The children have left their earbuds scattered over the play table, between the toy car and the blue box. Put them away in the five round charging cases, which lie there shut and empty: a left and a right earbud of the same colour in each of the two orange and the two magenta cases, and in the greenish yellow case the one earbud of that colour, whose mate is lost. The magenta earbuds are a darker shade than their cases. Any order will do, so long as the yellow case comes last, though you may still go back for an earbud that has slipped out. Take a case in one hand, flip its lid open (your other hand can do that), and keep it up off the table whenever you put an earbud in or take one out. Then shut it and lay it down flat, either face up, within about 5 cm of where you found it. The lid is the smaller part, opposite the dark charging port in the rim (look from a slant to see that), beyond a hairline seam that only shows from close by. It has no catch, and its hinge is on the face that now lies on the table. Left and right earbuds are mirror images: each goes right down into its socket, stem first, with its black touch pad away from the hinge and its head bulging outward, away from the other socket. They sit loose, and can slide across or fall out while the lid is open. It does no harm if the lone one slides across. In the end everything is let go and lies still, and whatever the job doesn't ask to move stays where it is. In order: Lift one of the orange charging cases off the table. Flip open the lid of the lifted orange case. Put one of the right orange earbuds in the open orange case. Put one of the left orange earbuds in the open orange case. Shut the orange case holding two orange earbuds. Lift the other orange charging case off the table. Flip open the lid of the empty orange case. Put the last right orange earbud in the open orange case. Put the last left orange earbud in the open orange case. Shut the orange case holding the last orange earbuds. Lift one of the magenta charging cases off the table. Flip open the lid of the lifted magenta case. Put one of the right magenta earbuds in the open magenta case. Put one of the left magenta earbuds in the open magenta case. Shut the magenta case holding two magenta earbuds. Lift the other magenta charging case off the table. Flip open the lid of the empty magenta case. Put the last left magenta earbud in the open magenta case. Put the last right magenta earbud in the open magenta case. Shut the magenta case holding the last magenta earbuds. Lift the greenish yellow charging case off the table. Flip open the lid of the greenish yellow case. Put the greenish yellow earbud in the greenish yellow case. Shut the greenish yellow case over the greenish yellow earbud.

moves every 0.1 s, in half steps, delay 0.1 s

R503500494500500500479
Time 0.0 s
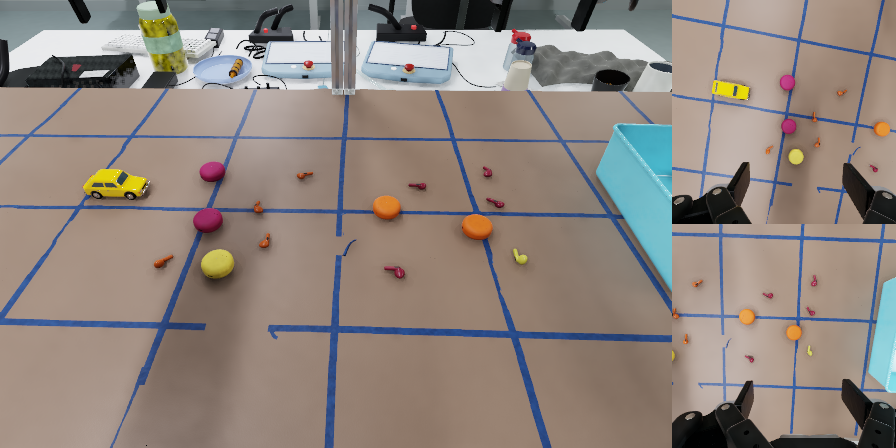C545 R555543364499600501600501501087 L438542375506599509599493512088

R506502489500500500479
R515522472499500499479
R522540456
R529590441499500499493
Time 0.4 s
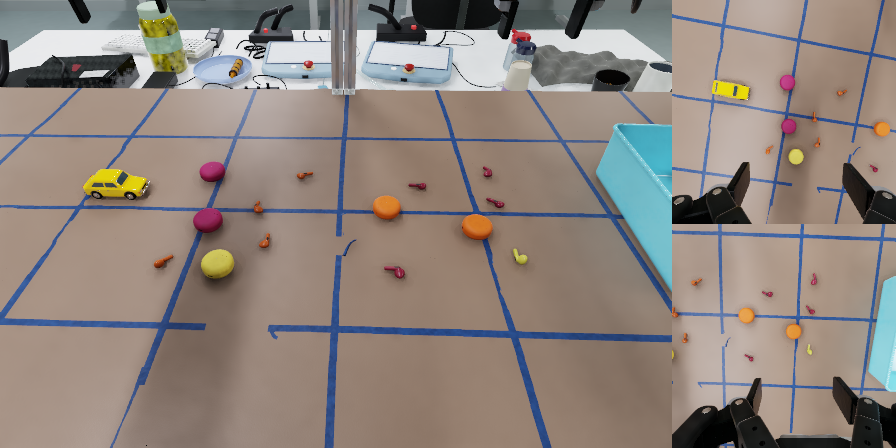C545 R556544362499600501600501501066 L438542375506599509599493512088

R532634433
R531682437
R528718445
R520740461
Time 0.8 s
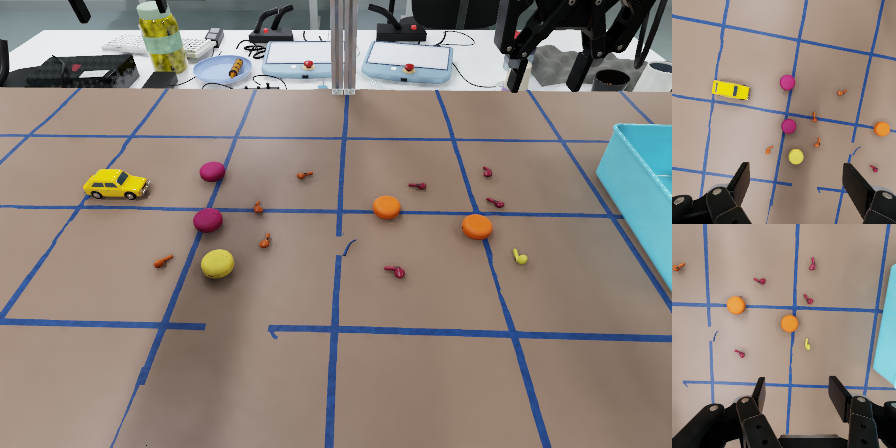C545 R559561355499600500600501501066 L438542375506599509599493512088

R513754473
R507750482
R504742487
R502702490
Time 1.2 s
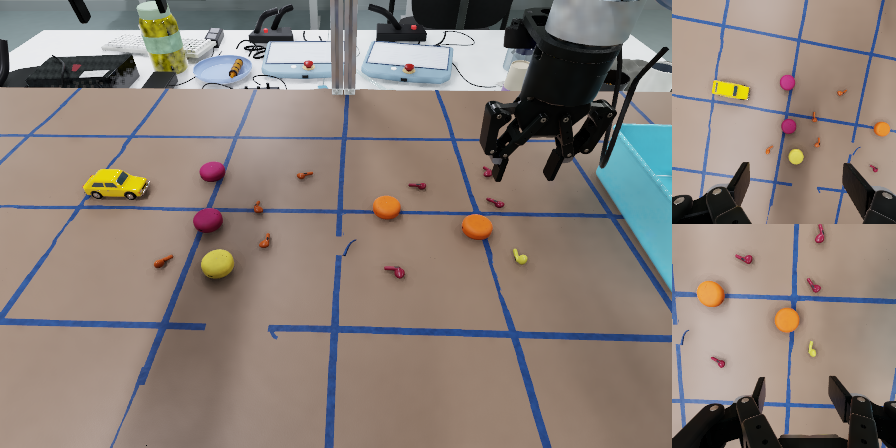C545 R561587352499600501600501501066 L438542375506599509599493512088

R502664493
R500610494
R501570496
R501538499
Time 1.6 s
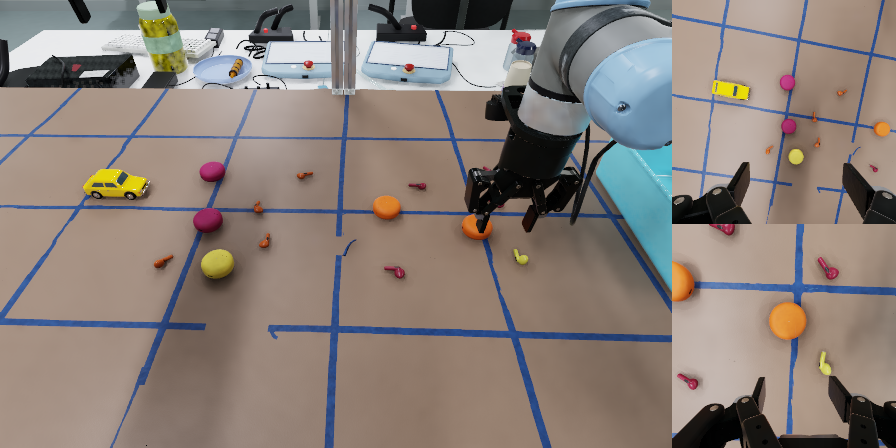C545 R561609352499600501600501501066 L438542375506599509599493512088

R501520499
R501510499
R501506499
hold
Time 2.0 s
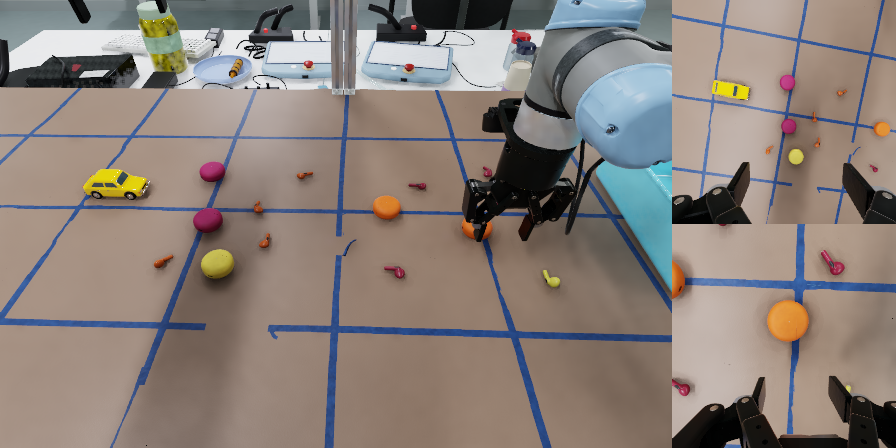C545 R561611351499600501600501501066 L438542375506599509599493512088

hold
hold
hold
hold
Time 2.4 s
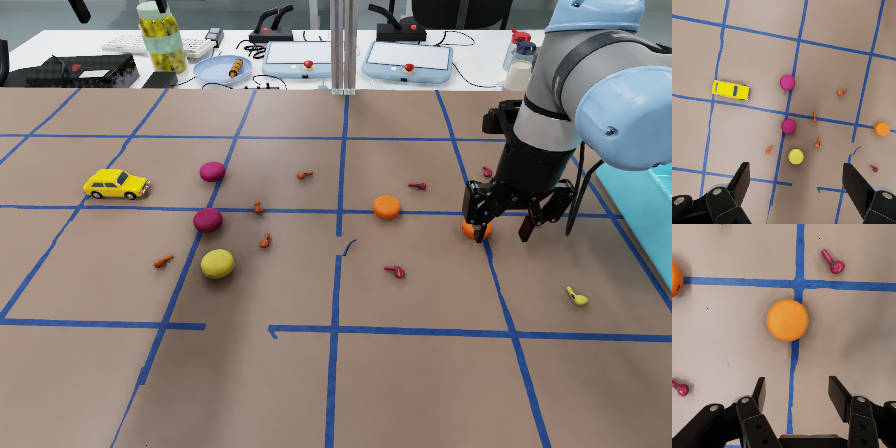C545 R561612351499600500600501501066 L438542375506599509599493512088

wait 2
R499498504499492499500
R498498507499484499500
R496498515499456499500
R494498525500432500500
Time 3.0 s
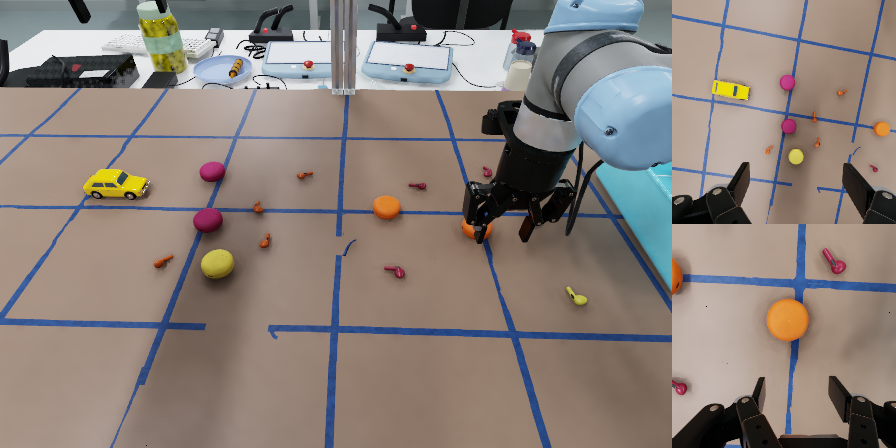C545 R561612352500600500600500505066 L438542375506599509599493512088

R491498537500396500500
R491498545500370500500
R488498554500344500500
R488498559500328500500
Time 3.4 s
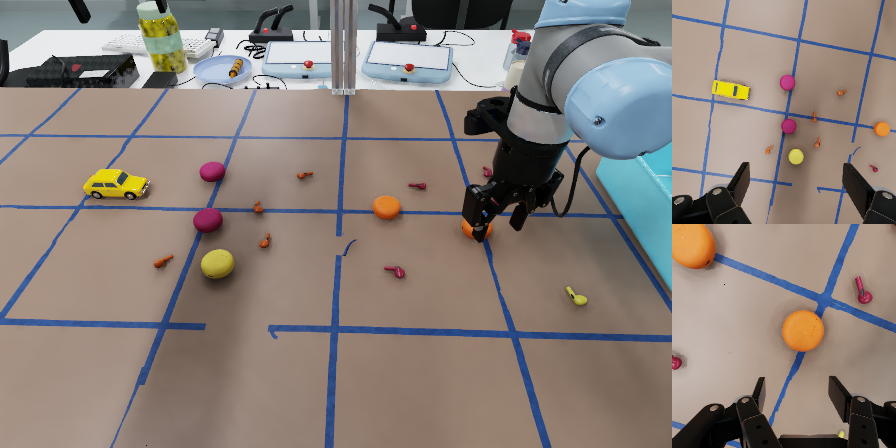C545 R560612356500600500588500548066 L438542375506599509599493512088

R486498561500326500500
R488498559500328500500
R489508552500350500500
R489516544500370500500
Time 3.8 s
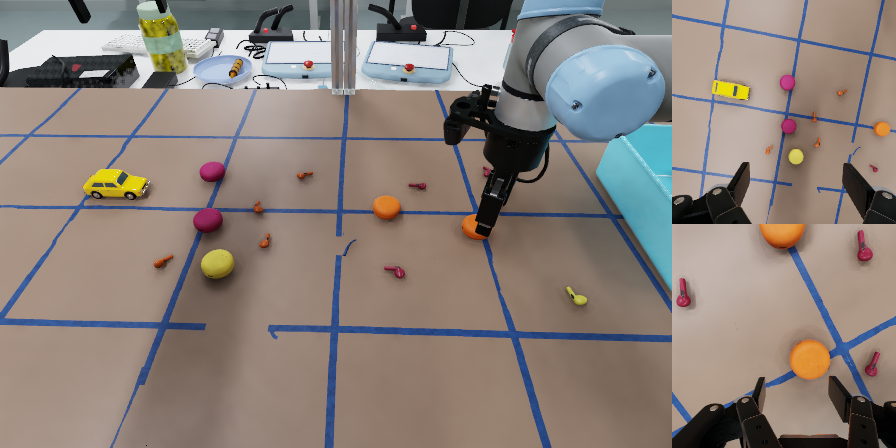C545 R559612363500600499535501594066 L438542375506599509599493512088

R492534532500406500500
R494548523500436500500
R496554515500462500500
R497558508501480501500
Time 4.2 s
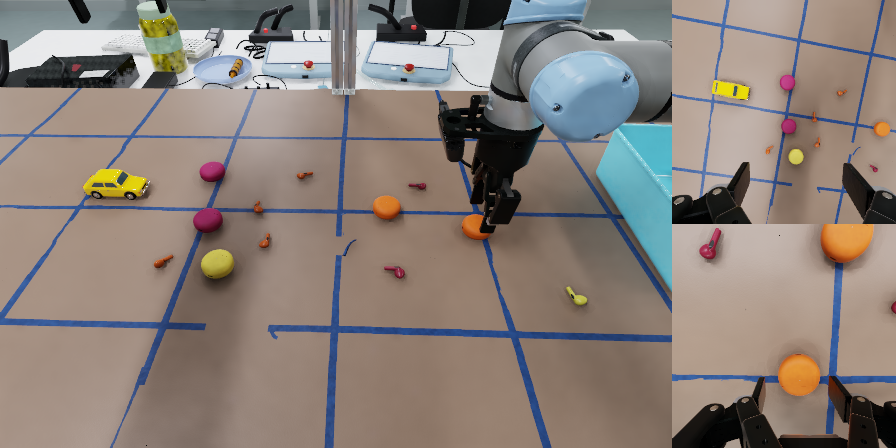C545 R558616366500600499498501600066 L438542375506599509599493512088

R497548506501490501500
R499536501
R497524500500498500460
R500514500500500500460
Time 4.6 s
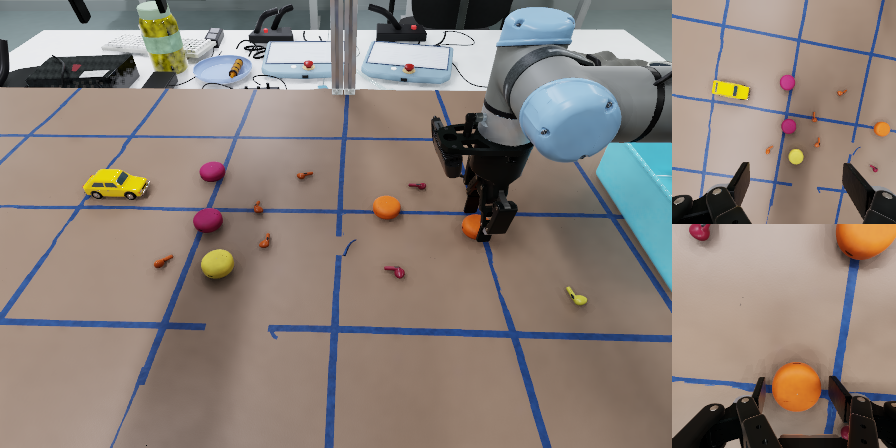C545 R558622367500600500494500600066 L438542375506599509599493512088

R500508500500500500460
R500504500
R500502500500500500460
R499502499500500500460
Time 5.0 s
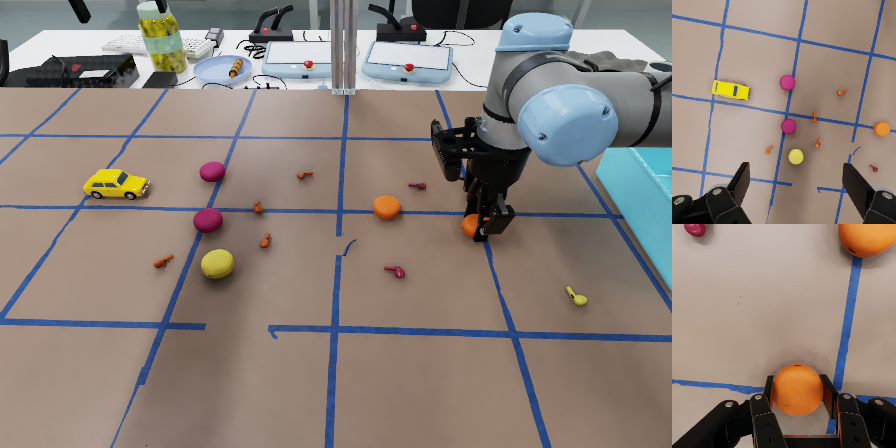C545 R558622367500600500494500600049 L438542375506599509599493512088

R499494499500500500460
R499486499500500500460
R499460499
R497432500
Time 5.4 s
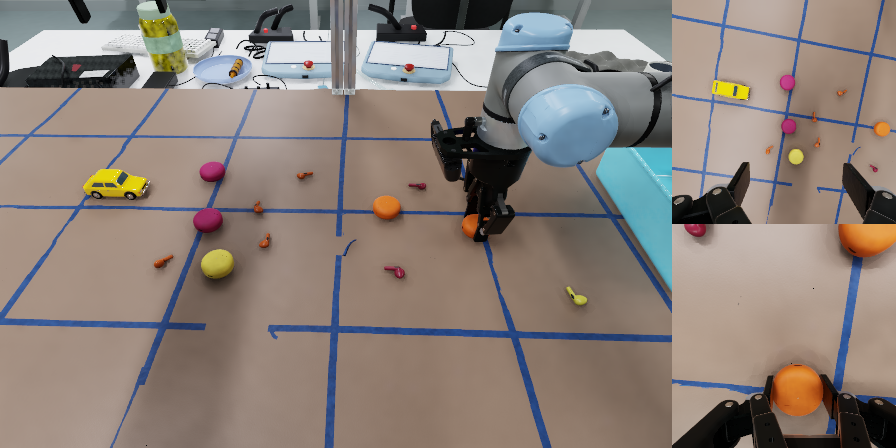C545 R558622366500600499494501600049 L438542375506599509599493512088

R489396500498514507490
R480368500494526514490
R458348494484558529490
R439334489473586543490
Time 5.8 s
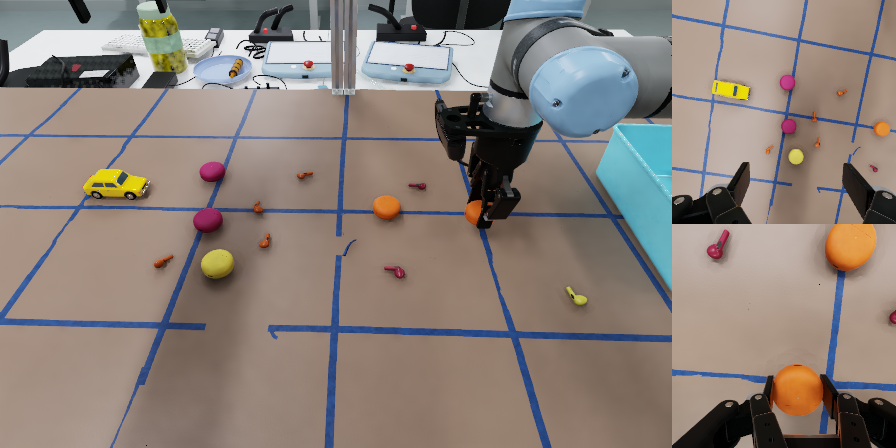C545 R556610366496600498501502600049 L438542375506599509599493512088

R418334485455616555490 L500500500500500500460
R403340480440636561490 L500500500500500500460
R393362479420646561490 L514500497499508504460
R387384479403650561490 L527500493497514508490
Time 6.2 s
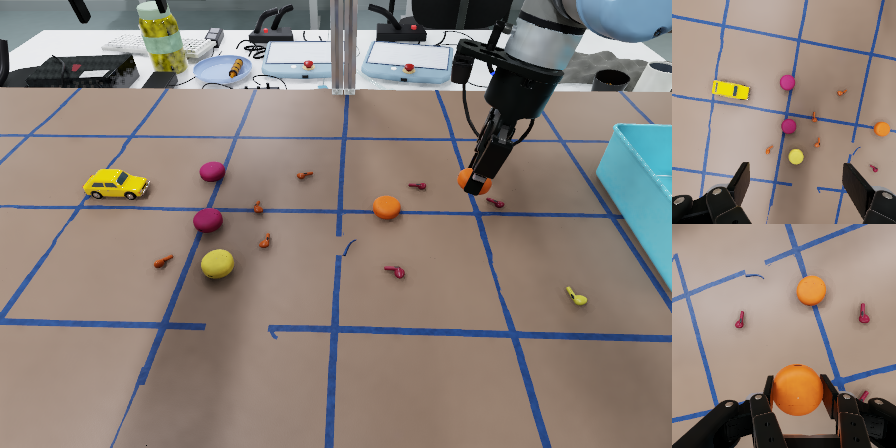C545 R546591364470594487544526586049 L438542375506599509599493512079

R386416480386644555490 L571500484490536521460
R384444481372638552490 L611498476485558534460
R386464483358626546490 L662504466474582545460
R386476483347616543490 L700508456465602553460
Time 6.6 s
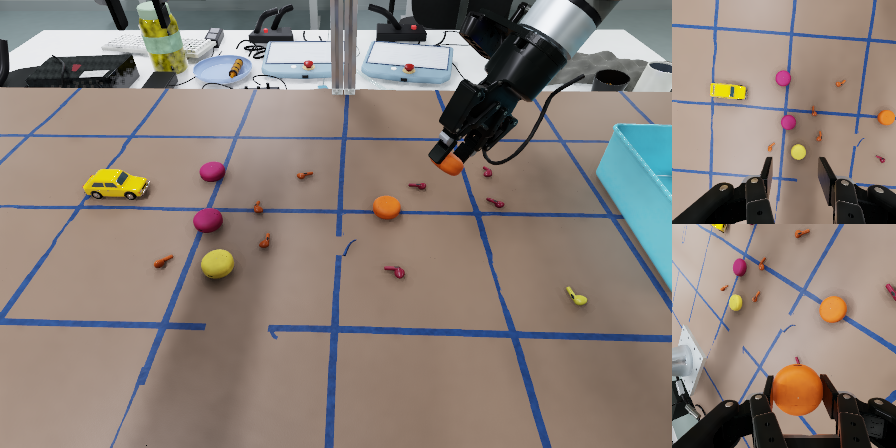C545 R532582361437573474568568527049 L447542373497600504600503496044

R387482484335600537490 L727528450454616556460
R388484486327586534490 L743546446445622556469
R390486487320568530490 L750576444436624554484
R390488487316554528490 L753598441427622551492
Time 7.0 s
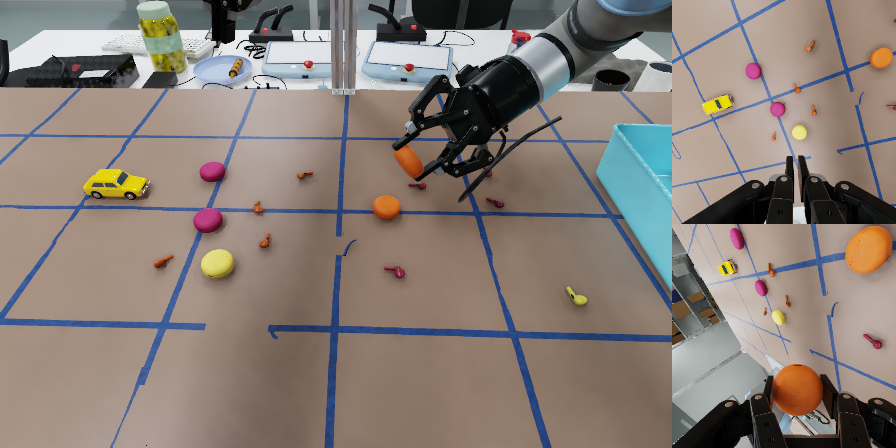C545 R519580358414539466552570451049 L474546368473596492584519448006

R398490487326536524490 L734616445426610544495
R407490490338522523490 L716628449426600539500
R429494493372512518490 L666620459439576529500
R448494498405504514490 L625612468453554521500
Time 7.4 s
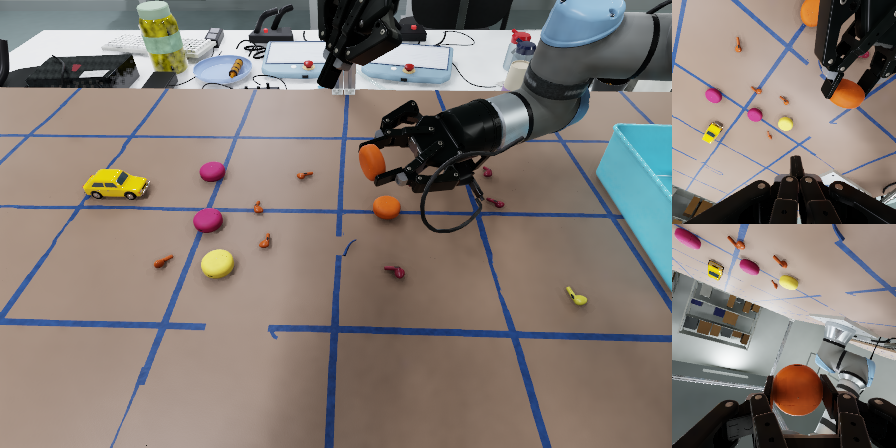C545 R507579356407502464536522409049 L502559362450585481549509413000

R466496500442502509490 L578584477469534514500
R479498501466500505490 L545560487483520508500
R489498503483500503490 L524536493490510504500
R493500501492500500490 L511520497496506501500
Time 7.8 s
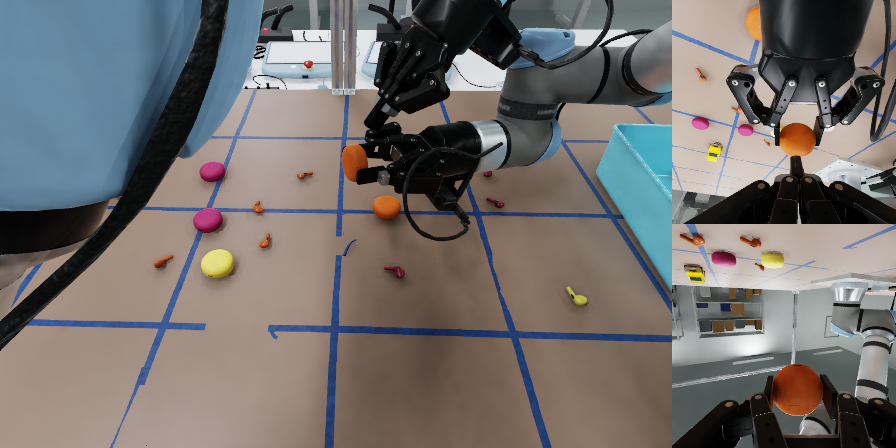C545 R503579355407491465535502406049 L511568359443579478536501407000

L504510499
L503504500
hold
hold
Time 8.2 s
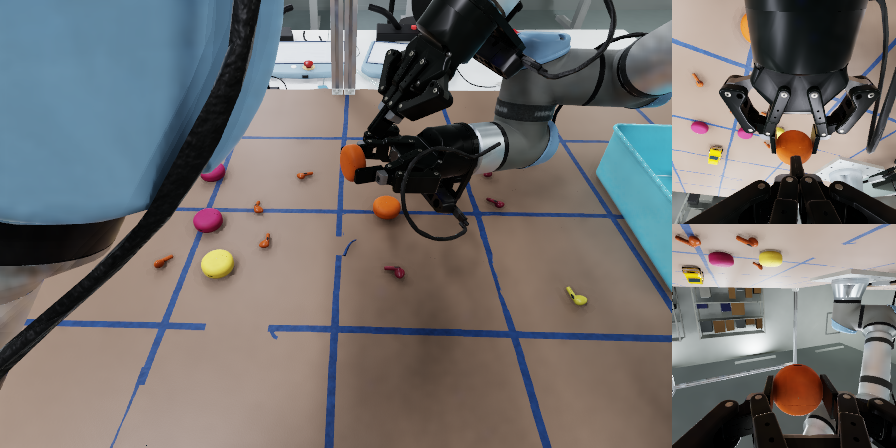C545 R503579356407490465535500406049 L512570359443579478535500406000

hold
L499506499
L497508497
L490516496
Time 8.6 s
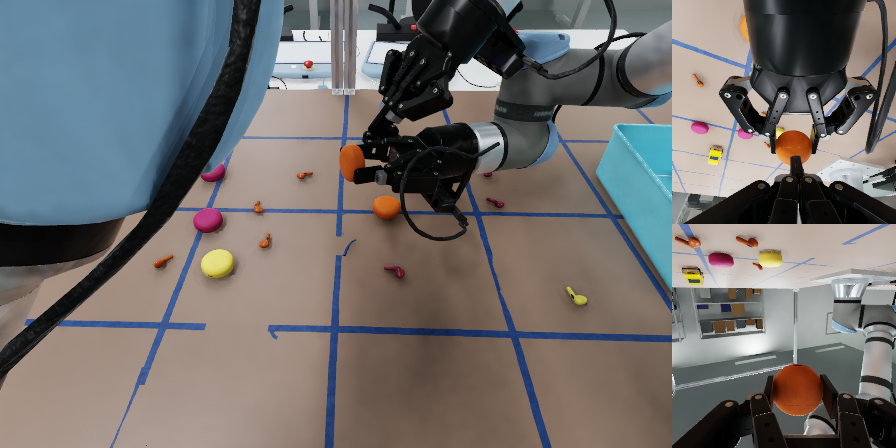C545 R502579356407490465535499406049 L512570359442579478535500406000

L486520494
L482522493500498500500
L477526491
L479522493
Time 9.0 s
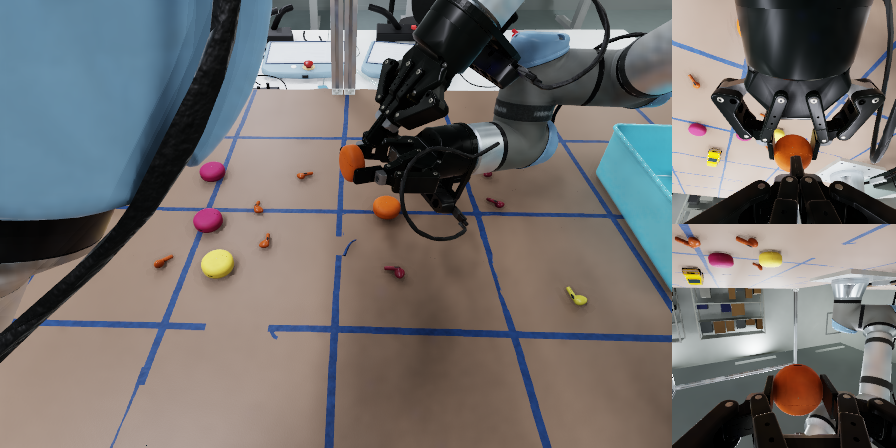C545 R502579356407490465535499406049 L510573358442579478535499406000

L483518494
L487510496
L490502498
L489496497
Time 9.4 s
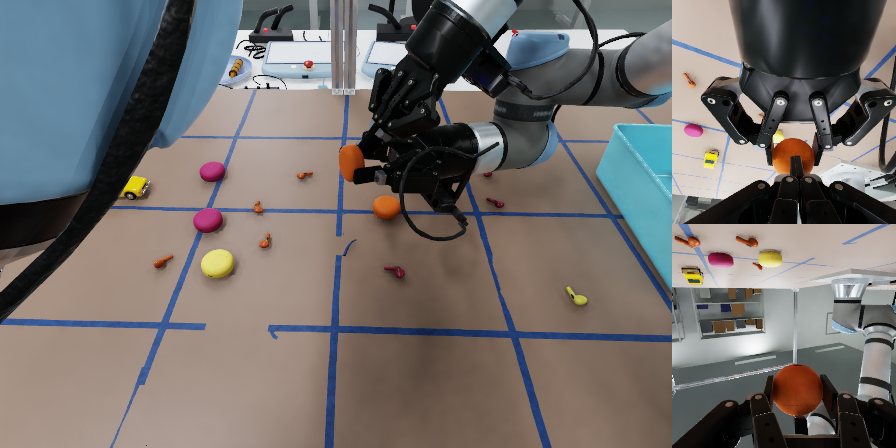C545 R502579355407490465535499406049 L509575358443579478535500406000

L487492496
L482486495
R504498501 L476480493
R504498501 L472476491
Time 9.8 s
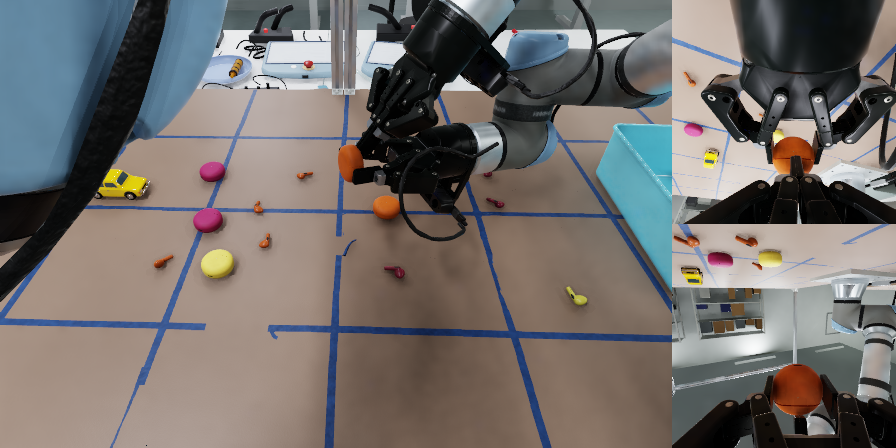C545 R502579355407490465535499406049 L508574357443579478535500406000

R504498501 L468474490
R504498501 L466478488
L465482487
L466488488
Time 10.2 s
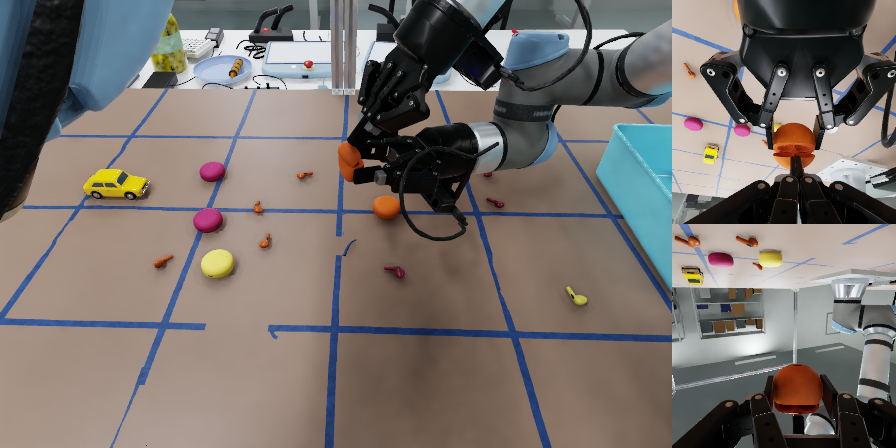C545 R502579356407490465535499406049 L504571356443579478535500406000

L469494488
L475498491
L483502494
L487498496
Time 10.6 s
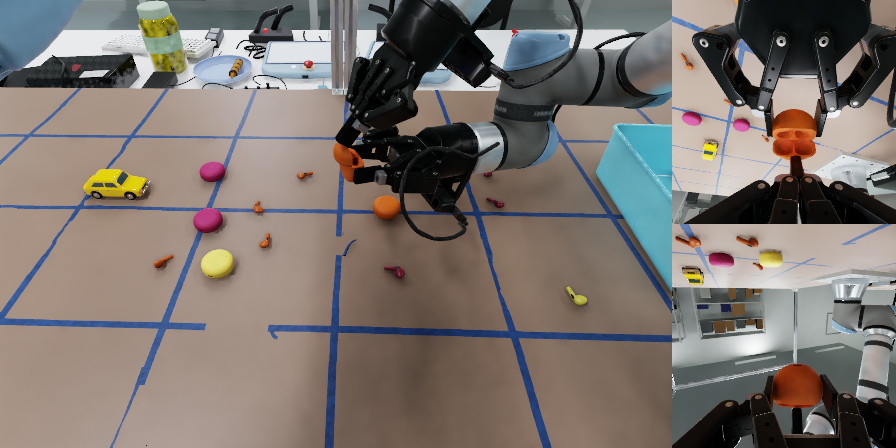C545 R502579356407490465535499406049 L501571355442579478535500406000

L492490497
L489474497
L487462498503498500500
L476460501521490496500
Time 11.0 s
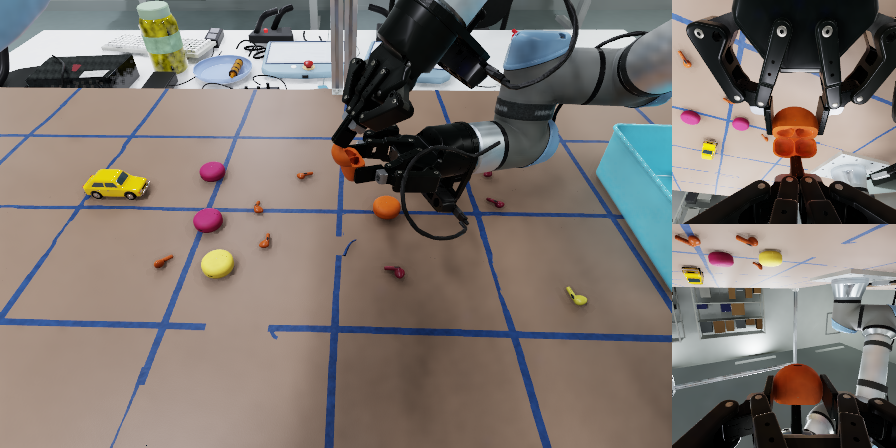C545 R503579356407490465535500406049 L500570354442579478535499406000

L467460504538480491500
L448472509572460480500
L430482515599444470500
L415494519621426455532
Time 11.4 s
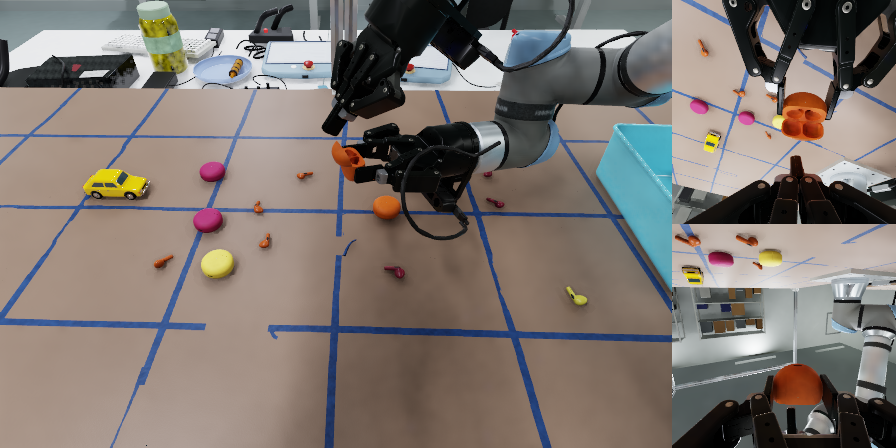C545 R503579356407490465535499406049 L496566355448585488545515412000

L402502520634414443532
L395528521638404427532
L391552520637400414532
L395586518626404406523
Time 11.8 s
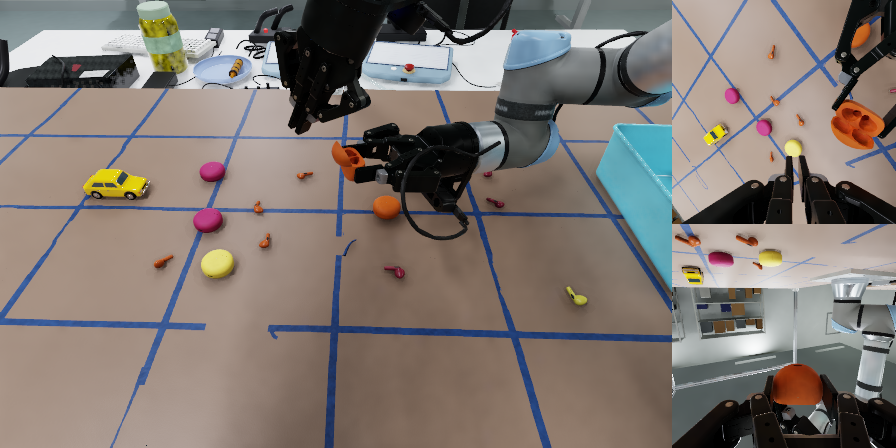C545 R503579356407490465535500406049 L485568359467592522576540449025

L414580511600426419508
L414602511593428415500
L431586506573446429500
L439614503560454436500
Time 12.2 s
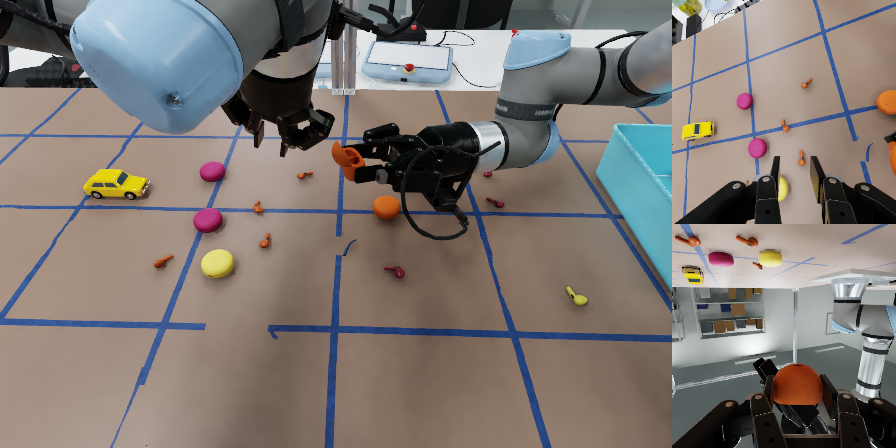C545 R503579356407490465535500406049 L476578361484585551596525488033

L448640501550462443500
L462660498536474460500
L473672498523482472500
L485658496514490483500
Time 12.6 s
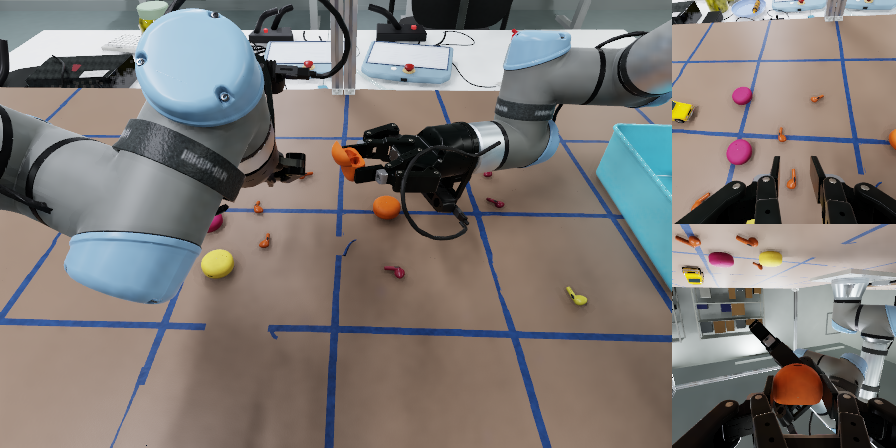C545 R503579356407490465535499406049 L471595362493576565600504505033

L490640496507494490500
L493604496504498496500
L496574496
L497544497
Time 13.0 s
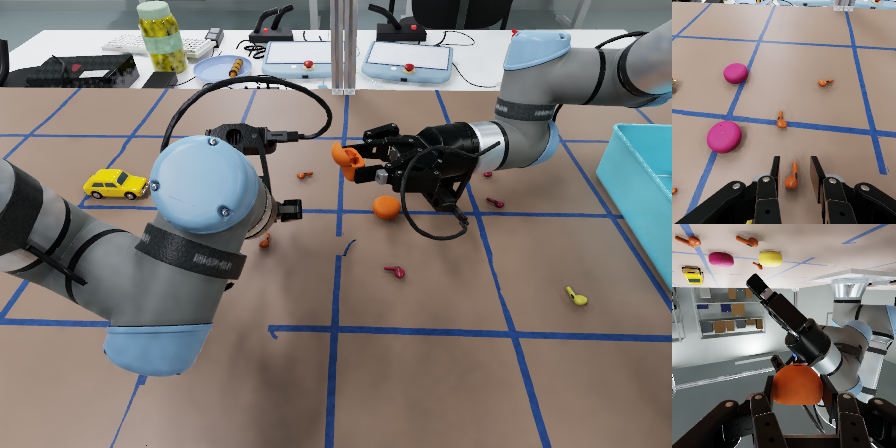C545 R503579356407490465535499406049 L470609361495574567600500507033

L499524499
L499512499
L500506500
hold
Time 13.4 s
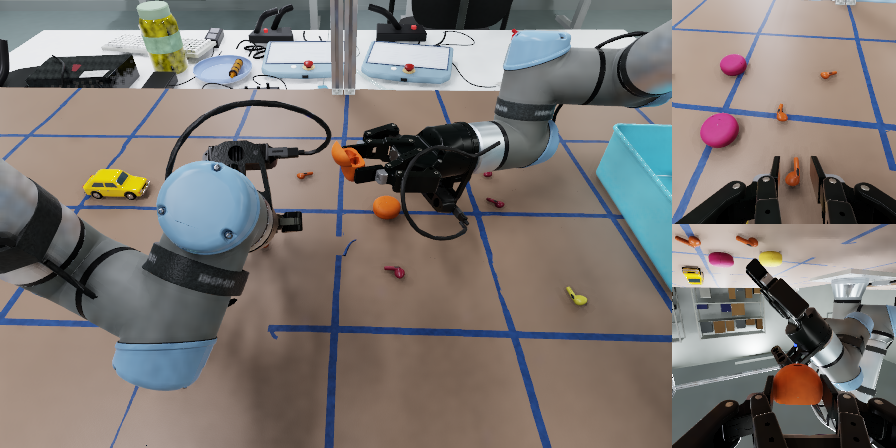C545 R503579356407490465535499406049 L469613361495574567600500507033

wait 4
L499504501
L499510501499498499500
L497524500
L499536499
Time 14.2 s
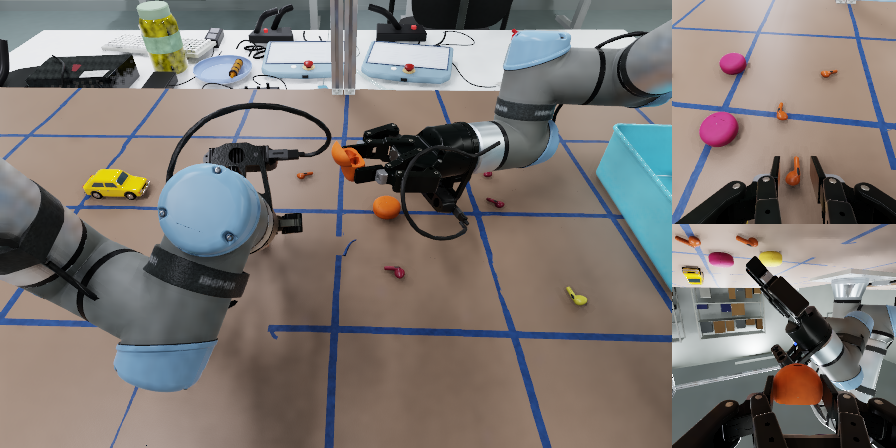C545 R503579356407490465535499406049 L469614361495574567600500508033

L500542500
L500542500
L500534500
L500522500
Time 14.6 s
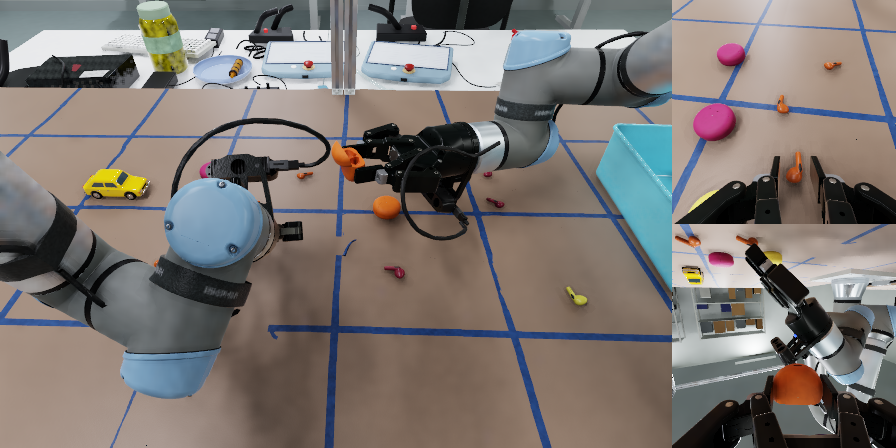C545 R503579356407490465535499406049 L469619361495574567600500508033

L500514500500498500468
L500508500500498500468
L501504501500498500468
hold
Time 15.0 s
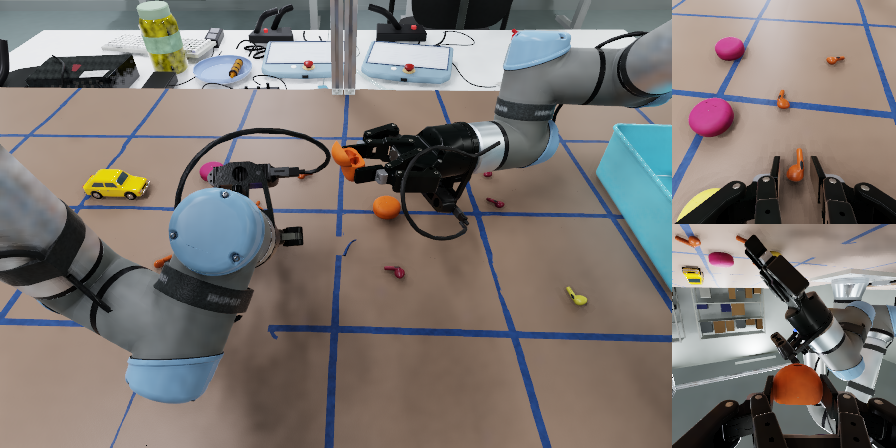C545 R503579356407490465535499406049 L469621361494574567600500509024

L501502501500500500476
L500500500500500500485
L500490500500500500484
L500480500500500500485
L500444500
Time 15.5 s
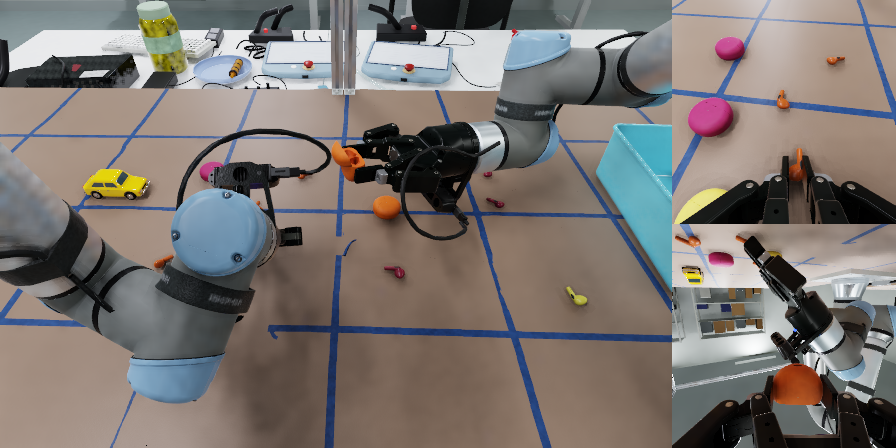C545 R503579356407490465535499406049 L469621361494574567600500509016

L500412500
L501366499499502501490
L501330499497502503490
L514298497487510518490
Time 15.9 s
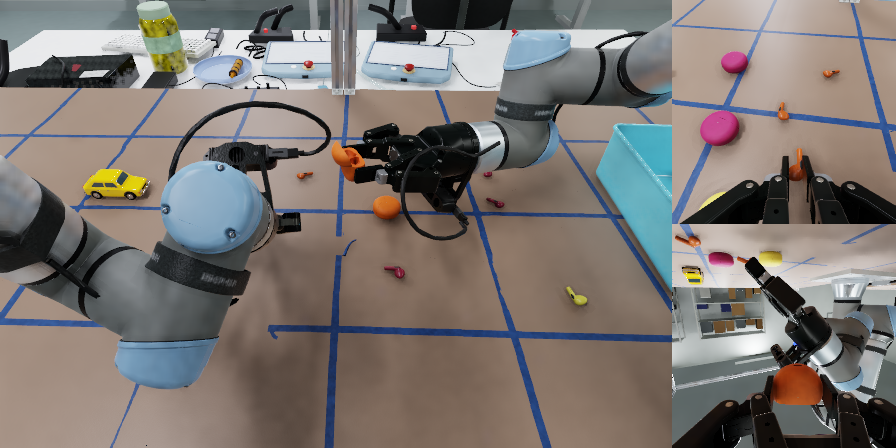C545 R503579356407490465535499406049 L469609361494574567600500509016

L528278498475518532490
L548286495455534555490
L545326492455532552490
L560338490441544566490
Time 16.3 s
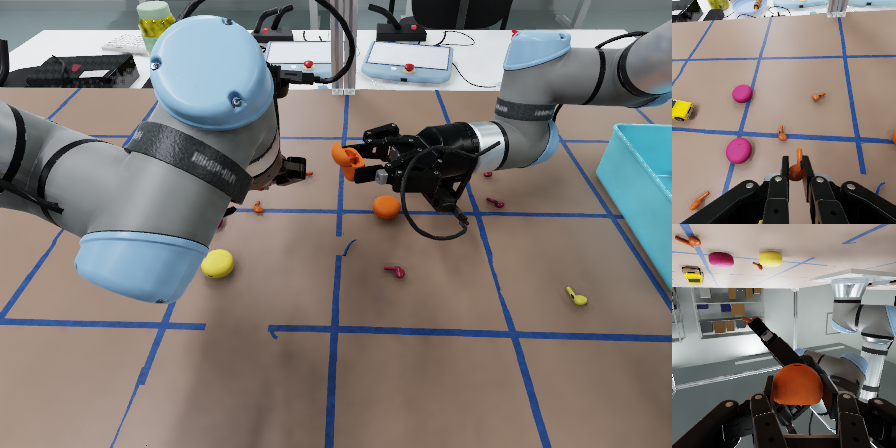C545 R503579356407490465535499406049 L473586362488580559599515500016

L550374488448538556490
L567388488428552567490
L579396487411566575490
L596422487389580580490
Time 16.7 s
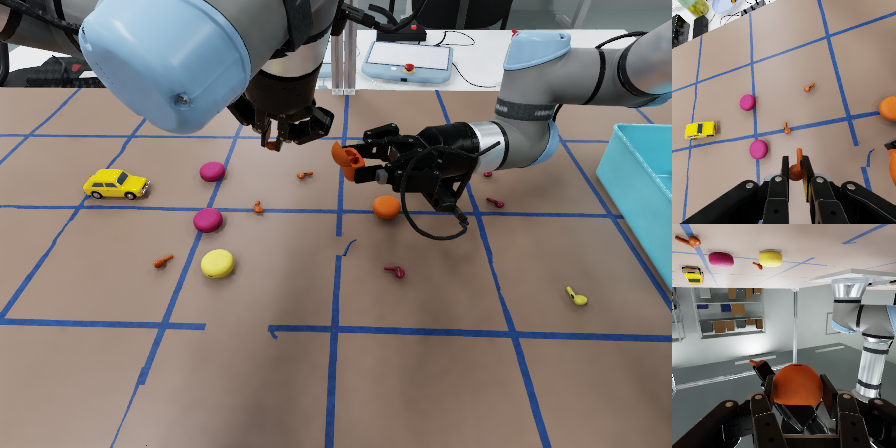C545 R503579356407490465535499406049 L481571361475588540590536475016

L609442486370590582490
L613460485357592574490
L618474483346594569490
L605482485358582555490
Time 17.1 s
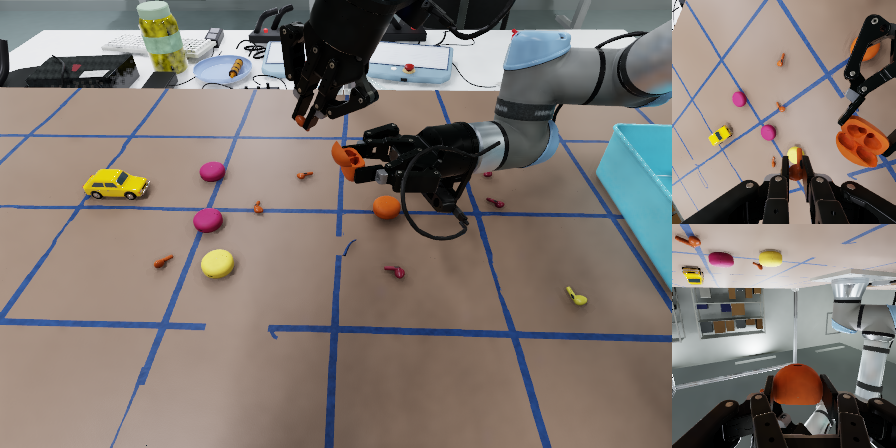C545 R503579356407490465535499406049 L492565361456589509563538432016

L591488484371570545490
L567492485401550530490
L543494486432532519490
L524498490460518511490
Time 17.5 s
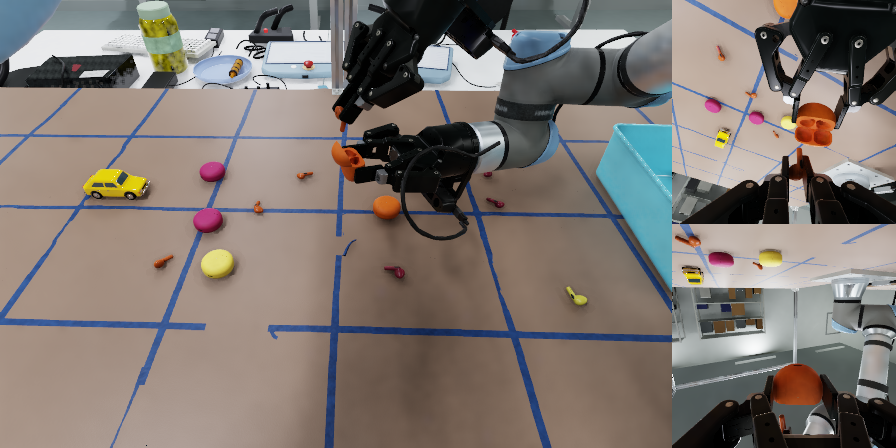C545 R503579356407490465535499406049 L503564360440577481536506407016

L513498493480510505490
L507498496490504501490
L503500497
hold
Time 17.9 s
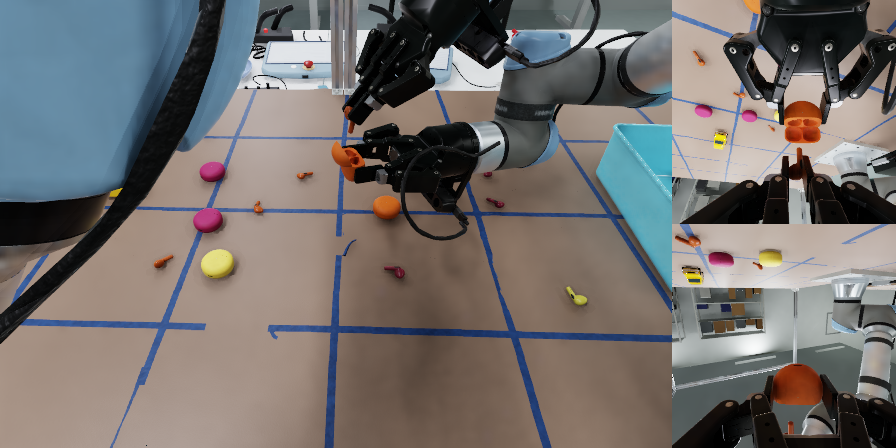C545 R503579356407490465535499406049 L504564359437574477533499405016

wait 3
L499502499
L499504499501500499490
L497514500502500493490
L497522500504498487490
L500528500504498487490
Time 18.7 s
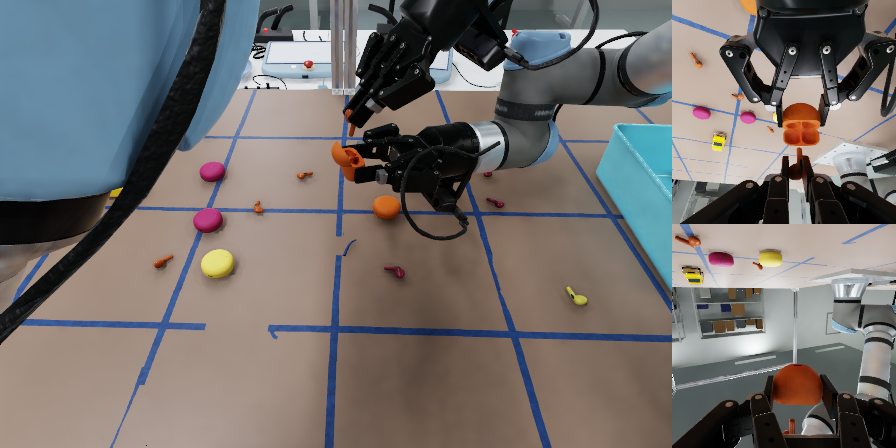C545 R503579356407490465535499406049 L504565359438575477533498406016

L504536501504498490490
L507542502504498493490
L508546500
L506544500
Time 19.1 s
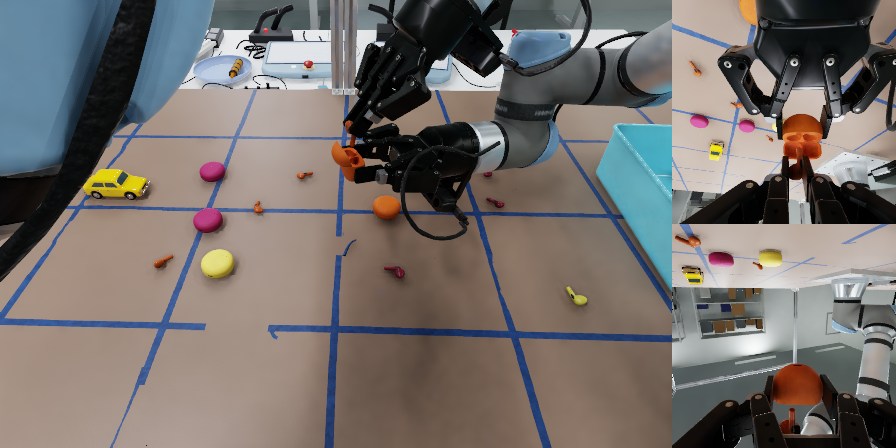C545 R503579356407490465535499406049 L505570359442578478534498406016

L504542499
L501532499
L501524499
L501514499
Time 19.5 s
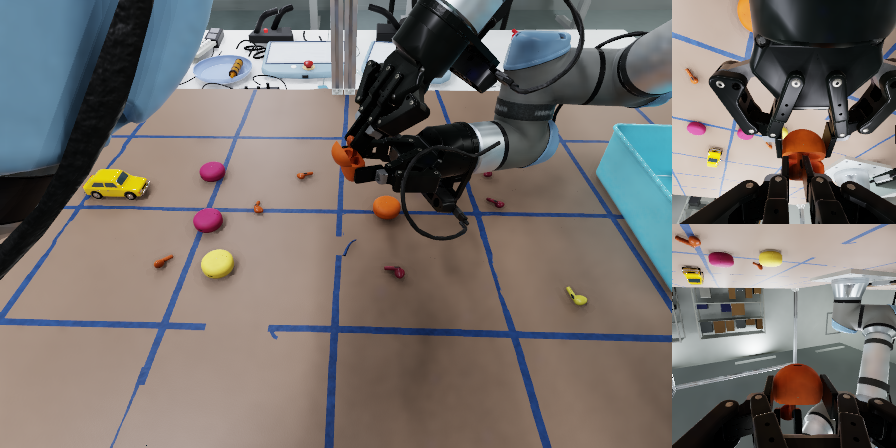C545 R503579356407490465535499406049 L505575359442579478534498406016

L501508499
L501504499
hold
hold
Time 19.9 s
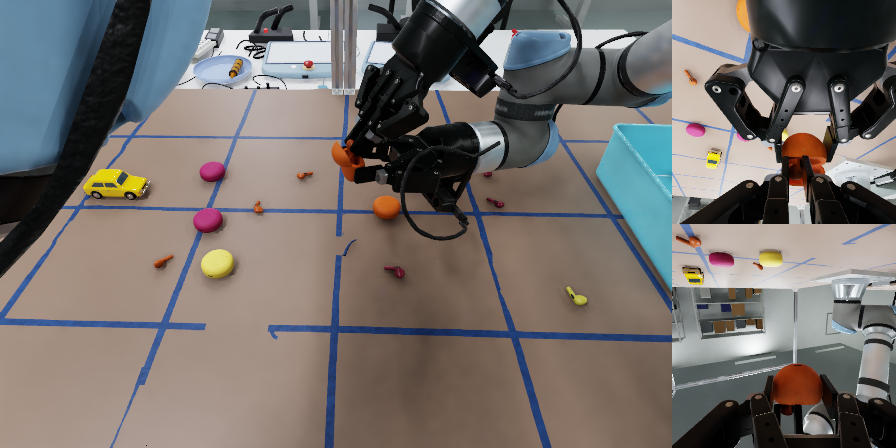C545 R503579356407490465535499406049 L505575359442579478534499406016

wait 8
L501502499500500500514
L501502499500500500507
L501500499500500500507
L501500499500500500507
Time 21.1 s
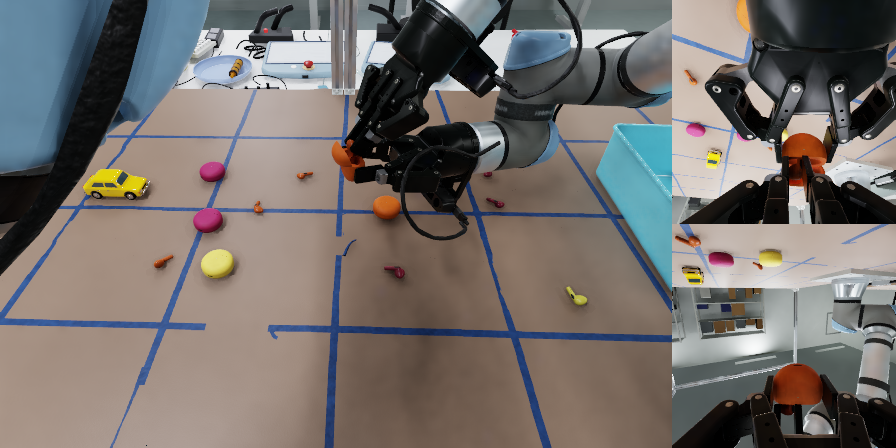C545 R503579356407490465535499406049 L505575359442579478534499406016

L501492499500500500506
L501482499
L499462501
L497446503503498500500
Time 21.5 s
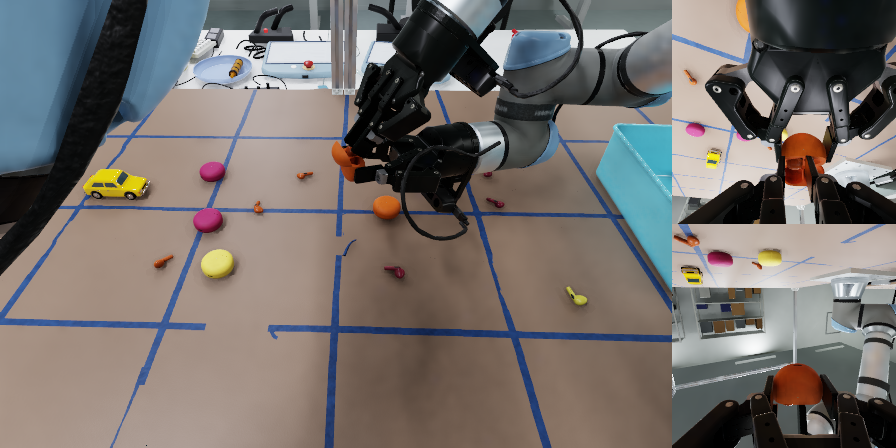C545 R503579355407490465535499406049 L505574359442579478534498406023

L481444512521490493500
L464446521540482489500
L433460537573462474500
L406474552600446465500
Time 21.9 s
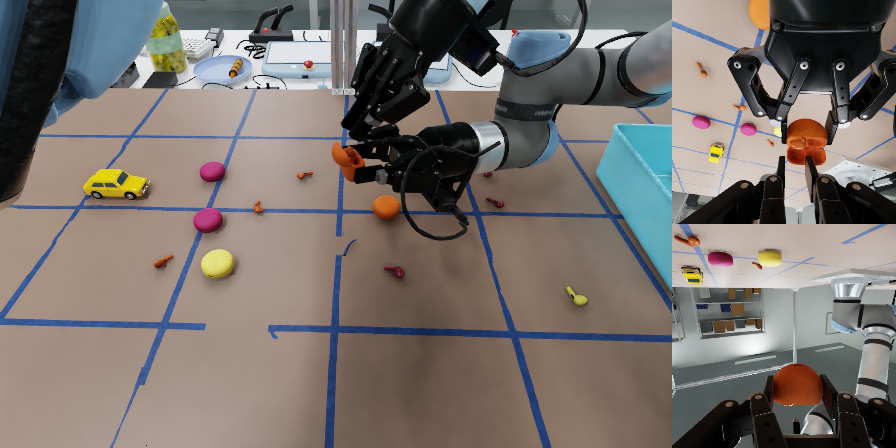C545 R503579355407490465535499406049 L503569360445581482537504407023

L382490565620428448510
L362500573633416433510
L355524574633410418510
L380524558604428429510
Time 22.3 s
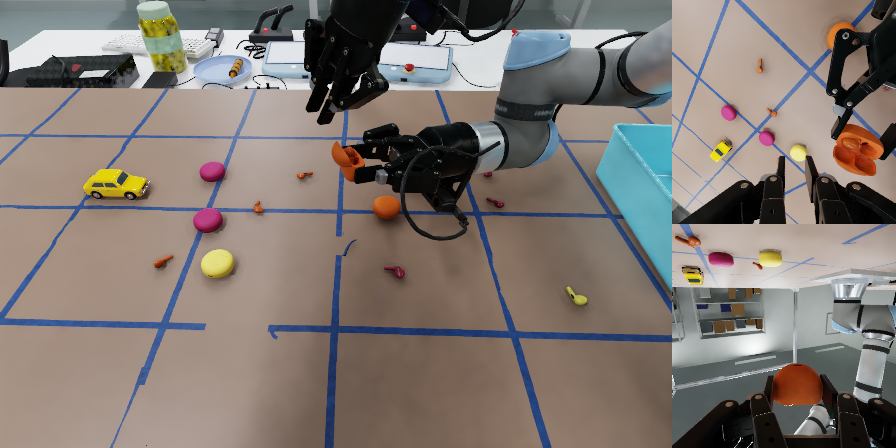C545 R503579356407490465535500406049 L490568369465593513566534433027

L376542559604426421505
L400536544582442435500
L398568544579442426500
L397594547576442420500
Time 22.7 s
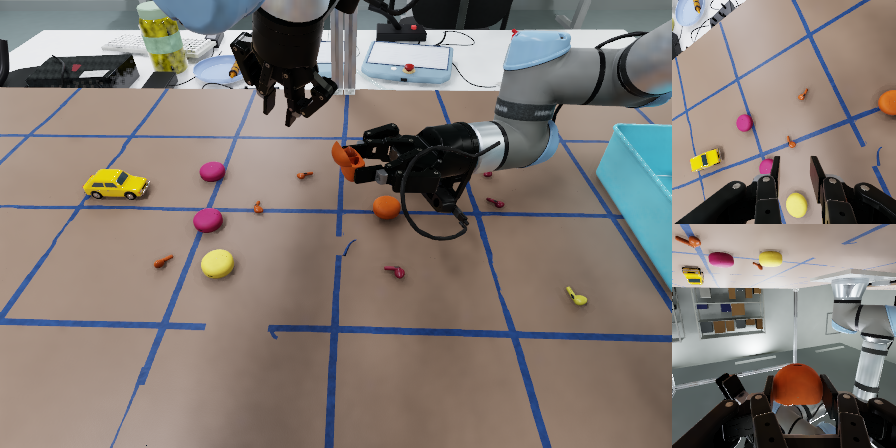C545 R503579356407490465535500406049 L478573376483590539588532464033

L417584536560454433500
L429610527549464441500
L440634522540470450500
L457654514527480465500
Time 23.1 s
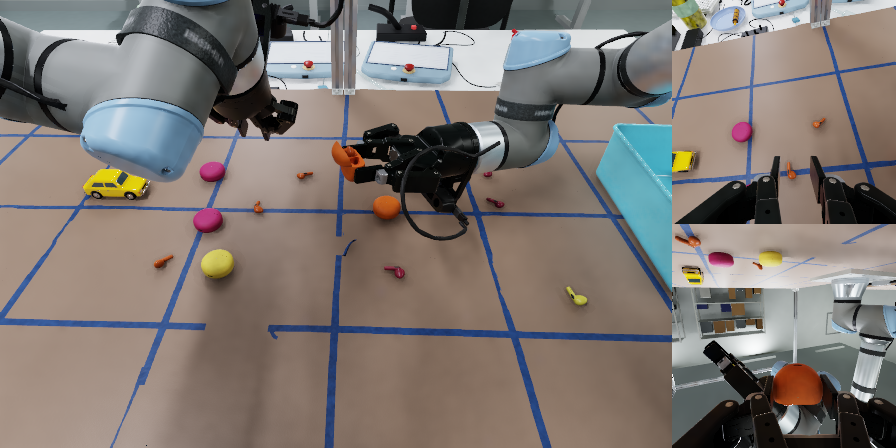C545 R503579356407490465535499406049 L468584381497580560599512489033

L473666507517488478500
L484652501510492487500
L492636497504496493500
L494602497
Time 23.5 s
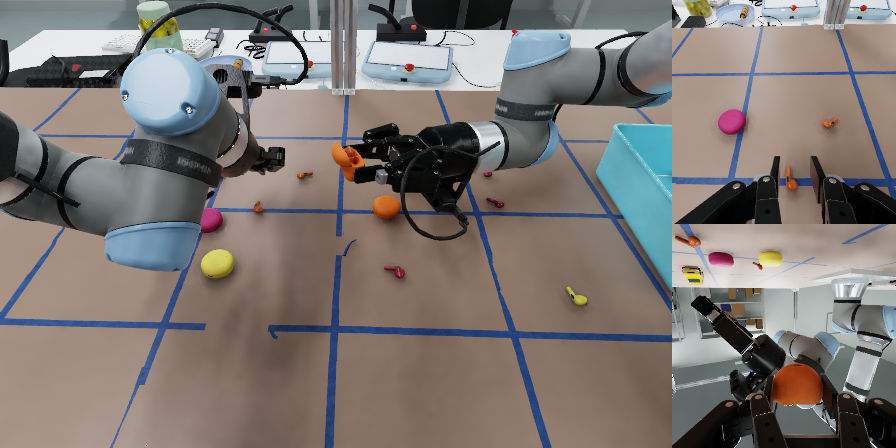C545 R503579356407490465535499406049 L464604382502574567600501496033

L497572497
L499544499
L499524499
L499512499
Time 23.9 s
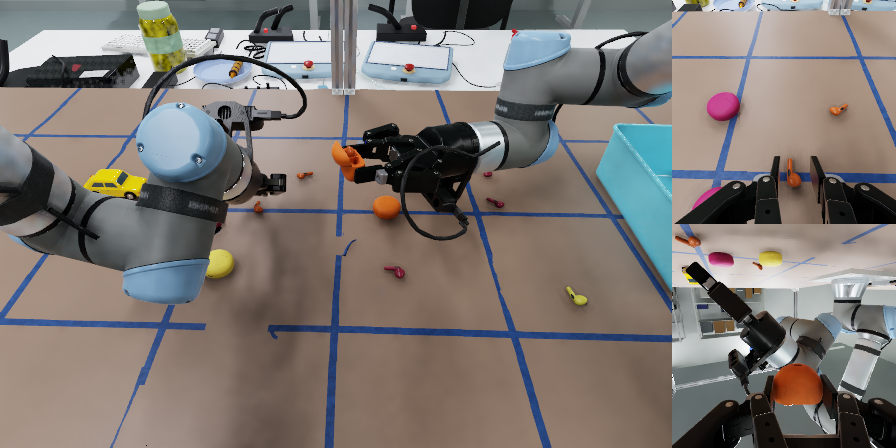C545 R503579356407490465535499406049 L464613382502574567600500497033

L499506499
hold
hold
hold
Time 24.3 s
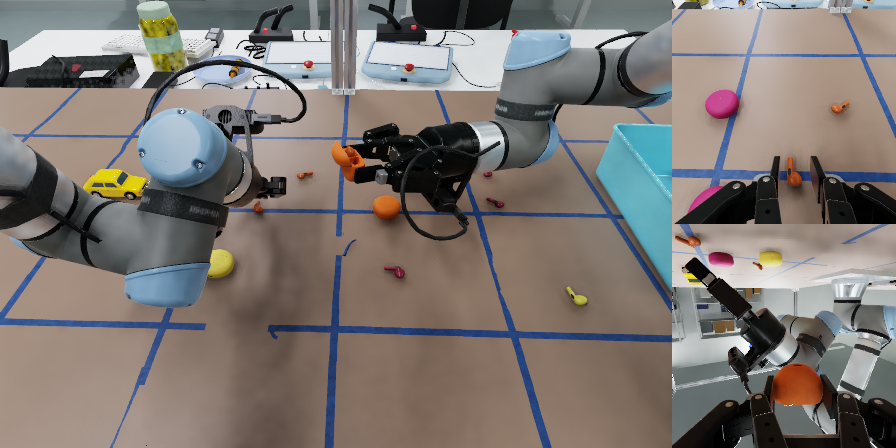C545 R503579356407490465535499406049 L464614382502574567600500497033

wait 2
L501504501
L501510501499502501500
L501524501
L501534501
L501538501
L501540501
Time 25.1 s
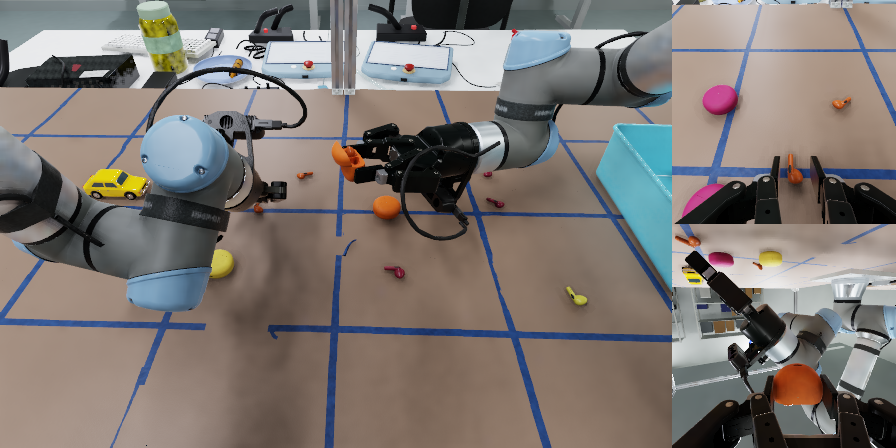C545 R503579356407490465535499406049 L464617382502575567600500496033

L501532501
L501522501
L501512501501502499468
L501506501501502499468
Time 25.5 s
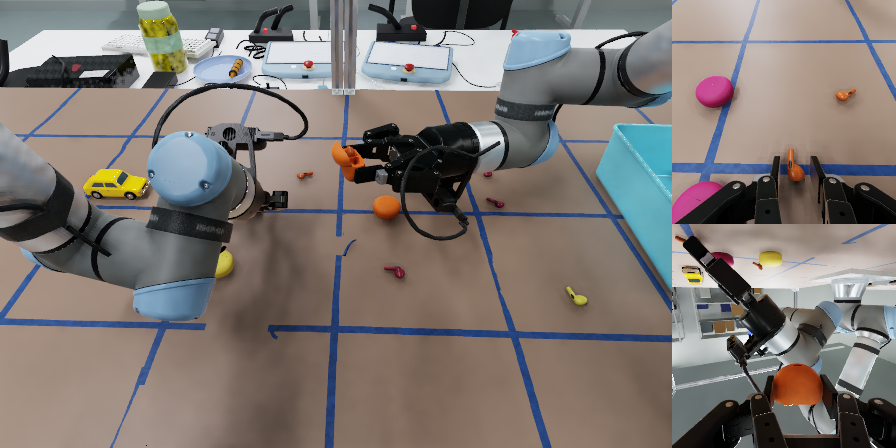C545 R503579356407490465535499406049 L464621382502575567600500496033

L500504503500502500468
hold
L500502500500500500476
L500502500500500500485
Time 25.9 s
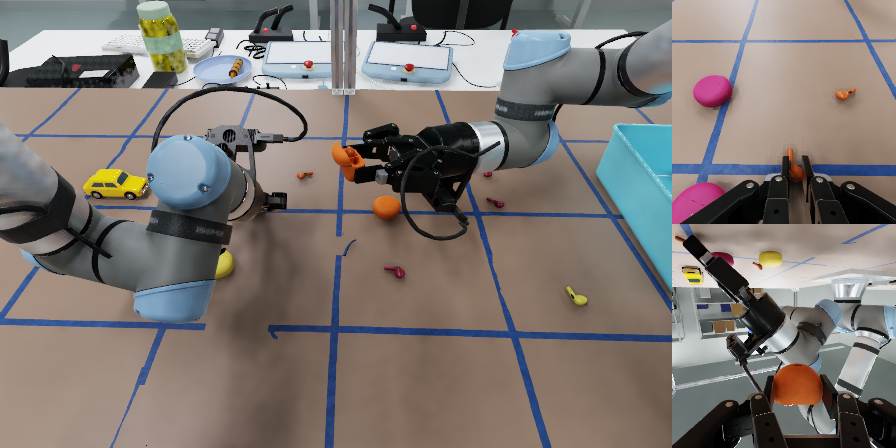C545 R503579356407490465535499406049 L464621382503574567600500496016

L500490500500500500485
R500500500500500503490 L500480500500500500485
R500500500499500504490 L500444500
R500500500498500507490 L501410501
R500502500497502508490 L503364500499502501490
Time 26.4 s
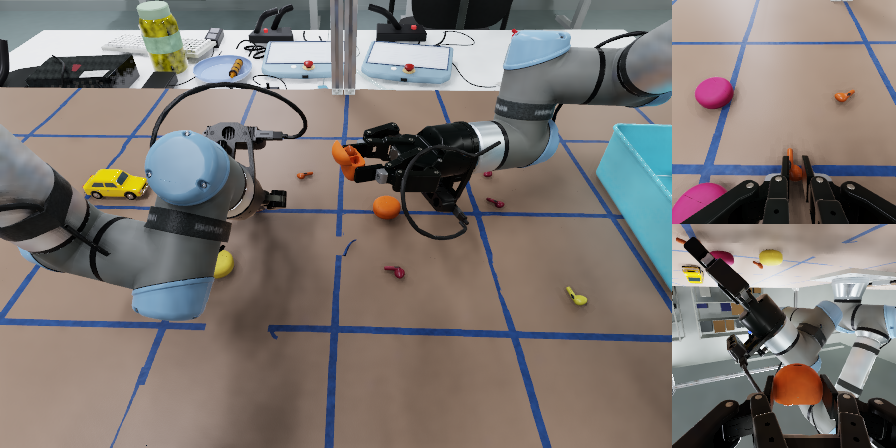C545 R503578356407489465535500406049 L464617382503574567600500496016

R501500501497502511490 L504328499499502504490
R501500501497502511490 L521298488487510518490
R501500501497502511490 L536276476477516534490
R500500500497502508490 L561286460457530556490
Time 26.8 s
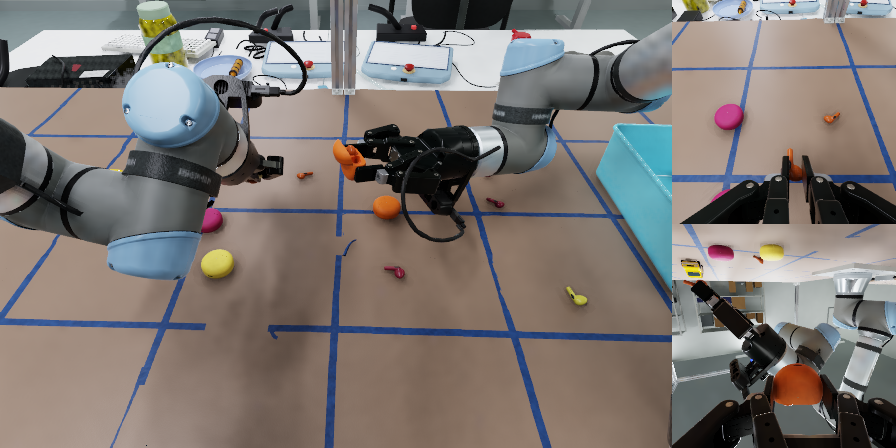C545 R503578356407485466534501406049 L465598382501577564600504494016

R500502500497500506490 L559326457458530555490
L577340445444540568490
L564374449451536559490
L583390439434546567490
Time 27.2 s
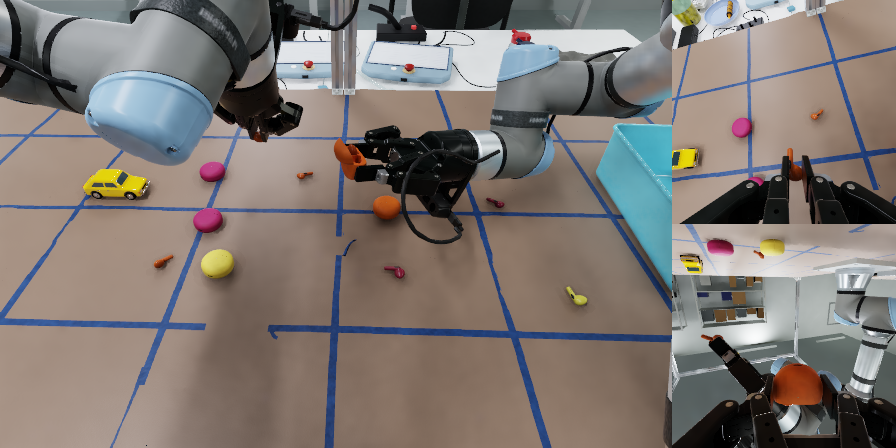C545 R503578356407482467534501406049 L473578377489587549594524478016

L569416447444540554490
L587422438427550565490
L569442447440540553490
L589456436419552560490
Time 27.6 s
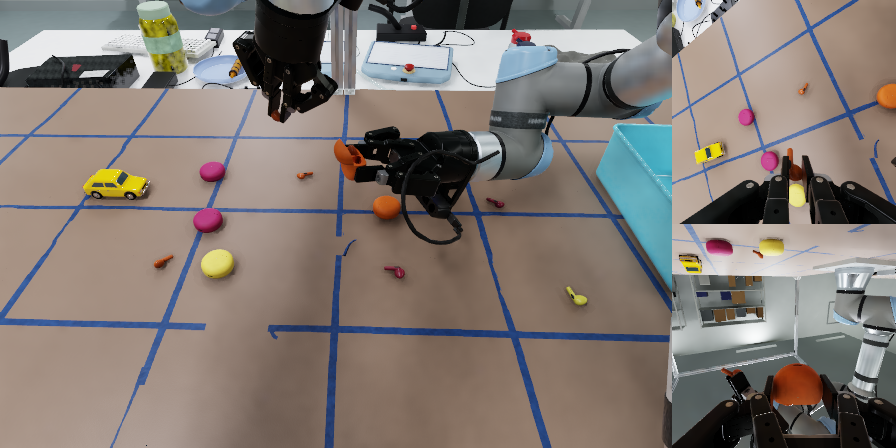C545 R503578356408482466534500406049 L482568371473592528580537454016

L606466425399562565490
L620476417383568563490
L626482411372570560490
L609486422386558549490
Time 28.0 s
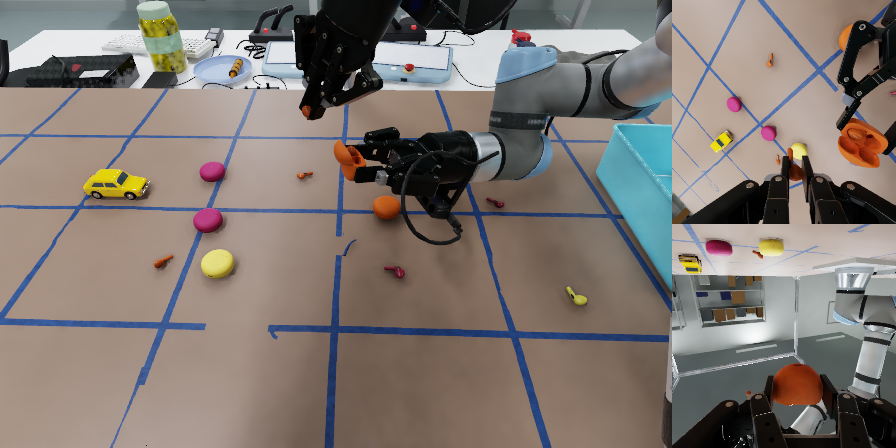C545 R503579356408482466534500406049 L495565363454589500556530423016

L589488433403546538490
L562492451430530526490
L536494468456518515490
L520496480477510508490
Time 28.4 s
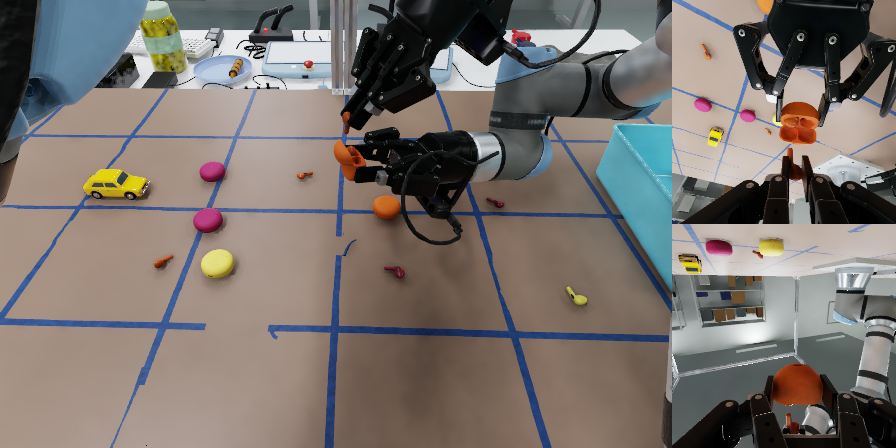C545 R503579356408482466534500406049 L505564356439576478538504408016

L510498490487506504490
L506498494494502503490
L503498497
hold
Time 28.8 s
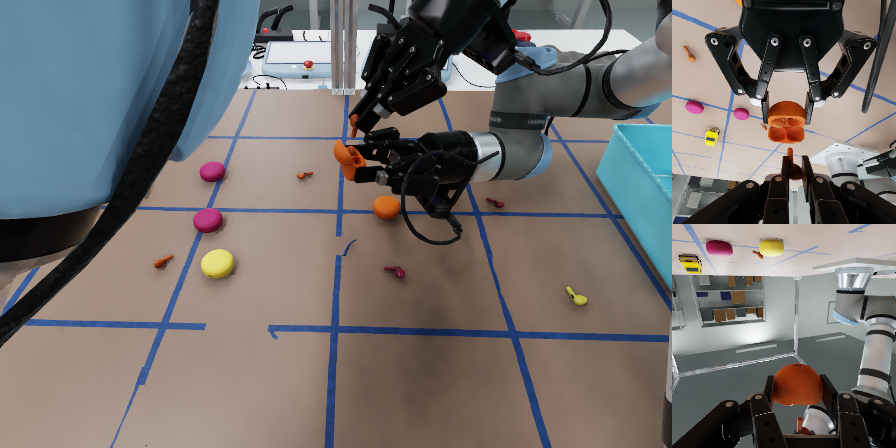C545 R503579356408482466534500406049 L506564355437574476537500407016

hold
hold
hold
L503500500
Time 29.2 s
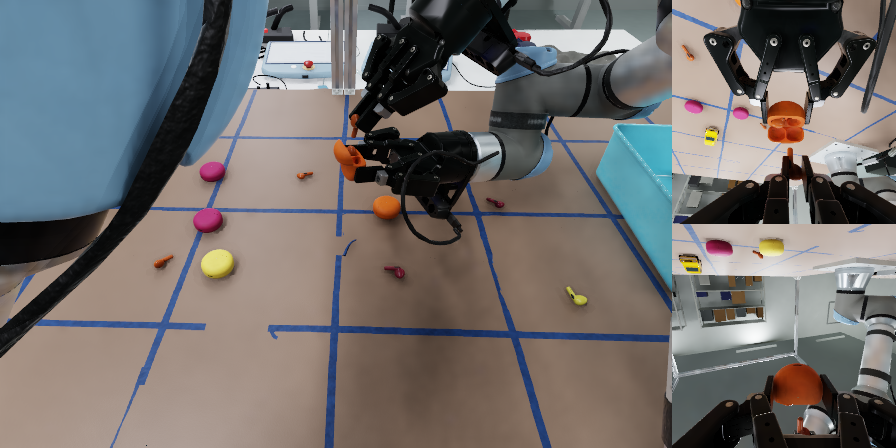C545 R503579356408482466534500406049 L506564355437573475537500407016

L503504500
L504512501501498501490
L506522503
L507532504501496504490
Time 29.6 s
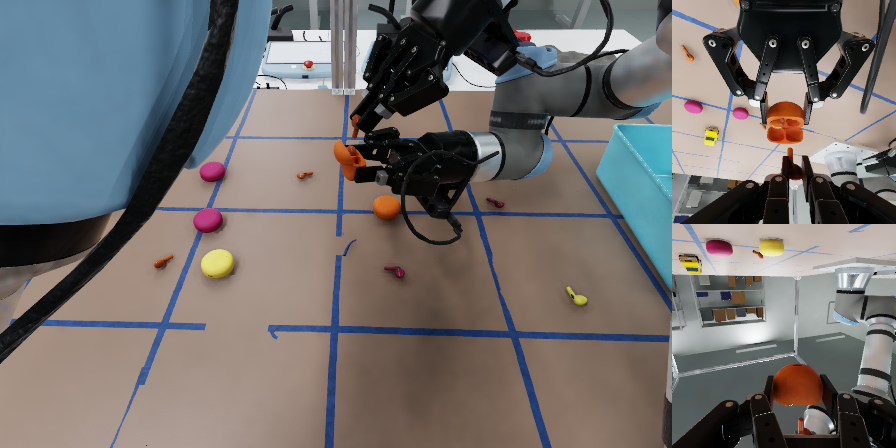C545 R503578356408482466534500406049 L507564354437573475537500407016

L508542506
L508550506
L507552507
L504552504
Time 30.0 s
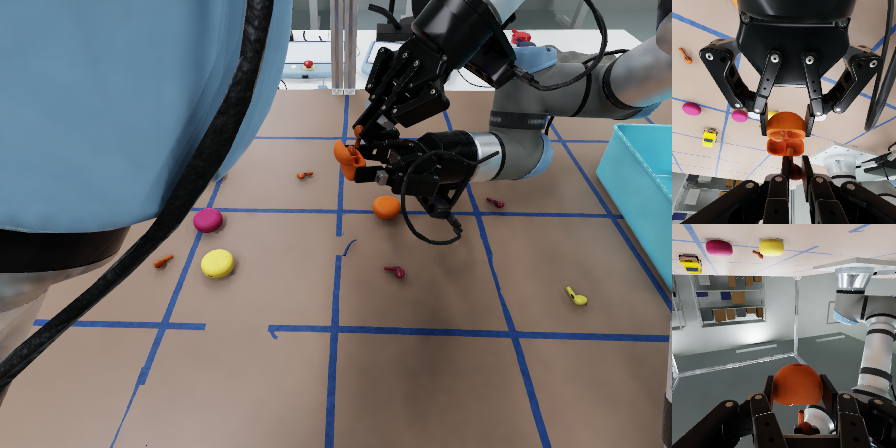C545 R503578356408482466534500406049 L508569355436573475538501408016

L500548503
L499538501
L497530500
L497520500
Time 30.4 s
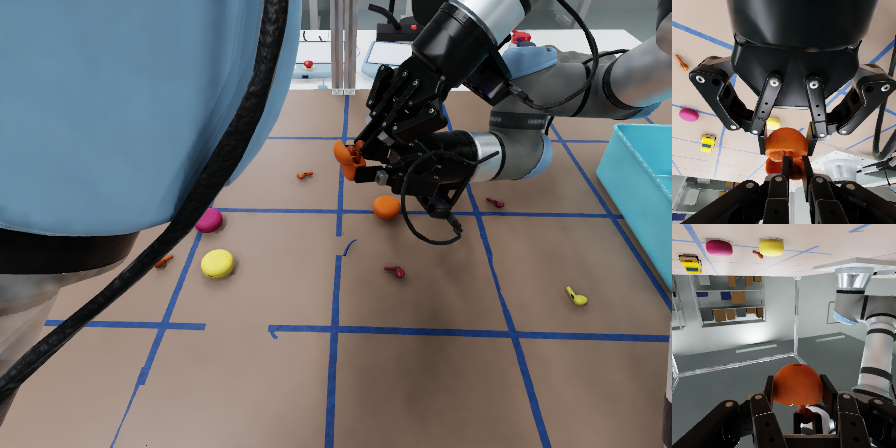C545 R503578356408482467534500406049 L508574355436572475538501408016

L499514501
L499508501
L499504501
L500504500
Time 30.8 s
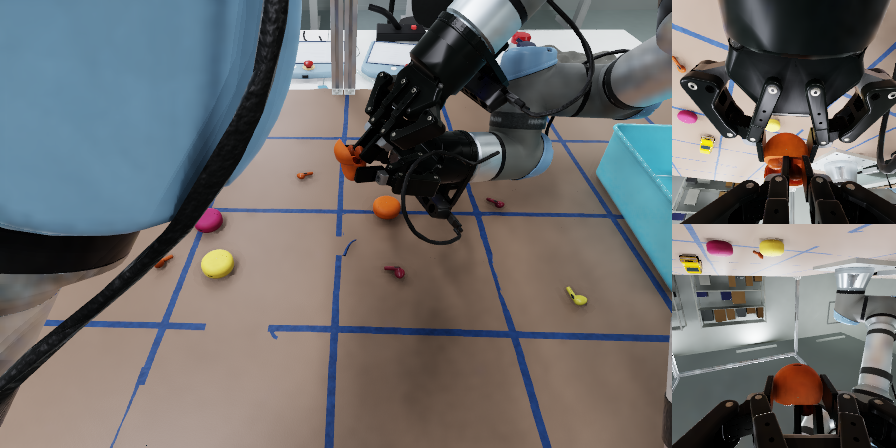C545 R503579356407482467534500406049 L508576355436572474538501408016

L500502500501500499514
L500500500501500499507
L500500500500500500507
L501500501500500500507
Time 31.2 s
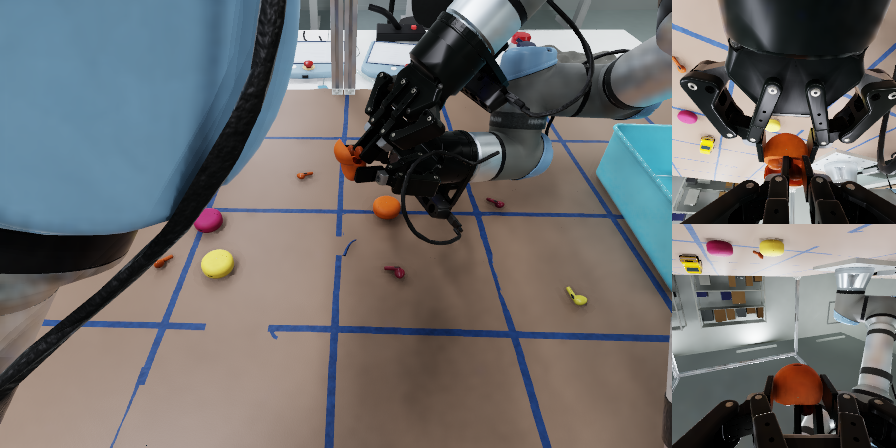C545 R503579356407482467534500406049 L508576355436572475538501408016

L501492501500500500506
L500486503
L501472501
L503458503
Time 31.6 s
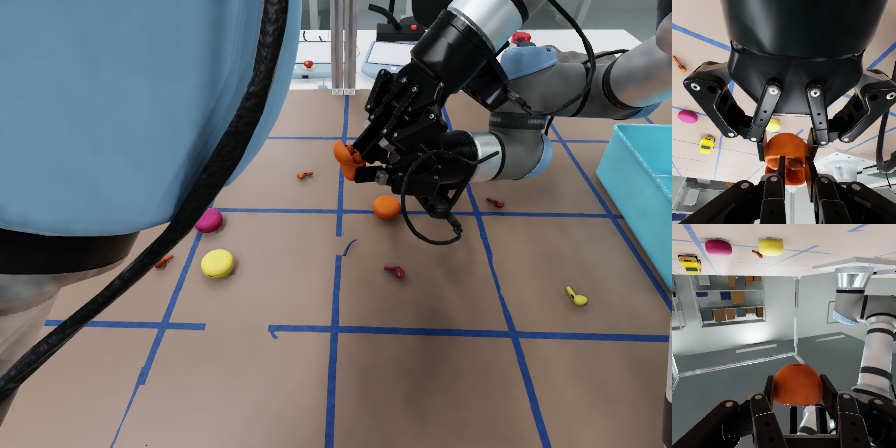C545 R503578356408482466534500406049 L508574355436572475538501408022

L493458501504500490500
L484460498506502480500
L463470494513502462478
L445478489519502448478
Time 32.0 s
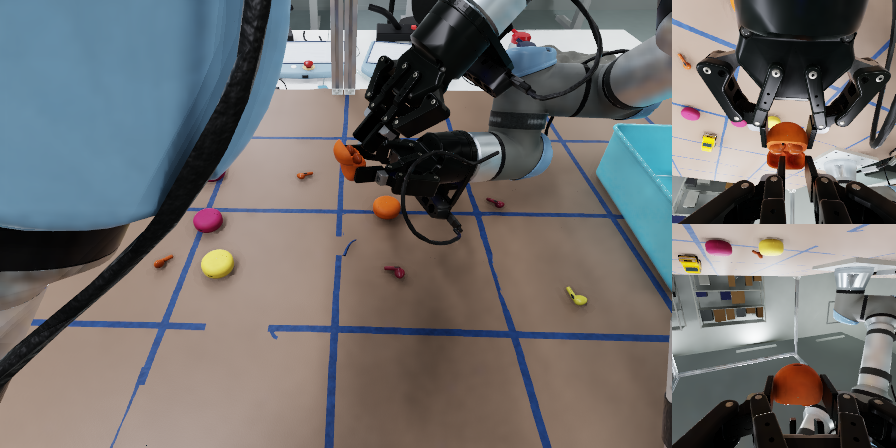C545 R503578356408482466534500406049 L507570355438575475538501408022

L434488486524504438478
L427494485526504432490
L435496485523504441486
L445498486519504451500
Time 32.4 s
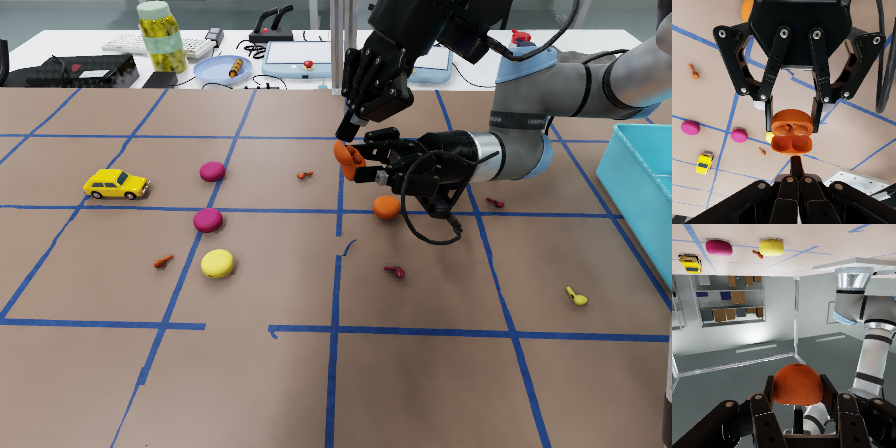C545 R503579356408482466534500406049 L500568354460590484537500407000

L463498491515502466500
L477498494509502480500
L487498496506502489500
L493498498503500494500
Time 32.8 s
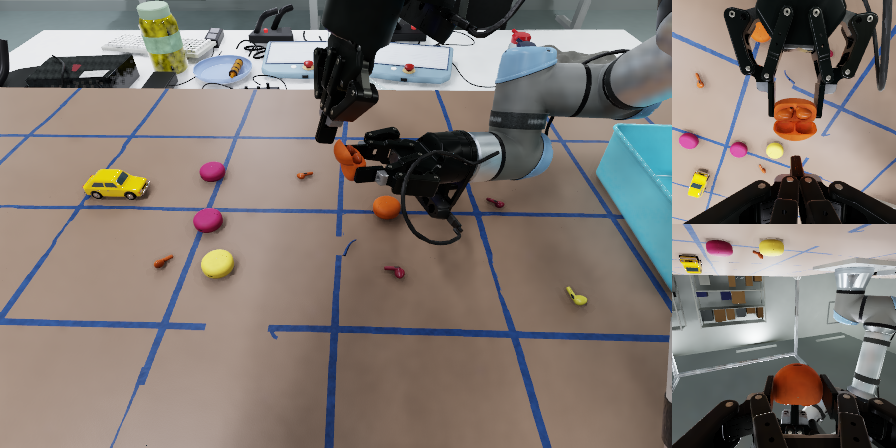C545 R503579356408482466534500406049 L495568353473596489536500407000

L496500499
hold
hold
hold
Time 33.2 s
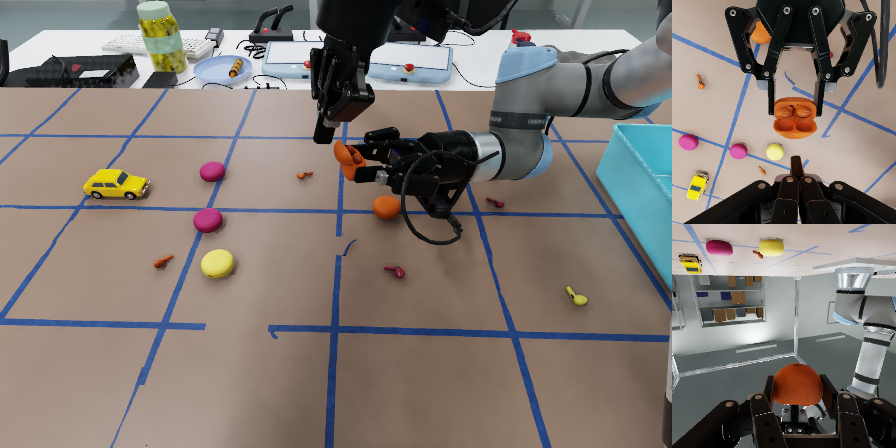C545 R503579356408482466534500406049 L495568353474596490536500407000

hold
L497502500
L499506501
L500518500
L501528501
L501534501
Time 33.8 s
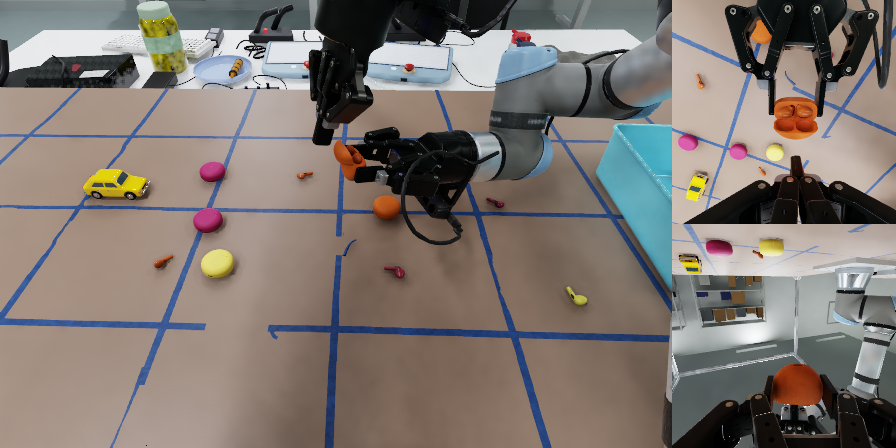C545 R503578356408482467534500406049 L495569353474596490537500407000

L501538501
L506532503
L508524503
L513508504
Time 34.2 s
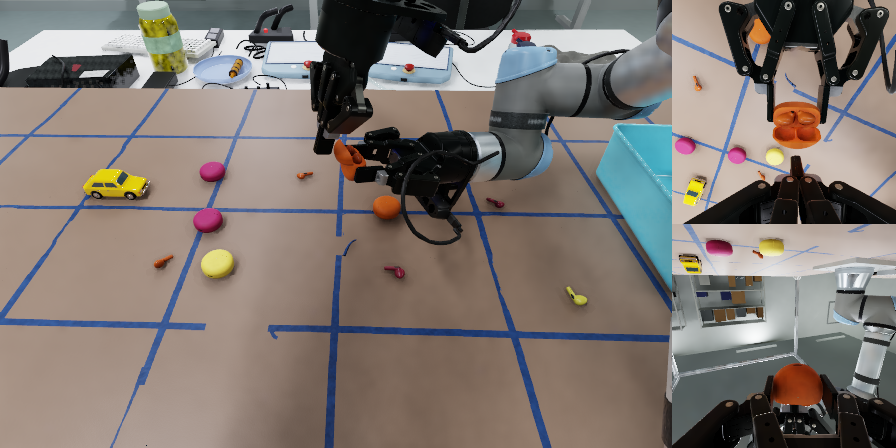C545 R503578356408482467534500406049 L495573353474596490537501407000

L517496506
L525488509
L530482510
L535488513
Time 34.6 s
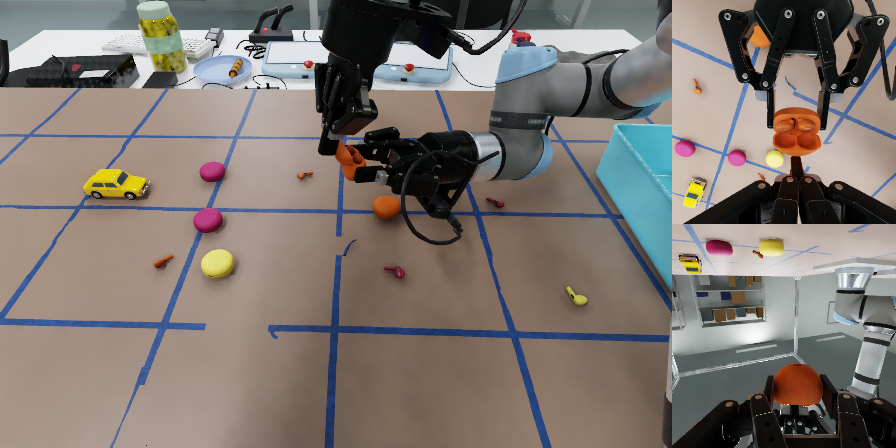C545 R503579356408482467534500406049 L497572354474596490537500407000

L541494513
L538502513
L534510512
L525512509
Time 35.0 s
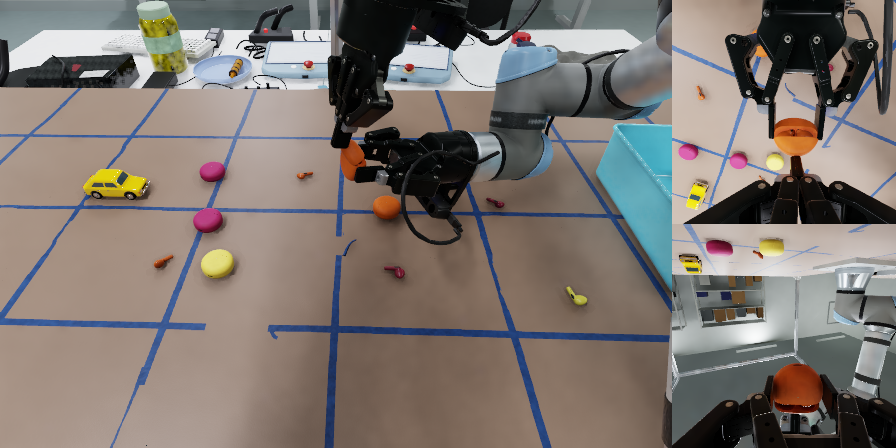C545 R503579356408482467534500406049 L501572355474596490537500407000

L518512507
L511510503
L508508503
L506508500
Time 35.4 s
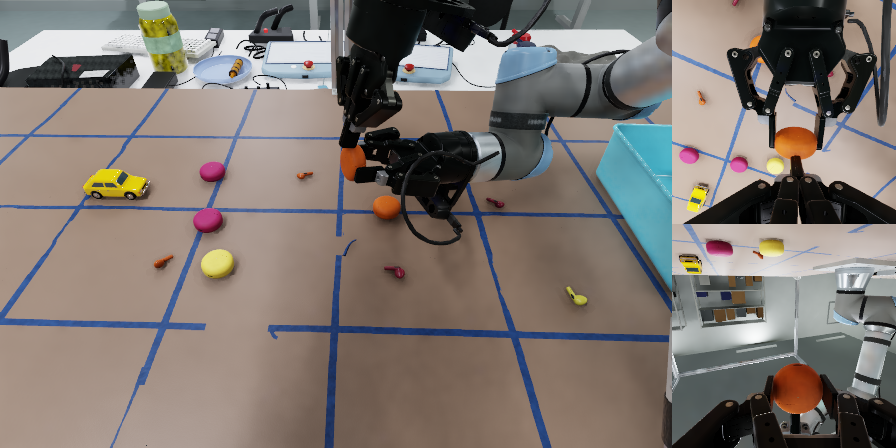C545 R503579356408482467534500406049 L503572356474596490537501407000

L506508500
L504508499
L504508499
L503506500
L503506500
L503506500
L503506500
L503506500
L503508500
L501508499
L501498499
L501490499
R508498500500500494490 L496472499499502499500
R517500503503500486490 L487454498500502497500
R545506509506502460490 L462450501503502492500
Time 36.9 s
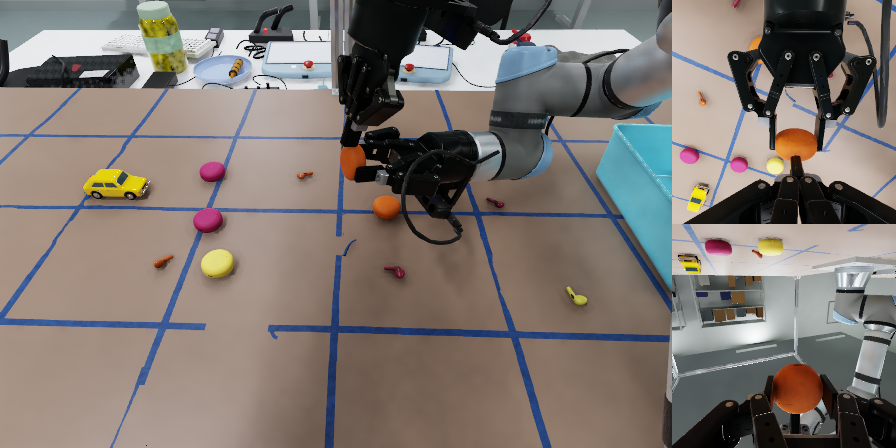C545 R503578356408483466534500406049 L503571356474596490536500407000

R572510514509502435490 L439448503506502486500
R599520518511504411490 L407464504507500479500
R597522523511508414490 L419478503506500483500
R624534530514512388490 L402488503507500479500
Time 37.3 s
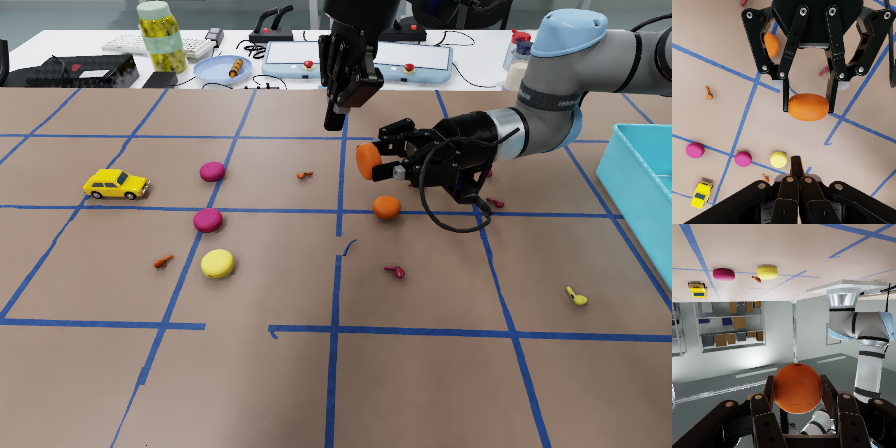C545 R511579356407507465535495406049 L495565357480598492536500407000

R655562539520520363490 L391494503510500476500
R685588547525528339490 L374498502510500473500
R704622552534536325490 L374500502512500472500
R720648560539544317490 L380500503510500473500
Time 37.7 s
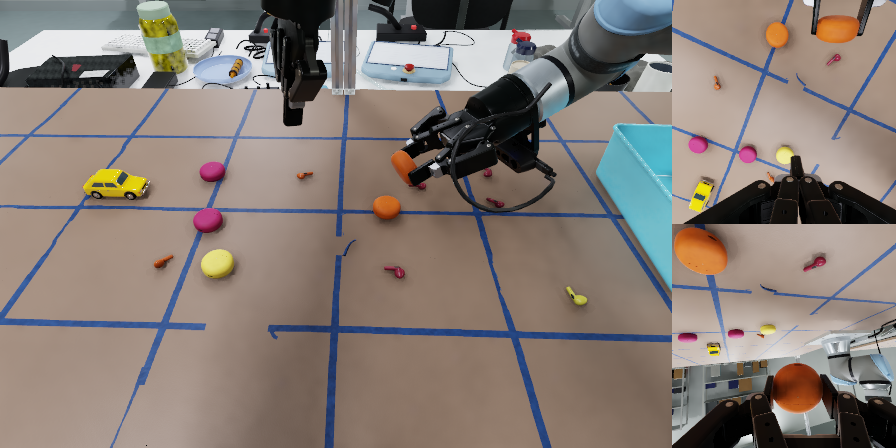C545 R526586358421553469528486405049 L482565357490599496536500407000

R713662561545548328490 L405500503507500479500
R699668561547548345490 L429500502507500485500
R659652552543540380490 L456500501504502490500
R618634541535532413490 L475502500503502494500
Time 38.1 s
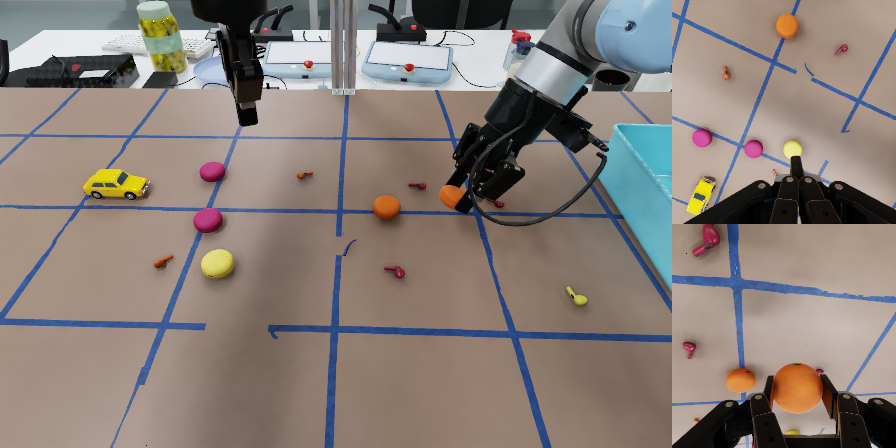C545 R550606364470595491504491400049 L471564357499600499536500407000

R572604525523520447490 L487502501
R541582513513512470490 L494500500
R520560506507506485490
R508544503504504493490
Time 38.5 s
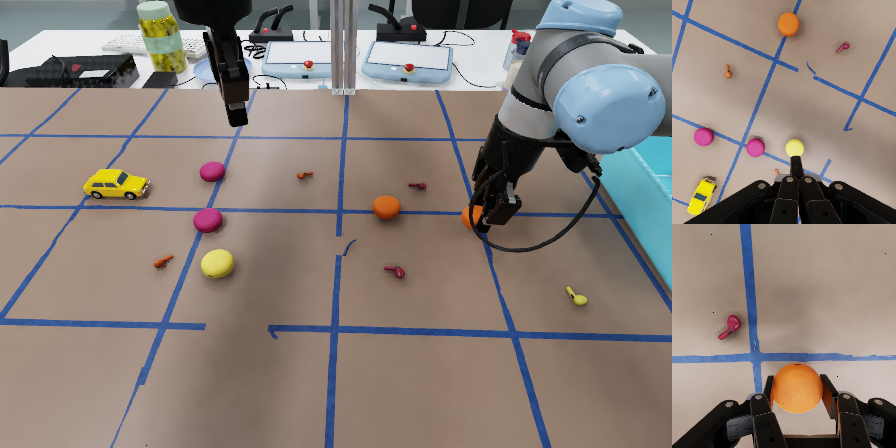C545 R558618367491600501495501400049 L470565357500600500536500407000

R504530501
R501522501
R500514500500500500515
R500510500500500500515
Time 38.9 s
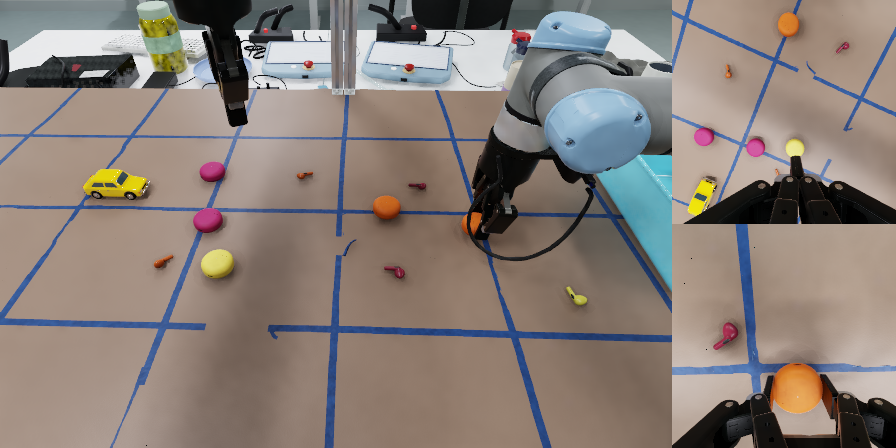C545 R559621367493600503494502400049 L470564357500600500536500407000

R500508500500500500515
R500506500500500500515
R500500500500500500513
R499494499
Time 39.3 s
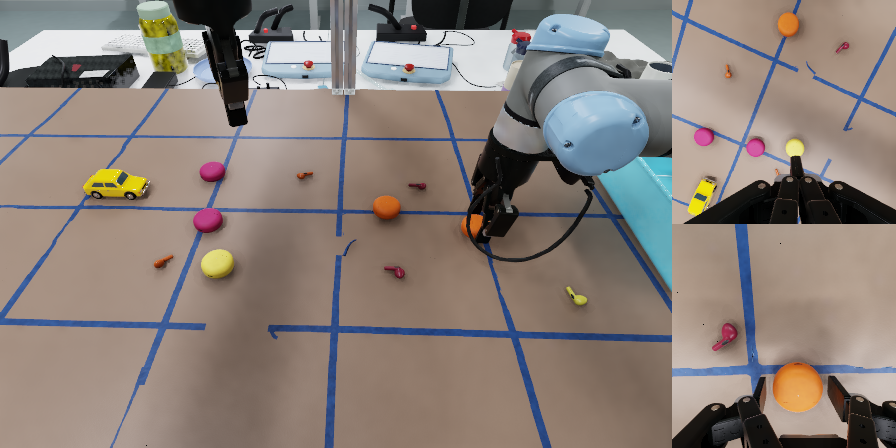C545 R559621367493600502494502400064 L470565357500600500536500407000

R499476499
R500460500
R494446503
R490440507500502500500
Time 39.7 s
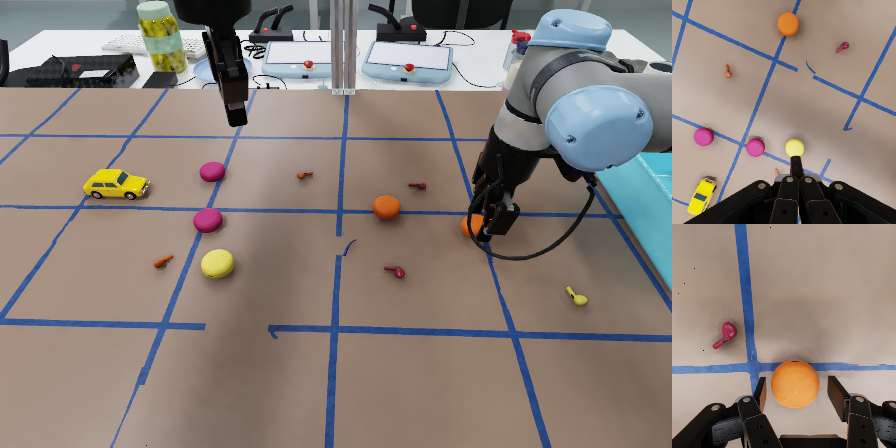C545 R559619366493600502494502400064 L470565357500600500536500407000

R463448516500508500500
R439460523499514499500
R396474537497524497500
R362484548497532497500
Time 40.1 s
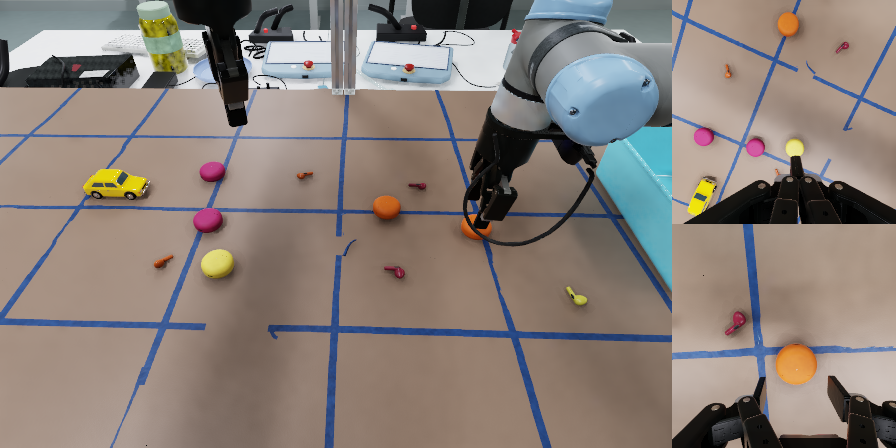C545 R554612368494600502491501400064 L470564357500600500536500407000

R329494557497538494500
R305498564496544493500
R297502566496544493500
R294504566496546493500
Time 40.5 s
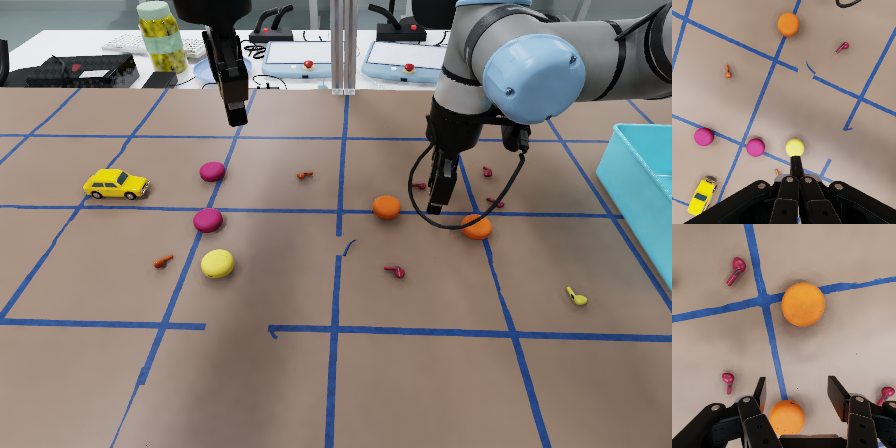C545 R534611375496600501475500403064 L470564357500600500536500407000

R317504558497540494500
R339504550497536494500
R382504536499526496500
R416504526500518497500
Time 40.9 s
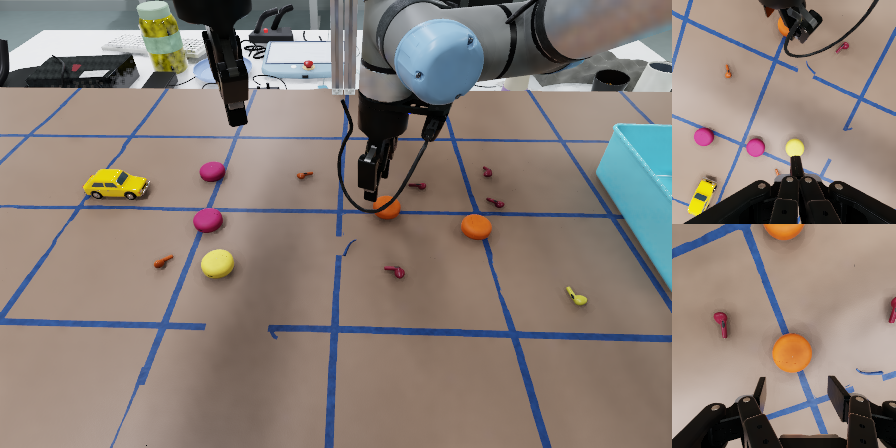C545 R514611381499600500461500408064 L470564357500600500536500407000

R449504516500510497500
R470504509
R486504505
R493506504
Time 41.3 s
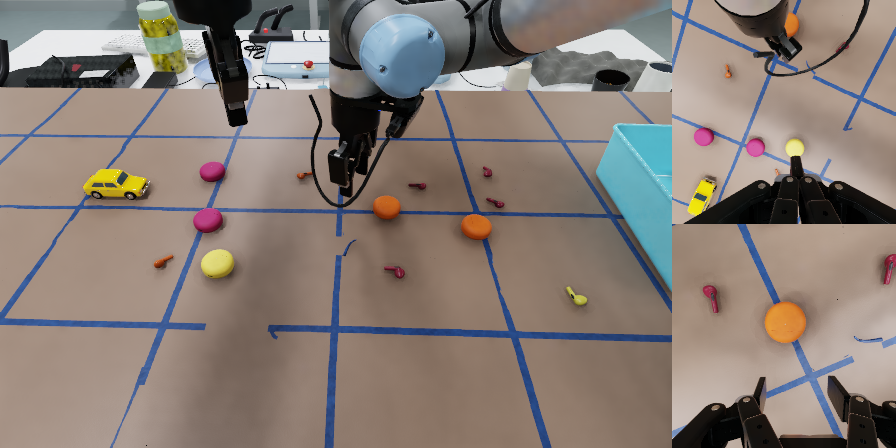C545 R506611384501600500456500410064 L470564357500600500536500407000

R497506503
R497506503
R499504501
R499504501
R499504501
R499504501
R500504503
R500504503
R500504503
hold
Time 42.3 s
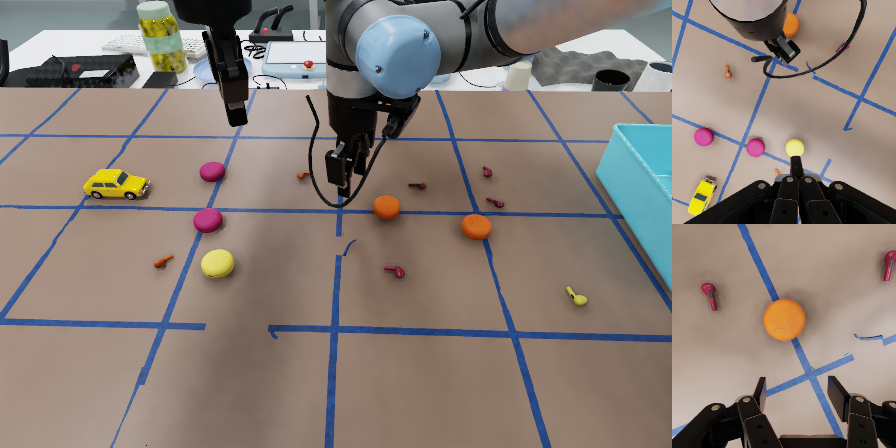C545 R506611384501600500456500410064 L470564357500600500536500407000

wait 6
R506498497
R513498496
R531498489500502500500
R550498482500504500500
R570500477
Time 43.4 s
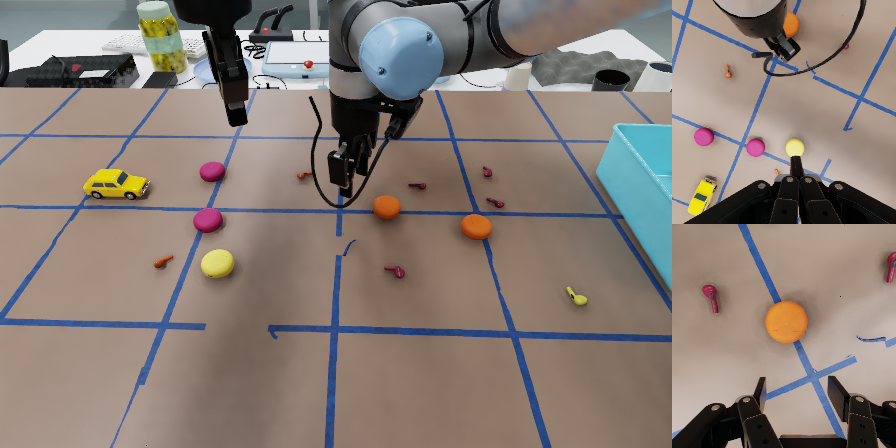C545 R508612384501600500455500411064 L470564357500600500536500407000

R581500474500506500500
R580512473
R574522476
R555540480
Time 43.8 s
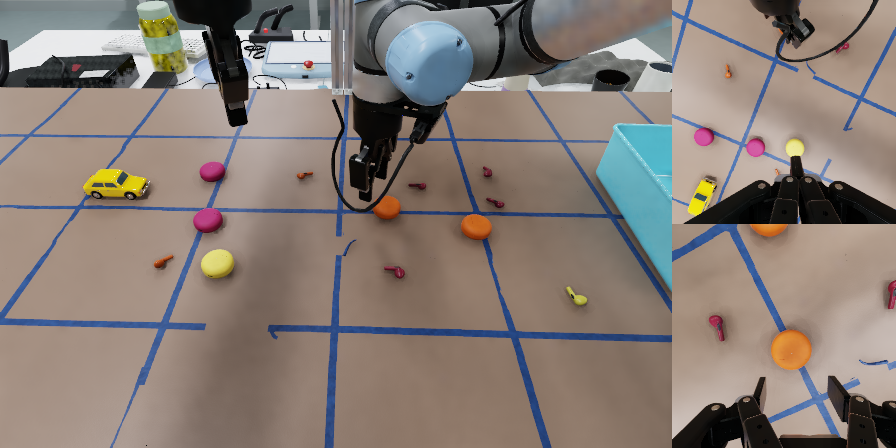C545 R517613381500600500453500412064 L470564357500600500536500407000

R538552485
R523558489
R513560493
R506548494
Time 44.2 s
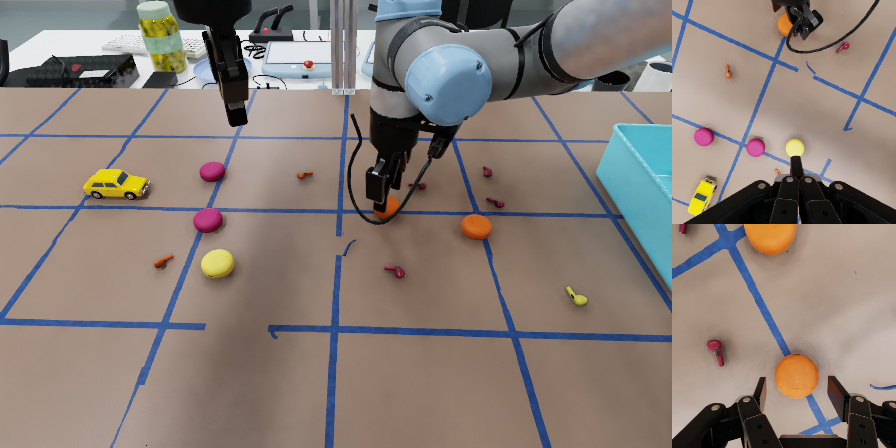C545 R522617380500600500453500412064 L470564357500600500536500407000

R503534497
R501522496499502501460
R500514497499502501460
R500508497500500500460
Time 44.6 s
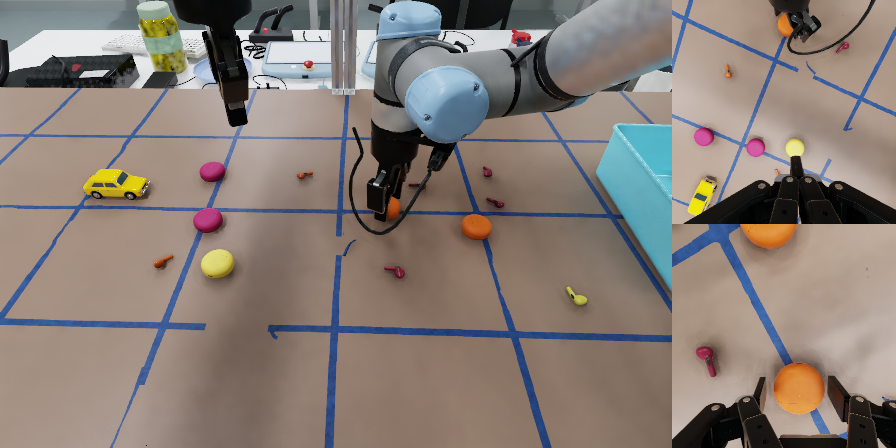C545 R522622379500600500452500412064 L470564357500600500536500407000

R500506497
R501504496500500500460
R501504496500500500460
R501496496499500499460
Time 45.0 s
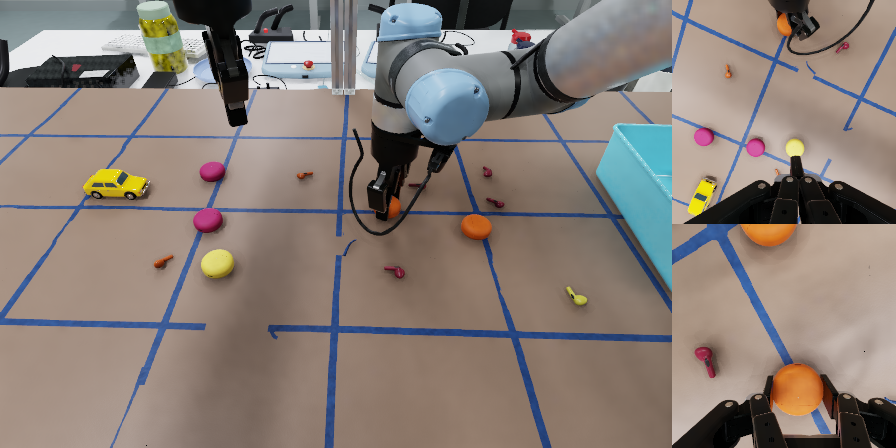C545 R522622380500600501452500412049 L470564357500600500536500407000

R501488496
R500462494
R501434496499500501490
R492396494497494514490 L501500501
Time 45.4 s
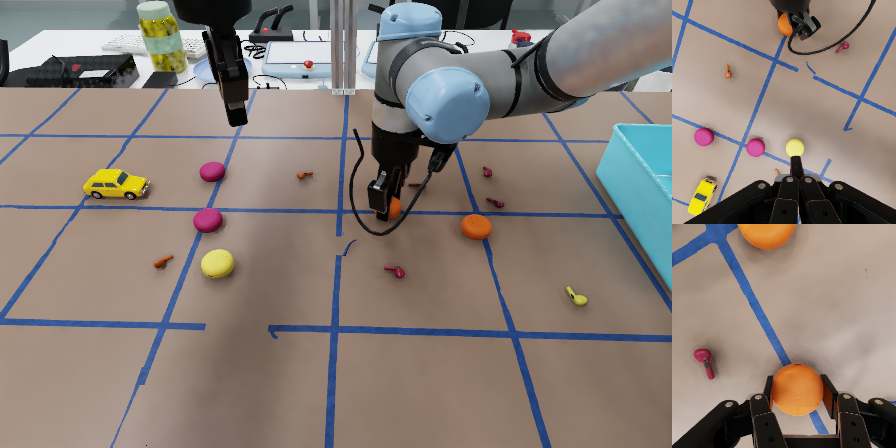C545 R522620379500600500452500412049 L470564357500600500536500407000

R483370491495488527490 L504500501499500501500
R465348484492474561490 L520500506497502511500
R448332475490462590490 L537500512495504518500
R430332465494450626490 L568500521491508534500
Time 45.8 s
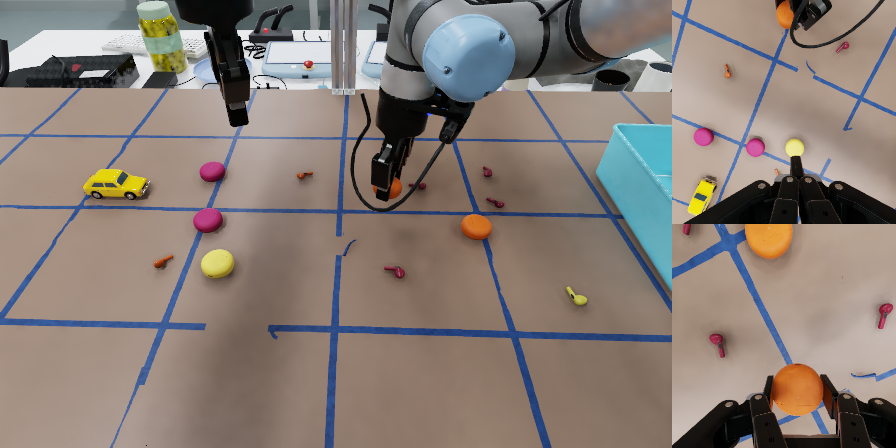C545 R520605378485599496459490409049 L471565358498600499535500406000

R419332459499444651490 L592500528489510547500
R410354456509444670490 L618498536485514559500
R413378456515452670490 L637498540481516569500
R432408474518468642490 L611498531485512556500
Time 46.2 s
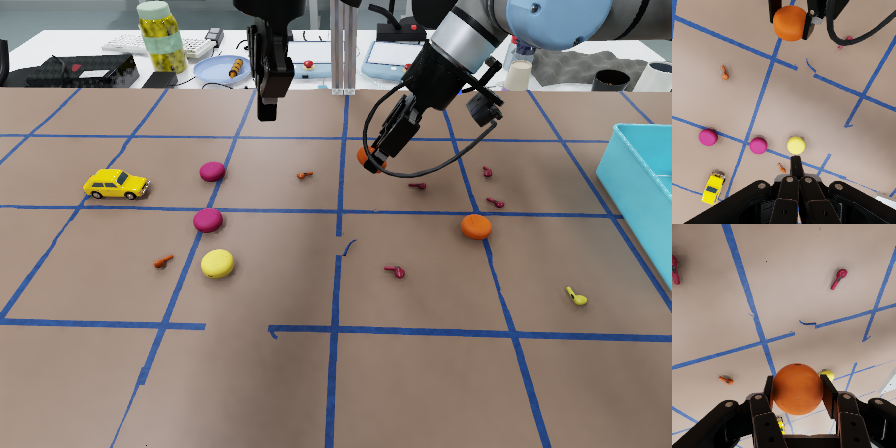C545 R509588371433572482496472404049 L482565361478597494531501405000

R442436478518478628490 L614504531485512556500
R455458488518490605490 L582506521490510541500
R461476488516494594490 L590512524487510544500
R462482490517498589490 L568510518490508532500
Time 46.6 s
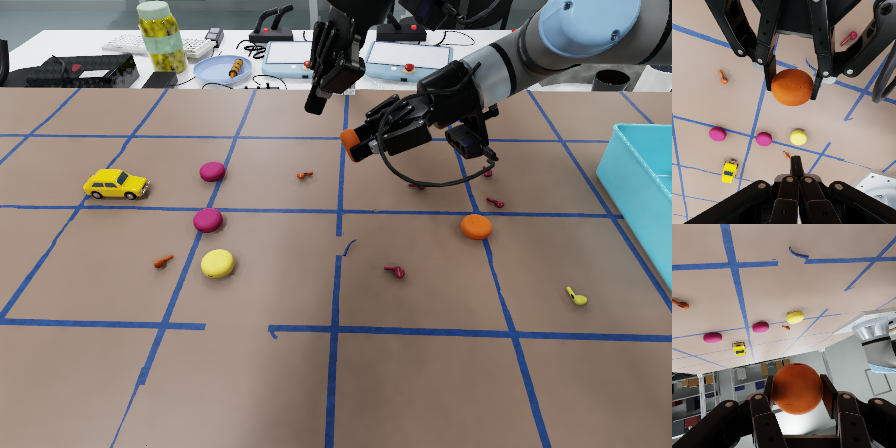C545 R502581368408532477518482403049 L494565365457590490526502403000

R466488488514500578490 L568520518490508532500
R472490491513502565490 L548518512493506524500
R470490490512504567490 L552526513491506525500
R476490493511504554490 L542528512494504520500
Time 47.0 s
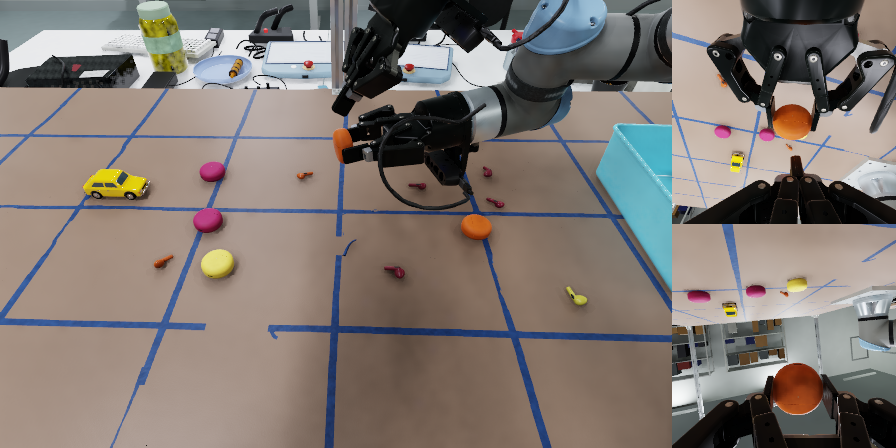C545 R499580367403506477522492403049 L502567367446583488523501403000

R480492494508504543490 L534530509494502517500
R486492497505504528490 L523524506497502511500
R492494500503502517490 L513516504498500507500
R494496500501502510490 L507510502
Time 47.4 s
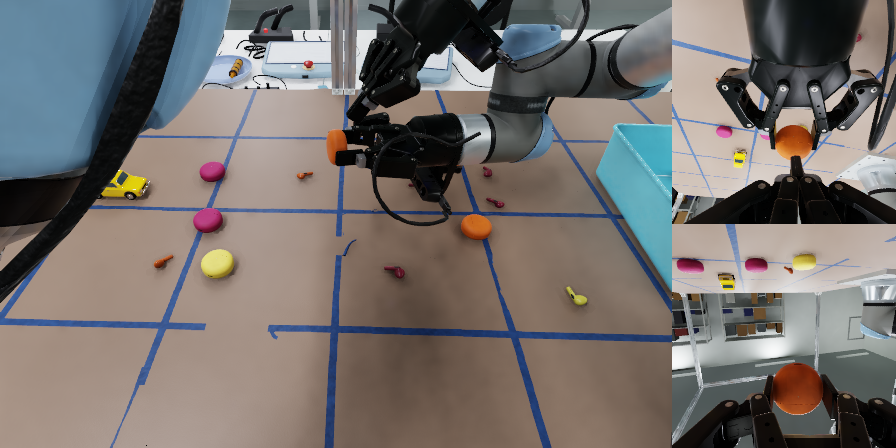C545 R497579366403491479522499402049 L505570368440579487522500402000

R497498500 L504504501
hold
hold
hold
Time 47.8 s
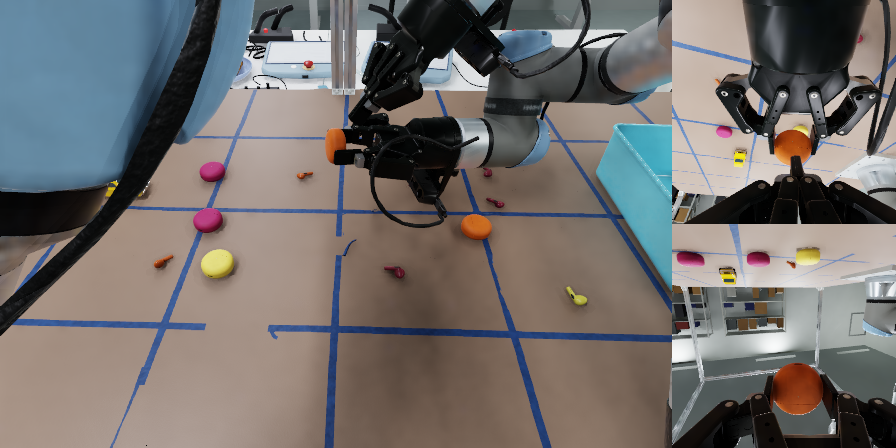C545 R497579366403489479521500402049 L506571368440579486522500402000

hold
hold
hold
hold
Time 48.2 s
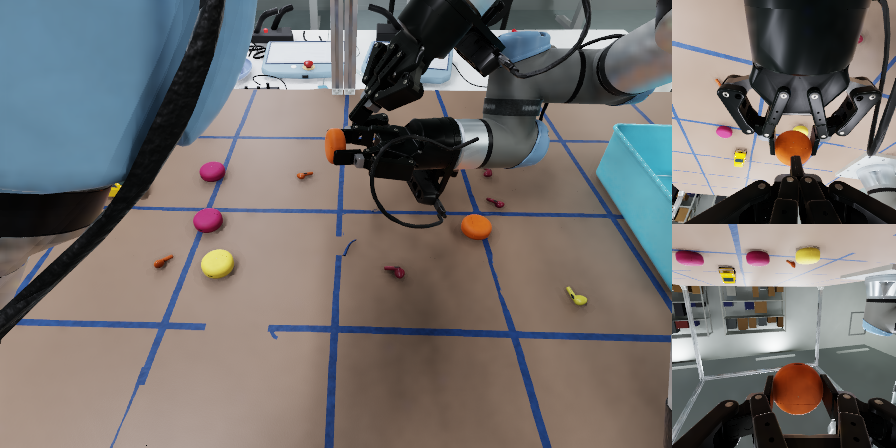C545 R497579366403489479521500402049 L506571368440579486522500402000

hold
L497504500
L496506499
L490514498
L486520497499502501500
L480522497
L477524497
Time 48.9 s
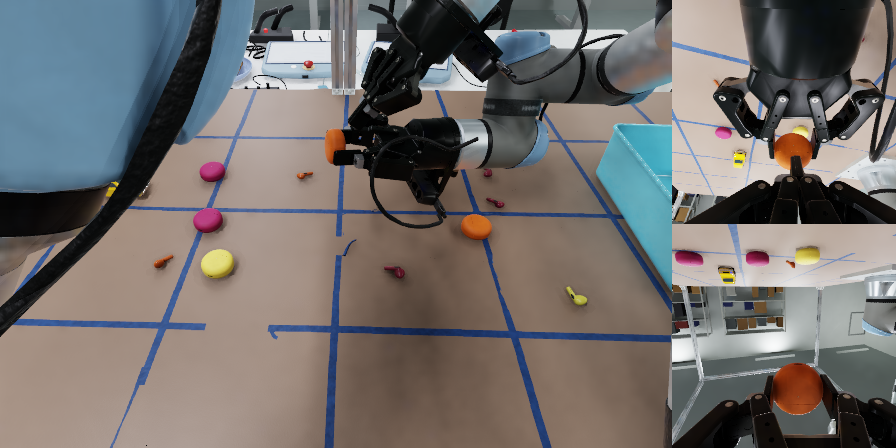C545 R497579366403489479521500402049 L505572368439578486522500402000

L480522497
L483518497
L487510498
L490502498
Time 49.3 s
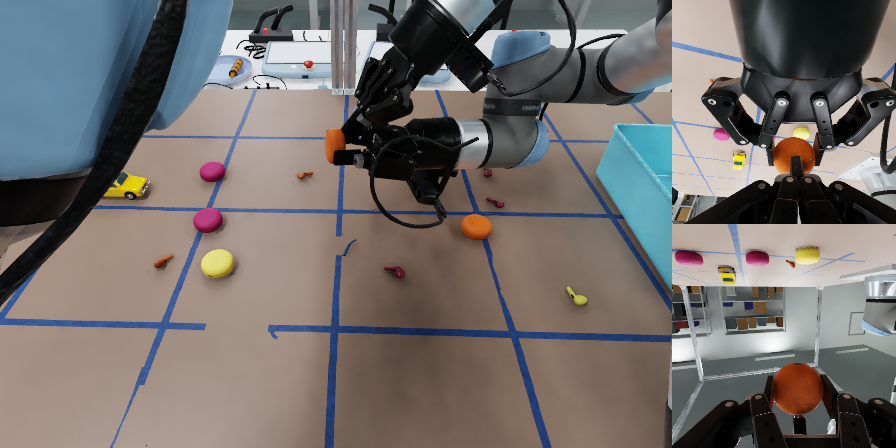C545 R497579366403489479521500402049 L503575368439578487521500402000

L489496497
L486492497
L480486497
L476480495
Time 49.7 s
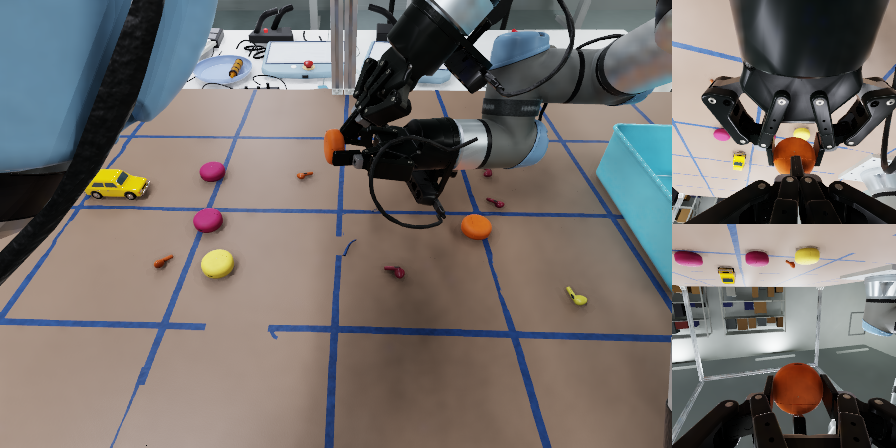C545 R496579366403489479521500402049 L502575367439578487521500402000

L470476495
L466474494
L465478492
L465482492
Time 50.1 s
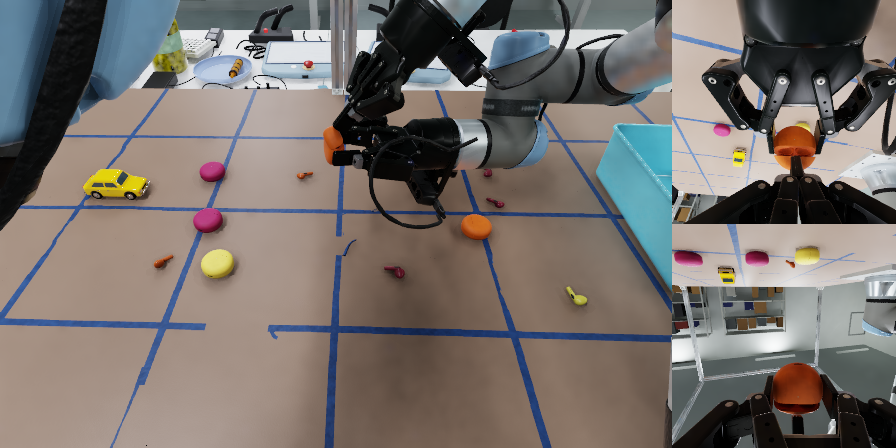C545 R496579366403489479521500402049 L499572367439578487521500402000

L466488494
L469494494
L475498494
L480502497
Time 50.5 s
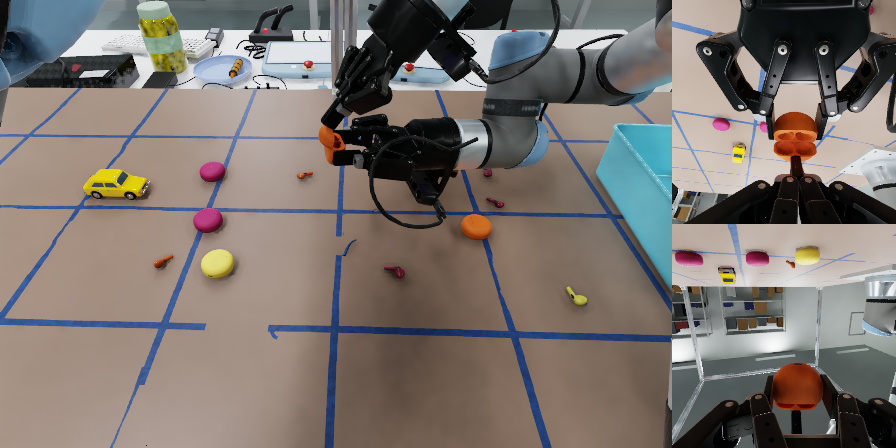C545 R496579366403489479521500402049 L496571366439578487521500402000

L486498497
L489492497
L489476503500500497500
L486464505504498493500
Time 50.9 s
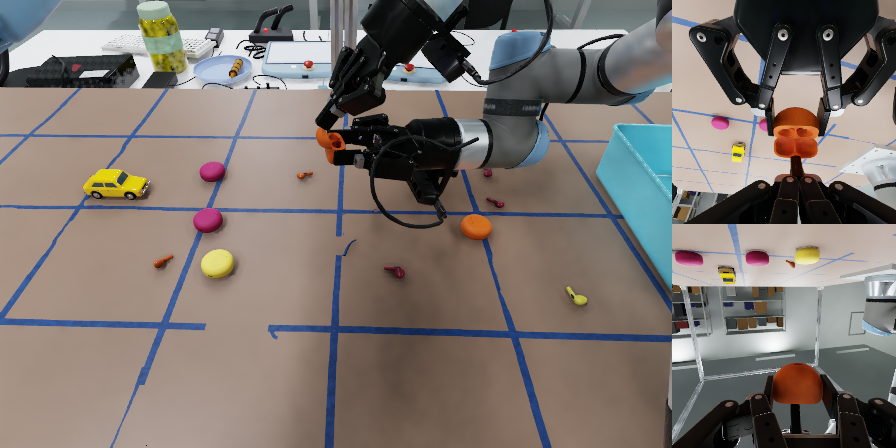C545 R497579366403489479521500402049 L494570366439578487521500402000

L481462527517494475500
L480462548532488458500
L473484582551480429500
L469502611565472406500
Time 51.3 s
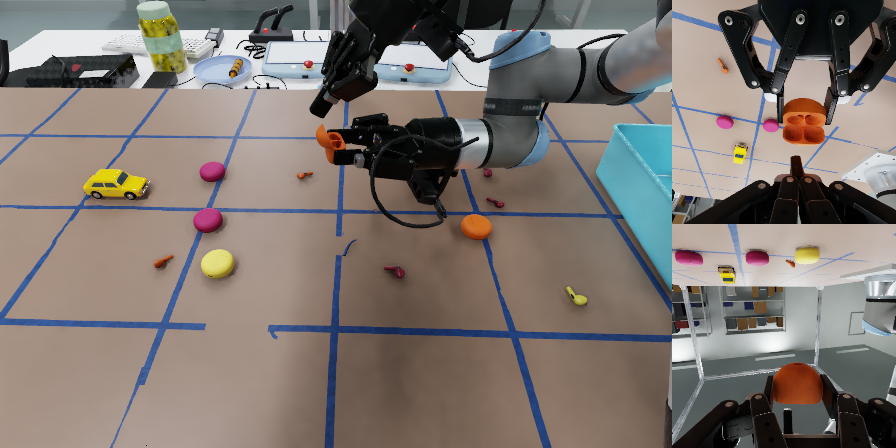C545 R497579366403489479521500402049 L492567370449586491525505403000

L463536637575462379532
L461562652578458365532
L467556624564466388532
L466588625561466382532
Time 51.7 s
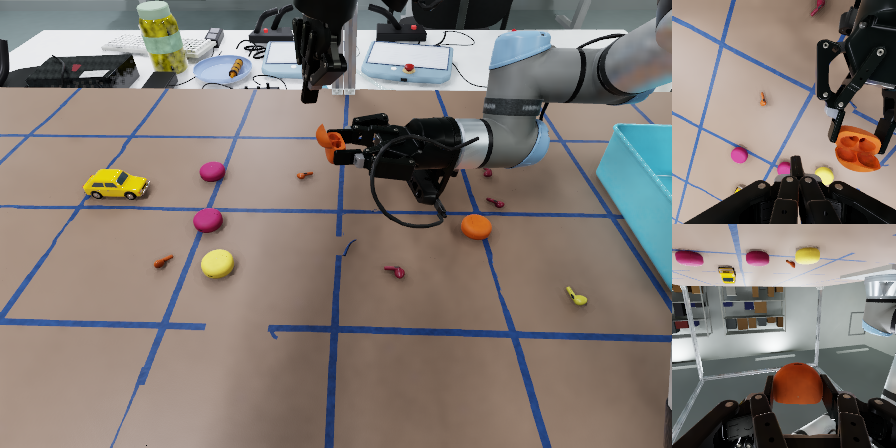C545 R497579366403489479521500402049 L489572385491599513544515412009

L463614628558466376523
L466644614550470385508
L467666601543474395500
L473676573531482420500
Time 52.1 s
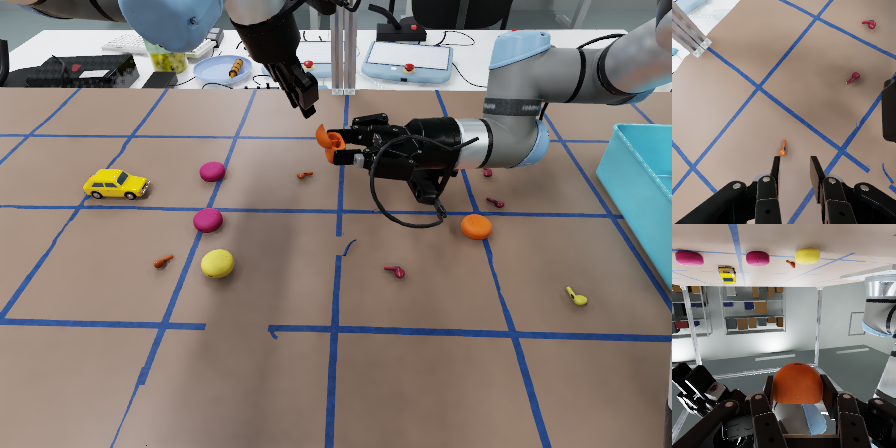C545 R497579366403489479521500402049 L486586400532588535561509422032

L478676546521488444500
L486652522512494466500
L491628508507496482500
L496590501503498492500
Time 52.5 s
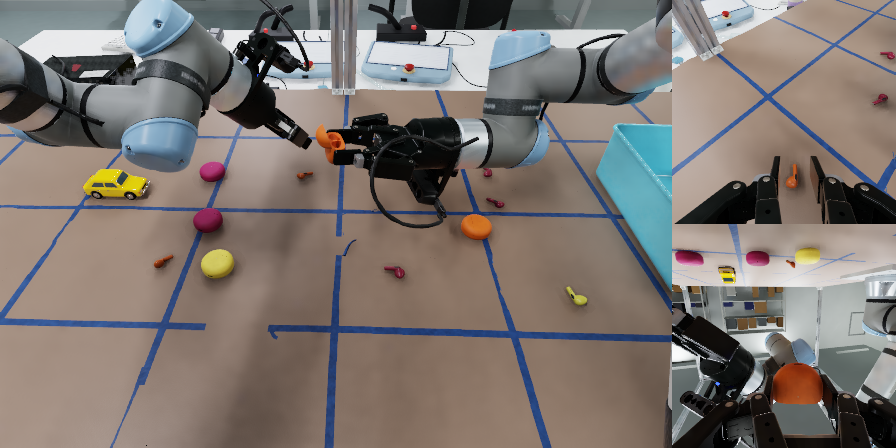C545 R497579366403489479521500402049 L484606406549575544566501425032

L496560499
L497534497
L497518497
L499508499
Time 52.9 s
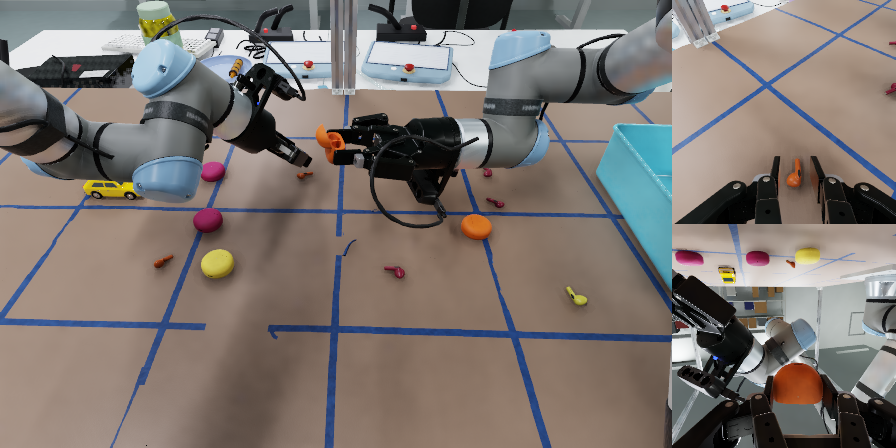C545 R497579366403489479521500402049 L483613406550574545567500425032

L499504499
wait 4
L500504500
L500510500
L500524500500498500500
L501536499
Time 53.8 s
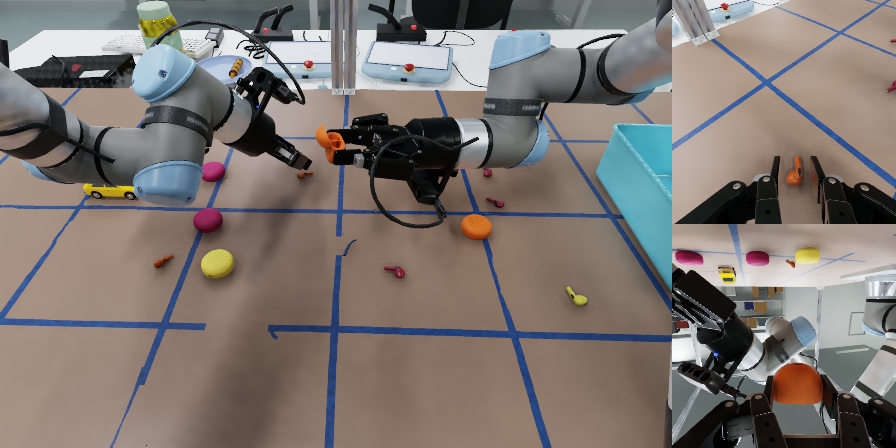C545 R497579366403489479521500402049 L483614406550574545567500426032

L501542499
L501544499
L501534499
L500524500
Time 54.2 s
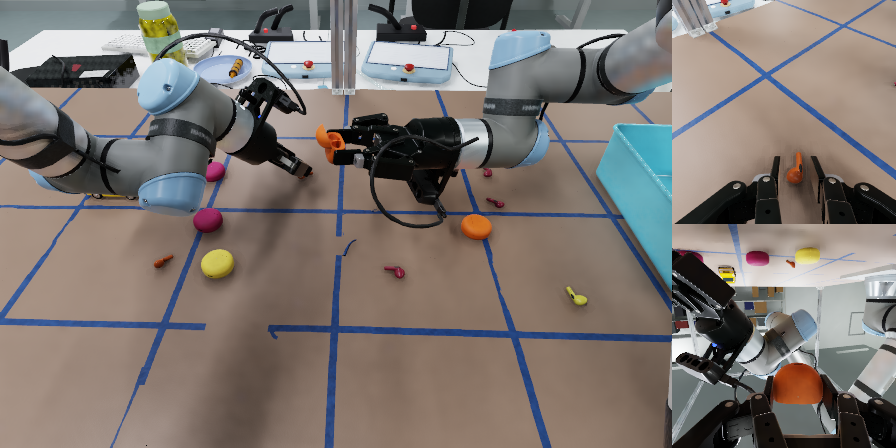C545 R497579366403489479521500402049 L483619406550574545567500426032

L500514500500500500468
L500510500500500500468
L500504500500500500468
hold
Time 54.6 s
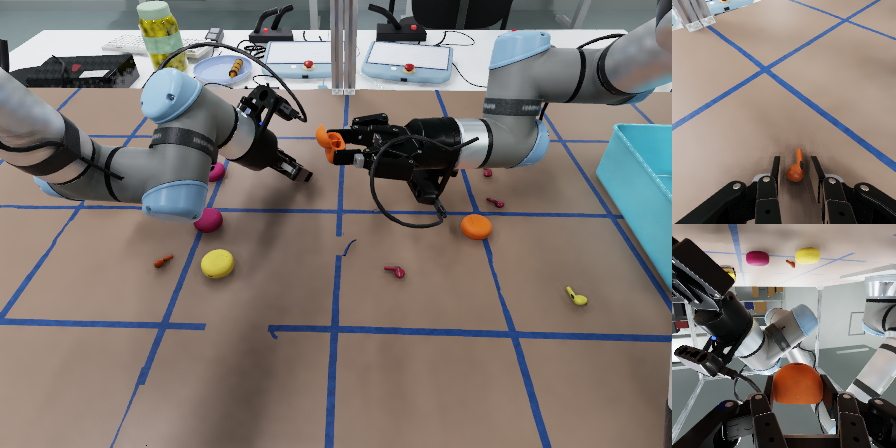C545 R497579366403489479521500402049 L483621406550574545567500426024

L500498500500500500477
L500498500500500500484
L500486500500500500484
L500476500500500500484
L500442500
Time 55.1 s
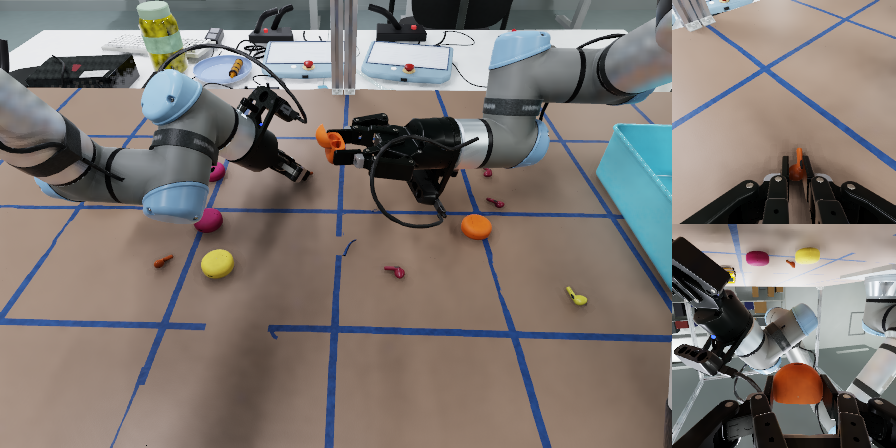C545 R497579366403489479521500402049 L483621406550574545567500426016

L501408501
L503362497499500504490
L504326493497502508490
L513296476491506531490
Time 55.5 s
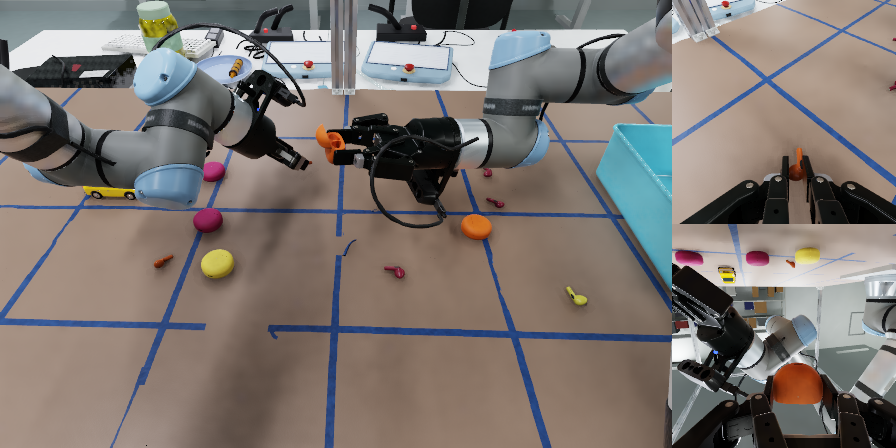C545 R497579366403489479521500402049 L483610405549575545567500426016

L520276458485510551490
L532276427473520582490
L541280399463528608490
L548310375450536629490
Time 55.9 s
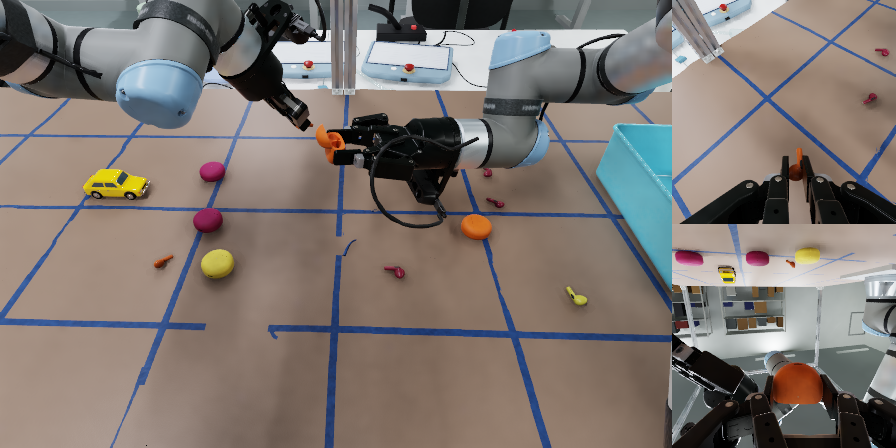C545 R497579366403489479521500402049 L486586401532588536563509423016

L538354390456532610490
L543372378446538622490
L534402400456532598490
L537426394446534602490
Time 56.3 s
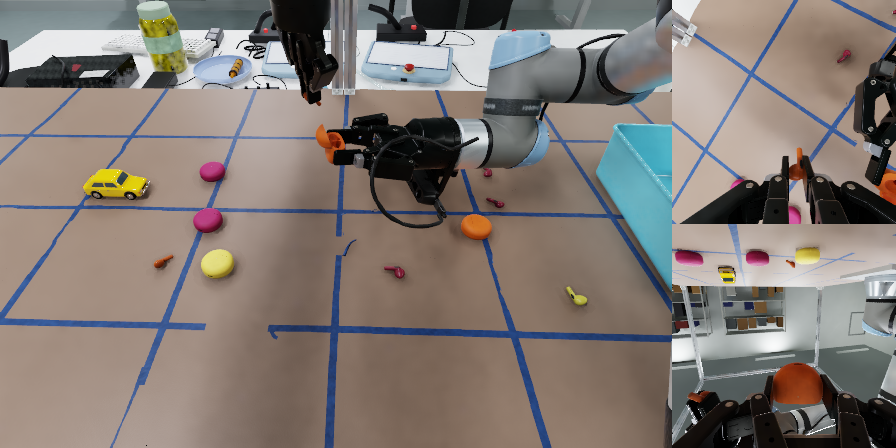C545 R497579366403489479521500402049 L491571389492598516546517413016

L543444389436536609490
L541462393433532604490
L541472399435530597490
L531478420448524576490
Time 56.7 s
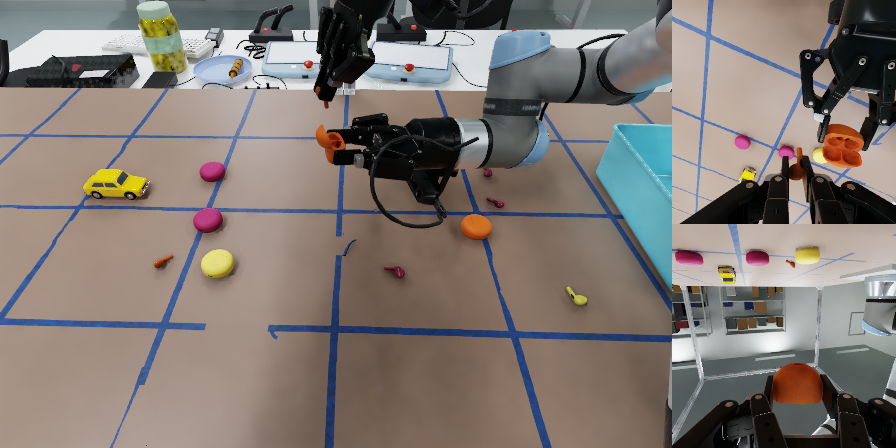C545 R497579366403489479521500402049 L496566377453588495528509404016

L522482442462516553490
L515486463477510534490
L507490479487506518490
L503492489494504508490
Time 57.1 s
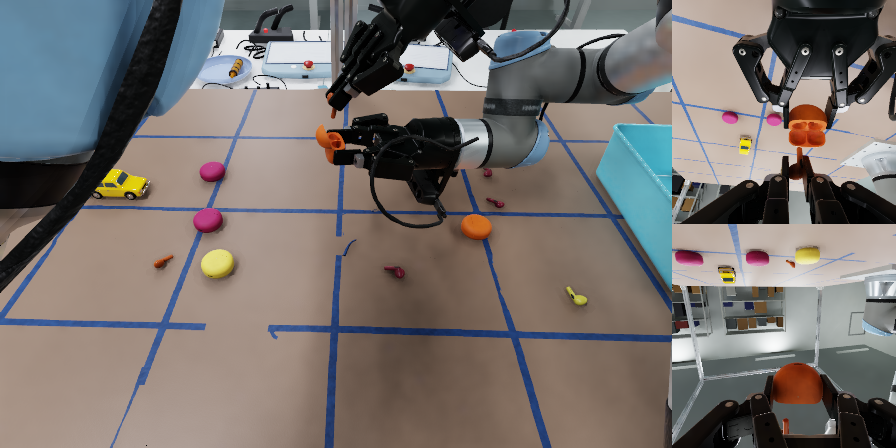C545 R497579366403489479521500402049 L499565370435574486521500402016

L502492493
L501494496
L500494497
L500494497
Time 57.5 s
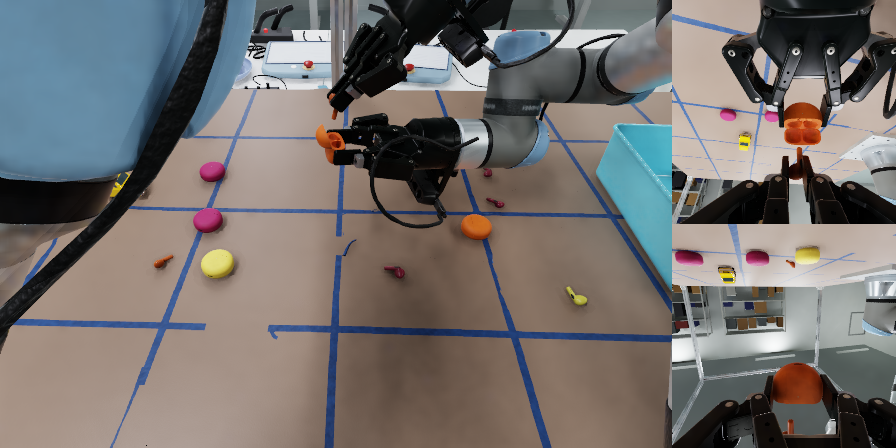C545 R497579366403489479521500402049 L499565369433573486520499402016

L500494497
L500494497
L500494497
L499494499
L499494499
L499494499
L500496500
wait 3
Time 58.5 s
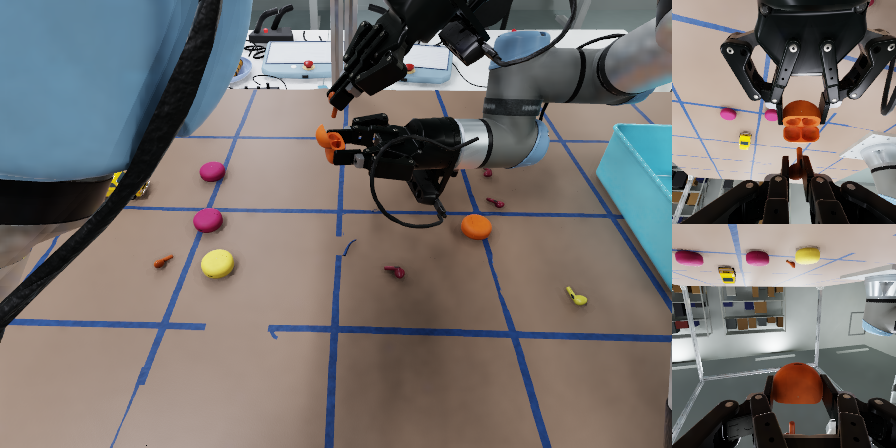C545 R497579366403489479521500402049 L499564369433573486519499402016

L501504501
L501506501499498499490
L501514501497496497490
L501524504496494496490
L504536504496494496490
L506546506497494497490
L506552503
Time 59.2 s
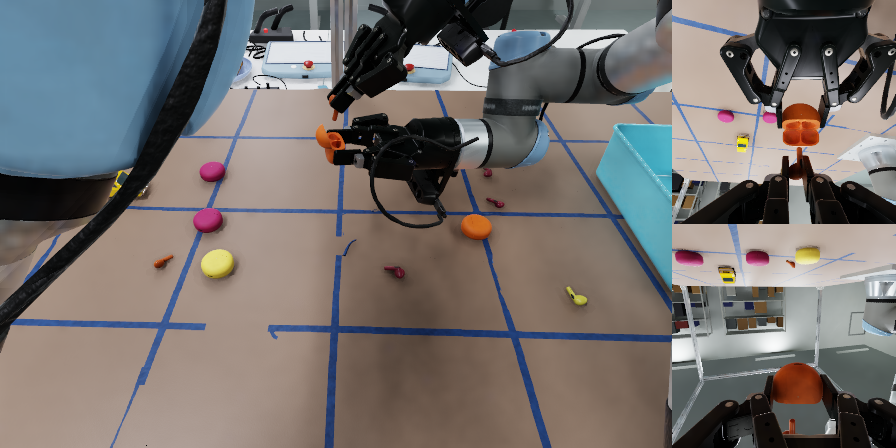C545 R497579366403489479521500402049 L499566370435574484521497402016

L506556500
L504554499
L504550499
L501542499
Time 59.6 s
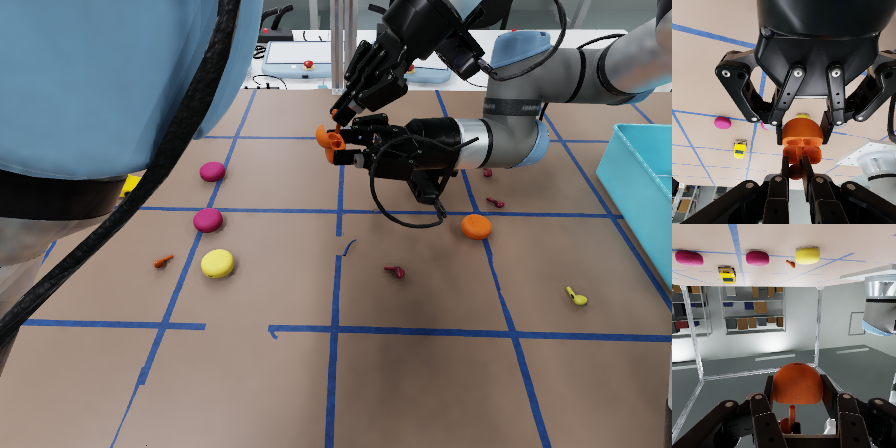C545 R497579366403489479521500402049 L500572370435574483522497403016

L501534499
L501524499
L501516499
L500512500
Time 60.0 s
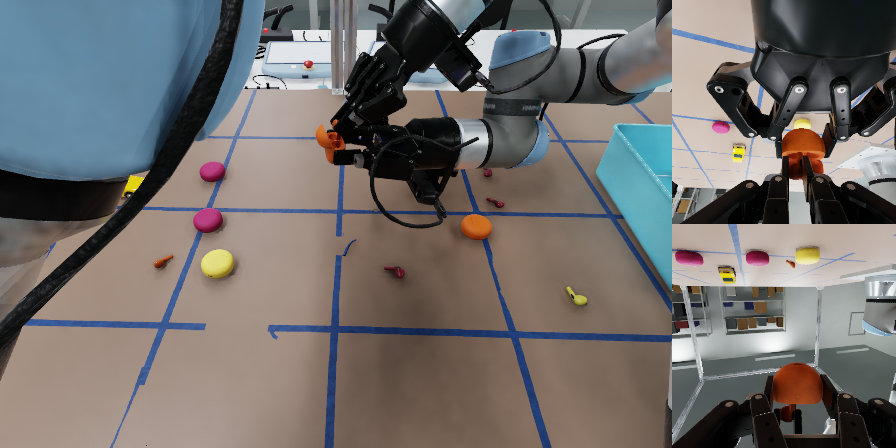C545 R497579366403489479521500402049 L500575369435574483522497403016

L500510500
L500510500
L500508500
L500508500
L500508500
L501506501
L501506501
L501504501
L501504501
L501504501
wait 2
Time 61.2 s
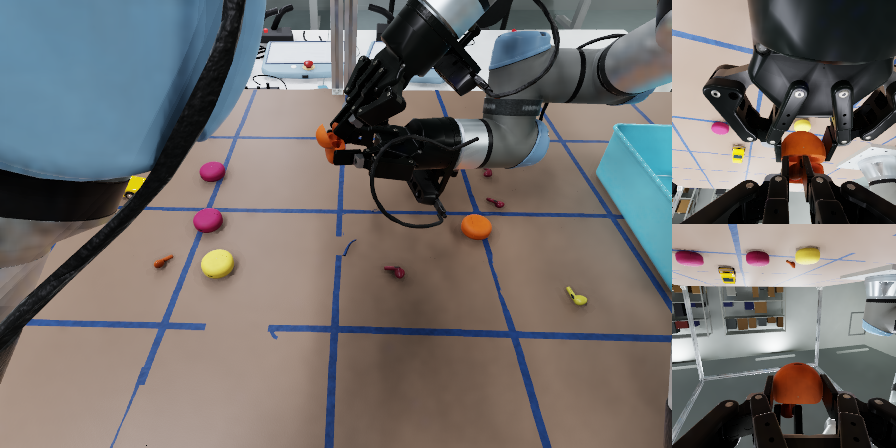C545 R497579366403489479521500402049 L500575369435574483522497403016

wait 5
L500502500500500500514
L500502500500500500507
L500500500500500500507
L500500500500500500507
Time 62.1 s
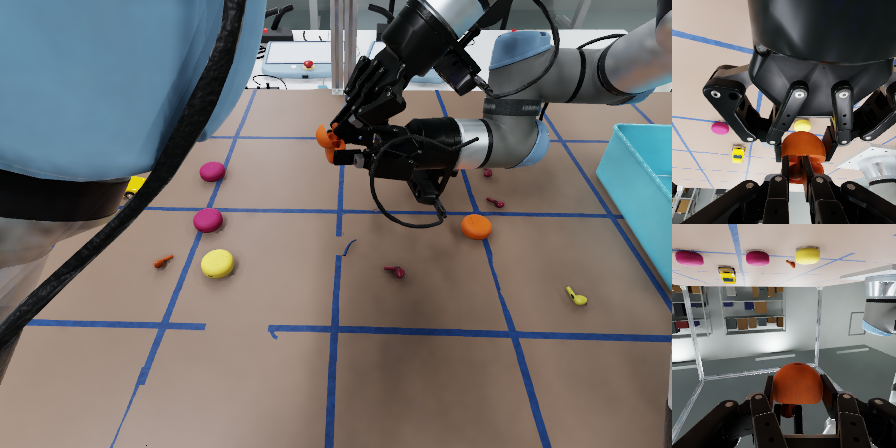C545 R497579366403489479521500402049 L500575369435574483522497403016

L503492500500500500506
L503482500
L500464500500500497500
L500448500
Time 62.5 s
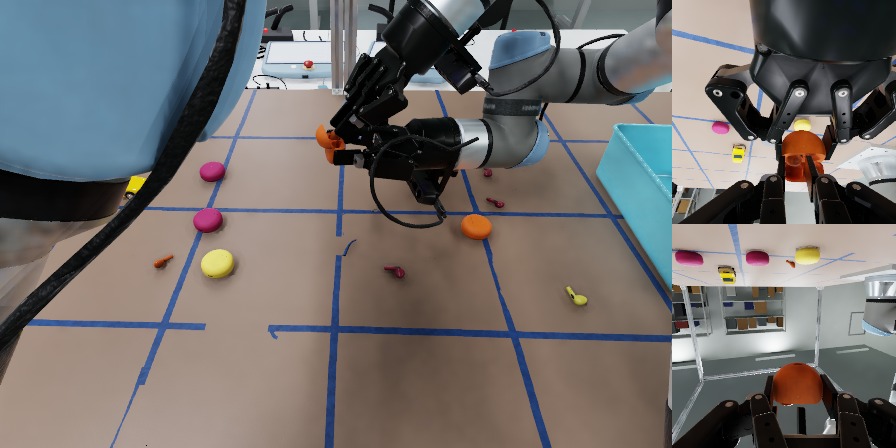C545 R497579366403489479521500402049 L500574369435574483522497403023

L473452493512496483500
L448456487522494471500
L403490475538488447500
L404508473535490450500
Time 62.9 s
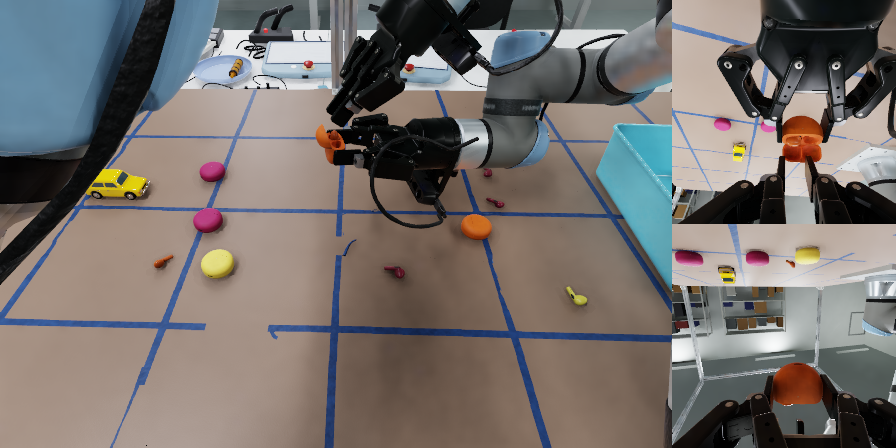C545 R497579366403489479521500402049 L497569369442580486524500403023

L370538461548486431500
L346574454554482417510
L363572457548484426510
L339598450554480412510
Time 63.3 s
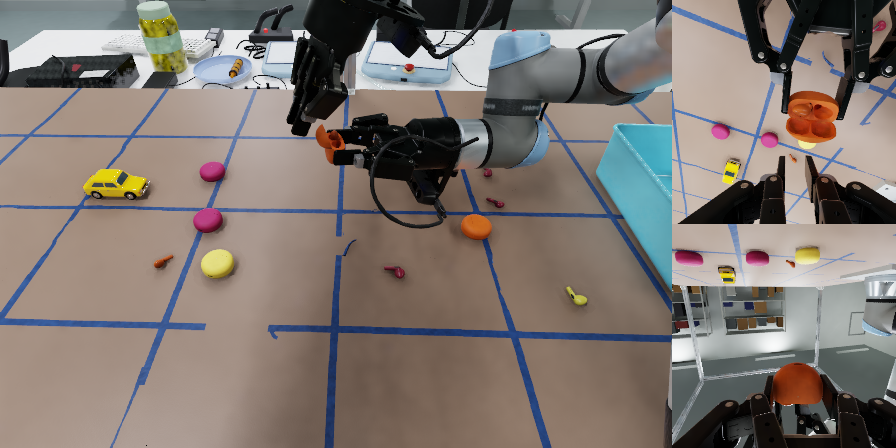C545 R497579366403489479521500402049 L481574365468595499532510406023

L375580457542484431510
L351606450547480413505
L328630444551478400500
L307648439554476383500
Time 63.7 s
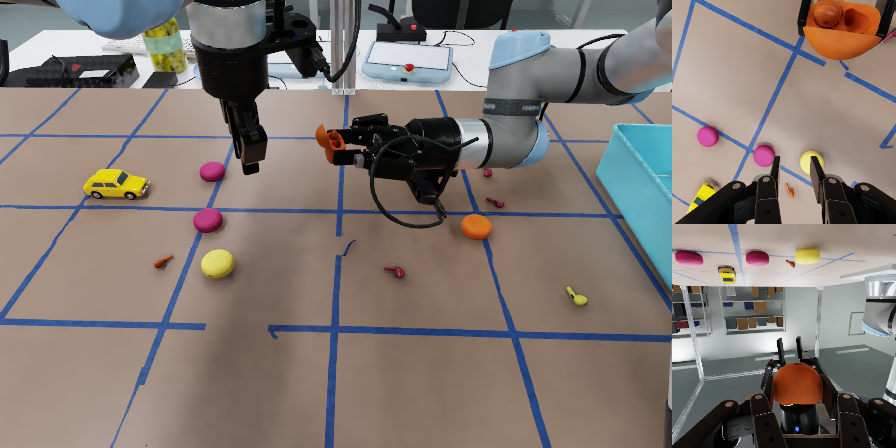C545 R497579366403489479521500402049 L464587360501599516544514411033

L293656433557474375500
L316638437551478386500
L344614443544480402500
L393576459535484430500
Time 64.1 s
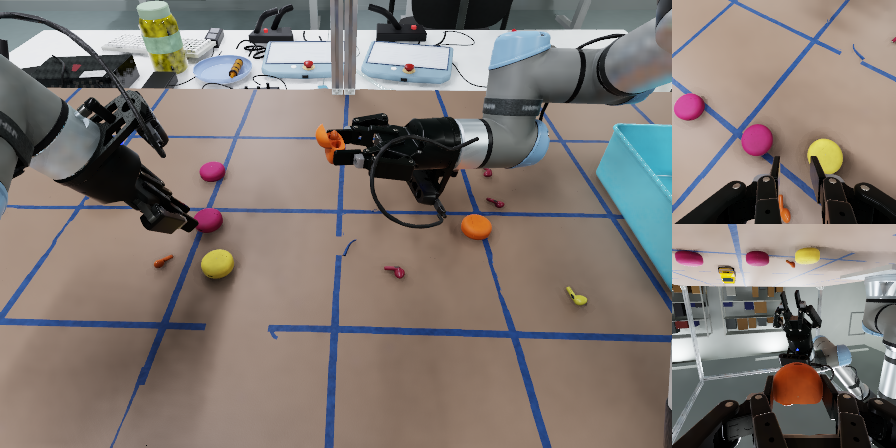C545 R497579366403489479521500402049 L442605354541585533556505418033

L431548475525488454500
L462526487516492473500
L480514494509496486500
L490506496504498493500
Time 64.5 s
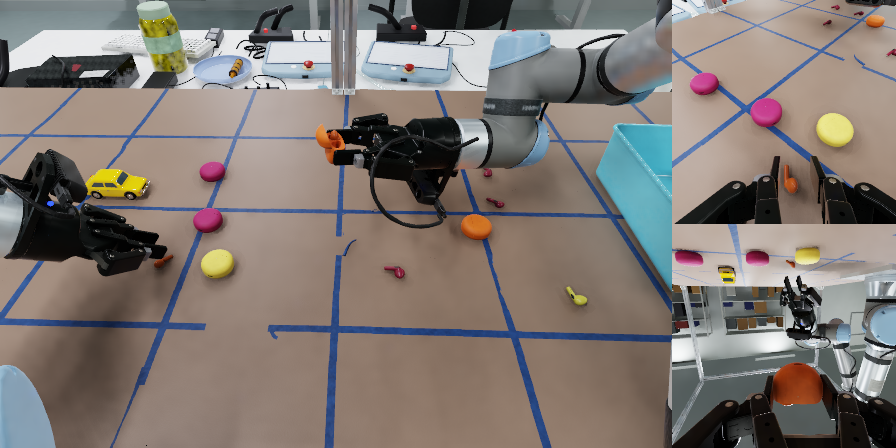C545 R497579366403489479521500402049 L432612350557569545561501421033

L496504499
hold
hold
hold
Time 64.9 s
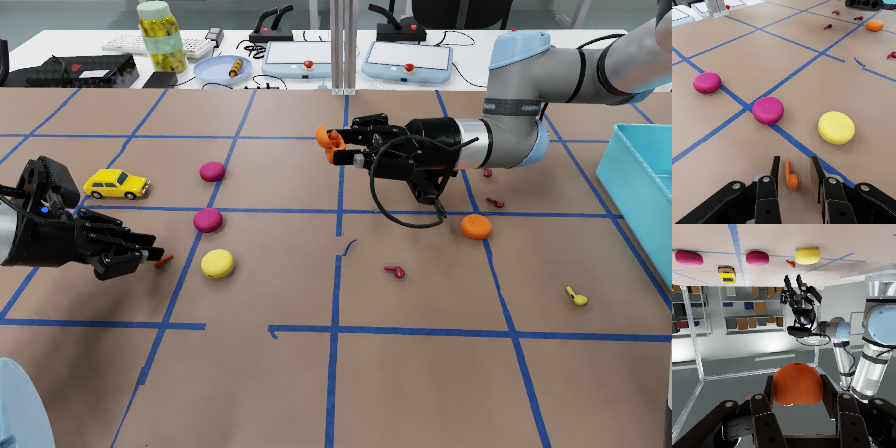C545 R497579366403489479521500402049 L431613350558567546562500421033

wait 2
L499506499500498500500
L497510500500496500500
L499524501500494500500
L499536501500494500500
L499542501
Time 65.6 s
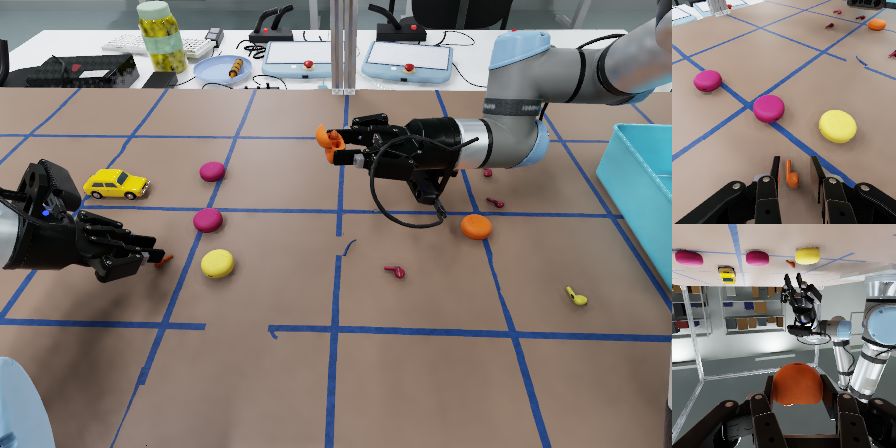C545 R497579366403489479521500402049 L430614350558567547563500422033

L500544500
L500534500
L500524500
L500514500499500499468
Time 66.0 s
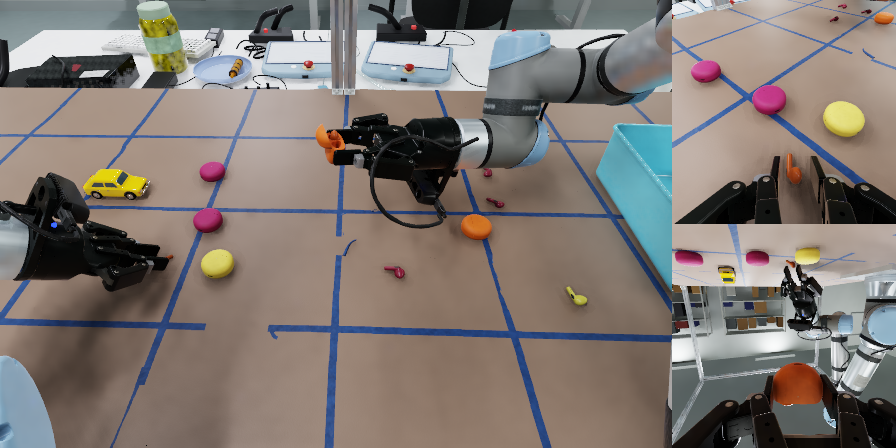C545 R497579366403489479521500402049 L430620350557567548564500423033

L500508500499500499468
L500506500500500500468
hold
L499502501500500500476
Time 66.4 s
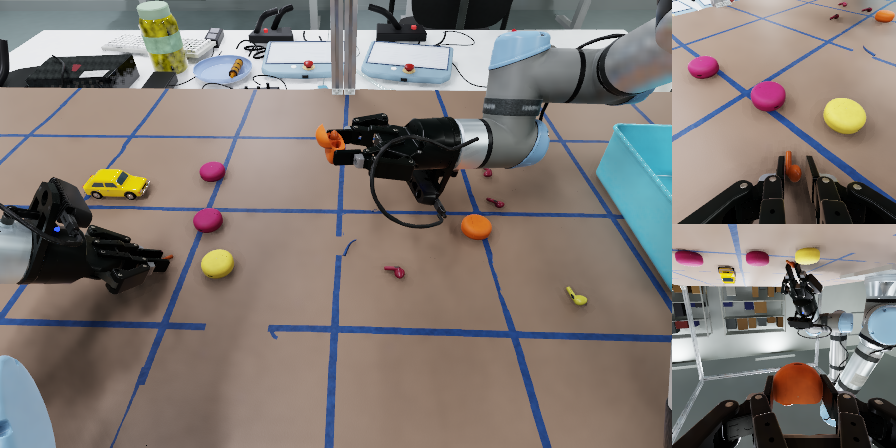C545 R497579366403489479521500402049 L431621350557567548564500423019

L500500500500500500486
L500490500499500501486
R500500500499500499490 L500480500499500501486
R500498500494500497490 L503444500
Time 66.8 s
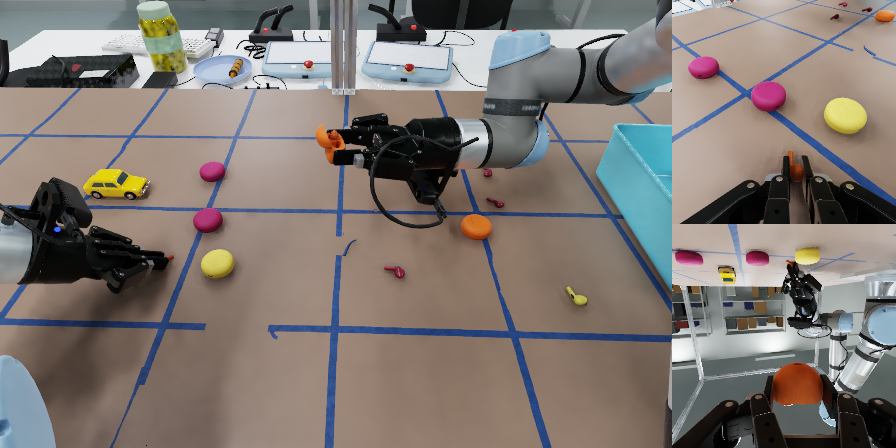C545 R497579366403489479521500402049 L430620350557567548564500423015

R500498500492500494490 L504412501501500504490
R500498500486500491490 L525366506507510521490
R501498499483500491490 L548330512512518538490
R501498499482500490490 L590298521520536572490
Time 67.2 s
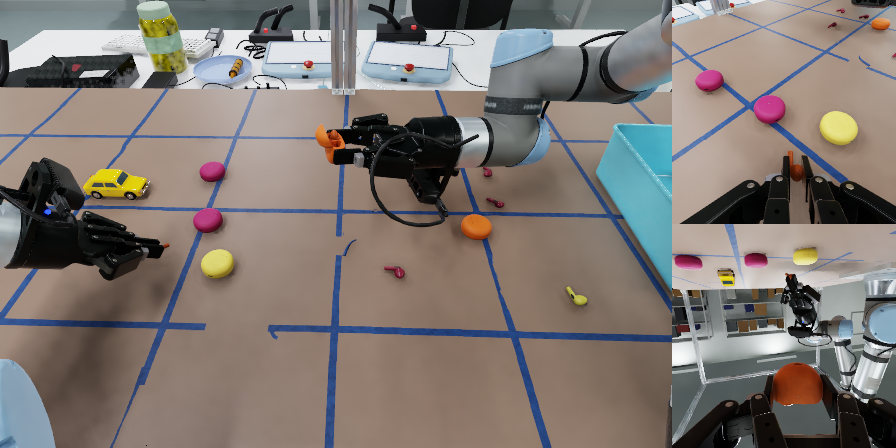C545 R497579366403491479521495402049 L432609350555569547562504422015

R501498499483500491490 L628276529527552602490
R501498499486500491490 L664274536528572626490
R500498500489500494490 L688272541528586643490
R500498500493500496490 L704298544518596650490
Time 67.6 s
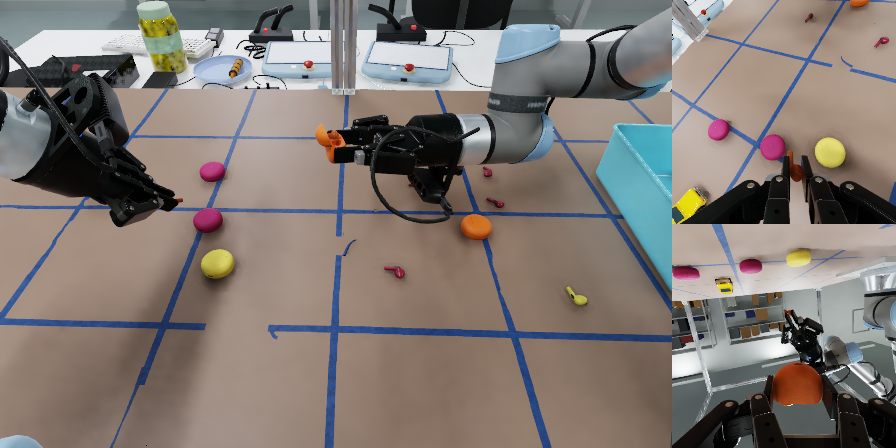C545 R497579366402493480521488403049 L447586354532585542533532411015

L713324544509604656490
L719372544492610655490
L720410543479612657490
L707444541468604645490
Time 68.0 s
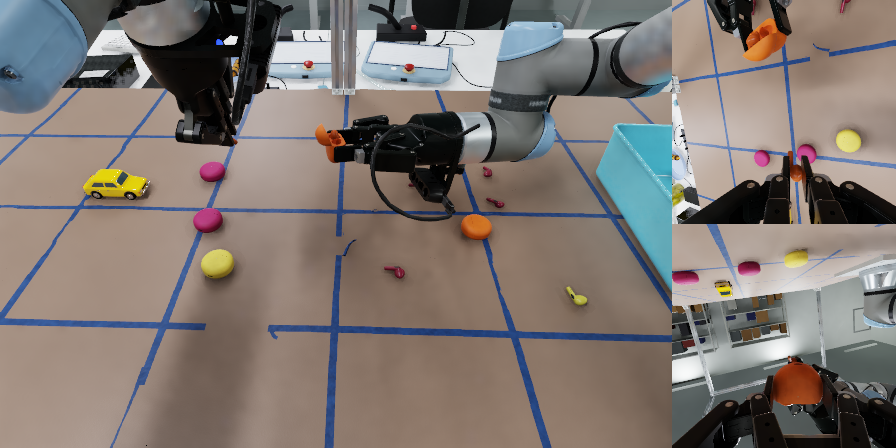C545 R497578366402494480521486403049 L471568360491592538470533411015

L693466538460596634490
L654478529463574606490
L618486522469556580490
L578492514478536552490
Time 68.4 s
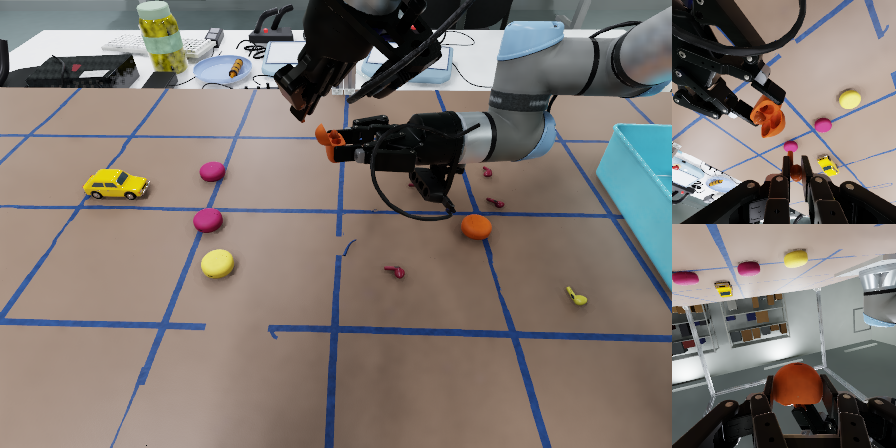C545 R497578366402494480521486403049 L492564365457584533431494427015

L547494508487520530490
L525496503493510515490
L513496502497506508490
L506496500
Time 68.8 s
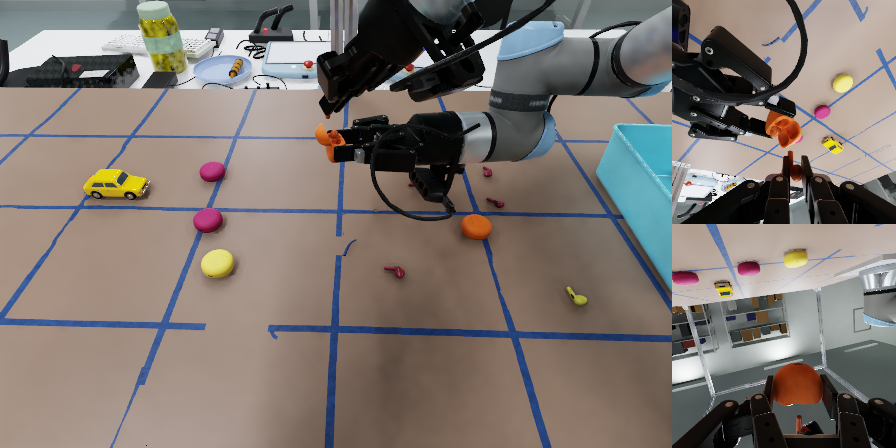C545 R497578366402494480521486403049 L498564366450580533427481434014

L503496500
hold
hold
hold
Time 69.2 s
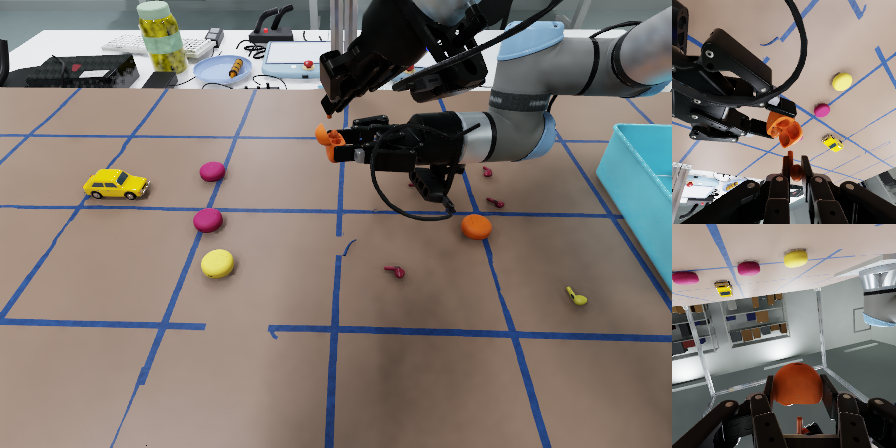C545 R497578366402494480521486403049 L498563366449579533427480435014

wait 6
L500504500499502499490
L503506500499504496490
L506514500497514491490
L506522500495524489490
L508530500497526489490
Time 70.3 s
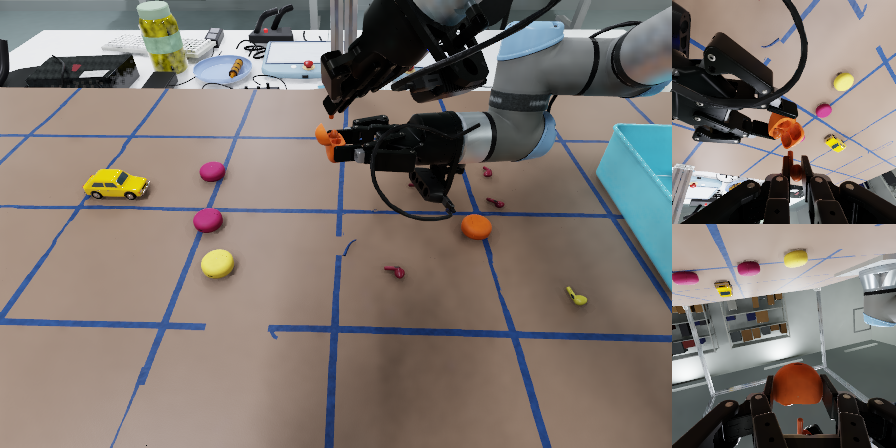C545 R497578366402494480521486403049 L499564366452581534424481438014

L510536499496524490490
L510542496499516493490
L510546496499510496490
L507544496
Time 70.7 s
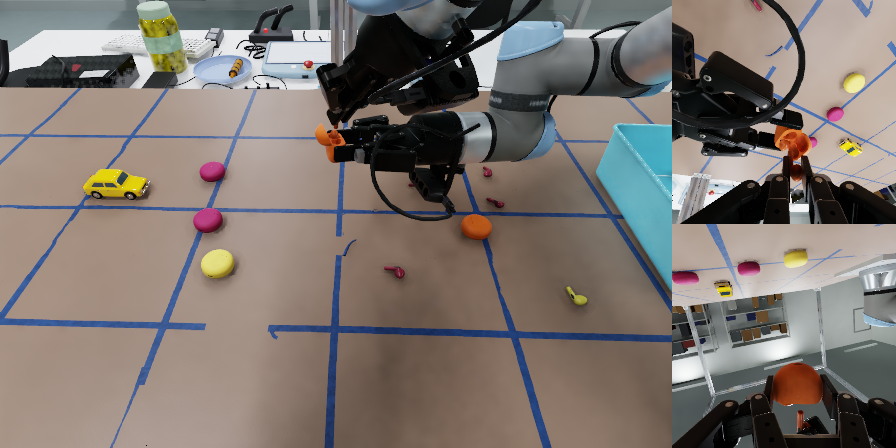C545 R497578366402494480521486403049 L500569366458583537418483445014

L507542496
L504536496
L501528496
L501520496
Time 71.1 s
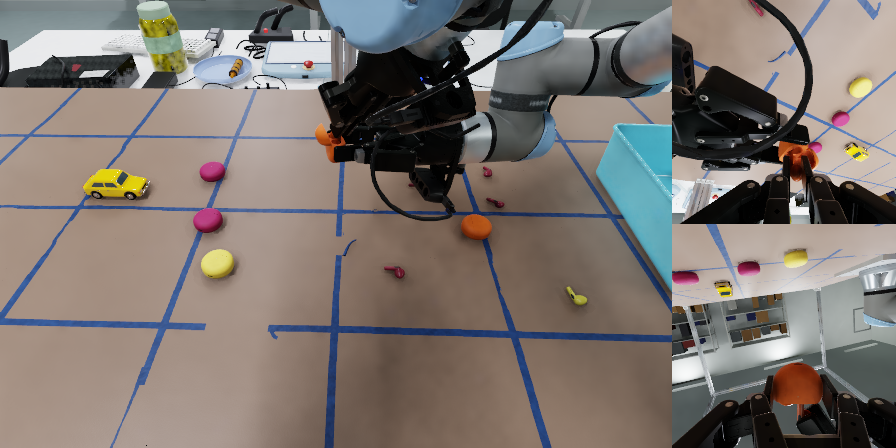C545 R497578366402494480521486403049 L501573365459583538417484446014

L500514497
L500508497
L499506499
L500504500
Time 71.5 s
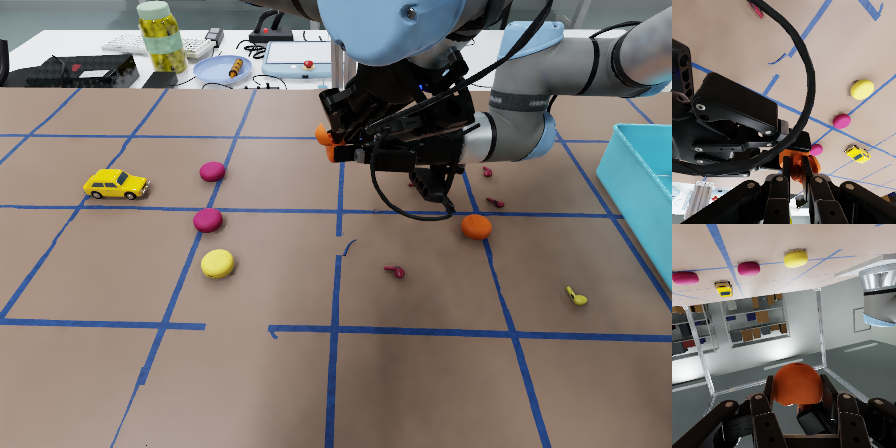C545 R497578366402494480521486403049 L501574365459583538417483446014

L500504500
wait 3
L500502500500500500514
L500500500500500500507
L500500500500500500507
L499498499500500500507
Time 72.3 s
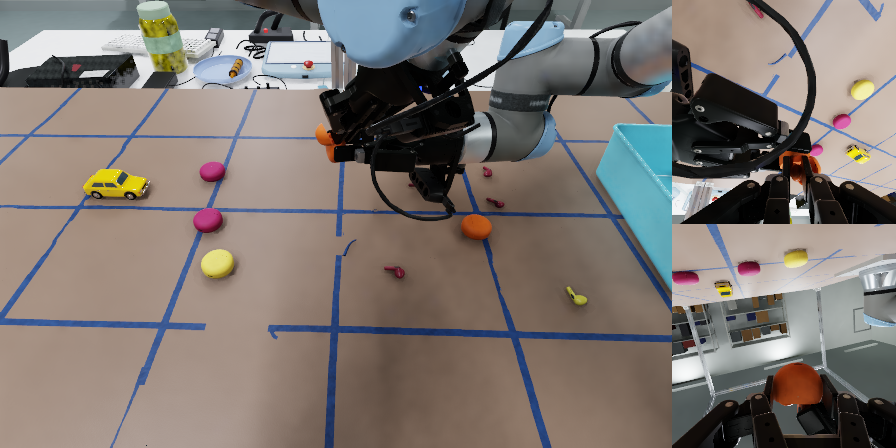C545 R497578366402494480521486403049 L501575365459583538417483446015

L500492500500500500506
L497486500
L497470503
L498454507
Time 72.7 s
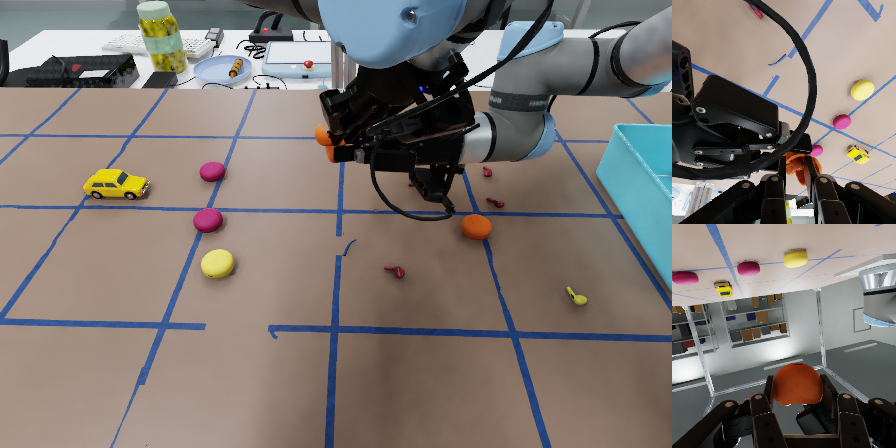C545 R497578366402494480521486403049 L501574365459583537417483446021

L491452508499486490500
L487454507499472482500
L474468505495440466479
L465482504491412453479
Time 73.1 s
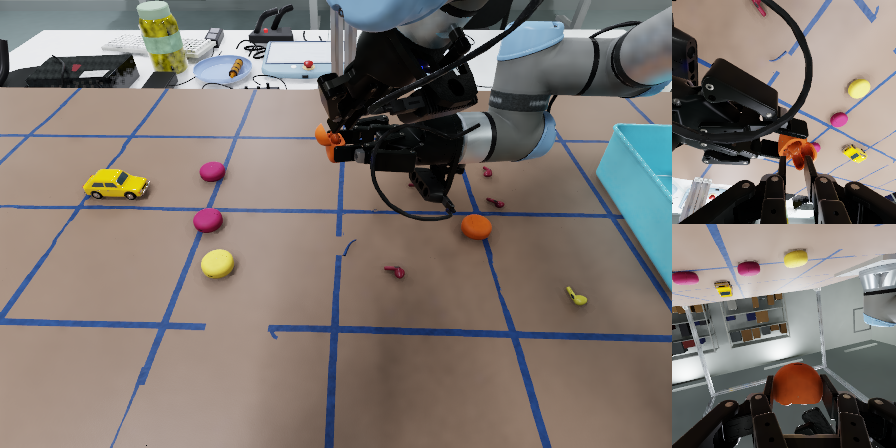C545 R497578366402494480521486403049 L500570366460585534421487441021

L453492501485378447479
L445496501480354445490
L442498498474342453488
L442500498469340463500
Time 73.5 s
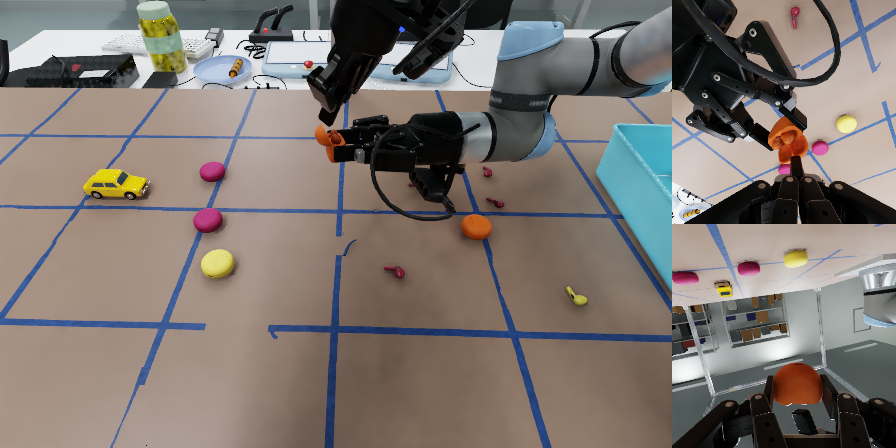C545 R497578366402494480521486403049 L494569366470595510458496409000

L451500498471362476500
L459500498472384485500
L473498498480422491500
L483498500487452496500
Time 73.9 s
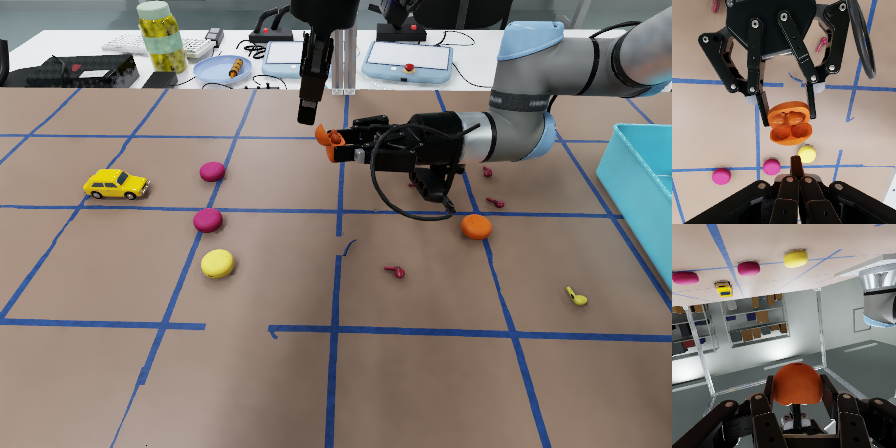C545 R497578366402494480521486403049 L488570366482597484511486402000

L492498500493474498500
L494498500497486500500
L497498500499494501500
hold
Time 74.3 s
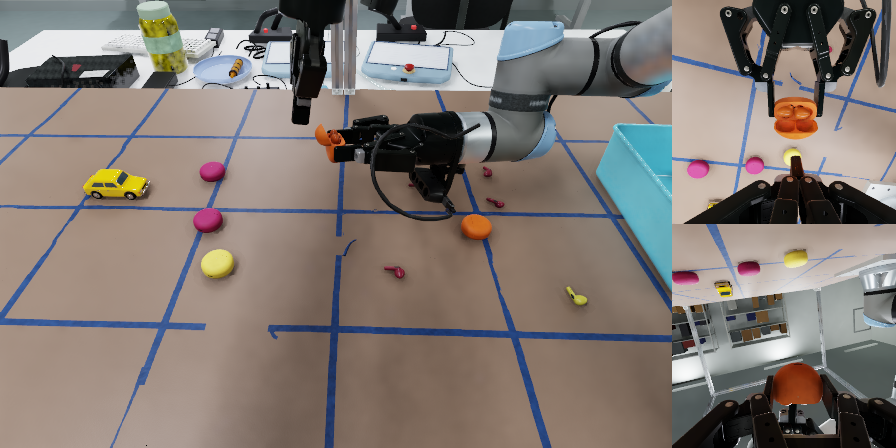C545 R497578366402494480521486403049 L488570366484597479521483404000

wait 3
L500502500
L501506499
L504518496503500497500
L506528494504498499500
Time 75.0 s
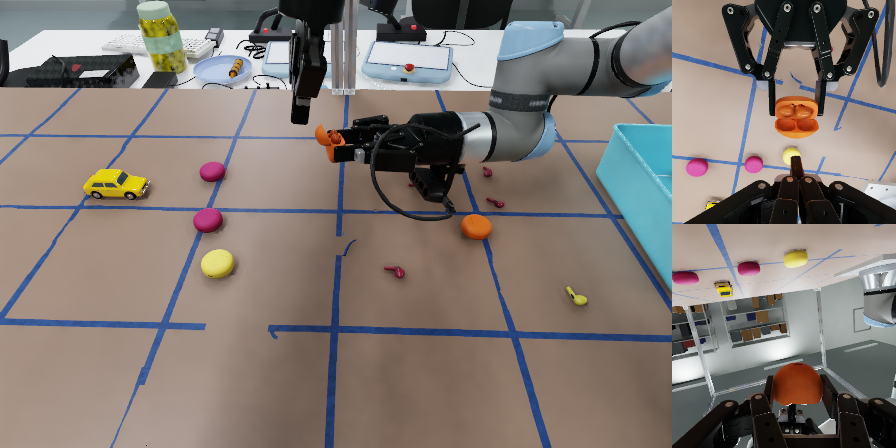C545 R497578366402494480521486403049 L487570366484596479522483404000

L507536493
L509534492506498497500
L510526493
L510518496
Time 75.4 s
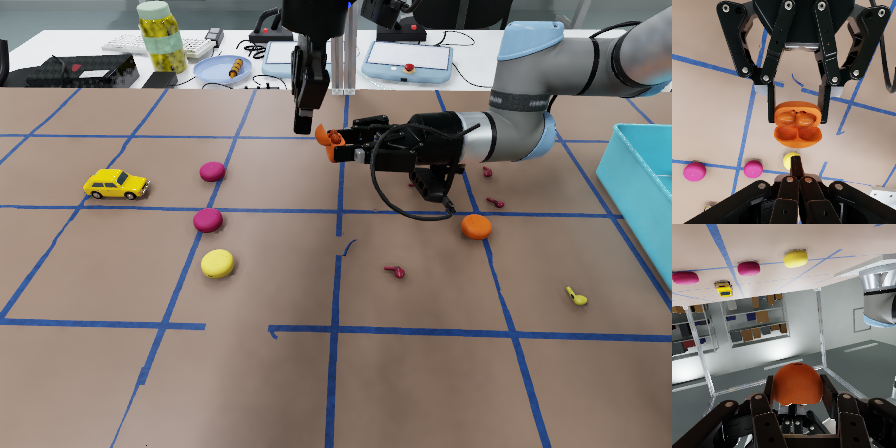C545 R497578366402494480521486403049 L488574365485597481523484404000

L514502500
L517490503
L523482506
L528476509
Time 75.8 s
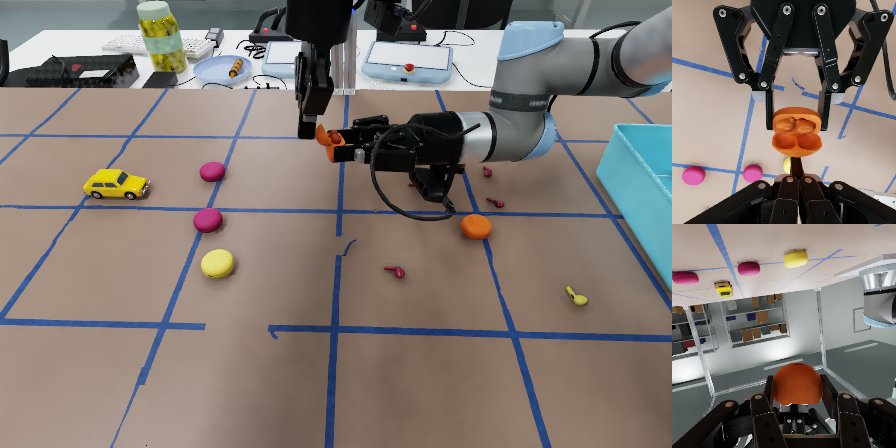C545 R497578366402494480521486403049 L490574365485597482523485404000

L534482509
L539488509
L538498508
L534506506
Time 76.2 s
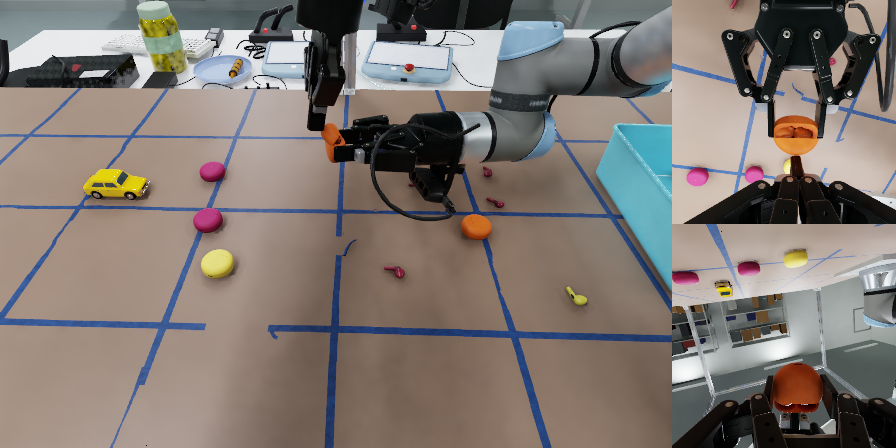C545 R497578366402494480521486403049 L494572367485597482523485404000

L527508505
L520510503
L513508502
L510508499
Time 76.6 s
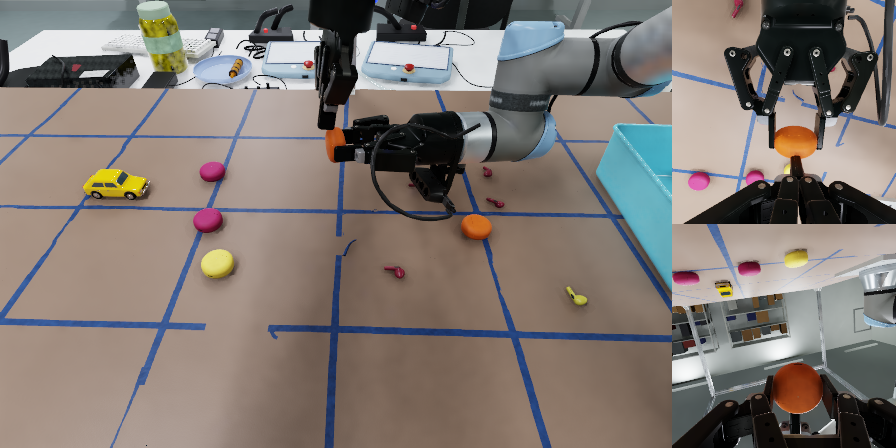C545 R497578366402494480521486403049 L496573367485597482523486404000

L509506497
L506506497
L506506497
L506506497
L506506497
L506506497
L506506497
L506506497
L506506497
L506506497
L506506497
L506498497
L506490497
R503500500504500493490 L506470497
R506500503507500487490 L503454497
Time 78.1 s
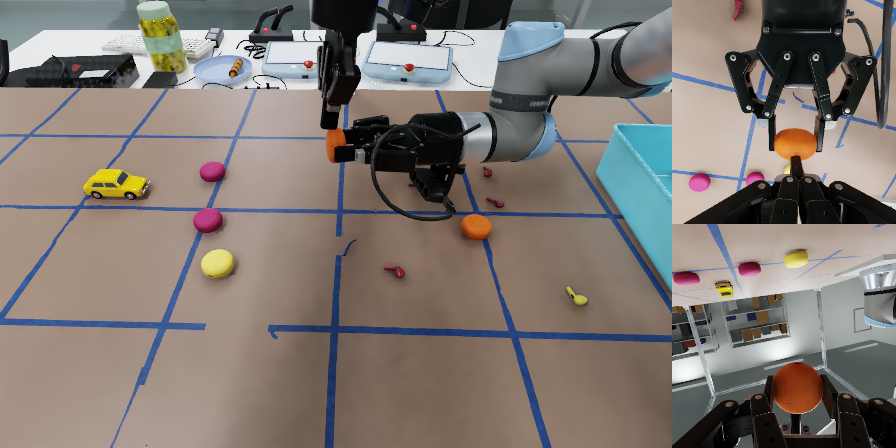C545 R497579366402494480521486403049 L497572367485597482523485404000

R514504506519498473490 L494448503503486503500
R518502510522500468490 L493458501504486501500
R525504515529498455490 L487460504507472504500
R525502515527500457490 L489472503506476503500
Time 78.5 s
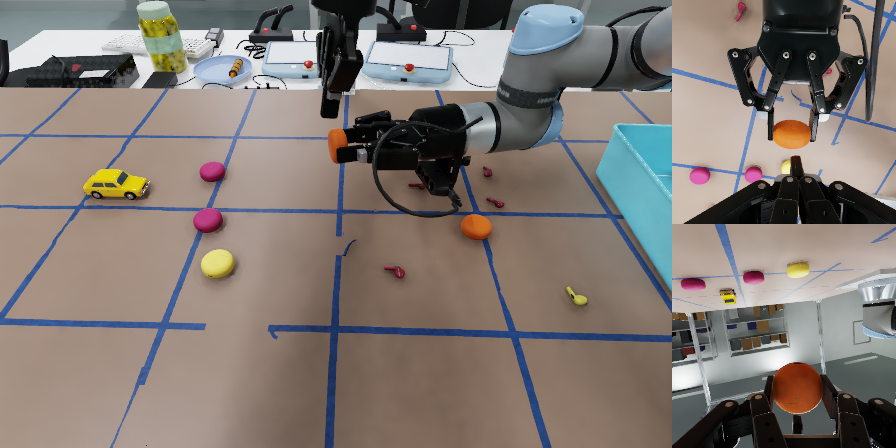C545 R498579367402506479520491403049 L497567367485597482527486405000

R535514519538494441490 L476480510511444509500
R534516520536496443490 L479488510510452507500
R548532529549490419490 L466492514515422510500
R563562539562480392490 L452496519521392513540
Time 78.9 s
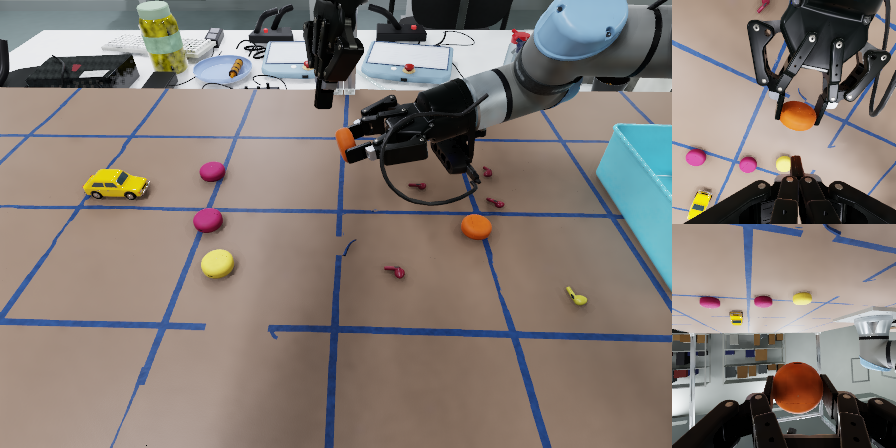C545 R502581369407531479522500403049 L494565368486597483545491411000

R577590548574470370490 L439498523525360517540
R588622556576462357490 L429498527528334517540
R594642562574456353490 L420498530529320519540
R587646563563456367490 L418498530529312519540
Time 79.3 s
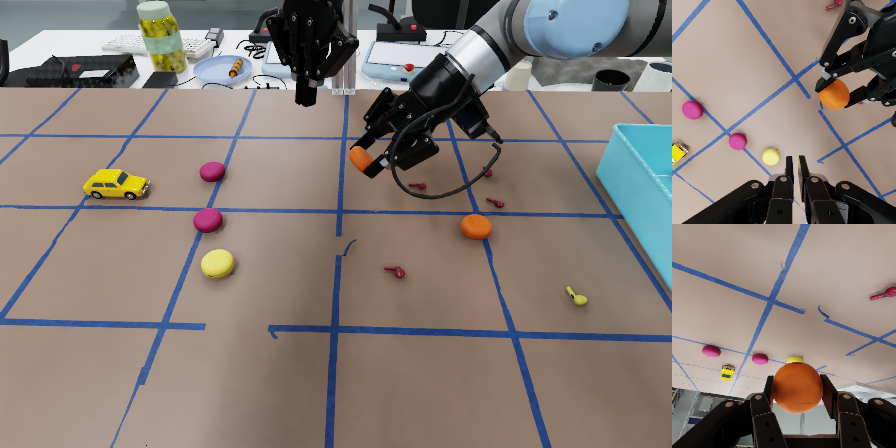C545 R511594372441579483541511409049 L487565372488598485587503451024

R578648558551458381490 L416498531528308517540
R559636543535468410490 L416498531527306516528
R542622532524476435490 L415498533525304515526
R525596520515486461490 L415510533524302513522
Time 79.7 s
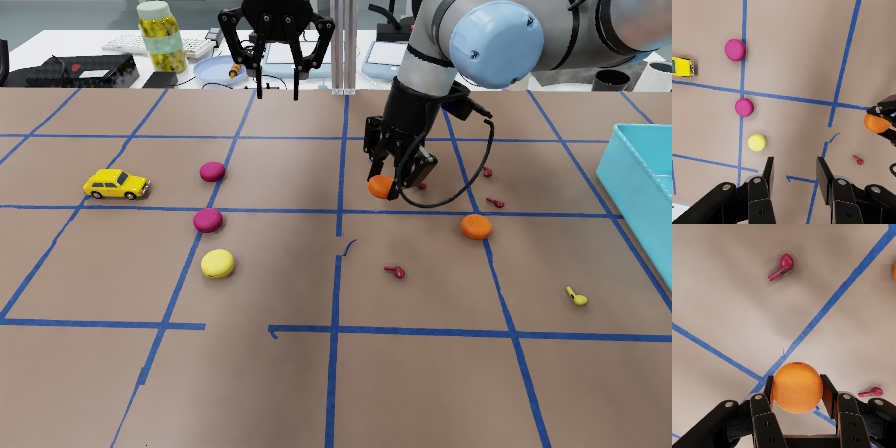C545 R519610377481598493558506419049 L479565375490599488598512517050

R514574512509492477490 L415522533524300510510
R507554504503496489490 L412552533523298509500
R503538500503498494490 L412580533523296509500
R500526500 L412618533520294506500
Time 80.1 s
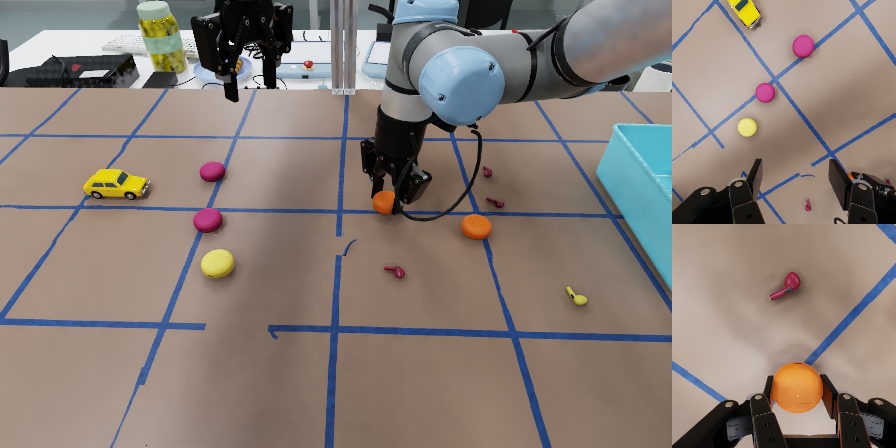C545 R521620379494600498562502422049 L468568379494599492547510587067

R500518500 L410650534518292505500
R500512500500500500515 L410674534517290503500
R500508500499500499515 L409692533516288502500
R501506499499500499515 L415694530513298499500
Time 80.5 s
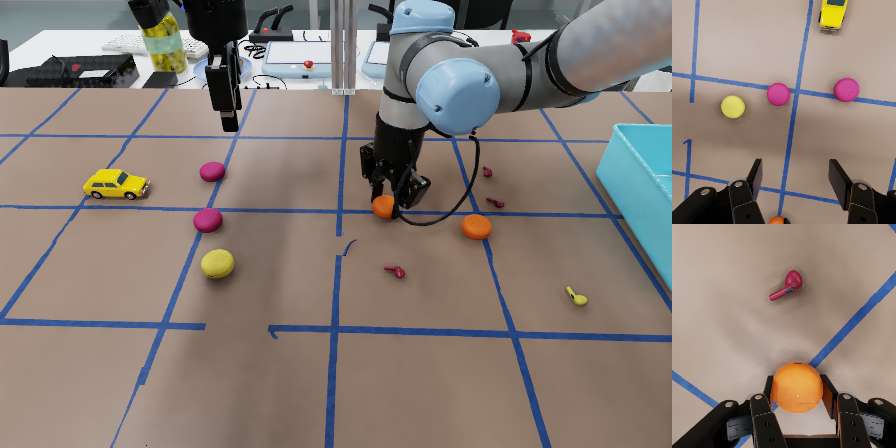C545 R521622380494600498562502422049 L458584383496600496471503596067

R501504499499500499515 L419688529511308497500
R500494500500500500513 L432662522509342497500
R500480500 L446634516507376496500
R499446501 L465592509504418499500
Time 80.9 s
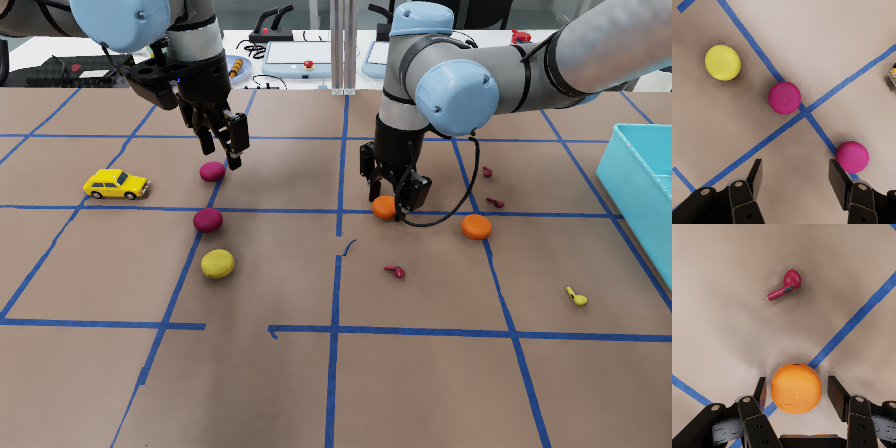C545 R521622379495600497562501422064 L449604387499600499415500552067

R499410501 L479558504503452497500
R500364500500496500500 L490532501501474499500
R504330499500490500500 L494516500500488500500
R514298489503464500500 L499508499
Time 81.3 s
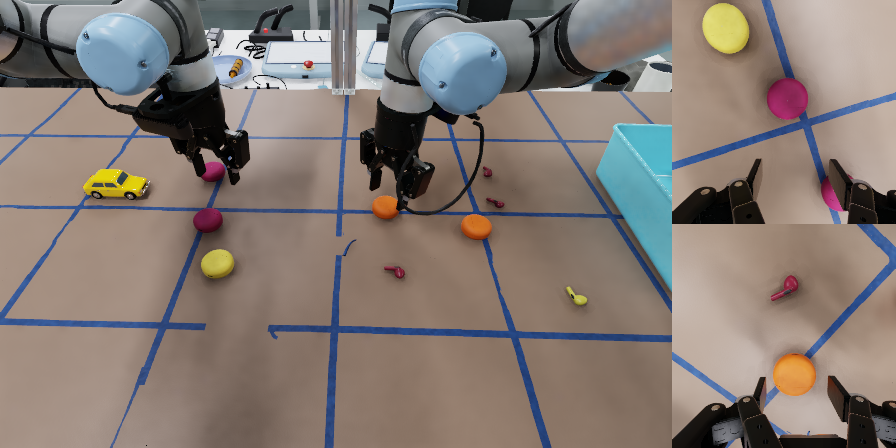C545 R521611379495600497563501422064 L447611387500600500406500534067

R526278481504440499500 L499504499
R543278467507402499500
R556284454509370497500
R569316444509346497500
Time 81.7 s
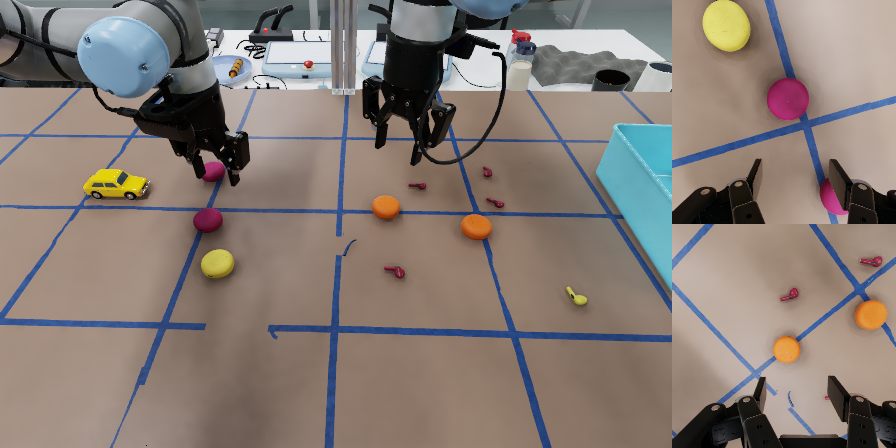C545 R525585377496600498582502443064 L447612387500600500406500533067

R574346439507330496500
R573392440507334496500
R569428444506342494500
R557456456504370496500
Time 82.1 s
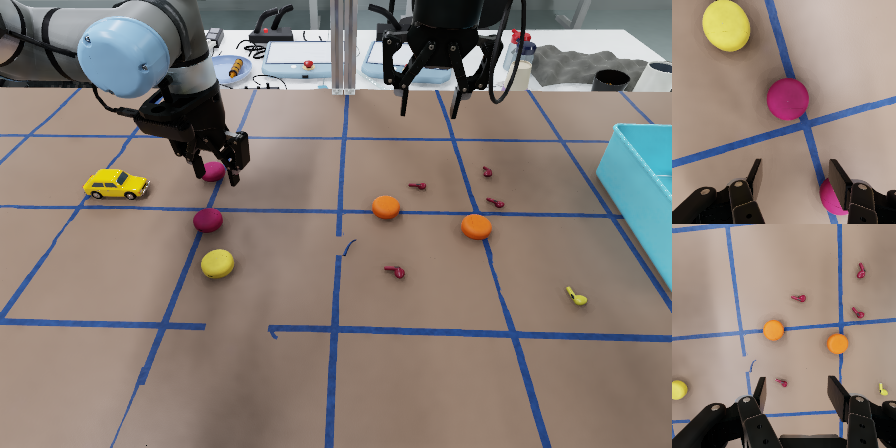C545 R533568370498600499600502506064 L447612387500600500406500533067

R543478464501400496500
R529488478500436497500
R517494486501462499500
R510498493500480500500
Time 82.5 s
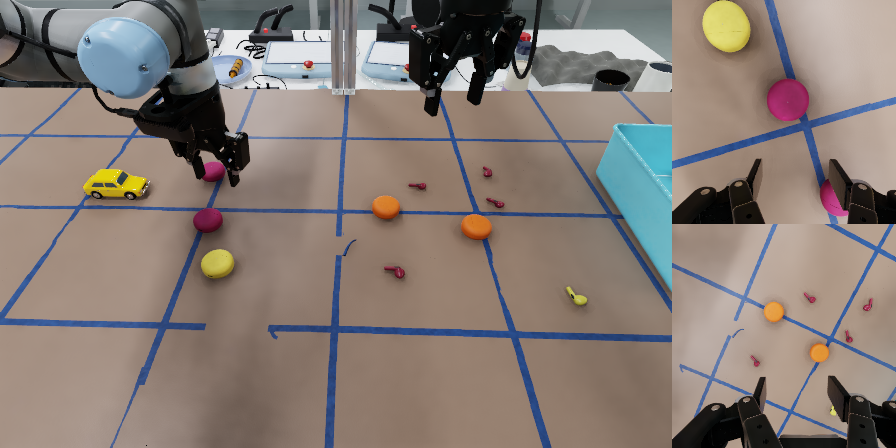C545 R538565366500600500590500544064 L447612387500600499406500533067

R506500494500490500500
hold
hold
hold
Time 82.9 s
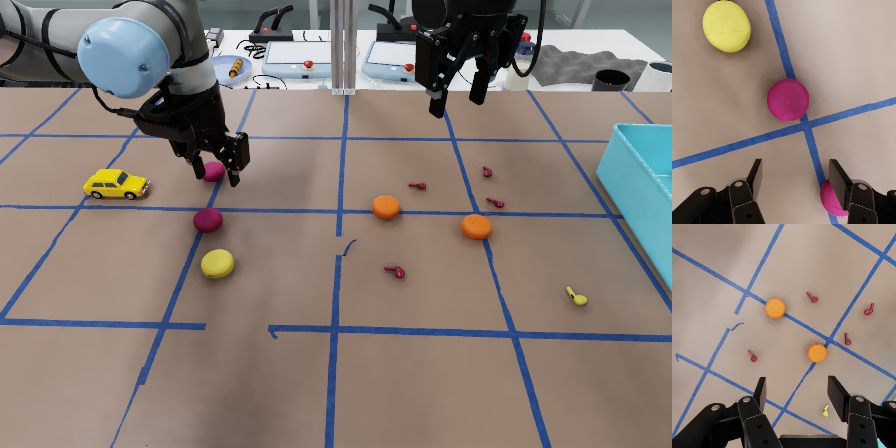C545 R538565366500600500588500548064 L447612387500600499406500533067

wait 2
L499500493
L496500487
L492500466
L488498450
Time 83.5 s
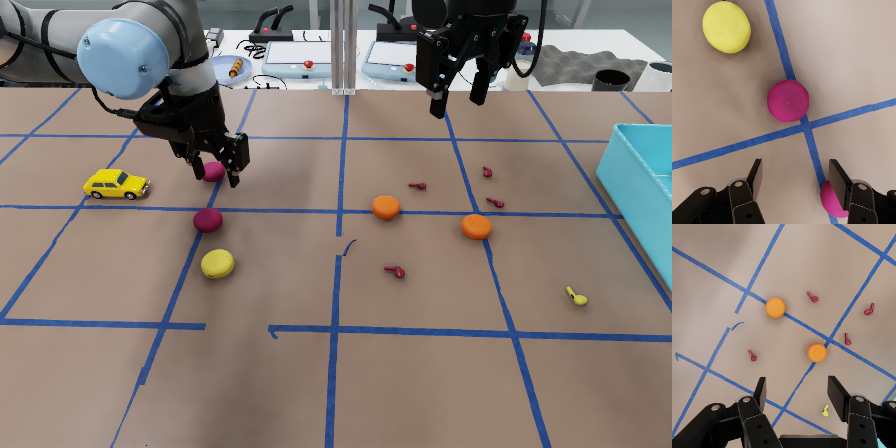C545 R538565365500600500588500548064 L446612386500600499406500533067

L484500432
L483500419
L483512422
L484522426
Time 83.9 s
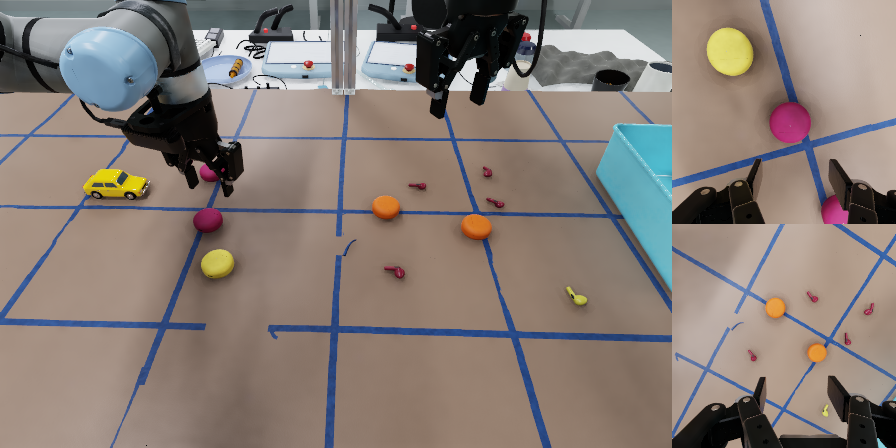C545 R538565365500600500588500548064 L445612378500600499406500533067

L488540445
L491552462
L495556477
L497558489
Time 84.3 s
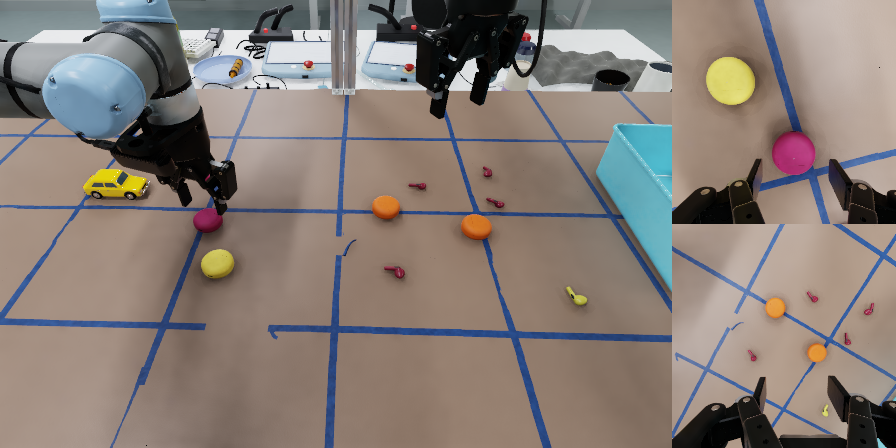C545 R538565365500600500588500548064 L443616372500600500406500533067

L499546493
L499534496
L500522497500500500460
L500514497500500500460
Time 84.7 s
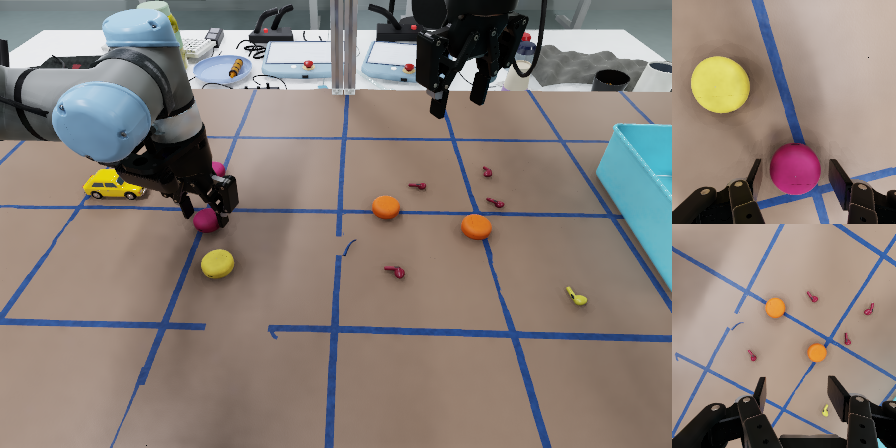C545 R538565365500600500588500548064 L443622371500600500406500533067

L501508499500500500460
L501506499
L501504499500500500460
L500502497500500500460
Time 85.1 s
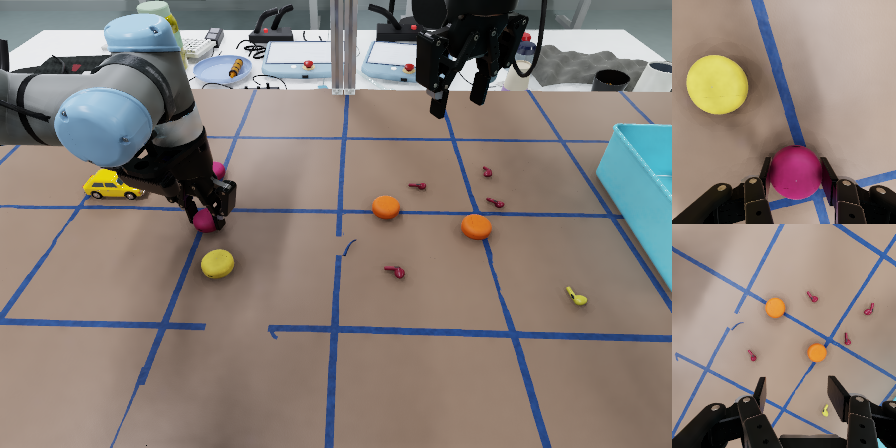C545 R538565365500600500588500548064 L443622371500600500406500533050

L500494497500500500460
L500486497499500499460
L500460497
L501434499
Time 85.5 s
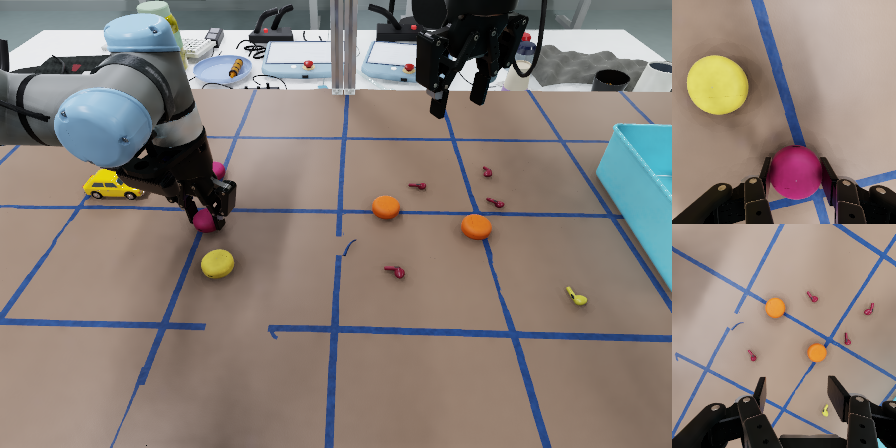C545 R538565365500600500588500548064 L443622371500600500406500534050

L517398500494512491490
L533372499490522481490
L574350495482548459490
L610334490475572435490
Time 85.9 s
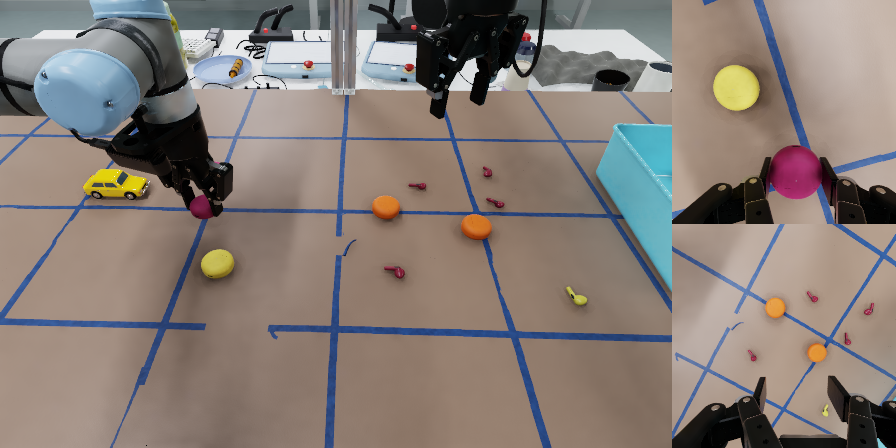C545 R538565365500600500588500548064 L446610371505600497408506539050

R499500501500500500460 L649336487477596408490
R499500501499500499460 L676338483479610387490
R484500504494492491460 L694362482491614367490
R470500504489486483490 L704384483501612352490
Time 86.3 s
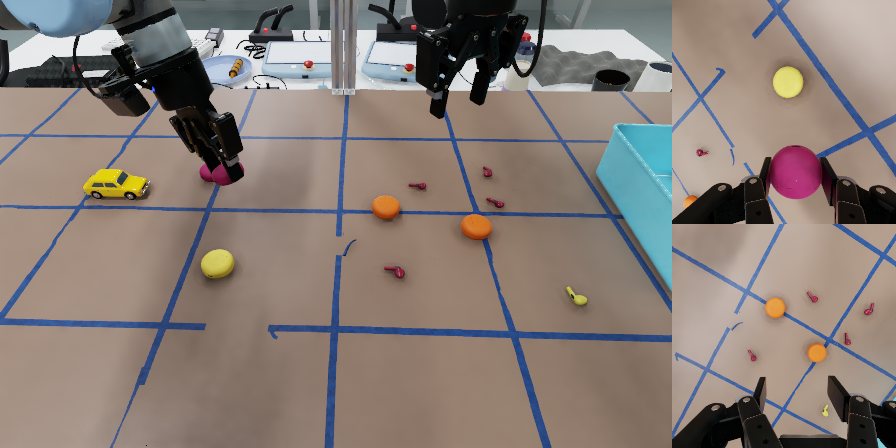C545 R538565366500600499588500548050 L464591369537590477440542569050

R443498508478470469460 L708416485515602340490
R419498512467458457465 L702440487524590338490
R432498510472464463475 L667460494525566362490
R415498513461454457475 L664472494529554360490
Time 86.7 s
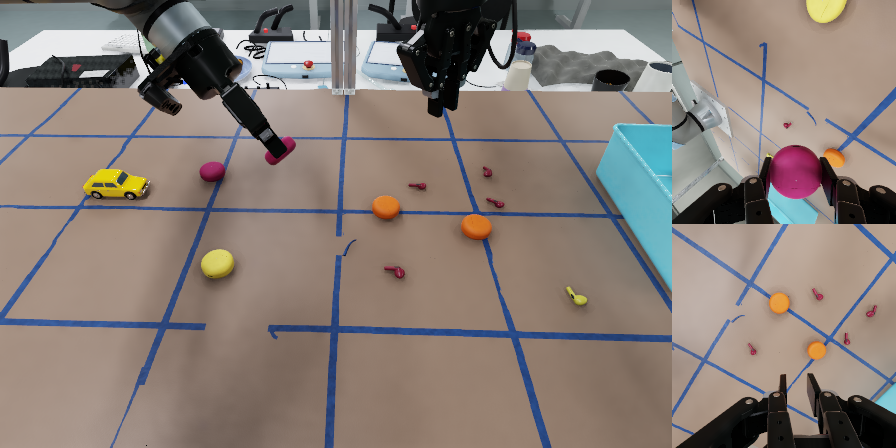C545 R531565367514599490581494559012 L485582366567560457500557582050

R436500509471466467487 L637482498527536382490
R419500512461458460500 L633488496529530383490
R438500508469468471500 L619492499527520396490
R428506509462464467500 L616494499527514399490
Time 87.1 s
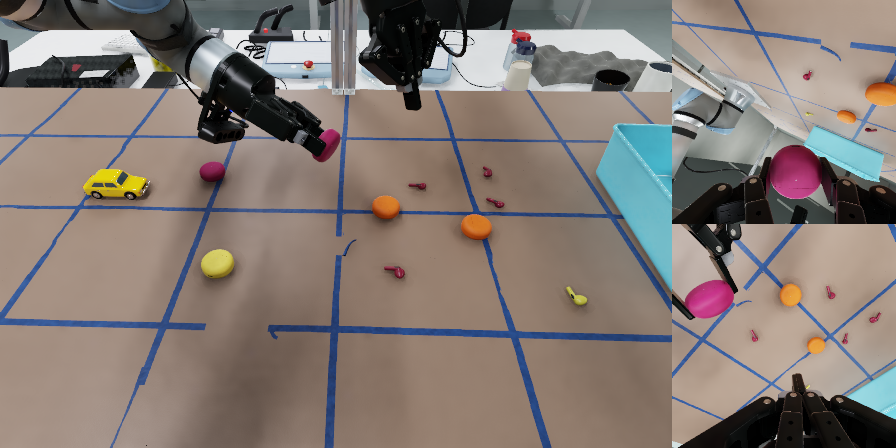C545 R524565368529594481571492570000 L499580365580532450535542584050

R446506508472474477500 L593496499522508417490
R436512509465470473500 L593496499522504417490
R452510508472478480500 L576498498518502432490
R453518506473478481500 L565498498515500444490
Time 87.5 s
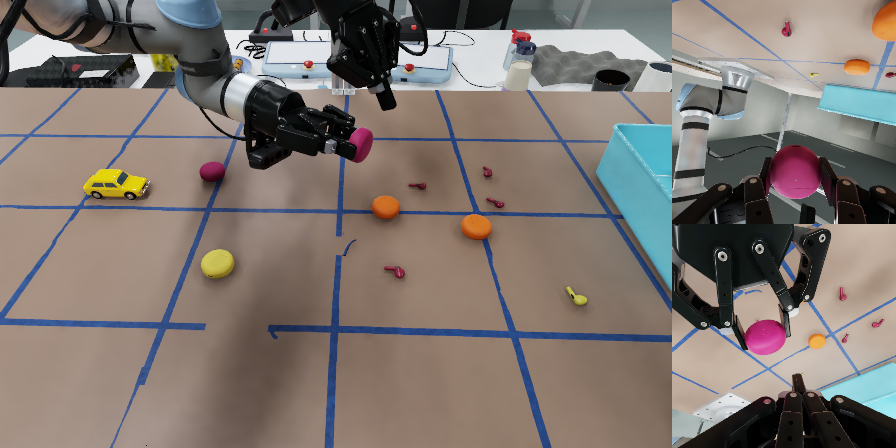C545 R515566369544586473560495580000 L512579365585504447552515584050

R459524506475482483500 L552498499512498455490
R470522504482486487500 L535498499509498469490
R480520503487490490500 L524500499505498482490
R487514501492494494500 L513500499502498490490
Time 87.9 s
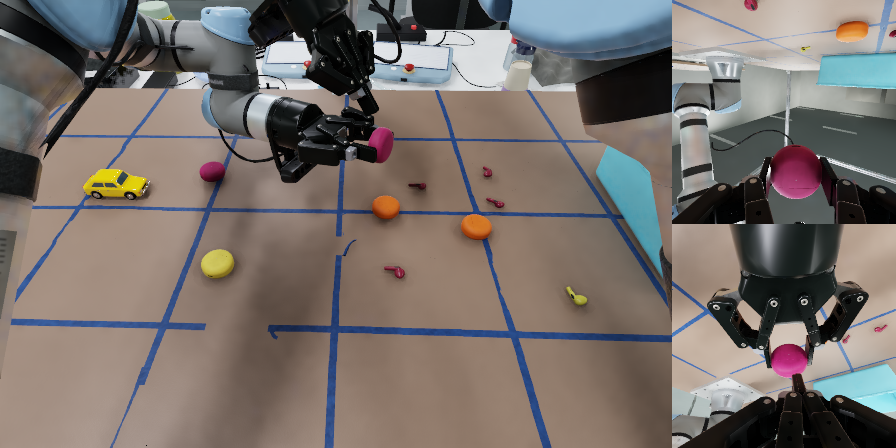C545 R511569370551580468554499584000 L518579365585491448553501585050

R493508501 L507500499
R497504500 L504500499
hold
hold
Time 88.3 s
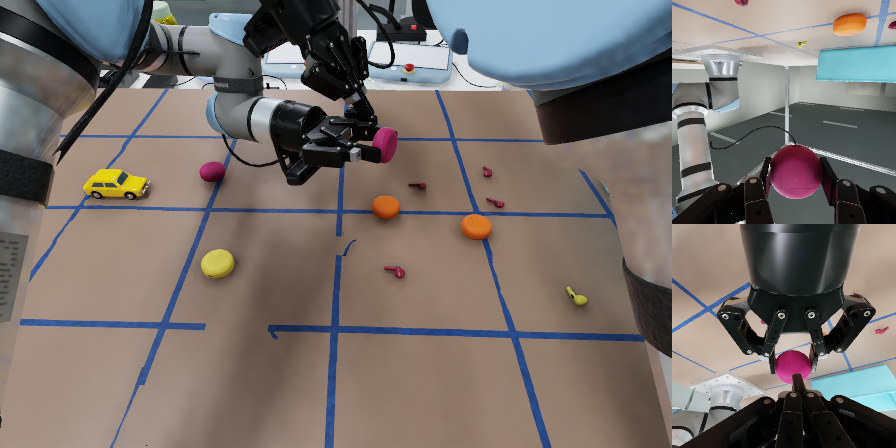C545 R510569370553579467553500585000 L518579365585490448552500585050

hold
hold
hold
hold
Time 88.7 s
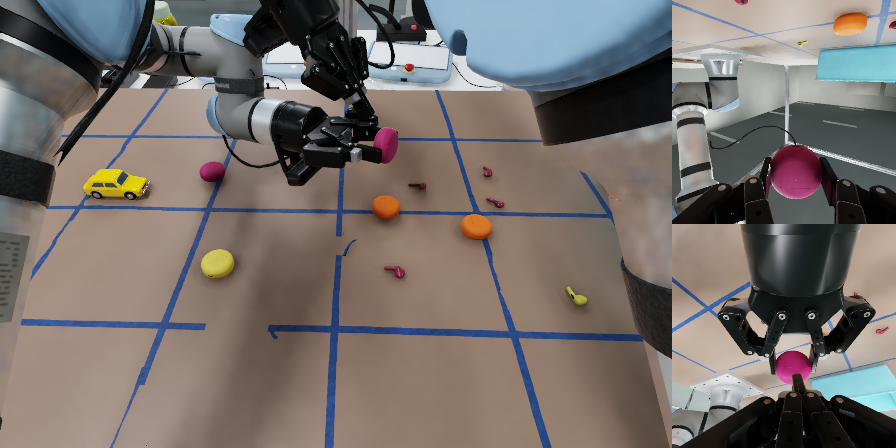C545 R510570370553578467552500585000 L519579365585489448552501585050

hold
R501504499
R503506497
R506514494
R511520492
R516522487
R519524488499500499500
R519520488
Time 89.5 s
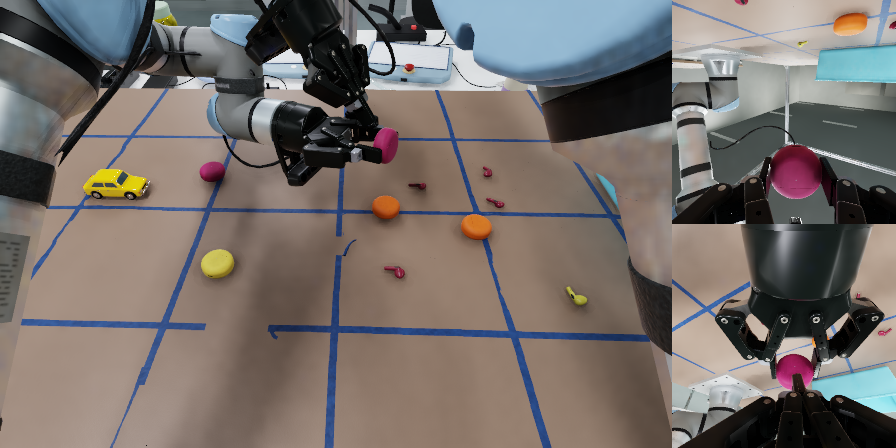C545 R511572369553578467552501585000 L519579365585490448552501585050

R516518490
R513510493
R510502496
R510494496
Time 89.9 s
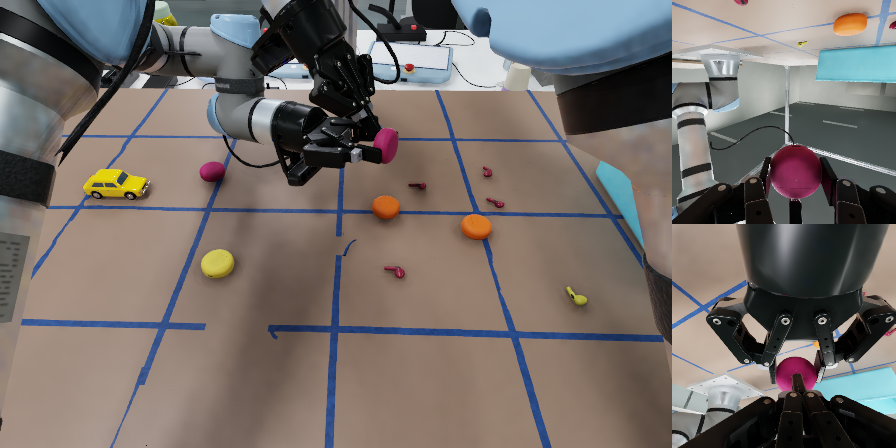C545 R513574368553578467552501585000 L519579365585490448552500585050

R511490495
R517484492
R520478489
R526476486
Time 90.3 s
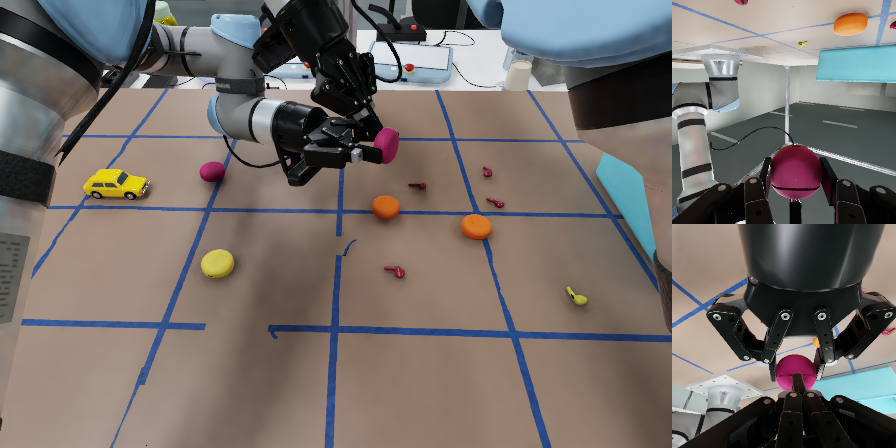C545 R514573367553578467552501585000 L519579365585490448552500585050

R529474483
R530478482
R531482481
R529488483
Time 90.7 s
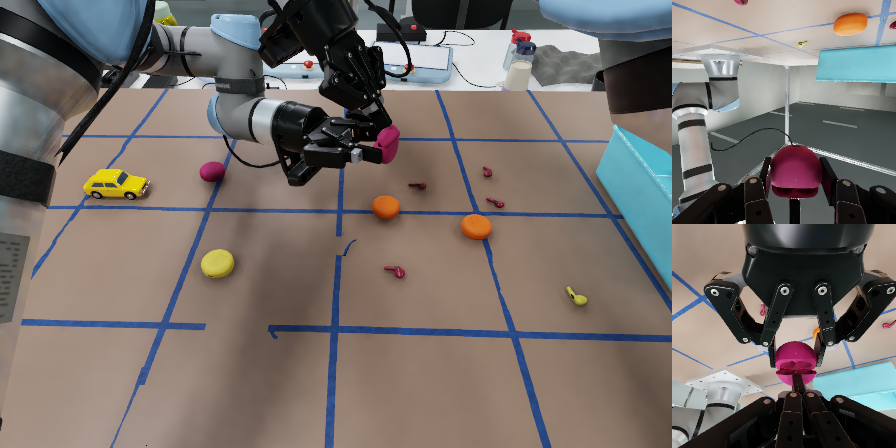C545 R517571366553578467552501585000 L519579365585490448552500585050

R527494485
R521498488
R516502490
R513496493
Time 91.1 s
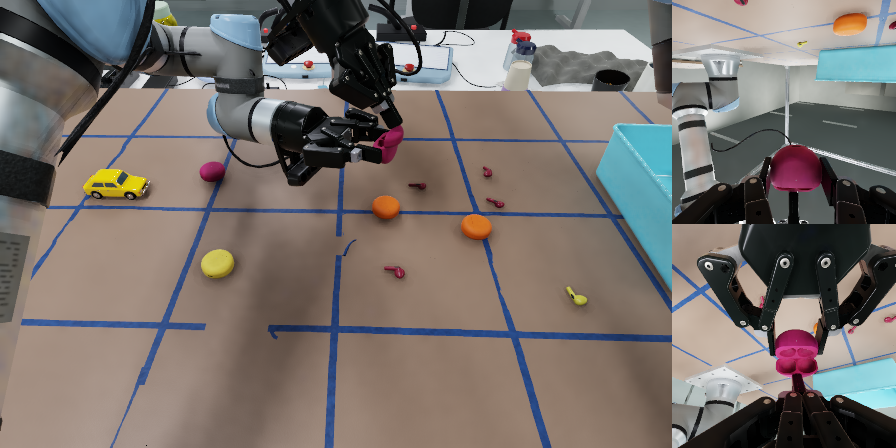C545 R520569364554578467552501585000 L518579365585490448552500585050

R509490494
R509474492503500506500
R510464490504498510500
R509462477515496533500
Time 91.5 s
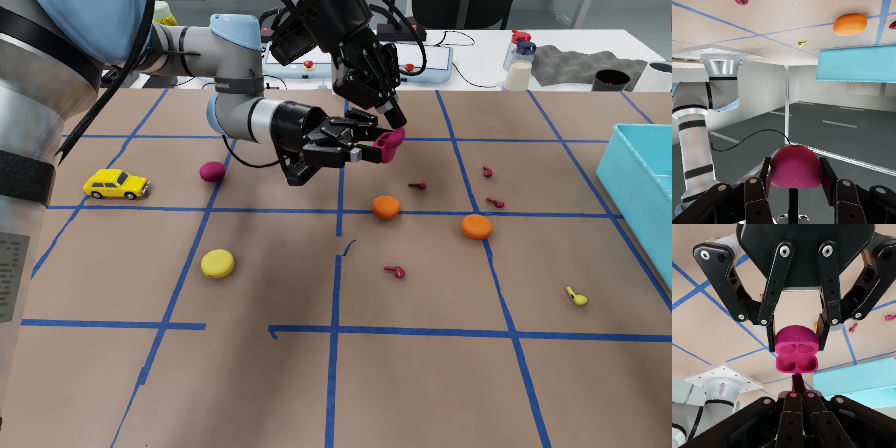C545 R521568363553578467552501586000 L518579365585489448552501585050

R508466468522496554500
R504486452537492590500
R502504439549488617500
R500540428563484640532
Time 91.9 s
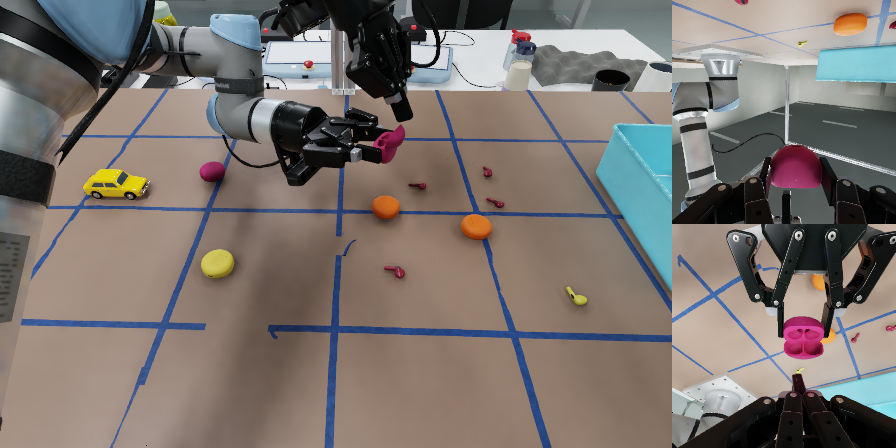C545 R522565359531592476550506587000 L518579365585489448552501585050

R497568419574480654532
R495608421578480650532
R495638424579482641532
R495664435569486614517
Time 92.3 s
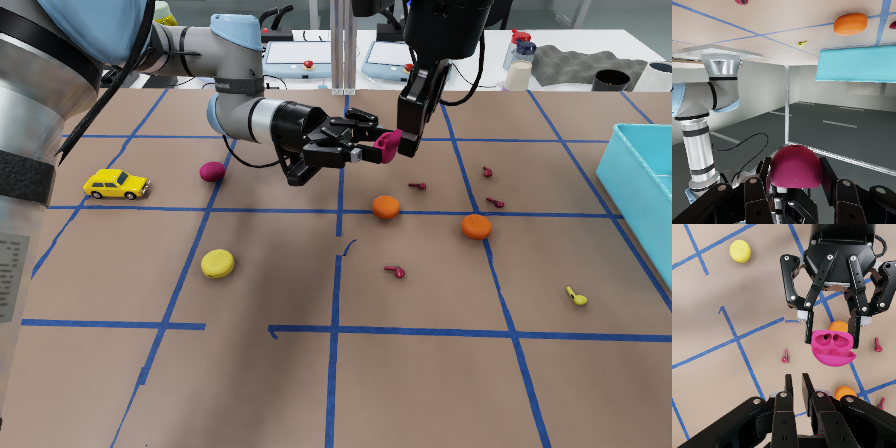C545 R521576350471596503539509592029 L519579365585489448552501585050

R497680445557490590500
R498678458540494559500
R499672470525498534500
R499648479512500519500
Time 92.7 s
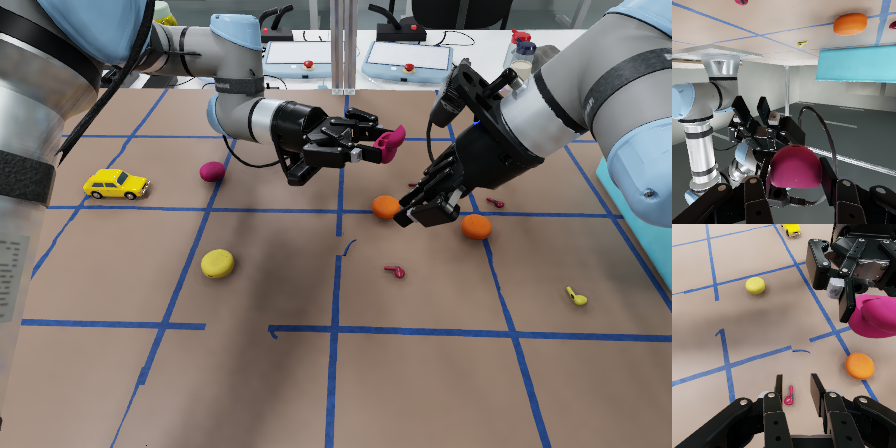C545 R521598345439577520533501594031 L519579365585490448552500585050

R500624486507500510500
R500588492
R500558494
R500532497
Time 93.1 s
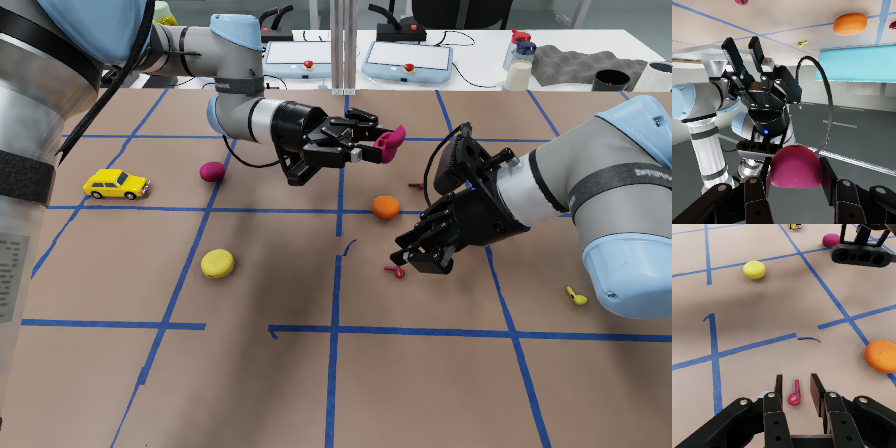C545 R521612344437574522533500594031 L519579365585490448552500585050

R500516497
R499508499
hold
hold
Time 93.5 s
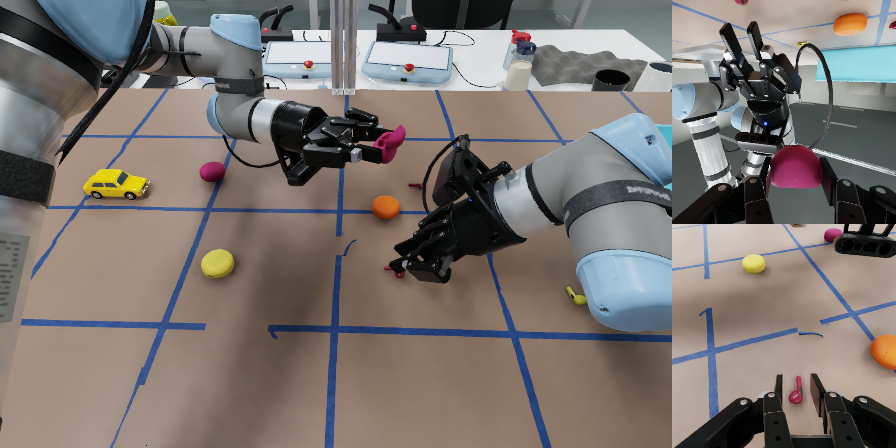C545 R521614344436574523533500594031 L519579365585490448552500585050

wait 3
R501504499
R503508500499498499500
R501520501
R503532503
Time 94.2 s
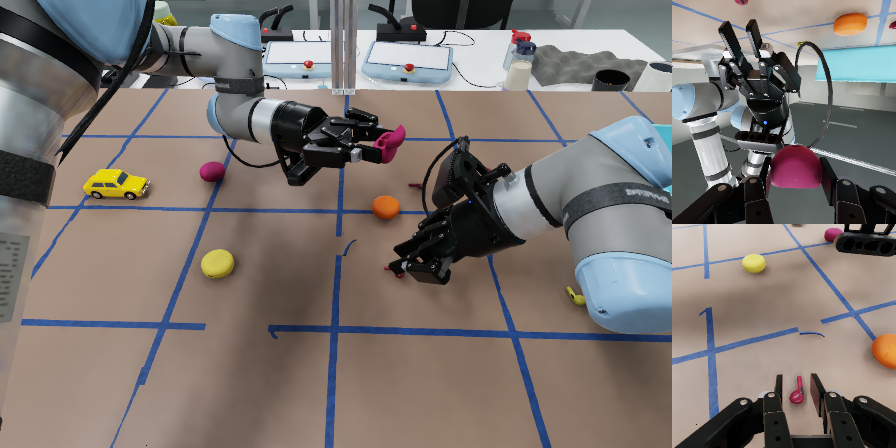C545 R521614343436574522533500594031 L519579365585490448552500585050

R503540503
R501542504
R503534503
R501526501
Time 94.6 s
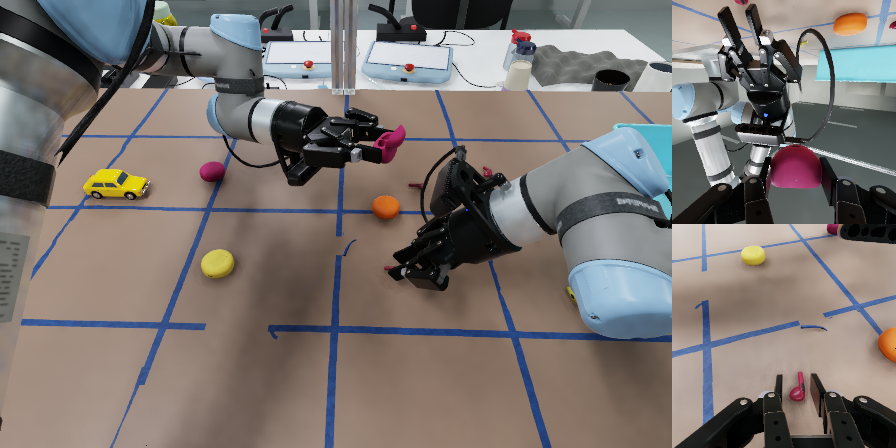C545 R521619344436574522533500595031 L519579365585489448552500585050

R501516501500498500468
R501510501500498500468
R501506501500498500468
R501504501
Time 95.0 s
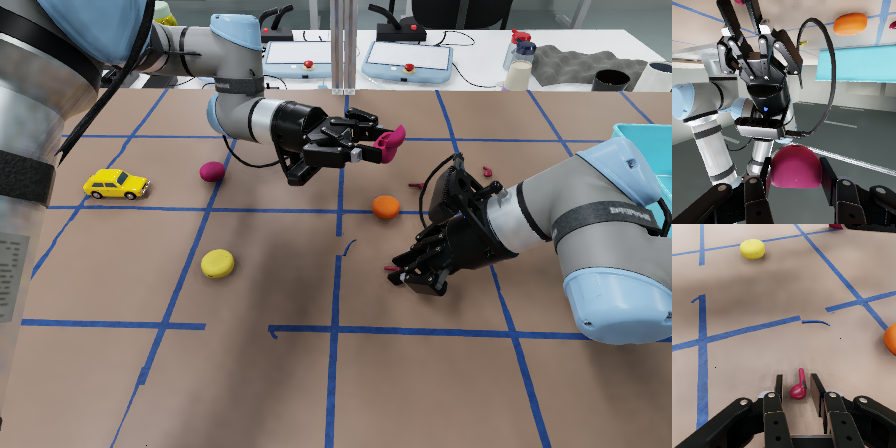C545 R521621344436574521532501595024 L519579365585489448552500585050

R503502503501500499483
R503502503501500499484
R503490503501500499484
R501480501500500500484
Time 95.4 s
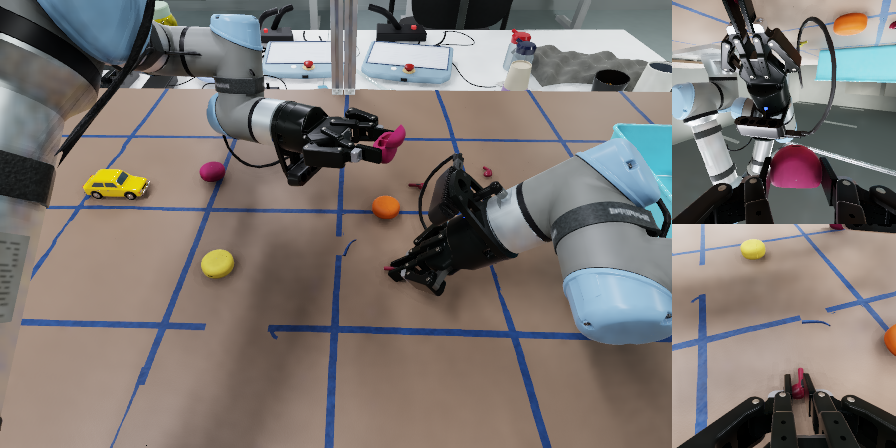C545 R521621344436574521532500595015 L519579365585489448552500585050

R503444500
R501410501
R503362503
R503326503
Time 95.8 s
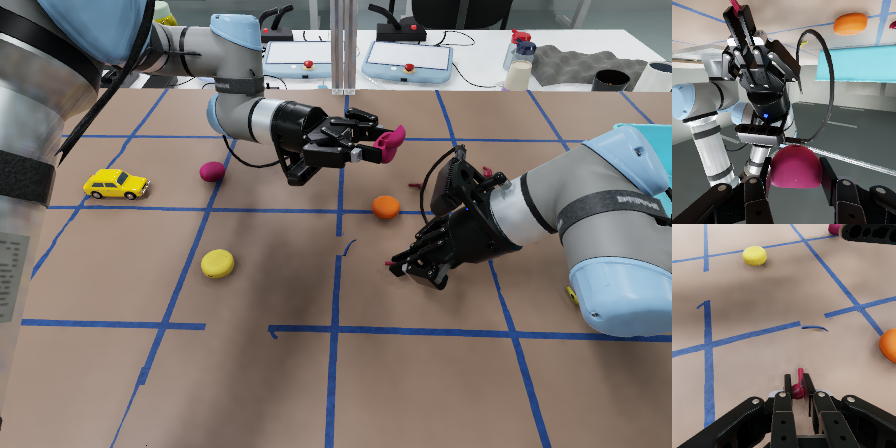C545 R521614343436574521532501595015 L519579365585489448552500585050

R501294504500500497490
R500274503499500496490
R497274511490502479490
R494280517481504463490
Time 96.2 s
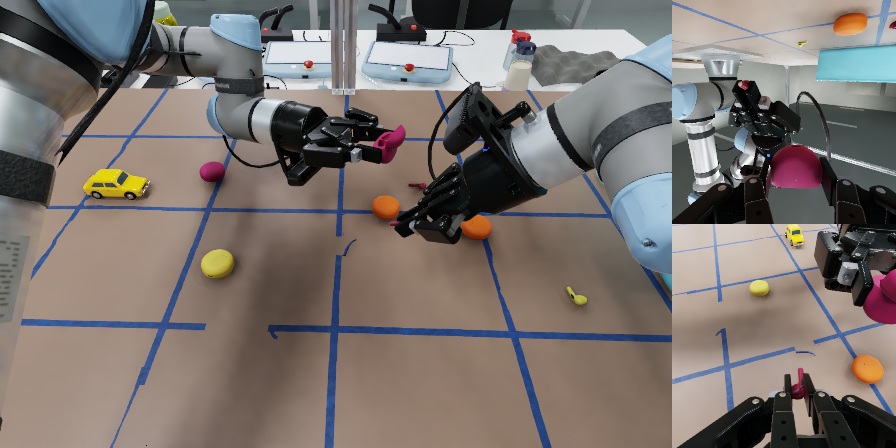C545 R521590345437575520532501595015 L519579365585489448552500585050

R488312531463508433490
R484340544449512407490
R479386559437516377490
R476422570430518356490
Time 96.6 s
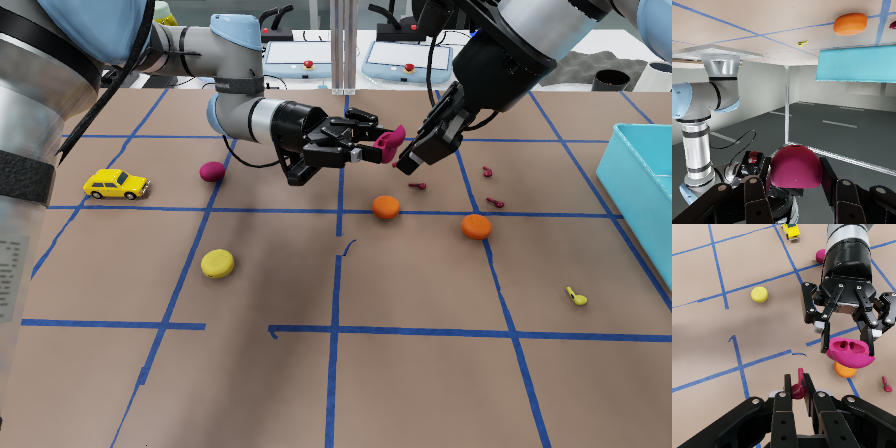C545 R520570349462592507537508593015 L519579365585489448552500585050

R475450575430518345490
R473466579432516341490
R475476572444512356490
R478482563452508373490
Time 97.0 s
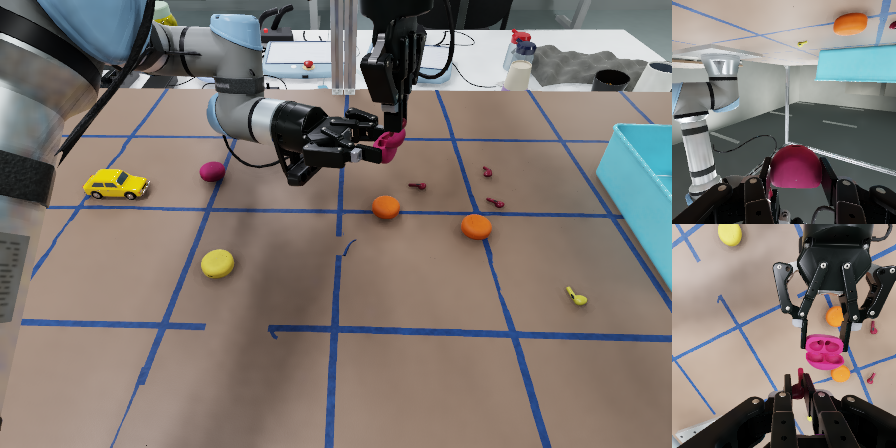C545 R517564358522595477550509586015 L519579365585489448552500585050

R482488548467504406490
R487490532478502435490
R493494518488500462490
R496496510493500479490
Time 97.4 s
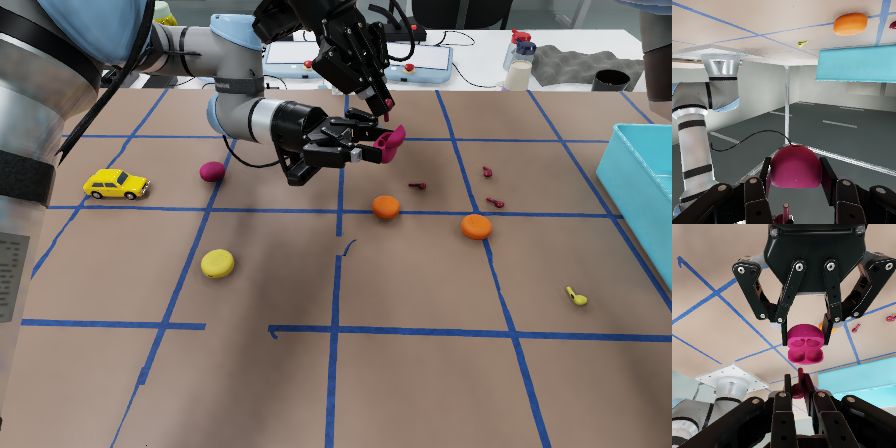C545 R515563363554576464554501584015 L519579365585489448552500585050

R500496506497500489490
R500498503
hold
hold
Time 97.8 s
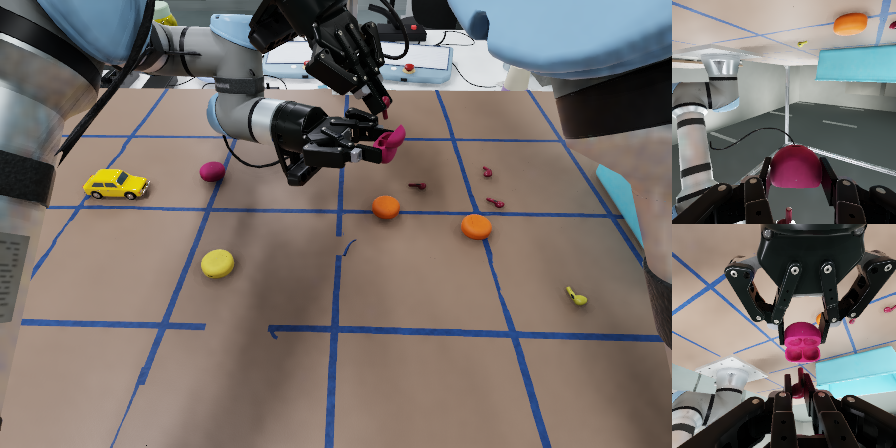C545 R514563364557573463554500584015 L519579365585489448552500585050

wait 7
R500502500
R500504500
R499514501497504500490
R497522503497506500490
R496534501497506500490
R494540503497508500490
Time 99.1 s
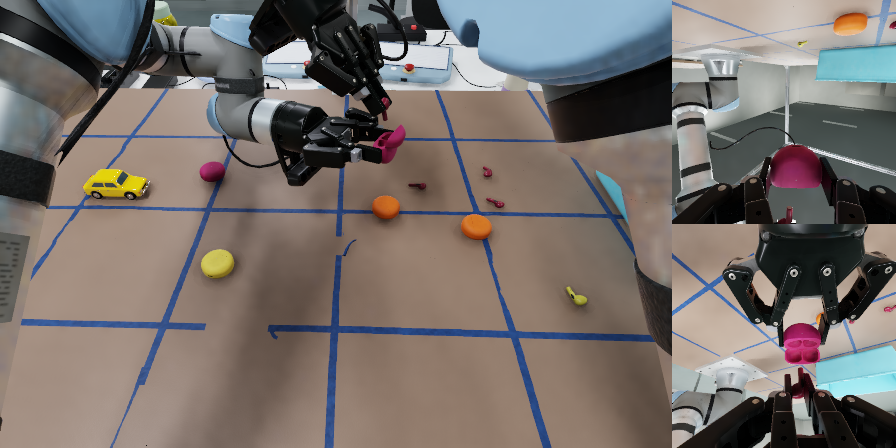C545 R514564364557573462555500584015 L519579365585489448552500585050

R496546504
R497552503
R499550504
R500548503
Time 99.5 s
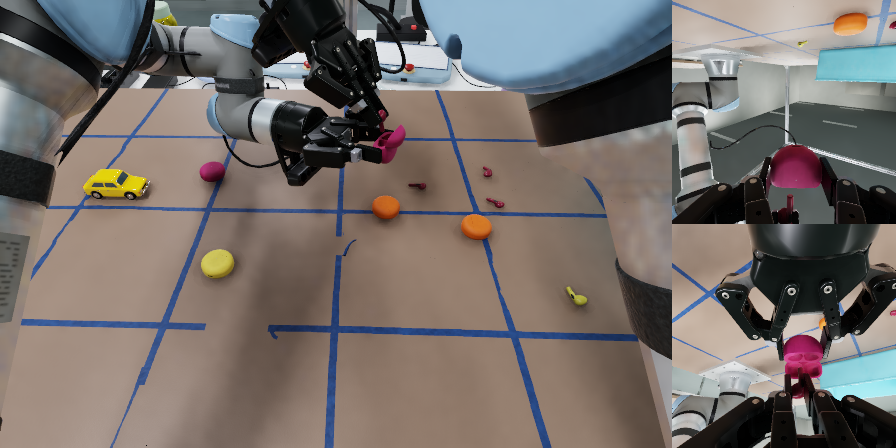C545 R514570365557572461557501582015 L519579365585489448552500585050

R501538501
R500530500
R501520499
R501512499
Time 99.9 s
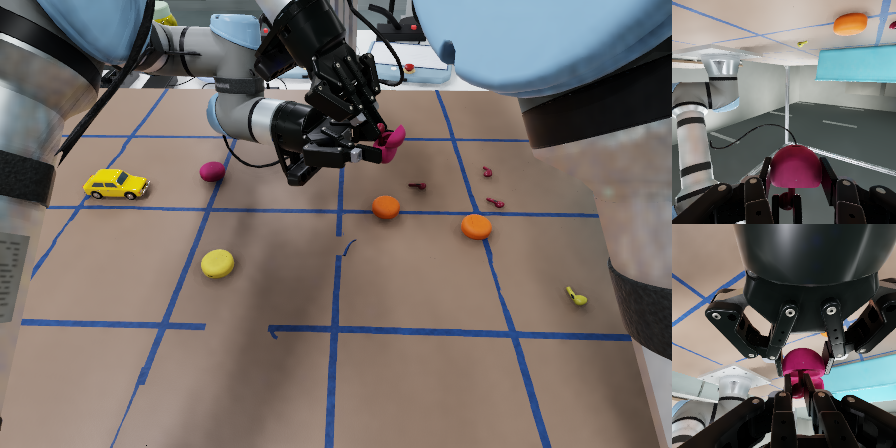C545 R514574365557572460557501582015 L518579365585490448552500585050

R500508500
R500506500
R500504500
R500504500
R500504500
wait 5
R499500499500500500514
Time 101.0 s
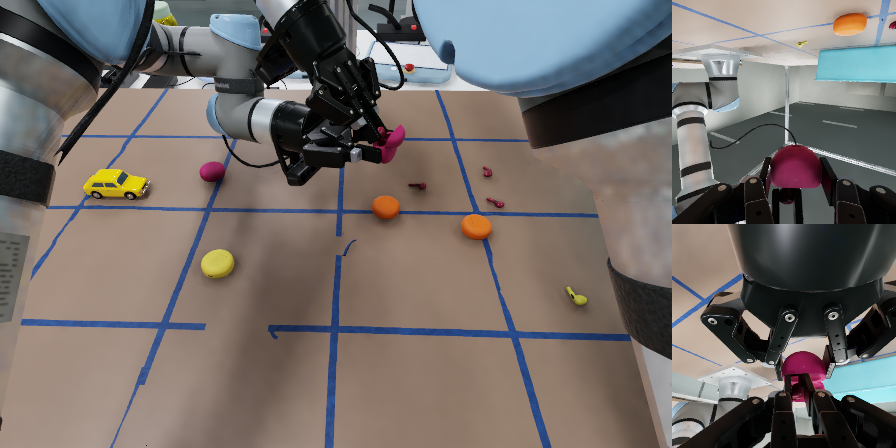C545 R514575365556572460557501582015 L518579365585490448552500585050

R499500499500500500507
R499500499500500500507
R499498499500500500507
R499490499
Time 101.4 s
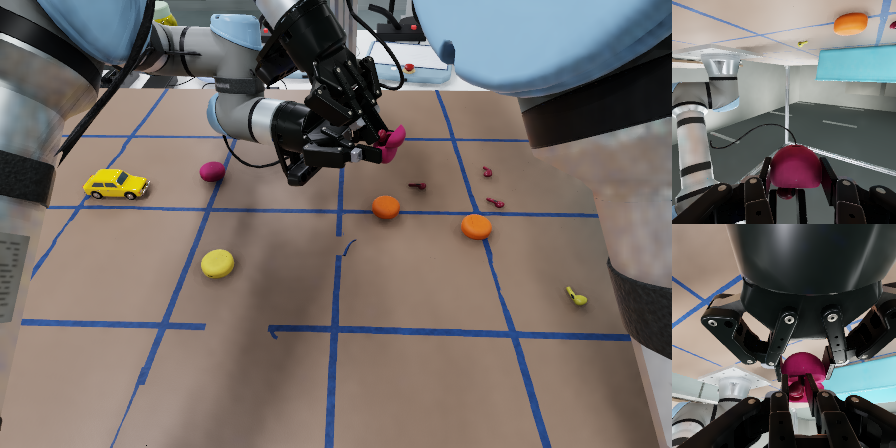C545 R514575365556572460557501582023 L519579365585489448552501585050

R497480500
R500462506501500504500
R500446511506500509500
R515444527517498529500
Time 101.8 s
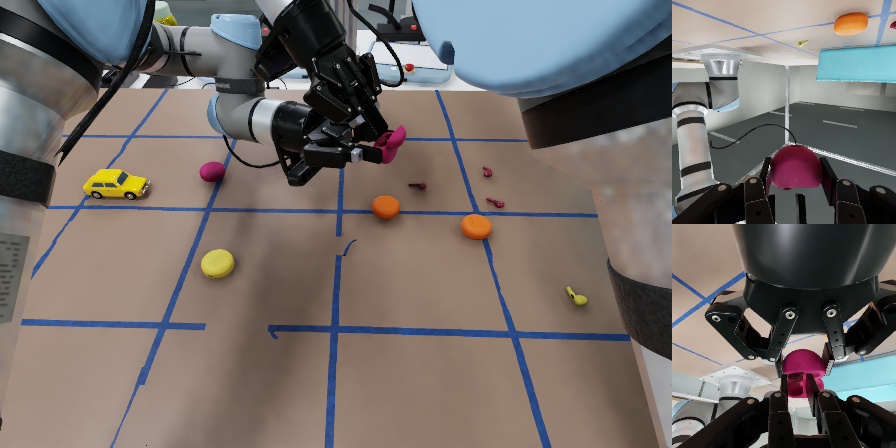C545 R514572365556573460557501582022 L519579365585489448552501585050

R528444543528498548500
R551470567546496578500
R569494586561494603500
R586532606577492626509
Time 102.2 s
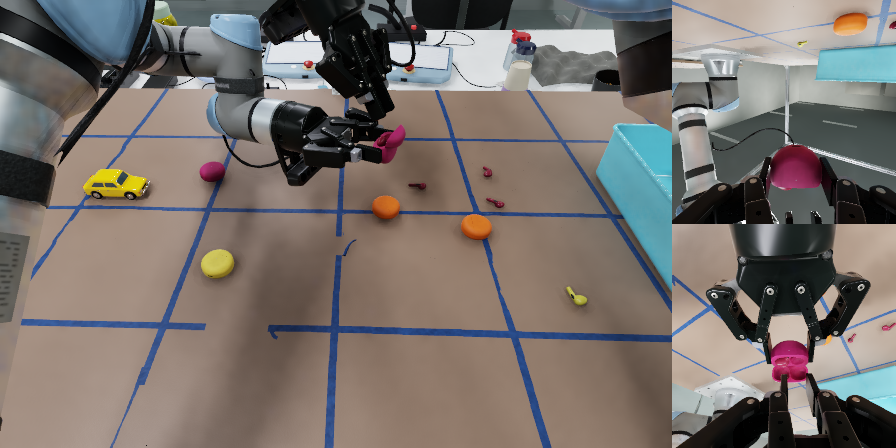C545 R517568371537588470556504583022 L518579365585489448552500585050

R599562619589492640509
R601600622594490643509
R603630623598490644509
R595656609591492629500
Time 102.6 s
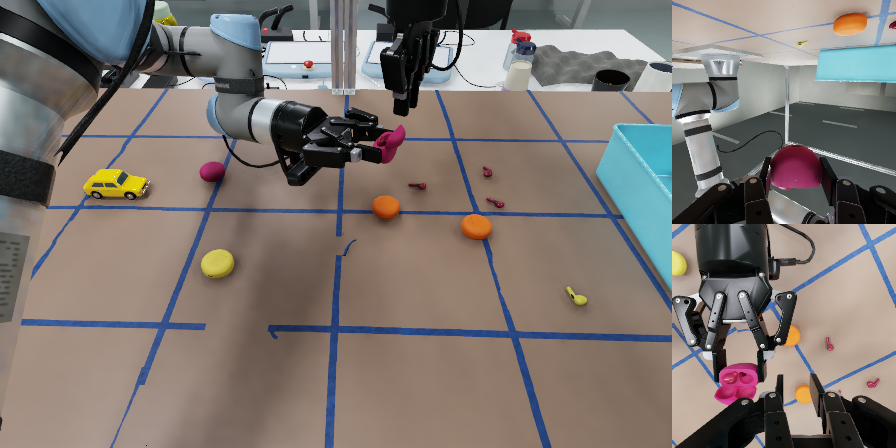C545 R527577384487599499552507585031 L518579365585490448552500585050

R588674593585494613500
R570678566567496586500
R552676539549496559500
R534650517531498534500
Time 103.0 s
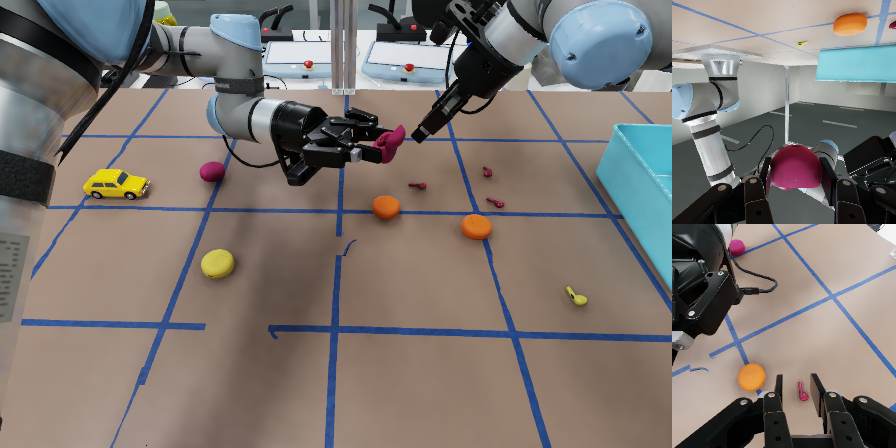C545 R536597396447581527549503587031 L518579365585490448552500585050

R518624505518498519500
R508588500508500509500
R504558499504500504500
R501532499
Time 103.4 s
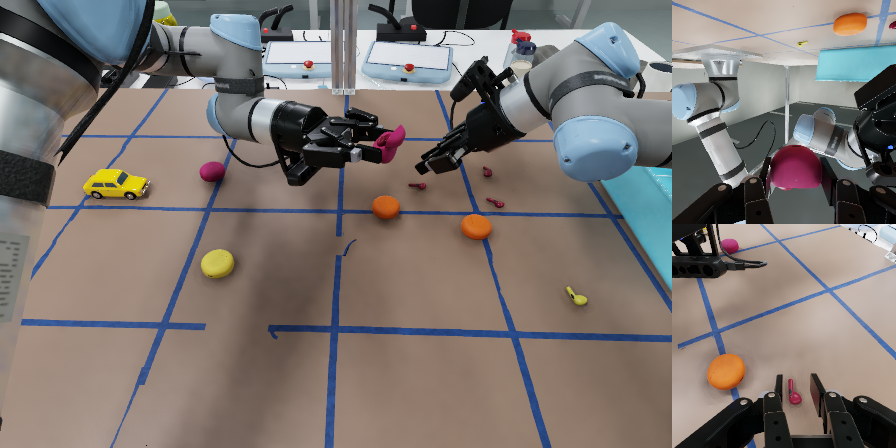C545 R538612396441574532548500588031 L518579365585490448552500585050

R501516499
R500508500
hold
hold
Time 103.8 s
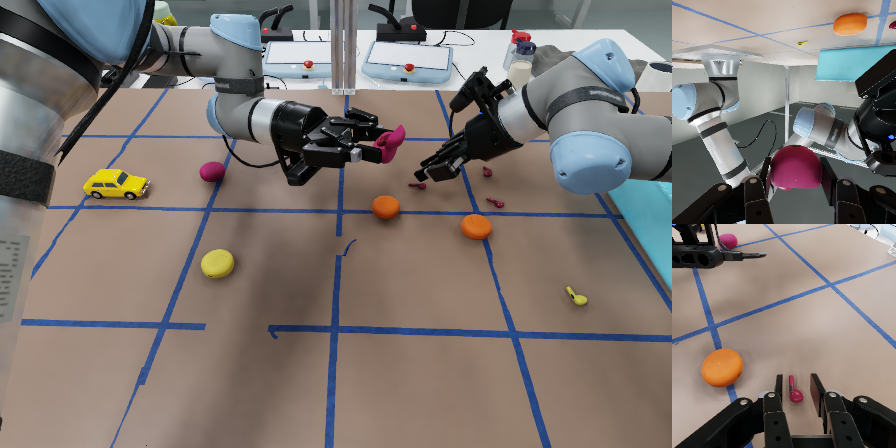C545 R538614396441574532548500588031 L518579365585490448552500585050

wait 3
R500504500
R500510500
R500524500
R500536500
R500542500
R500542500
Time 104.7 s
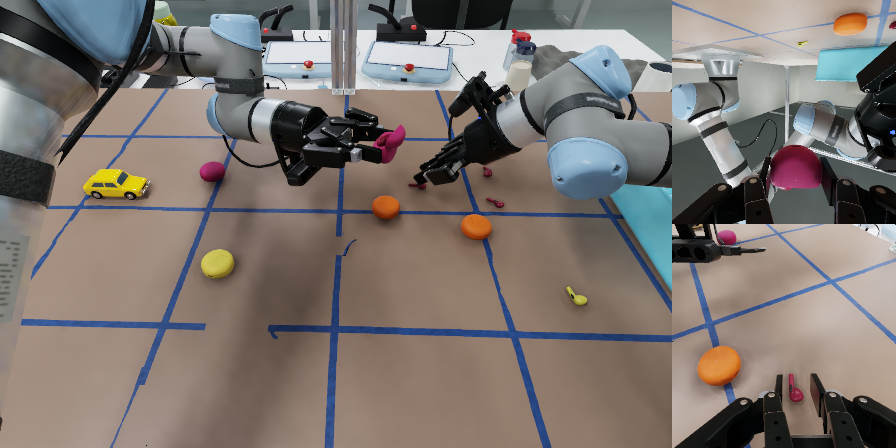C545 R538617396441574533548500588031 L518579365585489448552500585050

R500532500
R500522500
R500514500499500499468
R500510500499500499468
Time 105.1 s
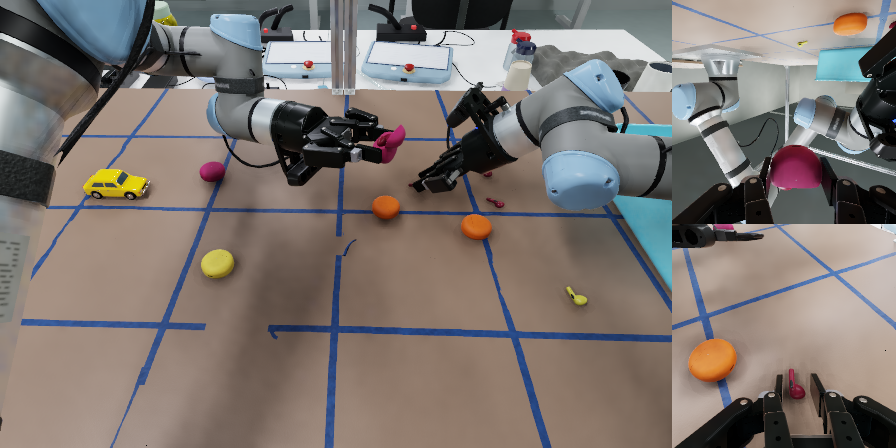C545 R538620397441574532548500588031 L518579365585489448552500585050

R500506500499500499468
hold
R500498500500500500483
R500498500500500500484
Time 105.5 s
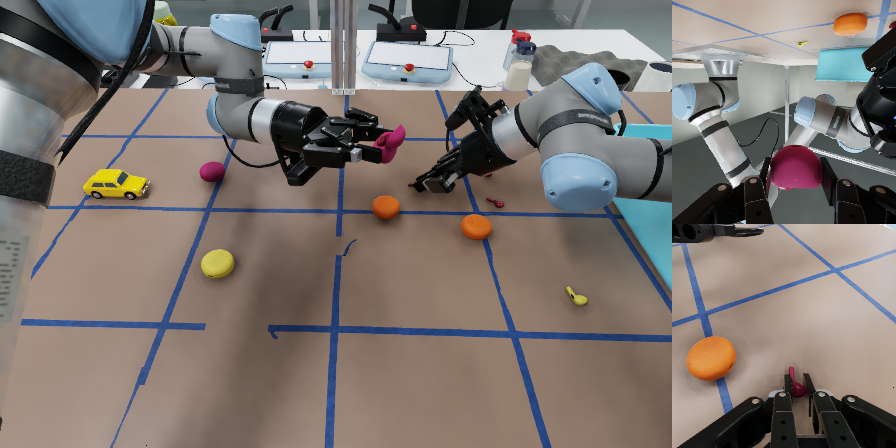C545 R538621396441574532548500588016 L518579365585489448552500585050

R500488500500500500484
R500478500500500500484
R500442500
R501406501
R499360499499500496490
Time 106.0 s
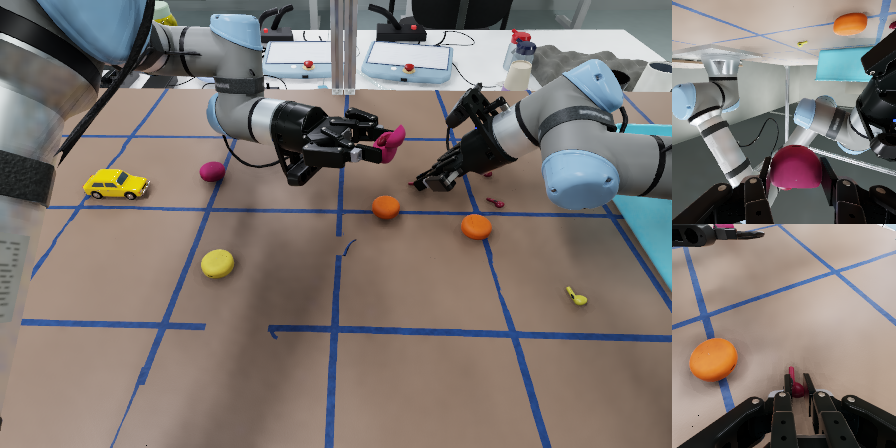C545 R538618396441574532548501588016 L518579365585489448552500585050

R496322496496500490490
R483292477485500470490
R471272461471500450490
R453274434453500417490
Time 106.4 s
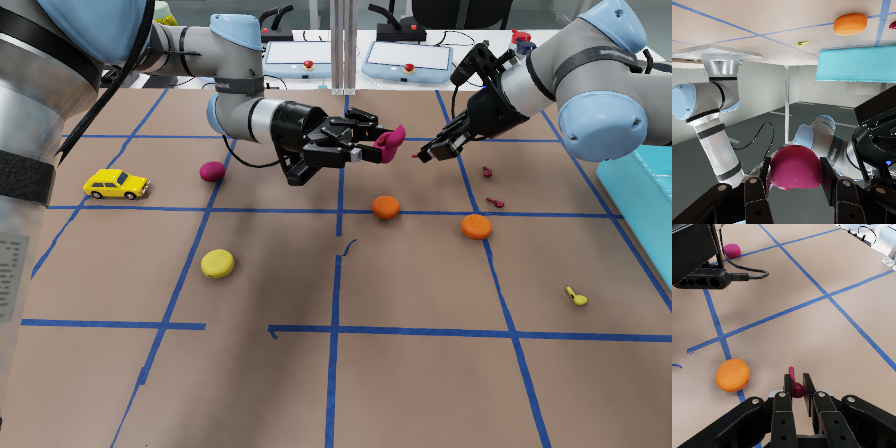C545 R537598396446579529548501588016 L518579365585489448552500585050

R439278411439500392490
R427306390427500367490
R420328374420498352490
R420368374420498349490
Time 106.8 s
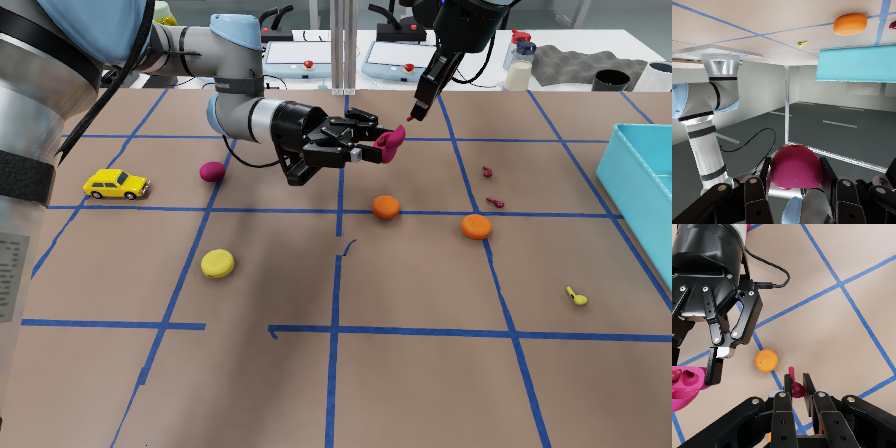C545 R530578388479597508549503587016 L518579365585489448552500585050

R421402376419496347490
R429428393430496365490
R438448407439494383490
R454462433456494412490
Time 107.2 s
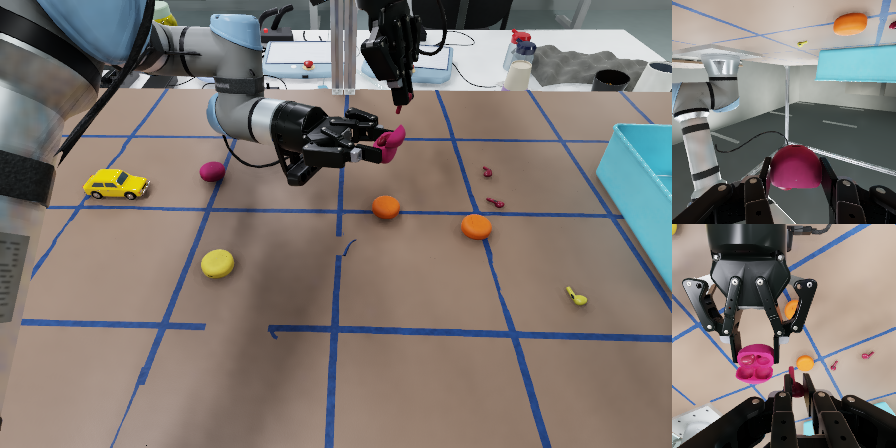C545 R521566374536590474551504586015 L518579365585489448552500585050

R470474454473494440490
R483482474486496466490
R490488487495498483490
R496492493497500491490
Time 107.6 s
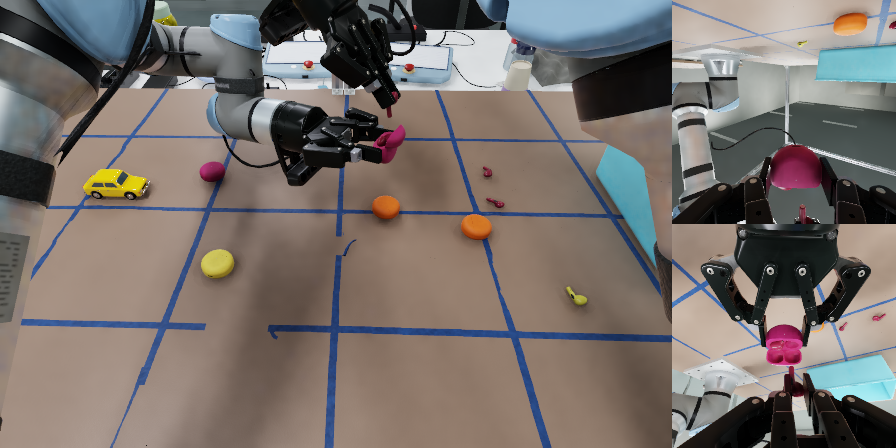C545 R518563369557575466550501587015 L518579365585489448552500585050

R497494497
R499496499
R500496500
hold
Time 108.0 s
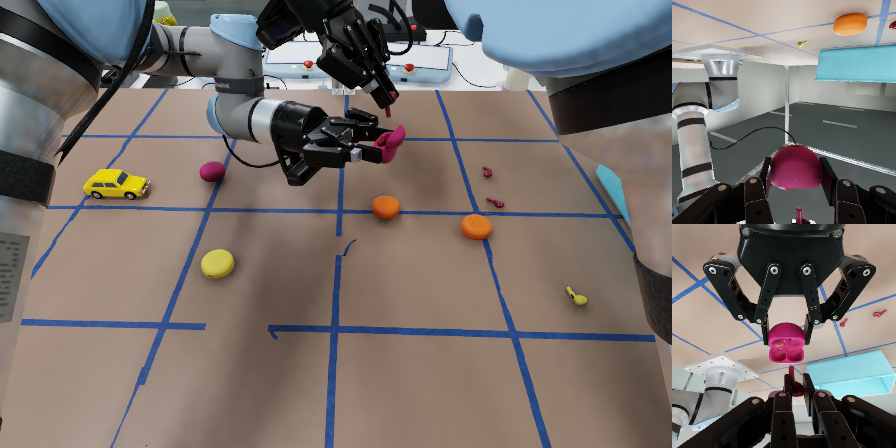C545 R517563368558574465550501587015 L518579365585489448552500585050

R501496499
R501496499
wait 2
R500500500
R500502500500498500490
R500512500499494499490
R497520500499490499490
R496530501499490499490
R493540501499492499490
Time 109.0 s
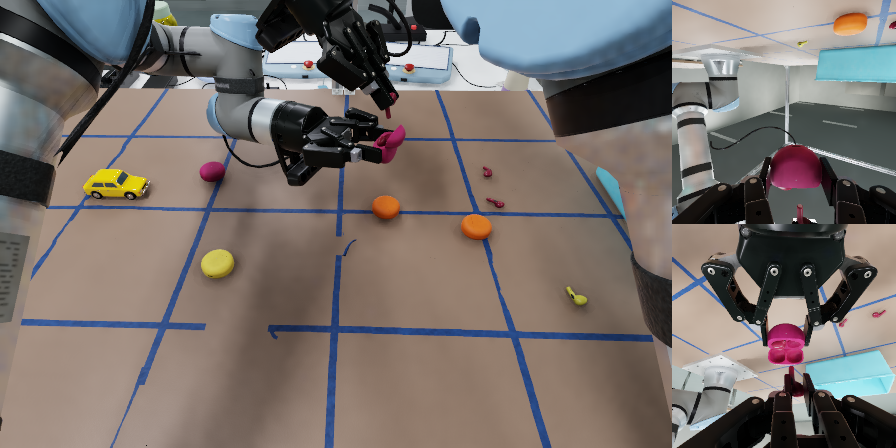C545 R517565368560573467548501588015 L518579365585489448552500585050

R493544501
R494550500
R496550499
R497546497
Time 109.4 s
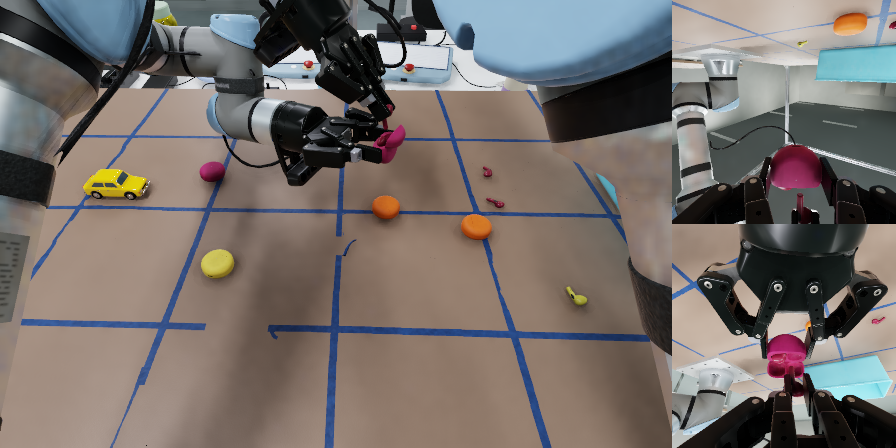C545 R516570369560573468546501589015 L518579365585489448552500585050

R497538497
R499530499
R499520499
R499514499
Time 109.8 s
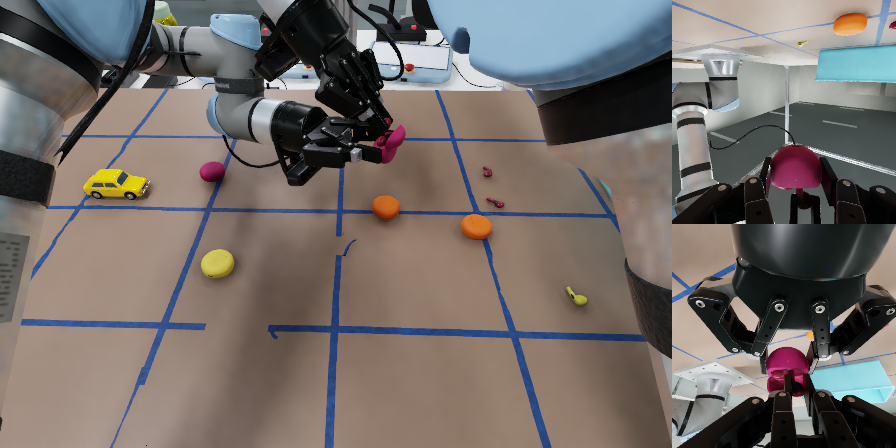C545 R516574369560573468546501589015 L518579365585489448552500585050

R500508500
R499506499
R499504499
hold
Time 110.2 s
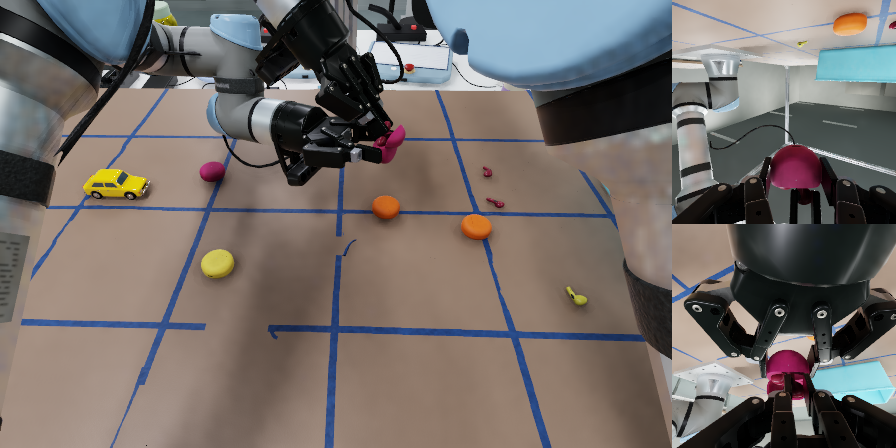C545 R516574368561573468546501589015 L518579365585490448552500585050

R500502500500500500514
R500500500500500500506
R500500500500500500506
R500498500500500500506
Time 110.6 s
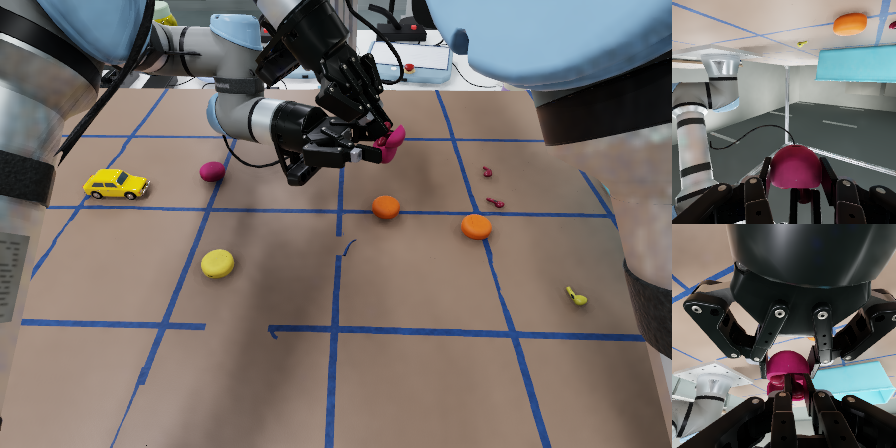C545 R516574368561573468546501589021 L518579365585490448552500585050

R500492500
R499484499
R497470500
R496456501
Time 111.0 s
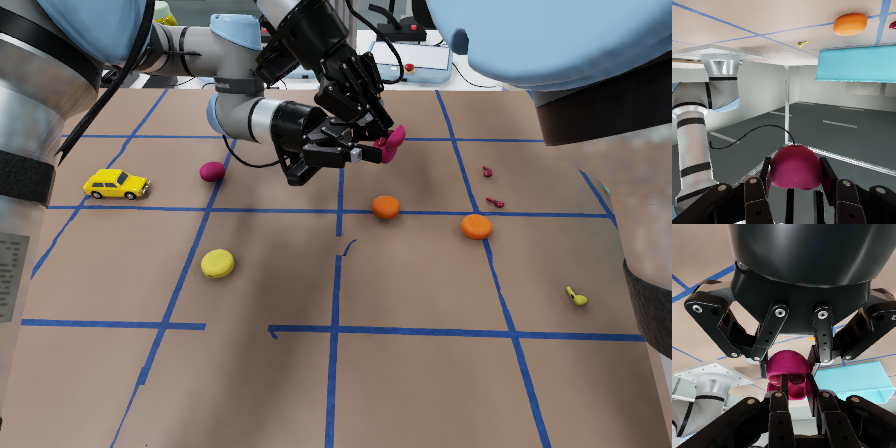C545 R516574368561573468546501589021 L518579365585489448552501585050

R503454497506500509500
R510458490511502517500
R527468476521504536478
R542480465529508550478
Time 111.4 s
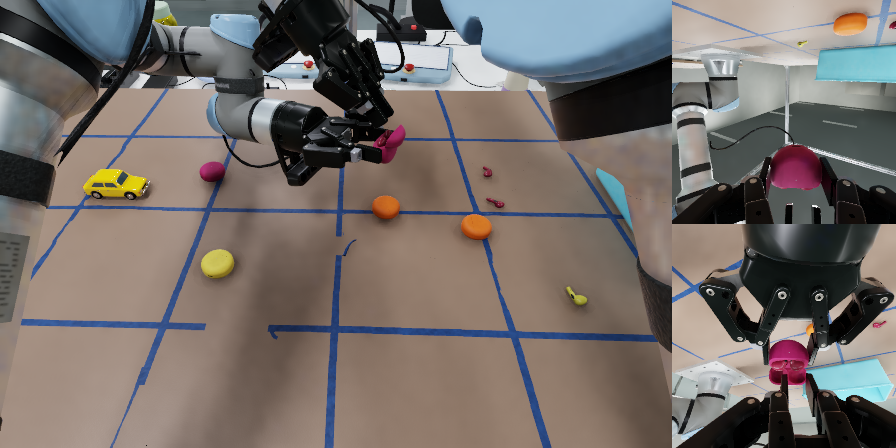C545 R517569368557576469546501589021 L518579365585489448552501585050

R552488458535510558478
R556494454537510564490
R547496460532508556492
R539498468525506546500
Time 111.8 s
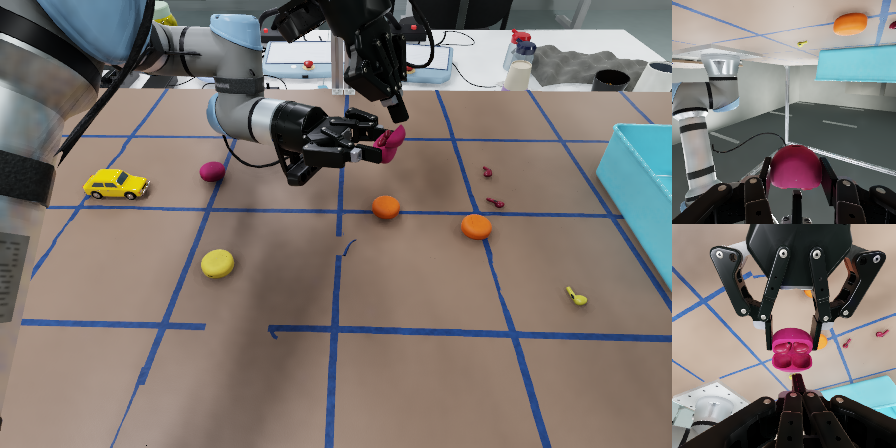C545 R523568363536591479550500587000 L518579365585489448552501585050

R526498478518504530500
R516498487510502519500
R509496492506502509500
R504496496
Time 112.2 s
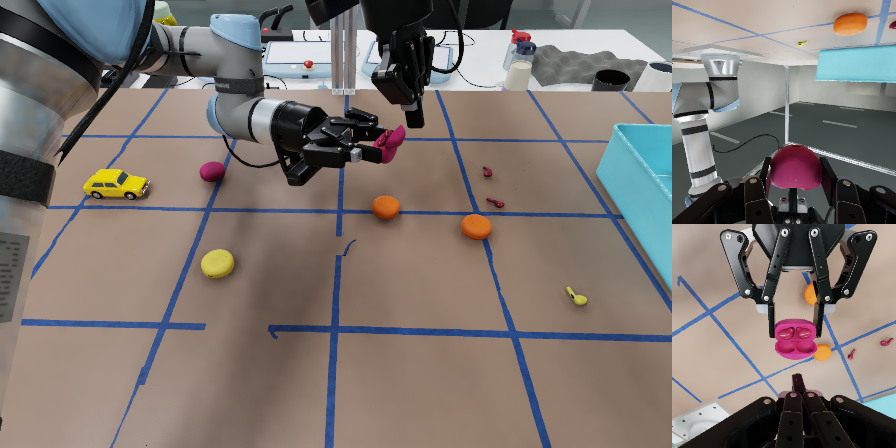C545 R525568361524596485551501586000 L518579365585489448552501585050

R503496497
hold
hold
hold
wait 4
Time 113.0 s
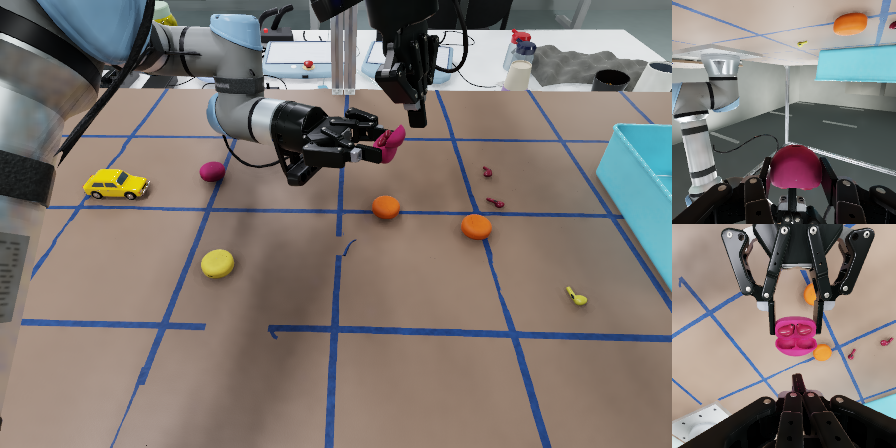C545 R526567360524596485552500586000 L518579365585489448552501585050

hold
R500506500
R499510501
R499522501
R499532501
R497538503499500501500
R497540503
R494532503
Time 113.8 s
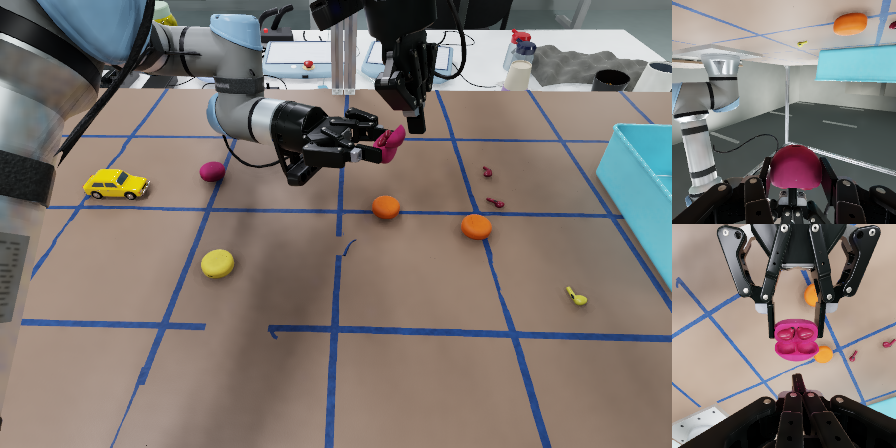C545 R526571360523596485552501586000 L518579365585489448552500585050

R493524504
R487510507
R484496510
R477488514
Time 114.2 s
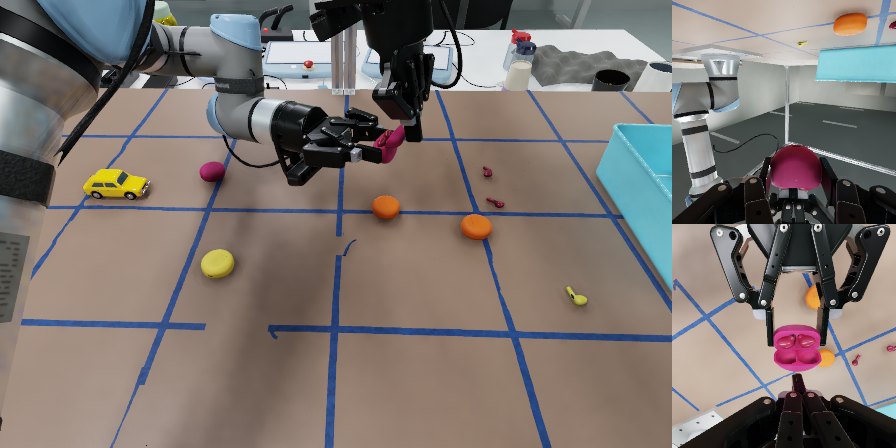C545 R525573361523596485552501586000 L518579365585489448552500585050

R473482518
R467486521
R463492522
R466502519
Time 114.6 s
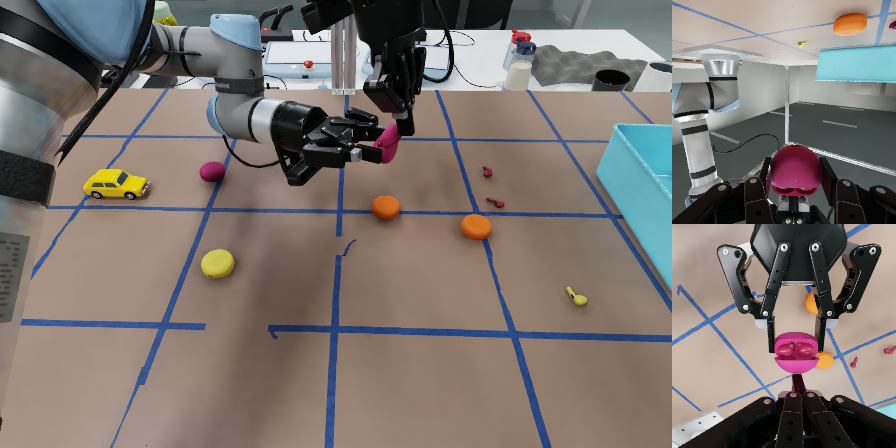C545 R522571362523596485552501586000 L518579365585490448552500585050

R470510518
R477512514
R483512511
R487510507
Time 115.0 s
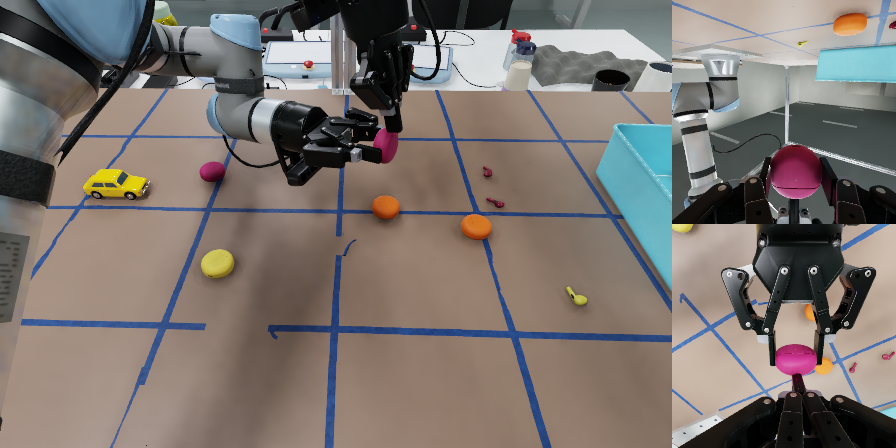C545 R519572365523596485552501586000 L519579365585490448552500585050

R491508506
R493508504
R494506503
R496506501
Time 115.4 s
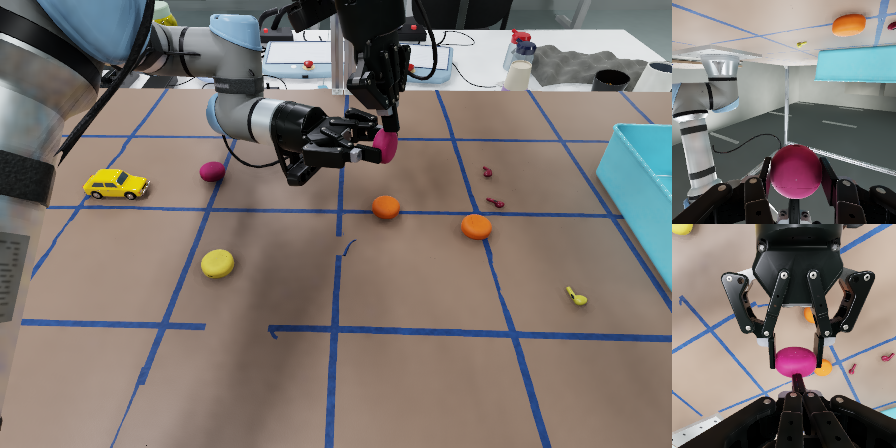C545 R518572365523596485552501586000 L518579365585490448552500585050

R496506501
R496506501
R496506501
R496506501
R496506501
R496506501
R496506501
R496506501
R496498501
R497490500
R503472500500500503500 L494500500501502504490
R511454500503500506500 L487500501503502509490
R530448502508500514500 L456502504507500530490
R528456503508500514500 L452502505508500531490
R542464501514500520500 L421504507511498551490
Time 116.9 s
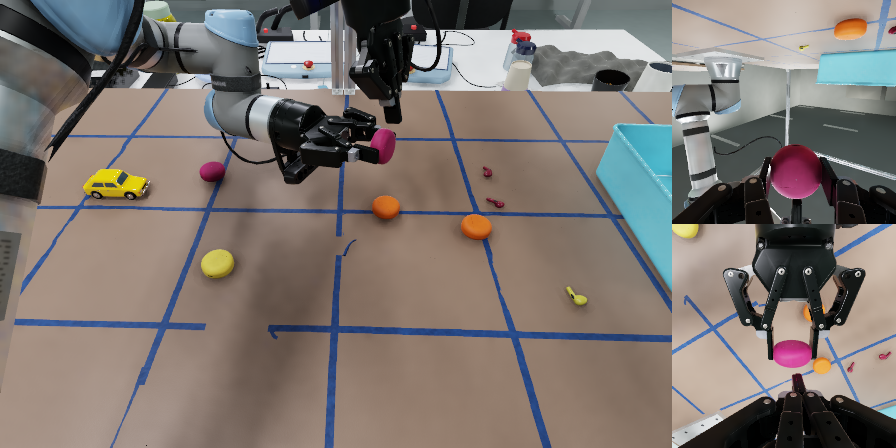C545 R520567365520597486552501585000 L516579365585496447553503585050

R554478501517500526500 L391508508515496572490
R547486499515500521500 L388510511516494574490
R555492499519500526500 L348516516523488601490
R552496499518500524500 L310538523529480625490
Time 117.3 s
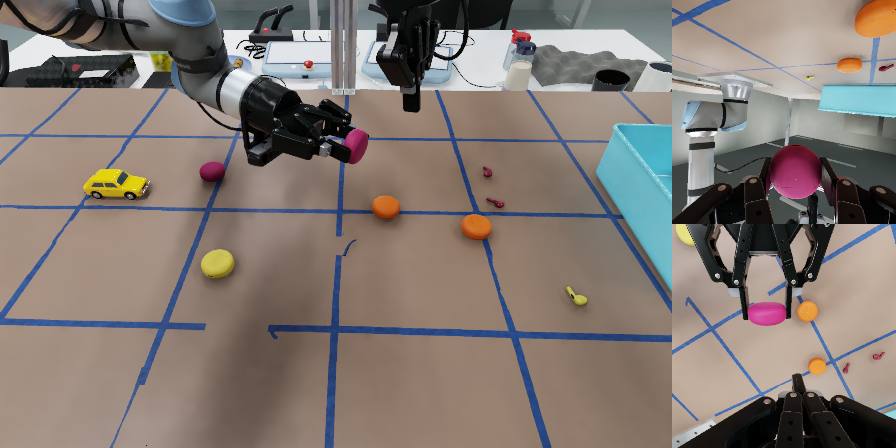C545 R525564365511599492552501585000 L504580365583521448551512585050

R551498501517500523500 L276560528536470646490
R540498501512498519500 L248594533547458661490
R525500500508498511500 L226620540556448669490
R514500500504498507500 L229640543561442661490
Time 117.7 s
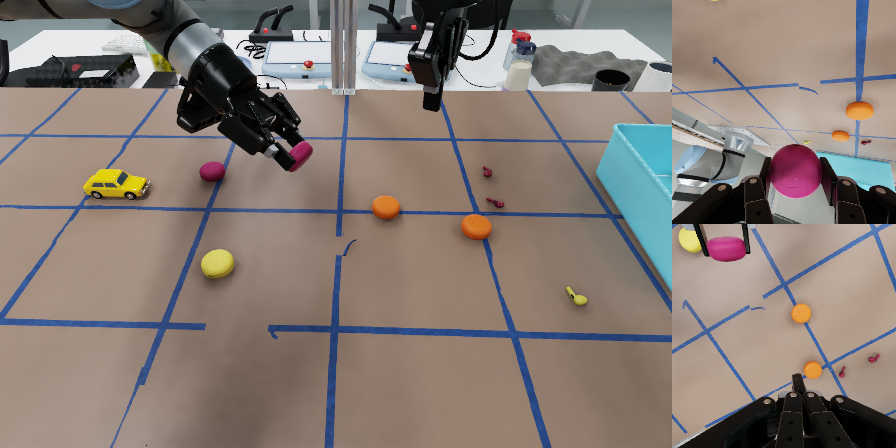C545 R530564365502600498552500585000 L483587366564564457537523590050

R508500500 L243650543566440645490
L294644535556450613490
L344638526548460584490
L399614517532474553490
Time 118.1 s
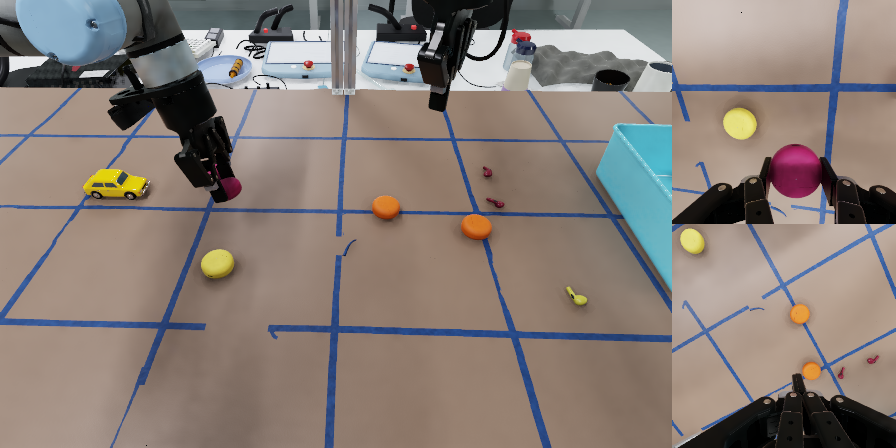C545 R532564365500600499551501586000 L450608371513599491502509600050

L439598509519484531490
L469574502510492516490
L484554501506496509490
L493538498
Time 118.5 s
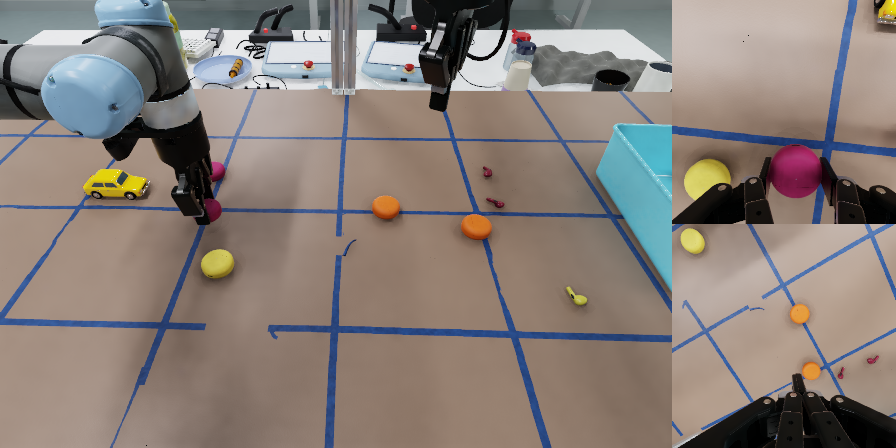C545 R532564365500600499551501586000 L443618372501600499495501600050

L497526500
L499518499
L500512500
L500508500500500500516
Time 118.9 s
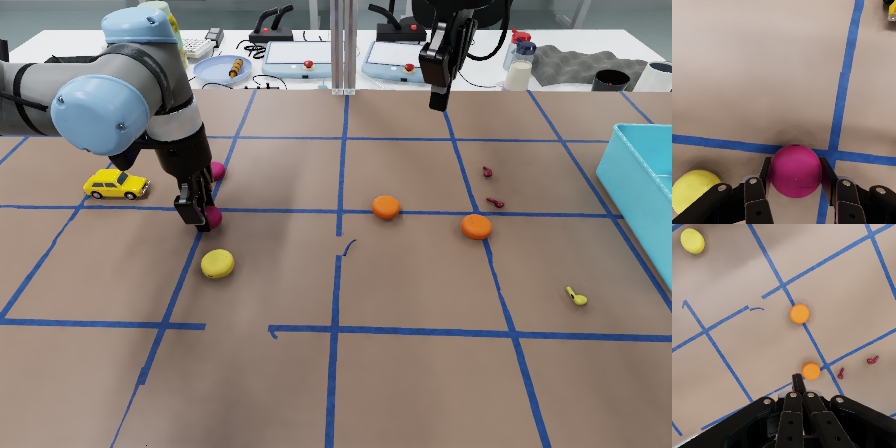C545 R532564365500600499551501586000 L443621372500600500494500600050

L500506500500500500516
L500506500499500499516
L500504500499500499516
L500498500500500500516
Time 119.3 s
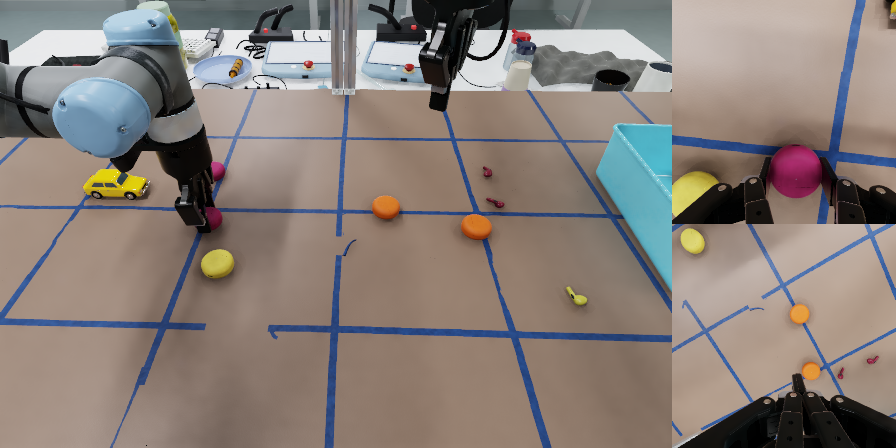C545 R532564365500600499551501586000 L443622372500600500494500600063

L500490500
L500474500
L499458501
L500446506500498500500
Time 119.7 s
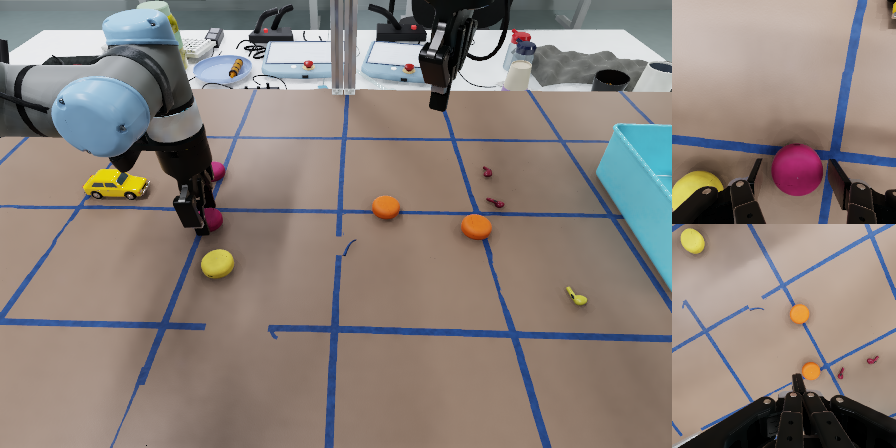C545 R532564365500600499551501586000 L443620372500600500494500600065

L500440511500496500500
L504448535500486500500
L505458557500476500500
L509472595500460500500
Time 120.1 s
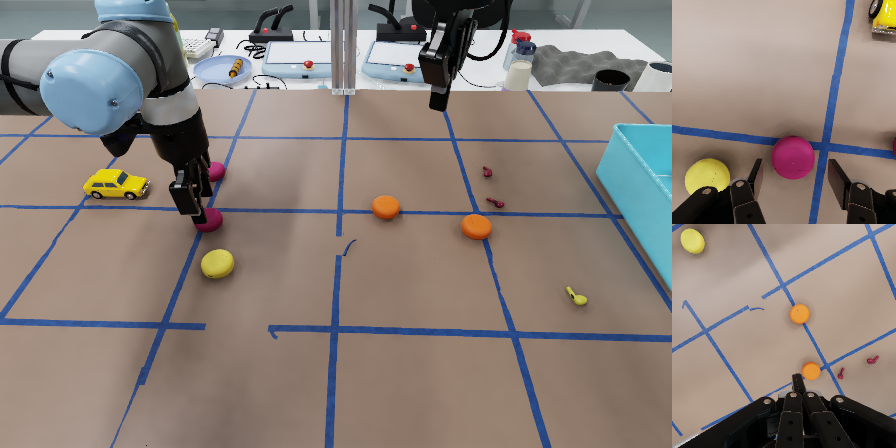C545 R532564365500600499551501586000 L443614373500600499492501600065

L512484625500448500500
L515494653500434500500
L517498673500426500500
L519500680500422500500
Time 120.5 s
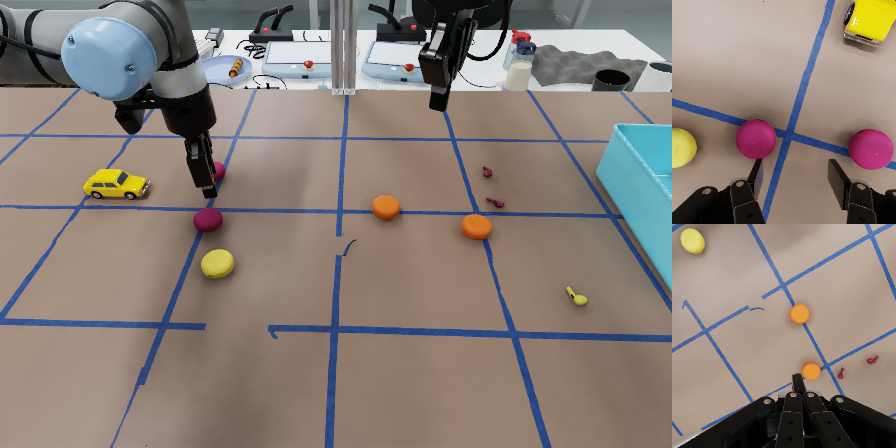C545 R532564365500600499551501586000 L444611389500600499469500595065

L519502680500422500500
L516502660500432500500
L514504640500440500500
L510504602500456500500
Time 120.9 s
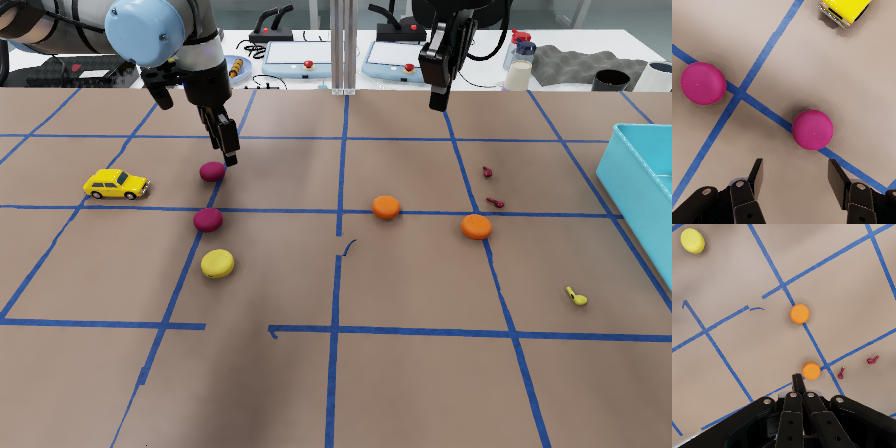C545 R532564365500600499551501586000 L446611408500600499444500583065

L506504572500470500500
L504502544500482500500
L502502525500490500500
L501502513
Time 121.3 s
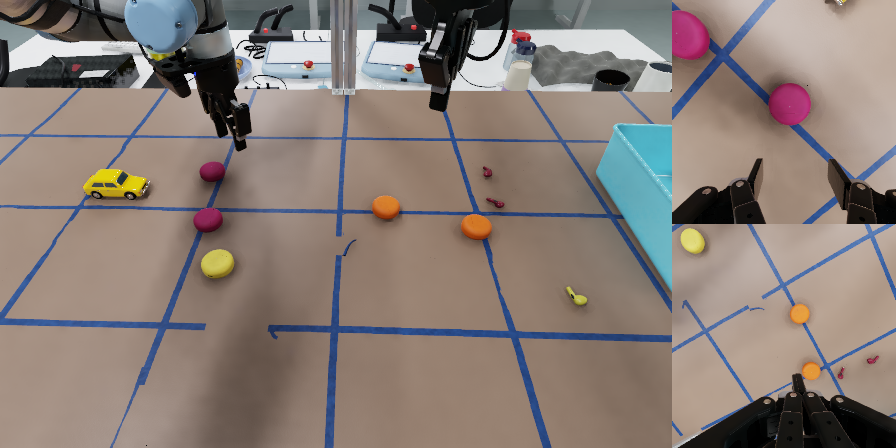C545 R532564365500600499551501586000 L447612418500600499432500573065

L501502507
hold
hold
hold
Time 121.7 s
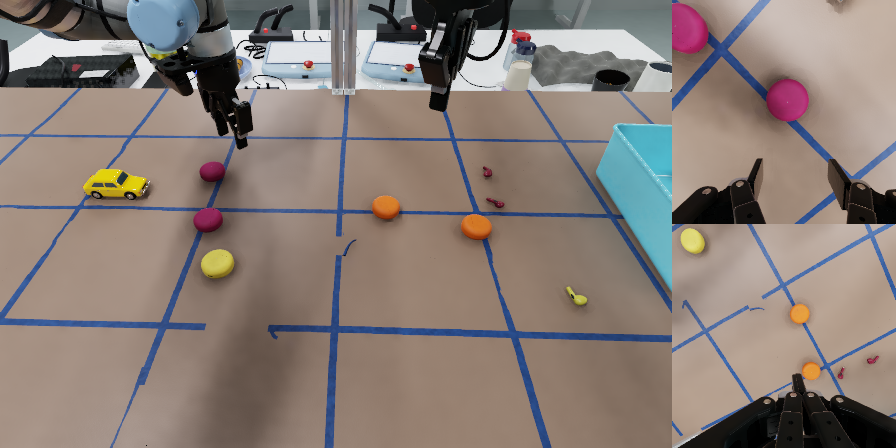C545 R532564365500600499551501586000 L447612419500600499431500573065

hold
L496502496
L490502490
L478500474
L465500458
L456496446
L446498436
L447510437
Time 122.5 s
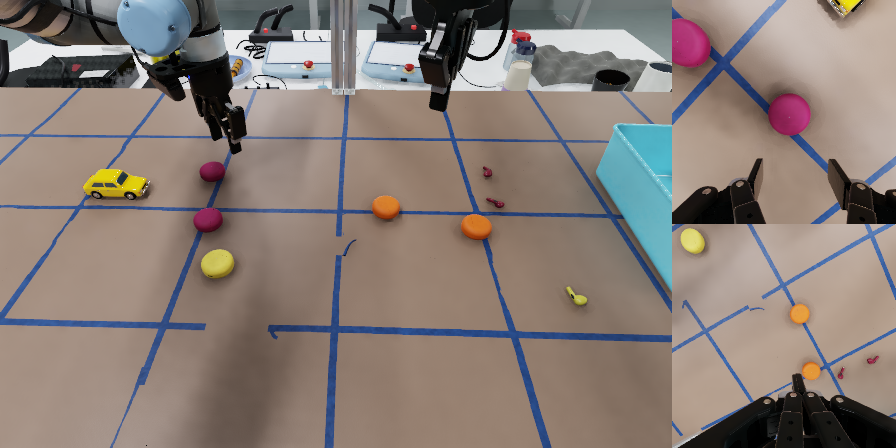C545 R532564365500600499551501586000 L443612414500600499431501573065

L451520441
L464538457
L476550470
L486554483
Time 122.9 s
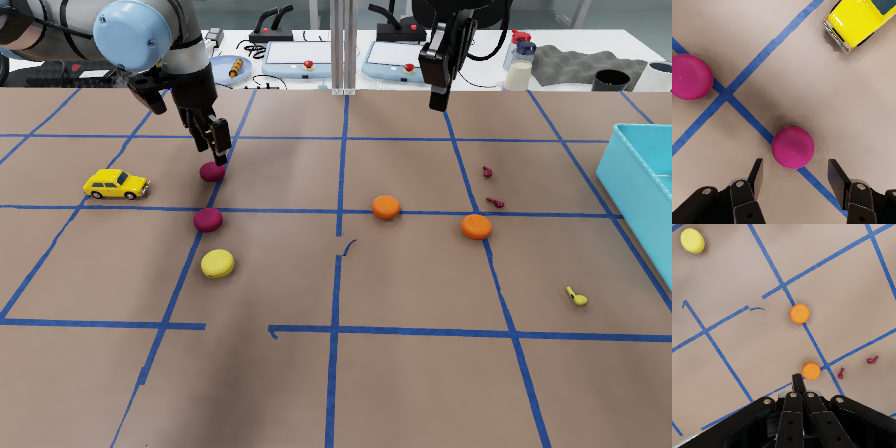C545 R532564365500600499551501586000 L438615408500600499431500573065

L493554490
L496546493
L497534497
L497522497500500500460
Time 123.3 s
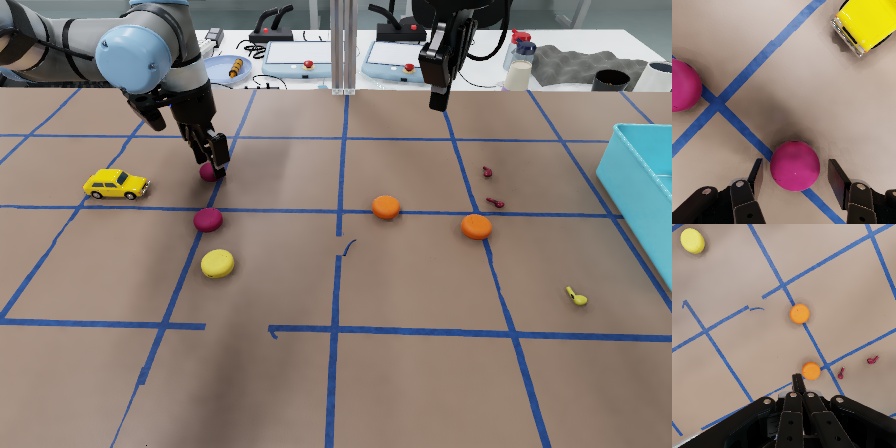C545 R532564365500600499551501586000 L437621406500600500431500573065

L499514499500500500460
L499508499500500500460
L499504499
L499502499500500500460
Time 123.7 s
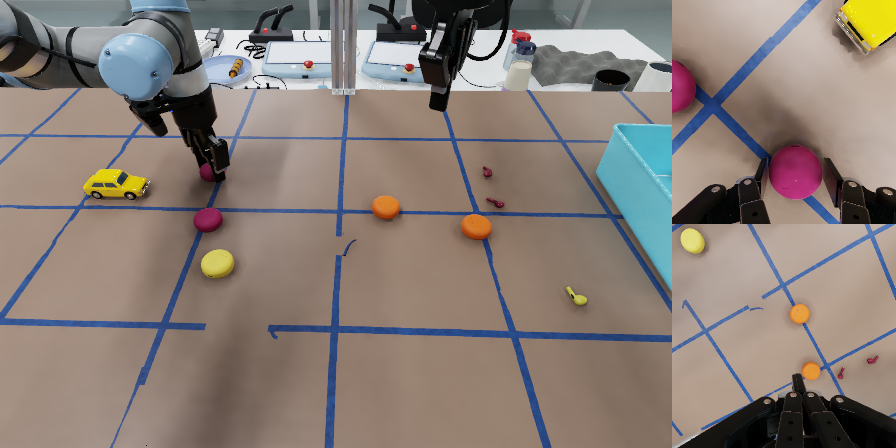C545 R532564365500600499551501586000 L437623406500600500431500573050

L499502499500500500460
L499494499500500500460
L499486499500500500460
L500460497
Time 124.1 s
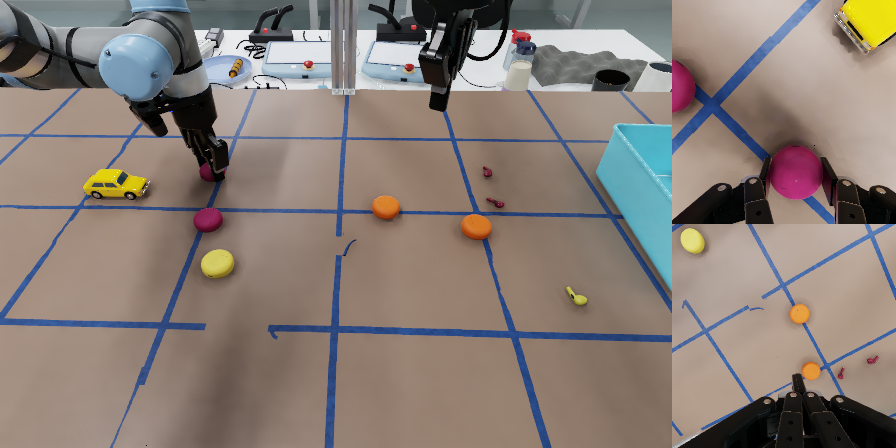C545 R532564365500600499551501586000 L437623406500600500431500573050

L500434497
L520396492496508490490
L538366488490516481490
L590344469481538454490
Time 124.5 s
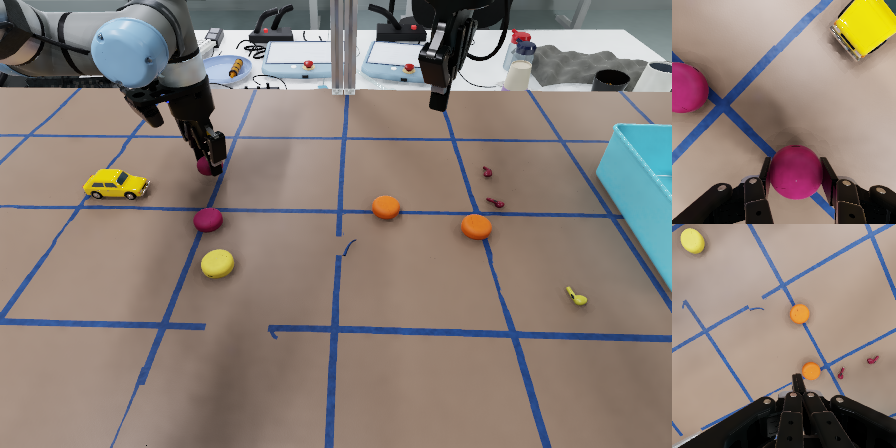C545 R532564365500600499551501586000 L438615405502600498432502574050

L632330455473556435490
L681332436470572406490
L713334424471584386490
R494500506497500494500 L736358416478586368490
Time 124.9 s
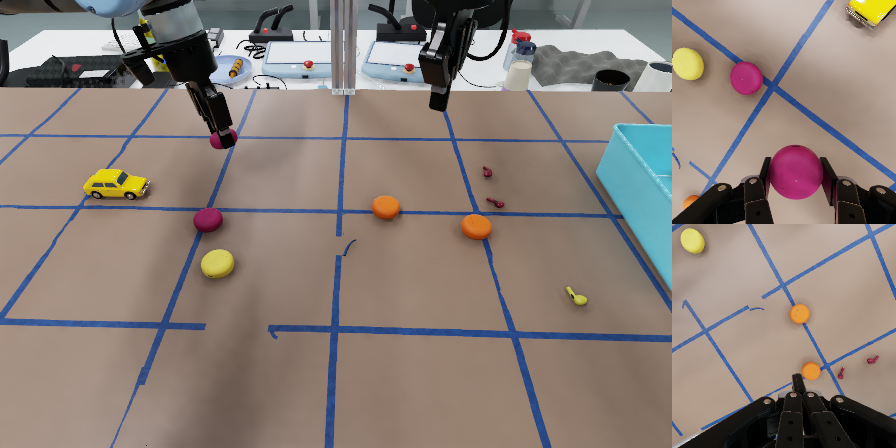C545 R532564365500600499551501586000 L455596399528594482457529586050

R489500511493500487500 L746378414485584356490
R471500525483500471500 L752412415495576346490
R458500538474502456500 L749438417502566342490
R463500533477502461500 L692460439503544374490
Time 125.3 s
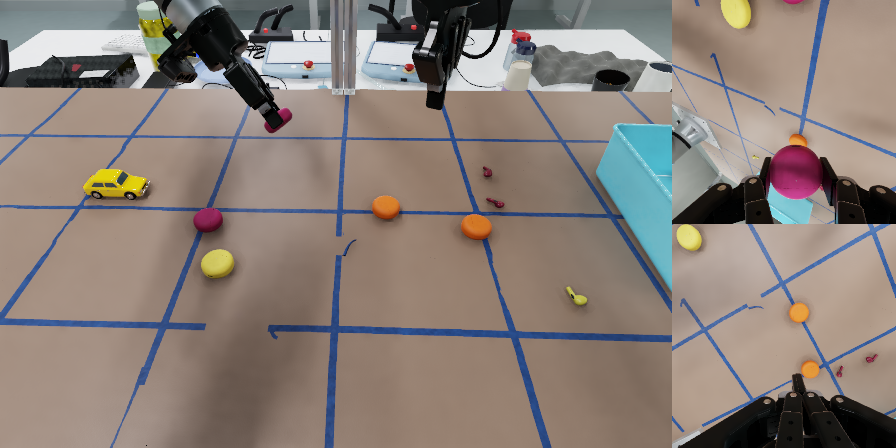C545 R531564367505600496551500586000 L481584389562568461506545589050

R451502545470500449500 L682472443509532377490
R463502533477500461500 L643482458507518404490
R450504543470500449500 L638488458508514405490
R461504532477500461500 L619492465508508419490
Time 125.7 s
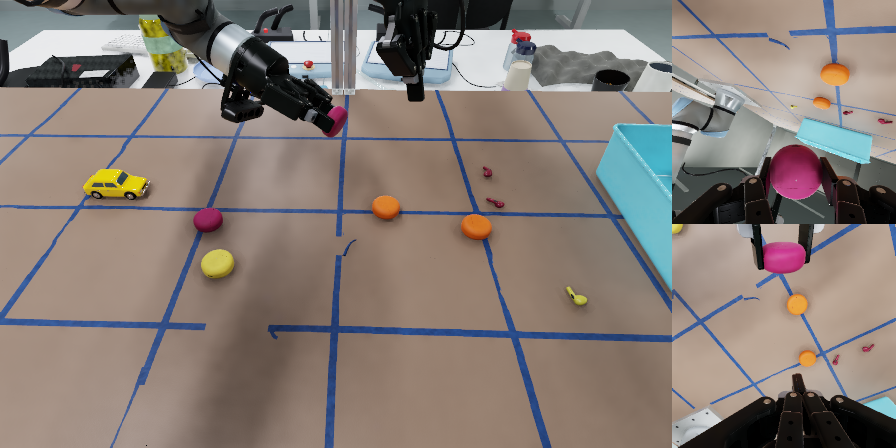C545 R525564372525595484552501585000 L505580381581528449543529585050

R456514538472500454500 L621494464510504418490
R453526540471500450500 L619494462510502418490
R463524533477500459500 L595494472509500435490
R468528528481500466500 L574496478506498449490
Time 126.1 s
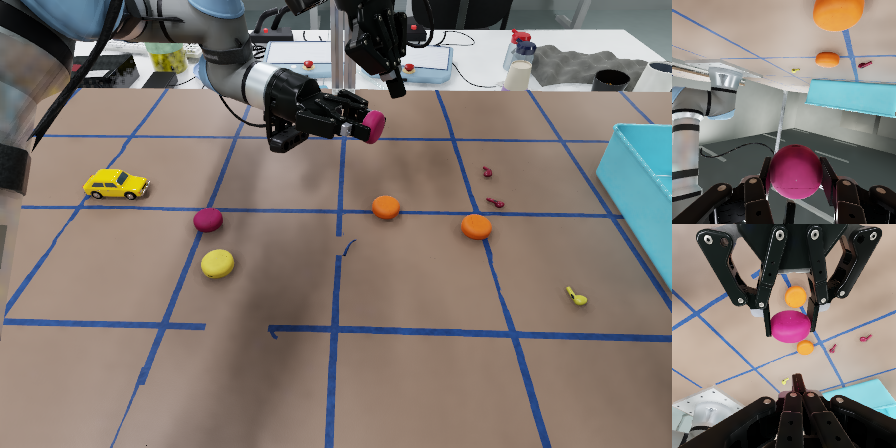C545 R520566377543586473552501585000 L518580377585502447552510585050

R476530521485500473500 L555496485506498463490
R483524514489500483500 L535496491503498477490
R489520508492500489500 L520498495502498487490
R493512504496500493500 L511498497502498493490
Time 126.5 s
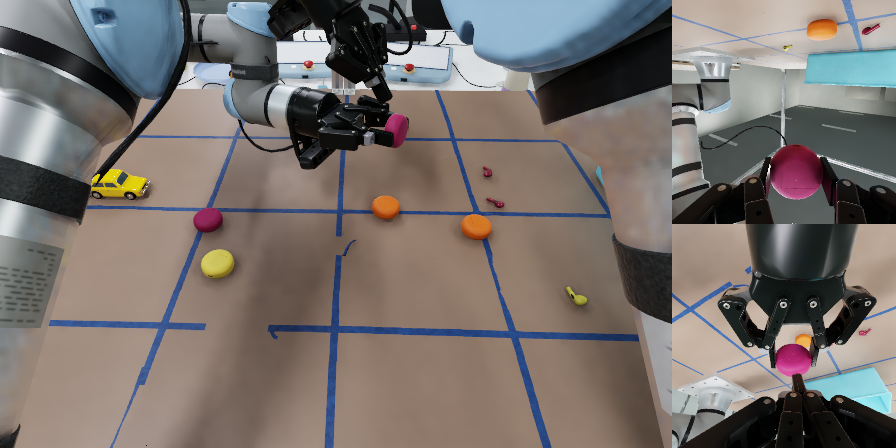C545 R517569379551580468552500585000 L524579375585491448553501585050

R497508503 L506498500
R500504500
hold
hold
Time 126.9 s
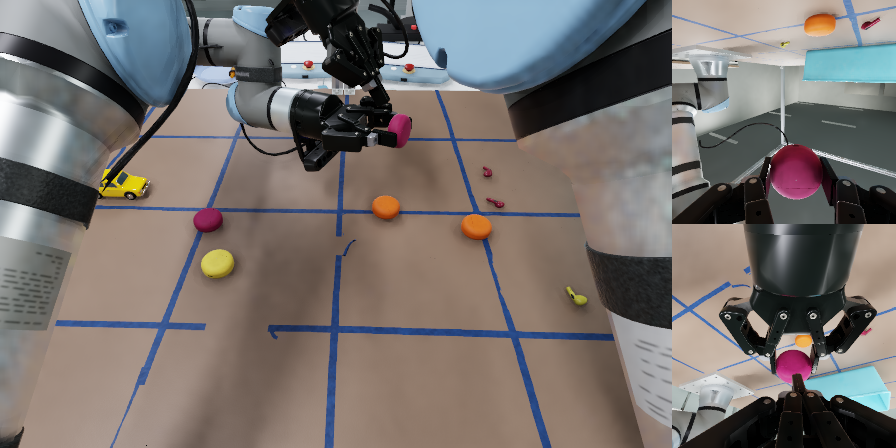C545 R517570380552579467552500585000 L525579375585490448552500585050

hold
R500504497
R503506497
R506514494
R510518493500498497500
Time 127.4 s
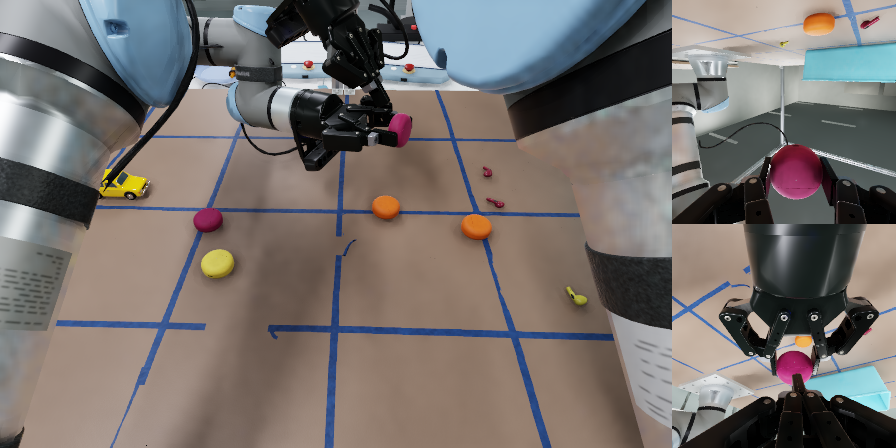C545 R517571380553578467552500585000 L525579375585490448552500585050

R513522490
R517526489
R516522490
R514518492500498497500
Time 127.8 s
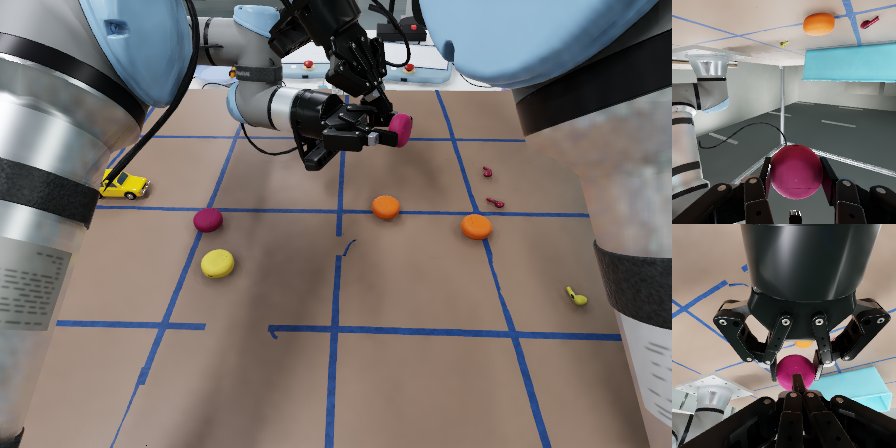C545 R518574378554578468552500586000 L525579375585490448552500585050

R511510495
R507502496
R507496496
R509490494
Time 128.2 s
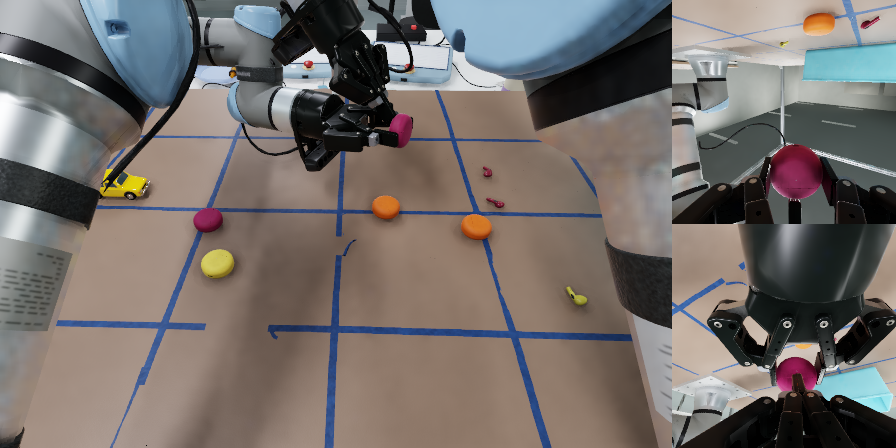C545 R519575378555578468551499586000 L525579375585490448552500585050

R514484492
R519478490
R523474486
R527474485
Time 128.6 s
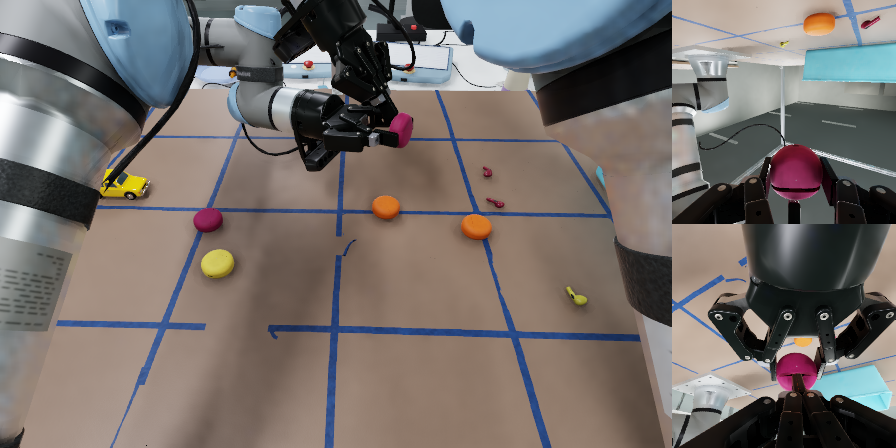C545 R520573377555577468551499586000 L525579375585490448552500585050

R530478482
R530482482
R529488483
R527494485
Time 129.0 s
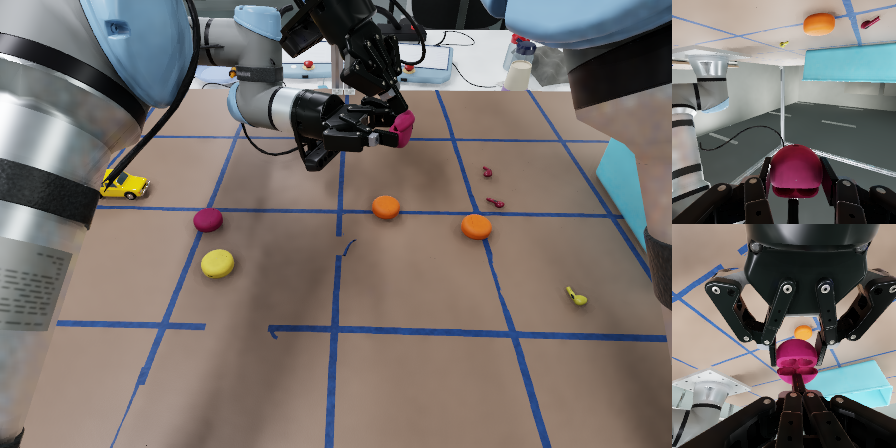C545 R524570375555577468551499586000 L525579375585490448552500585050

R521498488
R517498492
R511492495
R510486496
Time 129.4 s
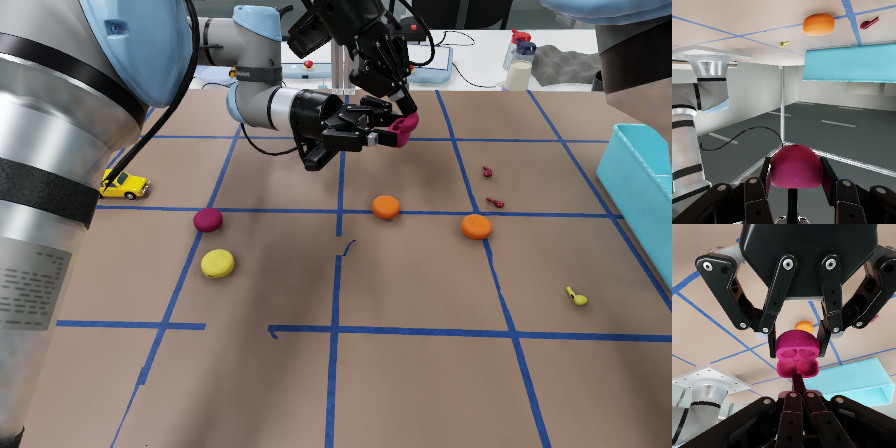C545 R526570374555577468551499586000 L525579375585490448552500585050

R516474496503500503500
R518462496507502504500
R540470503525506517500
R558482508542510529500
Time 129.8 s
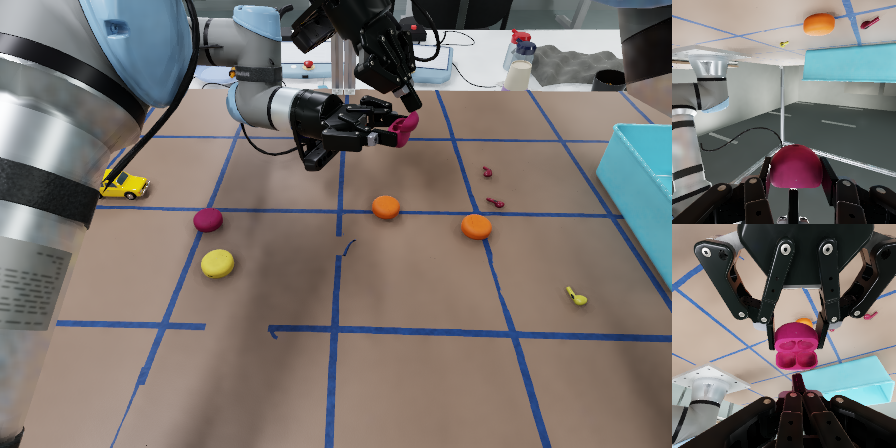C545 R528567373554579470551498586000 L525579375585490448552500585050

R590524518567520549500
R614558526585526565500
R600558523574522556500
R614586526580526568532
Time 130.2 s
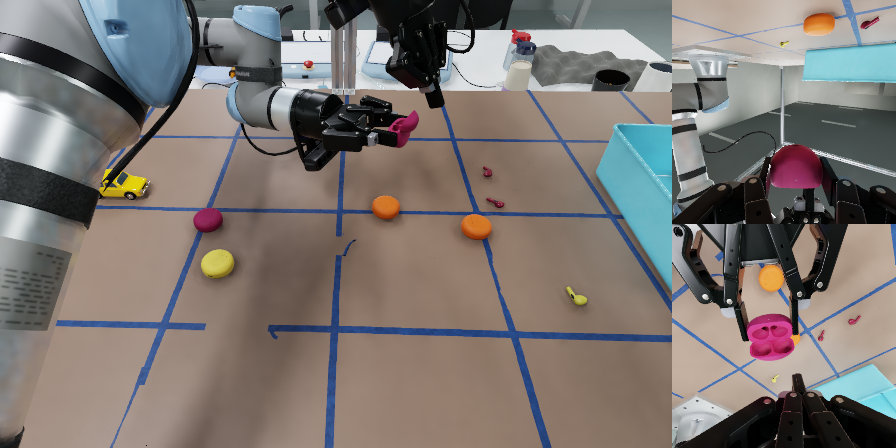C545 R538571376535593489560487579000 L525579375585490448552500585050

R593574518566520556532
R607598524574526568532
R587580518560520556531
R604608521568524570517
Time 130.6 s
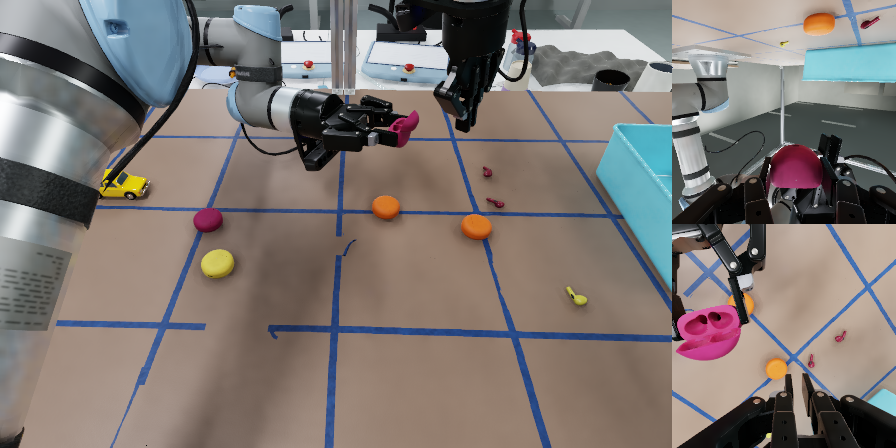C545 R550582379509598515572483568029 L525579375585490448552500585050

R618632524575528583500
R618648524575526586500
R616654521571526584500
R590636513556518566500
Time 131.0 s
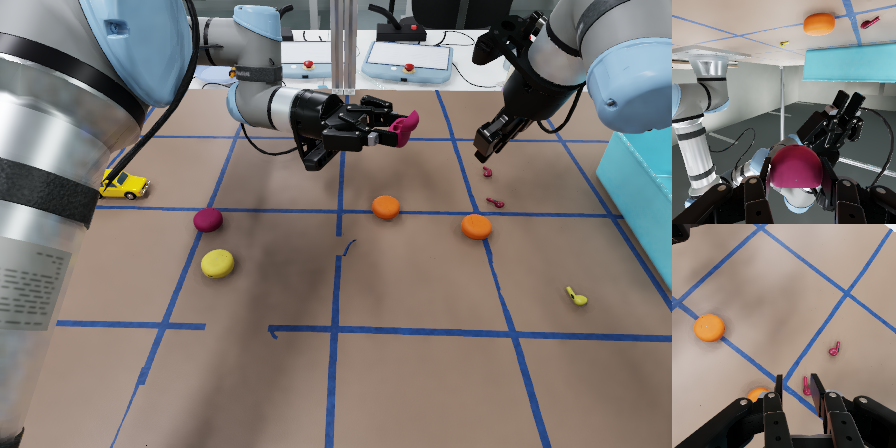C545 R563598383482589542583491555031 L525579375585490448552500585050

R566616505540514550500
R541580499526508530500
R523552497514504517500
R511530497508502509500
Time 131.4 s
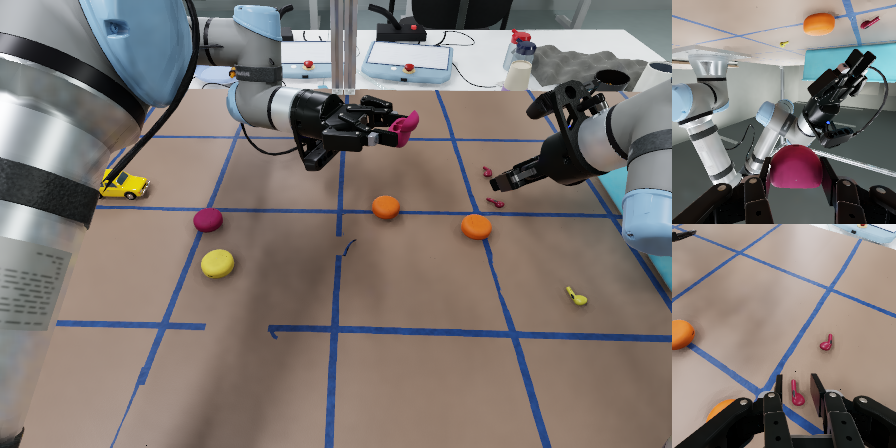C545 R571611384469576556587499550031 L525579375585490448552500585050

R506516497
R503508500
hold
hold
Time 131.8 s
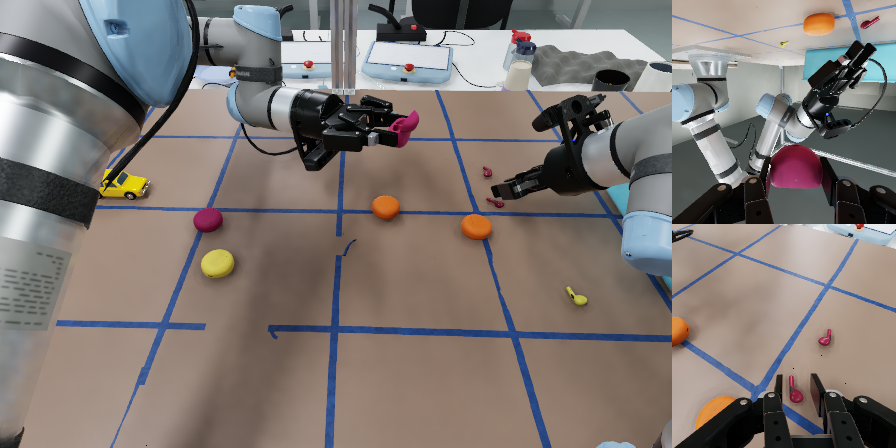C545 R572613384467574559587500549031 L525579375585490448552500585050

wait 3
R500504500
R500510500
R500524500
R500536500
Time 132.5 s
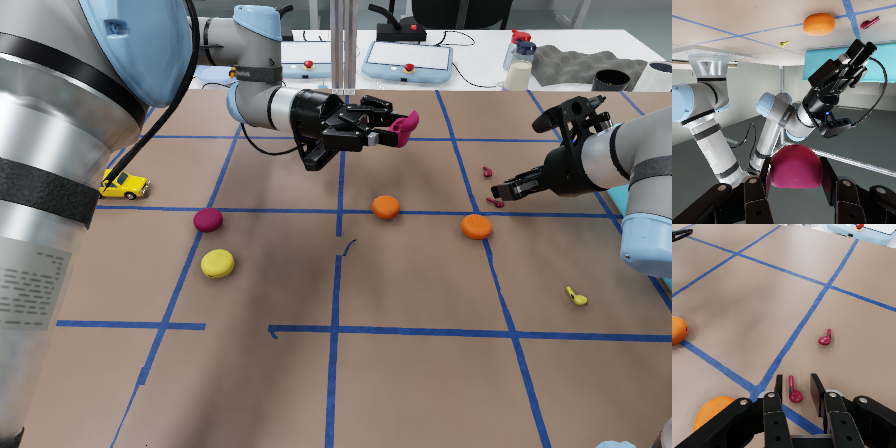C545 R572614384467574559587500549031 L525579375585490448552500585050

R501542499
R501544499
R500534497
R499524499
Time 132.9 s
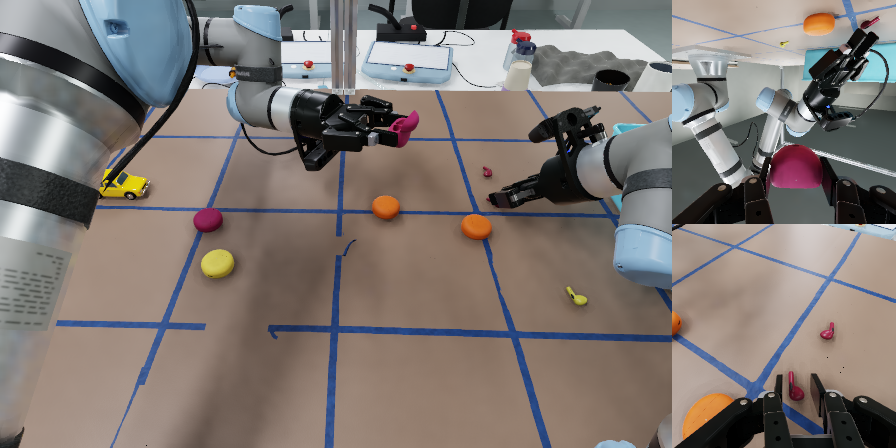C545 R572619384467574559587500549031 L525579375585490448552500585050

R499514499499500499468
R500510500499500499468
R500506500499500499468
hold
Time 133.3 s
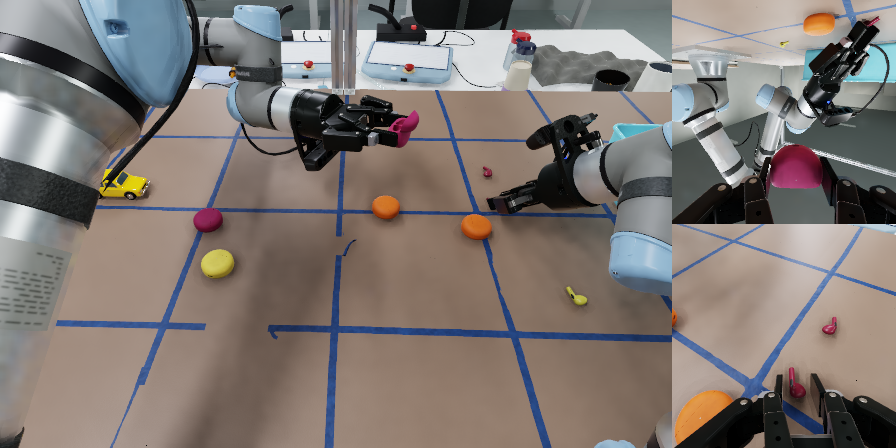C545 R572621384467574559587500549017 L525579375585490448552500585050

R500502500500500500483
R500502500500500500484
R500490500500500500484
R500480500499500501484
R494444500497498497490
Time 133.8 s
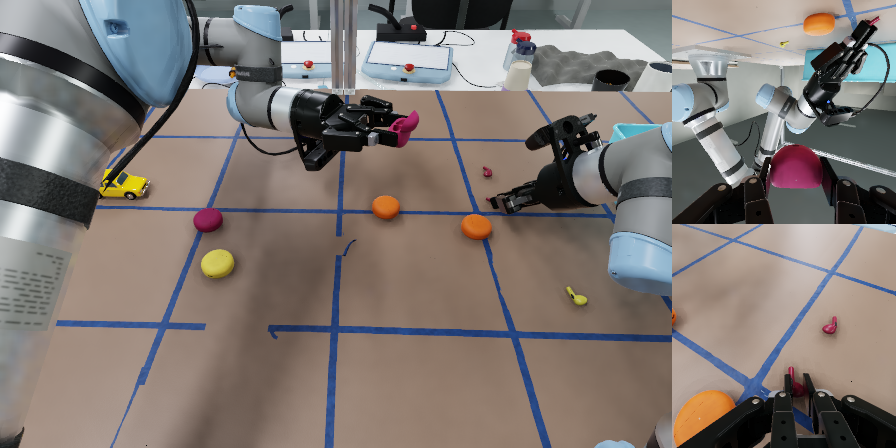C545 R572621384467574558587500549015 L525579375585490448552500585050

R489410500496498493490
R465364498483494474490
R442328495471490456490
R407302490451482433490
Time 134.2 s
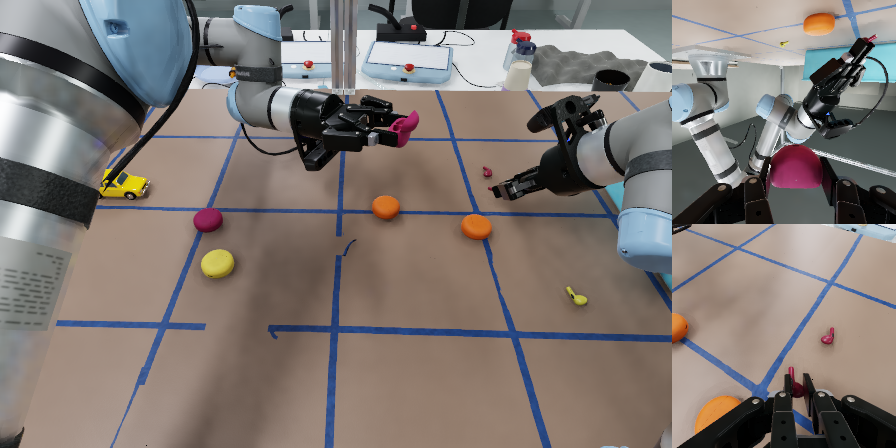C545 R570612384469577556586498550015 L525579375585490448552500585050

R415332487454484439490
R393320481443478424490
R414358480454482439490
R396358479442476428490
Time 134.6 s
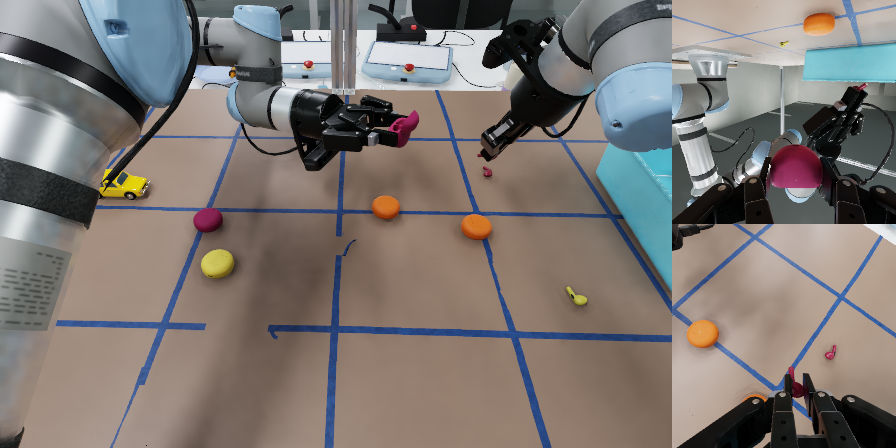C545 R558590384491594534580486559015 L525579375585490448552500585050

R413384482450478440490
R393380481435474430490
R407398485443478438490
R389402483430474431490
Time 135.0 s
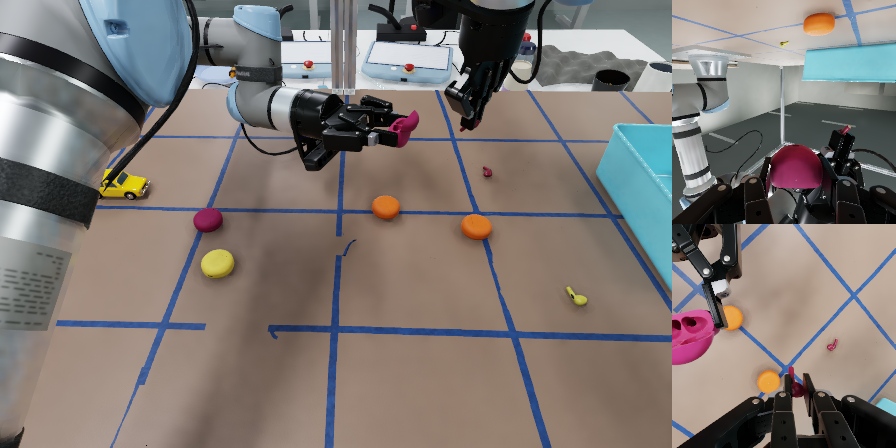C545 R549578382512598514571482569015 L525579375585490448552500585050

R411424486444480445490
R396426484432476438490
R417442486444482451490
R414454486441482451490
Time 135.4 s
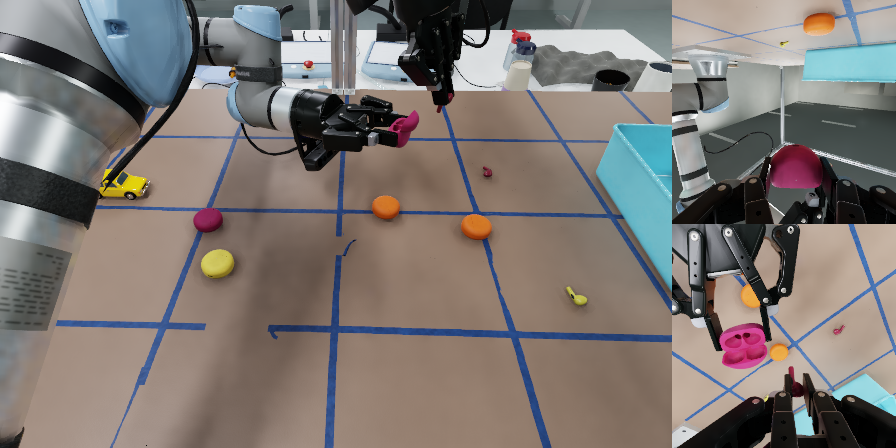C545 R535567380539591488558486580015 L525579375585490448552500585050

R412466487437482452490
R428478489448486461490
R444486491458488468490
R463492491472492480490
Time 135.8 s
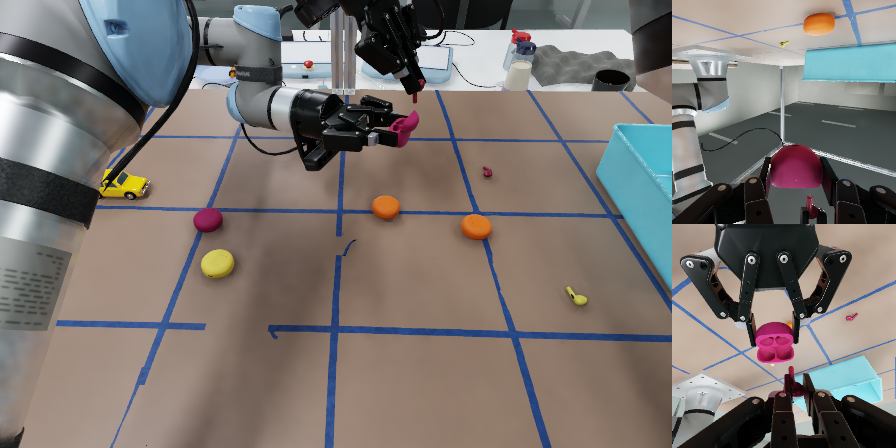C545 R526564379555578471551496586015 L525579375585490448552500585050

R479496495485496487490
R489498497492498494490
R494498500
hold
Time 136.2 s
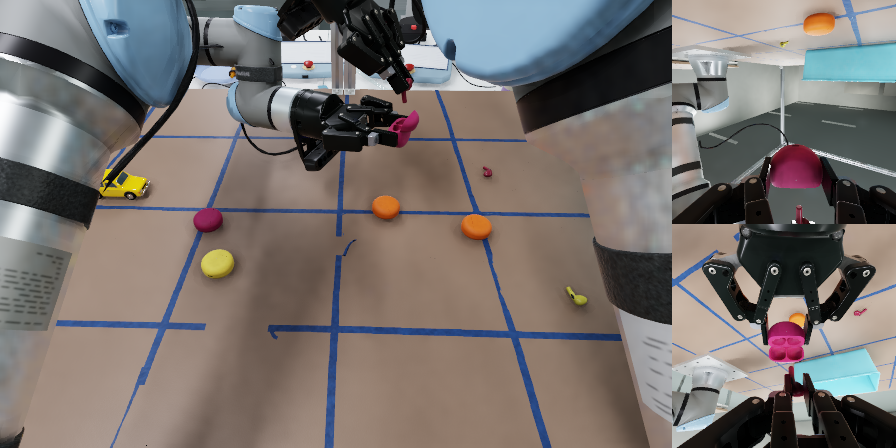C545 R523563378560573467549500587015 L525579375585490448552500585050

hold
hold
hold
hold
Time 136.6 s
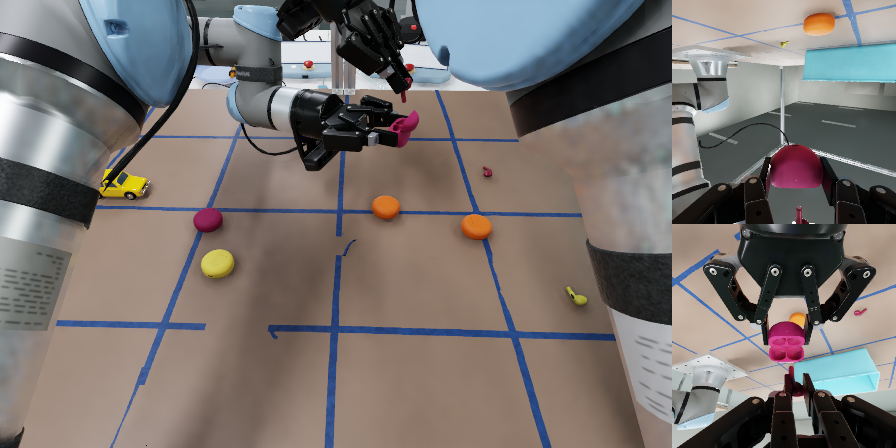C545 R523563379560573467549500587015 L525579375585490448552500585050

R499502499
R499504499
R499512501497496500490
R497520503496494499490
R496532504496494499490
R496542504496494499490
R496548504
R496552501
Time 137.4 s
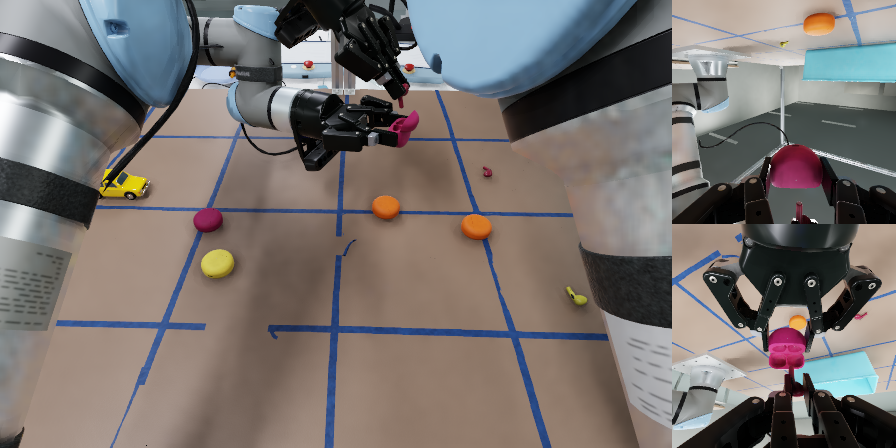C545 R522567379561572467547501588015 L525579375585490448552500585050

R497548500
R499546499
R500536497
R500528497
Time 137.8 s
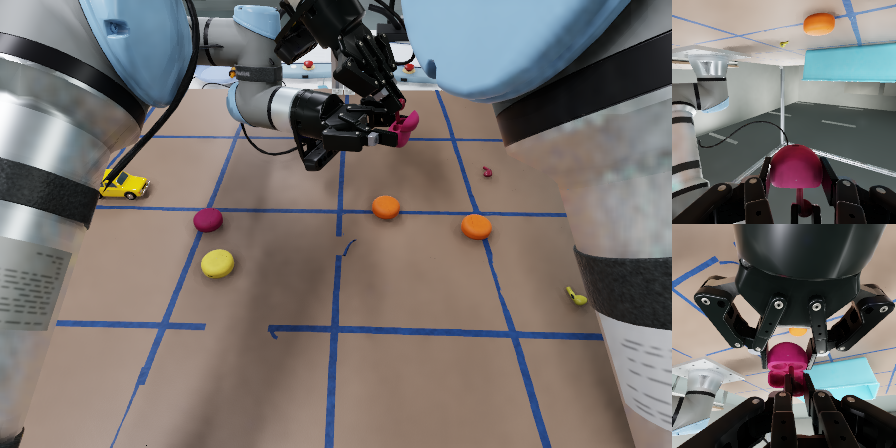C545 R522572379561572467546501589015 L525579375585490448552500585050

R501518499
R501512499
R500506500
R500504500
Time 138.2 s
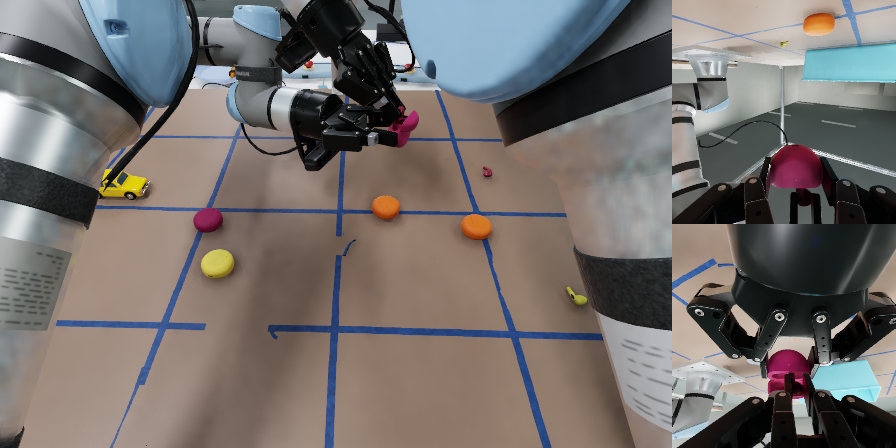C545 R522574379561572467546502589015 L525579375585490448552500585050

hold
hold
R500502500500500500514
R500502500500500500507
R500500500500500500507
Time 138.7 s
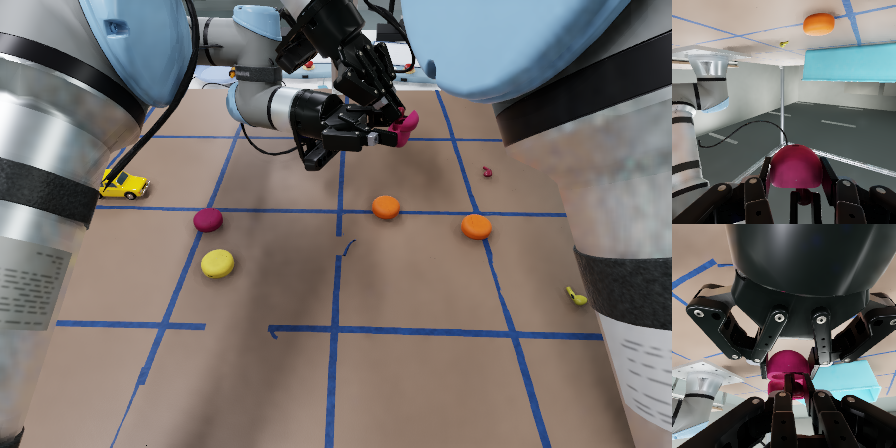C545 R522574379561572467546502589015 L525579375585490448552500585050

R500500500500500500507
R500490500
R500482500
R499462501501502501500
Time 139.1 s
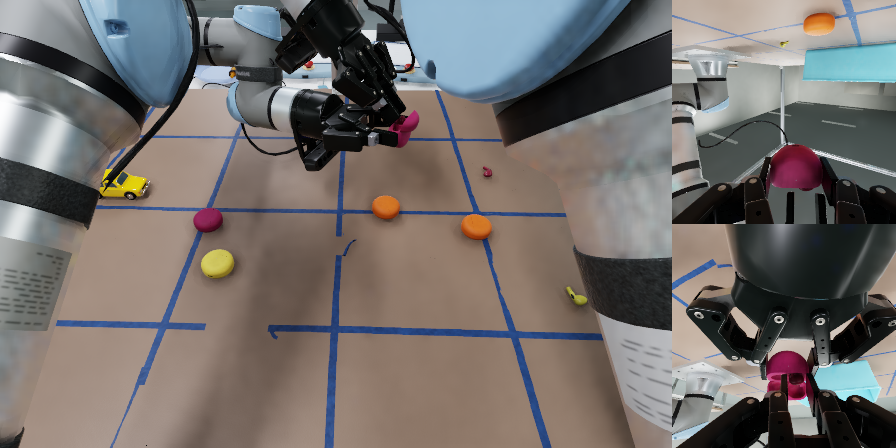C545 R522574379561572467546502589022 L525579375585490448552500585050

R500446506504502501500
R518444516523510503500
R538446525541516505500
R579458544578534514500
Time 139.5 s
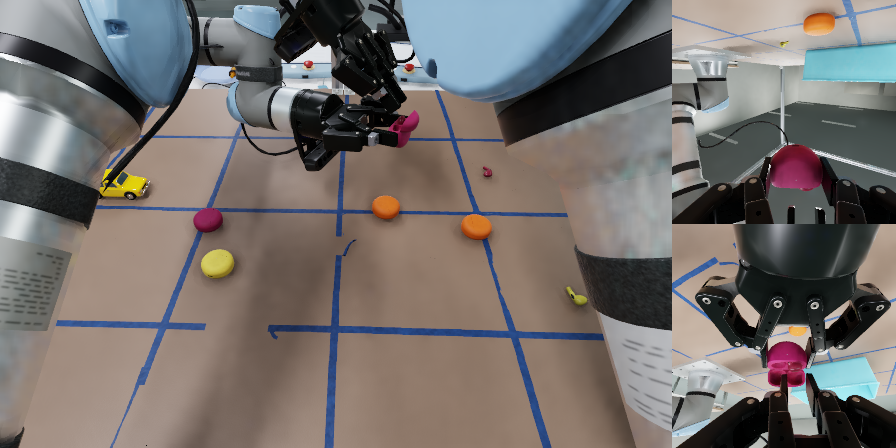C545 R523569380560574469548498588022 L525579375585490448552500585050

R614474560606548520500
R645490574630564533509
R666500582646576545509
R680524585652586559509
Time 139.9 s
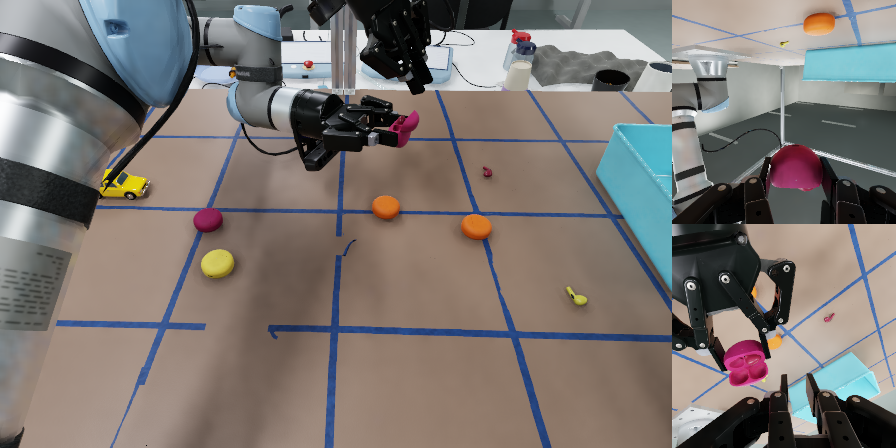C545 R535567388549587493566469569022 L525579375585490448552500585050

R684546586652588570509
R656544569625574563500
R662576572623576575500
R669604573625576585500
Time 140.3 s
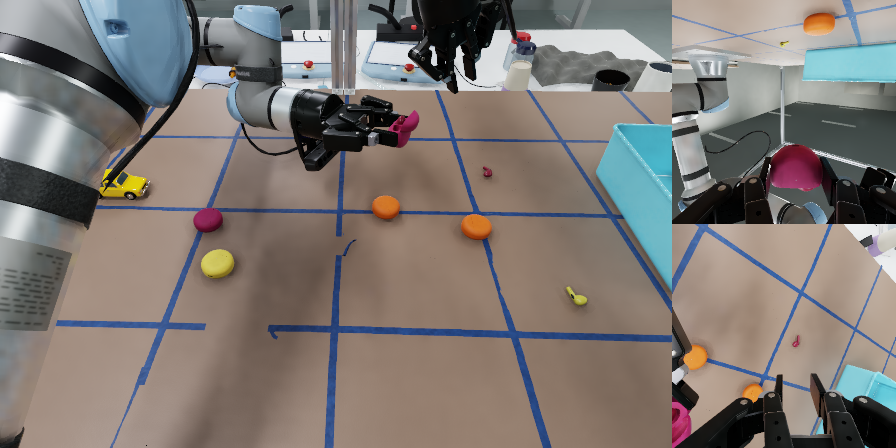C545 R552572397531591527588461528031 L525579375585490448552500585050

R655638564612568584500
R639668557599558579500
R610684541577544565500
R582698524556532549500
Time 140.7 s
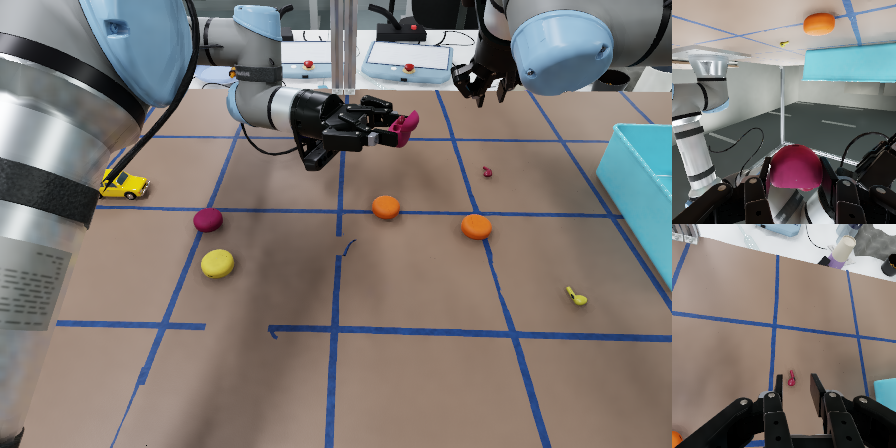C545 R567586406516582555599484494031 L525579375585490448552500585050

R556682509538520533500
R533658499521512519500
R517614495511506509500
R510578496504504504500
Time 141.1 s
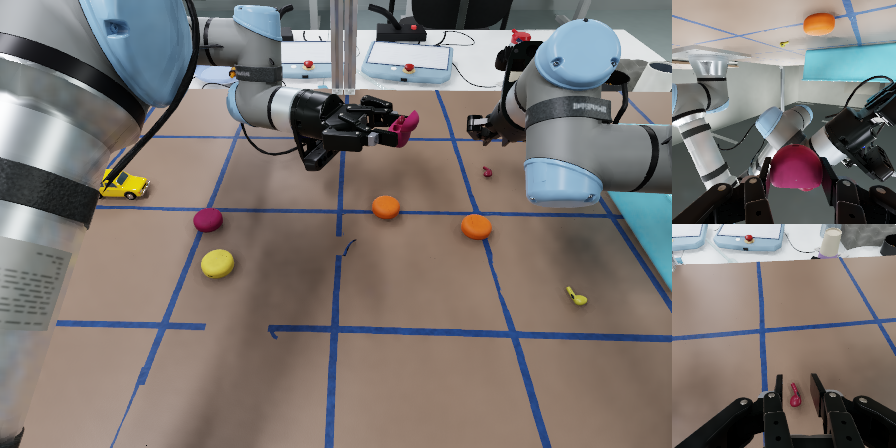C545 R573608407511574566599499485031 L525579375585490448552500585050

R506546497
R503524497
R501512499
R501506499
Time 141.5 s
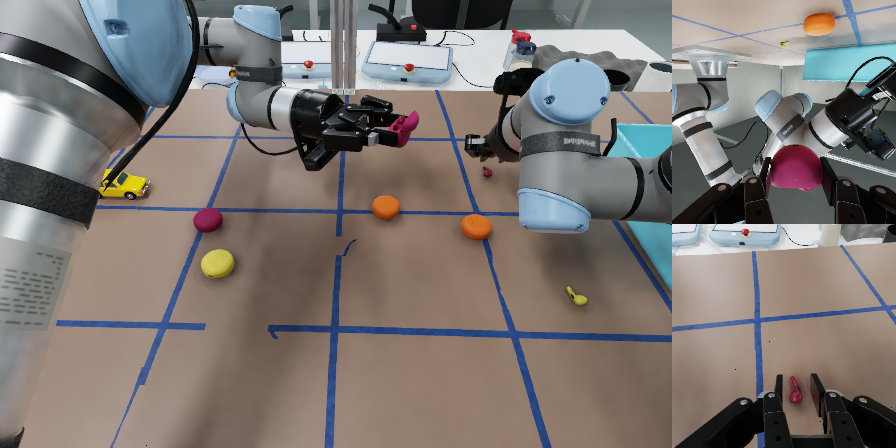C545 R574613407511574566599500484031 L525579375585490448552500585050

hold
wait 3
R503506500
R503510500500498500500
R501524501
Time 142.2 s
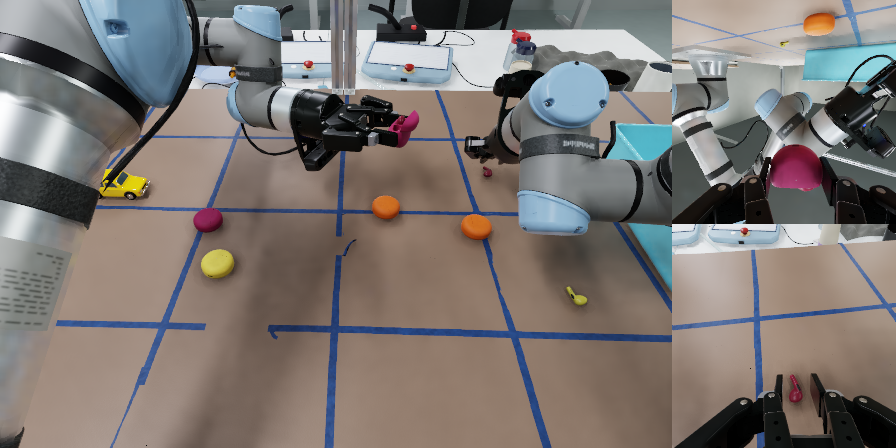C545 R574614407511574566599500484031 L525579375585490448552500585050

R500536500
R500540500
R500542500
R500534500
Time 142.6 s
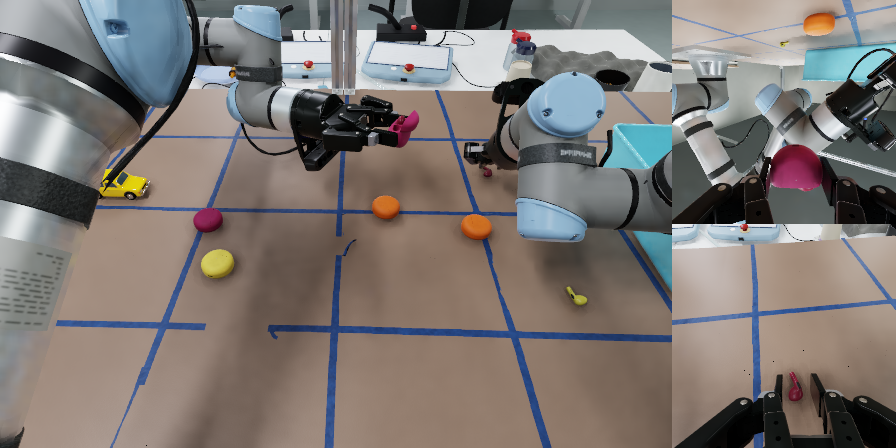C545 R574618407510574566599500485031 L525579375585490448552500585050

R500524500
R500514500500498500468
R499508501500498500468
R499504501500498500468
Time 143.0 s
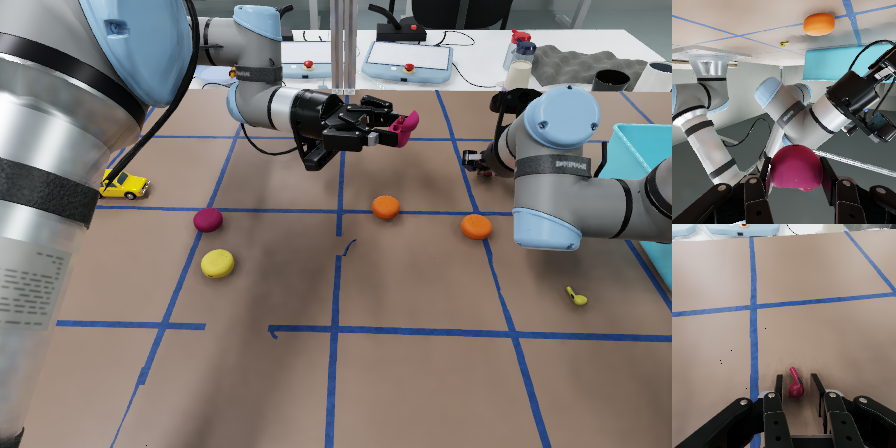C545 R574621407510574566599500485031 L525579375585490448552500585050

hold
R499500501500500500483
R500500500500500500485
R500490500500500500485
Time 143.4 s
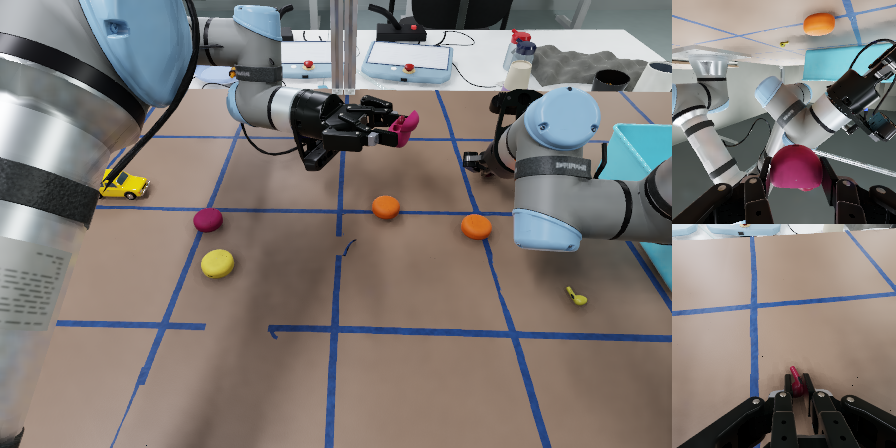C545 R574621407510574566599500485015 L525579375585490448552500585050

R500478500500500500485
R500444500
R500408503
R496362499497498497490
R490326496494498494490
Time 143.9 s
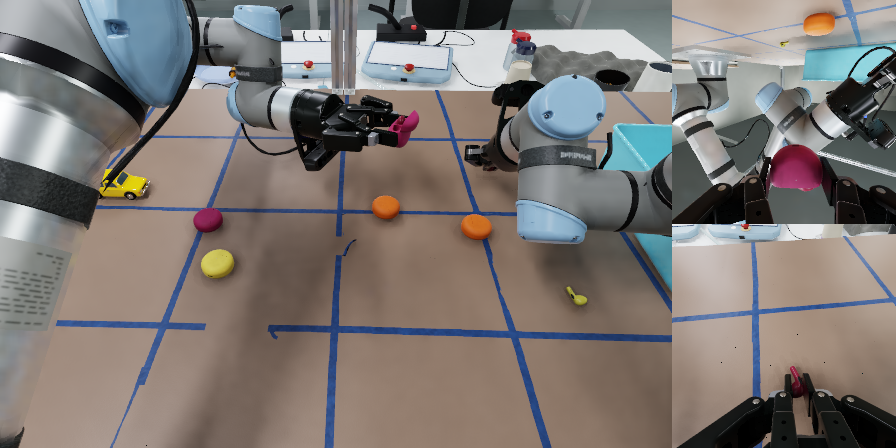C545 R574614407510574566599500485015 L525579375585490448552500585050

R468294481481492477490
R444274468469486463490
R405274442444472440490
R374278422426462421490
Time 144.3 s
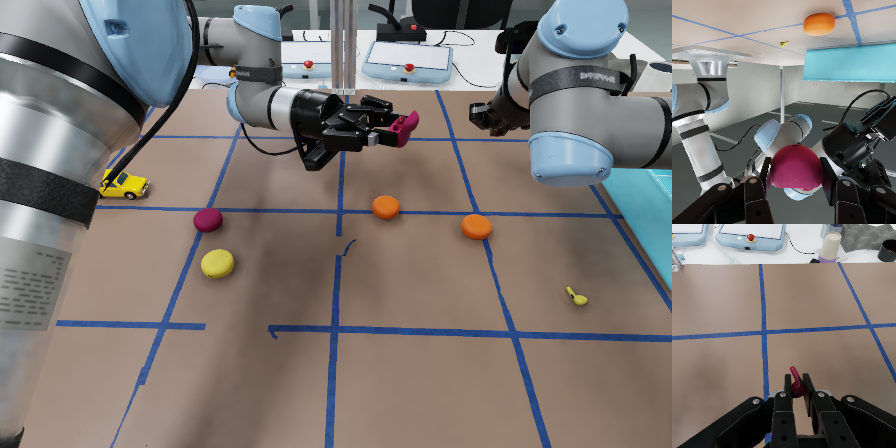C545 R570591405515579559599489489015 L525579375585490448552500585050

R347310403405450411490
R368354413418456424490
R353374403404450421490
R380404419420458435490
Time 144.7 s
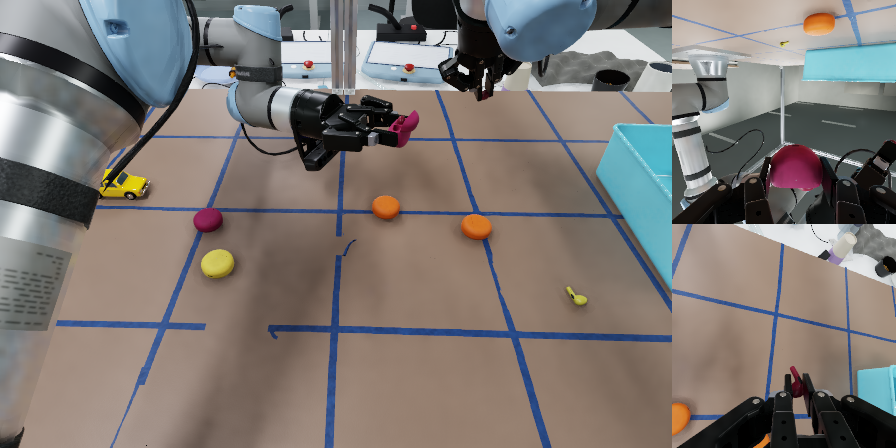C545 R554572396533588535591460514015 L525579375585490448552500585050

R366430410405454434490
R350450403392450432490
R349466404386452438490
R350476406385454442490
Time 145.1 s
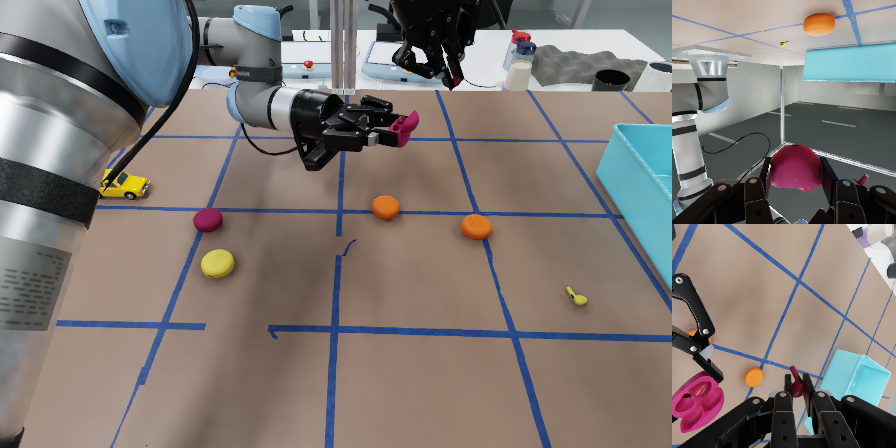C545 R538565386552585508573451547015 L525579375585490448552500585050

R374482422402462453490
R399484436420470463490
R433488457447480477490
R459492473468488487490
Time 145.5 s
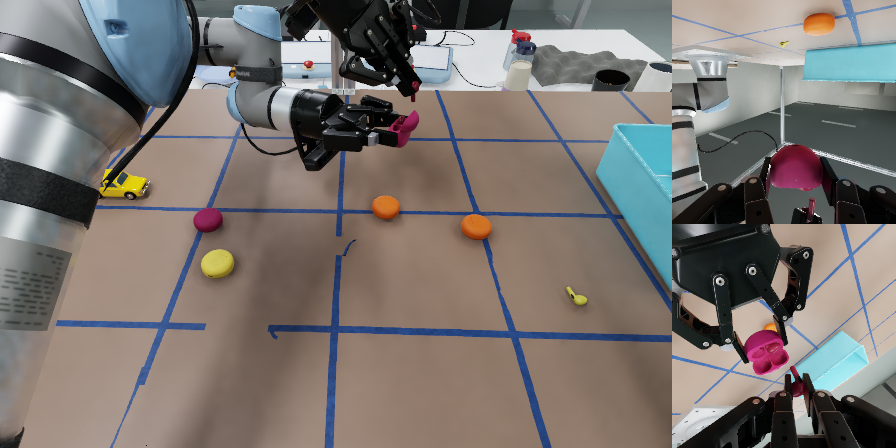C545 R524564377567573486555463575015 L525579375585490448552500585050

R479494484483494494490
R489496491492498497490
R494496497
R496498499
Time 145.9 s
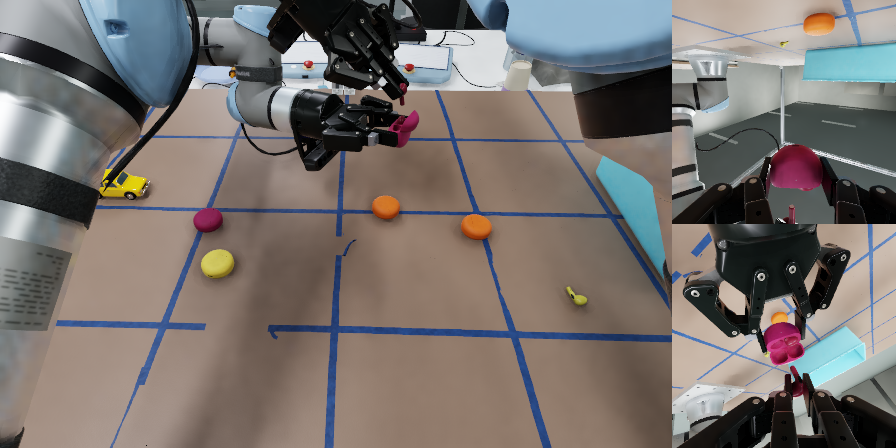C545 R521563375570569482553467578015 L525579375585490448552500585050

hold
hold
hold
hold
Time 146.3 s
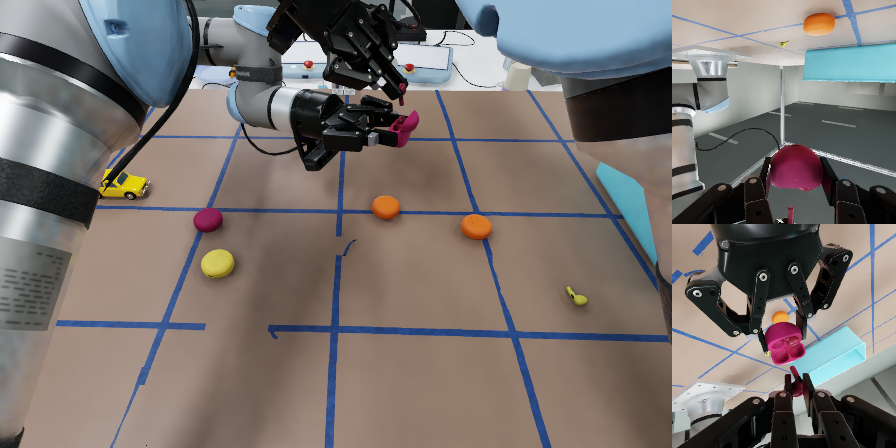C545 R521563375570569482553467578015 L525579375585490448552500585050

R500500500
R500502500
R500512500
R500520500
R499532499
R499540499500502500490
R499546501
R499550501
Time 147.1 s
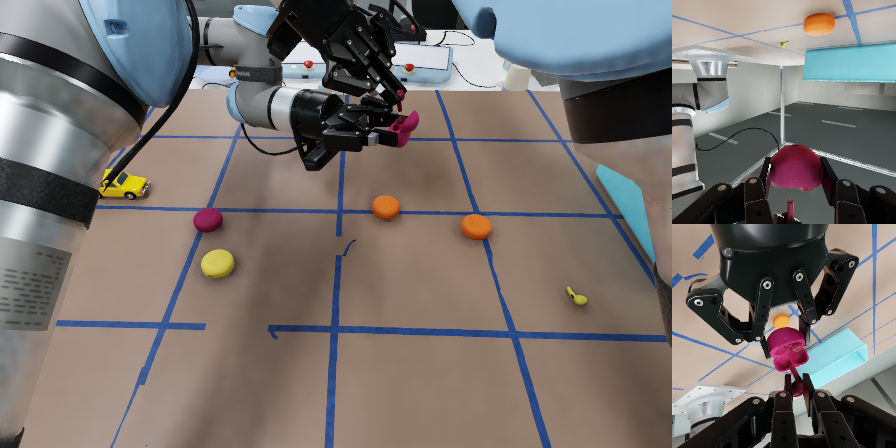C545 R521567375570569482553467578015 L525579375585490448552500585050

R499548501
R500544503
R501536501
R503528500
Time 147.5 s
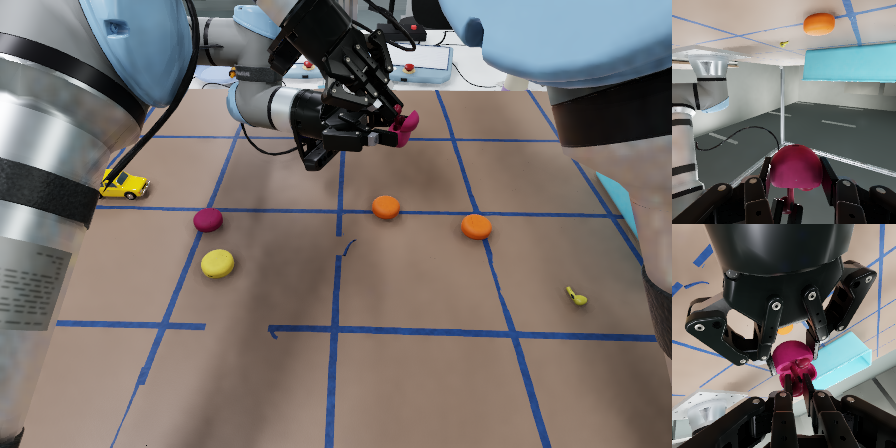C545 R521572376570569482553467578015 L525579375585490448552500585050

R503518500
R503512500
R501508499
R501506499
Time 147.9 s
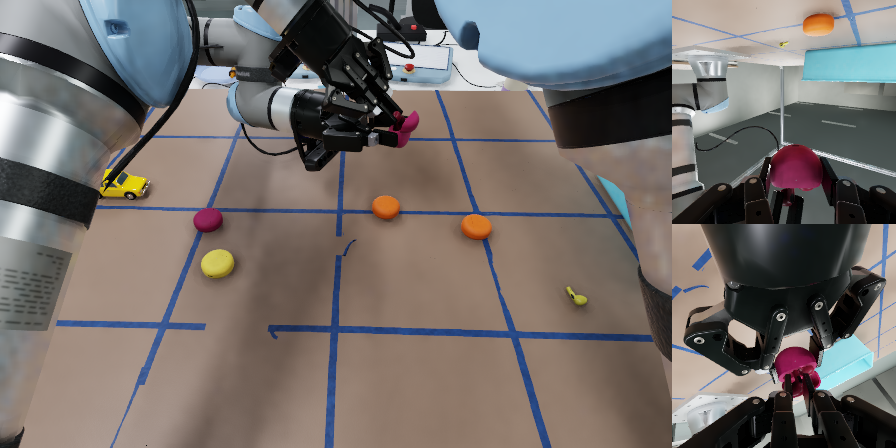C545 R521574376570569482553467578015 L525579375585490448552500585050

R501504499
hold
hold
R503500500500500500514
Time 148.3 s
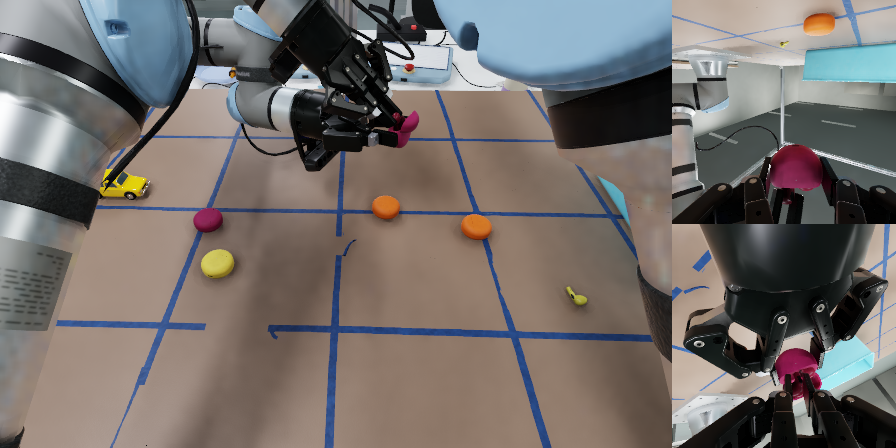C545 R520574376570570482553467578015 L525579375585490448552500585050

R503500500500500500507
R503500500500500500507
R503498500500500500507
R500490500
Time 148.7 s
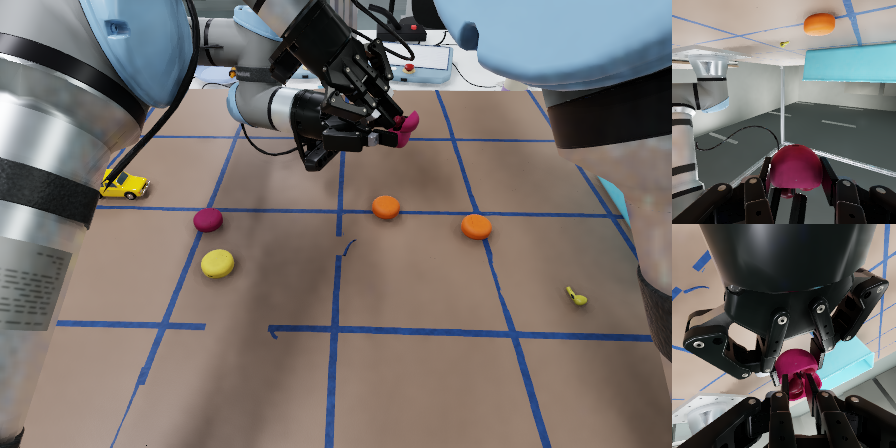C545 R521574376570570482553467578023 L525579375585490448552500585050

R500484500
R499468501
R497456503
R506454500498498513500
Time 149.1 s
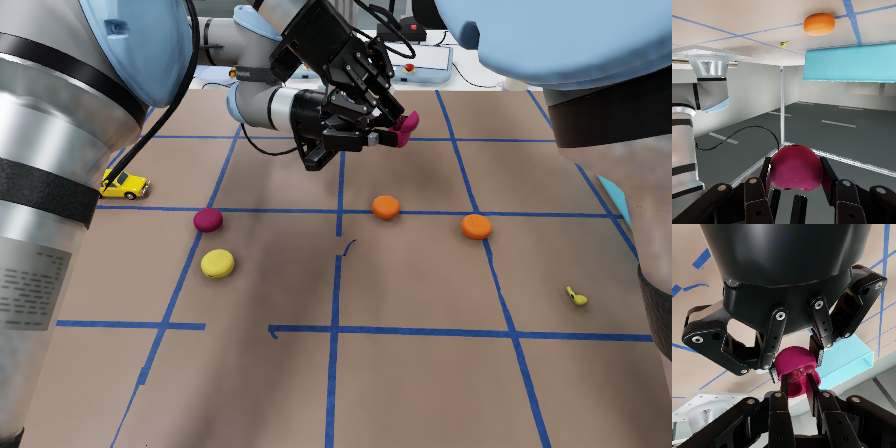C545 R521573375570569481553467578022 L525579375585490448552500585050

R513458496498496524500
R531470489495490549478
R548482481493486568478
R557492475493482582478
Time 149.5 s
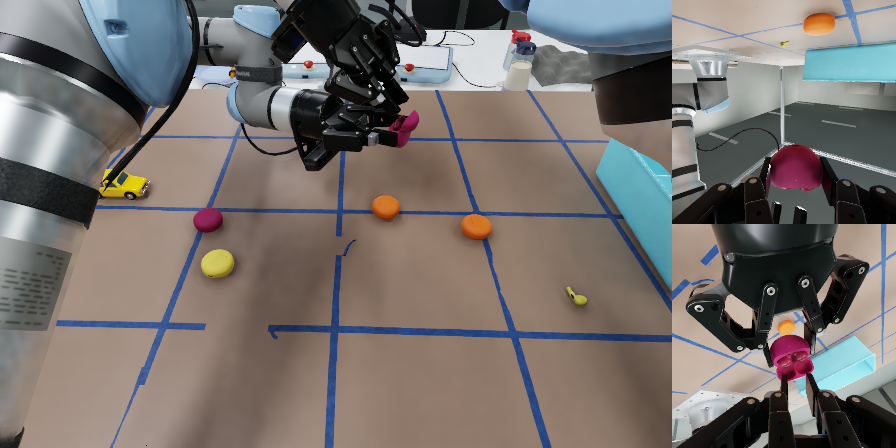C545 R522569375563575481555473579022 L525579375585490448552500585050

R563496473494478589490
R553498477496480576492
R541498482499484562500
R527496488501488541500
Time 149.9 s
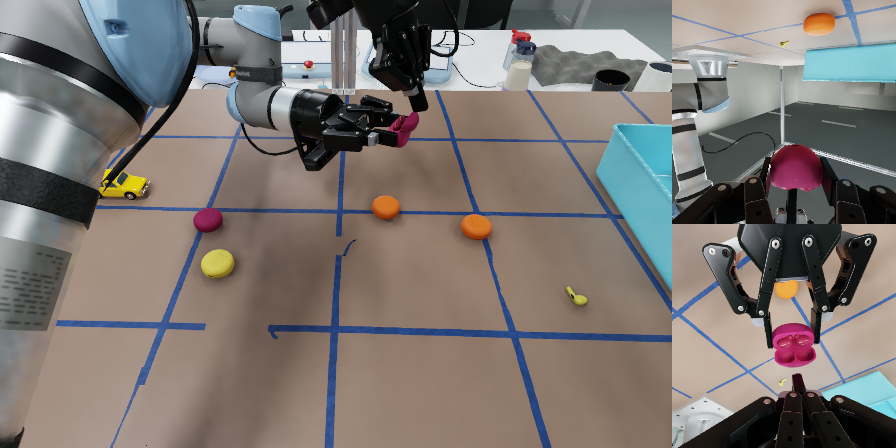C545 R530568372533593482554497584000 L525579375585490448552500585050

R516496493501494524500
R509496497501496513500
R504498499501498507500
hold
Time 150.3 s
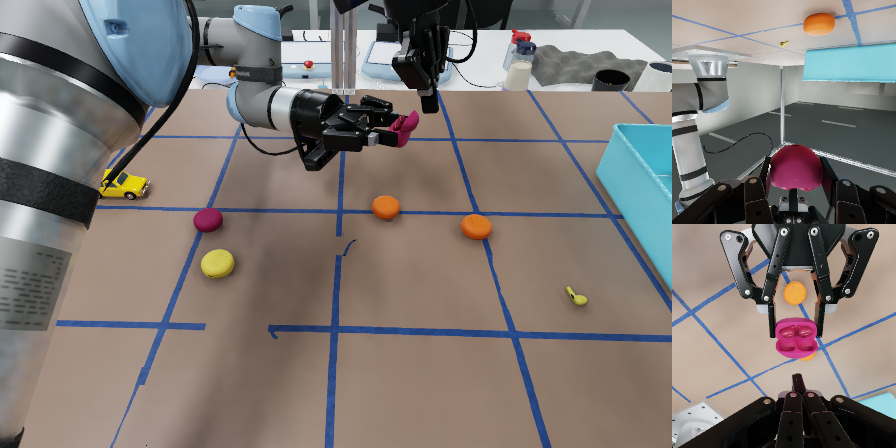C545 R532568371524596483552502586000 L525579375585490448552500585050

hold
hold
hold
hold
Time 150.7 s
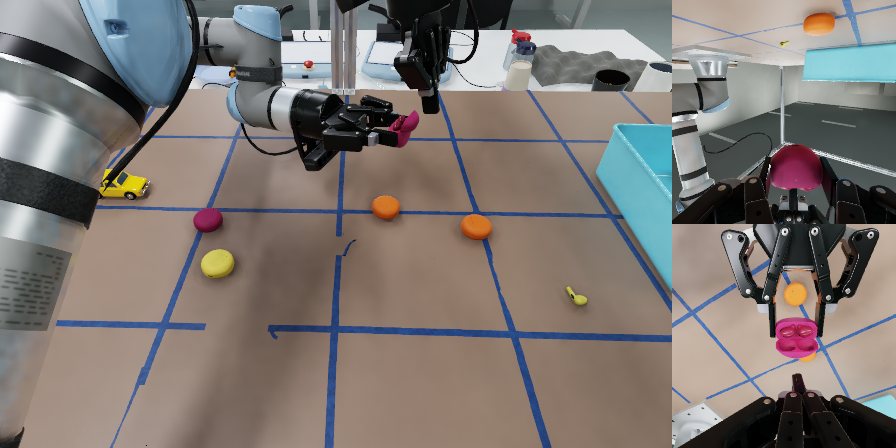C545 R532568371523596483552503586000 L525579375585490448552500585050

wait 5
R500504500
R500508500
R499518501
R499530501499500499500
R499536501
R499540501
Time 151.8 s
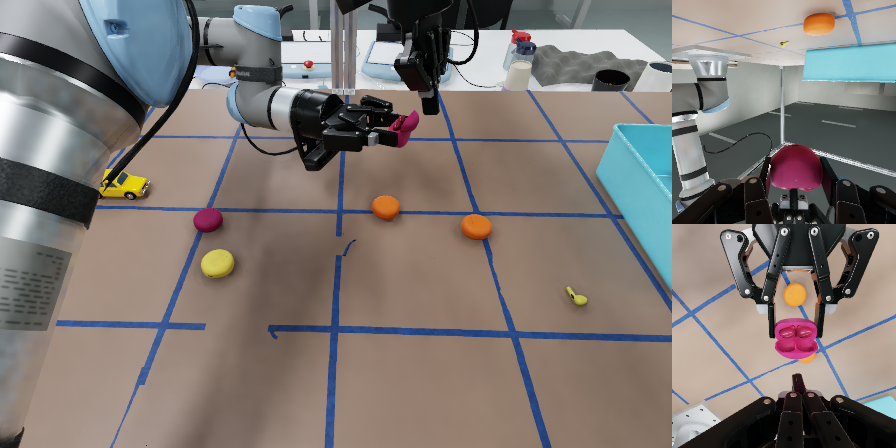C545 R532570371523596484551502586000 L525579375585490448552500585050

R494532503
R491522503
R487508507
R484496510
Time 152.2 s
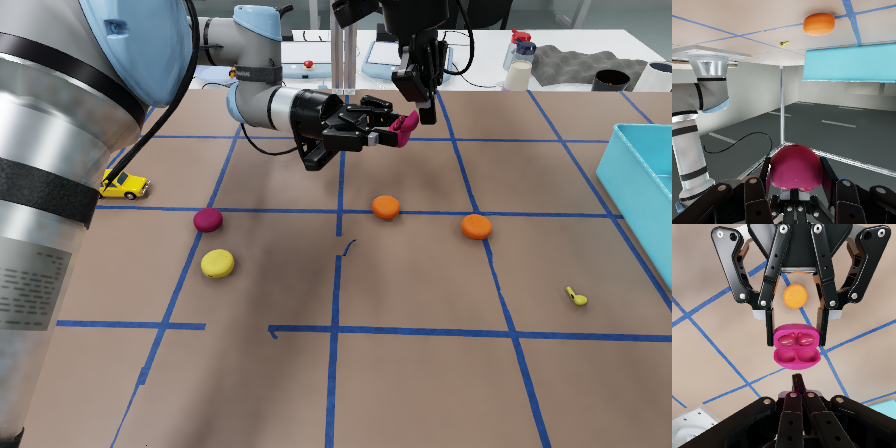C545 R531573371523596483551503586000 L525579375585490448552500585050

R477488514
R471482517
R466488519
R463494522
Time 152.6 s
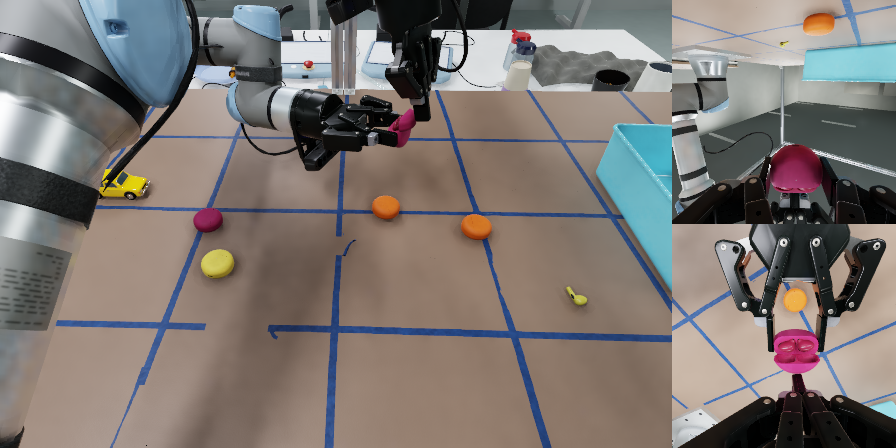C545 R529572373523596483551503586000 L525579375585490448552500585050

R466502519
R470510518
R477512514
R483512508
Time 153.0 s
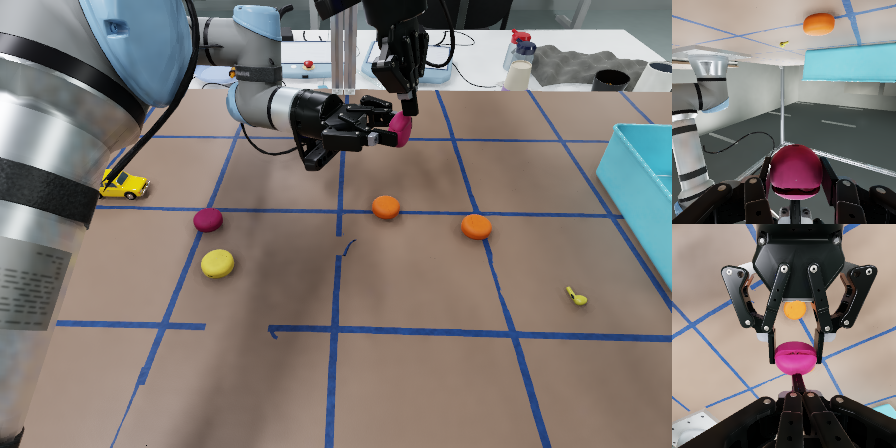C545 R525572375523596483551503586000 L525579375585490448552500585050

R489510505
R491510503
R494508503
R496508501
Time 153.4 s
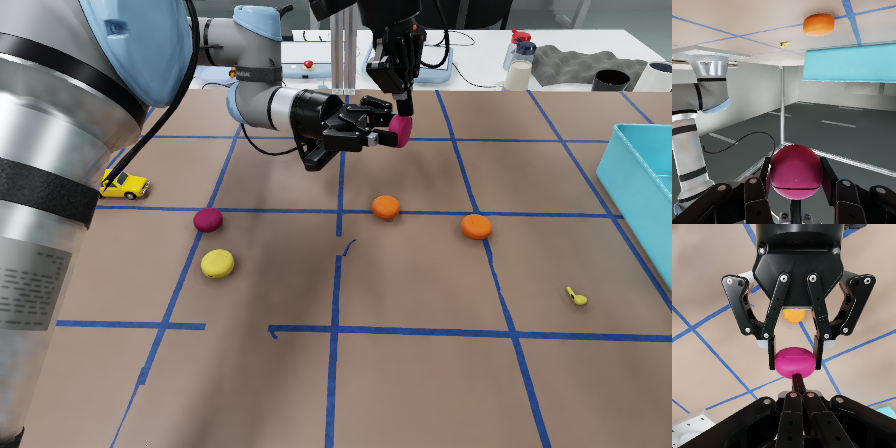C545 R524572376523596483551502586000 L525579375585490448552500585050

R496508501
R497506500
R497506500
R497506500
R497506500
R497506500
R497506500
R497506500
R497506500
R497506500
R497498500
R497490500
R503472500500498503500 L493500501500502503490
R511454500503498506500 L487502504501500507490
R531450500510498513500 L455506516505500528490
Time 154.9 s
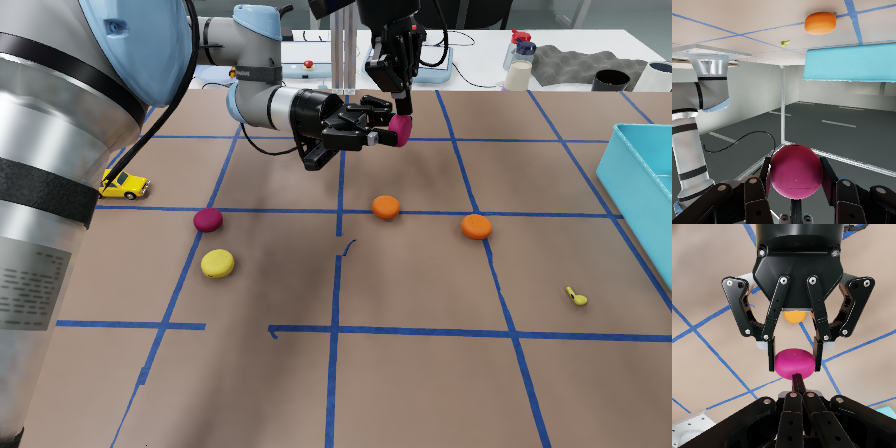C545 R524571376523596483551503586000 L525579375585490448553500585050

R548448501517500523500 L422508529509500547490
R564464500521500530500 L382510542515498570490
R552478499518500524500 L385510545513496568490
R559488501521500527500 L351512559519492588490
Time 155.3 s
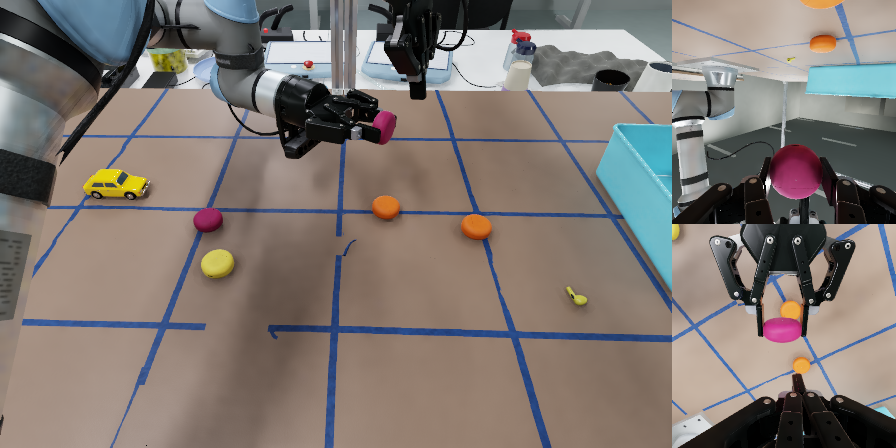C545 R530565376514599490551502586000 L515579377584508447553507585050

R554496501519500526500 L318516571523486606490
R552498499519500526500 L288520583528480623490
R540500501514500520500 L262542594533472635490
R527500499510500513500 L247560601539466641490
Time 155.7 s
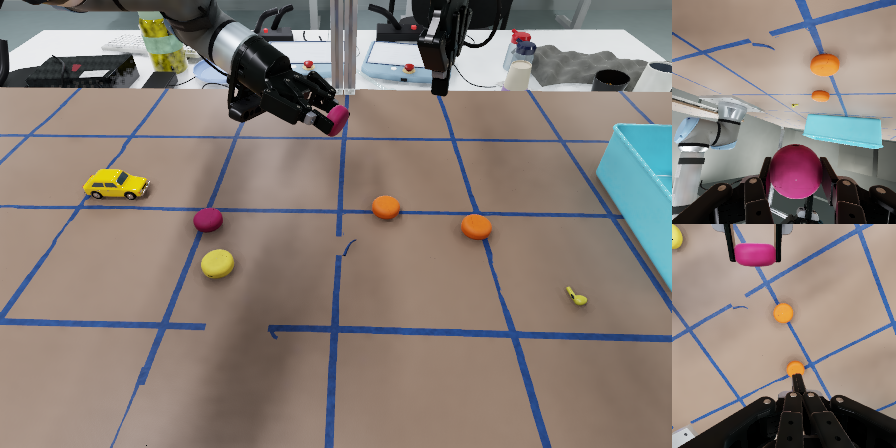C545 R536564376503600498551500586000 L494581384573547451545520587050

R516500499506500509500 L238590607545458641490
R507500499 L237614608550454638490
L248636602553452627490
L262650597555454617490
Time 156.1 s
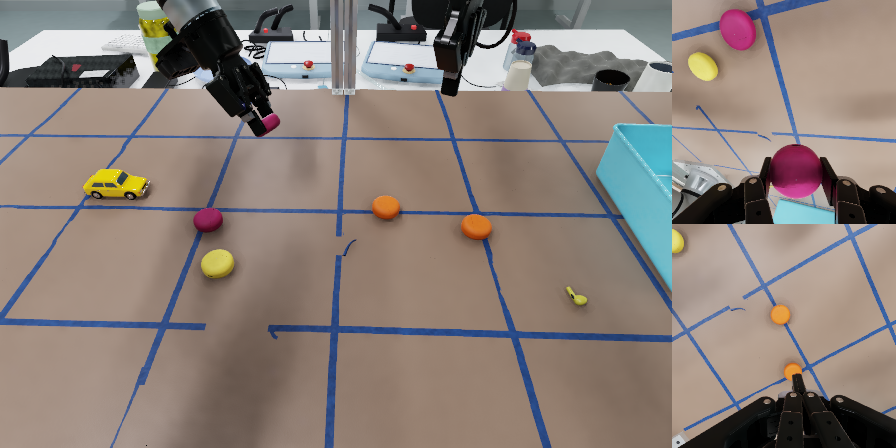C545 R538564376500600500551500586000 L463593396538588473518522596050

L308648578547460591490
L349646560539468571490
L403626538526478547490
L442612520515488527490
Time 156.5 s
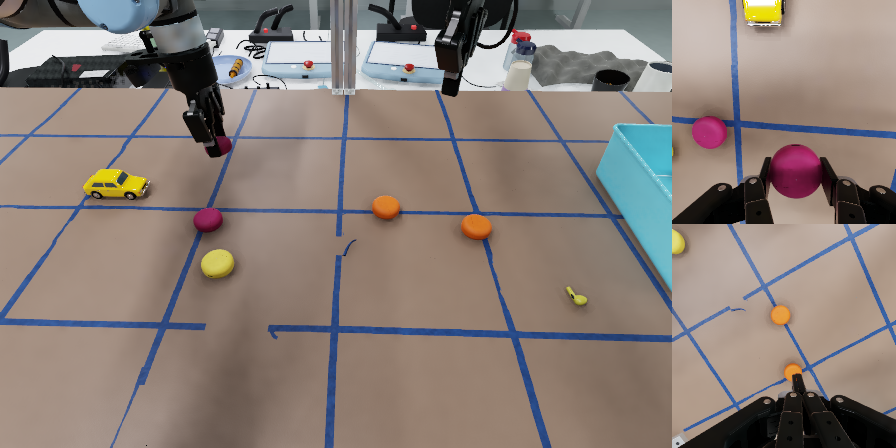C545 R538564376500600500551500586000 L441610405504600495497505600050

L469586511508494514490
L484564504504496507490
L493546501
L499534499
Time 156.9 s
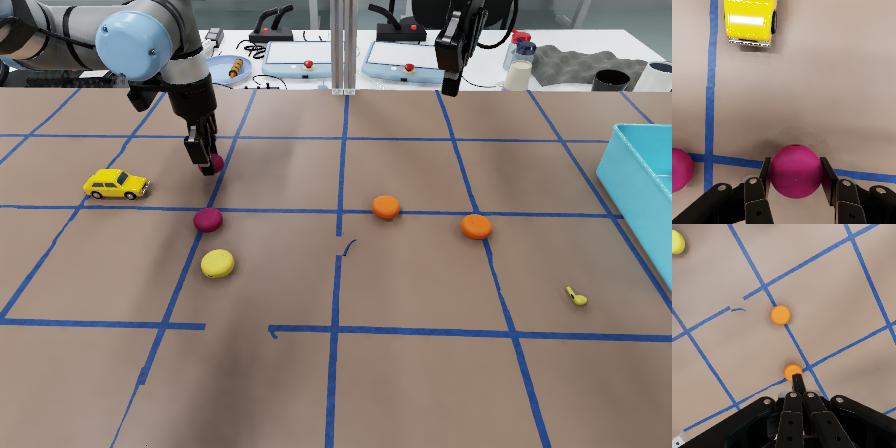C545 R538564376500600500551500586000 L437619407498600499494501600050

L501524499
L501518499
L501514499499500499515
L501514499499500499515
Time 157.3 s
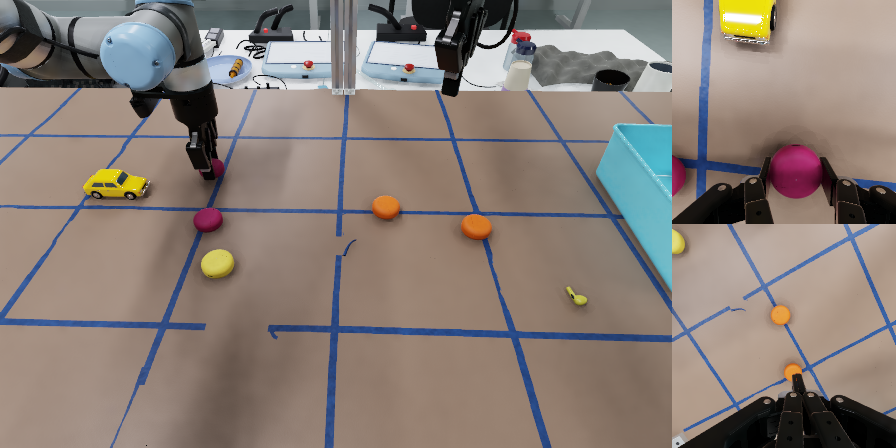C545 R538564376500600500551500586000 L437621407498600499494501600050

L501512499499500499515
L501510499499500499515
L501502499500500500516
L500496500
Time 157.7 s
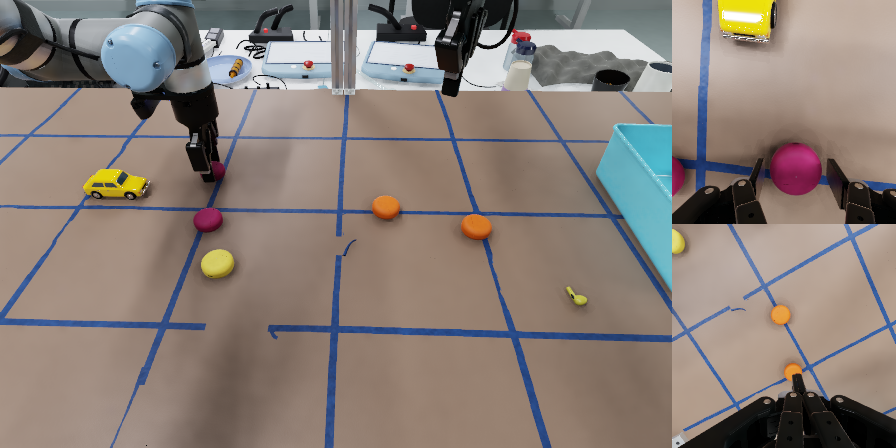C545 R538564376500600500551500586000 L437621407498600499494501600065

L500480500
L500462500
L501450496500498500500
L504442493501494499500
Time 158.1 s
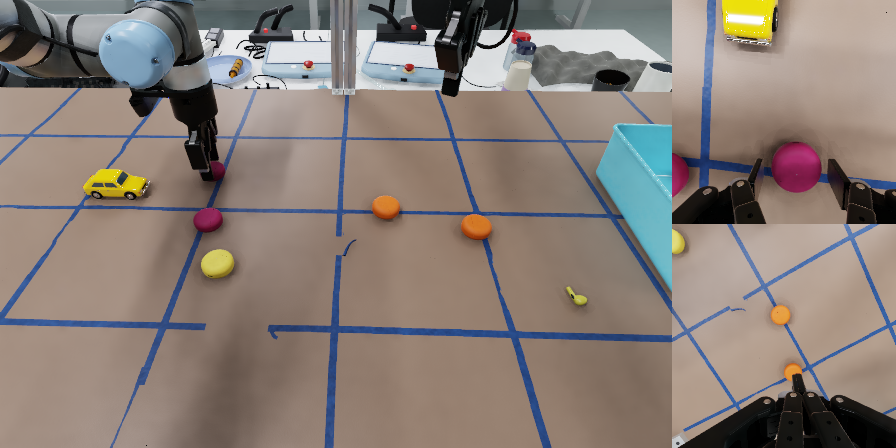C545 R538564376500600500551500586000 L437619406498600498494502600065

L513450470501476499500
L523460449501458499500
L537476414501430499500
L550490385501408499500
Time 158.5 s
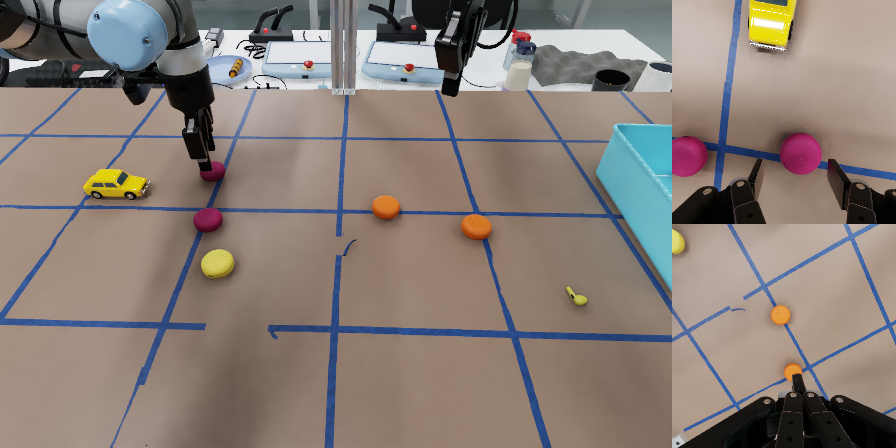C545 R538564376500600500551500586000 L439612403498600499482501598065

L560496358501386499500
L567500340503370497500
L569502333503364497500
L569504333503364497500
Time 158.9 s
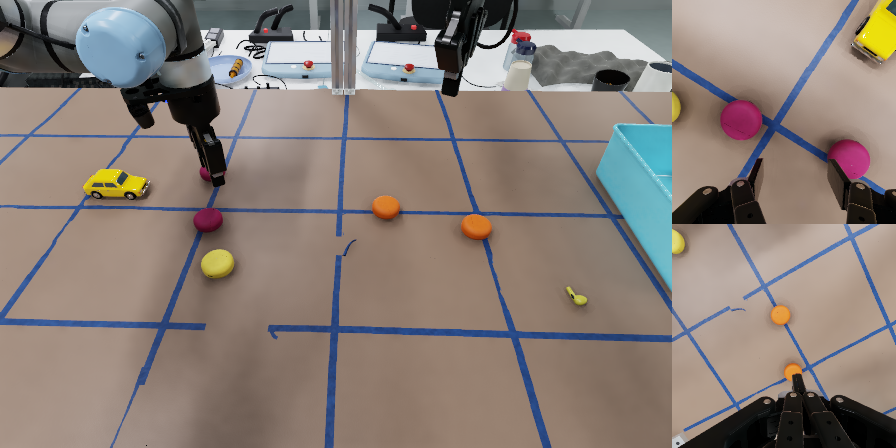C545 R538564376500600500551500586000 L446611386499600499439500579065

L562504351501378499500
L554504369501394499500
L538504404501422499500
L528504434501446499500
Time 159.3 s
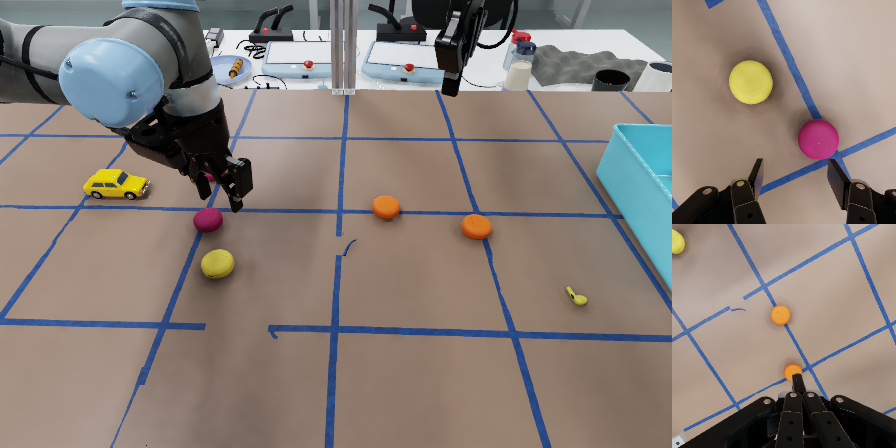C545 R538564376500600500551500586000 L452611370500600499410500545065

L516504459500468500500
L510504476500482500500
L506504489500490500500
L503504494
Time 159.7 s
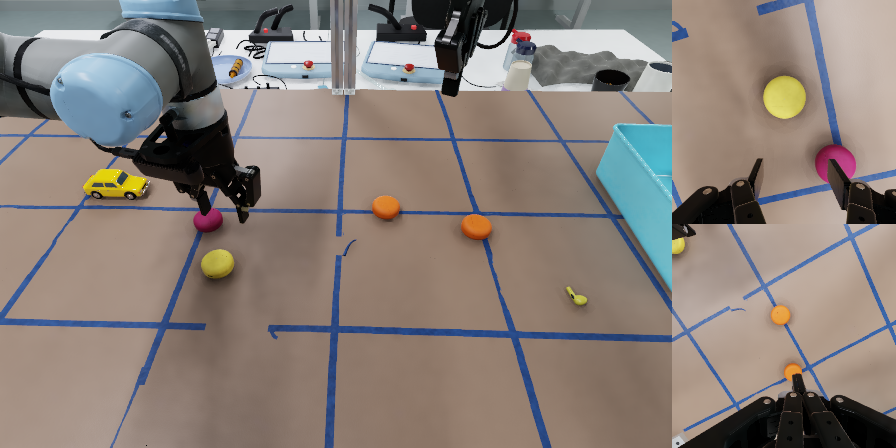C545 R538564376500600500551500586000 L455611364500600500404500528065

L503502497
hold
hold
hold
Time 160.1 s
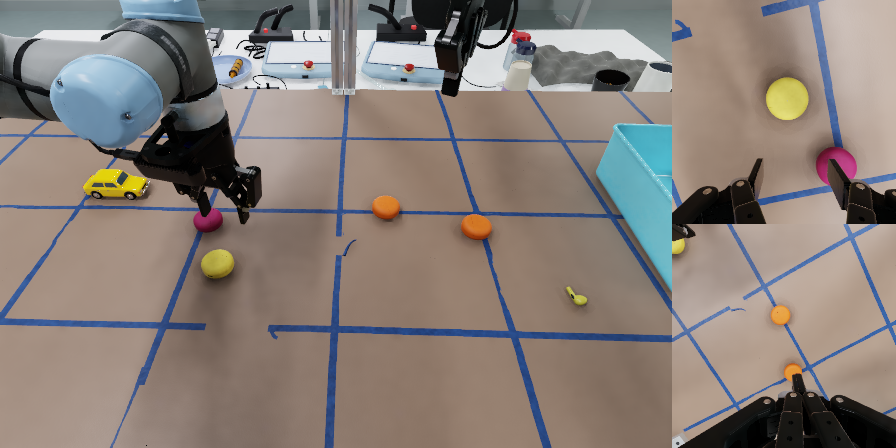C545 R538564376500600500551500586000 L455611363500600500404500527065

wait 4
L499502493
L497502486
L495502466
L492500449
L490500432
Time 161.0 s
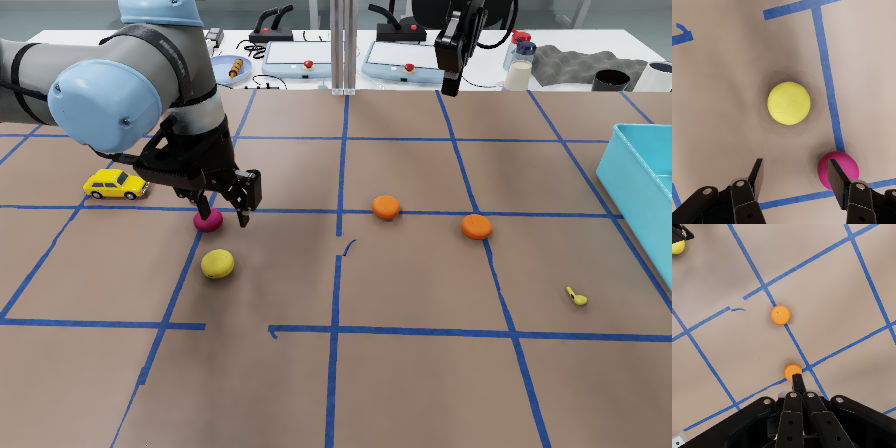C545 R538564376500600500551500586000 L455612361500600500404500527065

L487500418
L487510421
L487522426
L491538445
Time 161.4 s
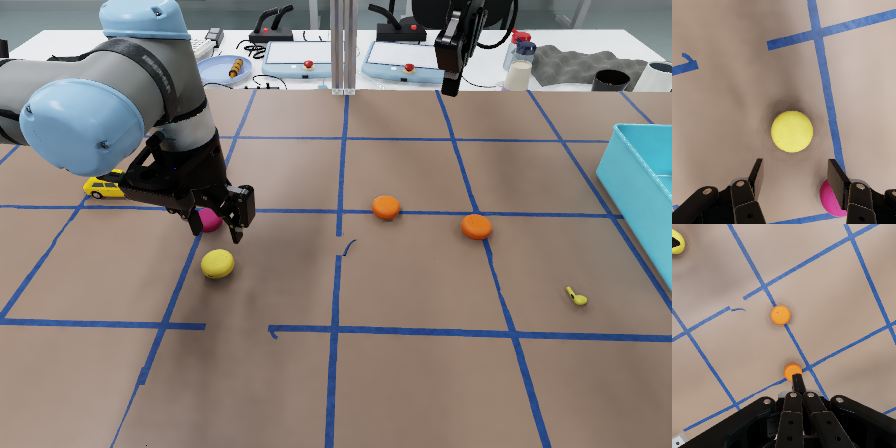C545 R538564376500600500551500586000 L453612353500600500404500527065

L493552462
L496556479
L497558489
L499544496
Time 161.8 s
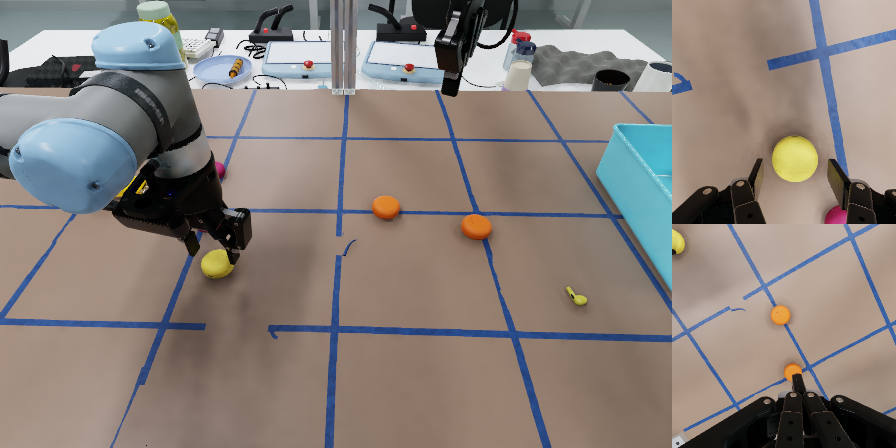C545 R538564376500600500551500586000 L453619347500600500404500527065

L499532499
L499520499500500500460
L499512499500500500460
L499508499500500500460
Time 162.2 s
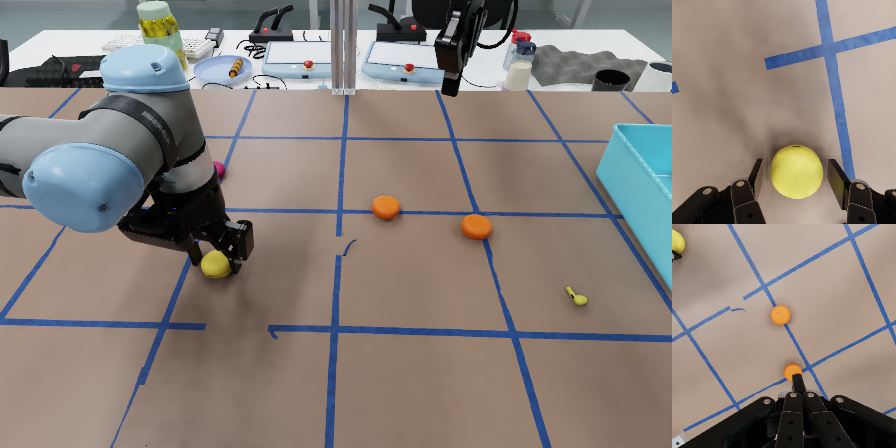C545 R538564376500600500551500586000 L453622347500600500404500527065

L500504500
L499502501500500500460
L499502501500500500460
L499494499499500501460
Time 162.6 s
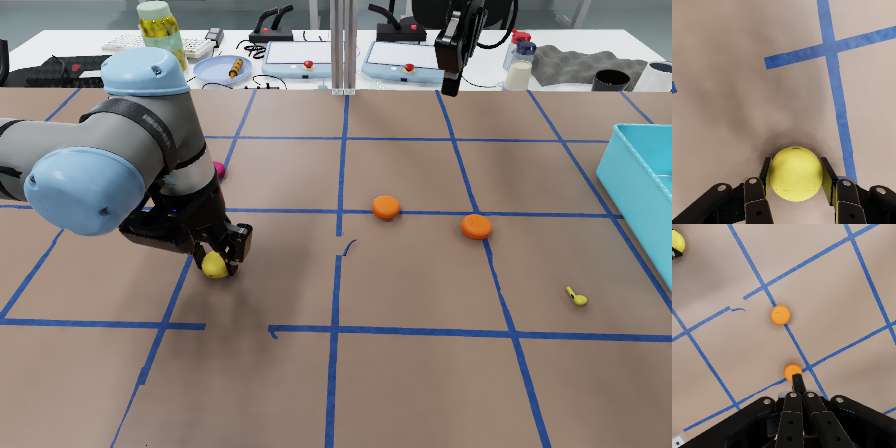C545 R538564376500600500551500586000 L453623347500600500404500527050

L499486499499500501460
L499458499
L500432500500502500490
L516396502496512490490
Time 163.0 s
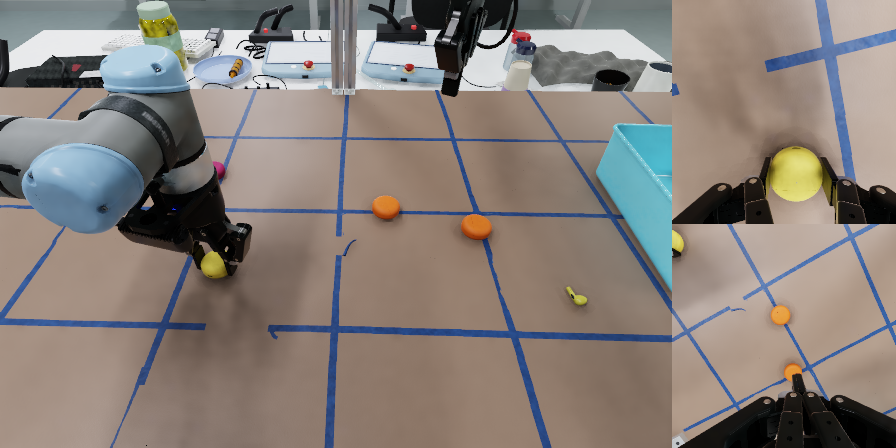C545 R538564376500600500551500586000 L453620346500600500404500527050

L530370499490522481490
L568348490482550459490
L599334484475574437490
R494500491497500494500 L636334477477598411490
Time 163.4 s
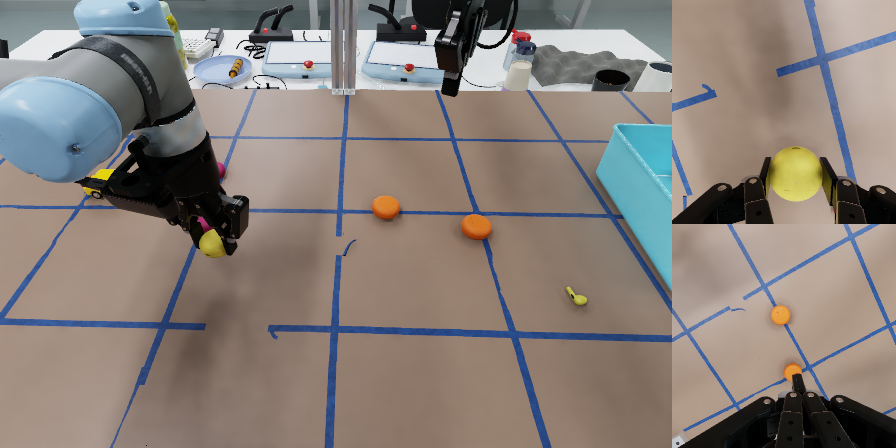C545 R538564376500600500551500586000 L458605346510599493408512539050

R489500483494500491500 L663338473480614388490
R474500459489500480500 L680360470493618367490
R461500440483500471500 L689382470504616354490
R443500410474502459500 L693414472518606340490
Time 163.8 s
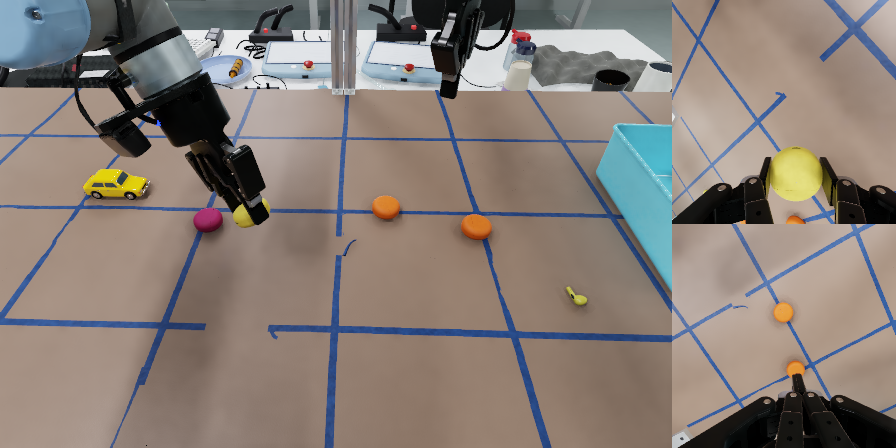C545 R536564372505600497551500586000 L477588341545585471450550570050

R429498387470502449500 L690438474526594338490
R442498409475502457500 L656458482526570360490
R436498397472500452500 L654470484532558358490
R453498426481500466500 L629480489530540379490
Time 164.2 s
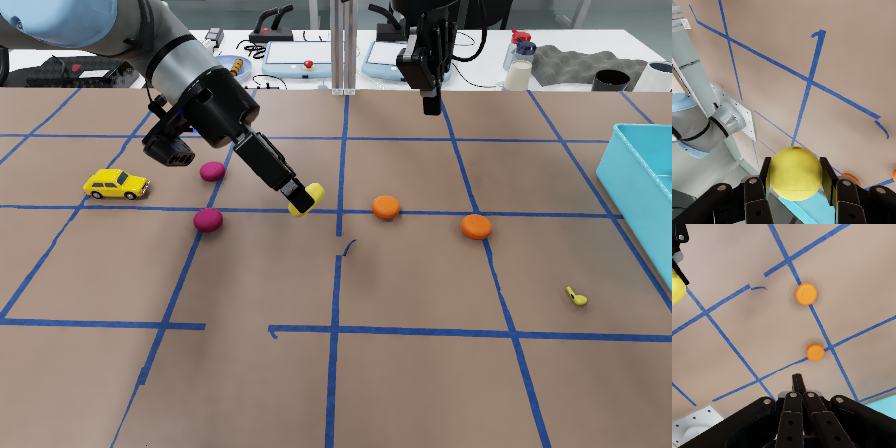C545 R529565360523596485552501586000 L496582338571554455507558581050

R445498412477500459500 L623484489530532382490
R457498433482500470500 L612490492530524393490
R452506424479500464500 L608492490530516396490
R464506446485500473500 L592494494527510413490
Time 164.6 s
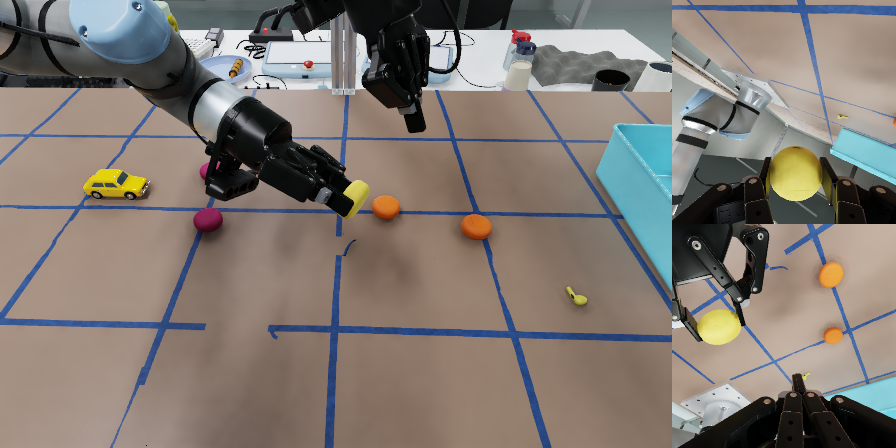C545 R523564351537590477552501586000 L509580336582525449541538583050

R457514436483500469500 L589496491525506414490
R467512451488500476500 L581496494524502424490
R468522453488500479500 L571496495521500432490
R471528456488500479500 L562496495518498441490
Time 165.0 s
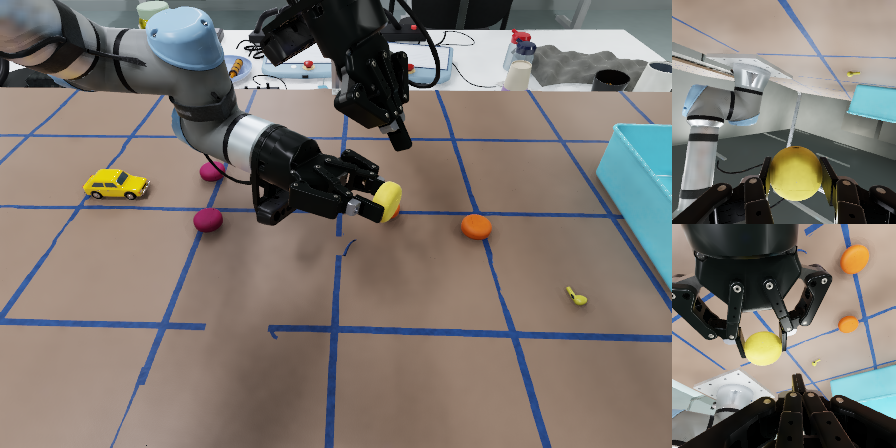C545 R518566344547583471552501586000 L518580335585502447552515584050

R478528469490500484500 L545496498513498456490
R485526479495500489500 L530498499509498472490
R490518487496500493500 L516498502504498485490
R494510494 L507498502502498493490
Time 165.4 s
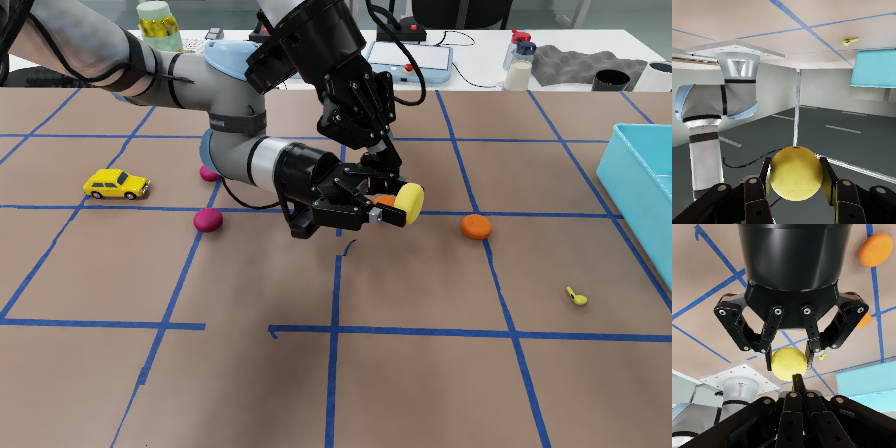C545 R516569340552580468552501586000 L523579335585491448553502585050

R497506497 L504498501
hold
hold
hold
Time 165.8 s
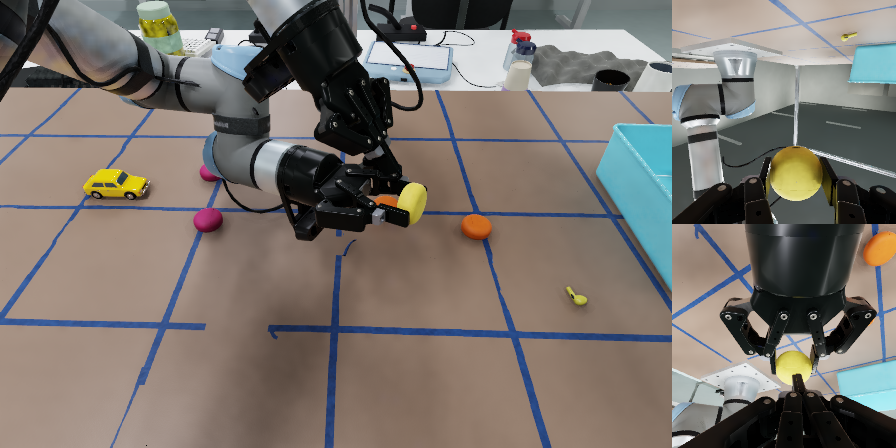C545 R516570340553579467552501585000 L524579335585490448552500585050

hold
R500502500
R501506499
R507512496
R513520493499502501500
R517524489
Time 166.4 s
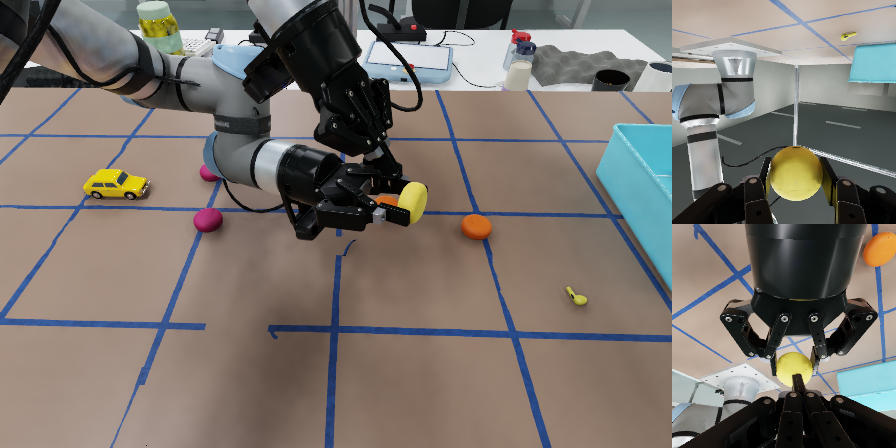C545 R516571339553578467552501586000 L524579335585489448552500585050

R520526489
R517522489
R516518490499502501500
R511510492
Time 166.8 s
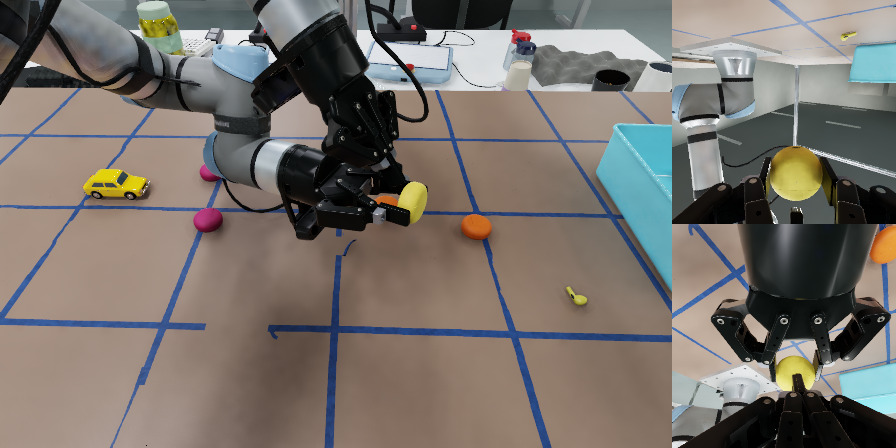C545 R518573338552578467552501585000 L524579335585489448552500585050

R509504494
R509496494
R510492493
R516486490
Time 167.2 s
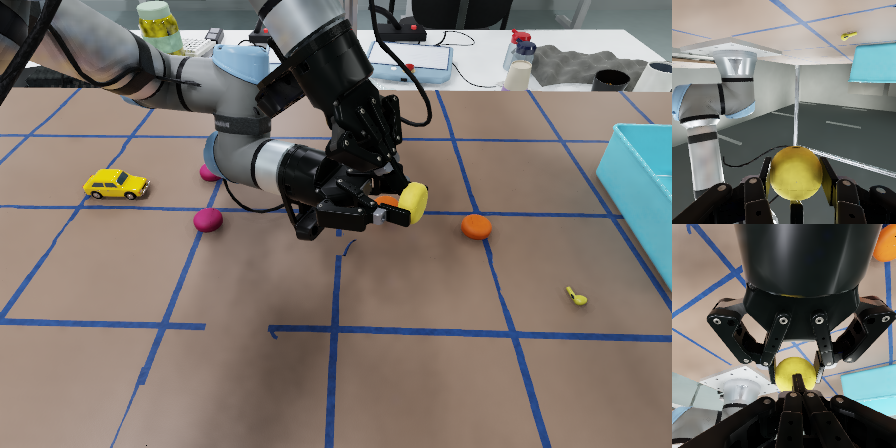C545 R518574338552579466553502585000 L524579335585489448552500585050

R520480489
R524478485
R529476483
R531480481
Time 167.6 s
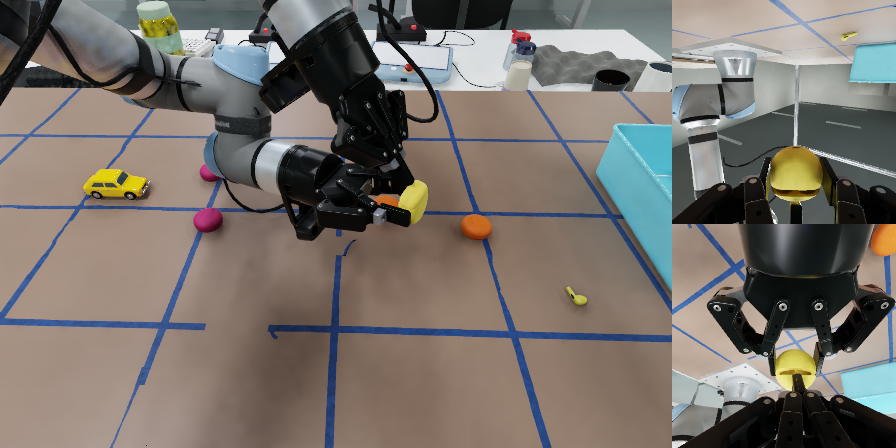C545 R520572337551579466553502585000 L524579335585489448552500585050

R531484481
R529490481
R527494482
R523500486
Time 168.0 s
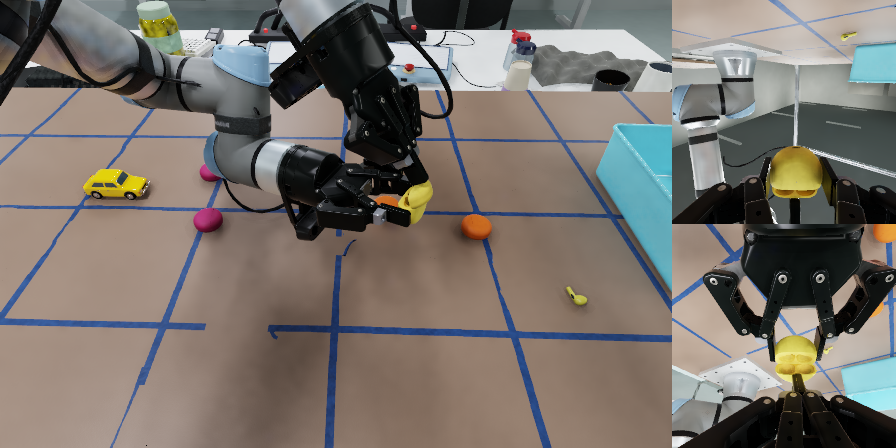C545 R524570335552579466553502585000 L524579335585489448552500585050

R517502489
R511498492
R509492494
R514476495503502500500
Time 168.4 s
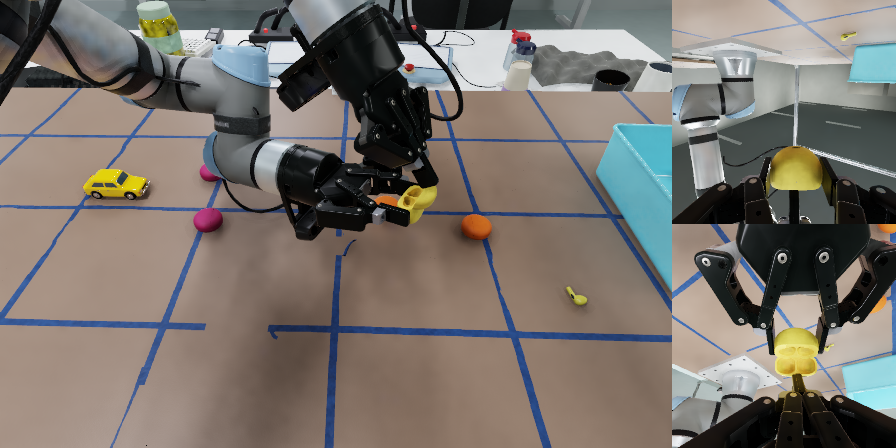C545 R526570334552579466553502585000 L524579335585489448552500585050

R521464493507504502500
R552472494524516505500
R581484494541528508500
R625526496566548517500
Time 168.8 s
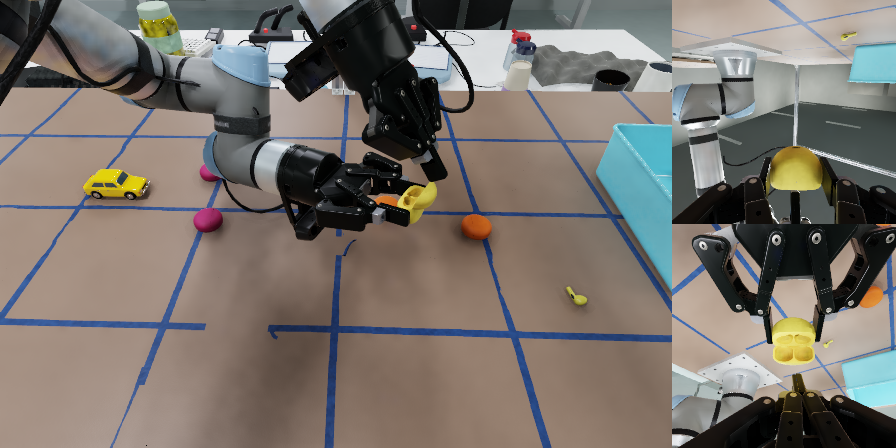C545 R528567333550580468555499584000 L524579335585489448552501585050

R660562495586564522500
R697610496601582535532
R722644493611596545532
R729674492610604555532
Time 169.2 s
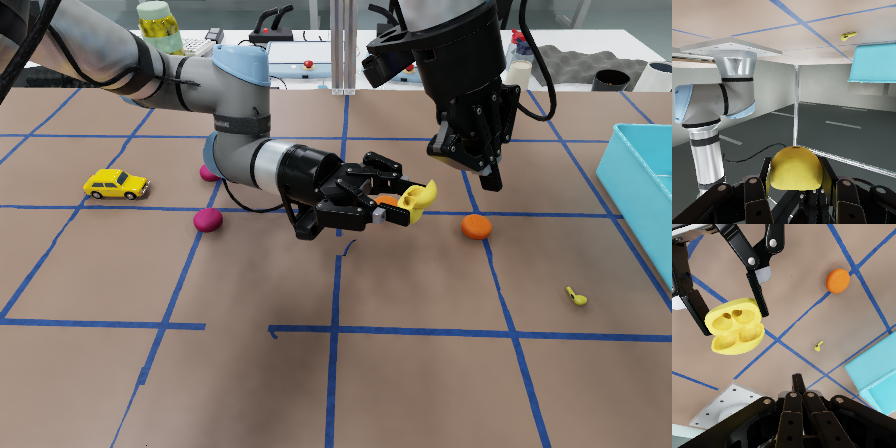C545 R549575333534593489578479560000 L524579335585489448552500585050

R729690492605606562531
R705692490591596562517
R685690490578586558500
R639662491560564545500
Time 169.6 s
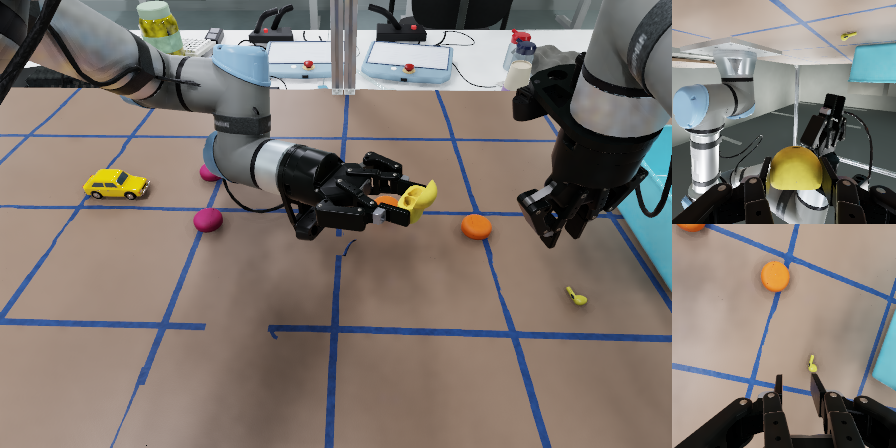C545 R575597334510598518598487515031 L524579335585489448552500585050

R596632490542544532500
R555588491525526520500
R528556492514514512500
R514530495506506506500
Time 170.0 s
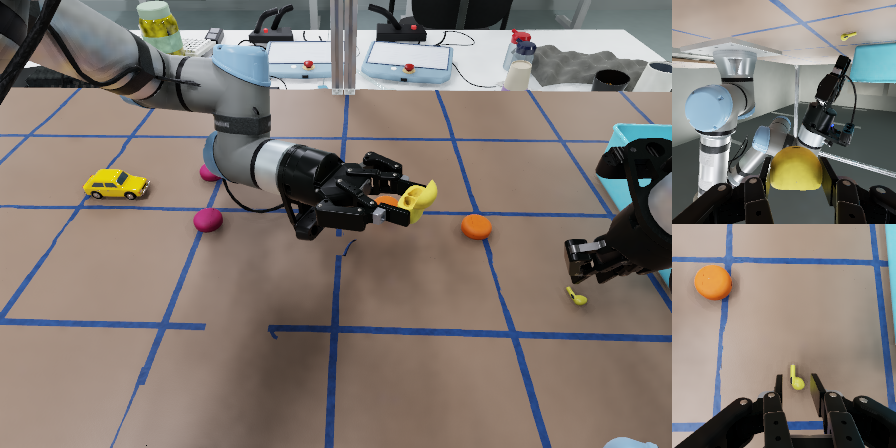C545 R586612333503594533600499496031 L524579335585489448552500585050

R506516497
R503508497
R500504497
hold
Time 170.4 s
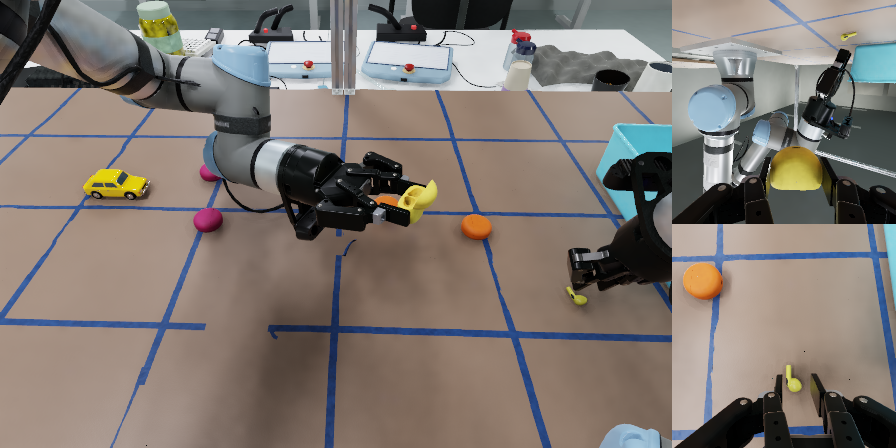C545 R587614333502594534600500494031 L524579335585489448552500585050

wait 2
R499506499
R499510501503498500500
R499524501
R499534501500496500500
R499542501
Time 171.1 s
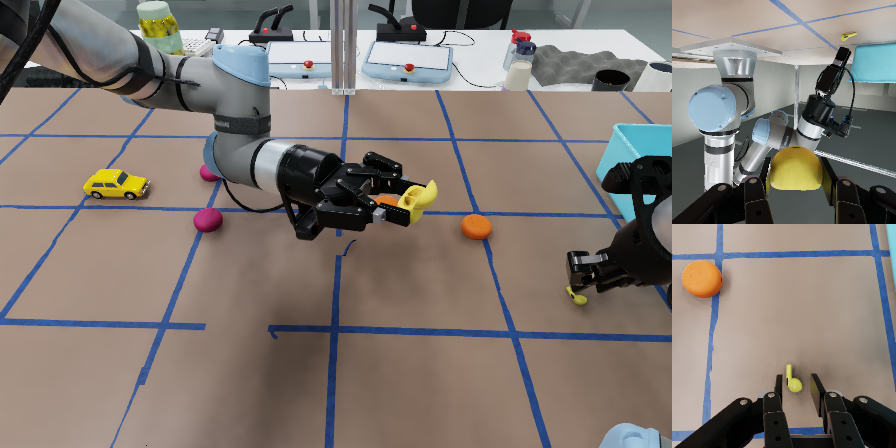C545 R587616333502594534600500495031 L524579335585489448552500585050

R499544501
R499536501
R499526499
R499516499500500500468
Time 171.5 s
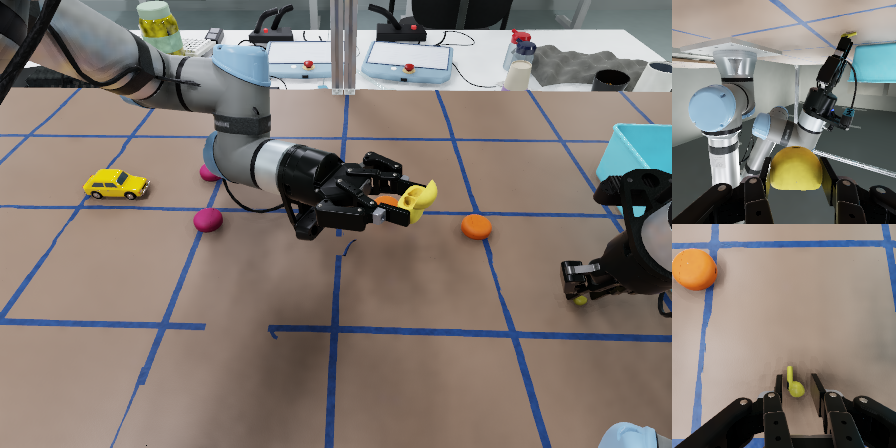C545 R587621333501594534600500496031 L524579335585489448552500585050

R499510499500500500468
R499506499500500500468
hold
R500502500500500500482
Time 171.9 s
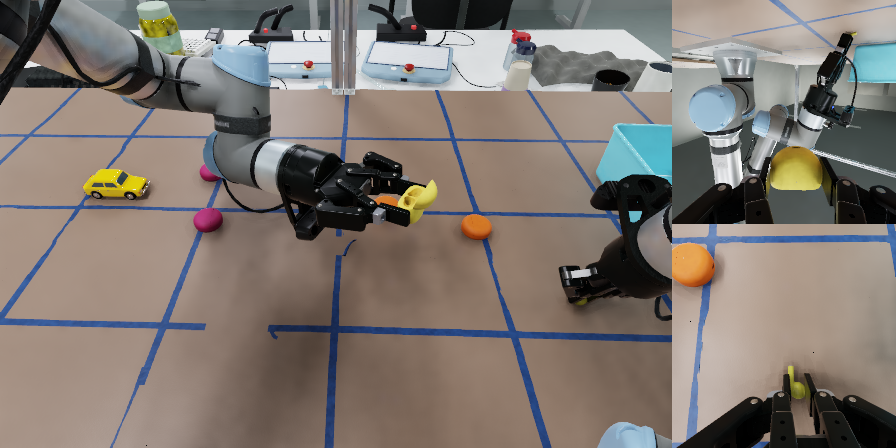C545 R587622333501594534600500496017 L524579335585489448552500585050

R499502499500500500482
R499498499500500500482
R499492499
R499482499
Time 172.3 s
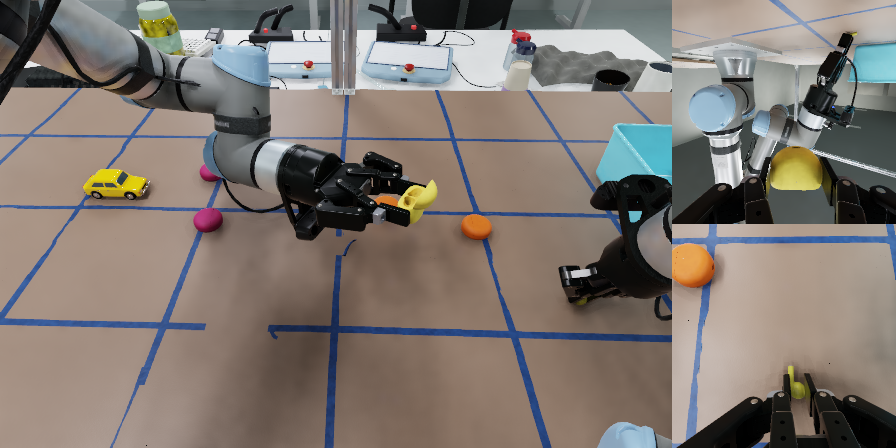C545 R587622333501594534600500496017 L524579335585489448552500585050

R500470500
R493468504500492500490
R487466507499484499490
R462476515496458499490
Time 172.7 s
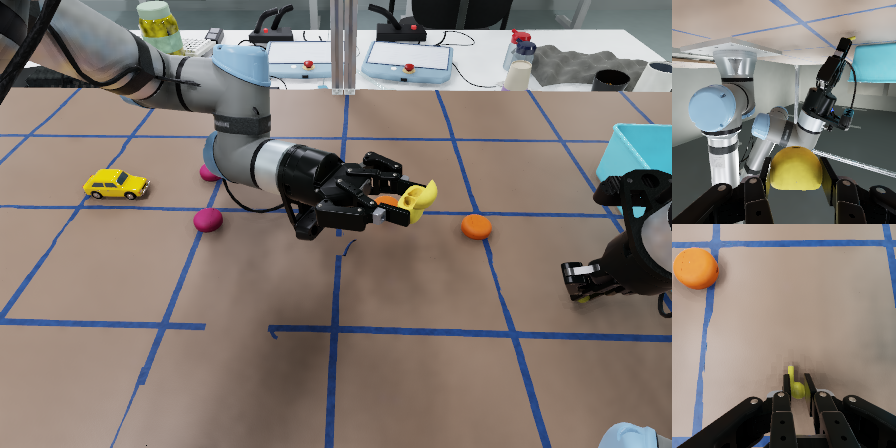C545 R586619332501594534600500498017 L524579335585489448552500585050

R442482523493434498490
R415490533493404498490
R393494539493382498490
R382498542496370501490
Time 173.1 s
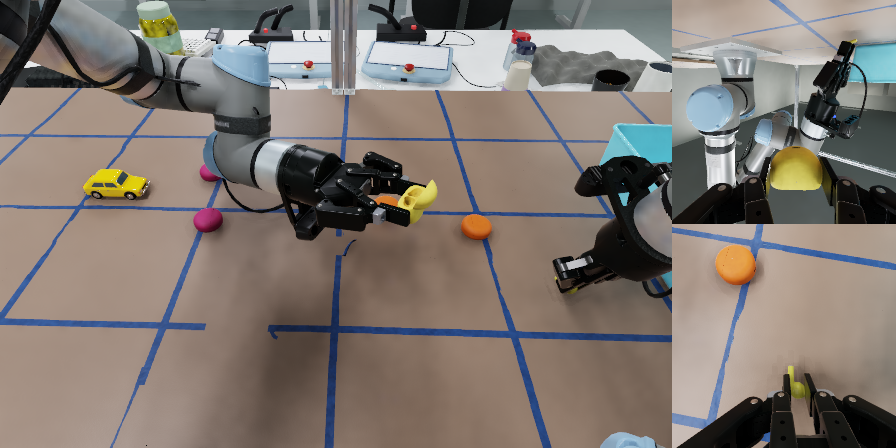C545 R580617335494595531598499521017 L524579335585489448552500585050

R378500543501366504490
R392508538504380504490
R406516533507396507490
R433522523506426506490
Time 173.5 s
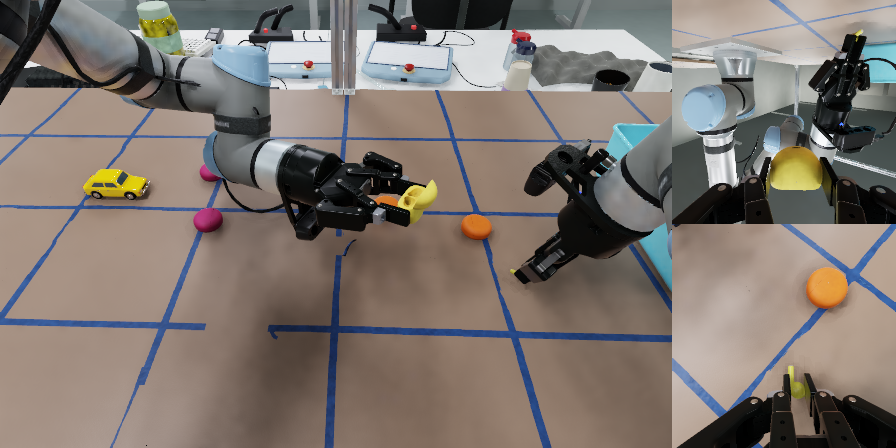C545 R566617340479595522573501568017 L524579335585489448552500585050

R455526516504452504490
R473524510503472503490
R486522505501486501490
R493514504501492501490
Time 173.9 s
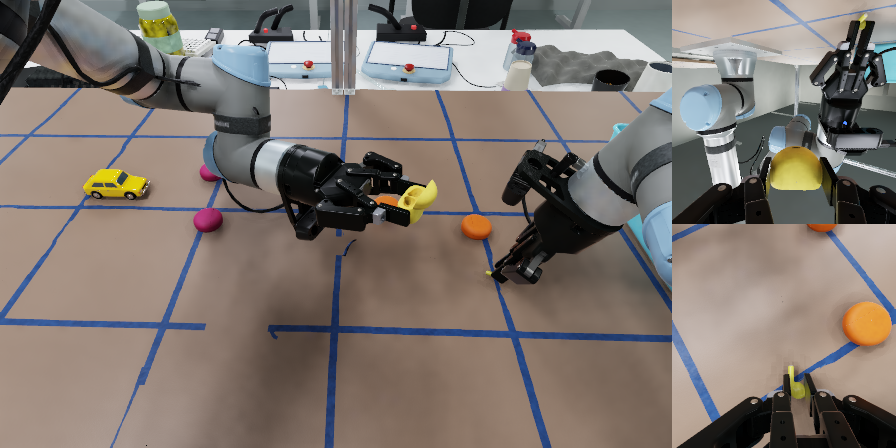C545 R560620342472594518554501584017 L524579335585489448552500585050

R497510503
R499506504500498500514
R500502503500500500514
R500502503500500500514
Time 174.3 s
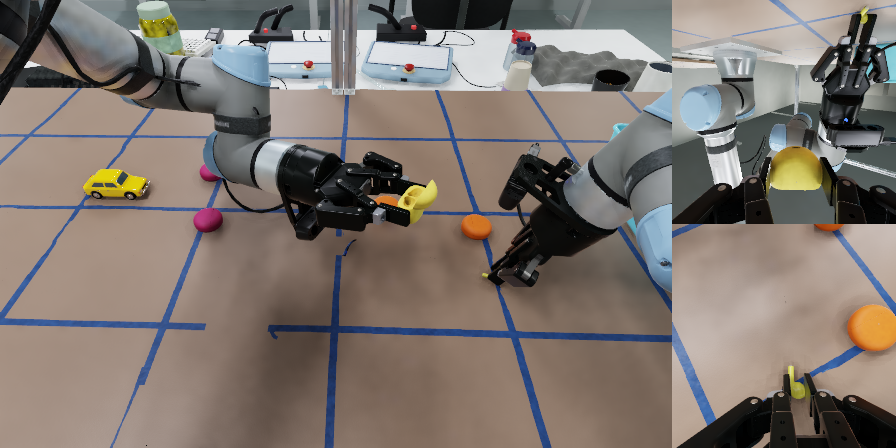C545 R559621342471594517552500585017 L524579335585489448552500585050

R500500503500500500514
R500500503501500499509
hold
hold
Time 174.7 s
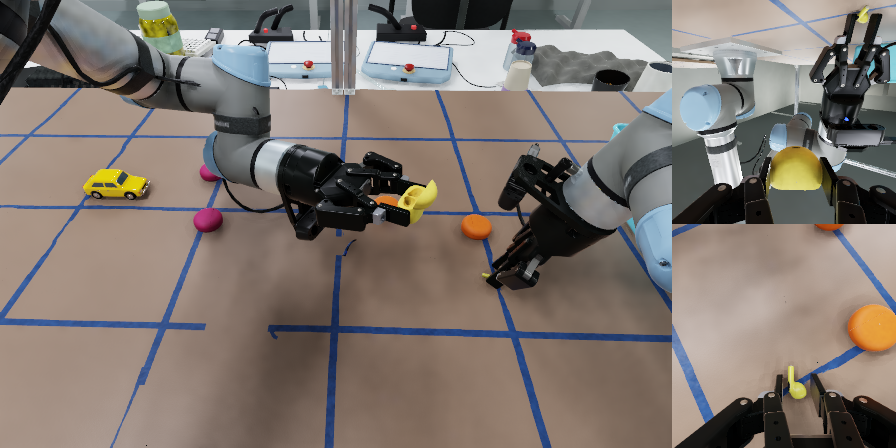C545 R559622342471594518552500585031 L524579335585489448552500585050

hold
hold
hold
hold
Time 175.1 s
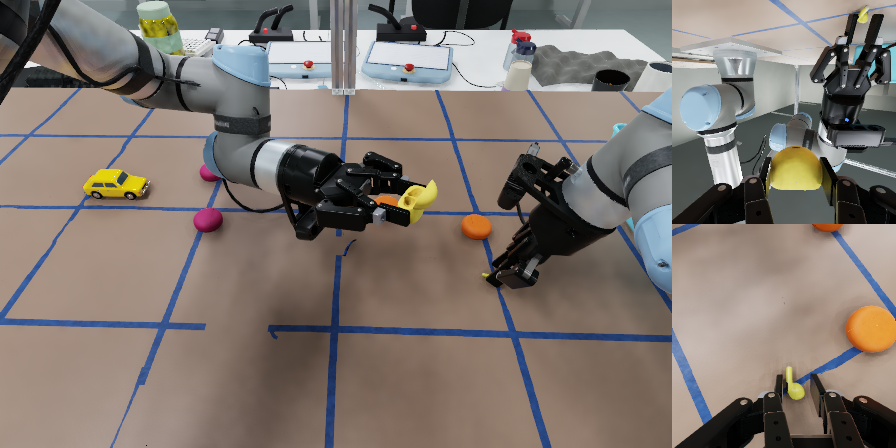C545 R559622342471594518552500585031 L524579335585489448552500585050

hold
R500494497
R500488497
R500476497
R500462500
R500456503514500526500
R500450506532500550500
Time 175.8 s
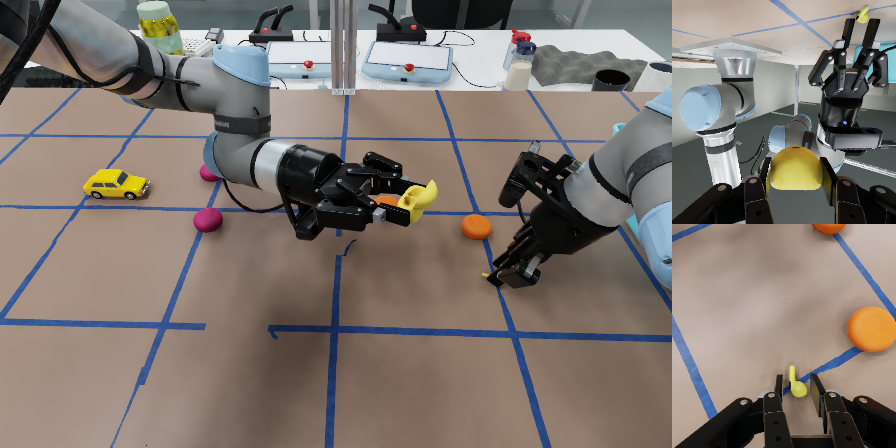C545 R559620342471594518552500585031 L524579335585489448552500585050

R499458504543500570500
R499466504550500580500
R500474506542500563500
R503482506530502543500
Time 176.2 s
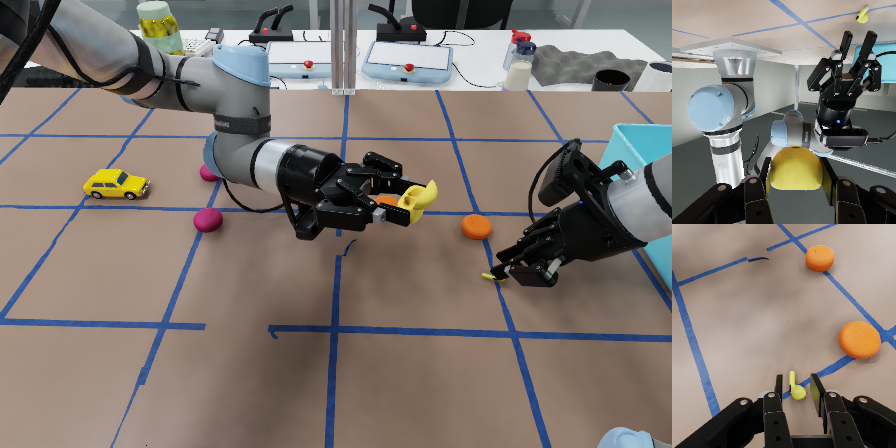C545 R559615342446578531552502586031 L524579335585489448552500585050

R503488506518502524500
R503492503510502513500
R501496501506500506500
hold
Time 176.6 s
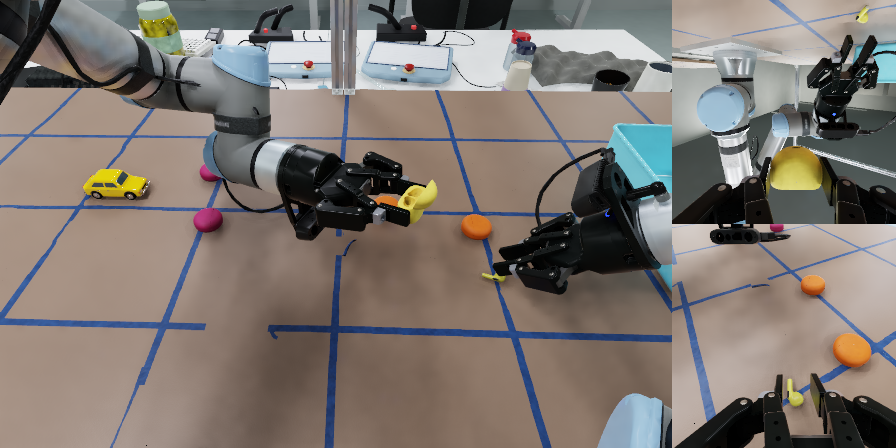C545 R559613342439570537552500585031 L524579335585489448552500585050

hold
hold
hold
R500504500
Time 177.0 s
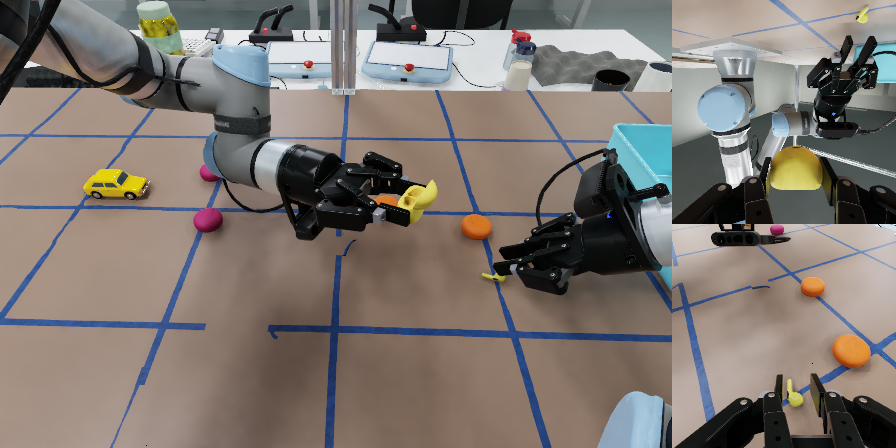C545 R559613342438569538552500585031 L524579335585489448552500585050

R501508499
R501520499
R503532500
R503540500
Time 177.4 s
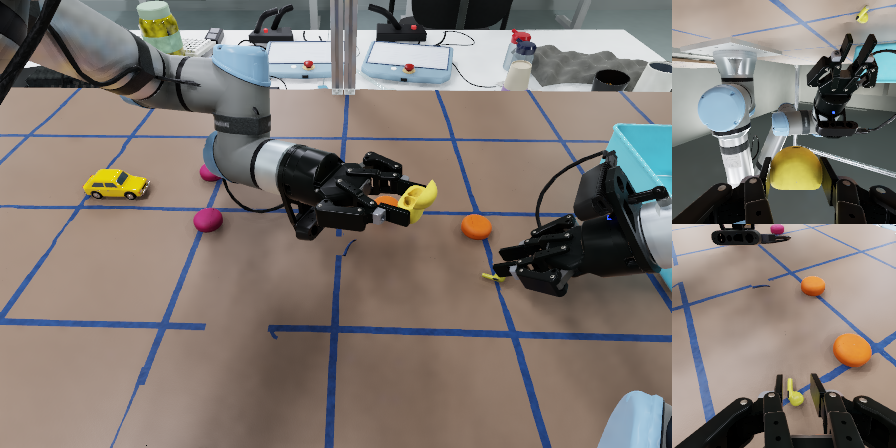C545 R559615342438569538552500585031 L524579335585489448552500585050

R503544500
R501536499
R500526500
R500516500499500499468
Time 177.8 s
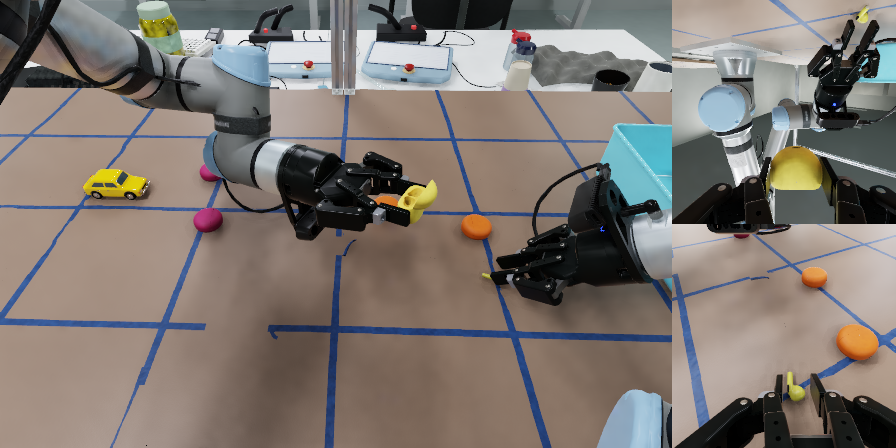C545 R559620342438569538552500585031 L524579335585489448552500585050

R500510500499500499468
R500506500499500499468
R500504500
R501502501499500499482
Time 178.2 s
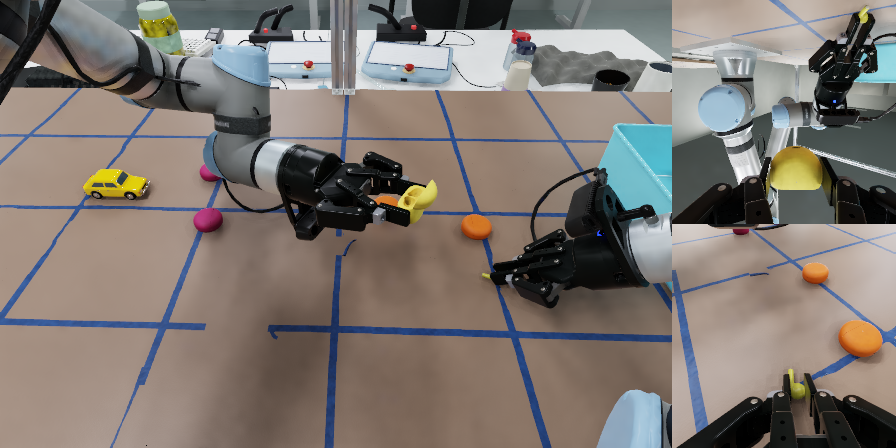C545 R559621342438569538552500585017 L524579335585489448552500585050

R500502500499500499482
R500492500499500499482
R500480500
R497446500496500496490
R496412501493502496490
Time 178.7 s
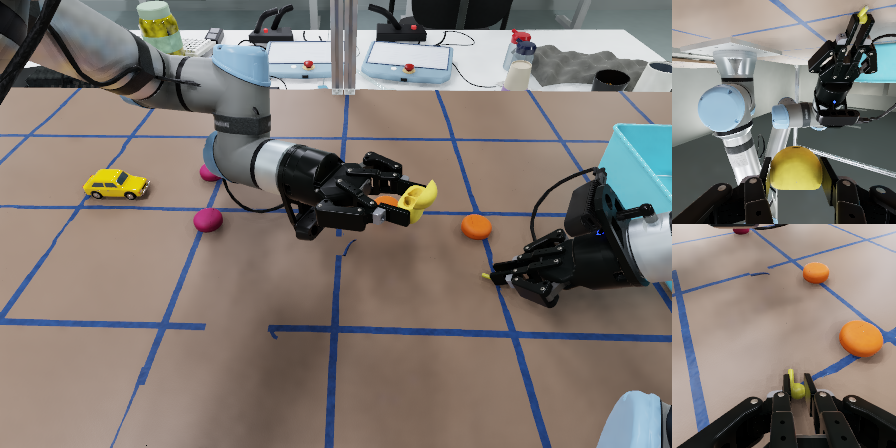C545 R559620342438569537552500586017 L524579335585489448552500585050

R479366501476506481490
R462330498459510470490
R434298495433518448490
R412276490413526431490
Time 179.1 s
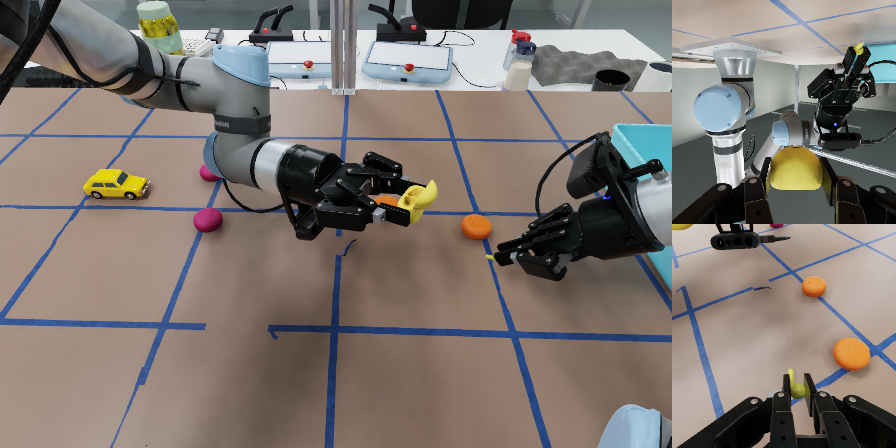C545 R556604342445578529554507584017 L524579335585489448552500585050

R388272486397534408490
R372272483387542389490
R364300481389544374490
R362328481392544365490
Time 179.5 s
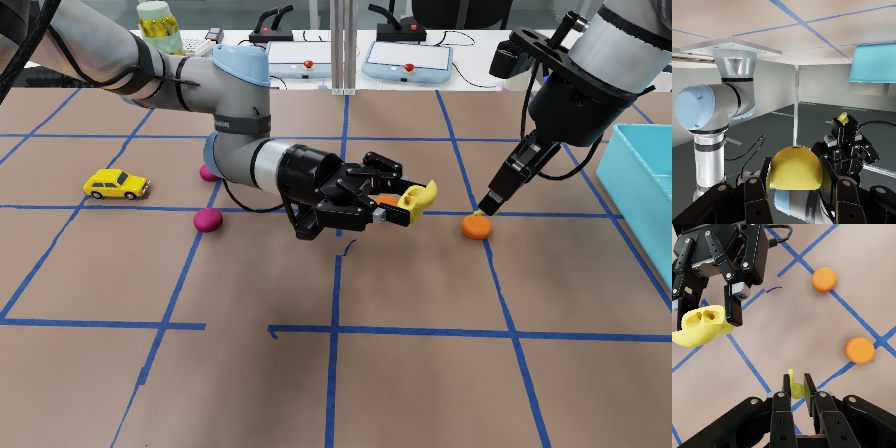C545 R545582341473596498567520572017 L524579335585489448552500585050

R372372485406536369490
R381410487417530374490
R405442492436522397490
R429466493454514422490
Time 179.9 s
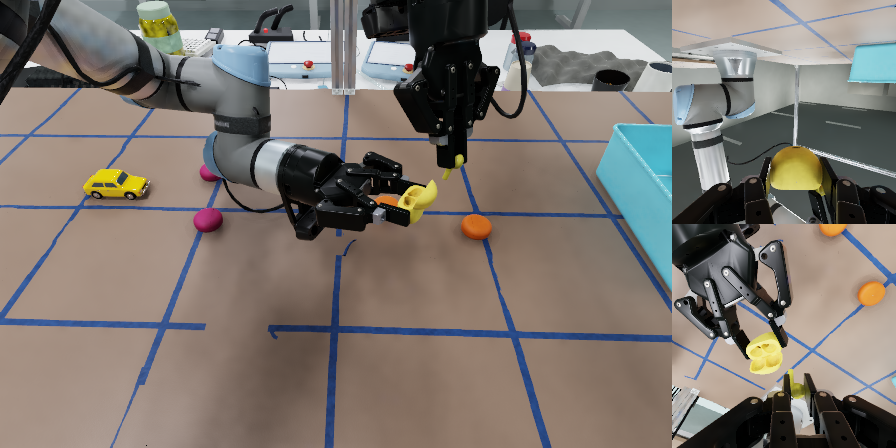C545 R531566339518589458585508553017 L524579335585489448552500585050

R455482497474508450490
R473490498485504470490
R486494500493502484490
R493496501497500491490
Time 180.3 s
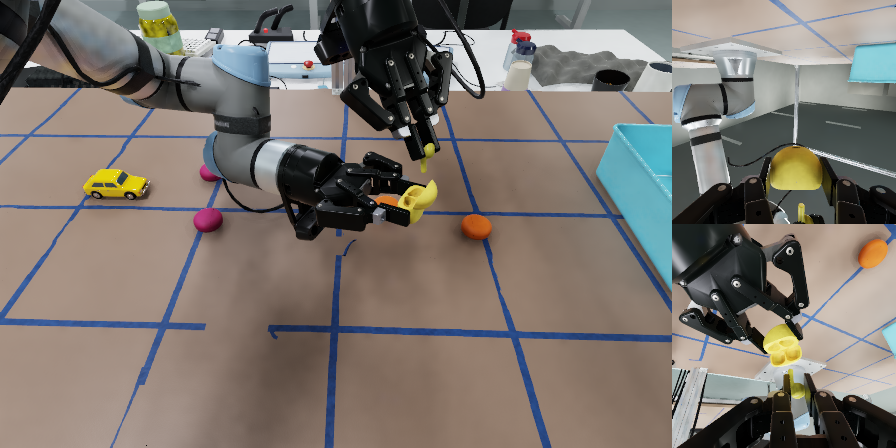C545 R524563339538574444587493549017 L524579335585489448552500585050

R496498501
hold
hold
hold
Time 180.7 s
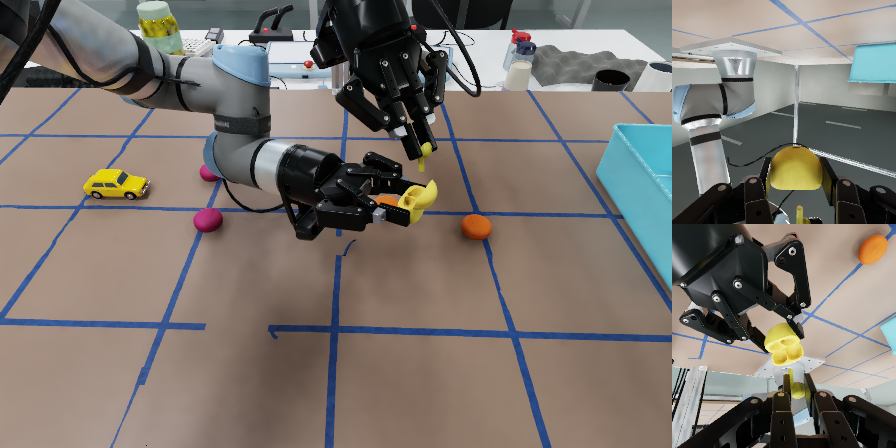C545 R523563339539573443587491549017 L524579335585489448552500585050

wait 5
R500502500
R499506501
R496514501
R494522503499500501490
R491534503
R490542501
R492548500
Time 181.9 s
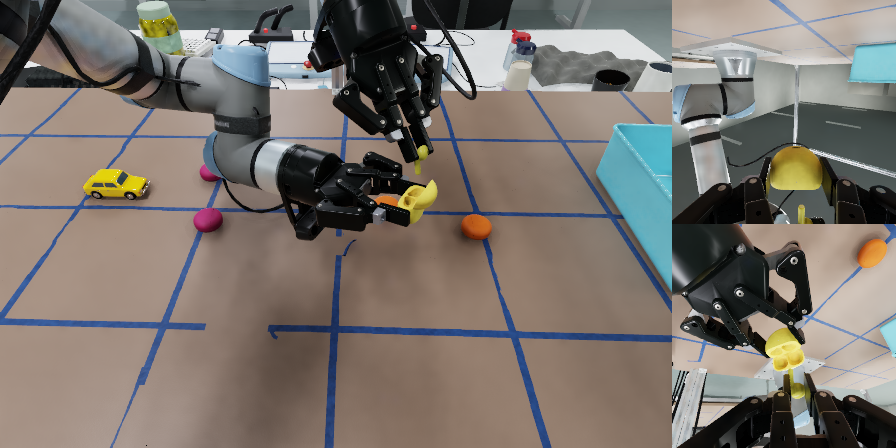C545 R522566339539573444587491549017 L524579335585489448552500585050

R492552500
R494550497
R497548497
R497538497
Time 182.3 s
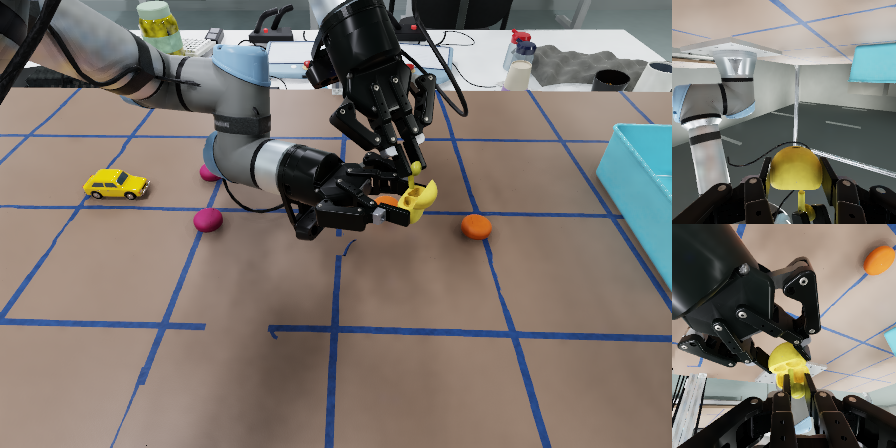C545 R522571340539573443587492549017 L524579335585489448552500585050

R500530497
R500520497
R499512499
R499508499
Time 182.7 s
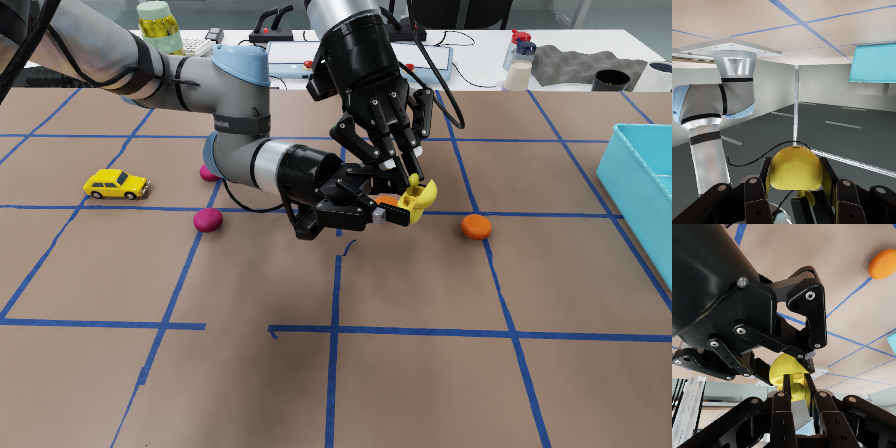C545 R522574339539573443587492549017 L524579335585489448552500585050

R499506499
R499504499
R499504499
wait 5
R499502499499502501514
R499500499499502501506
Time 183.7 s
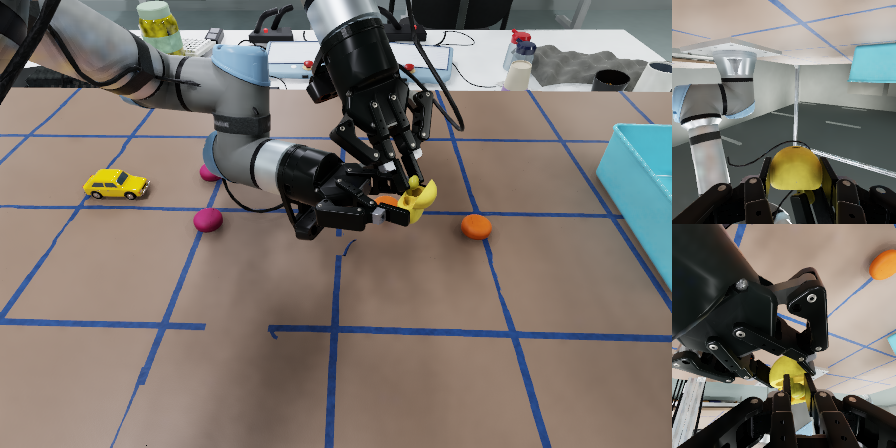C545 R522575339539572443587492549017 L524579335585489448552500585050

R499500499499502501506
R500498500499500501506
R501492501
R501484501
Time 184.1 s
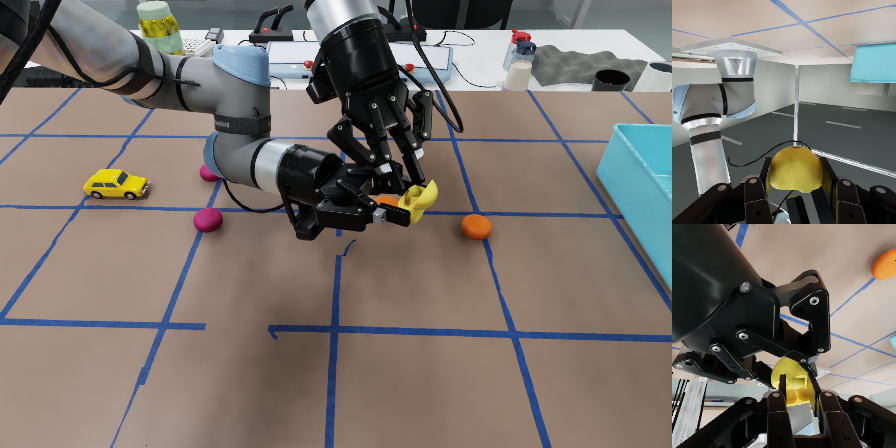C545 R521575339538572443587492549024 L524579335585489448552500585050

R500470503
R499456504
R506454497507490510500
R513456490512482521500
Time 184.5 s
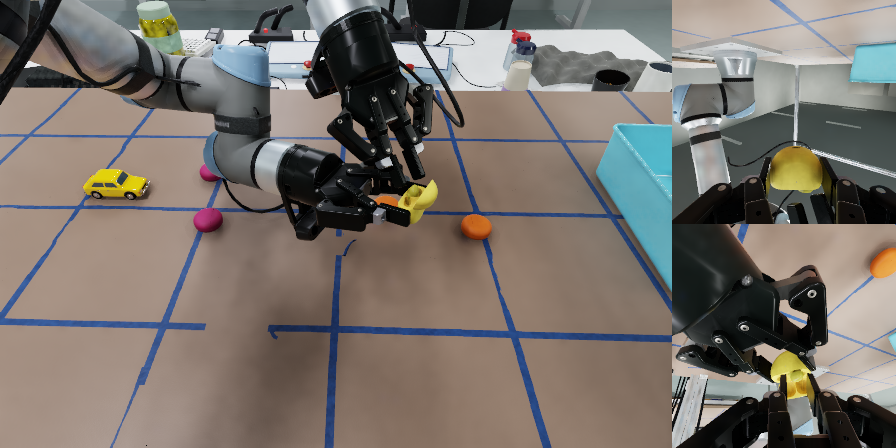C545 R521572339538572443587493549023 L524579335585489448552500585050

R527466476523462539476
R542478462533446551476
R550488454542432557476
R554492450547422557490
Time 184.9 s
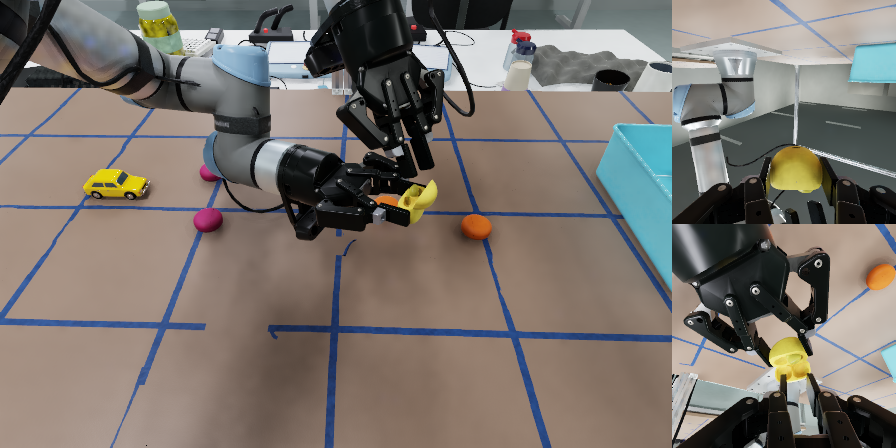C545 R523568337534582454580500559016 L524579335585489448552500585050

R547496457543430547490
R540498464536442537500
R527498476525460523500
R519498485515476513500
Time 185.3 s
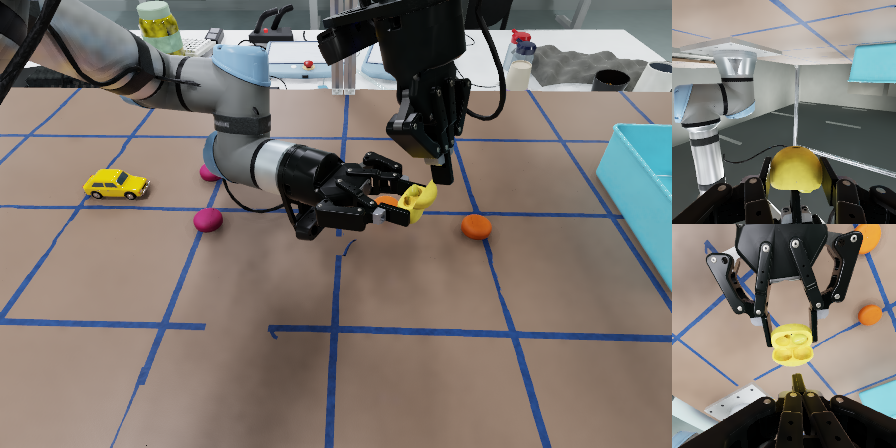C545 R529568332525594478560503580000 L524579335585489448552500585050

R511498492508488506500
R507498496504494501500
R504498499
hold
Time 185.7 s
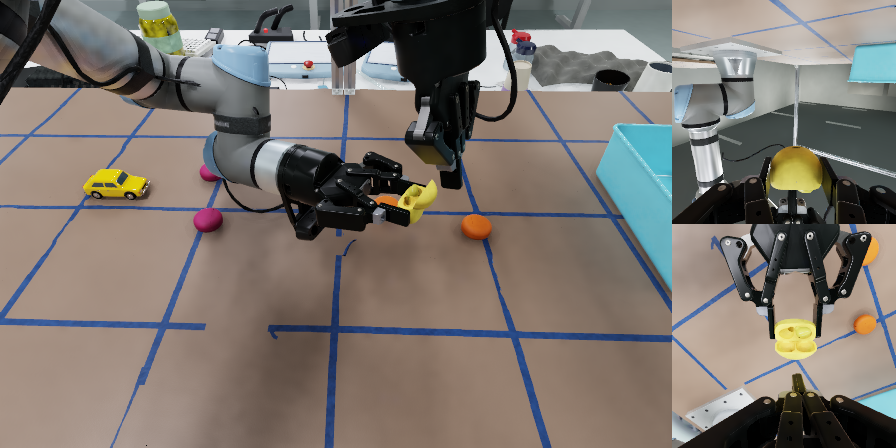C545 R530568331523596485554501584000 L524579335585489448552500585050

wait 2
R501504499
R501508499
R501520499
R501530499500500503500
R499534499
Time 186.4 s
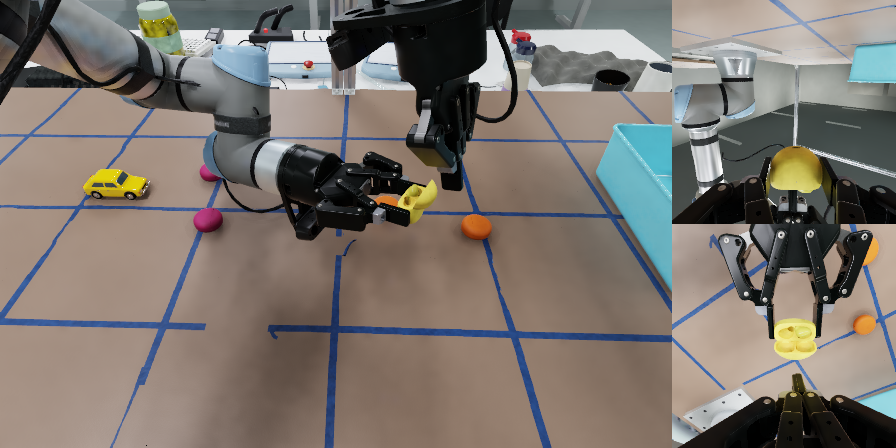C545 R531569331523596485553500585000 L524579335585489448552500585050

R499538499
R496530501
R494522503
R490508507
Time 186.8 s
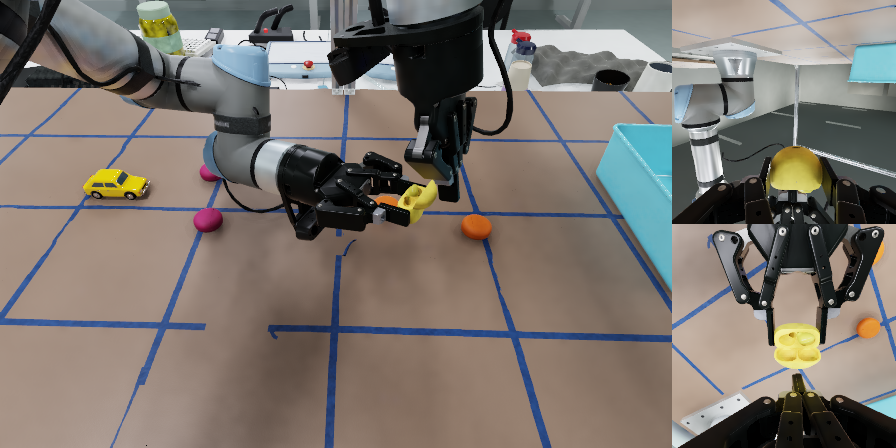C545 R530572330522596485553501585000 L524579335585489448552500585050

R486494508
R479486512
R474480517
R469484519
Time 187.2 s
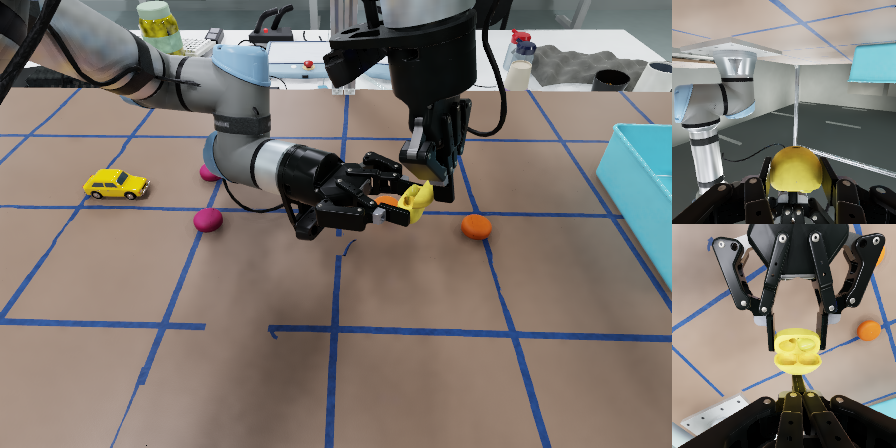C545 R529572332522596485553501585000 L524579335585489448552500585050

R466490522
R467500521
R471508519
R477510514
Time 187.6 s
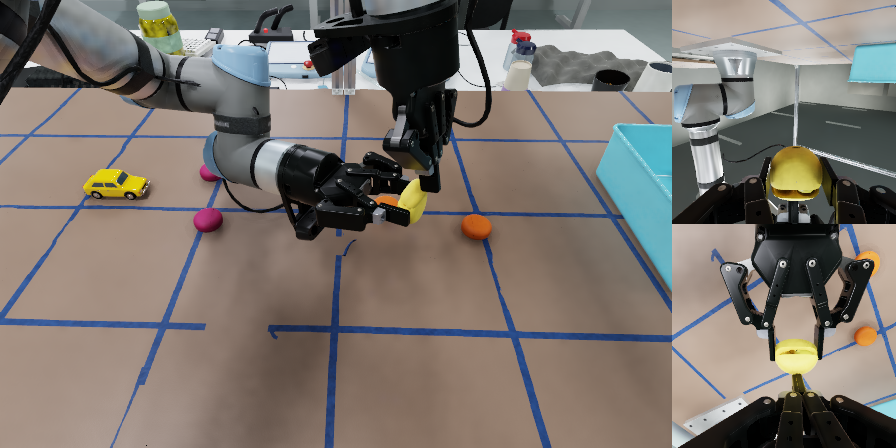C545 R525571334522596485553501585000 L524579335585489448552500585050

R484510510
R490508507
R493506504
R494506503
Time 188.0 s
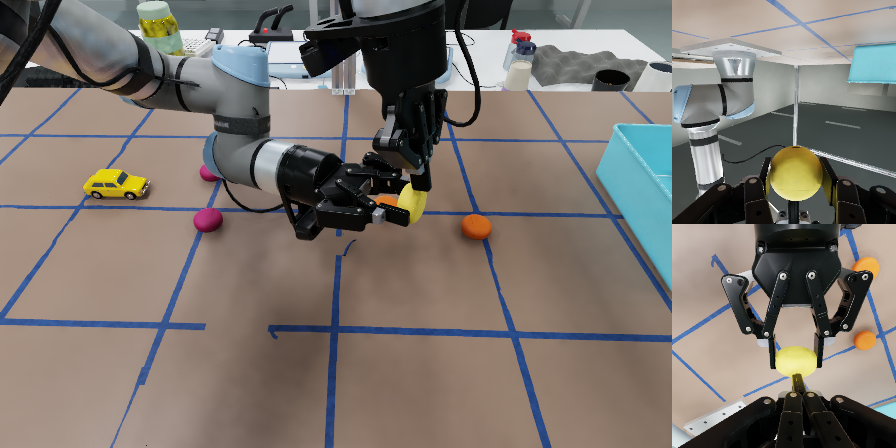C545 R524572335522596485553501585000 L524579335585489448552500585050

R494504503
R496504501
R496504501
R496504501
R497504500
R497504500
R497504500
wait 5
R497494500
R497486500
R504468501501500504500 L493498498503502503490
R511450500503500506500 L487500501504500507490
R531446500510500513500 L459502506517500523490
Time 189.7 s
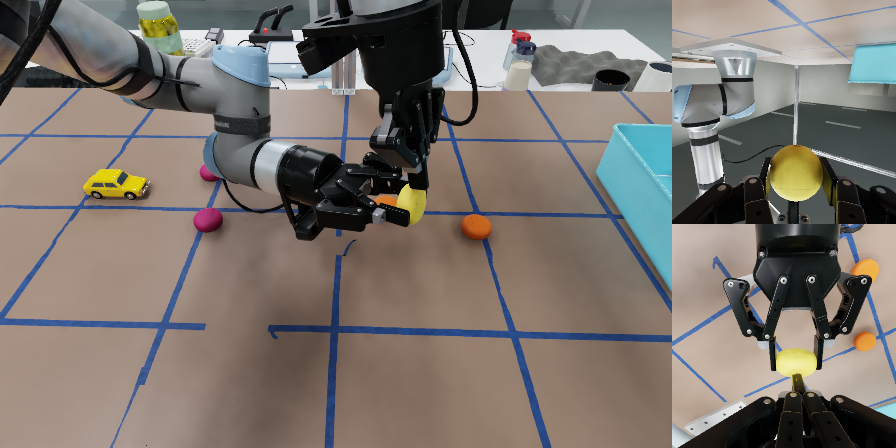C545 R523570335521597485553501585000 L524579335585490448552500585050

R530456502510500513500 L453502509518500527490
R542464501512502519500 L422502514529500544490
R555478499515502524540 L388510520540500564490
R547486499514500520540 L388512522540498564490
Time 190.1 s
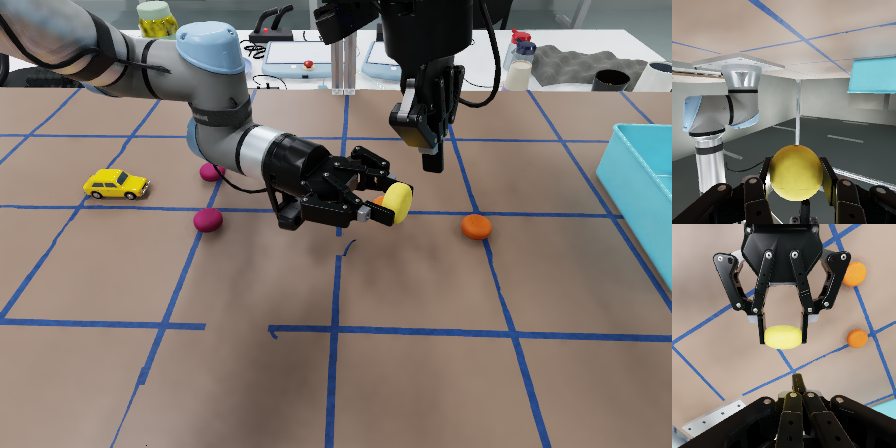C545 R527565335515598490553501585000 L517580335584506447553500585050

R558492499517500526540 L350522532554496587490
R554496501517500523540 L313550540568494607490
R552498499517500523540 L277574549580494626490
R540500501512500519540 L253606556590492638490
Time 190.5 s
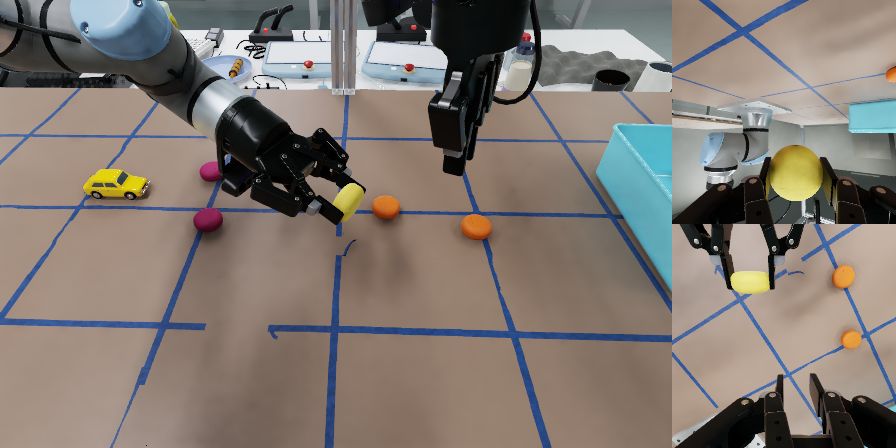C545 R534564335505600496553500585040 L498584337574547452555500584050

R527500499508500511540 L239630564594492646490
R516500499504500507540 L252644563590492636490
R508500500503500503535 L269650560584492624490
R504500499501500501520 L321640548565494596490
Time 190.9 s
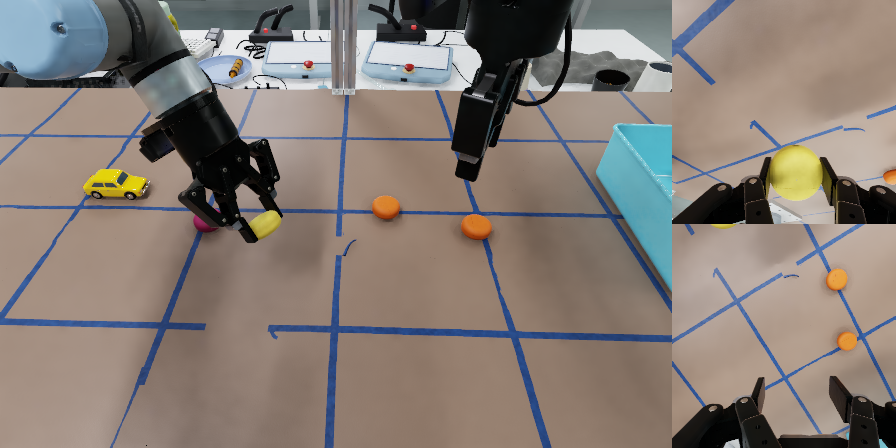C545 R537564335501600500553500585078 L469601344531593480554500584050

R503500500501500501508 L369630535547494569490
R500500500500500500507 L418606521530496543490
L455590511517498523490
L476566504508498511490
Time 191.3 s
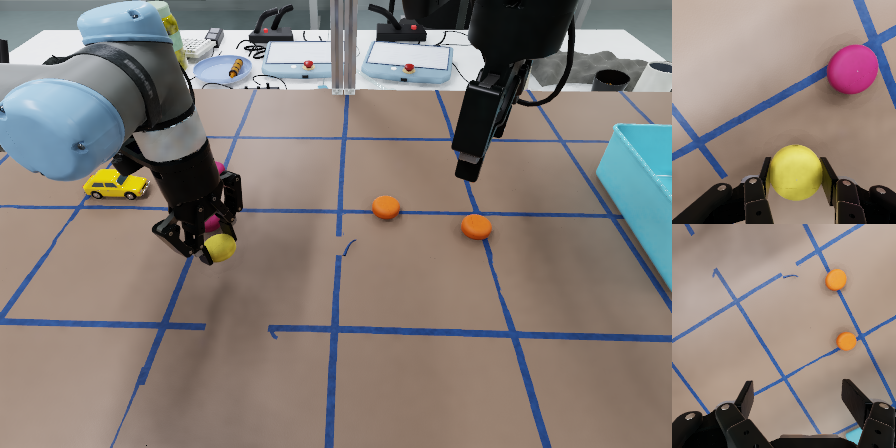C545 R537564335500600500553500585087 L454614348506600498553499585050

L490548501503500506490
L494532500
L497522500
L500514500501500501515
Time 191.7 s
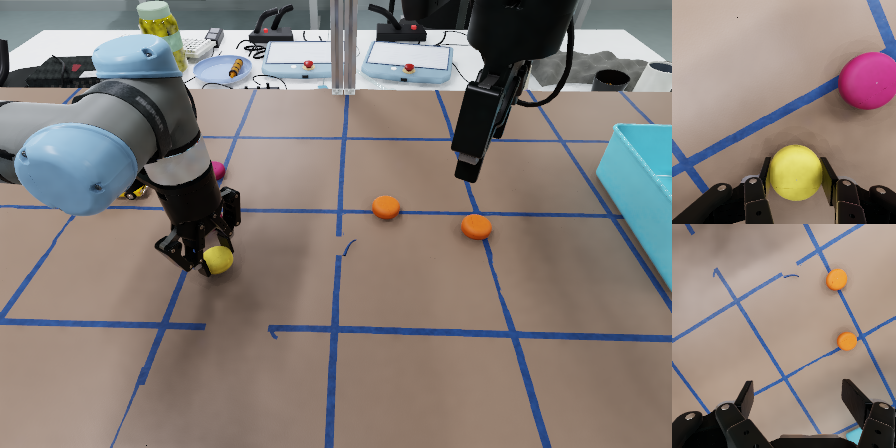C545 R537564335500600500553500585087 L452621348502600500553499585050

L500510500500500500515
L500506500500500500515
L500504500500498500515
L500496500500498500515
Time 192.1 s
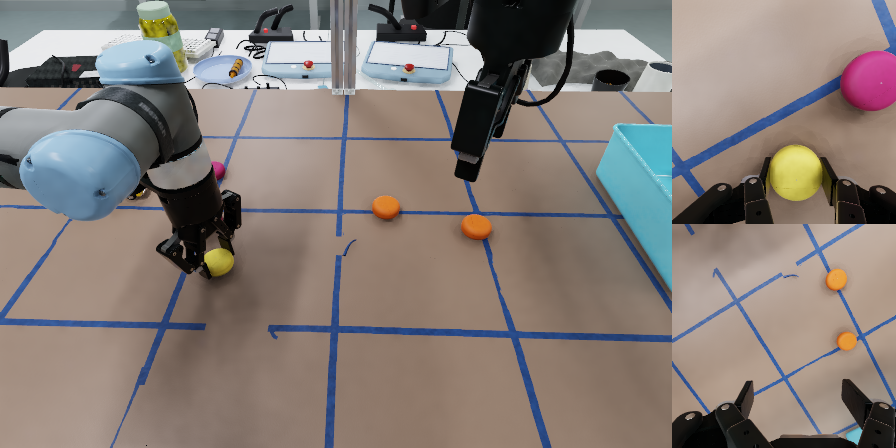C545 R537564335501600500553500585087 L452622348502600500553499585063

L500488500
L500464500
L500440500
L500414503500500500523
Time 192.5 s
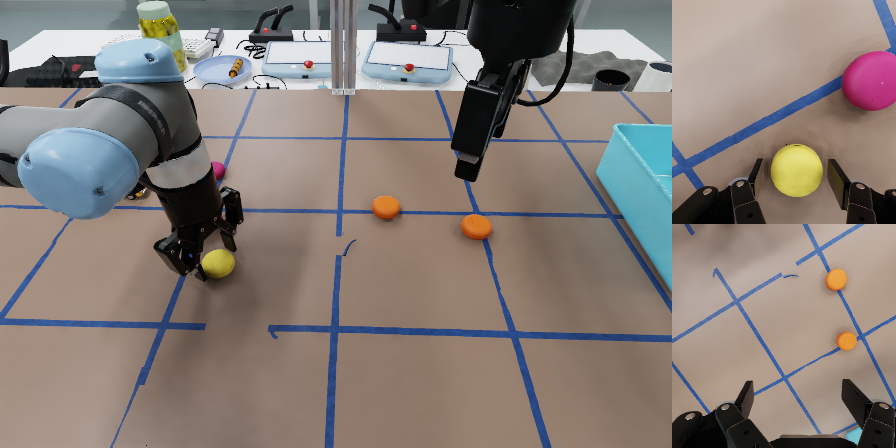C545 R537564335501600500553500585087 L452620348502600500552499585065

L500394500500500500523
L500386500500500500523
L500384500501500499523
L500400500501500499515
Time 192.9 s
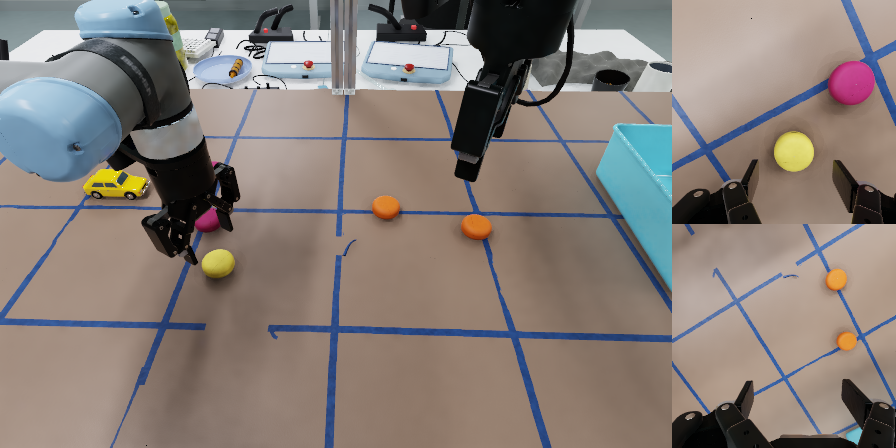C545 R537564335501600500553500585087 L452608348502600500552499585088

L500416500
L501442501
L500464503
L500480503
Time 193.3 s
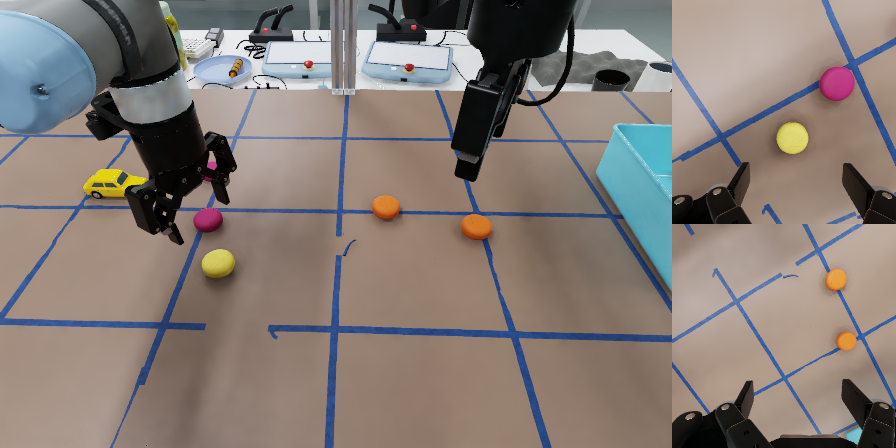C545 R537564335500600500553500585087 L452599348502600500552499585088

L500488503
L500494503
L500496503
hold
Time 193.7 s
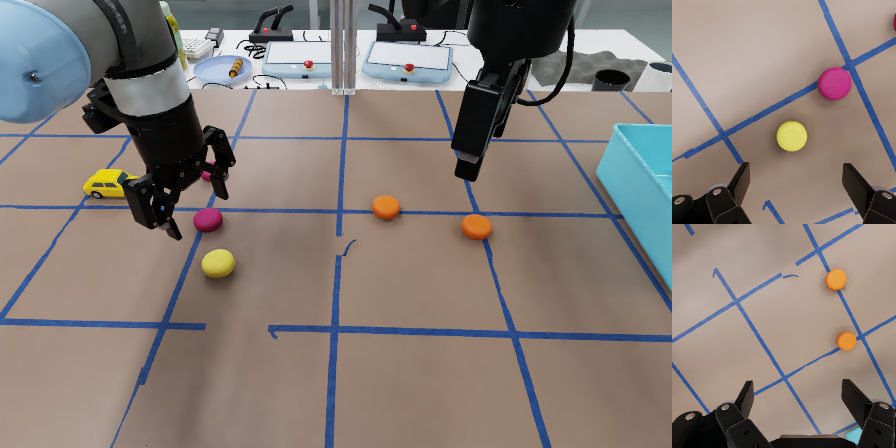C545 R537564335500600500553500585087 L452598348503600500552499585088

hold
hold
hold
hold
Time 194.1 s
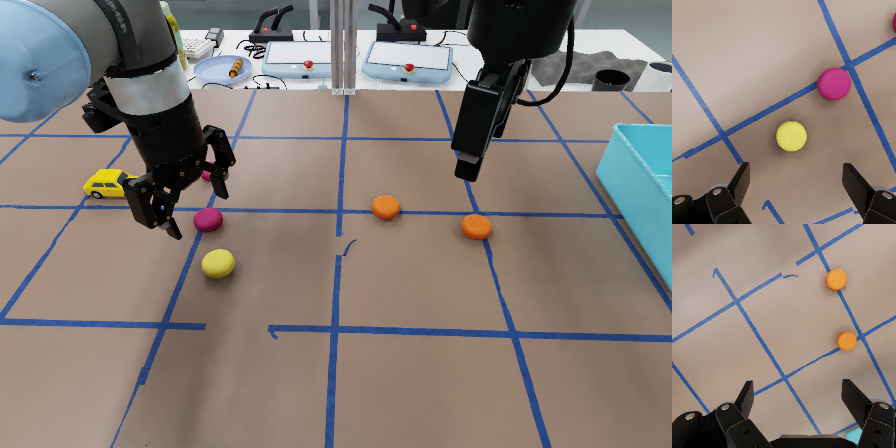C545 R537564335500600500553500585087 L452597348503600500552499585088

hold
hold
hold
hold
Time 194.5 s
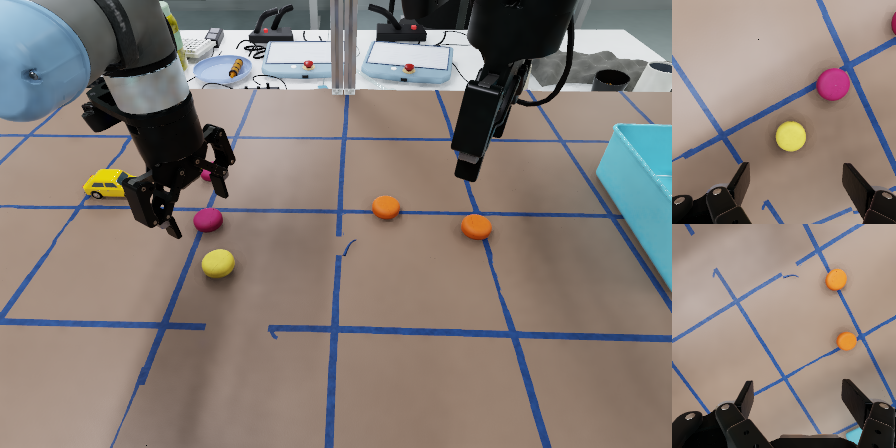C545 R537564335500600500553500585087 L452597348503600500552498585088

hold
hold
hold
hold
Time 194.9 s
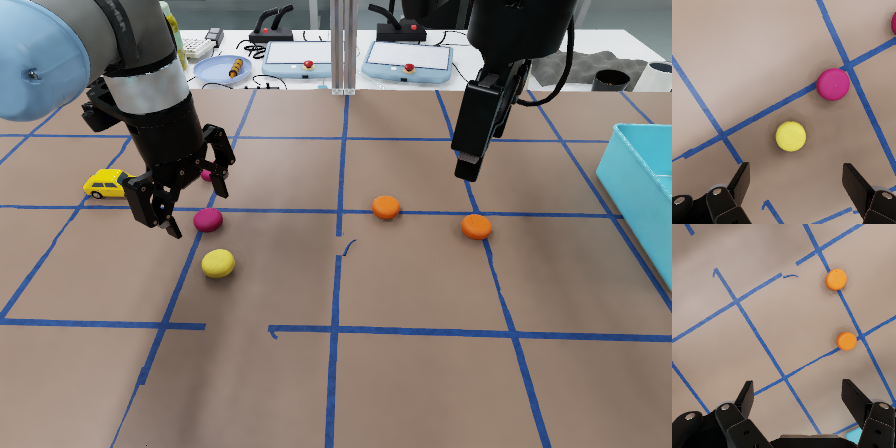C545 R537564335500600500553500585087 L452597348503600500552498585088

done
